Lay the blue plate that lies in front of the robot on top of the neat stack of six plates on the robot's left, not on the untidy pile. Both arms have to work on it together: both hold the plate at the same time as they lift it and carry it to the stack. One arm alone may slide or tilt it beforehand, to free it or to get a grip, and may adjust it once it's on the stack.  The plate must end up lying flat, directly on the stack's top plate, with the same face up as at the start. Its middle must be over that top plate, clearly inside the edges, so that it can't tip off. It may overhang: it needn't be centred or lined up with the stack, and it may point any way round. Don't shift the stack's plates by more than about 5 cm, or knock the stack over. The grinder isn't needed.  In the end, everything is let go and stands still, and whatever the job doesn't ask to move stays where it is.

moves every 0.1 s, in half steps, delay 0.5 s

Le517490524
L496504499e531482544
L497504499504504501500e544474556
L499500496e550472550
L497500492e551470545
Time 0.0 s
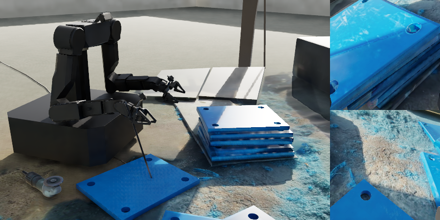C520 R488656638588536469479471406099e369651659 L527660747587540470456532416099e424650808

L497504492504506499500e551468541
L495506493e561462544
L499506503e568456548
L498506505e571452544
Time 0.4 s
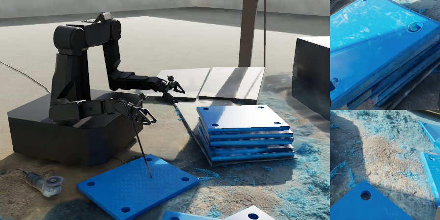C520 R488656638588536469479471406099e369651659 L527660747587540471457530415099e429647815

L497506503e576450538
L498506505e579446535
L498504507e581444530
L497506510e579442524
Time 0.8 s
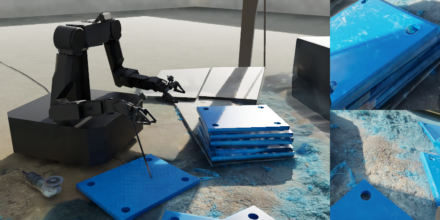C520 R488656638588536469479471406099e369651659 L527660746587540469456531416099e438642821

L497506510e579442518
L497504510e581440513
L500502511e581438507
L500504513e581438500
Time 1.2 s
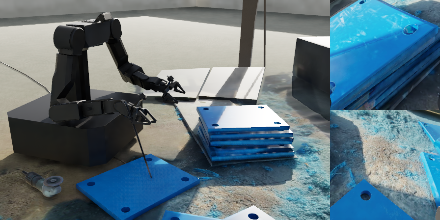C520 R488656638588536469479471406099e369651659 L527660745586540468455531416099e449635827

L499506515e579436495
L499504515e579436488
L501504515e571440485
L502504516
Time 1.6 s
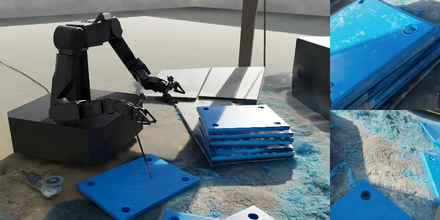C520 R488656638588536469479471406099e369651659 L526660745586540468455531417099e461627829

L502506518504496501500
L502504518503494501500
L500506513
L501498504
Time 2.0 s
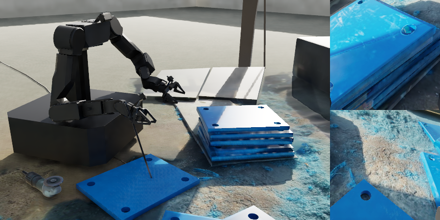C520 R488656638588536469479471406099e369651659 L526660744586540467454531417099e472619828

L499502504
L499502504
hold
hold
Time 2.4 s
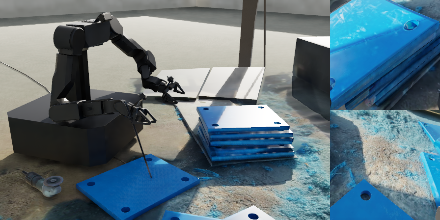C520 R488656638588536469479471406099e369651659 L526661746586541470455532416099e476615827

hold
hold
R475502484501498504500 L491506486501508504500
R449502470505496507500 L482514475505516507500
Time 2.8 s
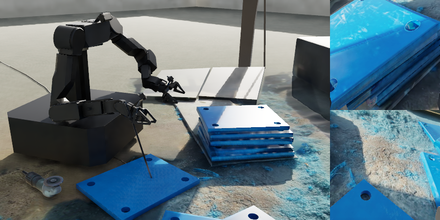C520 R488656638588536469479471406099e369651659 L526661747586541470455532416099e478614827

R428502448500498511500 L476516468505518509500
R451498460498500507500 L485508482504510505500
R457496471499498504500 L484508480502512506500
R446500475504494505500 L479514471505518507500
R426506459500496511500 L477518472505518507500
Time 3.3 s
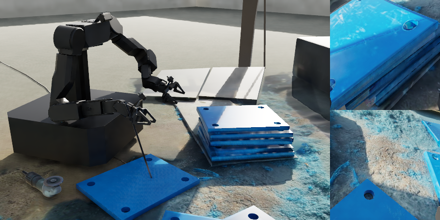C520 R486656638588538472482474405099e368650658 L525661745584542467452532418099e478613827

R424506455500496511493 L479518471505518507493
R430504466502494510493 L479522471507518508493
R428508466502496510500 L480522469507518508500
R429510468502496510500 L481526471507518508500
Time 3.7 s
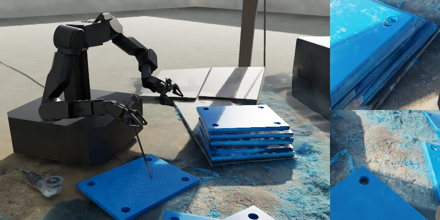C520 R476657631587543476485476404099e358645652 L521664740578548460442532425099e480612826

R430514470502496510500 L480528469507518508500
R433514473502496510500 L480528467505518509500
R430520472502496512495 L480528467505518509496
R428524473502494512495 L480530469507518508500
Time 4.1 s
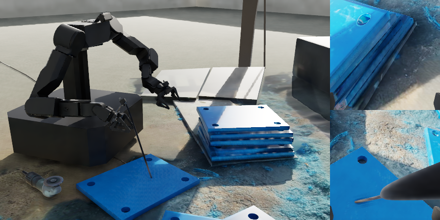C520 R462660625584550480491477403092e345637646 L516667734569554451430531435092e481611825

R430530470503496514500 L482530468507518508500
R428534473503498514500 L481532466505518509500
R429534475503498514500 L482534468507518508500
R432534478505498513500 L483532472507516508500
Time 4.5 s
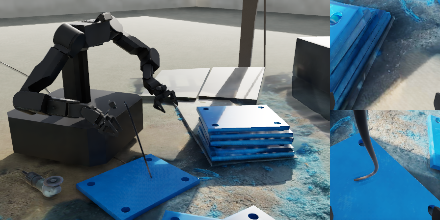C520 R449662621582555485496480402091e334628642 L511672729558560445420528447091e484610822

R435536479504496511495 L483534470507518508495
R433540480505496513495 L482536468507520508495
R436540481503498514500 L485536471506516506500
R438542482503498514500 L485536471506518506500
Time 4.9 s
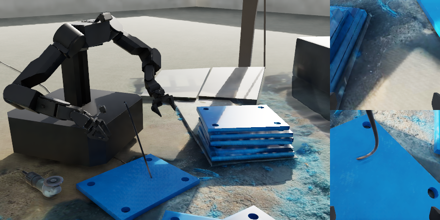C520 R437667617579561491502482402087e326619640 L506677723545566440412525460088e486610819

R438546486503496514500 L480542469508520510500
R441544485503496514500 L488536472506516506500
R443550491505496513495 L488536472505518507495
R445554495503494514495 L482544473507520508495
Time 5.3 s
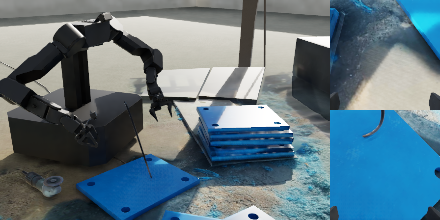C520 R425673616575566496507486401082e321611638 L501683718532571438405520474083e489611814

R446554498505496515500 L489540476508514505500
R448558504505496515500 L486540473506516506500
R450564503505494515500 L483546472507522508500
R459556504507496512500 L489542476506516506500
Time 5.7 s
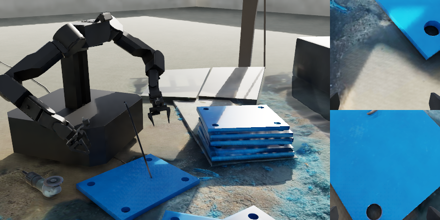C520 R415681614571571501511490401081e319607637 L496690712518575437402514489082e491611807

R468558501503496514495 L493542475506514506495
R481556501502494510495 L488546479507518508495
R482554502505496509500 L491544476508516505500
R485534499503498508500 L501526485506508500500
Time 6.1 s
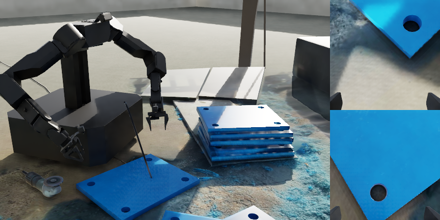C520 R406690615565576506516494401077e320607635 L491697708504579438400508504078e493613800

R490528497 L504522488
R496528501 L496524489
R497532503 L488526485
R496530506 L484522486
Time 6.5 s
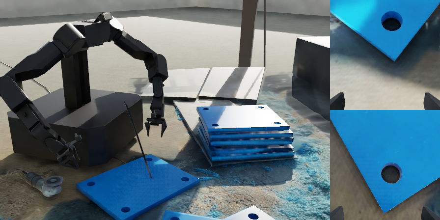C520 R400702617559580511520498402072e323609634 L487705704490581442402501518073e494614790

R496526508 L483524493
R496522508 L483524495501502502500
R496520506 L487522494
R498520507 L489520493
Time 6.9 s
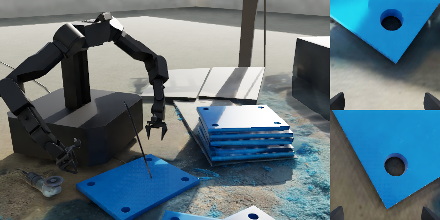C520 R398707617557581512522499402072e325611633 L488708701490582443402501520073e494615785

R499522509 L485520493
R500516506 L483518493
R499510504 L486514497
R501506504 L489510498
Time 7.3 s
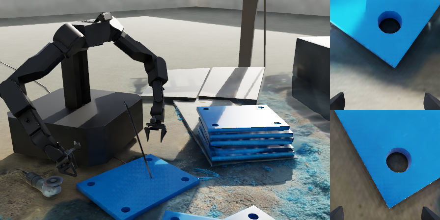C520 R397711617557581512522499402072e326613633 L487710700490581443402501520073e493617783

R501506504 L490510497
R501506504 L490510497
R501504504 L490510497
L491506499
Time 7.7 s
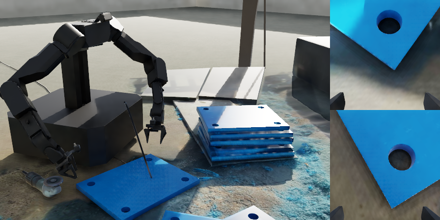C520 R397713618557581512521499402072e327614634 L486712699490581443402501520073e493618781

L496504499
hold
hold
hold
hold
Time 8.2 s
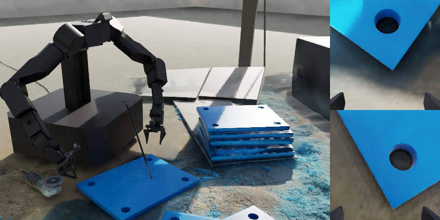C520 R397714618557581512521500402072e327615634 L485713699489582443402501520073e492619781

hold
Le515480477
Le527462456
L506494500503506497500e531452444
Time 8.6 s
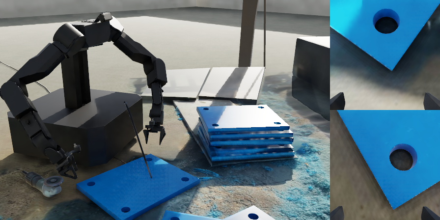C520 R397714618557581512521500402072e327615634 L485713699489582443402501520073e492618780

L516486492e527456452
L504492494
hold
L497502503
L504498501
L504498499
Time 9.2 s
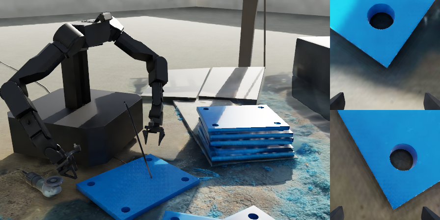C520 R397714618557581512521500402072e327615634 L485714700488582444402501521073e495614774

L507494495
L508496497
hold
hold
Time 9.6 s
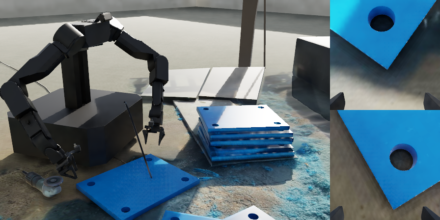C520 R397714618557581512521500402072e327615634 L484714700488582444402500521073e496612772

hold
hold
hold
R501504497501502502500 L500502494
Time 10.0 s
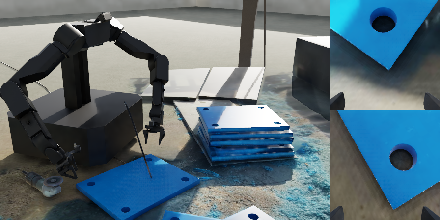C520 R397714618557581512521500402072e327615634 L484714700488582444402500521073e497611771

R502506495501504502500 L498506490
R504508492502506499500 L498510488500498500500e487522505
R502508493502506499500 L502514493e485526512
R501508491500506500500 L502516495501492502500
R503504497 L500518506504494501500
R500500500500500500500 L500500500500500500500
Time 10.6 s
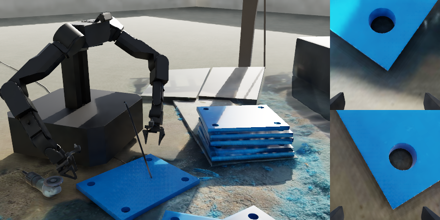C520 R397714618556582511521499402072e327615634 L484714699488582444402500521073e497612771

L500500500500500500500
L505502502
L499504503
R520486491506512504500 L506504506500496500500
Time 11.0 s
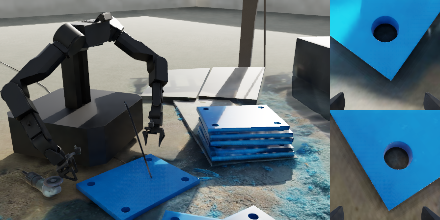C520 R398715617557582510518500402072e328616634 L484715696489582444402500520073e495614770

R539474479512522509500 L513504512
R555466465510524505505 L521506516500492500500
R568460458509524501505 L524508519502490499500
R568464452507524502506 L529508526502490499500
R564472453510524503500 L528512530503490501500
R563478450510526505506 L528512530503490501500e496510529
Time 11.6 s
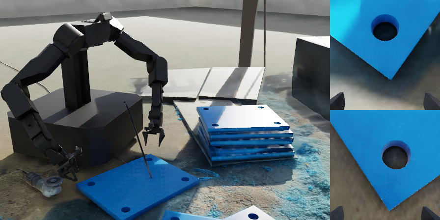C520 R398715616553584510511504401072e329617634 L484715696489582444402500520073e495614770

R555486442509528507500 L529512528504490499500e495510527
R550492444511528507506 L524514530504488499500
R546498445511528507500 L522514530502490499500
R542504446511528507506 L521512529503490501500
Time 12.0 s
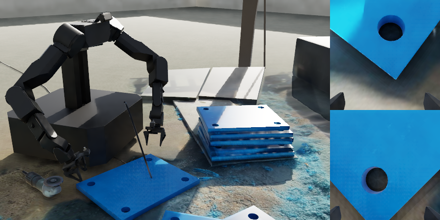C520 R409710609549586509493514401078e333621634 L486714697491581443401500516073e495614772

R539510450513528506500 L524514530503490501500
R535518455513528508505 L524514530503490501500
R528522460513528508500 L524514532504490501500
R515518482508516505500 L518514527504492501500
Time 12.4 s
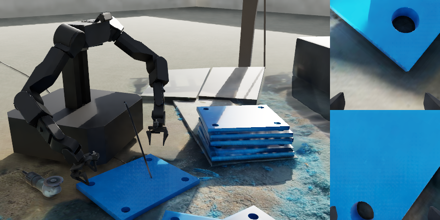C520 R421708600545589508474521406085e343626632 L490715699494581442401501512073e495615775

R507522489508514505505 L516512526503492501500
R507524489509516507505 L518512525502492499500
R514522486510518505500 L517514528502492499500
R510512492505510502500 L511512524503494501500
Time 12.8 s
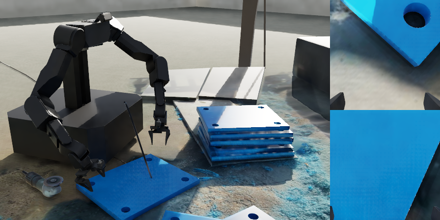C520 R429710590542591507455527415092e354631629 L494715701496581442400501507073e495615776

R499514496503506501500 L510512522
R496516499 L512510521
R500518500503502501500 L515510522
R501516497503502503500 L515510522
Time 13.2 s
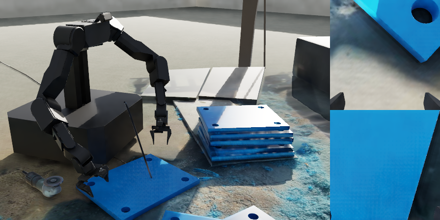C520 R431714587538592507444530423096e361633628 L496715702498581442400501505073e495615777

R501516497503504503500 L515510522
R499516498 L517510524504494499500
R498512501 L515508522504494499500
R498506501 L511508519
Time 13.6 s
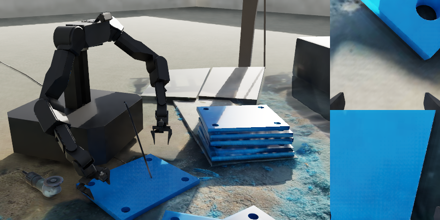C520 R432717586538592508441531426096e364633628 L497716703498581442400501504073e495615778

L508508516
L507506514
L507506514
L507506514
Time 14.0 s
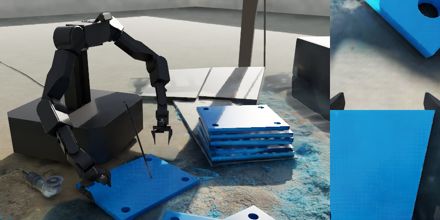C520 R433719585537592509439531427096e367634627 L497716704498582442400500504073e495615778

L505508515
L502508512
L500504506
hold
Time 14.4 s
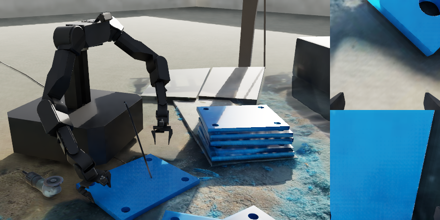C520 R433720585537593509439531427096e368634627 L498716704499582442400500503073e495615778

hold
hold
hold
R503516503
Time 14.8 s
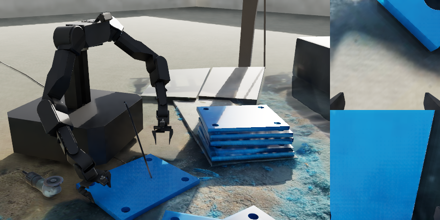C520 R433720585537593509439531427096e368634627 L498717706499582443400500502073e495615779

R506532506
R510532516
R507526519
R516512520502500499500
R526500518501500497500
R540492522502496493500
R551484522502494487500
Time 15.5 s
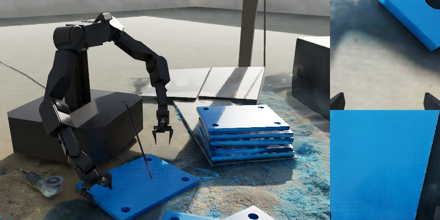C520 R434723585538592508439531427096e370634626 L498717706499582443400500502073e495615779

R564480530503492484500
R579478537504492482500
R590476544502490482500
R601476550502490482500
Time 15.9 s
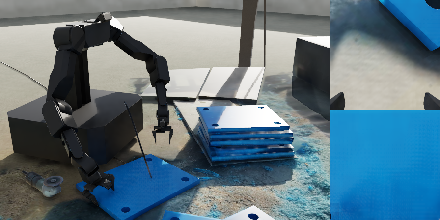C520 R436726588537593509438531428097e373635628 L498717706499582443400500502073e495615779

R612476557503490480500
R621474564504488477500
R633472573504486477500
R631472574504486475500
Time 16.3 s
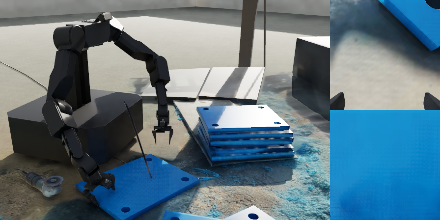C520 R436726589536593509438531428098e373636628 L498717706499582443400500502073e495615779

R628472573505484473500
R628470573507484472500
R628470573507486472500
R628470573507486472500
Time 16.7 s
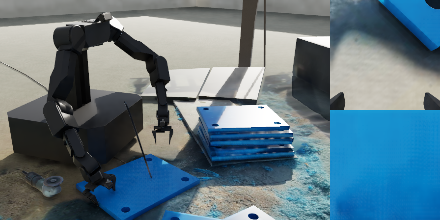C520 R436726588533594508436528428099e374636628 L498717706499582443400500502073e495615779

R626470571507486472500
R630472576505484473500
R622472573506484475500
R631472578506484475500
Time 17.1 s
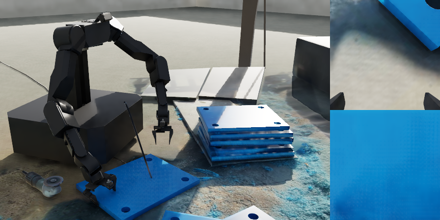C520 R437726589532594507436527428099e374636628 L498717706499582443400500502073e495615779

R631472578506486475500
R626470578508486474500
R622470577508484474500
R627470580508484474500
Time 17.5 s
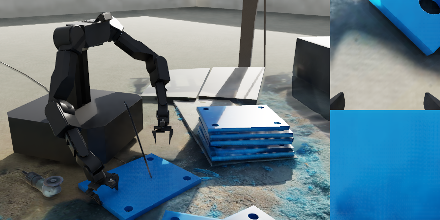C520 R439726590534594507437528428100e375637629 L498717706499582443400500502073e495615779

R621472575506484476500
R627472580506484476500
R500500500500500500500
R500500500500500500500
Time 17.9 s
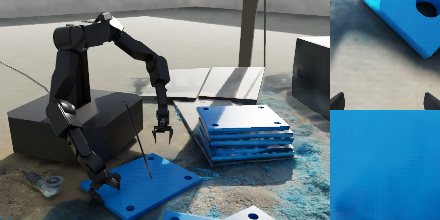C520 R442726591534594507437528428100e376637629 L498717706499582443400500502073e495615779

R504498505
R506496504
R506496504
R512492510503494490500
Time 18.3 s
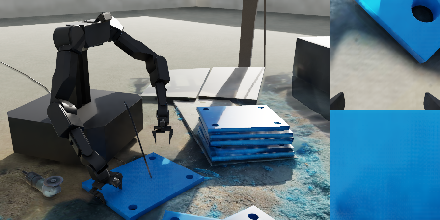C520 R443726592533594507438528427099e377638630 L498717706499582443400500502073e495615779

R520488514505488485500
R533484522505490485500
R551482528505494485500
R565476534505494483500
R576472540505492479500
R585472548505492479500
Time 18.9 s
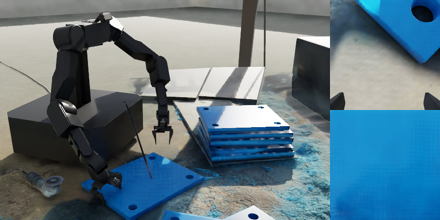C520 R443726592535593509440529425098e377637629 L498717706499582443400500502073e495615779

R592472554504492482500
R600470559504490482500
R607470567505488479500
R613470570504488477500
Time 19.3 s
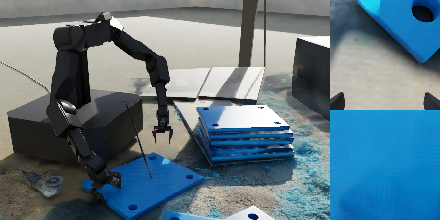C520 R443726592536593510442531425099e377637629 L498717706499582443400500502073e495615779

R619468576504486477500
R618468574506486475500
R625466580508486474500
R616468575506486476500
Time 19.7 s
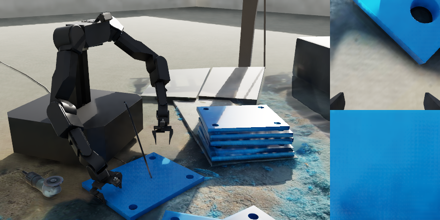C520 R444726592534593510440530426099e377637629 L498717706499582443400500502073e495615779

R620468578506486476500
R623468581506486476500
R620468580506484475500
R618468578508484474500
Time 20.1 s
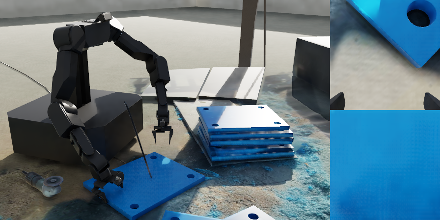C520 R445726593534594509440529426100e378638630 L498717706499582443400500502073e495615779

R622466583508484476500
R616468579506486476500
R619468582506484476500
R620468584506484476500
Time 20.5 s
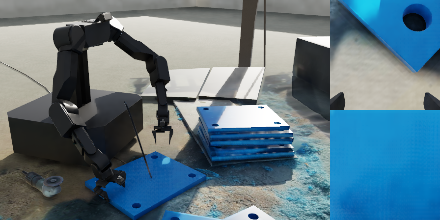C520 R447725595533594509439528426100e379639631 L498717706499582443400500502073e495615779

R617468581506486476500
R620466584506484476500
R615466582506484476500
R619466587508484476500
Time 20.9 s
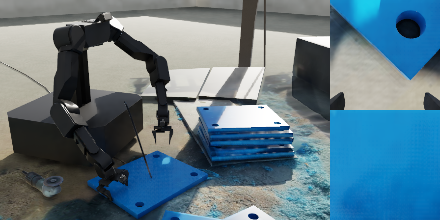C520 R450725597534593509440529425100e380640632 L498717706499582443400500502073e495615779

R500500500500500500500
R500500500500500500500
R508498504
R508496505
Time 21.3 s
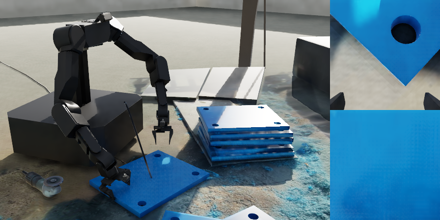C520 R453725598534594509441529425099e381640633 L498717706499582443400500502073e495615779

R508496505
R504492501 L497502499
R499488496 L496504495
R494466489 L494506494
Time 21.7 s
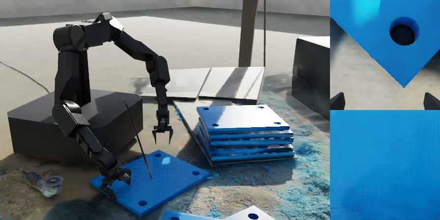C520 R453725598533594509441528424098e382640633 L498717706499582443400500502073e495615779

R490442484 L492508495
R480450497491488488500 L490508495
R464466507483476483500 L488508491
R437486514483474489495 L487508488
R431492516484474491495 L486508486
R443488514483474489494 L484508486
R446488515484472491500 L487508488
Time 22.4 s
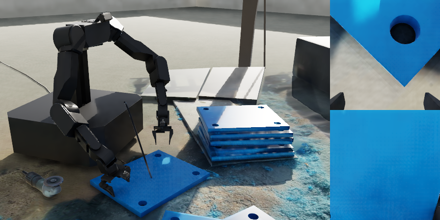C520 R453720599535593511443530423098e378640633 L498718707500583443400501501073e495615779

R444494520484472491494 L487508488
R443498525484472491500 L487508488
R441502530487470492494 L485506488
R443502529486470490500 L485508488
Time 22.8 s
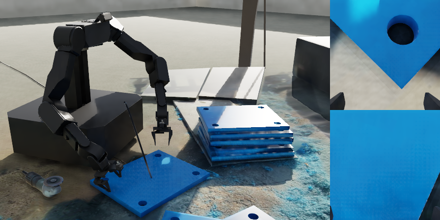C520 R444717603543590508462527412092e364639635 L497718706500583444400500501073e494616779

R443504525484472491495 L485508488
R443506529485472493500 L486508486
R448506534487474494495 L487508488
R455504529492478495500 L488506490
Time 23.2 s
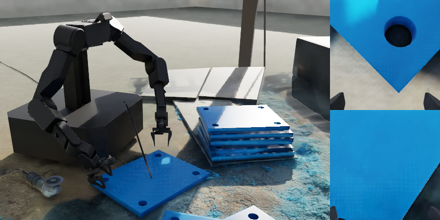C520 R435717608550586507482519403084e353635635 L496719705500583444400500501073e494617778

R465502521492480495500 L488506491
R476500509493488498500 L488504491
R478500510498494501500 L488506491
R480500509 L488506491
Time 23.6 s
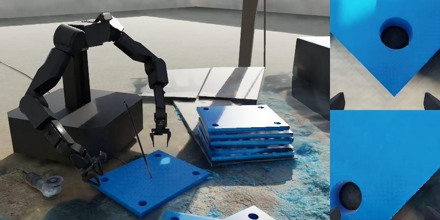C520 R426719613555583508503508400077e346630634 L495720704500583444400500501073e493618777

R476502511498494501500 L488506491
R476502511496494501500 L490504491
R478502510 L491504493
R481500511497494499500 L490504491
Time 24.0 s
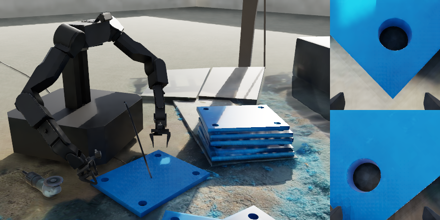C520 R421720618558581510513503401075e342628634 L495721704500583443400500500073e493618777

R481502513497494499500 L490504491
R483500511 L491504493
R488498507 L497502497
R492496503
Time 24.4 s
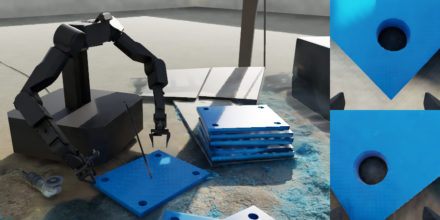C520 R418721619558581510515502401075e341628634 L494721704500582443400500500073e492619776

R492496503
R492496503
R492496503
R494498500
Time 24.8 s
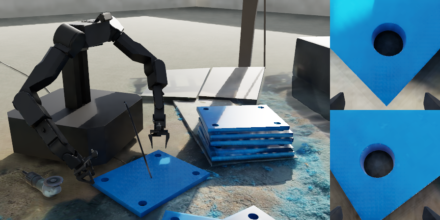C520 R417722620558581510517500401075e340627635 L493721702499582443400500501073e492619775

R497498497
hold
hold
hold
hold
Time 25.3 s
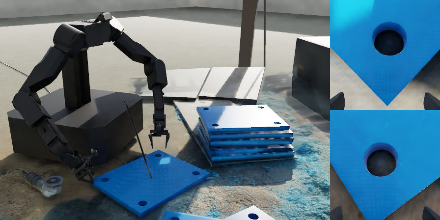C520 R416721621558581511517501402075e339627635 L493721702500582443400500501073e492619775

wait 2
R498504505 L500504500500502500500
R495508508500502500500 L499508498
R495508510 L500508500
R499512509 L496512501
R502516506 L495516504
R502514506 L497512503
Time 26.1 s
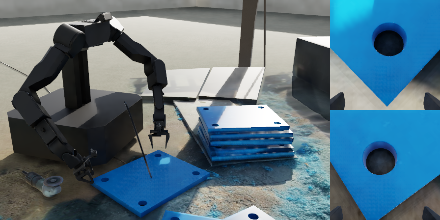C520 R416721621558581511518500402075e339626635 L494721702500582443400500501073e492619775

R501518504 L498512505
R508518504 L499514503
R510518503 L497514503
R510518503 L495516504
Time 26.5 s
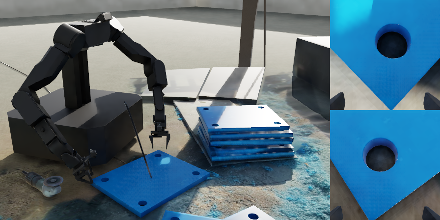C520 R415722621558581510518499402075e339626635 L494723702500582443400501501073e491620774

R510520503 L497516503
R510516503 L499512504
R508516504 L499510503
R510516503 L499512503
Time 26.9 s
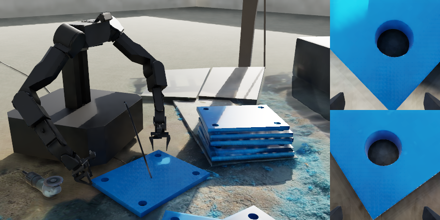C520 R414724621557581510518500402075e339627635 L494725702500582443400501501073e490621772

R510518503 L497514503
R510516503 L496514506
R510516503 L498512505
R510514503 L499512504
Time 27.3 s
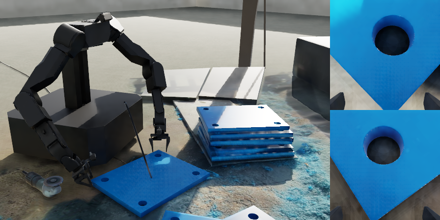C520 R414726621557581510518500402075e341628635 L494727702500582443400501501073e489622770

R510514505 L497510503
R510514505 L497510503
R510514503 L495512504
R500500500500500500500 L500500500
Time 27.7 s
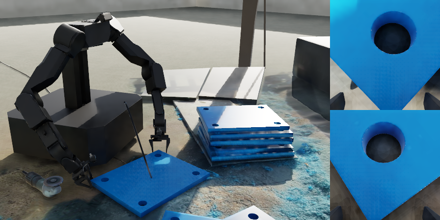C520 R414728621557581510518500402075e342629635 L494729702500582443400501501073e488623769

L500500500500500500500
L500498500
hold
R503502501
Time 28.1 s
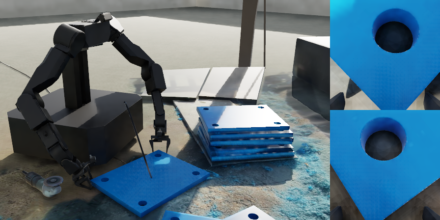C520 R413730621557581510518500402075e343630635 L494730702499582442400500502073e488624768

hold
L497498503
R501504497 L495498504
R501506497 L492496503
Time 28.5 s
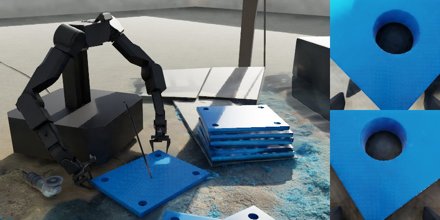C520 R414730621557581510518500402075e343630635 L495730701499582442400500502073e488624768

R500506500 L494496506
R500508500 L498496511
R500508500 L498496513
R500510500 L501498508
R500500500 L500500500
R500500500500500500500 L500500500
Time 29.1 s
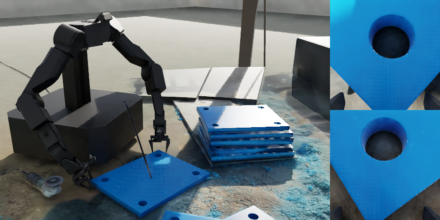C520 R414730621558581510518500402075e343630635 L494729701499581442400500502073e488624768

R500498500
hold
hold
hold
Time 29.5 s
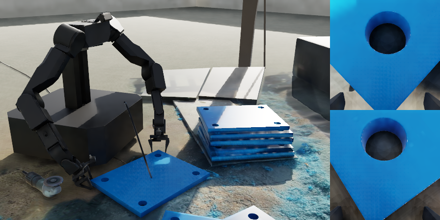C520 R414730621558581511519500402075e343630635 L493729702499581442400500502073e488623769

R507496495501502502500 L506500500
R514492491501504502500 L512500493503502501500
R521490486 L520498491
R527490480499504496500 L524494483499500496500
R535488479497504492500 L522490477
R534486481495504493500 L521488475498498494500
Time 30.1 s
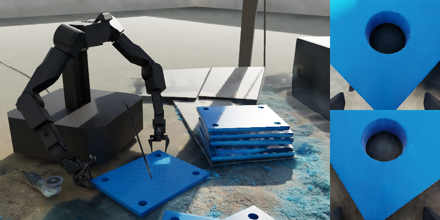C520 R414730621557581511518500402075e343630635 L493729702499582442400500502073e488623769

R523492494 L512488474497498497500
R526492501501500496500 L496490476
R534488511502500493500 L483490470496502501500
R542488517503500490500 L473488465493504505500
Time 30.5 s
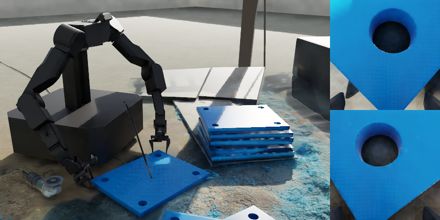C520 R416729620557582510517500402075e344630635 L494730701498582443400500503073e488624768

R540488515503500490500 L476488468493504505500
R537486514503500490500 L475486466493504505500
R536484512503498490500 L473484465493504505500
R540484515503498490500 L469484460493504505500
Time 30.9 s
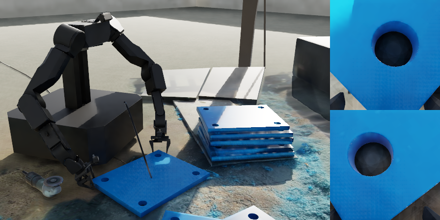C520 R417729619557582509517499401075e345630635 L494729699499582443400501503073e487623766

R543482514502498489500 L463482456491506505500
R547482517504498488500 L460482453489506506500
R550480520503498486500 L456480450490506508500
R552480521503498486500 L451480448490506508500
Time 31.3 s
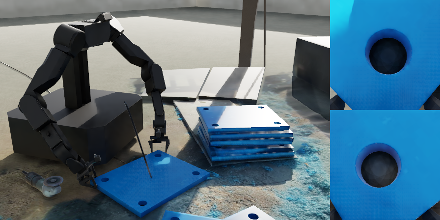C520 R419728621558581510517500401075e345631636 L493729697498582442400500504073e487624765

R554478525505498485500 L447478443488508509500
R554478527505498485500 L447478443488508509500
R554478525503498486500 L448478444488508509500
R554478525505498485500 L447478443488508509500
R556478526505498485500 L447478443488508509500
R556478524503498486500 L448478444488508509500
R556478524503498486500 L448478444488508509500
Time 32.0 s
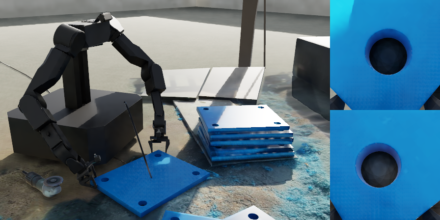C520 R419728621558581510517500401075e345631636 L493729697499582443400501504073e487624765

R556478526505498485500 L447478443488508509500
R554478527505498485500 L447478443488508509500
R556478524505498485500 L447478443488508509500
R542486521503498490500 L462484459492504507500
R529496515501498496500 L475492473497500503500
R518500508499498498500 L486496486498498501500
R509502501500500500495 L497502497500498500500
R511502500500500500495 L497502497
R513500502 L496500495
R524496508501500496506 L487496481497500503500
R535494515502498493500 L476492470493502505500
R542492521503498490500 L469488460491504505500
R547492525505498490500 L463486456492504507500
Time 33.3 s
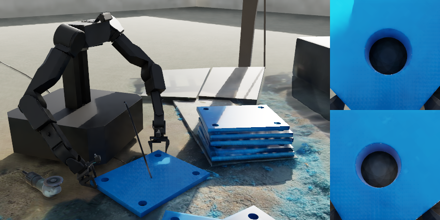C520 R419728621557581510517500401075e345631636 L493729697499582443400501503073e487624765

R551490530504496488500 L458484449490504508500
R553490530504496488500 L456484448490504508500
R555490535506496487500 L450484444490506508500
R558488536506496487500 L445482441488506509500
R561488540506496487500 L441482438489506510500
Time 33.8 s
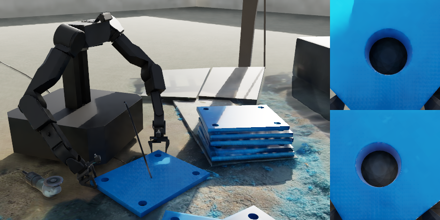C520 R419729621557582510517500401074e345631636 L493729697499582443400501503074e487624765

R563488543506496487500 L436480434487508511500
R566488546508496487500 L430480432487508511500
R566488548507496485500 L430480430487508511500
R566488548507496485500 L430478430487508511500
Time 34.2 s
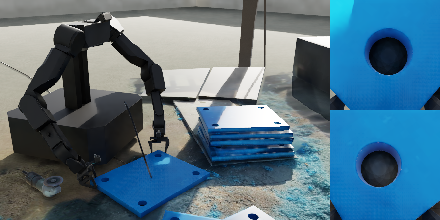C520 R419729621558581510517500402074e345631636 L493729697499582443400501503074e487624765

R566488546508496487500 L430478432487508511500
R566488548508496487500 L430478430487508511500
R566488546507496485500 L430478432487508511500
R566488548507496485500 L430478430487508511500
R566488546508496487500 L430478430487508511500
R566488546508496487500 L430478430487508511500
R566488548507496485500 L430478430485508512500
R566488546507496485500 L430478432485510512500
R566488548508496487500 L430478432487508511500
R566488548508496487500 L430478432487508511500
R566488546508496487500 L430478432487510511500
R566488548508496487500 L430478432487510511500
R566488546508496487500 L430478432487510511500
R570484545507496485500 L430476430485510512500
R571480544507496483500 L429472428485510512500
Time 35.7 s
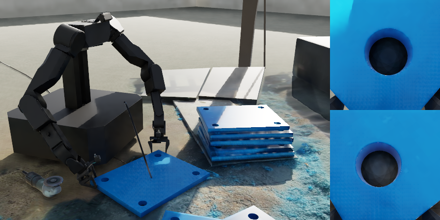C520 R419729621558581510517500402074e345631636 L493729697500582443400501502074e487624765

R574476541507496483500 L428472426485510512500
R576472540506496481500 L428470424484510510500
R579468537506496481500 L429468422484510510500
R581464536507496478500 L426466420484510510500
R581464536507496478500 L426466420483510511500
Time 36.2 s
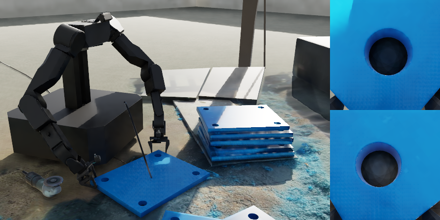C520 R419729621557581510517500402074e345631636 L493729697500582443400501502074e487624765

R581466535505496479500 L426466420483512512500
R581466536507496478500 L426466420483512512500
R581464536507496478500 L428466420483512511500
R581466535505496479500 L428466420483512511500
R581466536507496478500 L428464420483510512500
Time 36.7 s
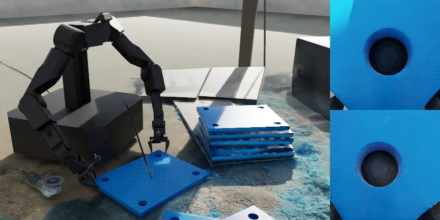C520 R419729621557582510517500402074e345631636 L493730697500583444400502502074e487624765

R581466536507496478500 L428466420483510512500
R581466536507496478500 L428466420483512512500
R579466535507496478505 L428464420483512512494
R579466535505496479500 L429466422483512511494
R579464535505496479490 L429464422483510511492
R579464535507496478490 L427464422483510512490
R579464535507496478490 L427464422483512512490
R577464536507496478490 L428464424483512512490
R577464536507496478490 L428464424483512512490
R576464534505496479490 L428464424483512511490
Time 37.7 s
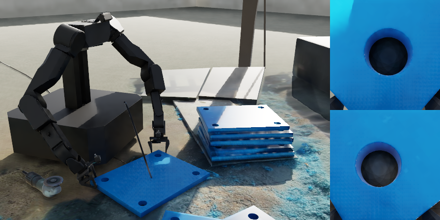C520 R419729621557582510517500402074e345631636 L493730697500582443400502502074e487624765

R574464535505496479490 L428464426483512512490
R574464535507496478490 L428464426483510512490
R574464535507496478490 L428464426483512512490
R574464535505496479490 L428464426483512512490
R574464535505496479490 L428464426483512512490
R574464535507496478490 L428464426483512512490
R574464535507496478490 L428464426483512512490
R574464535505496479490 L428464426483512512490
R574464535505496479490 L428464426483512512490
R574464535507496478490 L428464426483512512490
R576464534505494479490 L439464424483510511490
R576464532504494482490 L447462425482508509490
R583448529508494476490 L450448420479508512490
R590434525510494469490 L452434415473508514490
R589418521514494463490 L450420414466508519490
R590406519517494460490 L453406413464508519489
R590390514520494455491 L459390411459508523490
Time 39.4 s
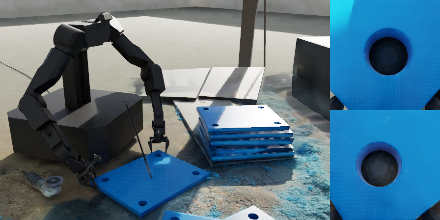C520 R419729621557582510517500401073e345631636 L493730697501583444400502502074e487624765

R593378509522496449493 L462378407454508525491
R594374502522498449494 L468372405453506523492
R591400505513496459495 L464396407464506517493
R589398504513496459500 L467394408463506516494
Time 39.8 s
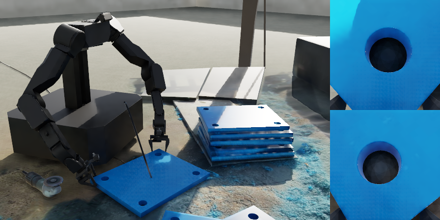C520 R419726622561578514516505401068e344630634 L493727698498579439400498501070e488623768

R586388503520500456500 L468382407458506519495
R582402504514498461500 L467394408464506517500
R581404500512498462500 L468394407463506516500
R578392499517502458500 L470382407458504519507
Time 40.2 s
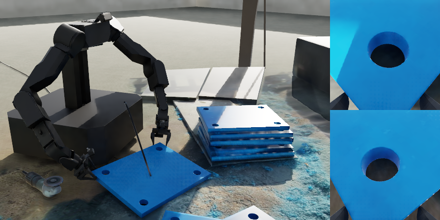C520 R420715620572566522515516402064e341626632 L495716697492568427401488499065e491620775

R575406501512500464500 L467392410463506516500
R572408499510498464500 L471390408463506516500
R548424487515506471500 L479384412462502518500
R518444472518512481500 L520422461475490513500
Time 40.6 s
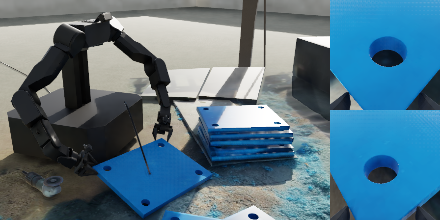C520 R423706618580555525514524404061e341624630 L497709695491559420402481498063e493618778

R514450469519512487500 L538444488484486514500
R513454465516512492500 L541446489488488513500
R517452464512508498500 L540442481493490511500
R518446462511506502500 L543436478498492511500
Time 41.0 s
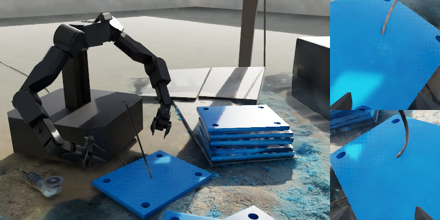C520 R434690618591531528518531407060e342624629 L492692682484539409405469504060e494617778

R524442466511504502500 L542432474495492510500
R525446474513504502500 L544436474495492510500
R525456480514502503500 L537442474498492511500
R527460480513502506500 L542444470500492511500
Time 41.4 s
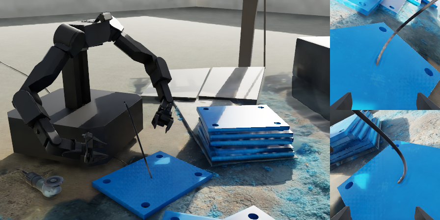C520 R437680614595519524513544411060e342623629 L497682678488528405409459500060e494616778

R530458476512504504500 L538440465498492511500
R534452477511504502500 L539444460497490510500
R538456476511504502500 L534446458497492510500
R540454475511504502500 L536448457497492510500
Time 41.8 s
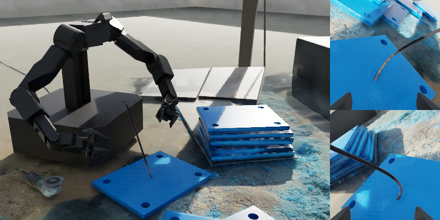C520 R442669605596518520507554416060e342618624 L504672673490527404413450495060e497612778

R540456470511506502500 L544450456499490509500
R543458472511506502500 L548456457502488510500
R545460471511508502500 L548456455499488509500
R545462471511506502500 L548458455499488509500
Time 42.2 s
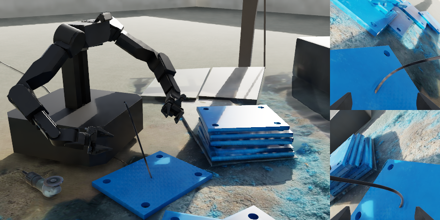C520 R446662599597521516499564423060e343614619 L511664668494528404419443488060e499609776

R545466471510506503500 L548464457501488508500
R541472472507506502500 L546468462499488504500
R530476483504504501500 L538474469499490504500
R524482483505504502500 L530480476501492504500
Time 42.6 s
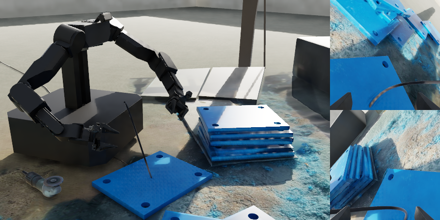C520 R453656591597523511491571430060e346611615 L518657661498528404425436482060e500606771

R521484488 L527482480501492502500
R521482488502502499500 L525480480499494503500
R516488486 L521480482
R510492492 L517484488
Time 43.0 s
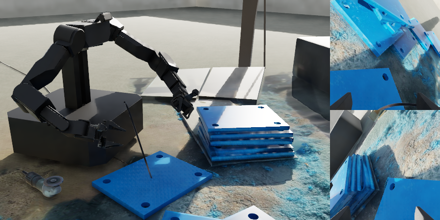C520 R461651585597525507485576437060e351611613 L525652653503530405431432477059e500604764

R511492490501502502500 L517484489499496503500
R510496486503504503500 L519484487
R513492489 L517480481498496501500
R512490487500502500500 L518480485
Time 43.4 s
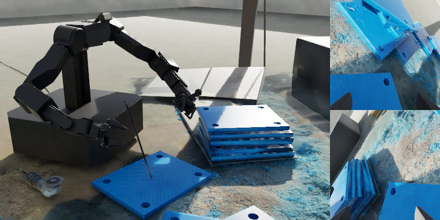C520 R464649582596526506483578440060e353611612 L528651650506531405433431473059e500603760

R507496489 L511482490
R502498495 L511486494
R502498495 L507488495
R502498495 L507488495
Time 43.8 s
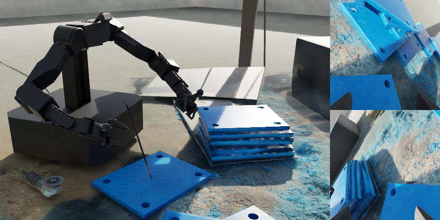C520 R466648581596527505481579441060e354611611 L530650649507532406435430471059e500602758

R502498495 L506486494
R501498496 L507486495
R501498496 L504488494
L501492497
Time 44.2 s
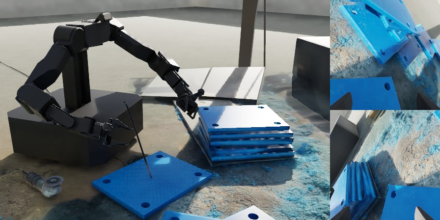C520 R467648580596527504481579441060e355611611 L531650648508532406435430471059e500602757

hold
hold
hold
R486516514495496504500
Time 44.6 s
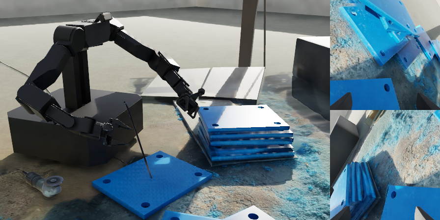C520 R467647580596527504481579441060e355611611 L532649647508532405435430471059e500601756

R472530527490492508500
R461544540489490510500
R459544547489488510500
R460542549488488509500
R458544549484486510500
R456548548485486512500
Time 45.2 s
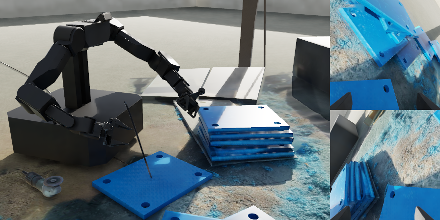C520 R466648580596528504480577439060e355611611 L532648647508531405435430471059e500601756

R472528534494492506500
R472530536492490507500
R466540542484486510500
R456552550488486513500
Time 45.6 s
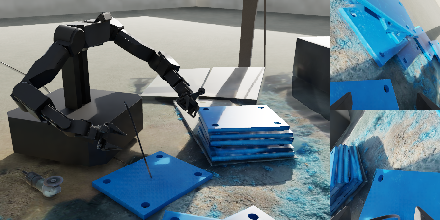C520 R458657587593536508479569430060e350609612 L532648647508531405435430471059e500601756

R455554551488486513505
R458554549485486512505
R462550548487486511500
R461552546489486510500
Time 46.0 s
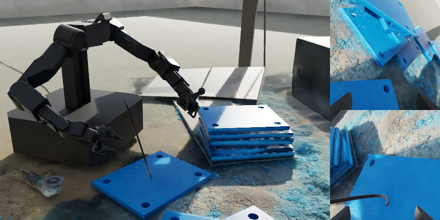C520 R453664593590542510480560423060e347609613 L532648647508531405435430471059e500601756

R462556548487486511500
R463554545489488510500
R464556547489488510505
R463560545485486512505
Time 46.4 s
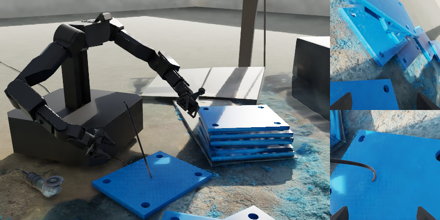C520 R444675599585552512483548414064e344608615 L532648647508531405435430471059e500601756

R469550543491490510500
R466554540491490512500
R463562539486484514500
R471552536491490510500
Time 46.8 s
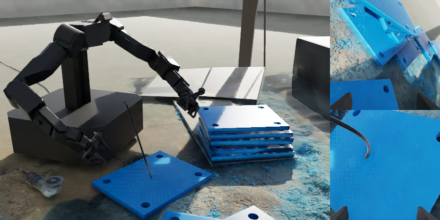C520 R438684604579560513488535407065e342608616 L532648647508531405435430471059e500601756

R472556529489492510500
R469564526483486512500
R477552525491490510500
R484548521491492510506
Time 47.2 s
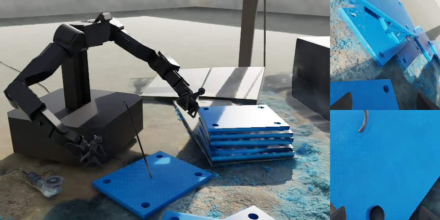C520 R432694609572568512495522403068e342610617 L532648647508531405435430471059e500601756

R486546516486490509506
R487548517490492508500
R492532520495494504500
R494526513
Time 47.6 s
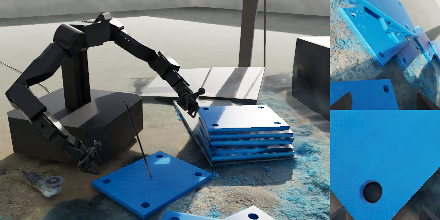C520 R426706613565576510502511401068e343613619 L532648647508531405435430471059e500601756

R495526510498498501500
R493530511
R495526517
R496522512
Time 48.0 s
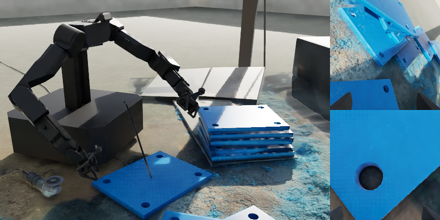C520 R423714615559580507509502400073e345616620 L532648647508531405435430471059e500601756

R497520510500500500500
R496520512
R497520516501498502500
R498516513
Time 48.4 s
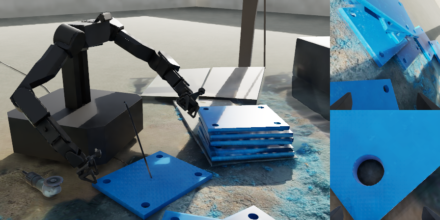C520 R422718615558581506510500400073e346619621 L532648647508531405435430471059e500601756

R502508512
R502506512
R502504512
R502504512
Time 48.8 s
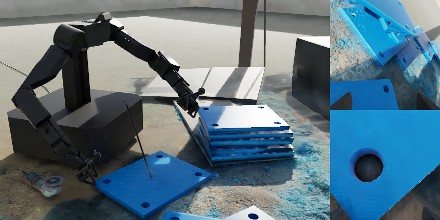C520 R420721615558581505510499400073e347620622 L532648647508531405435430471059e500601756

R503504514
R502504510
R500502506
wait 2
R498514511
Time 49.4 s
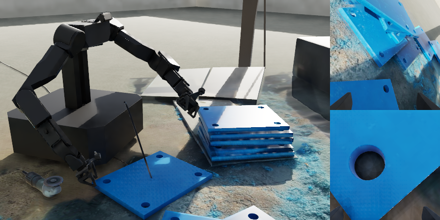C520 R420722615557582505510499401073e348621622 L532648647508531405435430471059e500601756

R499524520
R497524520
R501518508
R502516493
R506514494
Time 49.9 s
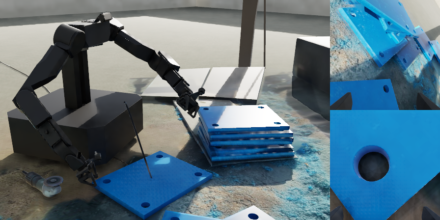C520 R420723616557582506511499401073e348622623 L532648647508531405435430471059e500601756

R502514499
R506508504
R511502502499502498500
R517498500
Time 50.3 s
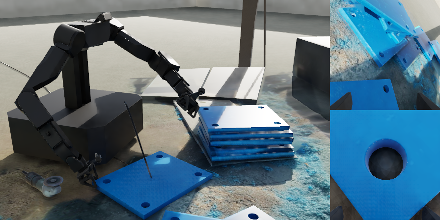C520 R420727619557582506511500401073e349624625 L532648647508531405435430471059e500601756

R518496504501500497500
R524492502502500495500
R522492503502500493500
R518492504501500496493
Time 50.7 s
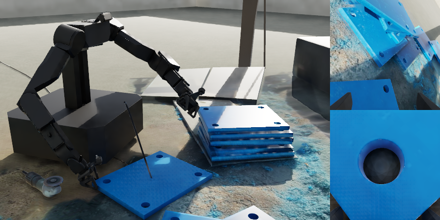C520 R421729619558582506510500401073e351626625 L532648647508531405435430471059e500601756

R518492504501500496493
R519492506501500496493
R519492506
R520492508
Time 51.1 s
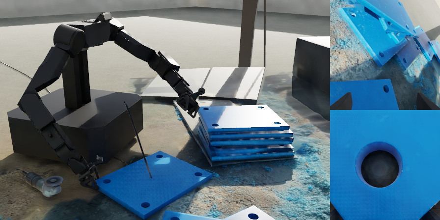C520 R422729619557582505510500400073e351626625 L532648647508531405435430471059e500601756

R520492508502500495487
R520492508
R519492506
R518492504
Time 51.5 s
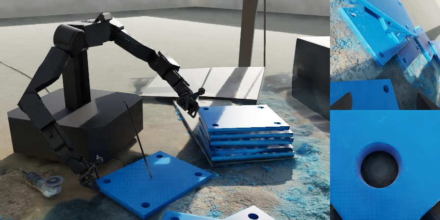C520 R422729618558582505510500400073e351626625 L532648647508531405435430471059e500601756

R519492506
R519492506
R519492506
R519492506
R519492506
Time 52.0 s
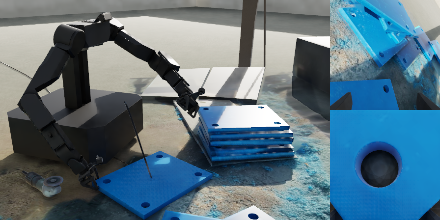C520 R422729618557582505510500400072e351626625 L532648647508531405435430471059e500601756

R519492506
R519492506
R519492506
R519492506
R519492506
R519492506
R519492506
R519492506
R536480500500500489490
R553468494499500485490
R560460491500500483490
R569452490499500481490
R572446487499500481490
R576438485499500481490
R576432487501500480490
R577428489503498480492
R579424488501498480494
R583422487501498478500
R583424487502498476500
R583428487500498477500
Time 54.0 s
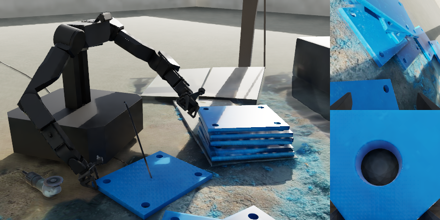C520 R421729619555583506509501400068e351626625 L532648647508531405435430471059e500601756

R583434487497498475500
R583434489499498475500
R583436489499498475500
R583436489499500475500
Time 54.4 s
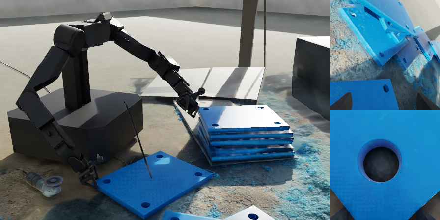C520 R421727619553585508509504400063e350624624 L532648647508531405435430471059e500601756

R583436487499500475500
R583436489499500475500
R583438489497498475500
R583438489497498475500
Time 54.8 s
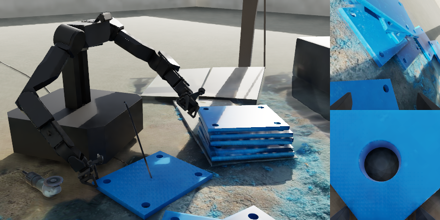C520 R421726619552585508509504401062e350624624 L532648647508531405435430471059e500601756

R583438489499498475500
R584438491499498475500
R583438489497498475500
R583438489497498475500
R583438489497498475500
R583438489497498475500
R583438489499498475500
R584438491499498475500
R583438489497498475500
R583438489497498475500
R583438489497498475500
R583438489497498475500
R583438489499498475500
R583438489499498475500
R583438489497498475500
R562456495499500481500
R544474499502500487500
R542476500500500489500
R526482495499500492500
R513488495501500496500
R502492493499500498500
R500494494
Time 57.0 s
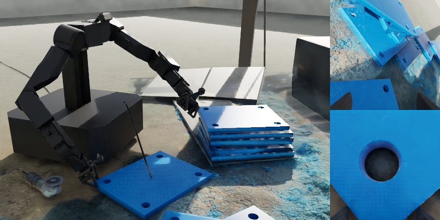C520 R421726619553585509509504401062e350623623 L532648647508531405435430471059e500601756

R494494494499500498507
R488494491499502498507
R492496495498506488505
R494500500498508477500
R489508506498510477500
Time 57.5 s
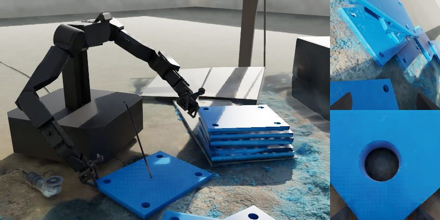C520 R421726619553585509509505401062e350623624 L532648647508531405435430471059e500601756

R486516507499512479500
R483514506501512478500
R485514505501512478500
R486516507499512479500
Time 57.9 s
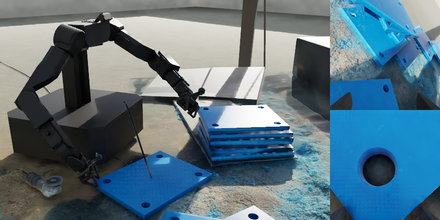C520 R422724618560579508509503400068e349624624 L532648647508531405435430471059e500601756

R488516509499514479500
R489514506500510489500
R491512503
R492506501
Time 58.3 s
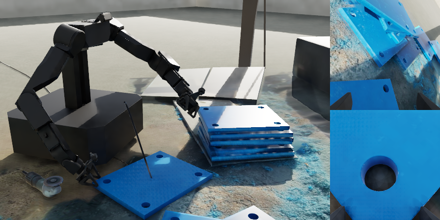C520 R423725619575566503503501400068e347627629 L532648647508531405435430471059e500601756

R495502498
R495502498
R495502498
R495500498
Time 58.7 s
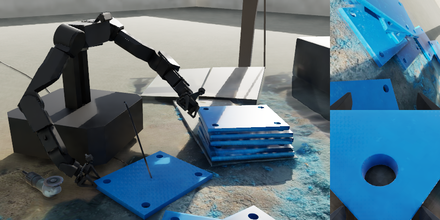C520 R422726620583556497496500400069e347631633 L532648647508531405435430471059e500601756

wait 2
R504498499
R506498500
R515494501499498498500
R524490502500498494500
R532484501501500491500
R539482501501500491500
R534482500499500492500
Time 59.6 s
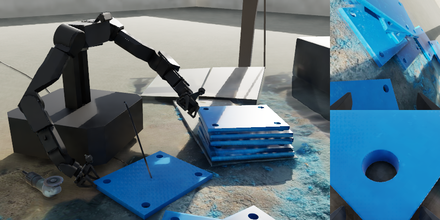C520 R421727620582557496496500400069e347631633 L532648647508531405435430471059e500601756

R534486505500500494500
R531488510502498493500
R528492511502498493500
R524496513502500495500
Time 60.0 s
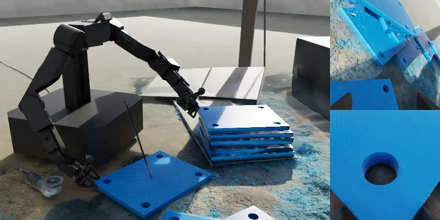C520 R422727620582557497496500400069e348631633 L532648647508531405435430471059e500601756

R519500512503500497500
R518500515
R518502515
R517504513504498499500
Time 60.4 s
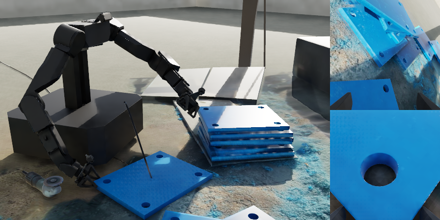C520 R422727620582557496496499400069e348631633 L532648647508531405435430471059e500601756

R518504515
R517504513
R517502513
R518502515
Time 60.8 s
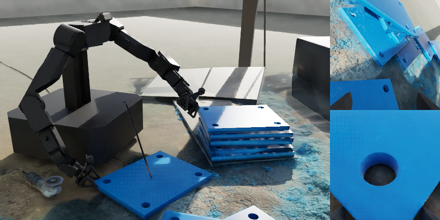C520 R422727620582557496496499400069e348631634 L532648647508531405435430471059e500601756

R518500515
R518500515
R518500515
R518500515
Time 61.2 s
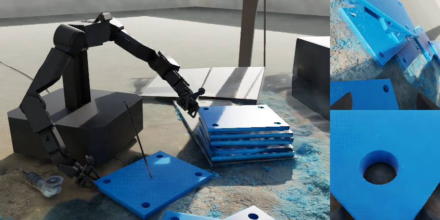C520 R422728620582557496496500400069e349632634 L532648647508531405435430471059e500601756

R517498513
R517498513
R516496514
R516496514
R517496513
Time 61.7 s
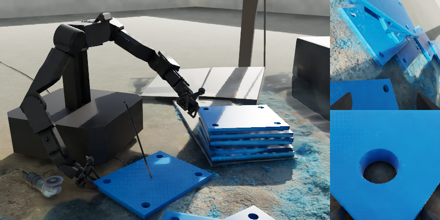C520 R422729620582557496496500400069e349632634 L532648647508531405435430471059e500601756

R517496513
R517496513
R517496513
R517496513 Le509474488
R516496514 Le515448476
R517496513 L501506502506504494500e513454476
R517496513 L503506503
R516496514 L506506504
R517496513 L503506503
R517496513 L504502501
R517496513 L504498501
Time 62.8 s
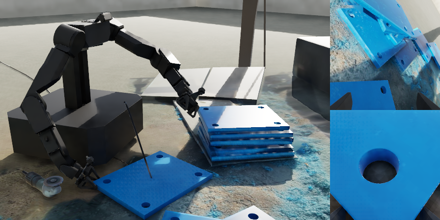C520 R422729620582557496496500400069e349632634 L532647646508531405435429471059e501596754

R517496513 L501496497
R517496513 L501492496
R517496513 L501492496
R517496513 L499494496
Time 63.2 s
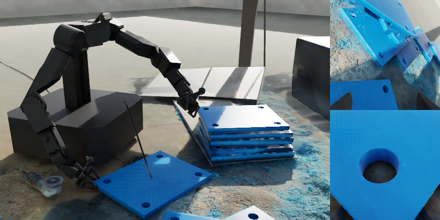C520 R422729620582557496496500400069e349632634 L532648647508531405435429471059e501595753

R517496513
R517496513
R517496513
R517496513 L486516520502502495500
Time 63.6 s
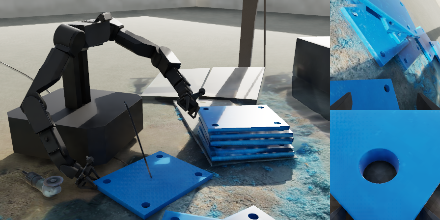C520 R422729620582557496496500400069e349632634 L533649647509532406436429470059e501595753

R517496513 L474534539505502492500
R517496513 L461548557507506491500
R517496513 L466552564507506491500
R517496513 L459558557508506493500e500528553
R517496513 L455558552509506495500e498530548
R517496513 L456552550506504498500
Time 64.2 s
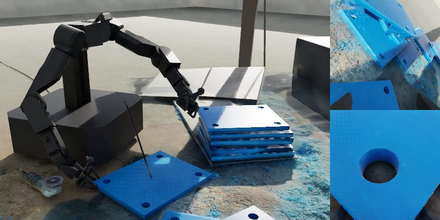C520 R422729620582557496496500400069e349632634 L531649648509531405433431471059e502594754

R517496513 L463546550505506492500
R517496513 L465550549505504492500
R517496513 L463556552508504493500
R517496513 L461558550509506495500
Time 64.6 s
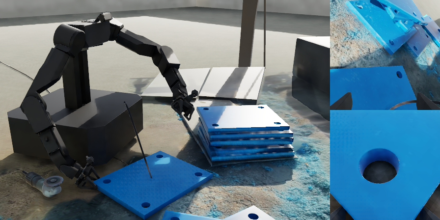C520 R422729620582557496496500400069e349632634 L525657658509535407426439470059e503596763

R517496513 L465552549506504494500
R517496513 L465556549507504491500
R517496513 L458562554510506492500
R517496513 L458564554509506490500
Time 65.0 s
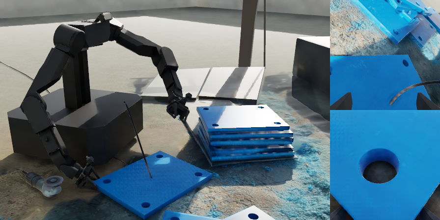C520 R422729620582557496496500400069e349632634 L520665666509537408421446470059e503599769

R517496513 L471542538507504495500
R517496513 L471546538507504495505
R517496513 L470550541507504489505
R517496513 L465564549512504491500
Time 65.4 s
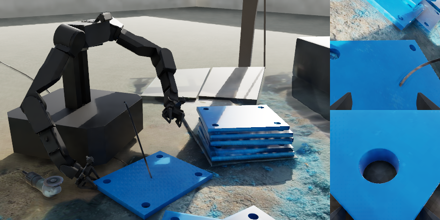C520 R422729620582557496496500400069e349632634 L514674674509541409416454471059e502602773

R517496513 L458570549511506490500
R517496513 L463566543510506486500
R517496513 L468558539509504490500
R517496513 L466560536509506490500
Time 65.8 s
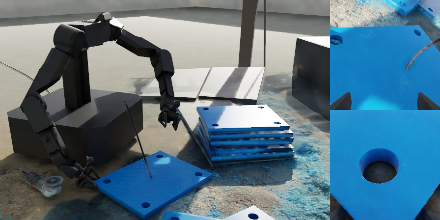C520 R422729620582557496496500400069e349632634 L509682680510543410412462472062e501604775

R516496514 L468566535512508485500e474542511
R517496513 L477558532511504490500e476540515
R517496513 L475558524508498493506
R516496514 L483562523509504484506
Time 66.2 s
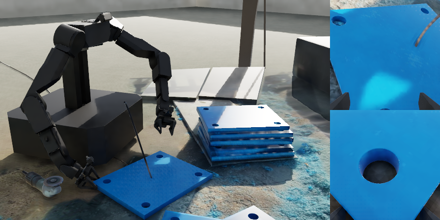C520 R422729620582557496496500400069e349632634 L503693687511548413408472474064e498609776

R517496513 L486548516507504489500
R517496513 L481550513509504490500
R517496513 L479552514509506488500e471536498
R517496513 L479552512509504490500e470538498
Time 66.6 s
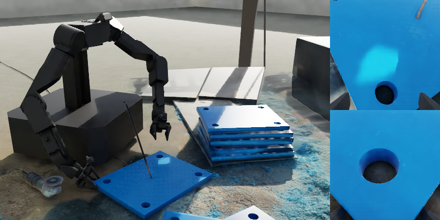C520 R422729620582557496496500400069e349632634 L497705693511553416404483477065e495615777

R517496513 L489536510505496496500
R516496514 L493524505
R517496513 L494524502
R517496513 L497526503503502497500
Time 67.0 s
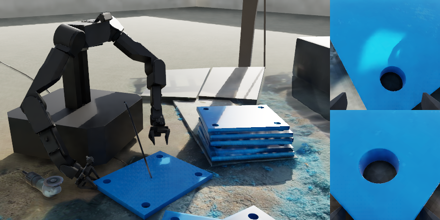C520 R422729620582557496496500400069e349632634 L496713695513555418402495480069e492619774

R517496513 L489528506
R517496513 L486526507e480522503
R517496513 L488526507e480522503
R517496513 L492524507
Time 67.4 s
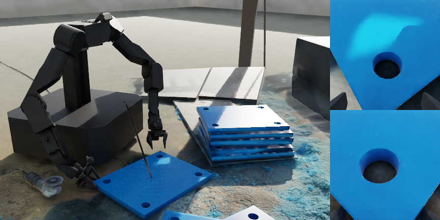C520 R422729620582557496496500400069e349632634 L494719695515557419402498480069e488624773

R517496513 L495518504501498497500
R517496513 L496510501
R517496513 L492508503
R517496513 L493508505
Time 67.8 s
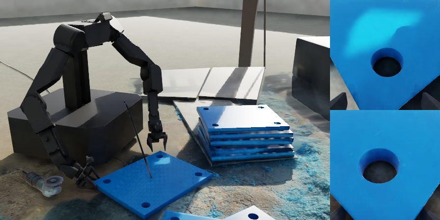C520 R422729620582557496496500400069e349632634 L493722695515557419402501483069e486626771

R517496513 L493508505
R517496513 L495506504
R517496513 L496502499
R517496513
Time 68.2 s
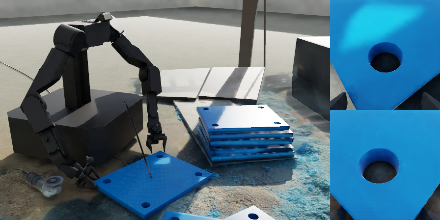C520 R422729620582557496496500400069e349632634 L492724695515557420402501482069e484628771

R517496513
R517496513
R517496513
R519494510 L509510501
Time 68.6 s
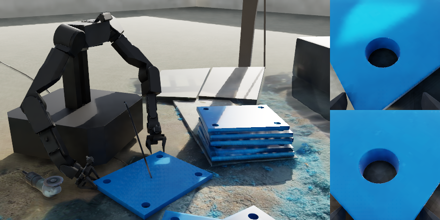C520 R422729620582557496496500400069e349632634 L492725696515558420402500482069e483629771

R520492510502500495500 L517520500500504500500
R522492509 L517522500
R520492510 L515516501
R520492510 L509508495
R520492510 L510502486
R523492511502498495500 L504494475497500499500
R526490512502498493500 L496486465
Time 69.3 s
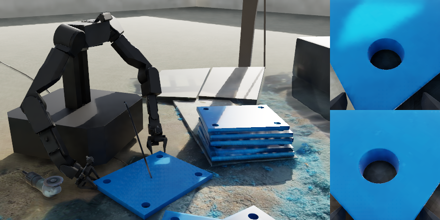C520 R422729620582557496496500400069e349632634 L493727695514557419401500483069e482629768

R500500500500500500500 L500500500500500500500
L500500500
L501498497
L505496496
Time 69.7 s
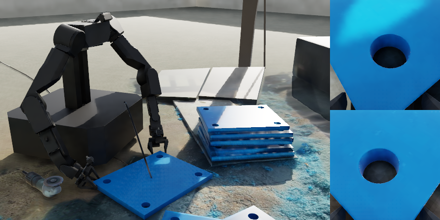C520 R422729620582557496496500400069e349632634 L494729695513558420401500484069e481630765

R508496505501500497500 L503494490
R516494509 L500490483497500499500
R521492511502498495500 L492488477
R526488512502498493500 L484488474494502502500
R531486516503498490500 L479484465492504503500
R539482520503498490500 L472480457493504505500
R546480522504496488500 L467478450491506505500
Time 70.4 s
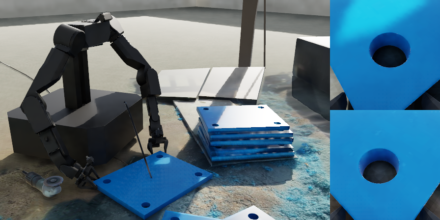C520 R422729620582558496496500400069e349632634 L494729695514558420401500483069e481631765

R551476524503496486500 L459474445489508506500
R500500500500500500500 L500500500500500500500
L500500500500500500500
L499496496
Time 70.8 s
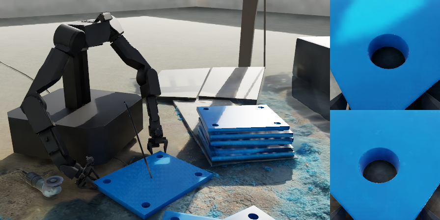C520 R422729620582558496496500400069e349632634 L494729694514558420401501483070e481631765

L502494493
R499496503 L499494498
R495496504 L499492503
R497496503 L498492501
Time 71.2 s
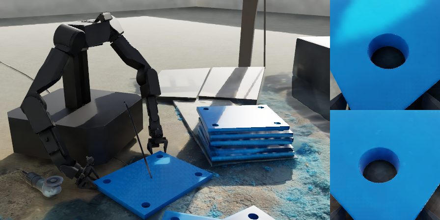C520 R422729620582558496496500400069e349632634 L494729694514559420401501483070e481631765

R499494503 L494492496
R505492502 L495492493
R510492503 L494490489
R513490506501500496500 L491488486497502503500
R515488507 L490488484495504504500
R519488510502498493500 L486486479495504504500
R524484513501498491500 L482484473495504504500
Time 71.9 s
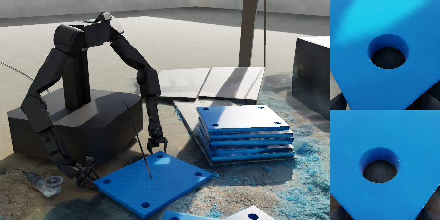C520 R422729620581558496496500400069e349632634 L494729694515559420402502483070e481631765

R531482514501498491500 L478482468493504505500
R536480517503498490500 L471478462491506505500
R541478519502498489500 L467476455491506505500
R546476522504496488500 L463474450489508506500
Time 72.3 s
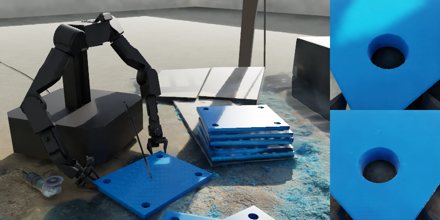C520 R422729620581558496496500400069e349632634 L493729694515559420402501483070e481631766

R551474524503496486500 L457472445488508507500
R556470524503496484500 L453468441488508507500
R561468527505496483500 L449466436486510509500
R563466528505496483500 L446464432484510510500
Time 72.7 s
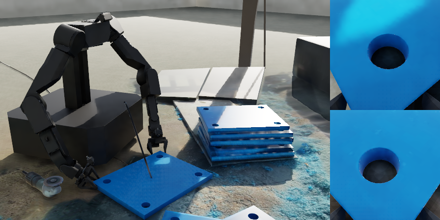C520 R422729620581558496496500400069e349632634 L494729694515559421402502483070e481631766

R565466527504496482500 L445464431484510510500
R569464530506496481495 L442462428484512510494
R571462532506496481495 L438460423483512511494
R571462532505496479495 L438460423483512511495
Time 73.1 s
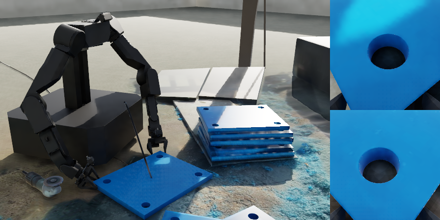C520 R422729620581558496496499400069e349632634 L494729694516559421402502482070e481631766

R574460533505494479505 L437460421483512511505
R576460534505496479500 L435458419483512511500
R576460534505496479500 L435458419483512511500
R576458534505494479500 L434458418483512511500
R576460534505494479500 L435458419483512511500
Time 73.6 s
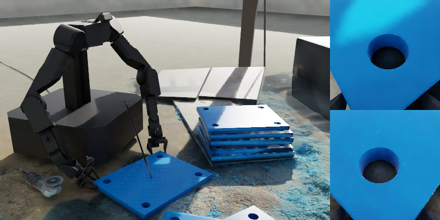C520 R422729620581558496496499400069e349632634 L494729694515559421402502482070e481631766

R576460534505496479500 L435458419483512511500
R576460534505496479500 L435458419483512511500
R576458534505496479500 L434458418483512511500
R576460534505494479500 L434458418483512511500
R576460534505494479500 L434458418483512511500
R576460534505496479500 L435458419483512511500
R576460534505496479500 L435458419483512511500
R576460534505496479500 L434458418483512511500
R576460534505494479500 L434458418483512511500
R576460534505494479500 L435458419483512511500
R576460534505496479500 L434458418483512511500
R577456531504496477500 L433454416481512511500
R581452530504496477500 L434452411481514511500
R582450528504494475500 L433450409479514512500
R584446527506494475500 L432448408479514512500
R586444526506494475500 L434446405481514511500
R585442524504494475500 L434442405481514511500
R585438524506494476500 L434438405481514513500
R585432524506494476500 L434434405479514514500
R585428524506494476500 L434428405479514514500
R585424522506494476500 L434424405480514516500
R585422522508494476500 L434422405480514516500
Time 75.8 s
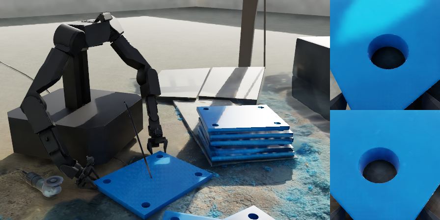C520 R422729620581559496496500400069e349632634 L494729694515559421402502483070e481630766

R584422521508494476500 L434422405479514514500
R584422521506492475500 L434422405478514515500
R584422521506492475500 L434422405478514515500
R584424521504492477500 L434424405479514514500
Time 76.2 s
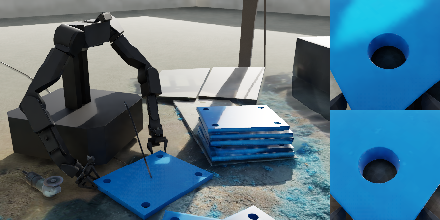C520 R422728620579561497495501400069e348631634 L494728694514561422402501483069e482629767

R583426519504492475500 L434426405479514514500
R584428521503494473500 L434430405477514513500
R584432521503494473500 L434432405475514513500
R584432521503492473500 L434434405477514513500
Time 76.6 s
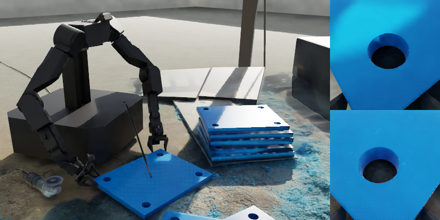C520 R422725620578562498495504400068e346630633 L494725694513563424402500483069e485627768

R584434521503492473500 L434434405477514513500
R584434521503492473500 L434434405477514513500
R584434521503492473500 L434434405477514513500
R584434521503492473500 L434434407477514513500
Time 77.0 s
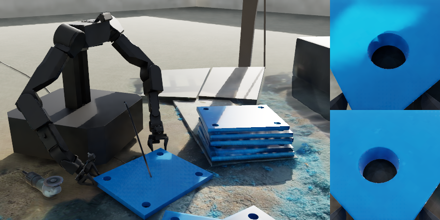C520 R422724620578563499495504400068e345629632 L494724694513564424402499483068e486626769

R584434521503492473500 L434434405477514513500
R584434521503494473500 L434434405477514513500
R584434521503494473500 L434434405477514513500
R584434521503492473500 L434434405477514513500
R584434521503492473500 L434434405476514511500
R583432519503494473500 L434432405477514513500
R583428519506494475500 L434428405477514513500
R583422519506492476500 L434422405478514515500
R583416517506492476500 L434416405480514516500
R582410515507492478500 L435408404481514518500
R582404515507492478500 L438402405481514518500
R582414515504492475500 L436412406479514514500
R580410516506492476500 L438408405480514516500
R578404516508492482500 L439402407483516519500
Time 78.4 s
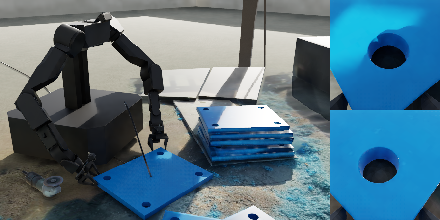C520 R422723620577564500495506400068e344627632 L494723694512565425402498482068e487625770

R578408514505492479500 L439406407478516515500
R579408514504490477500 L439406407479516514500
R578406514508492482500 L439404409485516516500
R576410515505492479500 L439406409479516514500
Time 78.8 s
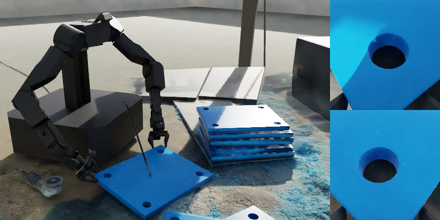C520 R423719619575566502494509401067e342625630 L494719694510568428402494482068e490622772

R576408515504490477500 L440404411479516514500
R574406516508490482500 L440402411483516517500
R574398511509490484500 L444394410483516517500
R574396511507490483500 L446394411485518516500
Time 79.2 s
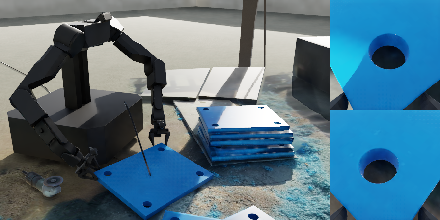C520 R423714618572570504493513401066e341622628 L495714693507572431402491481067e492618773

R574396511507490483500 L446392411485518516500
R574398511508490482500 L449392412484516514500
R574398509507490483500 L451394411484516514500
R574400509507490485500 L451394411484516514500
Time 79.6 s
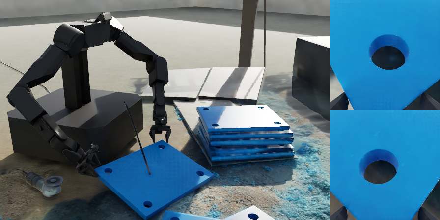C520 R425709617569572507492517402066e340618626 L496709692504574433403487480067e495614774

R572400510507490483500 L453396411484516514500
R572404510507490483500 L453398413483516512500
R570410511504490482500 L452406415483516511500
R568416511501488480500 L450410416483516511500
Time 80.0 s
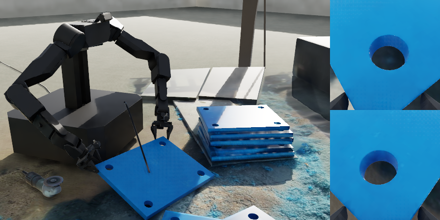C520 R426702615565575511491522403066e339614622 L497703691499578438404482480066e498609774

R566422512503490480500 L449416418480516509500
R565428515501490480500 L447422419479516508500
R564432517501490478500 L446426422479516508500
R564432517501490478500 L445426420479516506500
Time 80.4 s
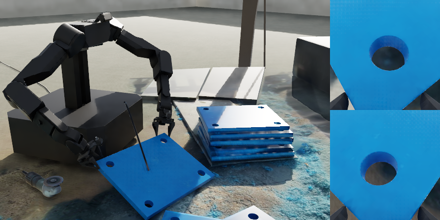C520 R428696614562577515490527404066e339611619 L499697689494581441405478479066e501605773

R564432517501492478500 L445428420479516506500
R564432517501492478500 L445428420479516506500
R564434517500490477500 L446428422479516506500
R562434518500490477500 L445428420479516506500
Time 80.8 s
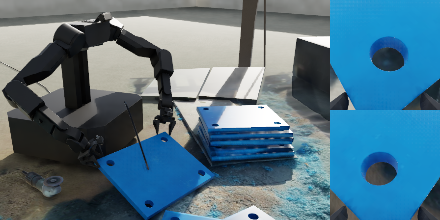C520 R428694613560578517490528405066e340609618 L500695688493581442405476478066e501603773

R562434518500490477500 L445428420479516506500
R561434516500490477500 L444430422479516508500
R561434516501490478500 L444430422479516508500
R561434516501492478500 L444430422479516506500
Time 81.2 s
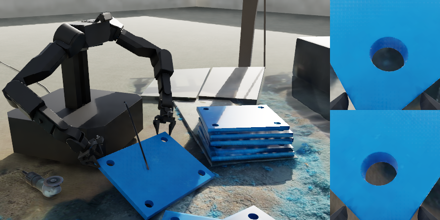C520 R428694613560578517490528405065e340609618 L500695688493581442405476478066e501603773

R561436516501492478500 L444432422479516506500
R561434516500492477500 L442432423479516506500
R564434517500490477500 L442430421479516506500
R563434520500490477500 L439430420479516508500
R564432519500490477500 L436430419479518508500
R565432521500490477500 L434428418477518508500
R566432523500490477500 L431428416477518508500
R566430525500490477500 L431428416477518508500
R566430525502490476500 L431428416477518508500
R566430525502490476500 L431428416477518508500
R566432523502490476500 L431428416477518508500
R566430523502490476500 L431428416477518508500
R566432523502490476500 L431428416477518508500
R566432525502490476500 L431428416477518508500
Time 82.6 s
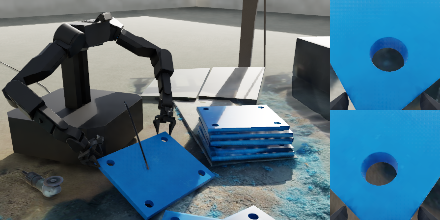C520 R428694613560578517490528405065e340609618 L500694688493582443405476478066e501603773

R566430523502490476500 L431428416477518508500
R566430523502490476500 L431428416477518508500
R568428522502490476500 L433424414477518508500
R568426522503490478500 L434420413478518510500
R569420520503490480500 L436414412481518511500
R571416519503488480500 L439410409481518511500
R570412517506488481500 L439408409483520511500
R571410515506488481500 L441406409483520511500
R571410515504488482500 L441404407483518511500
R571412515506490481500 L441406407481518513500
R571414515504488482500 L439408407481520513500
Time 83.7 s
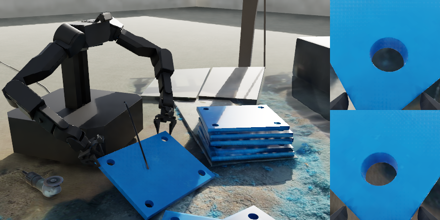C520 R429692613559579518489530405065e340608617 L500693688491582444406475478066e502602773

R569416515504488482500 L439410409483520511500
R568422518503490478500 L436418411479520508500
R565428521500490477500 L432424412477518506500
R562434524500490477500 L429430417477518508500
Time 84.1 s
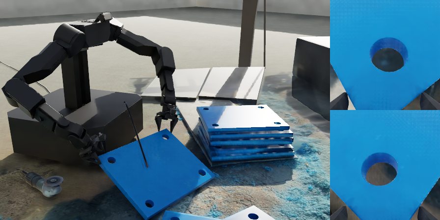C520 R430688611556580521488534407065e342606615 L502689686488584447407472476066e503599771

R562434524500490477500 L429430417477518508500
R562434524500490477500 L429430417477518508500
R562434524500490477500 L429430415477518508500
R562434524500490477500 L429430415477518508500
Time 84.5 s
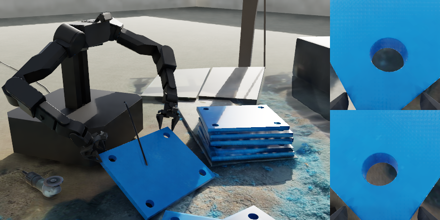C520 R432686610554581524488535407065e343604613 L503686685486585449407471476066e504597770

R562434524500490477500 L429430415477518508500
R562432524501490478500 L429428415477518508500
R564430524501490478500 L431426415477518508500
R563428522503490478500 L431424415478520510500
R563428522503490478500 L431424415480520509500
R563428522503490478500 L431424415479518508500
R563430522503490478500 L431426415479518508500
R563430522500490477500 L429426415479520508500
R561432522500490477500 L429428415477520508500
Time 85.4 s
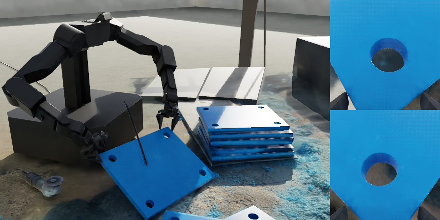C520 R432685610554581523487535407065e343604613 L503686685486585449408470476066e504597770

R562432524500488477500 L429428415477520508500
R561432522500490477500 L429428415477518508500
R561434522500490477500 L429428415477518508500
R562432524500490477500 L429428415477520508500
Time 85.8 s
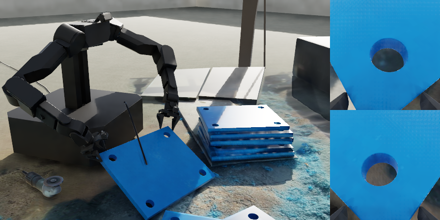C520 R432684610553581524487536408065e343604613 L504685685485585450408470475066e504596770

R562432524500490477500 L429428415477520506500
R562432524500488477500 L429428415477518506500
R561432522502490476500 L429428415477518508500
R561432522502490476500 L429428415476518509500
R561432522503492473500 L429428415474516510500
R561432522505492473500 L429428417474516511500
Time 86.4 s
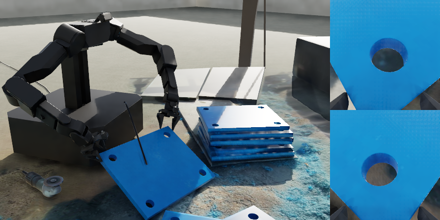C520 R432684609553581524487536408065e343604613 L504685685485585450408469476066e504596770

R561432522505494473500 L428428418474516511500
R559434523503494473500 L426430418474516511500
R558436524504492475500 L425432421474518511500
R556438526504492475500 L423434422476518511500
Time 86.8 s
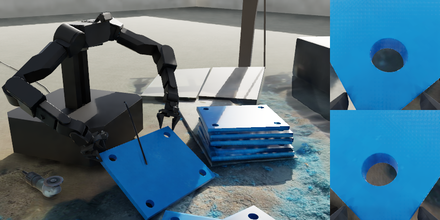C520 R432684609554581524487536408065e343604613 L504685685485585449408469475066e504596770

R554440527503492478500 L421436424478518510500
R554440527503492478500 L421436424478518510500
R555440529503492478500 L421436422478518510500
R555440529503492478500 L421436422478518510500
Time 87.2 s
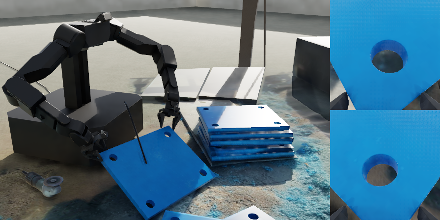C520 R433683609556579525487538408065e343604613 L505684684485584447409468475066e504596770

R555440529503492478500 L421436424478518510500
R555440529503492478500 L421436424478518510500
R556438526503492478500 L423434422478518510500
R556436526503490478500 L425432421477518508500
R558436526500490477500 L428430418477520508500
R559434523500490477500 L429428417477520508500
R559432523501490478500 L429428417477520508500
R559432523501490478500 L429428417477518508500
R561432522501490478500 L431426415477518508500
R561432522501490478500 L431426415477518508500
R561430522503492478500 L431424415479518508500
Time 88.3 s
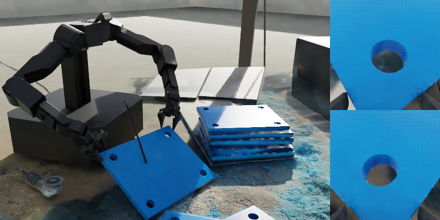C520 R433683609556579525487538408065e343604613 L505683684485583447409467475066e504596770

R561430522503492478500 L431424415479520508500
R561430522500490477500 L431424415477520508500
R561430521500490477500 L433424414477520508500
R557432522501490478500 L433422414477520506500
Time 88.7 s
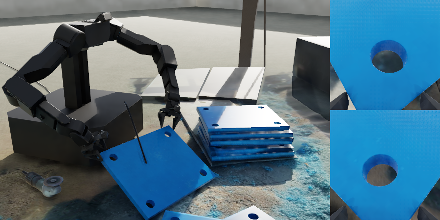C520 R433683609555579525487538408065e343604613 L505683684484583447409467475066e504596770

R518472502498496494500 L454452449490512502500
R494498489 L502492506
R493498488499502504500 L518500515
R495498491 L510500511
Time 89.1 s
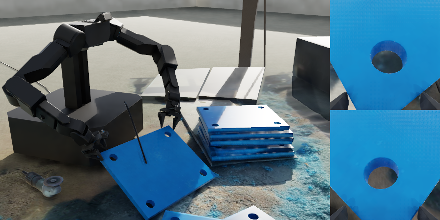C520 R437680610558577527490540409065e343604612 L503681681482582446409465477066e504596769

R497496491 L510498509503498501500
R497496492 L509496507
R499494492 L513496506
R499494492501500502500 L513494506
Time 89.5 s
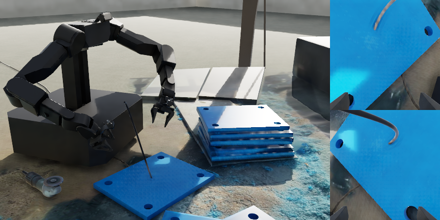C520 R443673613563571530496541409064e345604612 L494672669475576440409461488065e504594764

R499494492 L513494506503500501500
R498496490 L512492504
R498494488 L516492503
R498496490 L514494503
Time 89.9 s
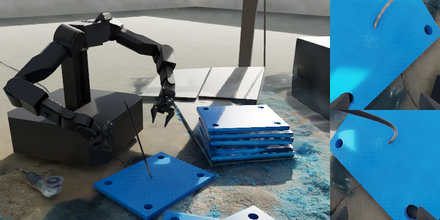C520 R443673613563572530496541409064e345604612 L494672670475576441409460488065e504594764

R500498494 L510494503
R501500496 L510496505
R501498496 L508494504
L508494504
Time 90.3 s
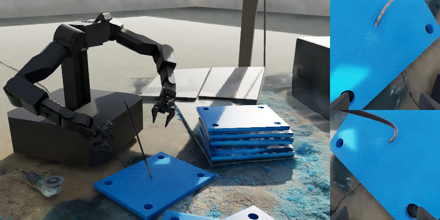C520 R442672612562572530495542409064e345603611 L495672670474577442409460487065e504594764

L507496502
hold
hold
hold
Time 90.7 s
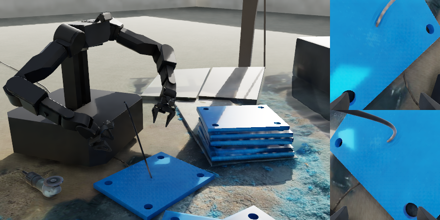C520 R442672612562573530495542409064e345603611 L495672670474577442409460487065e504594764

R482522504494500502500 L499524520495498493504
R465546510488498502500 L497548537491496488504
R456554520492498503500 L486556550495498491500
R452566526494502502500 L473568550494498494506
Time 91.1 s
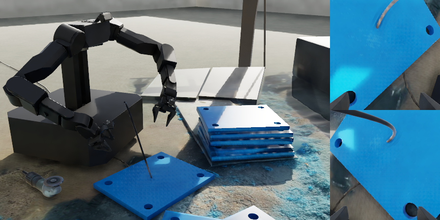C520 R442672611562573530495542409064e345603611 L496671670475577442409460487065e504594765

R451570524490502502500 L473564542490500489506
R454562525495502504500 L478556540495500491500
R457562522495500504504 L478562540494498494506
R459570521490500502500 L483564534489498487506
R459566528495502504500 L481560537495496491500
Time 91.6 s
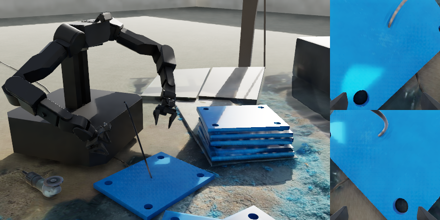C520 R438678611562575523496533406064e343603613 L498677675484575435406468487069e504597769

R457572535498500505500 L486568539495496491506
R460574525491498503500 L495568534490496484505
R466562523495500504500 L496562531497494491500
R472564527495500504500 L486568531497496492506
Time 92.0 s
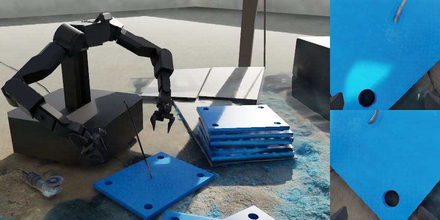C520 R432687611564576516497523403066e340607617 L496687680491569429404476489076e501603774

R474572522488500502500 L493568522490498484506
R479562525 L493562522497496491500
R484558527497500503505 L482562515497498492506
R493554515491498499505 L489550504490500489506
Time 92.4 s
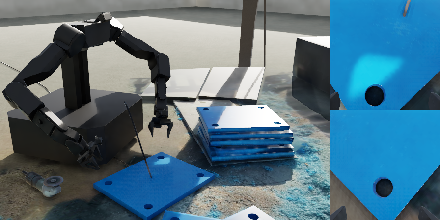C520 R426699613563577510497516401067e339612621 L495698686500565424402484487082e497611776

R492554518494500500500 L492558507494498489500
R490542525 L488546513
R493534522 L488536509501500497505
R499530515500500500500 L491528499497500497505
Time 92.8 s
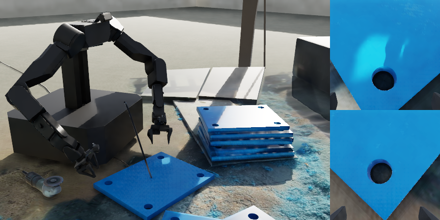C520 R422710614562578504496508400068e339618625 L496709691507560420401492485089e493618776

R498532518498500501500 L493530498
R494532525 L482532502500502500500
R497528522 L486526503
R500524517 L490524502501500497500
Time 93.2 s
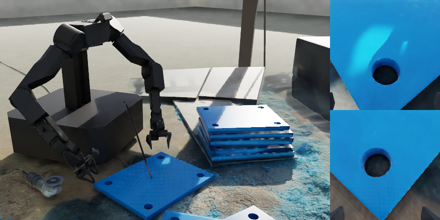C520 R421717615562578500496503400071e341622627 L495716692512555418401497484094e488624772

R501524519500498500500 L487522500
R497526522 L482524498499502498500
R496522525 L483520500
R499514520 L485514501
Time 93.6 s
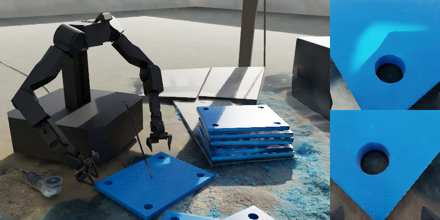C520 R420721614562578498496501400071e343624628 L496720692514553417401499483097e485627769

R501510521 L485508501
R503510520 L487506498
R501508521 L485506499
R502506516 L487506498
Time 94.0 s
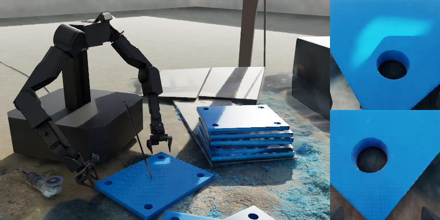C520 R420724614562578497496499400071e345626629 L497723692516552416402501482097e483628767

R499504509 L489504498
R500502506 L497500497
hold
hold
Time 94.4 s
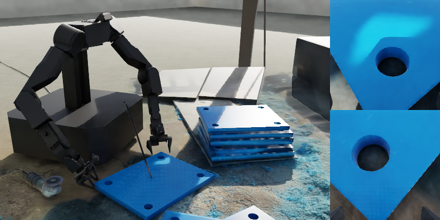C520 R420725615562578497496500400071e345626629 L496724692516553416402501483097e483629767

hold
R511512500 L500514489
R522524501 L503528480
R525518497 L503526480
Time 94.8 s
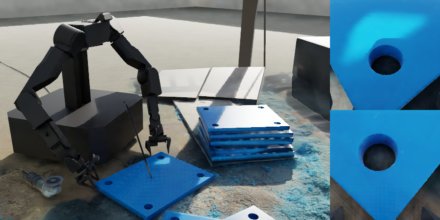C520 R420726616562578498496500400071e346627630 L495724692515553416401501483097e481630766

R518506496 L505516492
R514498497499500498500 L501502491
R521496499 L494496483498500501500
R524494502501500496500 L487494477495502504500
R531490504500500494500 L483492472495502504500
R534488507499500492500 L481488466
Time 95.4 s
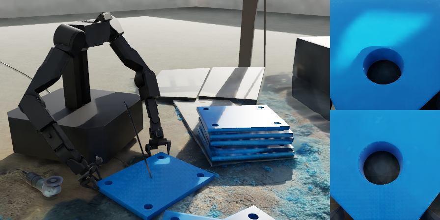C520 R424729617562578498497500400072e349629630 L495728688514553416401501484097e478632759

R540486511501500491500 L473484461492502503500
R544484516502498489500 L465482457491504505495
R547482519504498488500 L460482453490506508495
R550480520504498488495 L456480448490506508494
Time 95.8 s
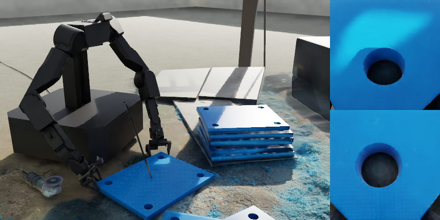C520 R424729616562578498497500400072e350630630 L495728688514553416401500484097e477632758

R555480523503498486495 L452478443489506506504
R555480523504498488495 L452478443490506508500
R558478526505498485504 L444478439488508509490
R561476529505496485500 L443476436486508509490
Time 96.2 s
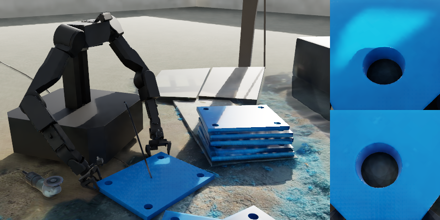C520 R424729616562578497497499400073e350630631 L495729688514553417401501484098e477632758

R561476529505496485500 L440476435486508509490
R565474532507496483490 L437474431487508511490
R568474535507496483490 L431472427487510511490
R569474537507496483490 L428472424487510511490
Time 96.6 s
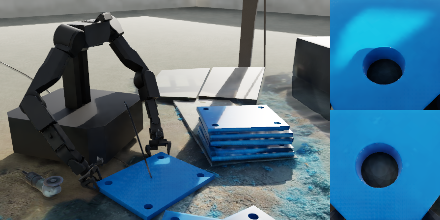C520 R424729616562578497497499400073e350630631 L495729688514553417401501484098e477632758

R569474537507496483490 L428472424487510511490
R569474537507496483490 L430470423487510511490
R569474537507496483490 L430470423485510512490
R569474537507496483490 L428470424485510512490
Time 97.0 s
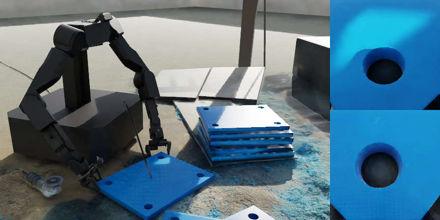C520 R424729616562578497497499400073e350630631 L495729688515553416401501484098e477632758

R569474537507496483490 L430472425487510511490
R569474537507496483490 L428472426487510511490
R569474537507496483490 L428472426487510511490
R569474537507496483490 L430470425487510511490
R576466534506496481505 L430464419484510510505
R584460533505494479500 L432458412483512511500
R588456532506494476500 L432454408481512511500
R593450528506494475500 L434452405480512509500
R586448526504494477500 L438448410481512511500
R580444522505494479500 L445444412483512511500
R581436524507494478500 L445436412483512512500
R583432523507494478500 L445430412481512513500
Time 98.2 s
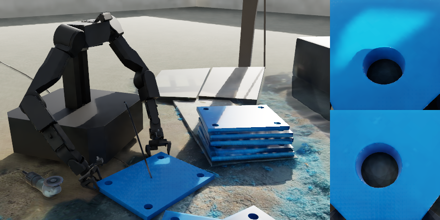C520 R424729616562578497497499400072e350630631 L495729688515553416401501484098e477632758

R583426523507492478500 L442424410479512514500
R583422523509492478500 L444420410482512515500
R583420523509494478500 L444418410482512515500
R583420523507494478500 L443416408480512516500
R585420522507492478500 L443416408479510514500
R585420522507492478500 L443414408479510514500
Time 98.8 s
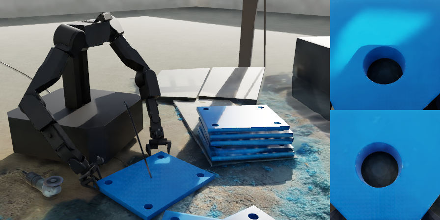C520 R424728616560580499496501400072e349629630 L495728688514555418401501484097e479631760

R585418522507492478500 L443414408480512516500
R585416522508492476500 L443412408480512516500
R585416522508492476500 L443412408480512516500
R584416521507492478500 L442412406479512514500
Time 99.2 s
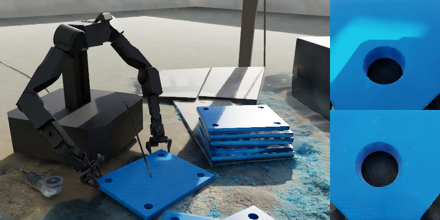C520 R424725616557582501496504400071e347627629 L495724688512559420401498484096e483628763

R587416522506492476500 L442410406479512514505
R587416522506492476500 L442410406479512514500
R587416522506492476500 L442410406478512515500
R585418522506492475500 L442412406478512515500
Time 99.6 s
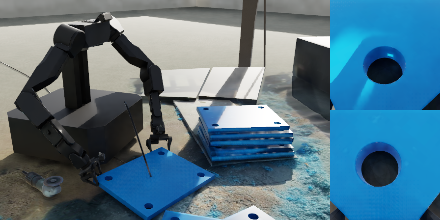C520 R424721616555584504496507400070e346625627 L495721688510561422401496484096e486625766

R585424522505492473500 L443418408477512513500
R583430523505492473500 L443422408476512511500
R583434523503492473500 L441426409476512511500
R584434525503492473500 L441426409476512511500
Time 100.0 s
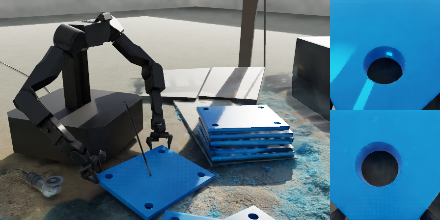C520 R425718616552585506495510401070e346623626 L496718688509564424402493483095e488623767

R584434525503492473500 L441426409476512511500
R584434525503492473500 L441426409476512511500
R584434525503492473500 L441426409476512511500
R584434525503492473500 L443426408476512511500
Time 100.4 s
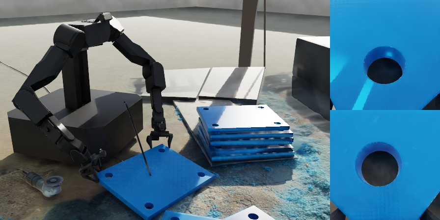C520 R425716615551586507495511401069e345622625 L496716687508565424402492483095e489622768

R584432525503492473505 L443424408476512511500
R583430523503492473500 L443422408476512511500
R583428523506492475500 L443420408476512511500
R585424522506490475500 L443418408477512513500
R585424522504490475500 L443416408477512513500
R585424522504492475500 L446416409477512513500
R587424522505492473500 L442420410479514512507
R587424522505492473500 L441422413479514512500
R589424521502492471500 L438428416478514510514
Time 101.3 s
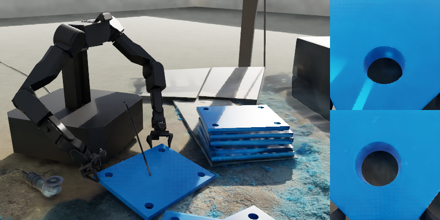C520 R425715615551586507495512401069e345622625 L496716687508565424402492483095e490621768

R590424520502492470500 L433434420478514510500
R592422520502492470500 L429438422479514512500
R593422517502492470500 L428444426481514511500
R595420516502492470500 L427446427481514511500
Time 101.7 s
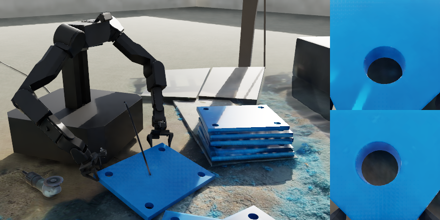C520 R425714615550586508495513401068e345621624 L496714687507566425402490483095e491620769

R595420516502492470500 L427446427481514513500
R595420516502492470500 L427446427481514513500
R595420516502492470500 L427446427481514511500
R595420516501492468500 L427446429481514511500
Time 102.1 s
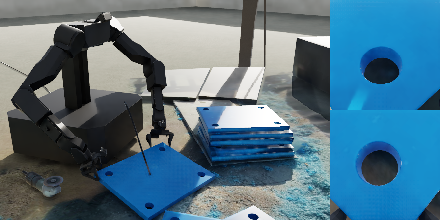C520 R425714615550586509495513401068e345621624 L496714687506566425402490483101e491620769

R595420516501492468500 L427446427481514513500
R595420516502492470500 L427446427481514513500
R595420516502492470500 L427446427481514511500
R595420516501492468500 L427446427481514511500
R595420516501492468505 L425448427480516509495
R595420516502492470500 L423450430481518505495
R596422518502492470500 L416454426479520501495
R596422518502492470500 L408456423479522501500
R596422518502492470500 L409460425480522499500
R596422518501492468500 L411460424480522499500
R596422518501492468500 L417460424480520499494
R596422518502492470500 L421462424482522496494
R596422518502492470500 L421462424482522496492
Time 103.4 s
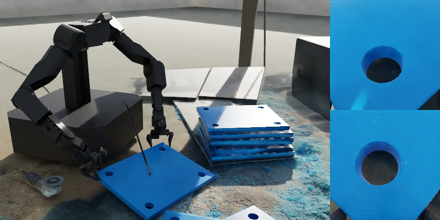C520 R425714615549586509495513401068e345621624 L496714687508565425401496485097e491620769

R596422518501492468500 L421462422482522496495
R596422518501492468500 L421462422482522498493
R596422518502492470500 L421462422482520498495
R595422516502492470500 L423464422482522496493e485514476
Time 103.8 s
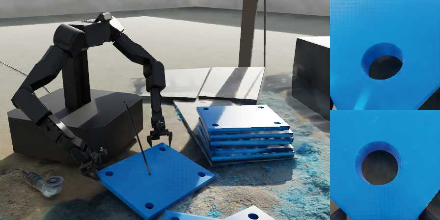C520 R425713615549586509495513401067e345621624 L497715688512564424401507490093e490620768

R596422518501492468500 L421464422480522497495e483514476
R596422518501492468500 L419460419479514508500
R594422519502492470500 L418458419483516511500
R594422519502492470500 L416458420483516512500
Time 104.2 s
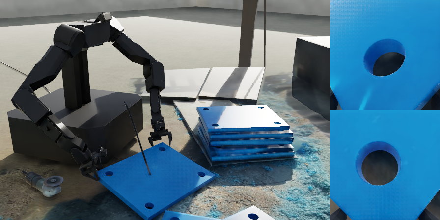C520 R425713615549586509495513401067e345621624 L498716688516562423402518494085e490621767

R596422518502492470500 L418458419483516512500
R596422518502492470500 L418458419483516512500
R597422520502492470500 L418458419483516511500
R597422520501492468500 L418458419483516511500
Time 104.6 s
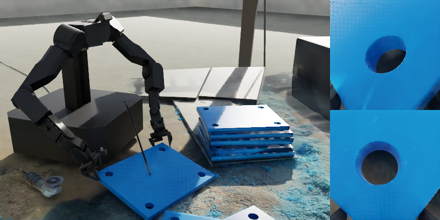C520 R425713615549587508495513401067e345621624 L499716688518560422403526497081e489622767

R597422520501490468500 L418458419483516512500
R596420518501490468500 L416458420483516512500
R598420518503492467500 L416460422483516512500
R598418518503492467500 L414460423483516512500
R600418517501492468500 L414462423483516512500
R600418517501492468500 L413464423484518508500
R600418517503492467500 L413464423483518506500
R600418517503492467500 L415466424484520502500
R600418517501492468500 L417468424482522498500e484516478
R600418517501492468500 L419468423482522498494e482516479
R599418520503492467500 L421466422481516501494
R599418521503490467500 L421466424482520496494
R599418521503490467500 L421468424483522495500
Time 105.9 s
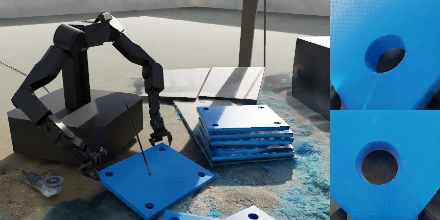C520 R425713615549587508495512401066e345621624 L499717689520560422405530499081e488623767

R599420521503490467500 L423468424483522495494
R599420521503492467500 L423468422483520495500
R599420521503492467500 L421468422484520497495
R599420521503492467500 L421470422482522498500
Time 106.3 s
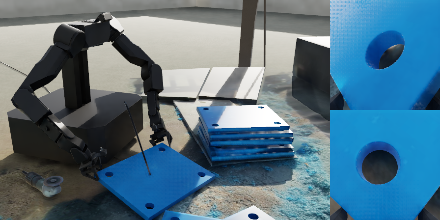C520 R425713614550587508494512401066e345621624 L500717689523557421408540503075e487625768

R599420521503492467500 L423468422482522496495e481516477
R599420521501492468500 L427474427485518495500e477518478
R598420524502490470500 L431474433485512505500
R598420524504490469500 L436472434486510509500
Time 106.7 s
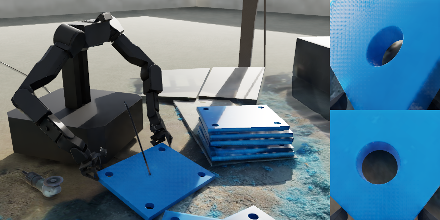C520 R425713614550586508495512401066e345621624 L502717689526554420414551507069e486625767

R500500500500500500500 L500500500500500500500
R500500500500500500500 L500500500500500500500
R498500511 L507510519
R517486513502496495500 L506508517
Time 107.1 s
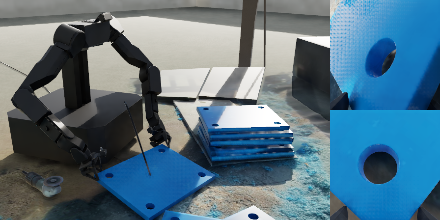C520 R428711615553584509496513401064e345621624 L497719687523552418419557514065e484627766

L503506514
R490508497 L505506513
R490508497 L507504512
R490508497 L507506512
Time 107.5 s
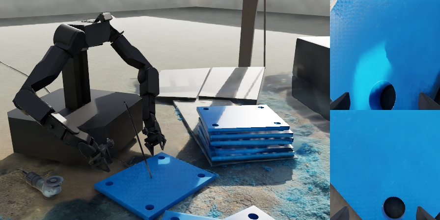C520 R439702618562578512502514401062e347622624 L492718683519550416418556515063e482629764

R490508497 L504504511
R490508497 L502502506
R492506496
R494504496
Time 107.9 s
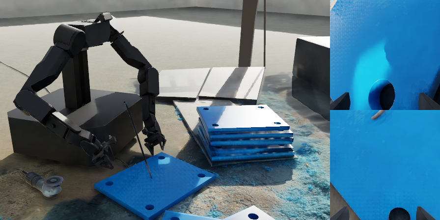C520 R442700619564576513503514401062e347622624 L492718683519550416418556514063e482629764

R496502499
R496502499
hold
hold
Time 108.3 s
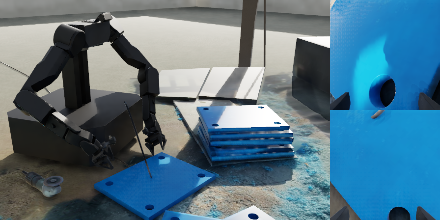C520 R441701619564576513503515401062e347622624 L492719684520550416418556514063e482629765

hold
R500500500500502500479 L499478496504510488500
R500500500500500500479 L495458493506518476500
R499500503500500500491 L499460492502514487500
R500500500500500500482 L498456471499516485507
R499500503500500500481 L488462466503520478507e511486502
R500500500498500501491 L485468469500516487500e505496509
R499500503500500500486 L496470472497508491500
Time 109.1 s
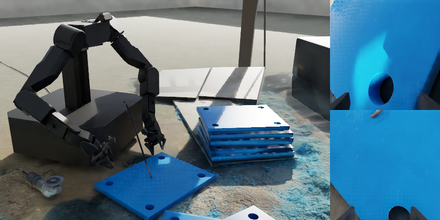C520 R441701619564576513503515401045e347622624 L491718686520553417422560519063e483628765

R498500501500500500486 L494482477502514482500
R498502501500500500495 L486482473501516485500
L492478467500516483507e503496490
L489478459500518483507e500498489
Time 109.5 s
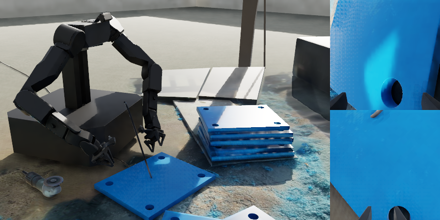C520 R441701619563576513503515401021e347622624 L491712684517553417435569531069e487624766

L492480460498512488505
L488486468498510490500
L490490472500512489500
L490494474503516484500e496502489
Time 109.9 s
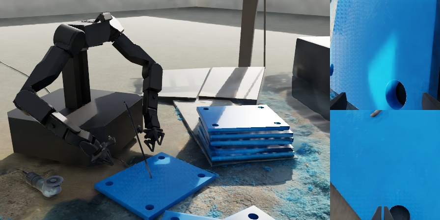C520 R441701619563576513503515401002e347622624 L490712684516555418446575539071e488623766

L499490475500510487500e497502492
L508484476493498498500
L498494484
L495494485
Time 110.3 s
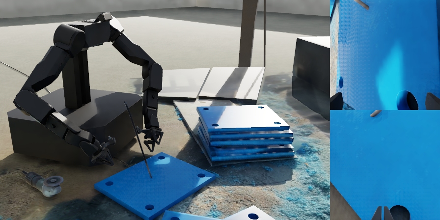C520 R441701619563576513503515401002e347622624 L488710680514554417456578544076e488623765

L494494483
L494494483
L495494487
L497496492
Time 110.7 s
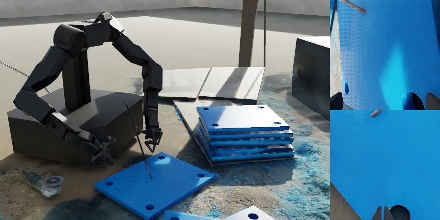C520 R441701619563576513503515401002e347622624 L488710679513555417464580548076e488623765

L501498497
hold
hold
hold
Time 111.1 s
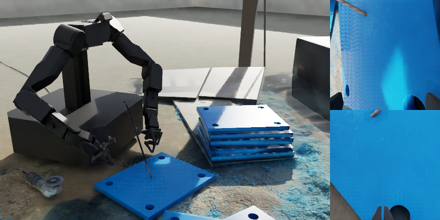C520 R441701619563576513503515401002e347622624 L488710678512554417464581547076e488623764

R501500497e500500500
R502500495496498499500e502500499
R502502487489498500500e503498497
R502504482487496498500e505498496
R503506480482492498500e506498494
R504506471478492497500e508498493
R503508467474490499500e509496490
R508506463471486498500e513496489
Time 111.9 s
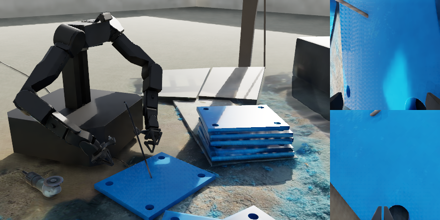C520 R441701618563576512503512401002e347622624 L488709677512554417464581547076e488623764

R512502462470482494500e515496488
R513498455466482493500e514494486
R510496456464480496500e514492484
R513494459464476496500e515490484
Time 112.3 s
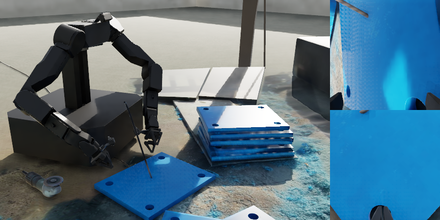C520 R441703614565576504508498400002e347622624 L488709677512554417464581547076e488623764

R515492460462472495500e517492483
R514490463462468495500e517492483
R514490467464466496500e515490484
R513492472465464498500e517490483
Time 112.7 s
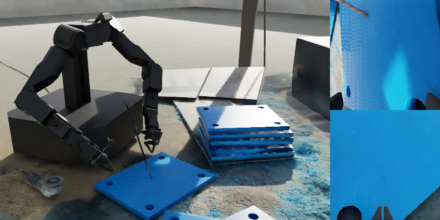C520 R442704608568573495520474406002e349622623 L488709677512554417464581547076e488623764

R513492478463462498500e517490483
R509494484466458500500e517490483
R505498490469456503500e515490484
R502500487468456505500e517490483
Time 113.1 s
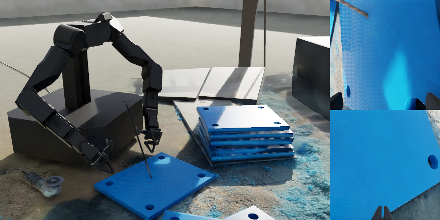C520 R444703603574567491538448423002e351621621 L488709677512554417464581547076e488623764

R497504492470454506500e517488483
R492506495473454508500e515488484
R485512495474454511500e515488484
R480514492476456515500e515488484
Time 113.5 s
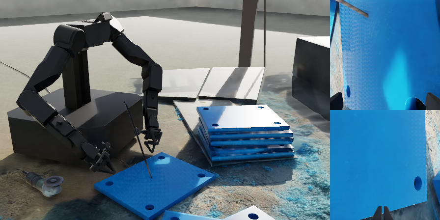C520 R446702602576564499557431454002e353621619 L488709677512554417464581547076e488623764

R478514491476456517500e515488484
R474512488478458516500e514488484
R472514487481460518500e512490487
R469514484483464519500e512490487
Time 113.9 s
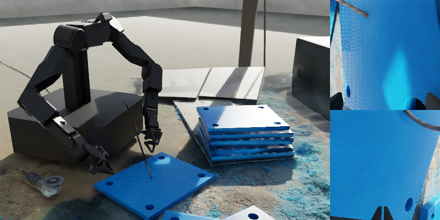C520 R444704603572569512570429493002e355620617 L488709677512554417464581547076e488623764

R467512480483468519500e512488487
R466510476483470519500e510488488
R470508477485474518500e510490488
R475506477489478517500e511490490
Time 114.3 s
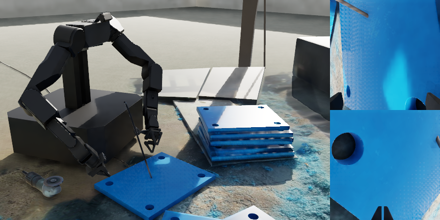C520 R438709605557579523574439528002e357619616 L488709677512554417464581547076e488623764

R479502478490480514500e509490490
R482500473490484512500e507490491
R487498477493490509500e507490491
R495496481495494504500e505490492
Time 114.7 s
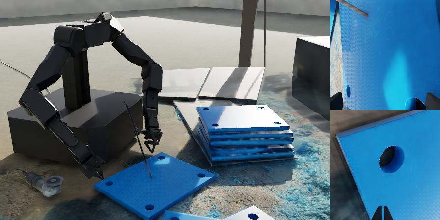C520 R430713604539589526572454552002e358618615 L488709677512554417464581547076e488623764

R498494482e504492492
R499494481
R502494482
R502492482
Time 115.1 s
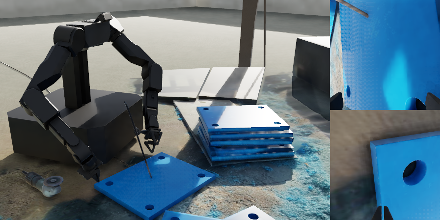C520 R425714603526593526568463563002e359617614 L488709677512554417464581547076e488623764

R502492482
R505492483
R503494486
R502498495
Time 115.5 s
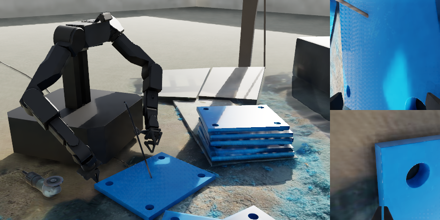C520 R424715603525593526567464565002e359617614 L488709677512554417464581547076e488623764

hold
hold
hold
hold
R507528491498498501500
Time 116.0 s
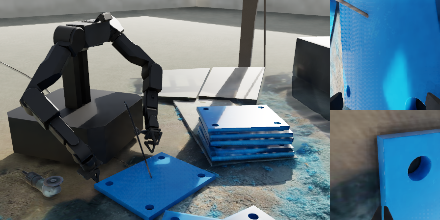C520 R425714601525594525567465565002e360617613 L488709677512554417464581547076e488623764

R514556484500494500500
R514558491
R501560508
R495554510
R500542511
R506532517
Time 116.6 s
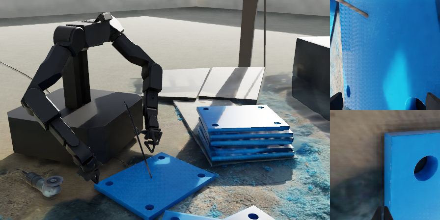C520 R425716598524594524564466569002e362617613 L488709677512554417464581547076e488623764

R509522518
R512514521
R522506526503498497500
R531504533504496494500
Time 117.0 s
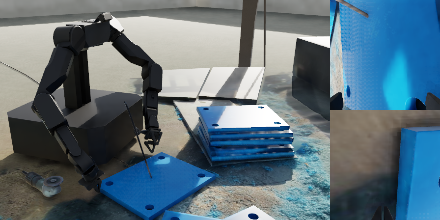C520 R426725597524594525565466568002e371623615 L488709677512554417464581547076e488623764

R547500542505496490500
R556496550506494487500
R556494548508494487500
R558492547508494487500
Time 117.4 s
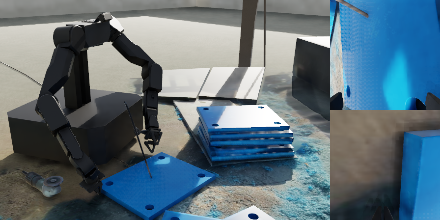C520 R427728598523594525565466568002e373625616 L488709677512554417464581547076e488623764

R561492557510496486500
R566492565513498483500
R573490573516500479504
R576490581519502476505
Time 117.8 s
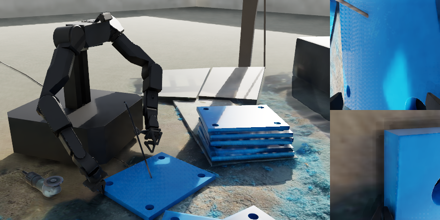C520 R430728601525594525564465568002e374626617 L488709677512554417464581547076e488623764

R583488587520502474506
R587488594521502471506
R594488602523502470506
R600486606523500470506
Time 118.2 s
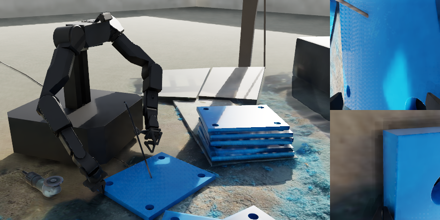C520 R430728601525593526565464567000e374626617 L488709677512554417464581547076e488623764

R600488606519496472506
R600488604518492472506
R599488602518492474506
R600488604518492474506
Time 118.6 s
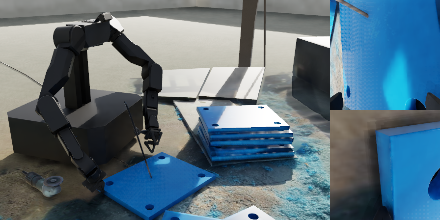C520 R430728602531591527568459561000e372626618 L488709677512554417464581547076e488623764

R599488602516492475506
R599488602516492475506
R600488604516492475506
R600488604516490475506
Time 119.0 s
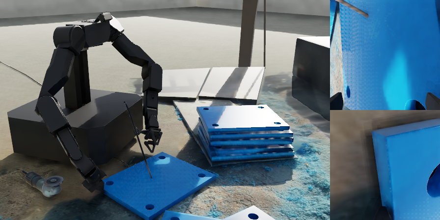C520 R431728602533590527569457558000e372627618 L488709677512554417464581547076e488623764

R600488604518490474506
R599488602518492474506
R599488602516492475506
R599488602516492475506
R600488604516490475506
R500500500500500500506
R500500500500500500506
R506498504501500497506
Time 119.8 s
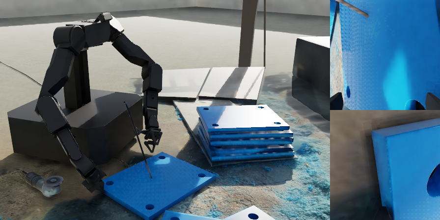C520 R431728602534590528569457558000e372627619 L488709677512554417464581547076e488623764

R509498507501500497505
R510500509501500497505
R510500509501500497505e490522525
R509498507501500497505e483540547
R516498514505508492505e482552562
R498508518506504498505e487546558
R499508515506506498505
R498508518504502501505
R496506518504498501505
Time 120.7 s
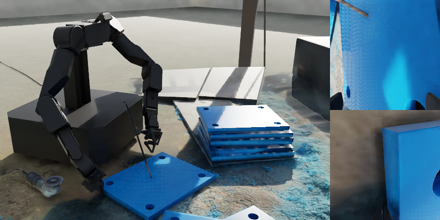C520 R431727601532591527568459561001e371629620 L488709677512554417464581547076e488623764

R496506518503496501505
R498506518503498501505
R499506515503500501505
R499506515503498501505
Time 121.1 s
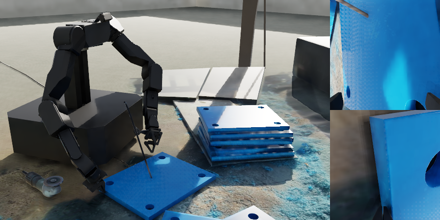C520 R432727600535590526569456558001e369634627 L488709677512554417464581547076e488623764

R499506515503498501505
R498506513503498501505
R495508510503486501505
R489510506503474503505
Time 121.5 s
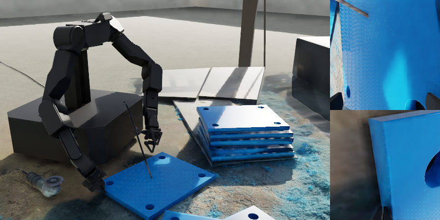C520 R432727601535590526569456558001e369635628 L488709677512554417464581547076e488623764

R489516504503482508506
R492516503500496506506
R494510502499500504505e509488484
R499506503e508486482
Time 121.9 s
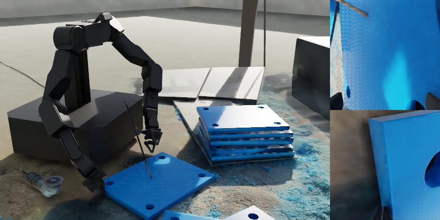C520 R432727601535590527568456559001e369635628 L488709677512554417464581547076e488623764

R500500500500500500500
R500500500500500500505
R508494493501506496505
R508494493499504498505
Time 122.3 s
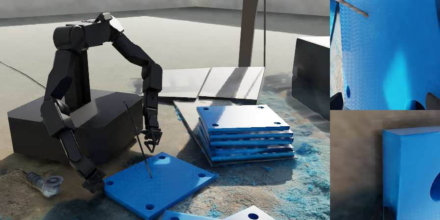C520 R430729602531590532562456565002e372634626 L488709677512554417464581547076e488623764

R510494492499502498504
R511494494
R508494493499500496504
R506496494499500498505
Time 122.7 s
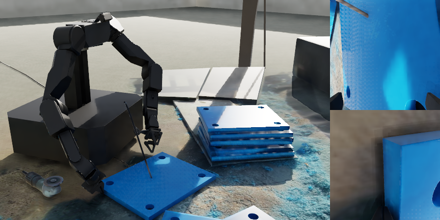C520 R430730603532589532564455562001e372633624 L488709677512554417464581547076e488623764

R504496494499502498505
R506496494499502498505e500506506
R503494490504510505505
R502492487510522509505
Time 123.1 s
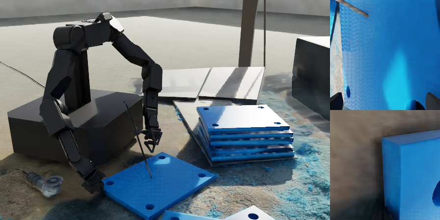C520 R430730603532589532564455562001e372633624 L488709677512554417464581547076e488623764

R502486489504512505505
R506482487499504498505
R503486490497500499505e492490490
R506488494497498499505e497490491
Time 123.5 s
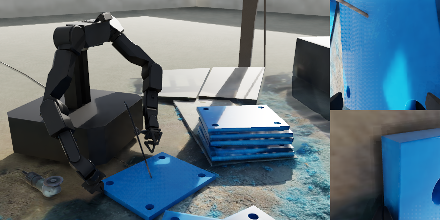C520 R430729603532589532566455560001e372633625 L488709677512554417464581547076e488623764

R511490502497492499505
R521490505498494494505
R529486511499492492505
R538484518501492491505
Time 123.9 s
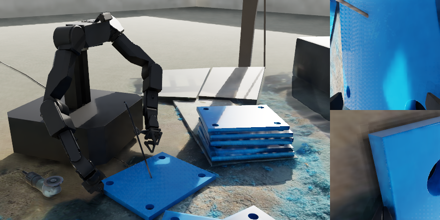C520 R430729602533589533573454551001e372634626 L488709677512554417464581547076e488623764

R548480521502492489506
R560478525501492485506
R567474527502490482506
R572472529502490482506
R577470531502490482506
R582470532503490480506
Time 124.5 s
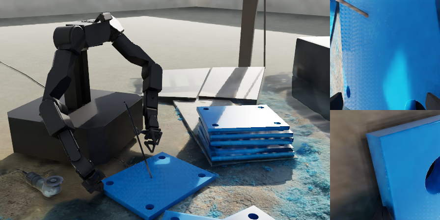C520 R430728602533589532573454551000e371633625 L488709677512554417464581547076e488623764

R584470538503490480506
R585472541503490480506
R585472541503490480506
R586472543503490480506
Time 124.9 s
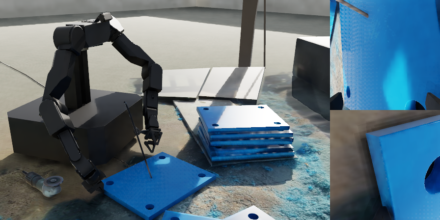C520 R430728602533589533573454551000e371633625 L488709677512554417464581547076e488623764

R587474547503490480506
R590474548503490480506
R591474550503490480506
R591474550503488480506
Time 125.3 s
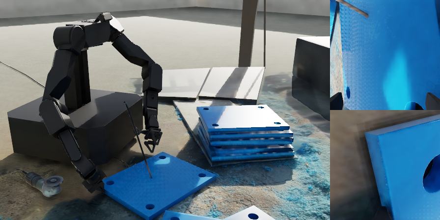C520 R431728603533588533572454551000e371633626 L488709677512554417464581547076e488623764

R591474550503488480506
R588474549503488480506
R588474549503488480506
R587476547503488480506
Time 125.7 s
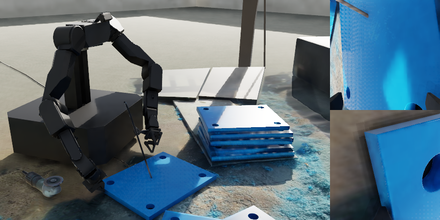C520 R431728603533589533573454551000e371634626 L488709677512554417464581547076e488623764

R585476548503490480506
R585476548503490480506
R585476548503488480506
R589476551505488479506
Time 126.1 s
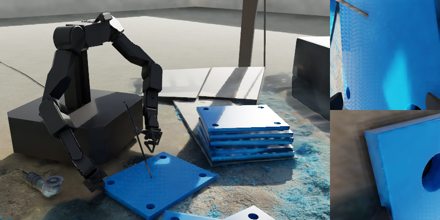C520 R432727603532589533573455551000e371634626 L488709677512554417464581547076e488623764

R593476556506488476506
R600472559506488476506
R606472564508490476506
R609470567510488475506
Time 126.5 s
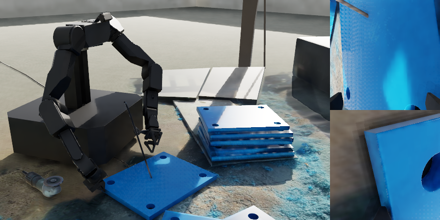C520 R432727603532589532573455551000e370634626 L488709677512554417464581547076e488623764

R500500500500500500506
R500500500500500500506
R503498501500498500506
R503498501500498500506
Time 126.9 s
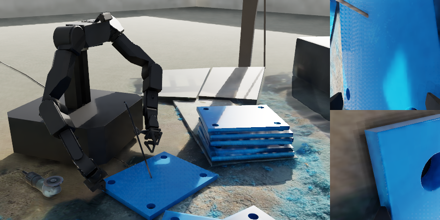C520 R432727604533588533572454552000e371634626 L488709677512554417464581547076e488623764

R503498501499498498506
R500500500499498498506
R497502497500496500506
R497506497500498500506
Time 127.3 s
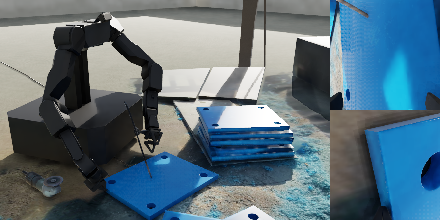C520 R433727605533588534572453551000e371634626 L488709677512554417464581547076e488623764

R499508496499500503505
R510504503500498500500
R519500510
R532498518501496496500
R543492525501494491500
R551490528502492489500
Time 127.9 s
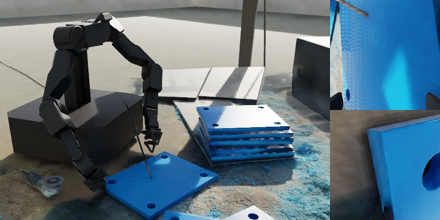C520 R433727604534588534571452552002e371634626 L488709677512554417464581547076e488623764

R561486533502492487505
R568484535503492486505
R574482539503490484505
R581480541504490482505
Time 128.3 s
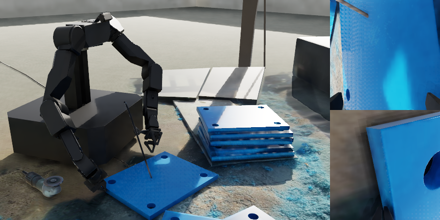C520 R433728604534588534572453551002e371634626 L488709677512554417464581547076e488623764

R584478544504490482506
R586478543504490482506
R591476546504490482506
R589476546504490482506
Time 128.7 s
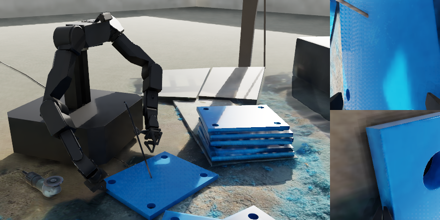C520 R433728604534588534571452551000e371634626 L488709677512554417464581547076e488623764

R591476550505490479506
R593476551505490479506
R594474553505490479506
R597474556507490478506
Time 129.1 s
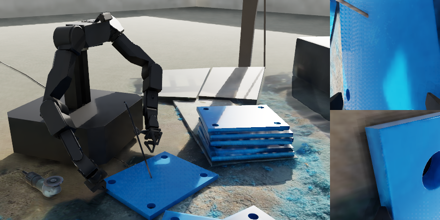C520 R433728604534588534571452551000e372634626 L488709677512554417464581547076e488623764

R600472557507490478506
R602472559506488476506
R605470560506488476506
R605470560506488476506
R605470560506488476506
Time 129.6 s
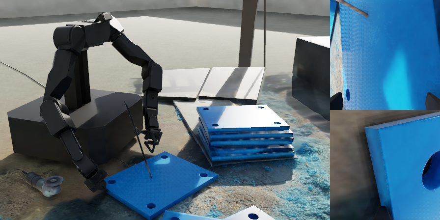C520 R433728604534588534572452551000e372634626 L488709677512554417464581547076e488623764

R500500500500500500506
R500500500500500500506
R503498503499498498506
R503498503499498498506
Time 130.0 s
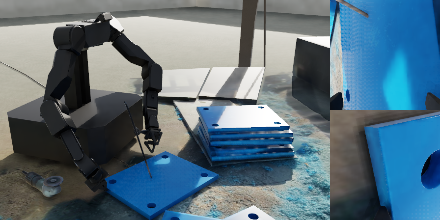C520 R434727605534587535572452550000e372634626 L488709677512554417464581547076e488623764

R503498503499498498506
R521494511502496495506
R538488518503496490506
R548486521502496489506
R558482524503494486506
R565478527503494484506
R575474530503494484506
R573474531503494484506
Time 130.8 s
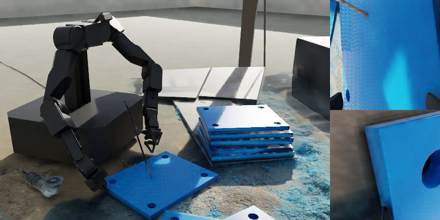C520 R434727605535587535572452550000e372634626 L488709677512554417464581547076e488623764

R580472533503492480506
R584468533503492478506
R589468534503492478506
R594466536504492477506
R599462538504490475506
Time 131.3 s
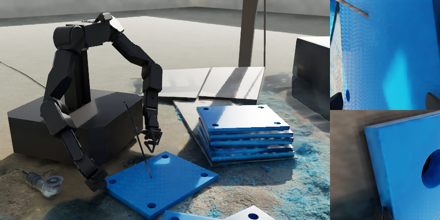C520 R434727605534587535572452550000e372634626 L488709677512554417464581547076e488623764

R604462539504490475506
R603462537504492475506
R603462537504492475506
R601462538502492476506
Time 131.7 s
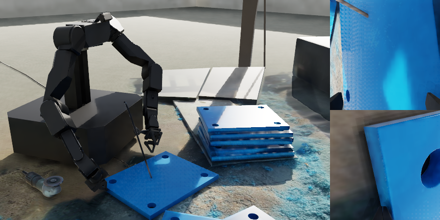C520 R434727605535587535572451550000e372634626 L488709677512554417464581547076e488623764

R600462536502492476506
R601462538502490476506
R598462537502490476506
R600462536502490476506
R598464537502490476506
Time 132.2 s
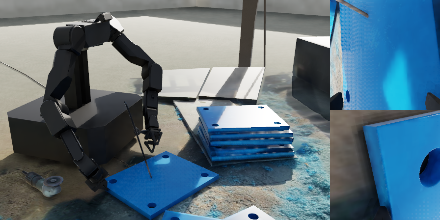C520 R434727606535587536572451550000e372634627 L488709677512554417464581547076e488623764

R600462536502490476506
R598462535502492476506
R600462534502492476506
R593466539503490478506
R587468541503490480506
R581470543503490480506
R577472542504490482506
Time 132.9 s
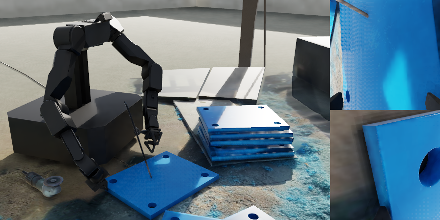C520 R435727606535587536571451550000e372634627 L488709677512554417464581547076e488623764

R570476545503492484506
R569478543502492482506
R572476546504490482506
R573476548505490483506
R575476549505490483506
R576476551504490482506
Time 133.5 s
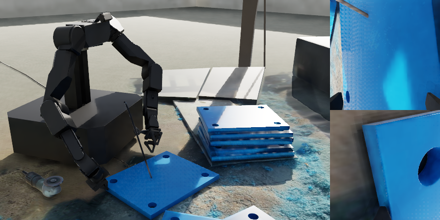C520 R435727606535587536572451549000e372635627 L488709677512554417464581547076e488623764

R575476549504490482506
R575476549504490482506
R575478547504490482506
R573478548504490482506
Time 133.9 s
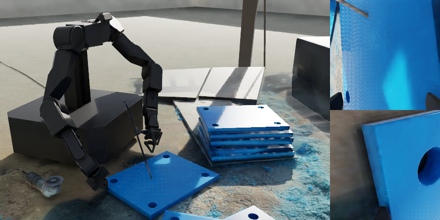C520 R435726606535587535572451549000e371635627 L488709677512554417464581547076e488623764

R573478548504490482506
R573478548504490482506
R573478548505490483506
R573478548505490483506
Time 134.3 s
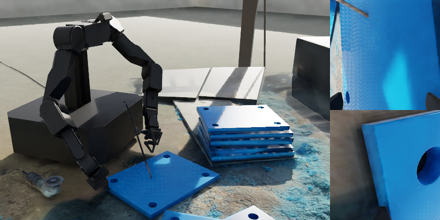C520 R435726607535587535572451549000e371635627 L488709677512554417464581547076e488623764

R574478545504490482506
R574478545504490482506
R572478546504490482506
R572478546504490482506
R572478546504490482506
R572478546505490483506
R572478546505490483506
R572478546504490482506
R574478545504490482506
R572478546504490482506
R572478546504490482506
R572478546505490483506
R572478546505490483506
R572478546504490482506
R572478546504490482506
R572478546505490483506
R572478546505490483506
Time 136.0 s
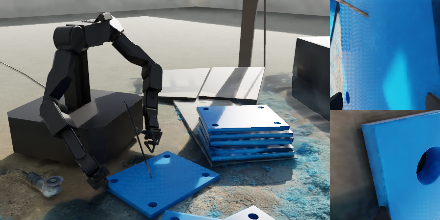C520 R435726607535587535572451549000e371635627 L488709677512554417464581547076e488623764

R574478545504490482506
R574478545504490482506
R572478546504490482506
R572478546505490483506
R571482549505490483508
R571484549507490483508
R574484552507490483511
R578486550507492483510
R578486550506492481512
R580486552508492480510
R584484557508492480507
R590480559508492480505
R593480562508492480500
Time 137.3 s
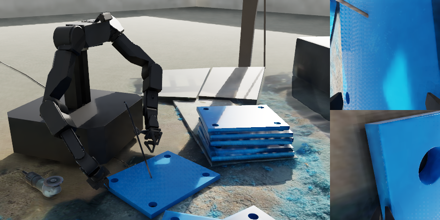C520 R435726607535587536571450550005e371635627 L488709677512554417464581547076e488623764

R596478565507490478500
R599476566509490478500
R602476569509490478500
R602476571509490478500
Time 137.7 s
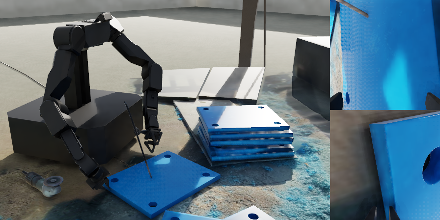C520 R435727607536586536571450549012e371635627 L488709677512554417464581547076e488623764

R500500500500500500500
R500500500
R503498503
R503498503
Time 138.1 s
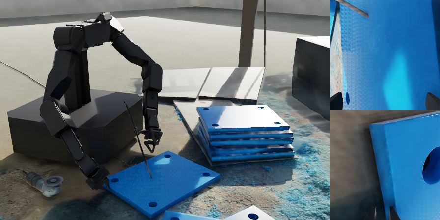C520 R435727607536586536571450549012e371635627 L488709677512554417464581547076e488623764

R504498505
R500496511497498499485
R493494517495496498485
R488502513
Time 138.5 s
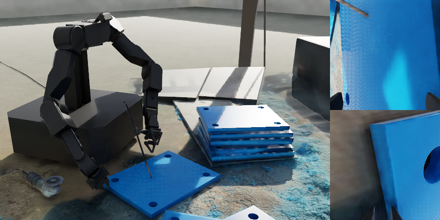C520 R435727607536586536572450548015e371635628 L488709677512554417464581547076e488623764

R488512507
R492516503
R492518507
R507512512501498502500
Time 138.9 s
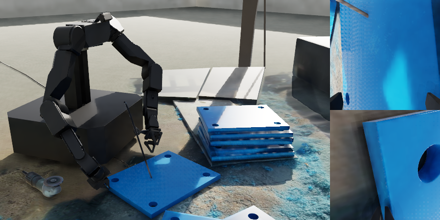C520 R436726608537586535571449548002e371635628 L488709677512554417464581547076e488623764

R520506520502496499500
R535500532504494494500
R550498544505492492500
R560494553507492489500
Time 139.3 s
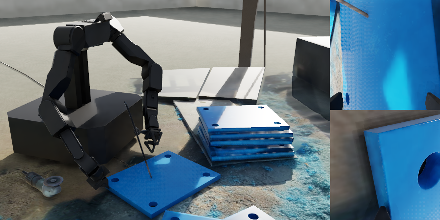C520 R435727609538586535570449549000e369636629 L488709677512554417464581547076e488623764

R572490559507490485500
R582482562507490483500
R593476562508490480500
R596472565507488478500
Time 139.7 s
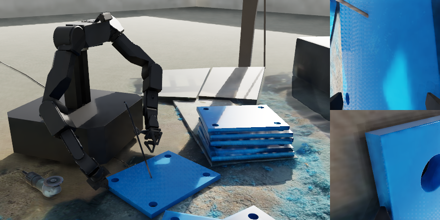C520 R435727610538586535571449549000e369636629 L488709677512554417464581547076e488623764

R600466566506486476500
R602464569508486476500
R600466570508486476500
R500500500500500500500
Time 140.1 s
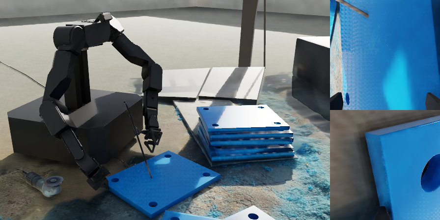C520 R435727610537586535571449549000e370636629 L488709677512554417464581547076e488623764

R500500500500500500500
R502500493
R502502493
R504500492
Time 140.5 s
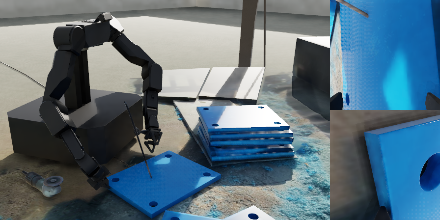C520 R436727610538585536571449548000e370636629 L488709677512554417464581547076e488623764

R502500495
R501500496
R501500496
R511496502499498498500
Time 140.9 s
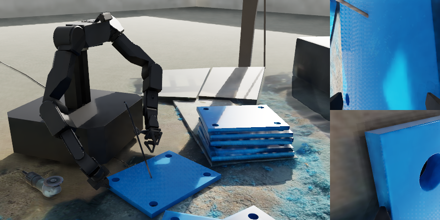C520 R436727610538585536570448548000e370636629 L488709677512554417464581547076e488623764

R520494510501498496500
R520496508
R526494512502498495500
R531492516502496493500
R531492516502496493500
R535490519502496493500
R540488522503496490500
R542488523503496490500
R547486525502496489500
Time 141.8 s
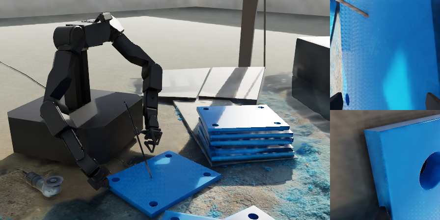C520 R436727610538585537570447548000e371636629 L488709677512554417464581547076e488623764

R553484528504494488500
R553484530503494486500
R553484530502496487500
R553484530502496489500
R553484530503494486500
R553484530503494486500
R553484530502494487500
R553484530502496489500
R553484530504494488500
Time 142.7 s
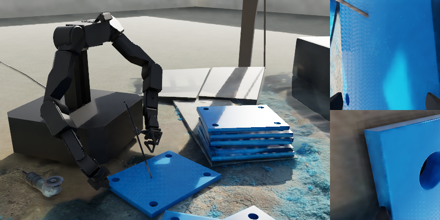C520 R436727610538585537570447548000e371636629 L488709677512554417464581547076e488623764

R553484530503494486500
R553484530502494487500
R553484530502494487500
R553484530502494487500
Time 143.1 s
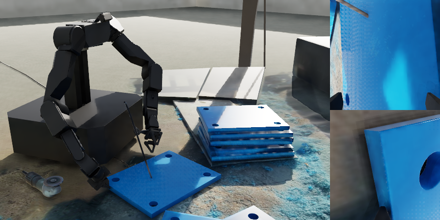C520 R436727610538585537570447548000e371636629 L488709677512554417464581547076e488623764

R555482529503494486500
R558480530503494486500
R560478529503494486500
R561476529503494484500
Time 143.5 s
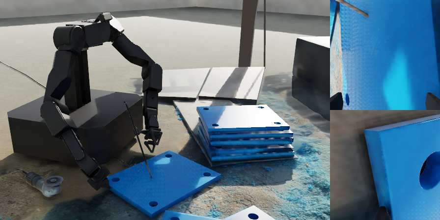C520 R436727610538584537570447548000e371636629 L488709677512554417464581547076e488623764

R565474527503494484500
R567472527502494482500
R567472527502494482500
R565472527502492482500
R565472527502494482500
R565472527503494484500
R565472527503494484500
R566472525502494482500
R565472527502492482500
R565472527502492482500
R567472531502492482500
R566474536503492484500
R566476542503492484500
R566476548505492483500
R565476549505490483500
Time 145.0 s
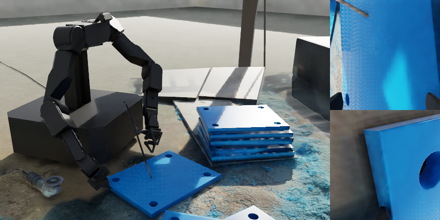C520 R436727610538584538570447548000e371636629 L488709677512554417464581547076e488623764

R566478553505490483500
R565478555505490483500
R567478556505490483500
R567478556505490483500
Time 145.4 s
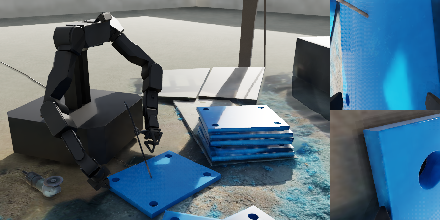C520 R436727610538585537571447547000e371636629 L488709677512554417464581547076e488623764

R569478556505490483500
R570478558505490483500
R571476560505490483500
R573476561506490481500
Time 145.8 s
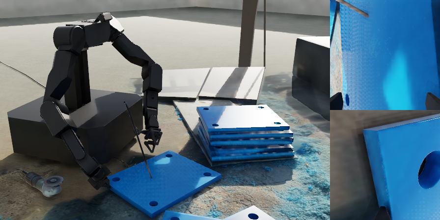C520 R437727611538585537571448547000e370636629 L488709677512554417464581547076e488623764

R572476559506488481500
R569478556506490481500
R569478556506490481500
R569478556507490483500
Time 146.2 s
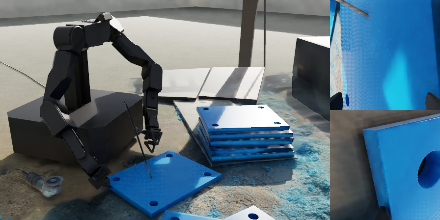C520 R437727611537585537572448547000e370636630 L488709677512554417464581547076e488623764

R568478554507490483500
R568478554505490483500
R568478554505490483500
R568478554506490481500
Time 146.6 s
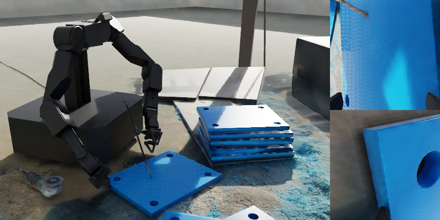C520 R437726612537585537571448547000e370637630 L488709677512554417464581547076e488623764

R571478555506490481500
R572478557505490483500
R572478557505492483500
R573476561506490481500
R574476563506490481500
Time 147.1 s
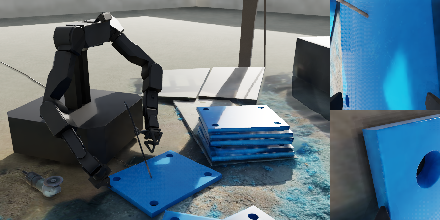C520 R437726612537585537571448547000e370637630 L488709677512554417464581547076e488623764

R576476562506490481500
R576476564506490481500
R576476564506490481500
R577474566506488481500
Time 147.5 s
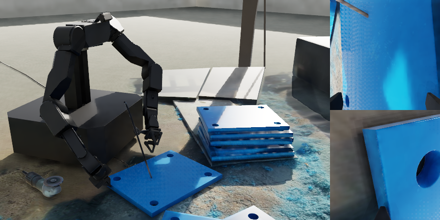C520 R437726612537585537571448547000e370637630 L488709677512554417464581547076e488623764

R579474565506488481500
R579474565506490481500
R579474565506490481500
R500500500500500500500
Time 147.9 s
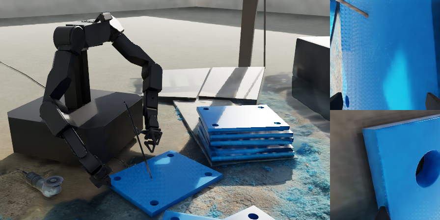C520 R438726613537585537572448547000e369637630 L488709677512554417464581547076e488623764

R500500500
R503500501
hold
hold
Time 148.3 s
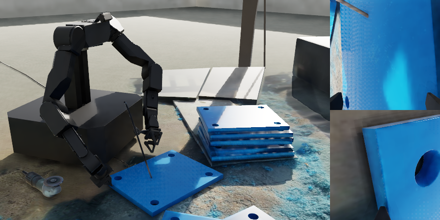C520 R438726614537585537572448547000e369637631 L488709677512554417464581547076e488623764

R489500498499502496500
R475502496498504494500
R478508499
R483516500
R490516502
R491518503
R510506509
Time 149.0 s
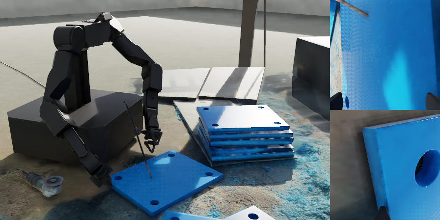C520 R438726614539584537571447547000e369637631 L488709677512554417464581547076e488623764

R521500518499498498500
R534494528502494493500
R546490539505492490500
R558484543504492488500
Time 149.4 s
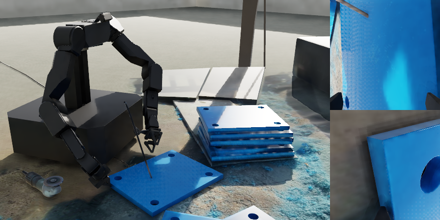C520 R437728615541584537571446546000e368638632 L488709677512554417464581547076e488623764

R568480546505492483500
R575474549506490481500
R583470553505490479500
R592464560507488478500
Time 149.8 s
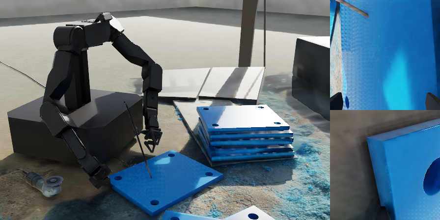C520 R437728615540584536572447545000e369638632 L488709677512554417464581547076e488623764

R600460570508486476500
R601460568508488476500
R500500500500500500500
R500500500500500500500
R503498501
R503498503
R494488496509500488500
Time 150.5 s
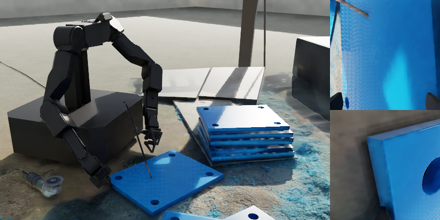C520 R438728616540584537572447545000e369638632 L488709677512554417464581547076e488623764

R485478488517500477500
R493476492510500486518
R500480494500502500518
R514478503497498499534
R524480506499498496523
R510502509500500500517
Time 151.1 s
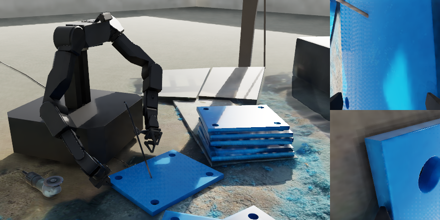C520 R438727616545579542568439542000e368638632 L488709677512554417464581547076e488623764

R505512509498500501508
R501512504
R500512500
R509508512500498500500
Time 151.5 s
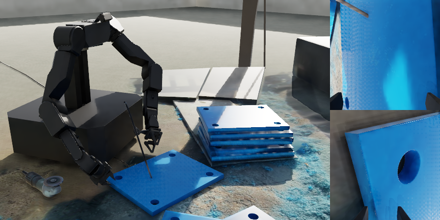C520 R440723617548576544565436540032e368638632 L488709677512554417464581547076e488623764

R519504523502498499500
R530498530503496497500
R538494539505492492500
R547490542505492490500
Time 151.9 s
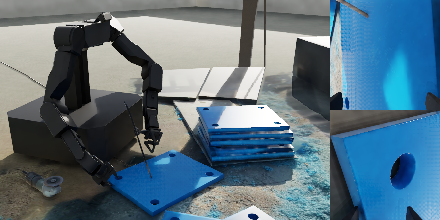C520 R442724618549576543565435540044e368639633 L488709677512554417464581547076e488623764

R555486546504494488500
R561484550505492485500
R566480553505492483500
R568478554505492483500
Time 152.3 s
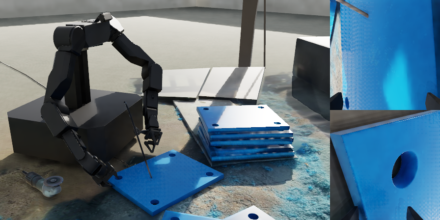C520 R442724618549576543566436539045e369639633 L488709677512554417464581547076e488623764

R573476554507490483500
R574474558507490483500
R577474559506490481500
R578472563506490481500
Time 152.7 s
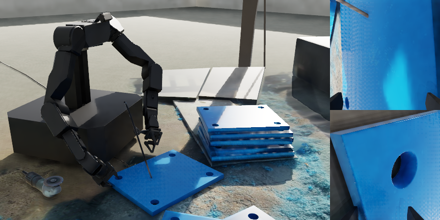C520 R443724618549576543566436539046e369639633 L488709677512554417464581547076e488623764

R580472567506490481500
R578472569508488480500
R580470573508488480500
R500500500500500500500
R500500500500500500500
R503498501
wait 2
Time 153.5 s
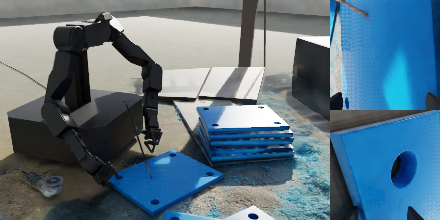C520 R443724618548576543566436539046e370639633 L488709677512554417464581547076e488623764

R499494503495506510517
R497488503491512522517
R505480509489506517519
R506488506492504513511
R505496502493506515514
R505496502493506515510
R520500508490508519521
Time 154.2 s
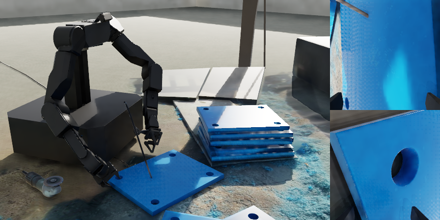C520 R443724618545580540572441536056e369640634 L488709677512554417464581547077e488623764

R532502507485512523517
R536502510488508515509
R527502509491504510500
R513504508496502506500
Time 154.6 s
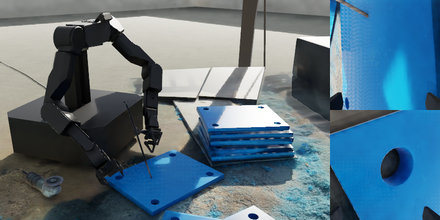C520 R444723619537587534582452533077e369641636 L488709677512554417464581547077e488623764

R525498521501498497500
R532496529504496494500e514500497
R542492538505494492500e518500498
R548488544505490492500
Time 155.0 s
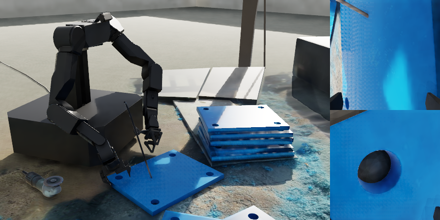C520 R448724620527593524590467528095e374643638 L488709677512554417464581547077e488623764

R558484547507492489500
R558482547508492487500
R561480550507490485500
R566478553507490485500
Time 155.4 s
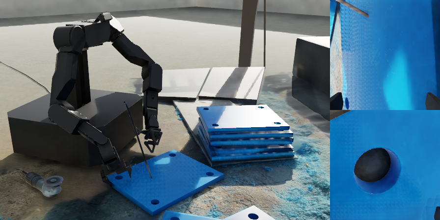C520 R449725620525594522592469526097e376643638 L488709677512554417464581547077e488623764

R570474553509490484500
R574472556508490482500
R576470557508488482500
R579468559508488480500
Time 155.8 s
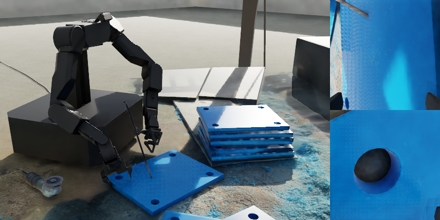C520 R449725620524595522592470526098e376642637 L488709677512554417464581547077e488623764

R579466561508488480500
R580466562508488480500
R583464564508486480500
R583464564508486480500
R582464562508488480500
R581466560508488480500
R581466558508488480500
R581466558508488480500
R581466558508488480500
R579466559508488480500
R581466558508488480500
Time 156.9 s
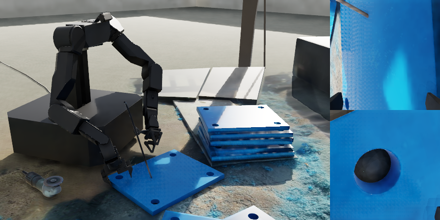C520 R449725621524594522591470527098e376642637 L488709677512554417464581547077e488623764

R581466558508488480500
R581464560508488480500
R582464562508488480500
R585464563508488480500
R585462563508488480500
R585462563510488480500
R584462561508488480500e528506507 Le500500500
R584462561508488480500
R584462561508484480500
R584462561507486478500
R584460561507486478500
R584460561508486480500
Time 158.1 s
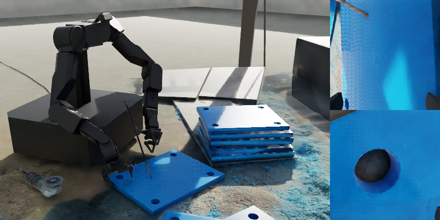C520 R450724622524594522592470527098e377642637 L488709677512554417464581547077e488623764

R586460562507486478500
R586460560507488478500
R586458560507488478500
R588458562509488478500
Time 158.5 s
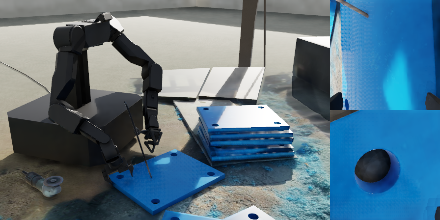C520 R450724622524594523591470528098e377642636 L488709677512554417464581547077e488623764

R588458562509488478500
R588458560507488478500
R588456562507488478500
R589456563507488478500
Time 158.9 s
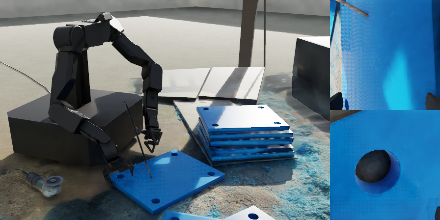C520 R451724623523594523591470529098e377642636 L488709677512554417464581547077e488623764

R588456562507488478500
R587456558507488478500
R587456558507486478500
R590456559507486478500
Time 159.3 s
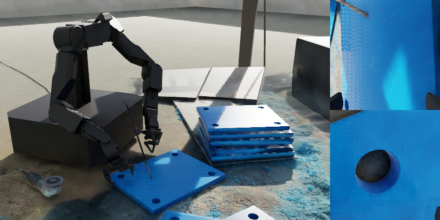C520 R451724624523594524591470529098e377642636 L488709677512554417464581547077e488623764

R590454559507488478500
R589454557507488478500
R588454555507488478500
R586456554507488478500
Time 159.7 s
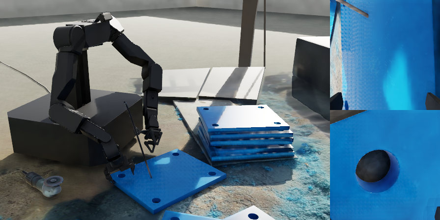C520 R452723625523594524591470530098e377642636 L488709677512554417464581547077e488623764

R585456552506488476500
R585456552507488478500
R585456552507490478500
R585456552506490476500
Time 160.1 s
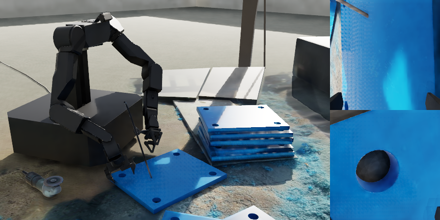C520 R452723626523594525590470530098e378642636 L488709677512554417464581547077e488623764

R585458552504490477500
R585458552505490479500
R584456555507488478500
R586456554506488476500
R586454554506488476500
R586454556507488478500
R587454558506488476500
R589452557506490476500
R586452556507490478500
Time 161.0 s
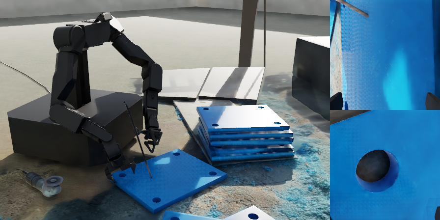C520 R452723626523594525590470530098e378642637 L488709677512554417464581547077e488623764

R586452556508488476500
R586454554506488476500
R584454550507490478500
R585454552507490478500
R585454552507490478500
R587454553507490478500
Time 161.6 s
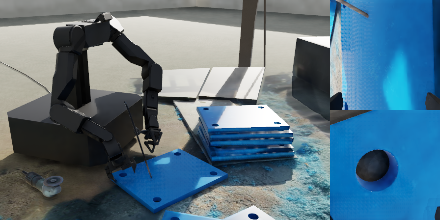C520 R453722627524594526590469531098e378643637 L488709677512554417464581547077e488623764

R587452553506490476500
R588452555506490476500
R588452555506490476500
R588452555506490476500
R588452555506490476500
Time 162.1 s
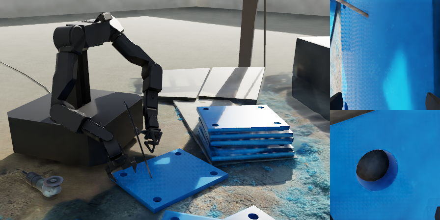C520 R454722628524594526590469531098e378643637 L488709677512554417464581547077e488623764

R588452555506490476500
R588450555508490476500
R588450555508490476500
R588452555506490476500
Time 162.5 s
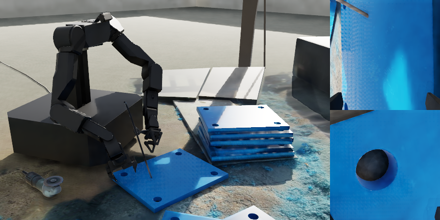C520 R454722628524593526590468531098e378643637 L488709677512554417464581547077e488623764

R588452555506490476500
R588450555506490476500
R590450555506490476500
R591450556508490476500
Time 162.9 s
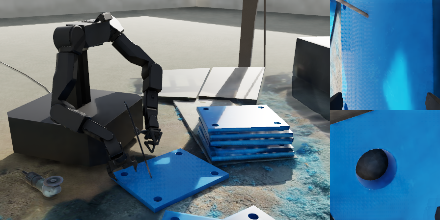C520 R455722629524593526590468531098e378643637 L488709677512554417464581547077e488623764

R590450555508490476500
R591450556508490476500
R590450555508490476500
R590450555508490476500
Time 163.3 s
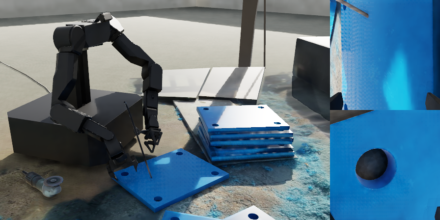C520 R455722629525593526590468530098e378643638 L488709677512554417464581547077e488623764

R590450555506490476500
R587452553506490476500
R587452553506490476500
R587452553506490476500
R587452553506490476500
R587452553506490476500
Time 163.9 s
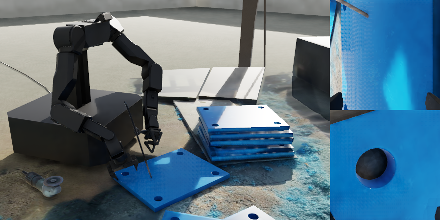C520 R456721630525593527589467530098e379643638 L488709677512554417464581547077e488623764

R587452553506490476500
R590450555508490476500
R590450555508490476500
R592450554508490476500
R592450554508492474500
R592452554508492474500
R590452555510492475500
R591452556510492475500
R592452554508492476500
R592454554508492476500
R593452556508492474500
R593452556509492473500
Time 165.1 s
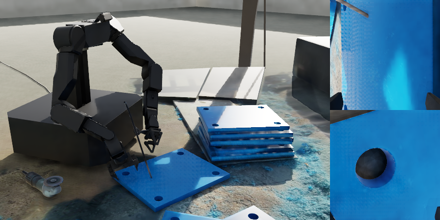C520 R456721630526593528589466530098e379643638 L488709677512554417464581547077e488623764

R594452560509492473500
R593452558510492475500
R500500500500500500500
R500500500500500500500
R503498503
R503496501
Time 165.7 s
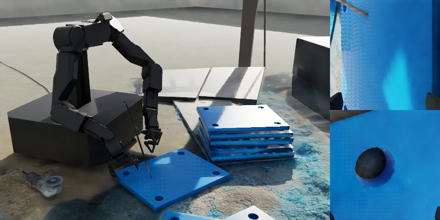C520 R457721630527592528589465530098e379643638 L488709677512554417464581547077e488623764

R503496501
R494488502506498494500 L497504497
R485480501510498488500 L494506496
R479478489511498483483 L492510495
R471484472507498483484 L488514496
R453500453503506484473 L489518498
R445508443502512482481 L491518499e484518504
R443522455498502482471 L493518498e484518504
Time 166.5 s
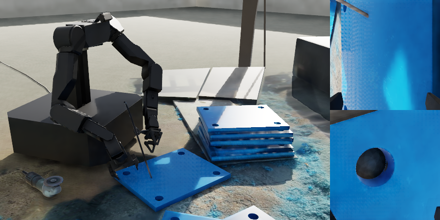C520 R457720631530590531588461528097e377643638 L488709677512554417464581547077e487623764

R446528462489492481481 L496518499
R452532462490500484472 L497518499
R455532459495508491482 L499514496
R459528468496508499491 L497512499
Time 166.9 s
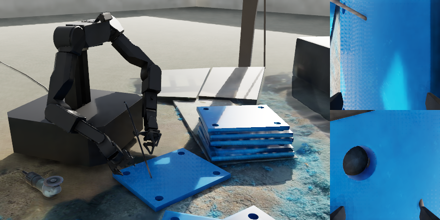C520 R457715630546580538578443526064e371642638 L486711676512553416465581547077e486625762

R464526477497504499487 L498512501
R470520481499498496487 L498512501
R468526476498502501500 L498512501
R474520475497502499500 L497510499
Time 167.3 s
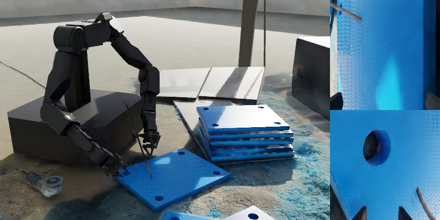C520 R454717625560571536565430531024e366642639 L485714675512553416464581547077e483627762

R487512475 L498512501
R491514476 L498516501
R491510480 L498516501
R488508485 L498510501
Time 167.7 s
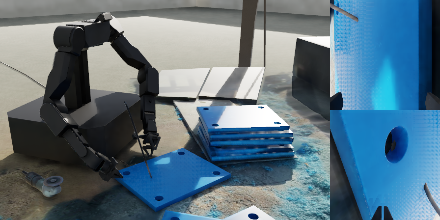C520 R450721623564569535561427531002e366642639 L485716675512554417464581547077e482628761

R486504486
R489502487
R489502487
R490502489
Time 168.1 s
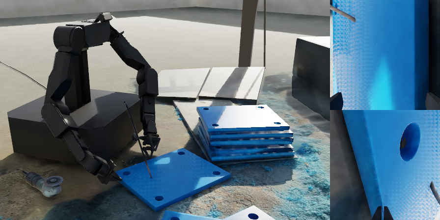C520 R450723622565567535560426531002e368642638 L485717675512554416465581547077e481629760

R491502488
R491502488
R493502492
hold
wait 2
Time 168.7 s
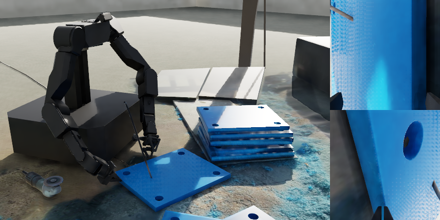C520 R449724621565568535560426531002e368642638 L485718675512554417464581547077e480630759

Re501484474
Re505468449
R490504502498492505500e511458436
Re521458439
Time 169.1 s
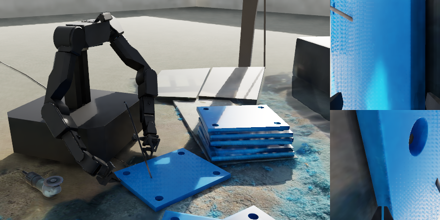C520 R448724620564569534561427531002e368641636 L485718675512554417464581547077e480630759

Re523464451
R492502496
R490502489
R495500491
R495502498
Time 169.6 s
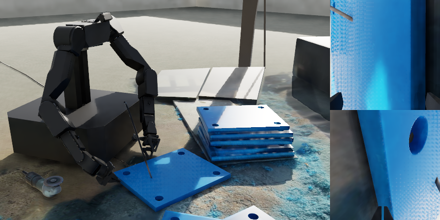C520 R448724620565568534560427531002e369636630 L485718675512554417464581547077e480630759

hold
hold
hold
hold
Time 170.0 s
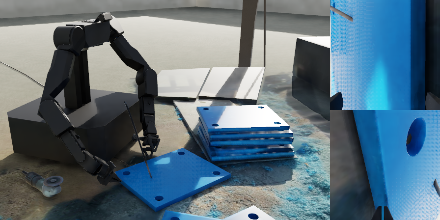C520 R449724620564568535560427532002e371634626 L485718675512554417464581547077e480630759

hold
hold
R507508478495502508500
R517516458492502518500
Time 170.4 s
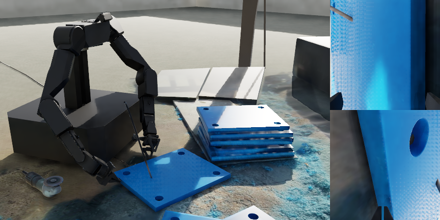C520 R448724620564569534561427532002e371633624 L485718675512554417464581547077e480630759

R521514471493500511500
R516514492
R499524515
R497526522
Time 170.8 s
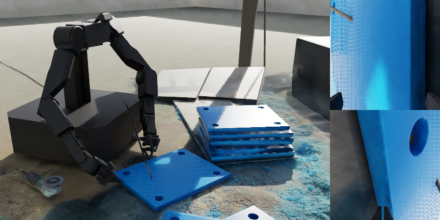C520 R448725619563570534562428532002e372632624 L485718675512554417464581547077e480630759

R509516524
R511508517
R507506514
R504508516
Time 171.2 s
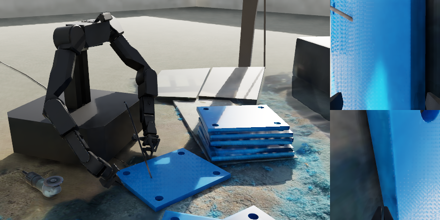C520 R452726613560574530566433535002e378632622 L485718675512554417464581547077e480630759

R507508519
R508510523
R511508526
R512508528504498499500
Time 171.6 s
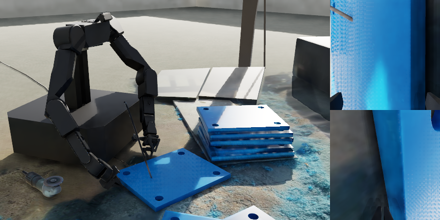C520 R452728614559575530567434534002e380633623 L485718675512554417464581547077e480630759

R515506529
R515506531504498499500
R515506535506496498500
R517506541505496496500
R520508544505496496500
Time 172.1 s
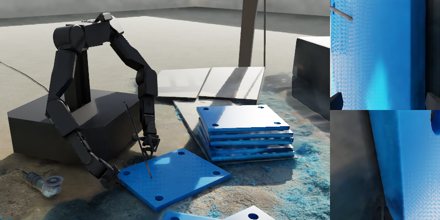C520 R453729615559575530567434534002e380633624 L485718675512554417464581547077e480630759

R520508550508496497500
R523506551508496497500
R526506554507496495500
R528504560509494495500
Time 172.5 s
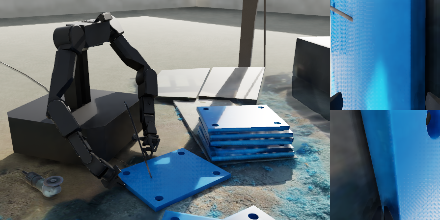C520 R454729616559574530566433534002e381634624 L485718675512554417464581547077e480630759

R528504560509494495500
R531504563509494495500
R533504567509494495500
R533504567509494495500
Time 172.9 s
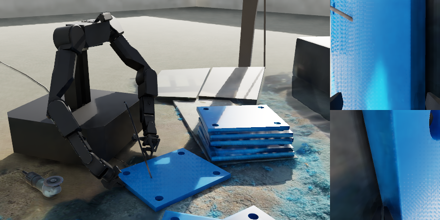C520 R454729616559575530567434534002e381634624 L485718675512554417464581547077e480630759

R533502567508492493500
R533502567508492493500
R533502567508494493500
R533502567511494494500
R533502567511492494500
R533502567508492493500
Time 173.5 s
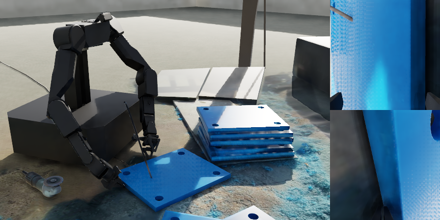C520 R453730616559575530567434533002e381634624 L485718675512554417464581547077e480630759

R533502567508494493500
R533504569511494494500
R533506573511492494500
R534508575511492494500
R534508577511492494500
R535510579511492494500
R534510583511492494500
R535512585511492496500
R536512587511492496500
R536510587511492496500
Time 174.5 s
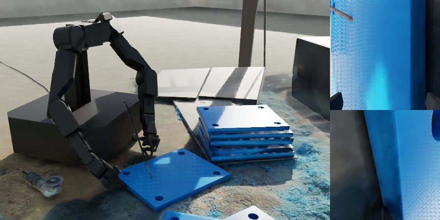C520 R453730616559575530567434534002e381634625 L485718675512554417464581547077e480630759

R538510588511492494500
R537510589511492494500
R537510589512492493500
R537510589512492493500
R537512589511492496500
R536512587511492496500
R537510589512492493500
R540506588512492493500
R543504584512492493500
R546502585512492491505
R548502585512492491505
R548502585512492491506
R548502585512492491506
R548502585512492491507
R546502585512492491507
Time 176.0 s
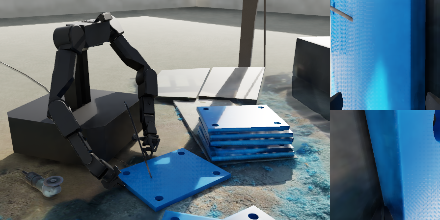C520 R453730616559575530567434534002e381634625 L485718675512554417464581547077e480630759

R540502581512492491510
R533502579512492491510
R532504578512494493509
R529502575512494491513
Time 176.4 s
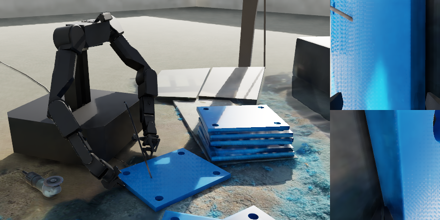C520 R453730616559575530567434534002e382634625 L485718675512554417464581547077e480630759

R526500571512494491513
R525498570512494491516
R525496568512494491513
R522496566512494491516
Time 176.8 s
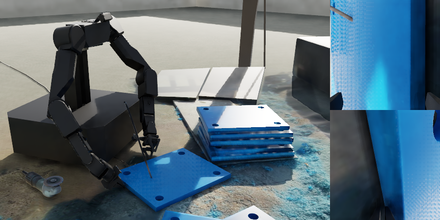C520 R454730617559575530567433534004e381634625 L485718675512554417464581547077e480630759

R519498563512494491513
R517498564512492491514
R516498562510492492513
R518498562510494492511
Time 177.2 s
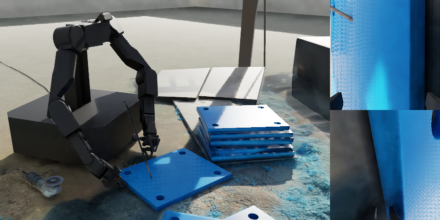C520 R454729617560573531565432533013e381634625 L485718675512554417464581547077e480630759

R518500562511494494510
R520500561511494494510
R520500561511494494509
R520500561511494494509
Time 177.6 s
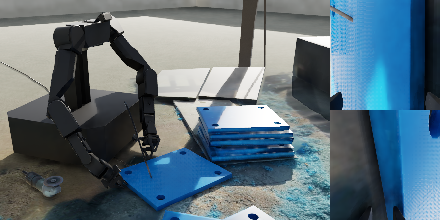C520 R454728617561572532564431533020e381634625 L485718675512554417464581547077e480630759

R520500561509494495509
R521500563509494495509
R521500563511492494509
R521500563510492492509
R520500561511494494509
R520502561509494495508
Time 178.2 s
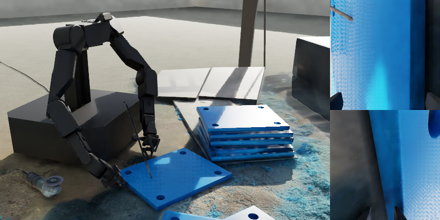C520 R454728617562572532564431532021e380634625 L485718675512554417464581547077e480630759

R523502562509494495508
R521498546507496495500
R518494532505498496500
R511496519503498497496
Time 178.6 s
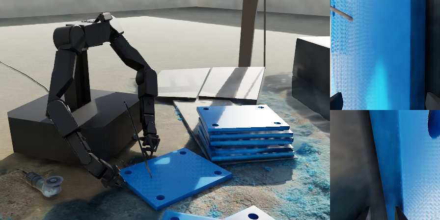C520 R454728617562572532564430533023e380634625 L485718675512554417464581547077e480630759

R505496507501500497500
R500500500497502503484
R494502494495502508486
R501500504
R500504506498498501505
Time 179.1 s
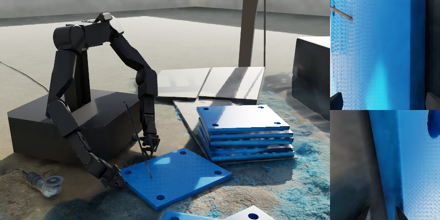C520 R454728617561572532565431532023e380634625 L485718675512554417464581547077e480630759

R500510511501498502505
R501510515503498501505
R502510510501500502505
R505508515500500500505
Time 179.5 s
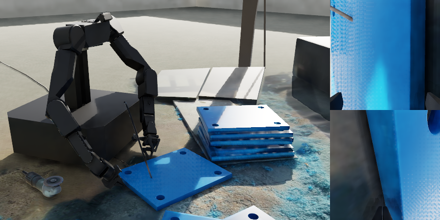C520 R454728616560574530567433532001e380634624 L485718675512554417464581547077e480630759

R509508524502498499505
R510508528504496501505
R514508533506496498505
R516508532504498499505
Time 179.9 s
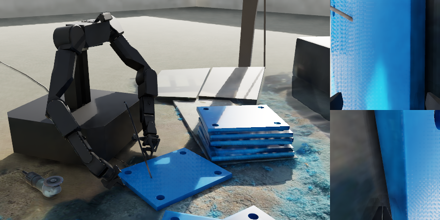C520 R454728615560575529567434533001e380633624 L485718675512554417464581547077e480630759

R514510538504498501505
R518508544506496498505
R522506548505496496505
R524506553507496495505
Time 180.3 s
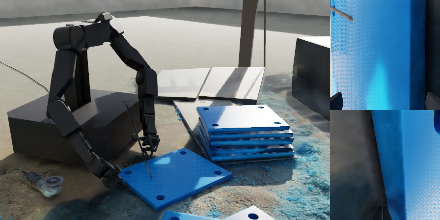C520 R455729617560575529567433534001e381634624 L485718675512554417464581547077e480630759

R527504558509494495505
R531504563509494495505
R531504563509494495505
R533504569509494495505
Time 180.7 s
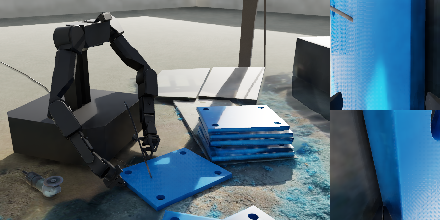C520 R455730618559575530567434533001e382634625 L485718675512554417464581547077e480630759

R537502574511494494505
R538502576510492492505
R541502579510492492505
R543502582512492491505
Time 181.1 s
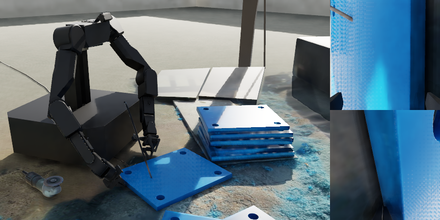C520 R455730618559575529567434533001e382635625 L485718675512554417464581547077e480630759

R543502582512492491505
R543502582512492491505
R543502582512492493505
R543502582511492494505
R543502582510492492505
R543500582512492491505
R541502583512492491505
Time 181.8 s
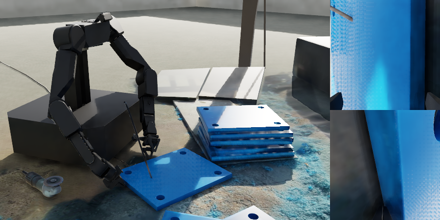C520 R455730618559575529567434533001e382635625 L485718675512554417464581547077e480630759

R543502582510492492505
R543502584512492491506
R545502588512492491506
R542504587512492491507
R541506589512492493507
R538508588512492493508
R537508591512492493508
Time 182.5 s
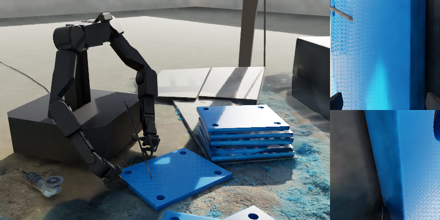C520 R455730618559575530567434533001e382635625 L485718675512554417464581547077e480630759

R535510590511492496510
R535510591513492495510
R535508591512492493511
R535510591513492495511
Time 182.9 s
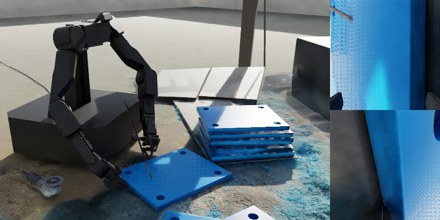C520 R455730618559575530567434533001e382635625 L485718675512554417464581547077e480630759

R533510592513492495513
R535510591512492493513
R528510590513492495515
R523512585513492495515
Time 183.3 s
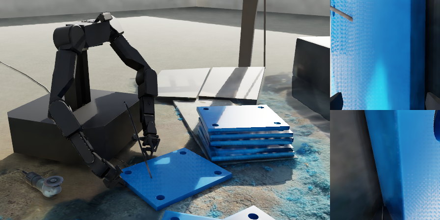C520 R455730618559575530567434533001e382635625 L485718675512554417464581547077e480630759

R523512587513492495515
R523512585511492496515
R523512585511492496515
R527510586513492495515
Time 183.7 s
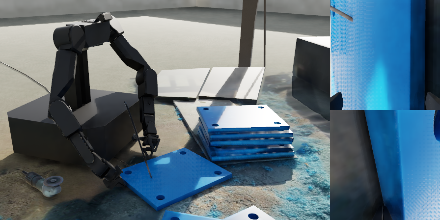C520 R455730618559575530567434533001e382635625 L485718675512554417464581547077e480630759

R526510584511494496515
R524512585511492496515
R528508588513492495515
R527510586511494496515
R527510586511492496515
R528506583512492493519
R529504579512492493519
R523504575511492494522
R520504572511494494522
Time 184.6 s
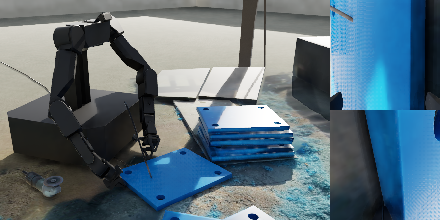C520 R455730618559575530567434533001e382635625 L485718675512554417464581547077e480630759

R522500573512492491526
R522498573512492491525
R521498571512494491527
R521498571512494491525
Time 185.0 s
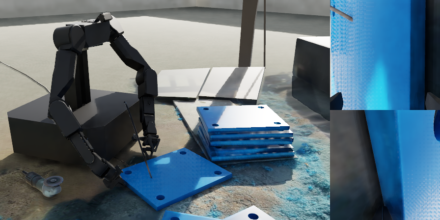C520 R455730618559575530567434533001e382635625 L485718675512554417464581547077e480630759

R521498569512494491528
R521498569512494491526
R521498569512494491527
R523498568512492493525
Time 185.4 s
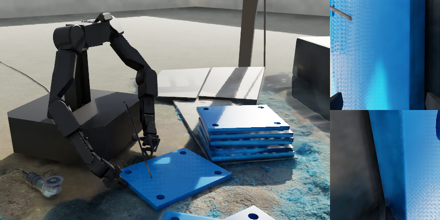C520 R455730618560574530566433533006e381634625 L485718675512554417464581547077e480630759

R523500568512492493524
R525502570511494494522
R525504570511494494519
R526502571511494494519
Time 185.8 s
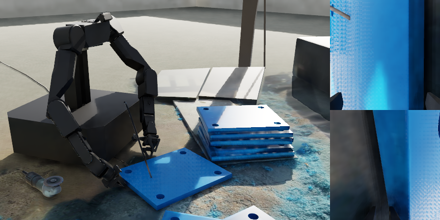C520 R454729618561573530565432533013e380634625 L485718675512554417464581547077e480630759

R527504569511496494519
R528502571510494492519
R528504571511494494519
R528504571511494494519
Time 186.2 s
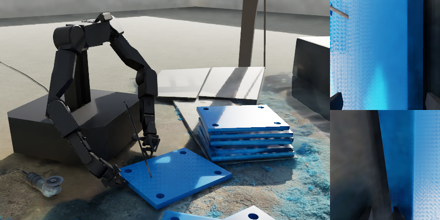C520 R454728618561573531565431533019e380634625 L485718675512554417464581547077e480630759

R530502572512494493519
R531502574512494491519
R534500575512494491522
R535498579514494491521
R534496577513494489525
R532494578513494489525
R532494578513494489527
R534492577513492489526
R536490574513492489529
R534492575513492489527
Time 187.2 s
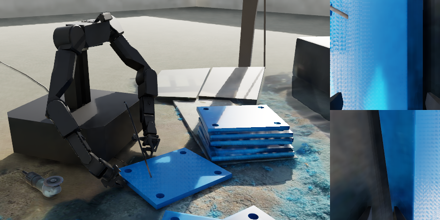C520 R453728618562572531565431533021e380634625 L485718675512554417464581547077e480630759

R534494575513494489526
R534496575513494489524
R534496575512494491523
R536498576512494491521
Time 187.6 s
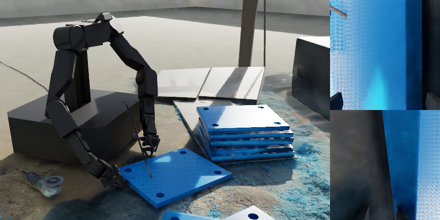C520 R453728618563571532564430532026e379634625 L485718675512554417464581547077e480630759

R536496576512492491521
R536498576512494491521
R536498576512494491521
R536498576512492491521
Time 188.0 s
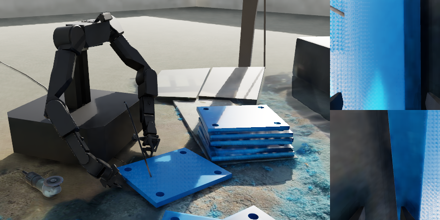C520 R453727618563570532563429531033e378634625 L485718675512554417464581547077e480630759

R536498576512492491521
R536498576512494491521
R536498574512494491523
R535496572511494490522
R534494571511494490527
R532492571511494490526
R532492571511494490529
R534492571511494490528
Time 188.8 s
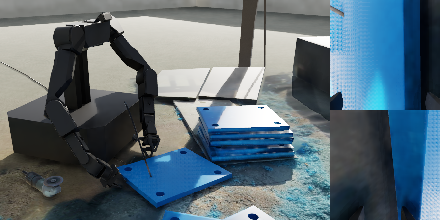C520 R452727618563570532563429531034e378634625 L485718675512554417464581547077e480630759

R532492569512494491529
R532492569512494491529
R532492569511492490532
R532492569511492490529
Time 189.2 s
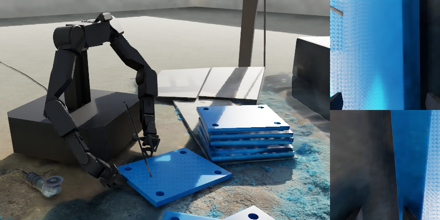C520 R452727618564570532562428531038e378634625 L485718675512554417464581547077e480630759

R531492568512494491530
R531492568512494491528
R531492568511494490531
R531494568511496490528
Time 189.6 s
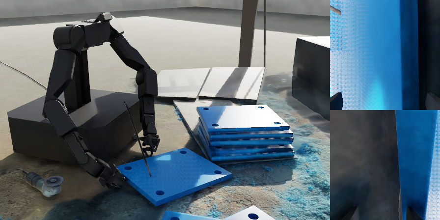C520 R452726618564569533562428531045e377633624 L485718675512554417464581547077e480630759

R531494568510496492530
R530494566510494492528
R533492567511494490530 L499502498
R530494566512494491528 L498504494
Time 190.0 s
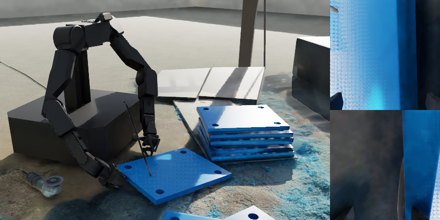C520 R451725617564569534562428531054e376633624 L485718675512554417464581547077e480630759

R530494566512494491530 L495504493
R530492564509496490529 L491504493
R530494564510496492531 L492506495
R530494566510494492529 L494508496
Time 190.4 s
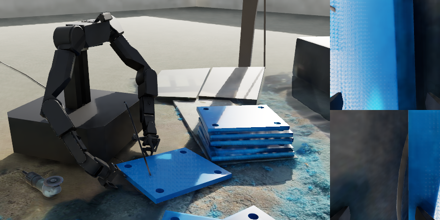C520 R450724617565569534561427531062e375633624 L485718675512554417464581547077e480630759

R532494565509494490528 L496506495501502502500
R530494564510494492527 L494506494
R530496566510494492526 L499504496
R532496565510496492524
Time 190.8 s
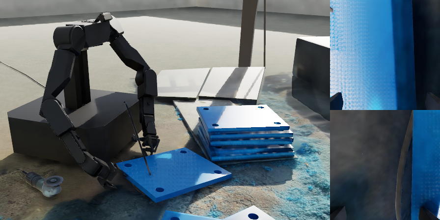C520 R450724617565568534561427530069e374632624 L484719674512554417464581547077e479630758

R532498565510496492523
R535496566512494491522
R533498567512494491522
R534500564510496492521
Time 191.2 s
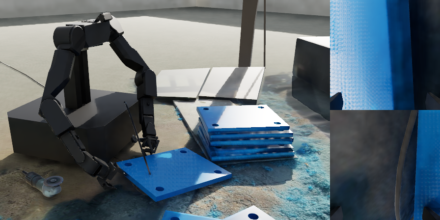C520 R449723617565568534561427531075e373632623 L483719673511553416465581547077e478631757

R534500564510496492520
R535500566510496492519
R535500566510496492519
R535500566510496492519 L500502500500502500500
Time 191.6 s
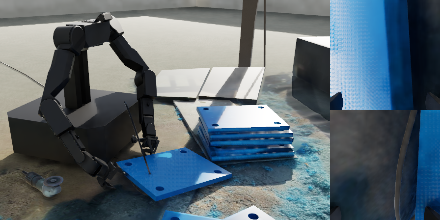C520 R449723617565568534561426531078e373632623 L483719673511554416465581547077e478631756

R535500566510496492519 L500506500500504500500
R535500566510496492519 L505508490
R535500566510496492519 L505510479
R535500566510496492519 L504504482
R535500566510496492519 L505502485
R535500566510496492519 L507504489
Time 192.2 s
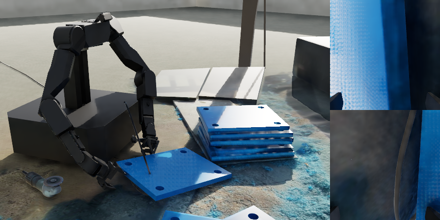C520 R449723617565568535560426530080e373632623 L483720673510553416465581547077e477631756

R535500566510496492519 L507504491
R535500566510496492519 L502500489
R535500566510496492519 L503502490
R535500566510496492519 L503502490
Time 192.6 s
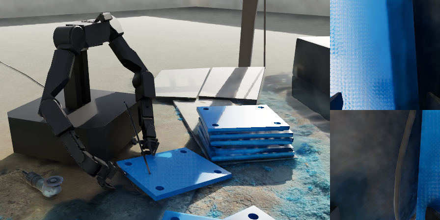C520 R449723617565568535560426530080e373632623 L483720669509553416465581547077e475632752

R535500566510496492519 L502502489
R535500566510496492519 L500502489
R535500566510496492519 L502502493
R535500566510496492519 L503500497
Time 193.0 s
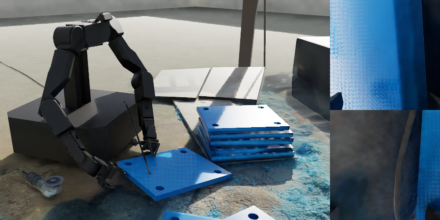C520 R449723617565568535560426530080e373632623 L484721667510553416465581547077e474632749

R535500566510496492519
R535500566510496492519
R535500566510496492519
R535500566510496492519
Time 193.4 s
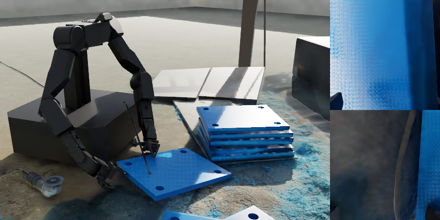C520 R449723617565568535560426530080e373632623 L484721664510553416465581547077e472632746

R535500566510496492519
R535500566510496492519
R535500566510496492519
R535500566510496492519
R535500566510496492519 L501498497
R535500566510496492519
R535500566510496492519 L501496496
R535500566510496492519 L500496494
R535500566510496492519 L497496492498500501494
R535500566510496492519 L495496491498500501494
R535500566510496492519 L497496492497500499490
R535500566510496492519 L497494491496500499493
R535500566510496492519 L497494491497500499491
R535500566510496492519 L495498491498500501495
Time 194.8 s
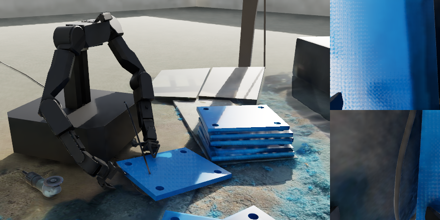C520 R449723617565568535560426530080e373632623 L484721664509554416465581548076e472632746

R535500566510496492519 L495496491498502501485
R535500566510496492519 L496494489497500499488
R535500566510496492519 L496492489497500499489
R535500566510496492519 L496492489498502501490
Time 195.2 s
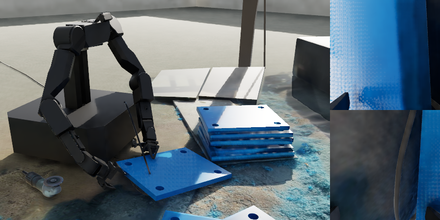C520 R449723617565568535560426530080e373632623 L484722664510554416464580548063e471632746

R535500566510496492519 L498492488498502501490
R535500566510496492519 L498490488
R535500566510496492519 L497490486
R535500566510496492519 L500490487
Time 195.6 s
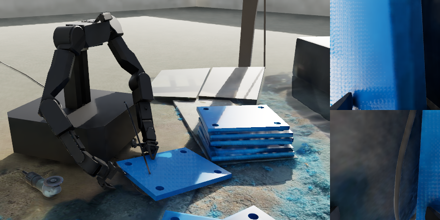C520 R449723617565568535560426530080e373632623 L483723665510554416464581547058e471633746

R535500566510496492519 L498490488
R535500566510496492519 L500490487
R535500566510496492519 L498490488
R535500566510496492519 L498490488
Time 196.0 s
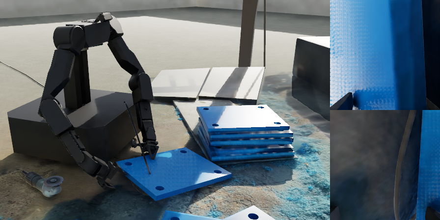C520 R449723617565568535560426530080e373632623 L483723665510553416464581547058e470633746

R535500566510496492519 L498490488
R535500566510496492519 L498490488
R535500566510496492519 L498490488
R535500566510496492519 L498490488
R535500566510496492519 L498490488
R535500566510496492519 L500490487
R535500566510496492519 L498490488
R535500566510496492519 L498492488
R535500566510496492519 L500490487
R535500566510496492519 L500490487
R535500566510496492519 L500490487
R535500566510496492517 L502488489
R533500567510496492517 L504486488496500499490
R531502568510496492514 L505484485
R531502568510494492514 L506486487
R529504568511494494512 L508484487
R526506567511496494512 L510482486495500498490
R526506567511496494510 L512478481495500498490
R525506568511496494510 L512478481
R526506567511496494510 L510478481
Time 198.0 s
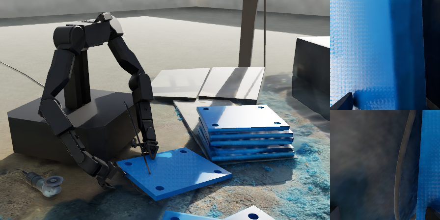C520 R449723617565568535560426530080e373632623 L483723665510553416464581547058e470633746

R525506568511496494510 L510478481495500498490
R525506568511496494510 L510478481495500498490
R525506568511496494510 L510478481
R525506568511496494510 L510478481
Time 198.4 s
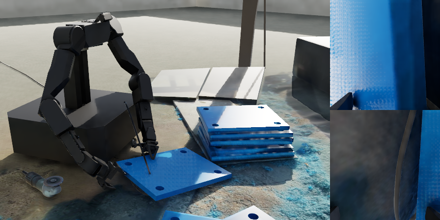C520 R449723617565568535560426530080e373632623 L483723665510553416464581547058e470633746

R525506568511496494510 L510478481
R525506568511496494510 L510478481
R525506568511496494510 L510478481
R526506567509494497510 L510478481
R526506567509494497510 L511478483
R528504566509494497509 L509476484
R527506569508494497509 L509476484
R528506566506494498508 L510474486494502500490
R528504566506494498508 L510474486494502500490
R530504566506494498508 L512474487495502498490
R533502562506492498509 L513476489
R535500562506492498508 L514474486495502498490
R538500563504494499506e511514513 L515472484494502496460
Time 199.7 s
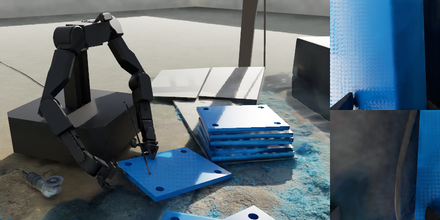C520 R449723617564569534562427531079e373632623 L483723665511554416464581547056e471633746

R536500557502494499500 L516468479492502496460
R537498555504494499500 L516468479490502497460
R536498553504494499500 L516466479490502497460
R530500549504494499500 L518466479490502497490
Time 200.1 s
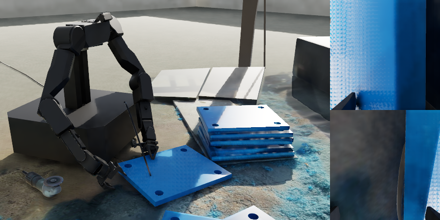C520 R449723617562571533563429532082e372631623 L483723666511555417463580548051e471633747

R519500536502494499500 L518468479493502498490
R510500516499498503500 L518472479494500496490
R509498514497498503500 L518474479494500496490
R509498514497496503500 L518474481495500498490
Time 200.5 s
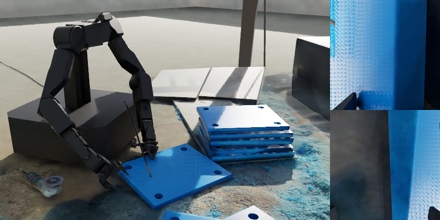C520 R451723619559574532566433533085e373631622 L483723666511555417464580548050e471633747

R509498514497496503500 L518474481494500496490
R512498515497498503500 L518474481494500496490
R512498515499498503500 L518474481494500496490
R511496513499496503500 L518474481494500496490
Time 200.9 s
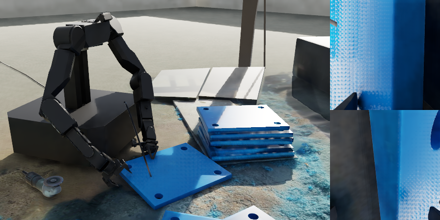C520 R454723622558575533567434534085e374632623 L483722666510554416464580548049e472632748

R509498512498496505496 L518474481495500498490
R509496512497496503500 L518474481495500498490
R510494509497498503500 L518476481494500496490
R508496505497498503500 L518476481494500496490
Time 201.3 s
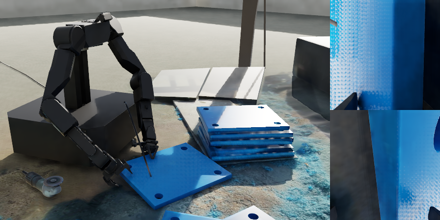C520 R454723622555578531569437536085e375631622 L483722666510554416464580548049e472632748

R510494505497496503500 L518476481494498496490
R508496504495498504500 L517478481494500496490
R508494505495498504500 L517478481495500498490
R507496508 L517478481495498498490e505498502
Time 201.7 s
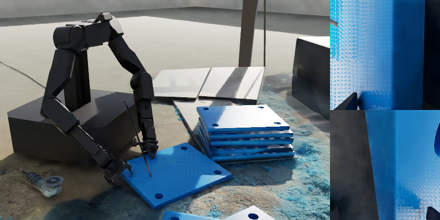C520 R455724623551581529572441537081e376631622 L483722666510554416464580548049e473632748

R498500501499498503492 L518476481494500496490e505498502
R483508493498498505492 L518474479493496498490
R473512484496500508490 L517474477493496498490
R463516475495502510494 L516472475493496498490
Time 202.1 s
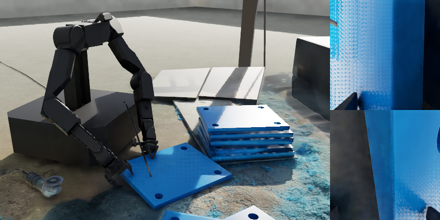C520 R455724622547584527574445539081e377631622 L483722666510554416464580548049e473632748

R464516477495504510500 L517472477493496498490
R461516474495504510500 L516472475491496499490
R456516471495504510500 L517472477491498499490
R452518466493504511500 L519472476491498499490
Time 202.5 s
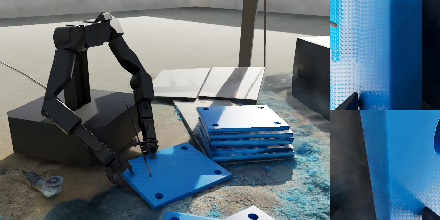C520 R456723622547584527574446540072e377631621 L483722666509554416466581548048e473632749

R453518470495504510500 L519472476493496498490
R458520483497504510500 L519472476493496498490
R461518491499504509493 L518472474493496498490
R458516490499502509493 L519472476493496498490
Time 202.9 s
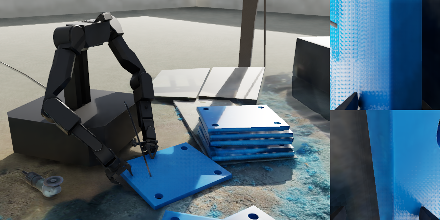C520 R455723621546585526575447540068e377630621 L483722666509554416466581548048e473632749

R453516487499502509493 L519472476493496498490
R450516484499504509500 L517474477493498498490
R454516489499504509500 L517474477493498498490
R458518496499502509500 L520474478493496498490
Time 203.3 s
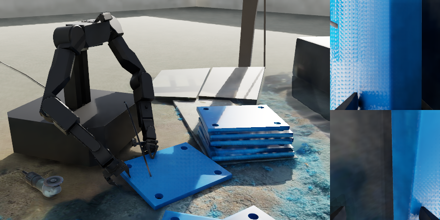C520 R453723617545586523576449541067e376629619 L483721665509554416466581548048e473632749

R463518498501502508500 L520474478493496498490
R463518498501502508500 L520474478493496498490
R465518498501502508500 L518474479493496498490
R465518498501502508500 L517474477493496498490
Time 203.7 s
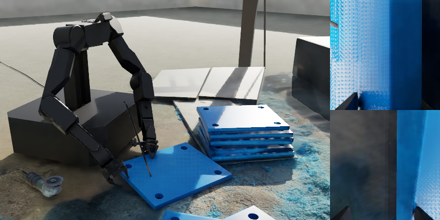C520 R452722615545586523576450541059e375628619 L483721665509554416466581548048e473632749

R468518499500502506500 L518474479493498498490
R468518499500502506500 L518474479493498498490
R468518499501502508500 L520474478493496498490
R488508502 L520476478495496498490
R518490504 L518476479495496498490
R518490504 L518474479493498498490
R518492504 L518476479493498498490
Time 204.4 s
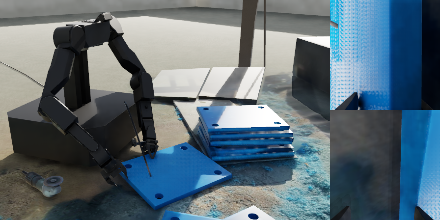C520 R450723614544587522577451540059e375628619 L483721665509554416465581548048e473632749

R516492503 L518476481495496498490
R514494503 L518478481495496498490
R506498504 L518478481495498498490
R503500503 L519478482495498498490
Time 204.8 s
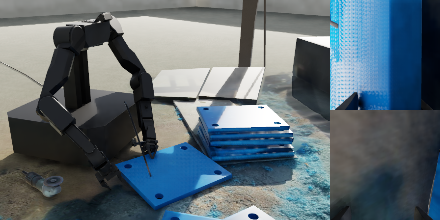C520 R444726614540589522580455539058e373628619 L483721665509553416465581548048e473632749

L519478482495498498490
L519478482495498498490
R495486498501510496500 L517478483497498499490
R485474493502518493500 L514476486
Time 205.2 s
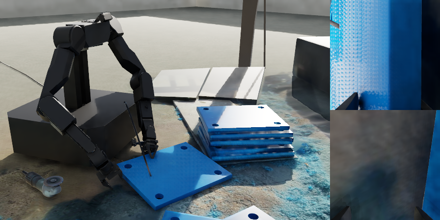C520 R446725614541589522579454539058e373628619 L483721665509553416465581547047e473632749

R473464495505520492500 L512468485501498502490
R464466488504522494500 L509466488504498505490
R472458493501520491500 L507460489505498509490
R479454501503520490500 L504460492507498508490
R479452508505520490500 L500462494508498510490
R481450505503520490500 L494466496509498512490
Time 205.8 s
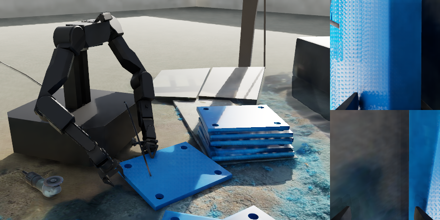C520 R447721615546586520580449533058e370627619 L483720664509554416465580548047e474631750

R481448507504520492500 L494466496509498512490
R484446508503520490500 L494466494509498512490
R487446511503520490500 L494468494509498512490
R484446514503520490500 L494468494509498512490
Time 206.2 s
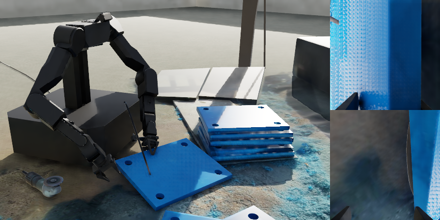C520 R442714614554583514581444519058e359624620 L484714663507560420461575553047e481627752

R489446517503520490500 L494468494509498512490
R488448519505520492500 L492468490507498512490
R494448525507520489500 L490468489507500512490
R493450528505520490500 L486468486507502512490
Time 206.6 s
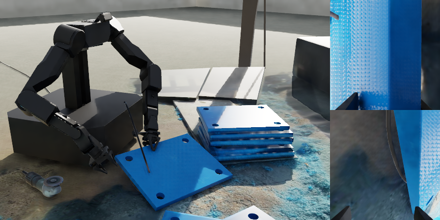C520 R440704616561579507579439505058e349622622 L485706662505566425457569558047e486621753

R495452527505520490500 L488468485509502514490
R496452525507522489500 L488470485509502514490
R497454522507522489500 L491472486510500511490
R497456522505522490500 L494478489510500511490
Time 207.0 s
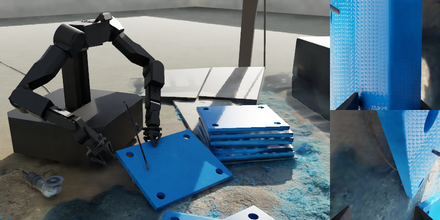C520 R438694617566576499575435493058e341620626 L486700660502571430453563562047e491615752

R497460522505522490504 L496476489509500514490
R500462523505520490500 L496478489511500513490
R501466521505520492500 L496480489510500511490
R503468520505522492500 L496480489510500511490
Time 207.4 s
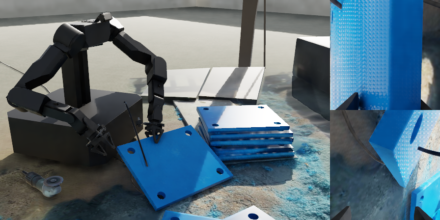C520 R439684622570571491569430480058e335622633 L488693657498576435450556566047e494609750

R506472517505522490500 L495484491511500513490
R509476518507522489500 L498482488509500514490
R512482510505522492500 L497488491509500512490
R515482507505522490500 L495492493508500510490
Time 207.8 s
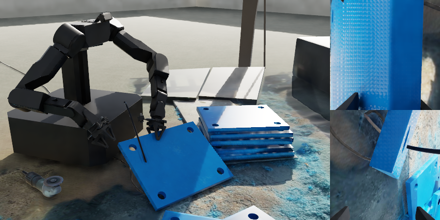C520 R440676626572567482560426469061e332626642 L490686654495580440447549569047e495603746

R520484503505520490500 L492498496505500509490
R516492503505516492500 L491502499505500509490
R515496499504514492500 L490504502505500509490
R508500497502510495500 L490506502503500508490
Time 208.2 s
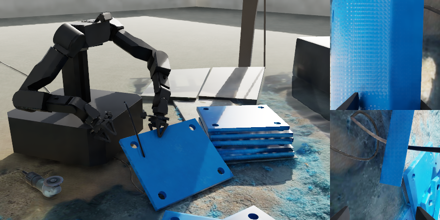C520 R441672629572563472551424459062e332631651 L492681652491583445444542572046e496599742

R501502497501506497500 L487510505502500506490
R496504495 L486512507503500508490
R495506498 L486512507503502508490
R496506499 L486512507503500508490
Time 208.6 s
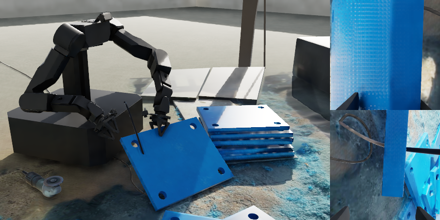C520 R445670631572560466541423451062e335637659 L493679650489584447444539573046e495596739

R495506498 L487512505
R495506498 L487512505
R497504497 L487510505
R497504497 L487512505
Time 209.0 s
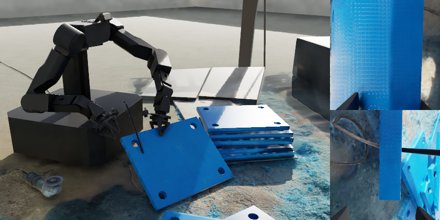C520 R446669631572559464538422450062e336638661 L493679650489584447443538573046e495596739

R497504497 L487512505
R497504497 L491510505
R497504499 L493508505
L492508503
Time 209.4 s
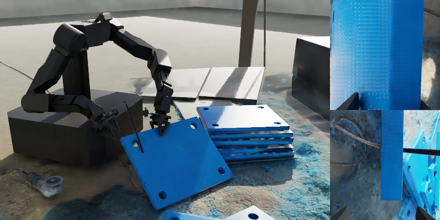C520 R446669631572559464538422450062e336638661 L493678650488584447443538573046e495596739

L492508503
L492508503
Re494486472 L493508505
Re491474446 L492506503
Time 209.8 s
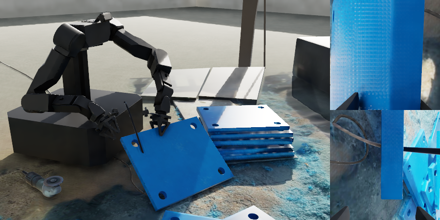C520 R446669631572559463538422450062e336638661 L493678650488584447442538573047e495596739

R498506507499492504500e490464425 L492506503
R493506505e490460427 L492508503
R496506506e496458425 L492506503
R498504505e502454416 L492506503
R496504499e507452413 L492506503
R494504500e512450415 L492506503
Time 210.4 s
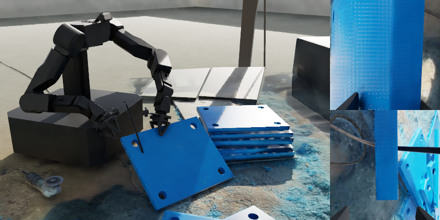C520 R446669630572558462536422449062e335636656 L493678650488584447442538573047e495596739

R494504500e518448415 L493508505
R496504499e524448415 L492508503
R497502497e531448416 L492508503
R500498494e527458435 L493508505
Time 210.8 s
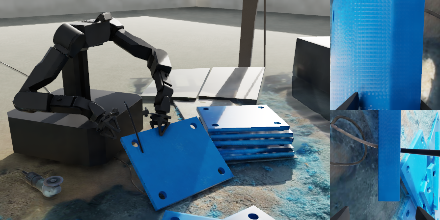C520 R447669630573558463537422450062e335630644 L493678650488584447442538572047e495596739

R500498494 L492506503
R498500494 L492506503
L492508503
R498498494 L492508503
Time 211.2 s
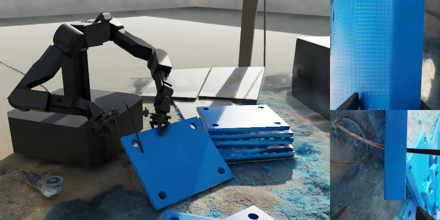C520 R446670631572559464538423450062e337623633 L493678650488584447442538572047e495596739

R501498496 L493508505
L492508503
L492508503
L492508503
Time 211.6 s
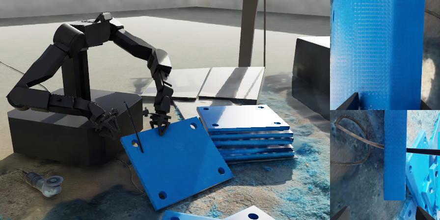C520 R446670631572559464538423450062e339620627 L493678650488584447442538572047e495596739

L492508503
L492508503
L493508505
R522506484501498496500 L492508503
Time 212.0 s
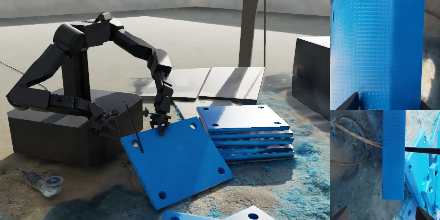C520 R446670631572559464538422450062e340619626 L493678650488584447442538572047e495596739

R546514468499494492500 L493508505
R533510469498498494500 L492506503
R524520478 L492506503
R526528490 L492506503
R524522489 L492506503
R519520495502502499490 L492508503
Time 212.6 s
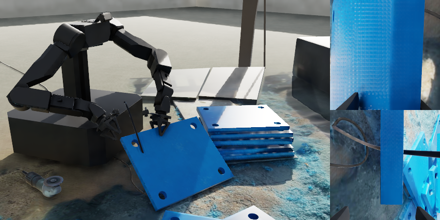C520 R449670629574558465537422450062e341619625 L493678650488584447442538572047e495596739

R519524499501500502490 L492508503
R522522496500500500495 L492506503
R517512500 L493508505
R509512501502502499495 L492506503
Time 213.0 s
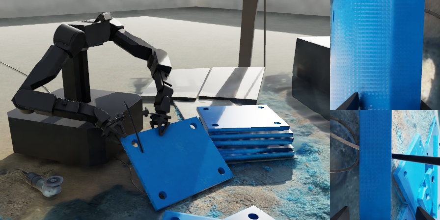C520 R455673623575556465536420451062e347621623 L493678650488584447442538572047e495596739

R511512502502500499495 L492508503
R514512503 L492508503
R513512502 L492506503
R512512504502500499492 L493508505
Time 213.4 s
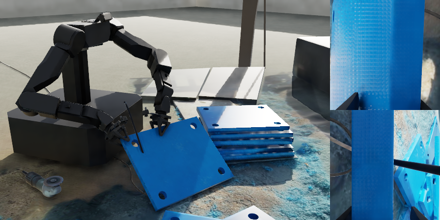C520 R459676622575556465536420451051e350624624 L493678650488584447442538572047e495596739

R510512505502500499492 L492506503
R506508504502500499486 L493508505
R505504507502500499490 L493508505
R503502508500500500495 L492506503
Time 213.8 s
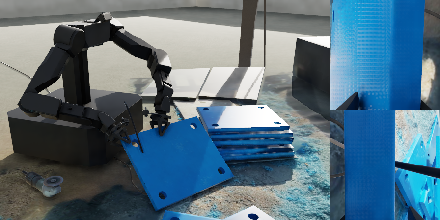C520 R461677620575556464536421451046e352625624 L493678650488584447442538572047e495596739

R504498505 L492508503
R505498507 L492506503
R505498507 L492508503
R504498505501500497472 L493508505
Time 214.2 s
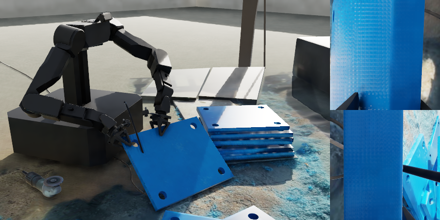C520 R462679620575557465537421451030e353626624 L493678650488584447442538572047e495596739

R503498503501500497472 L492506503
R503496501501500497477 L492508503
R501498502500500500477 L493508505
R503498501499500498477 L493508505
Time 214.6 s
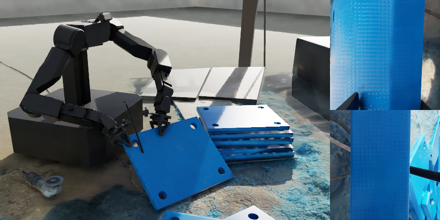C520 R462680621574557465537421451028e353626624 L493678650488584447442538572047e495596739

L492508503
L492508503
L493508505
L493508505
L492508503
L492508503
L493508505
L492508503
L493508505
L493508505
R508488497499500496490 L494506502
R515476495498502494490 L496506501
R520468491497502491490 L496504501
R526460490498500488490 L498504501
R528458488496500489490 L498504501
R529452487495500487490
R533446486495500485490 L500504500
R535442485496500482490 L500504500
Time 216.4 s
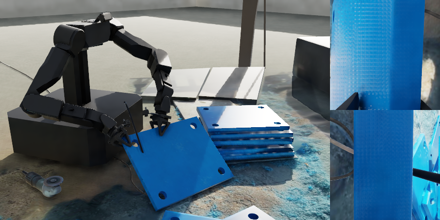C520 R462680621574557465537421451024e354627625 L493678650488584447442537572047e495596739

R535440485496500482490
R537436484494500483490 L500504500501500497508
R539432484493500481490
R541430485495500481490
R539430486495500481490 L501504502502500499514
R539430486495500481490 L501504502502500499507
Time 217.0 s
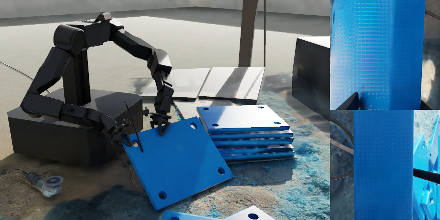C520 R462679620574556464536421451025e354627625 L493678649487584447442537572047e495596739

R542428487494500479490 L511508507502500493500
R542428487494500479490 L521512518504498494500
R542426487494500479490 L514510516
R500500500500500500490 L500500500500500500500
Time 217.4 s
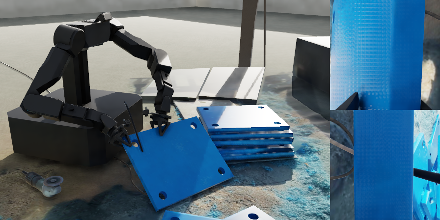C520 R462680620574557464537421451024e354627625 L493678649486584447441536572049e495596738

L500500500
R502494499
R501490497
R503488497 L501496497
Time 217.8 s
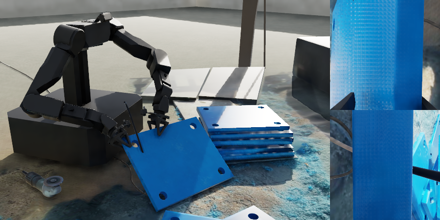C520 R462680620574557464537421451024e354627625 L491677647485583447442537573054e495596737

R503488497 L501496497
R510474492497500492490 L501496497
R519460489498502488490
R524448485497502486490 L501498497500500500506
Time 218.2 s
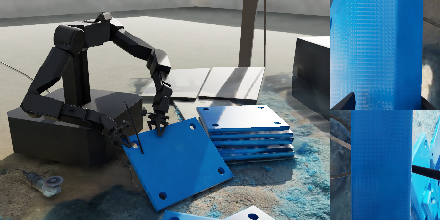C520 R461681620574557464538421451025e354627625 L491678648485584447442536573054e495596737

R530436483496502482490 L499498498500500500506
R534430481495502481490 L500500500500500500512
R538424482494502479490 L500500500500500500510
R538424482494502479490 L512500509496498495507
R538424482494502479490 L526500518493498492500
R538424482494502479490 L542502540491498486500
R538424482494502479490 L560504548487496481500
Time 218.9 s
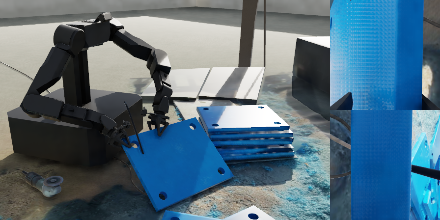C520 R461681620574557464538421452025e354627625 L490678648485584447442536573061e495596738

R538424482494502479490 L534504536492498490500
R535430485495500481490 L531508540492498490500
R531436487496500482490 L537504538486500484500
R529444487496500484490 L528510543492500490500
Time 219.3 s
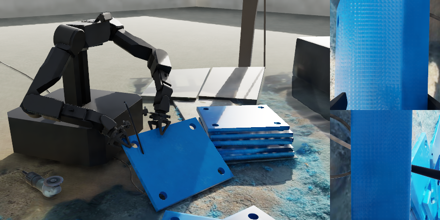C520 R461681620574557464538421452025e354627625 L494677649490582443444543571069e496596741

R522460490496500489490 L540518551494498489500
R520466491497500491490 L545512543488498483500
R520466491497500491490 L535514543491498488500
R520466491498500490490 L536518546492498490495
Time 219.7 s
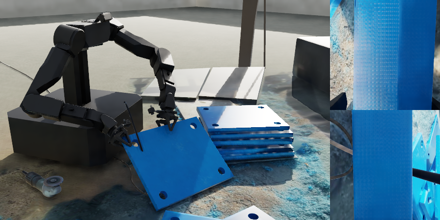C520 R463678620575555463535420452025e354627625 L505675655501576435448557564069e500596751

R520466491498500490490 L544514544488498485495
R520466491497500491490 L538516541491496488500
R520466491497500491490 L542522546497496491500
R520466491498500490490 L551518545494498489500
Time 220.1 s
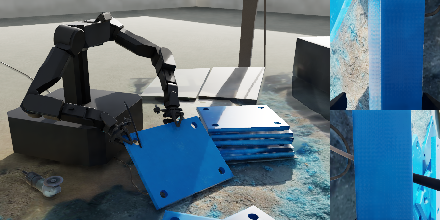C520 R463677619576554463534419452026e354627625 L515675662511569428454568558069e502597760

R520466491498500490490 L552518545497494491500
R520466491497500491490 L556524550503494497494
R520466491497500491490 L544522539503498501494
R520466491498500490490 L547516536504496499500
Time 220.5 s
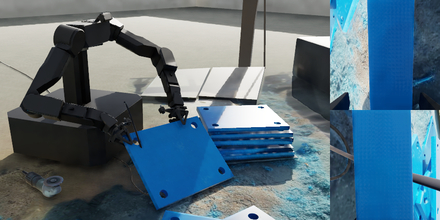C520 R463677619576554463534419452026e354627625 L523675668517560422461577551064e503599767

R520466491498500490490 L536514529504496499500e504492499
R520466491497500491490 L533512526
R520466491497500491490 L528510524
R520466491498500490490 L534500517
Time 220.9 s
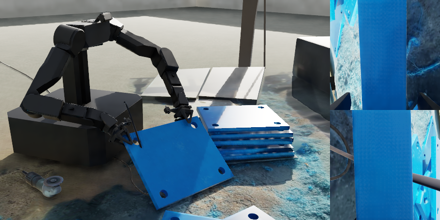C520 R463676619576554463534419452026e354627625 L531676674520556420464580547060e503600770

R520466491498500490490 L531500516
R520466491497500491490 L527502516
R520466491497500491490 L524502513503498497494
R520466491498500490490 L523502511501498497494
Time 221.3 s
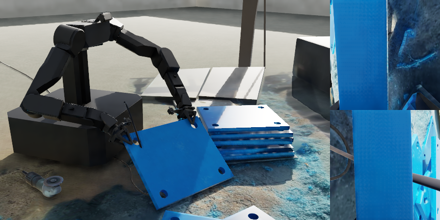C520 R463676619576554463534419452026e354627625 L535679678520557420463580548058e503600769

R520466491498500490490 L521500511
R520466491498500490490 L517502511
R520466491498500490490 L510500505
R520466491497500491490 L508500505
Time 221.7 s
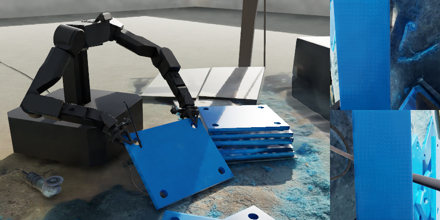C520 R463676619576554463534419452026e354627625 L539679680520557421463580548057e503600769

R520466491498500490490 L508500505
R520466491498500490490 L508500504
R520466491497500491490 L508500504
R520466491497500491490 L508500504
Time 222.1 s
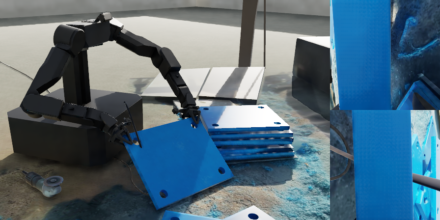C520 R463676619576554463534419452026e354627625 L541679682521557421463580547052e503599769

R520466491498500490490
R520466491498500490490
R520466491497500491490
R520466491497500491490
R516472492500500494490 L501498497503500501500
R513478495501500496490 L502496495
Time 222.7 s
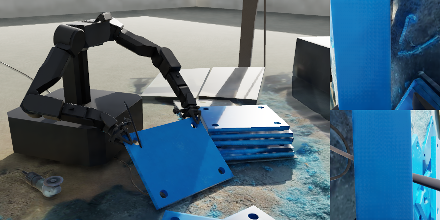C520 R463676619576554463534419452026e354627625 L543679682522557421463580548052e503599769

R509484497503500497490 L505492490501502502495
R504490499504500499490 L500496489501502504495
R502494499503498501490 L501498491503500501495
R499498503503498503490 L501498491
R497500503 L499498492
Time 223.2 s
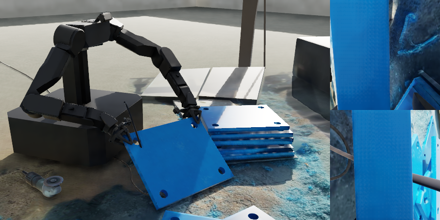C520 R463676619576554463534419452026e354627625 L543679683522558421464580548052e503599769

R496504506501496504490 L497500492501500504500
R492510507504496505490 L498500494
R491508505504498505490 L502498493
R492506503 L500498494503500501485
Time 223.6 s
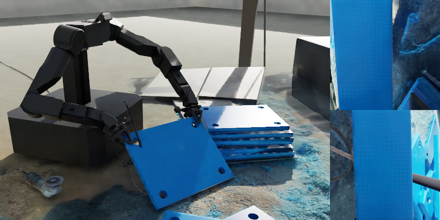C520 R463676619575555464534421449026e354627625 L544678681521558422464579549046e503598768

R493506505 L496500495503500501485
R493506505 L496498495501500502493
R492506503 L492504496
R494506502 L492504496
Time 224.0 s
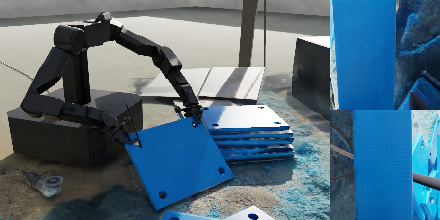C520 R463677620574557465535422448025e354626624 L545678681520559422463578550045e503597767

R494504502 L492502496
R494506502 L493502498498500501471
R494504502 L496502499498500501471
R494504502 L496502499501500502476
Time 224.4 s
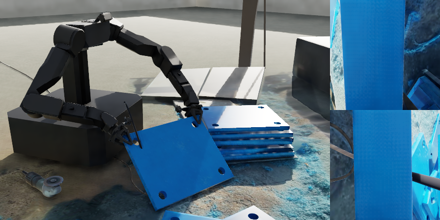C520 R463677620574557465536422448025e354626624 L545677680521560423463578550029e503597766

R494504502 L498502501501500502476
R494504502 L497502499500500500476
R494504502
R494504502
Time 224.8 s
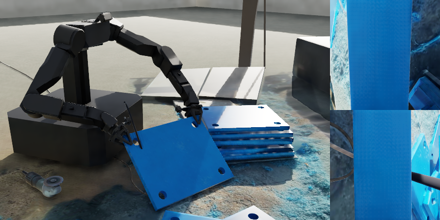C520 R463677620574558466536423448025e354626624 L545677680521560422463578550025e504596766

R494504502
R494504502
R494504502
R494504502
R494504502
R494504502
R494504502
R494504502
R490492497507494508490 L486492503506498506490
R485482493513490512490 L475482503512494510490
R500500500500500500490 L500500500500500500490
R500500500500500500490 L500500500500500500490
R495520515510502505490 L508508510506492500490
R498510505 L501500504
R499508504 L502502506
R499508504 L502504506
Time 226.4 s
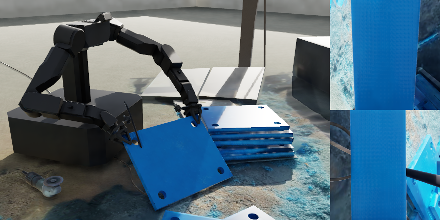C520 R462675618573561470540426446025e354624622 L544676680521564426459575553025e504594766

R499508503 L502498506
R499510503 L499490504
R497508499506498504490 L496484506503496503490
R494506496508496505490 L490478502505496507490
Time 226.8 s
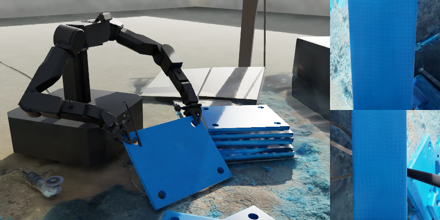C520 R462675619573562470540426445025e354623621 L544676680522564427459574553024e504594766

R493502492508494505490 L482478504505498509490
R489502493509494507490 L479480506505498509490
R487502492510494511490 L472478506505496509490
R483502489510494511490 L468478505506496511490
R483502487508492510490 L465476502504496511490
R481502483509492512490 L462476501504496511490
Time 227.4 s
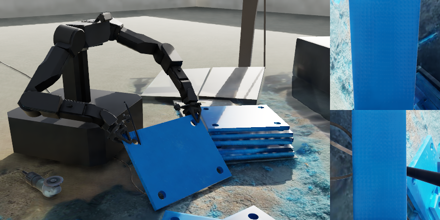C520 R462674618573563473541429444025e354621619 L543674679523568430457572555025e505592766

R480500480509492512490 L458476500503496509490
R480500475506492511490 L453476500503496509490
R479498471507492512490 L447476500502494510490
R478494470507492512490 L442476500502494510490
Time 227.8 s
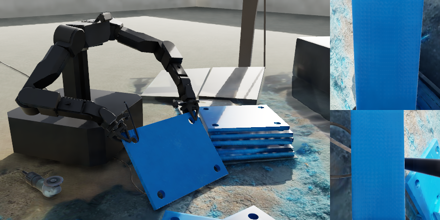C520 R462671615571567481547434442025e354616615 L540671680524573435451566557025e506589769

R480494467505492509490 L442476500502494510490
R481494466505492509490 L444474499499496509490
R482494468503496509490 L449478499498496507490
R485496469501496508490 L453480500496496508490
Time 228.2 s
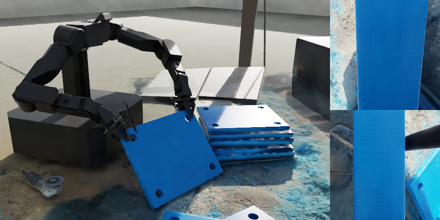C520 R460668613569572489554439442025e353609610 L534668682524577441444561556025e507587772

R487492471 L459476498496498506490
R489488470499500504490 L463470497495500504490
R490480472 L466460495493500505490
R492472471499500503490 L470452494493500505490
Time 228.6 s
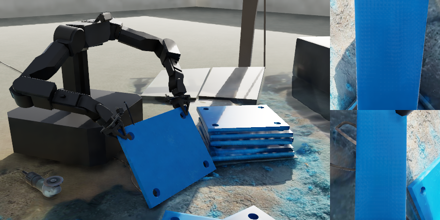C520 R457664610567574498561444444025e354601606 L527665683526580446438556554025e507587775

R495464470 L472446493492500503490
R498460467497502499490 L479436489492500501490
R505452466497502497490 L484424486491498499490
R506450464497502497490 L490414484490500495490
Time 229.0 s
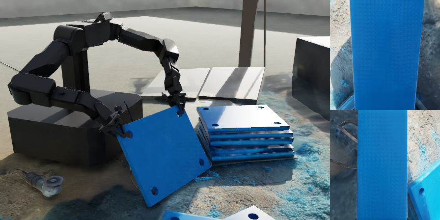C520 R456661608565576501565445447024e354596604 L522663685527582449434554553025e507587778

R512440464494500496490 L494402483487500494490
R517428460494500494490 L501386480487498492490
R525412457493500492490 L506368476485498488490e510440516
R528400454492500490490 L512358474483498487490
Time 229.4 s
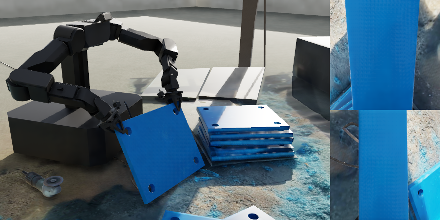C520 R455656608564577505568447448025e354591602 L517660688525584452431550551024e507587781

R529394456492500490490 L513354476483498487490
R525396459493500492490 L508354480485498488490
R524396461494500494490 L503352484486498490490
R525390463495500493490 L503348484486498490490
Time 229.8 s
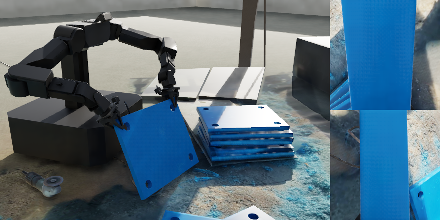C520 R454650608561578509571450450025e354585600 L513655690524586455427547550024e508585784

R526388461495502491490 L507346483485498488490
R525392459495502491490 L509348484484498486490
R522410460495504493490 L505364483485500488490
R518426462498506494490 L503378484486500490490
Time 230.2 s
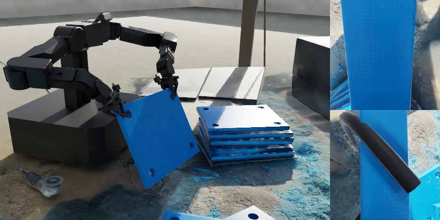C520 R457634606562578511572449454025e355577598 L512640691527585456425548547024e509577786

R514450461501506496490 L500402483486502490490
R512464462501508496490 L500414483486504490490
R510478464502510495490 L501426485488504490490
R509486467503510497490 L503428484488504490490
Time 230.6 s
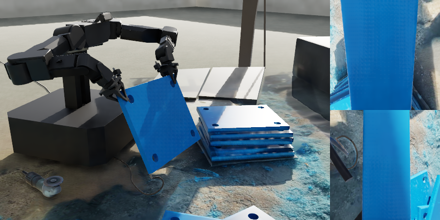C520 R460617606562577513574447459026e357572597 L513623692530585457424549543024e509568789

R509488467503512497490 L503432484488504490490
R509488467502512495490 L503432484486504490490
R509488465502510495490 L502432482486504490490
R507488466501510496490 L502432482486504490490
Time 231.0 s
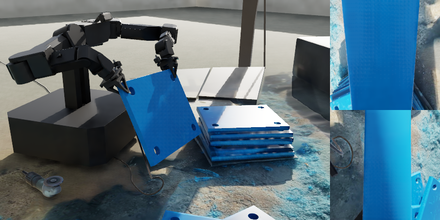C520 R462609605562577513575446461026e358571597 L513616692531585457423549542024e509565790

R505488468501510497490 L503442484488504491490
R503494478500506500490 L504456488491502493490
R499502485 L504474492494500496490
R498508490 L501488496
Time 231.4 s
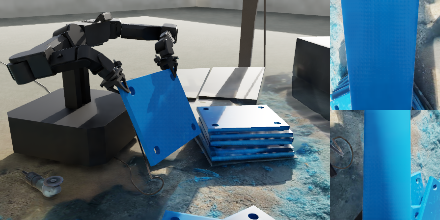C520 R462609605562577514575446461026e359571596 L513616692531585457423549542024e509564790

R497508492 L501492497
R497508492 L501492497
R497506492 L501494497
R498506494 L502494499
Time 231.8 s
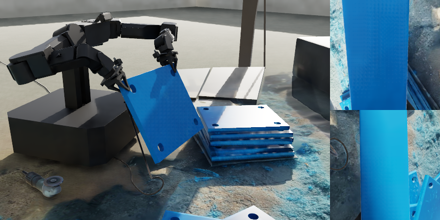C520 R463606603565575513572445458025e359572596 L513609691533582453426553541025e509562790

R498506494 L502496499
R498504494 L502496499
R499504496
R499504496
R499504496
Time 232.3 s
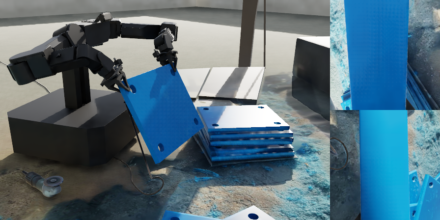C520 R463607602565575513572445458025e359572596 L513609690533581452426554541025e509562790

R499502496
R502500499 L504498505
R507498502 L507496508500496500490
R523494511500496500490 L513494519
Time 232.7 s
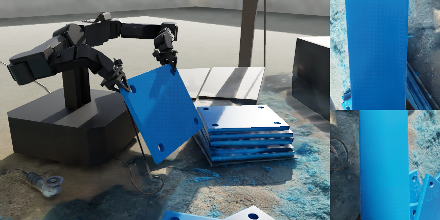C520 R463607602565575513572445458025e359572596 L512608690533581452427554541025e509561790

R534490517501494497490 L517492528500492500490
R550488533503490497490 L527490545500488500490
R559488538503488497490 L530492553501488502490
R567488544503486497490 L533496561500488500490
R566488548503488497490 L536496564500488500490
R545488537501490497490 L526498548502490499490
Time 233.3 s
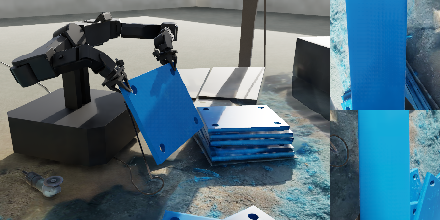C520 R465607602563577512573446459025e363575596 L513607691534581452426554540025e509561792

R543488537501490497490 L523498547503492501490
R550482544499490498490 L526500554501492502490
R548484544501490496490 L527498552502490499490
R549486548501490496490 L529498557502488499490
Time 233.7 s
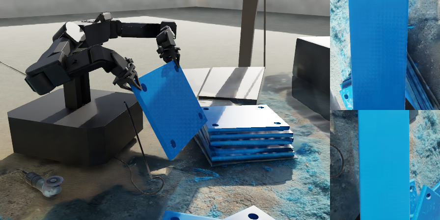C520 R476607608562576516576446463025e375583595 L518606701537581454424554535025e507560800

R550482550501490497490e556490501 L528500560501490502490
R545480548499490496490e549486501 L524502553501492502490
R545484554501490496490 L526502559503492501490
R546484556501490496490 L527506563503492501490
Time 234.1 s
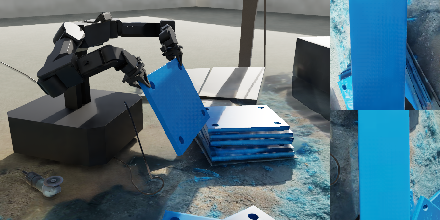C520 R485606615561577520578446467025e386585595 L522604709539581456422554531025e505559808

R543482553501490496490 L527506558503490501490
R545482560501490496490 L530504564502490499490
R544478563499490496490 L531506568502492499490
R542478563501490496490 L530506566503490501490
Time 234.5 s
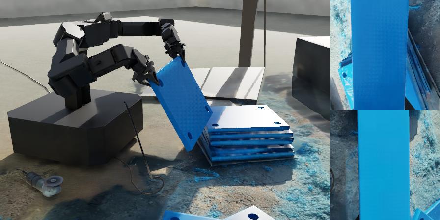C520 R494606623560576522579446470025e396586596 L526603718541581457421555527025e501558817

R500500500500500500490 L500500500500500500490
R500500500 L500500500
R499496504 L495502498
R504490511 L497502492
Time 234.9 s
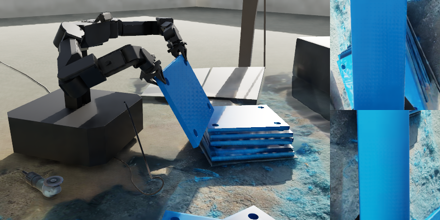C520 R501607630559577524580447473025e405587598 L529603727542581459420555524025e498558823

R502490512 L495504485
R502490512 L495504485
R502488516 L494504489
R502488518 L494504494
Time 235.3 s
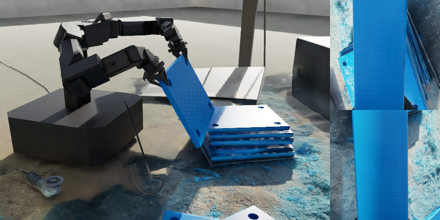C520 R503608631558578522581448472025e408587598 L530603728543580459420555524026e497558824

R502488518 L494504494
R504484522499494496490 L495504498
R507482525497494497490 L498506501499502503490
R510478528497494497490 L501506508
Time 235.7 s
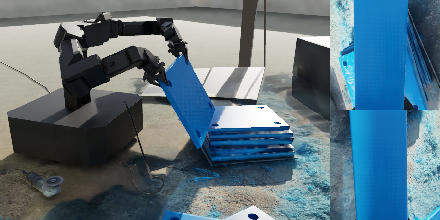C520 R503609629558578522581448471025e408587598 L530603727544580460420555523026e498558823

R515478535496492495490 L505506515497502503490
R522480543496490495490 L511508524
R526480548498488494490 L517508528498496501490
R529478549498488494490 L520508531
R531480550497488497490 L520510531
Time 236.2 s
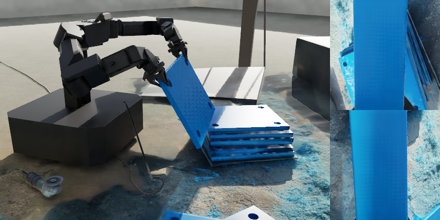C520 R503608629558579520581448472025e408587598 L530603726543580459420555523026e498558823

R532482554497488497490 L521514535499496503490
R533484556497488497490 L522514537
R534484558499488496490 L520516537
R534482558497488497490 L522516537499496504490
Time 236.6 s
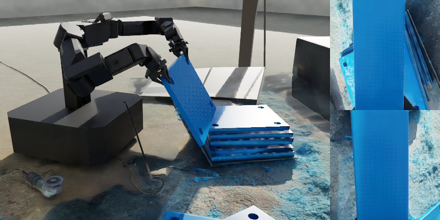C520 R506606633559579519580446474025e412586599 L532603730543579457420556523025e495557827

R533482556499488496490 L521516535499494504490
R532484552499488496490 L520516531
R531486550499490496490 L522516530
R532486552499490496490 L522516530501496502490
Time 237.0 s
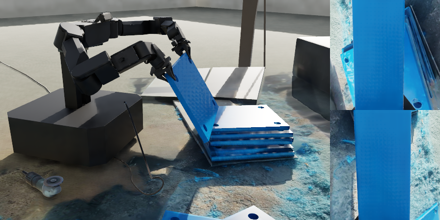C520 R512605638559578519580445478025e418586602 L535603736544579456420556521026e493557831

R532486552501490496490 L522514532501494502490
R532486552501490497490 L520514531501494502490
R532486552499490498490 L522514532501494502490
R532484552499490496490 L524514532
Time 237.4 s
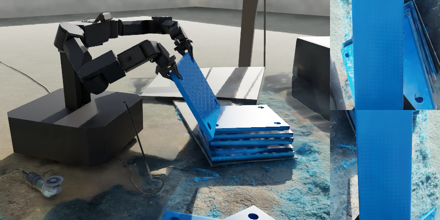C520 R517605643559578519581444480025e425586605 L539603741544578456420556520026e490557834

R532484554501488496490 L524514532
R530484553501488496490 L522514532
R531482555501490496490 L522512532501494502490
R531480555501490496490 L525512534501494502490
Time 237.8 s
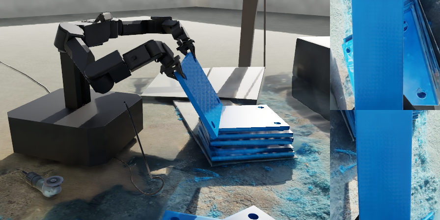C520 R522605648559578520581444481025e430587608 L543603746545578457420557518026e489557836

R531478557499490496490 L525512534499494503490
R531478557499490496490 L525512534499494503490
R531480557500490494490 L525512534501494502490
R531482555500490494490 L527512533501494502490
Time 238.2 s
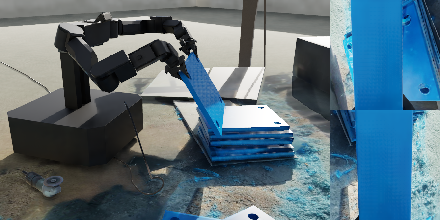C520 R528606652559578521581444482025e436587611 L547604751546578457420557518026e487557837

R529482556501490496490 L525514534
R529480557499490496490 L525516534499494503490
R532480559498490494490 L525516534498494501490
R530482559500490494490 L525516534498494501490
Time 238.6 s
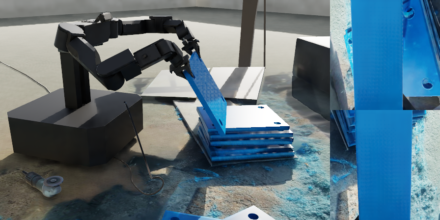C520 R533607657559578521581444483025e441586615 L551605756547578458420557517026e486557839

R528486560501490496490 L525516534501494502490
R529486557499490496490 L525518534499494503490
R531482557498490494490 L527518533499494503490
R529482557498490494490 L525518534499494503490
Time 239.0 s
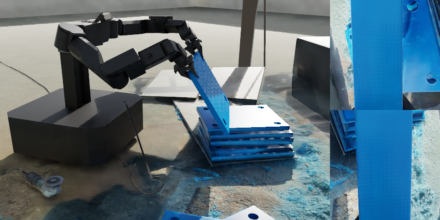C520 R538608661559578522581443484025e446586619 L555606760547577458420558516026e486557839

R529482557498490494490 L527518533499494503490
R529482557498490494490 L527518533498494501490
R529482557498490494490 L527520533498494501490
R529484557499490496490 L527520533499494503490
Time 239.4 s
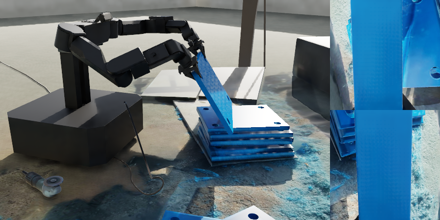C520 R543610666559578523581443484025e450586624 L559607765548577459420558516026e486557839

R527484556499492496490 L526520531499494503490
R523482551498492494490 L524518525499494503490
R518478543498492494490 L519514517
R514474538498492494490 L516514514
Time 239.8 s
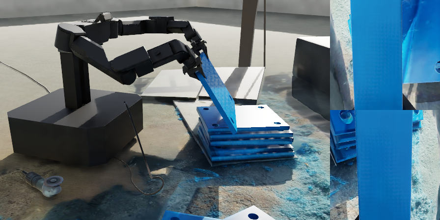C520 R549611671559577523580442485025e455584628 L564609770549577459421559515026e486557839

R514472539497492492490 L516514514
R515472541497492492490 L516512515
R515474541498492494490 L515514518
R515472541498490494490 L515514518498494501490
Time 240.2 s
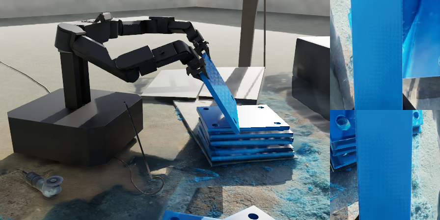C520 R553614675559577524581443485025e458583633 L568610775549577460420559515026e486558839

R512470538497492492490 L512512515498494501490
R509468537497492492490 L510510511
R506468534497492492490 L510510509
R506468534498492494490 L508510510
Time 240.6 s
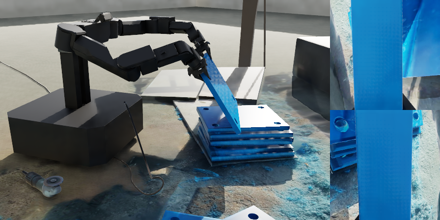C520 R555614677559577524581443485025e460583634 L569611776549577460420559515026e486558838

R506468534498492494490 L507510508
R505468532497492492490 L507510508
R505468532497492492490 L505508507
R503468531498492494490 L502506506
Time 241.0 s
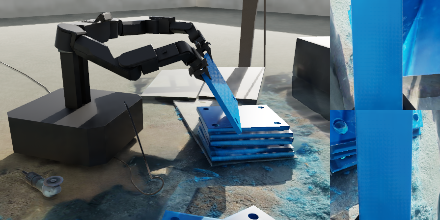C520 R556615678559577524581443486025e461582636 L570612777549577460420559514026e487558838

R502474529498492494490 L502506506
R500480530501492496490 L500508506
R499486528501492497490 L499508504
R498486524501494497490 L497508503
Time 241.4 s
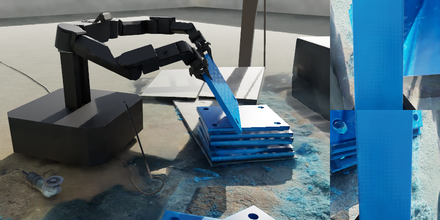C520 R557615678559577524581443486025e461581636 L571612778550577460420559513026e487558838

R499486522 L496508501
R499486522501494497490 L496508499
R499488520 L495508498
R499488520 L495508498
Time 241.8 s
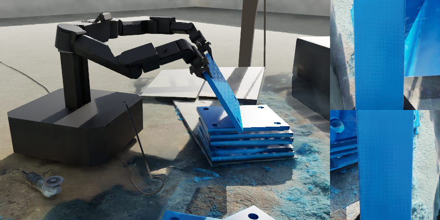C520 R557613678560577523580441487025e461580637 L572612778550576459420559511026e487558838

R502488518 L499508496
R507488519 L502508495
R519490517 L512508491
R526494512 L519510487
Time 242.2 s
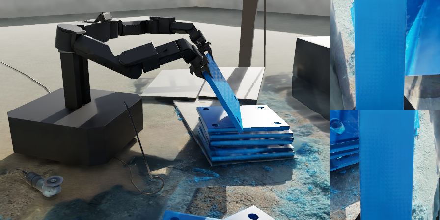C520 R557613679560577523580441488025e462580637 L572612778551576460420559511025e487558838

R534498507502502499490 L527512482502502499490
R539500507 L534512481
R539500507 L532512482
R534500507501500497490 L527510480
R525502506 L518508479504504499490
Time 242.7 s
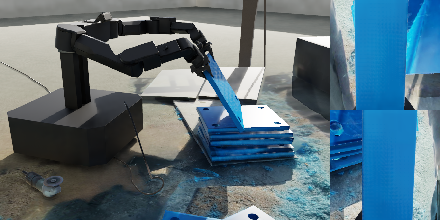C520 R559612680560576524580441490026e463578639 L574612780551576460420559510025e488558837

R520500508 L513508478
R515500507 L507508478
R511500507 L503510478
R506504506 L498512477
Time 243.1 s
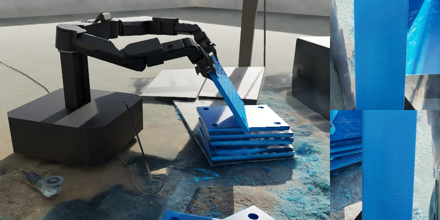C520 R565614680560576523580440490026e467573644 L580614779552576461420559510025e491558832

R504508505 L496518476
R500512506503502501490 L490522478501504502490
R495516508 L486524479
R489522510 L479526482503506501490
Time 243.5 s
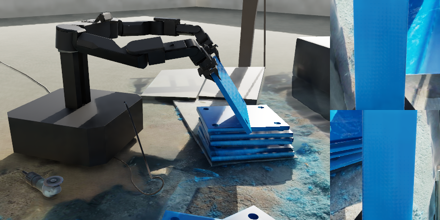C520 R568615680560576524580440490026e468570647 L583616779552576462420559510025e493559830

R483524511504500499490 L472524482503506501490
R476526509505498496490 L463524481501506497490
R471526508504498492490 L459526481500508494490
R467528510504498492490 L455530482498508494490
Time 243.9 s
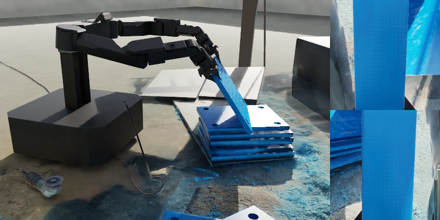C520 R568616680561576522579440490026e468571647 L584617779553576462420560510025e494559830

R467532510504498494490 L455530482499508496490
R469532509505498496490 L457530482499508498490
R477526508 L463526481501508502490
R479526508504500499490 L466526483501508502490
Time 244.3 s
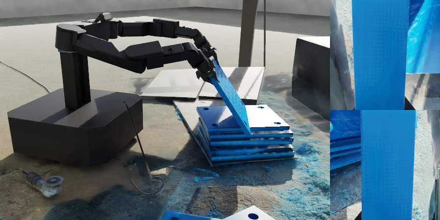C520 R565619681562575522578438490026e466576644 L581621780555575463422562509025e492561832

R482526509 L468528482501508502490
R479530508504498499490 L465530481501508502490
R481530507 L466530483501508502490
R484526508 L468528482499508503490
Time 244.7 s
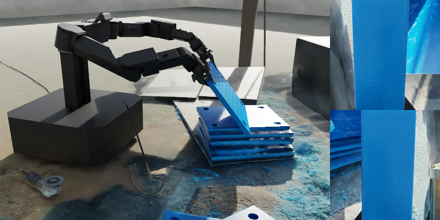C520 R561622681566572522575434491026e462584639 L577624780559572463425566509025e488563837

R484526508503500501490 L468528482499508504490
R483530506 L466530483501508504490
R483530506 L470528481501508504490
R487526505 L472526481502508506490
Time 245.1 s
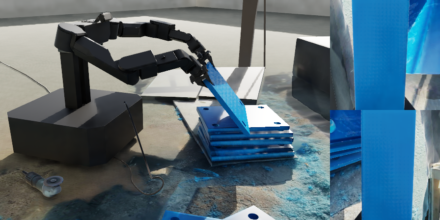C520 R559623681568570521573432491026e460587637 L575625781561570463427568509025e487564839

R489524506 L474526480500508506490
R489526506 L474526480500508506490
R489524506 L474526480502508506490
R489526506 L474524480502508506490
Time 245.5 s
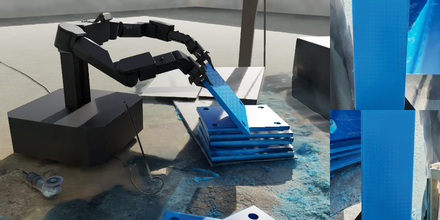C520 R558624682569569521572431491025e459588636 L574626781562569462428569509025e486564840

R489526506 L474526480500508506490
R489524506 L474524480500508506490
R487530505503500501490 L472528481502508506490
R487534505 L470530481501508504490
R481542507504498499490 L465536481501508502490
R478546510504498499490 L462540484500508500490
R472554510503500497490 L458546485500508500490
R468558512501498496490 L455550489499508498490
R461566514500498494490 L449556489501508496490
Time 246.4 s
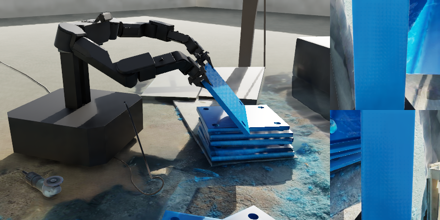C520 R557624682569569521571431491025e458589635 L573626781562569462428569509025e485565840

R457570516500498494490 L445560490500506494490
R453572517499498492490 L443564491500506494490
R453572517499496492490 L442566491500506494490
R451576518499496492490 L442566491502508493490
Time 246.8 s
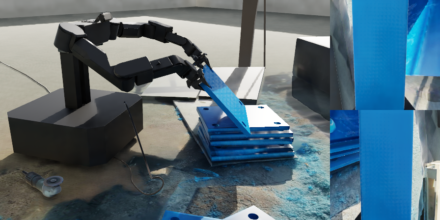C520 R556628681573565521567427490025e455594633 L571629781565565461432573508025e483566842

R451574518497496492490 L442566493500508494490
R454574519497498492490 L445566495500506494490
R454572519497498492490 L445566495500506494490
R453576517498498494490 L447566494502506495490
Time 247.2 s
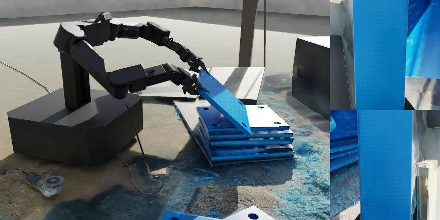C520 R551634682580557520560420491025e449602630 L566635781571558460440579507025e480569845

R455576516497496492490 L448566491502506495490
R457576516497496492490 L448568491502506493490
R457576516497498492490 L449570493502506493490
R459574515497498492490 L453570494501506496490
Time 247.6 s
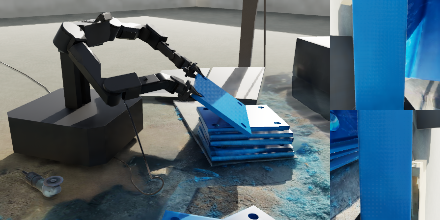C520 R546641683585548520551414492025e442609629 L560642782577549459449586506025e479573846

R461576514497498492490 L455568493501506496490
R464576513497498492490 L457570492502506493490
R465576515497500492490 L457570494502506493490
R467576514498500494490 L461568493502506495490
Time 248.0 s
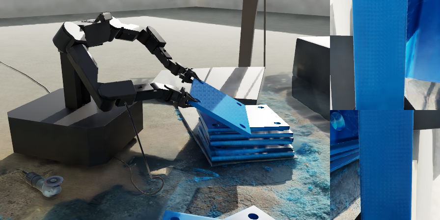C520 R542649683590540519542409494025e437616629 L556649782582540459458591505025e479579845

R469576513498500494490 L463566492502504495490
R471574513498500494490 L466566493502504493490
R471574515496500495490 L466566495502504493490
R471574515496500495490 L468564495502506495490
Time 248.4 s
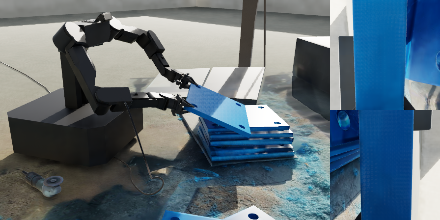C520 R538656684593531519532405495025e432622631 L552656783585531458467594504025e479586843

R471574515498500494490e479542537 L469564496502506495490
R471574515499500496490e480540539 L469562496502504495490
R471572515499502496490 L471560496502504495490
R474568516499502496490 L473558497503504497490
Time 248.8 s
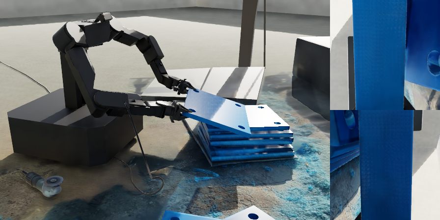C520 R536663683596522519523403497025e429626634 L550663783588523458476597502025e479594839

R475566513499500496490 L473558495503504497490
R476564515497500497490 L475556496503504497490
R476562515497500497490 L475556496505504496490
R476552515 L476544498504504499490
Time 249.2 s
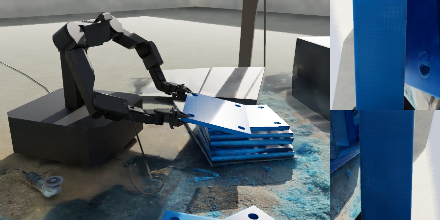C520 R535670684597514519515401498025e428631638 L548670783589515457484599501025e479602835

R476550515499500503490 L476542498504504501490
R475546518500500500490 L478540497504504501490
R475546518499500498490 L476540498
R475546518 L478540499504504501490
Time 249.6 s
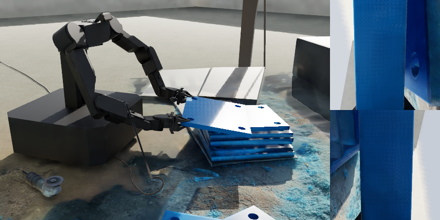C520 R535675683598508519508400499025e429634643 L548676783590508457491600500025e478610830

R475544518497500499490 L478540499502504499490
R474540516 L478538497
R476540517498498501490 L478534497505502502490
R475536518 L478530497505504502490
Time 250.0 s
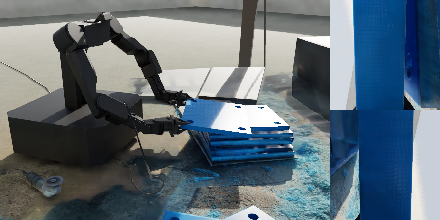C520 R535678683598505518505400499025e430635647 L548679783590504457495600500025e477615826

R475532518 L478528499503504503490
R475530518 L478526499504504505490
R475530518 L478524499504504505490
R473530518 L478524499504504505490
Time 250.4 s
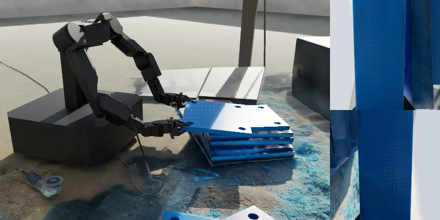C520 R535680683598502518502400500025e431636650 L548681783590501457498600499025e477619823

R475528518 L478524499504502505490
R478526516 L478524497504502505490
R481522513 L478524493504504505490
R481522513 L478524493504504505490
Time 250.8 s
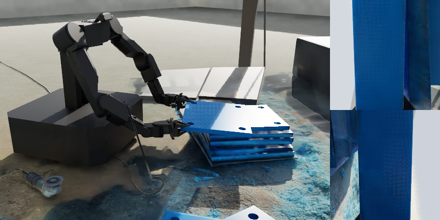C520 R535681683598501518501400500025e431636651 L548682783590500457499600499025e476620822

R481522513 L478524493504504505490
R483524512 L479526495504504505490
R483526512 L481528494504504505490
R488532513 L481530494504504505490
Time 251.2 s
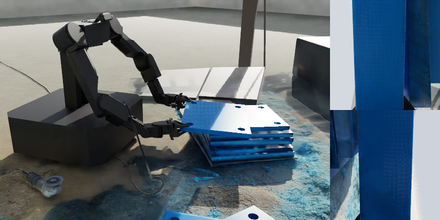C520 R534682684599501517501400500025e431637652 L548682783590500457500600499025e476620822

R490534512 L485532495503504508490
R492536513 L485532495502504506490
R495536510 L487530492504504505490
R499538509500500506490 L484530491502502506490
R499538509498500507490 L485530493502504506490
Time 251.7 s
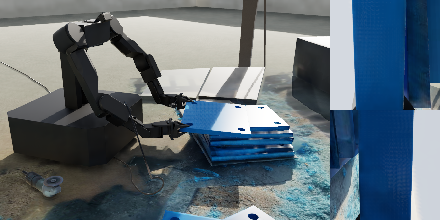C520 R534682684598501517501400500025e431637653 L548683783590500457500600500025e476620821

R497538510498500507490 L482530492502504506490
R494538506498500507490 L478532491502504506490
R490538508497500510490 L475532490502504506490
R490538508497500510490 L472532489502504506490
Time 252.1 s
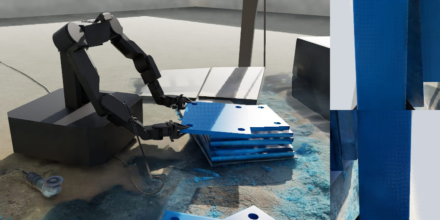C520 R534684684598499518499400499025e433637657 L549685784590501457499600500024e476622820

R489538506497500510490 L472530489502506506490
R488540507498500511490 L472530489502506506490
R488538507498500511490 L472528489502506506490
R488538507498500511490 L471528489503506508490
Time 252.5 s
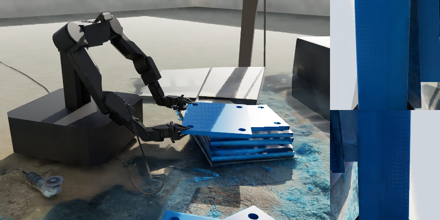C520 R535686685598498518498400499025e436636661 L550686784590500457500600500024e476623818

R488540507498500511490 L471528489503506508490
R488538507498500511490 L471528489503506508490
R486538507498500511490 L471526489503506508490
R486538507498500511490 L471526489503506508490
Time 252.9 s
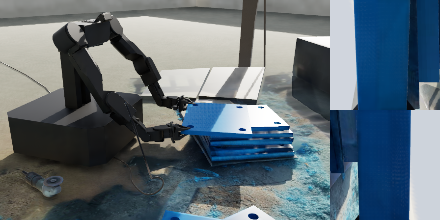C520 R535686685598497518497400499025e437636663 L550686784591500458500600500024e476624817

R486538507498500511490 L473524491502506506490
R486538507498500511490 L473524491502506506490
R488532507499500509540 L475522490502506506540
R488524509498498507540 L477520489502504506540
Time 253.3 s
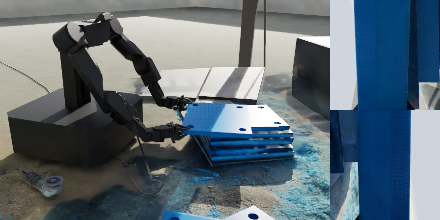C520 R535686685598497518497400499025e438636663 L550686784591500458500600500024e476624817

R488522507498500507540 L480520490502504506540
R478534491497500510536 L480532503505500509538
R474540488495500510522 L477538513508498510524
R475544490493500511511 L477538508508500510511
R465550485490500520500 L468536516507502512500
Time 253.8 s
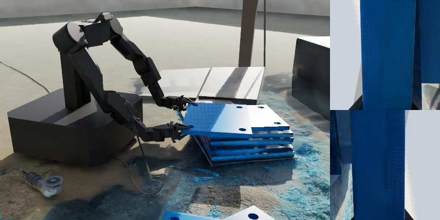C520 R537684686598495519495400499041e438636663 L550685783591497458502600498040e476624817

R456550480489500529500 L458538524509502514500
R437542472493496532500 L440538541513504519500
R422546460492498537500 L433536561514502521500
R410542445490500538500 L425532568515502524500
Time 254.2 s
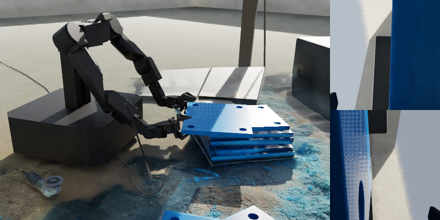C520 R538678688598490519490401497086e438635661 L552682781591494458505600496087e476623817

R416536426490504536500 L416538560517502528500
R500500500500500500500 L500500500500500500500
R500500500500500500500 L500500500500500500500
R514564480496518531500 L492526501505496509500
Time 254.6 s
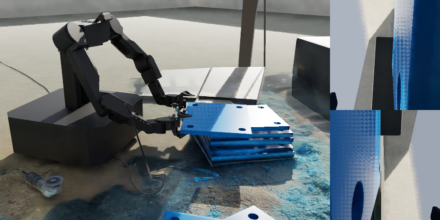C520 R536678689598505522505400500090e433635651 L549679782591495458503600496088e477620821

R488524491497502510500 L468524518507504508500
R487528492498502505500 L475530520507502508500
R486532490496502508500 L478534521507502508500
R484536491496502508500 L478536521507502508500
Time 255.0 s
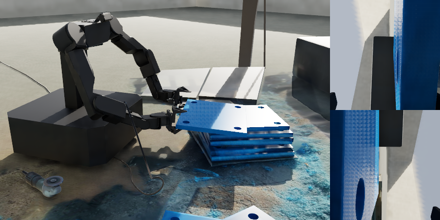C520 R532675690596510526510401501090e427634642 L545676787591499458500600497089e475614829

R484538491496502508500 L478536521508500510500
R483540489496502508500 L479536525508498510500
R483542489497502510500 L478536521507498508500
R483544489497502510500 L478536521508498510500
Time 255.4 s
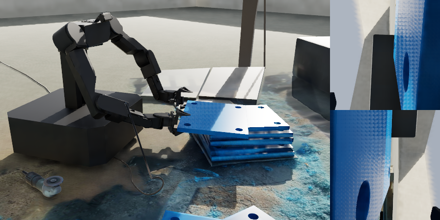C520 R534676689596515522515401500090e429634644 L546676785591498458500600496089e476615828

R483546487497502510500 L479536525510498509500
R483546487497504510500 L481530518507500508500
R483544487497504510500 L485524516506500506500
R482540485496504508500 L490518512506500504500
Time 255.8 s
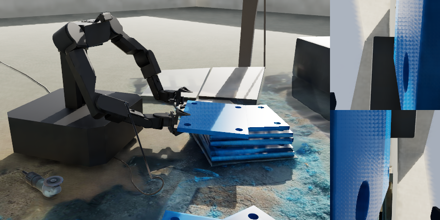C520 R533676689596514522515401500090e429634644 L546676785590498457500600497089e476615828

R484538485496504508500 L496510506
R484536485496502508500 L499504504
R484536485496502508500 L499504503
R484536485496504508500
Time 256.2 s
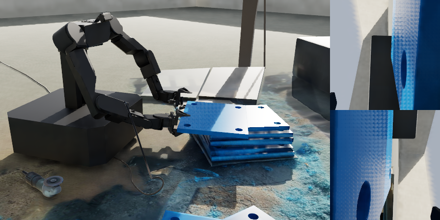C520 R533678690596515523515401500090e429634644 L545677786591500458499600497089e476615828

R484534485496504508500
R486528484496502508500
R489524481496502506500
R491522480498502505500
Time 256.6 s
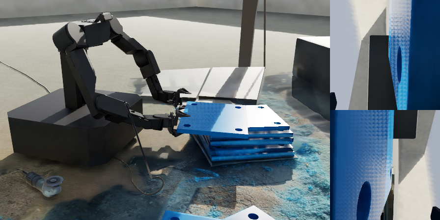C520 R533678690596515523515401500090e429634645 L544678787591501458498600499089e476615828

R489526481498502505510 L500502500500500500511
R491528480498502505510 L500502500500500500511
R490534484496502506506 L499504498498500501507
R489546481495504508500 L499504496
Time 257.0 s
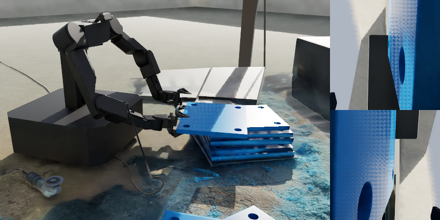C520 R532679690596516523516401500090e429635645 L544679788591502458498600499089e476615828

R487552481495504510500 L501504502
R487558481496504512500 L501506497
R485564482496502512500 L502508495
R483568483494502513500 L501508491
R482570481494504513500 L502506493
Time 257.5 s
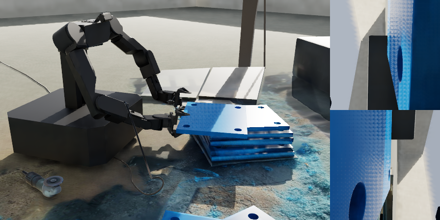C520 R533678690596513524514401499100e429635645 L544679788591502458497600500099e475615828

R481574483495506515500 L502504495
R481582482493506517500 L502504495
R500500500500500500500 L500500500500500500500
R500500500 L500500500
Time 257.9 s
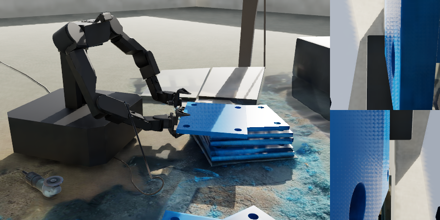C520 R533678690596511524512401499100e429635646 L543681789590503457497600500099e475616828

R499504496
R501508496 L501498496
R501508496
R502512495
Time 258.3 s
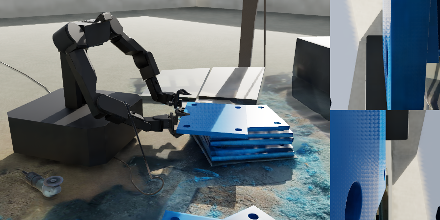C520 R534677690597509524509400498101e429635647 L543682789590504457496600501099e475617827

R501512496
R501512496
R501512497
R499516496
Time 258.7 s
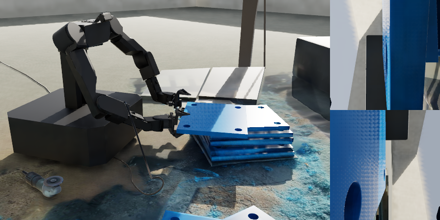C520 R534677690597508524509400498101e429635647 L543682789590504458496600501099e475617827

R497520497
R493526498498502505500
R489534500496502508500
R485540501497500510500
R482548502498500511500
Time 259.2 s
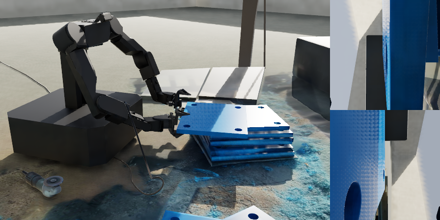C520 R534677690597508525508400498101e429635647 L543682789590504458496600501099e475617827

R477554502497500514500
R474560503497500514500
R468566505497500516500
R465572504495500517500
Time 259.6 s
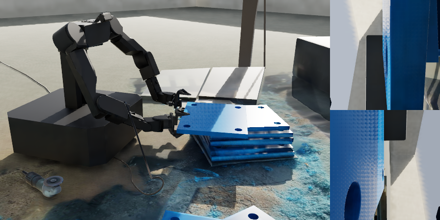C520 R534677690597507525507400498101e429635647 L543682789590504458496600501099e475617827

R467570503495500517500
R467574502495500517500
R468576499497500514500
R468574499497500514500
R469576496495502517500
R469574496495500515500
R468574495495500515500
R468572493495502515500
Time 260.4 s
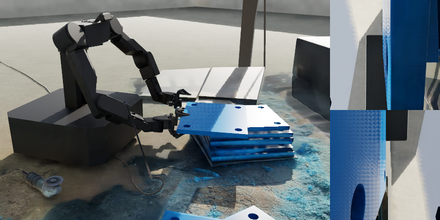C520 R533678691597507525508400498100e430635648 L543682789591504458496600501099e475617827

R467566491497502514500
R466564495497500514500
R466562495497500514500
R468562493495502515500
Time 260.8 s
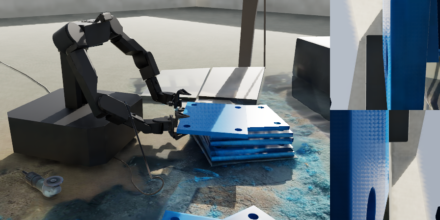C520 R533681691596508526509400498100e430636650 L543682789591504458496600501099e475617827

R468562493495502515500
R473546495498500511500
R486526497498500507500
R496508495
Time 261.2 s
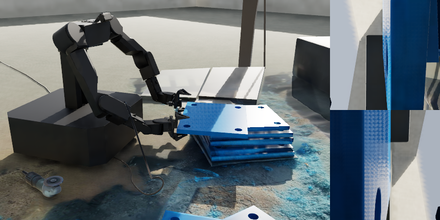C520 R533682691596508526509400498100e430636651 L543682789591504458496600501099e475617827

R497506497
R497504499
hold
hold
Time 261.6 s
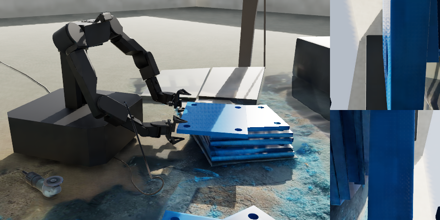C520 R530688691596513525514401499100e429638652 L543682789591504458496600501099e475617827

hold
R495498504493500505500 L496500499503500503500
R491496510488500509500 L491498499507500508500
R490478520492496507500 L488494496507502512500
R496472525496496508500 L490486497505502513500
R498468529500496511500 L494482489505502515500
R494470525498498513500 L490486484507504519500
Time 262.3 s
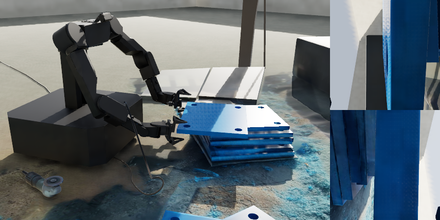C520 R529690691596516524517401501100e429638651 L543682789591504458496600501099e475616827

R498462524497500514500 L490484484508504521500
R503458526497500516500 L491482486508502523500
R507452531497498516500 L493480481510502526500
R506454530497498516500 L494482479510502528500
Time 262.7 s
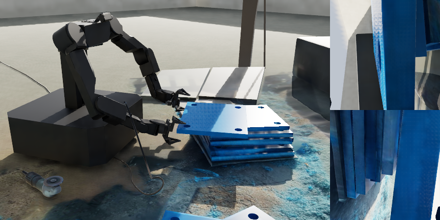C520 R526692693593529522528404507100e427637647 L541683790590515460486599507099e476611832

R508456527495498517500 L499480473510504528500
R509460524495500521500 L501482474511502530500
R518458525497502520500 L504480471511502530500
R526452531499502520500 L507480468513504529500
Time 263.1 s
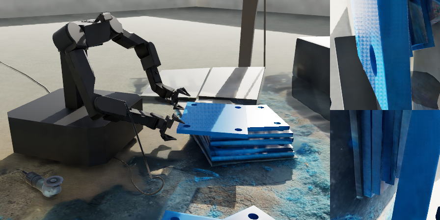C520 R523692697587546519545411509100e427635644 L539683788586535461469594515099e478602836

R533450537499502522500 L509482467513504529500
R535452532497504522500 L510484469513504529500
R538462522497504522500 L512490468514502527500
R538474512496504525500 L514494461511502526500
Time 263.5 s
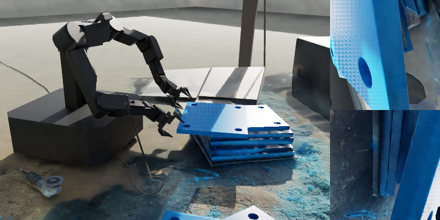C520 R520691699575564514563424514100e432631643 L538683785574558466447581525099e481592839

R537480503494506524500 L516498462510504522500
R537480503496506518500 L523496481511500517500
R529484504500504513500 L518498491509498512500
R526488501498506511500 L518500491507500508500
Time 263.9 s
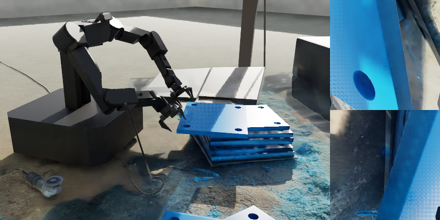C520 R521687705560579511578439515100e440628648 L538682781556578473429562534099e485585837

R523490498497506514500 L511504490507500514500
R525486506501504508500 L514500491505500509500
R527484505500502506500 L519496489506500504500
R522490501499504509500 L512502493507500508500
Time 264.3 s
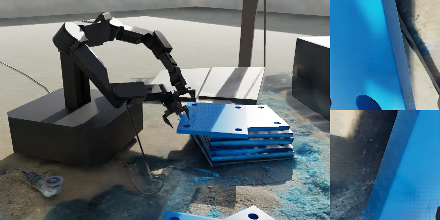C520 R525685707545589508588455515100e449622655 L540681775542588478420547538099e491583831

R522488501499504504500 L512500491
R517484507 L511496496
R512486504 L505498502
R514484503 L505498502
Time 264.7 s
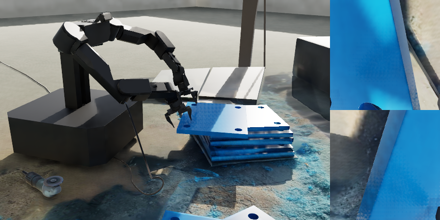C520 R526686707536593505592464514100e454619659 L540682774534592482417538541099e494583826

R514484503 L505498502
R514484503 L505498502
R511486507 L504498501
R506492504
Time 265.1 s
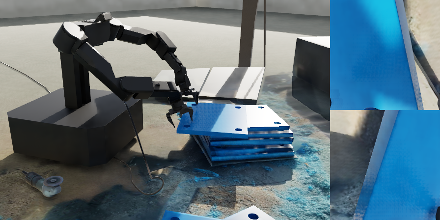C520 R527686707532595504594468514100e457616662 L541683772531594484416535542099e495583824

R501498502
R502498499
hold
hold
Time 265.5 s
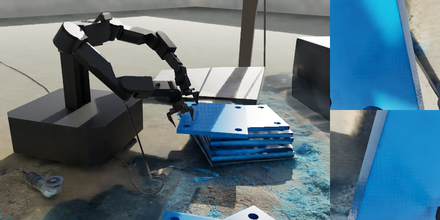C520 R529685707533594504593467513100e457616662 L542682773532594485416535541099e495582824

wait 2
R502490489501500496500 L508500497
R504482477501500491500 L513500495
R504484471502500489500 L516500496
R502496463501500491500 L513500500
R500502477499500496496 L513498502
R503500490 L515494499499498498500
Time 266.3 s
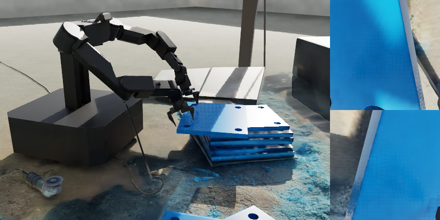C520 R529684708533594505593466513100e457616662 L542682773531594484416535542099e496582824

R505498496499500496500 L519490495499498496495
R509494490 L520486497498498494495
R512490491496500495500 L526480495497498492500
R518484491497500492500 L533474492497498491500
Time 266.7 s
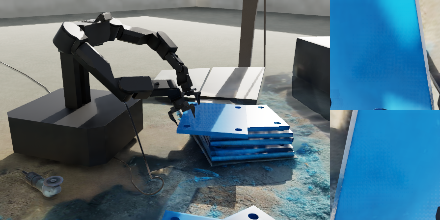C520 R531681703539592506591461512099e456616657 L544682772531594484416535541099e496583822

R523480492497500492500 L539472490496498489500
R524476491497500491500 L543468491496496489500
R528476490497502491500 L545468490496496489500
R530476489497502491500 L549466489496496489500
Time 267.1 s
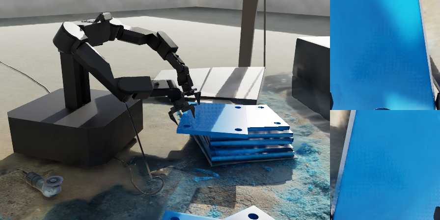C520 R531681703539592506591461512096e455616657 L545683772530594485416534542095e497582821

R532474488497502492500e518472498 L551466488496496489500
R534474488495502493500e521470499 L551466488495496487500
R536474487495500491500 L553464487495496487500
R535474490497500491500 L553464489496496489500
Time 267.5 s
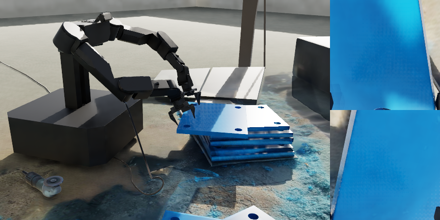C520 R531681703539592507591460513097e456615657 L545683772530594485416534542095e497582821

R534474488497502491500 L553464489496496489500
R534474488497502491500 L553464489495496487500
R534474488495502491500 L553464489495496487500
R534474488495502491500 L553464489497496486500
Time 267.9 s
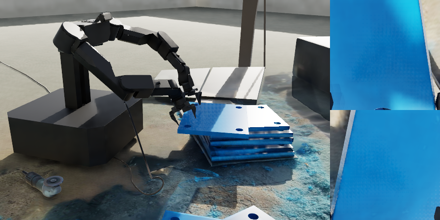C520 R532681703539592507591461513097e457613657 L546682772530594485416533542095e498582820

R534472488497502491500 L553462489497496486500
R534472488497502492500 L553462489495498487500
R534474488495500493500 L553462489495498487500
R536472487495500491500 L553462489497496486500
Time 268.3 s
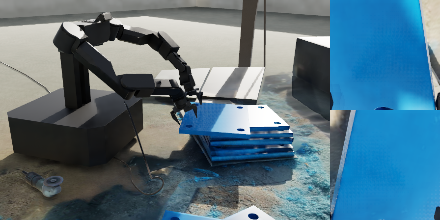C520 R534680703539592507591460513097e458612657 L548682771529594485415533542095e498582819

R536472487497502491500 L553462489495496487500
R533472486497502491500 L553462489496496489500
R534472488495502491500 L554462491498496488500
R534472488495502491500e518468502 L555460488495496487500
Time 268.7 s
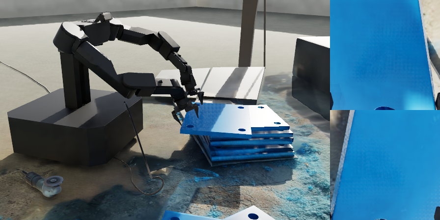C520 R536680702539592507591461512097e460610658 L549682771529594485416533542096e499582818

R534474488495500491500e518468502 L554460491495496487500
R533472486495500491500 L552462490497496486500
R531474487495502491500 L552464490497496486500
R531474487497502492500 L550464490495498487500
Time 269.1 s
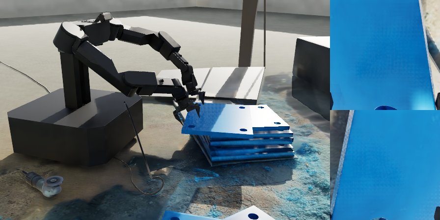C520 R538679702539592507591460512097e461609660 L551681770529594485415533542096e499582817

R529474487497500492500 L550462490495498487500
R528474488495500491500 L548464491495496487500
R519482489495502493500 L536472493497496491500
R513488489496502495500 L528478496499498492500
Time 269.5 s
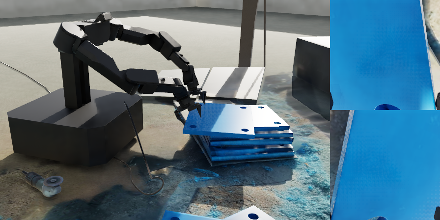C520 R539679702539592507591460513097e463606661 L553681770530594485415533542096e500582815

R511492490 L525482497499498492500
R509494490497500497500 L521484499498498494500
R505498492 L516488498
R503502490497500499500 L513492502499498496500
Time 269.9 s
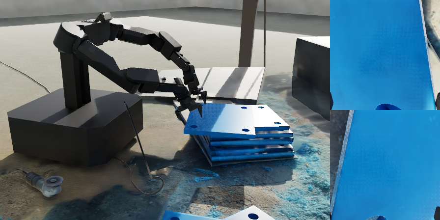C520 R540679702539592507591460513097e463605661 L554681770530594484416533542096e500582815

R501504491 L509496501
R498506490 L506498504499498498500
R497508491 L501500504
R496508495e501494497 L504500505
R497508497e502494499 L503500503
R498506488 L503500503
R500502487 L504500505
R498502488 L503500503
R498502490 L504500505
R498502490 L504500505
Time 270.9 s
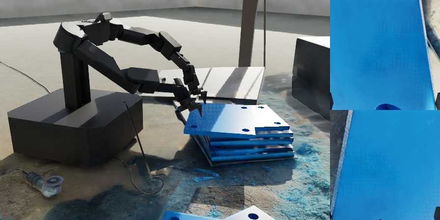C520 R540679702540591507591460511096e464605661 L554681770530594485416533542095e500582815

R500502494 L504500505
L504500505
L504500505
L504500505
R494496500 L498498505
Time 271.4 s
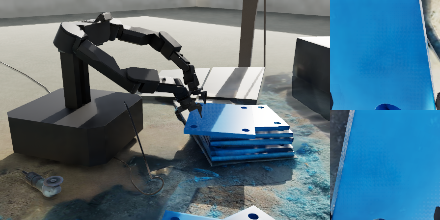C520 R540679702540591507591460512096e464604661 L554681770530594485416533542095e500582815

R487494500 L492494507
R479486501504502501500 L484486508
R474480503504504501500 L477478513497500499500
R465470502506502500500 L475462518496500495500
R458464502508500499500 L472450517496500495500
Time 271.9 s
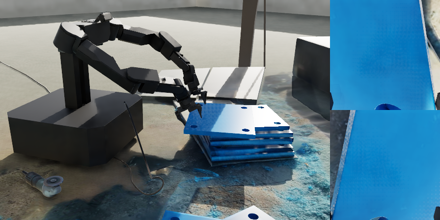C520 R540679701540592505591460513096e464604660 L554681770530594485416533542095e500581815

R457446486508502497500 L469438520494502496500
R453436475508502497500 L470432524494502494500
R448432462508502493500 L469428532495502491504
R442432451506504494500 L467428538495502491500
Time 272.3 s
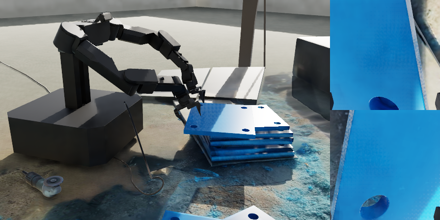C520 R538674698541591502590459512096e461605655 L551678772531594485416534541095e498580819

R448450455507502495500 L471444532495502493500
R462466467507500495500 L479460525496502495500
R463476473506502498500 L481470524496502495500
R464480471 L484470525496502495500
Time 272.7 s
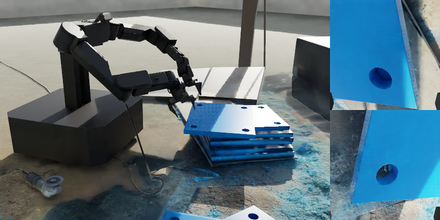C520 R529663691542591502590458510096e453609643 L546667777535592484417539540095e493574830

R474490482 L488478519
R479494482 L492482513
R476496485504502501500 L492484513499500496500
R475496477 L492482520
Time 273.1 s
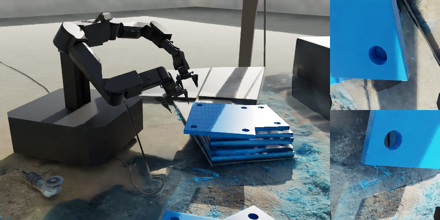C520 R520653681545589502589455507096e444610631 L542658783538590481419543539098e486568840

R478500480 L492486520499500496500
R481500490 L496486512
R483500495504500501500 L493488511
R485502493 L495488510501500496500
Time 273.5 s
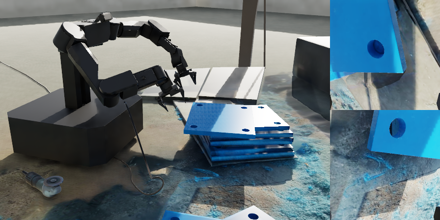C520 R516649676546589502589454507096e439610626 L539655786539590480419544539098e482566843

R485502493 L497488510
R485504493504502501500 L495488508
R485504495 L495490510
R489506498 L498490507
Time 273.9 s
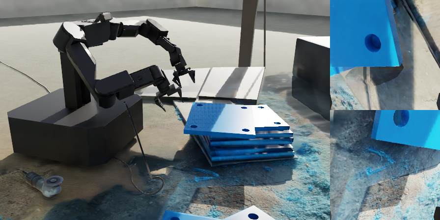C520 R513648671546589502588454506096e435609622 L538654789540590480419545539098e480565846

R492504503 L499492504
R496506506 L501492502
R496506506 L501492502
R496506506 L499492503
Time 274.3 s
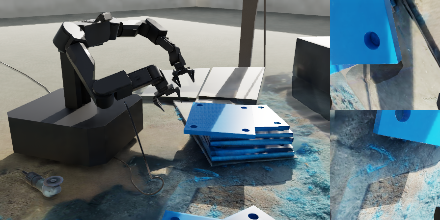C520 R511647669547588501588453506096e433609620 L537653790540589480420545539098e478564847

R495506504 L499494504
R496506506
R498502505
R499500504
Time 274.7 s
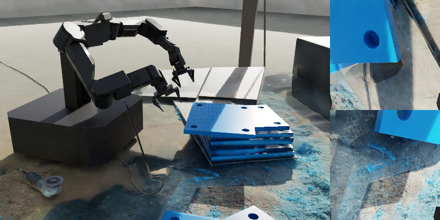C520 R511647668547588502588453506096e432609620 L537653791541589480420545539098e478564847

hold
hold
hold
hold
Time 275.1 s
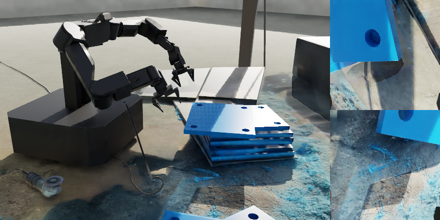C520 R510648668546589502589454505096e432609620 L537652791541589480420546539098e477564848

hold
hold
hold
hold
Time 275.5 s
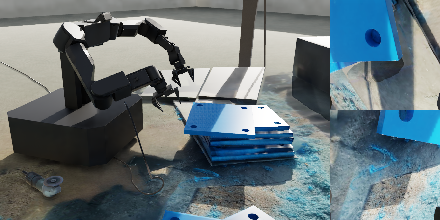C520 R510648669546589503589454505096e432610620 L537652791541589480420546539098e477564848

hold
hold
hold
hold
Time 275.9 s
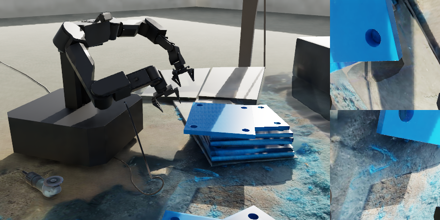C520 R510648669546589503589454505096e432610620 L537652791541589480420546539098e477564848

hold
hold
hold
hold
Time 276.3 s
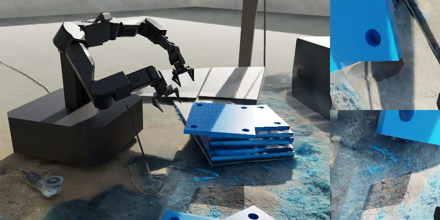C520 R510648669546589503589454505096e432610620 L537652791541589480420546539098e477564848

done
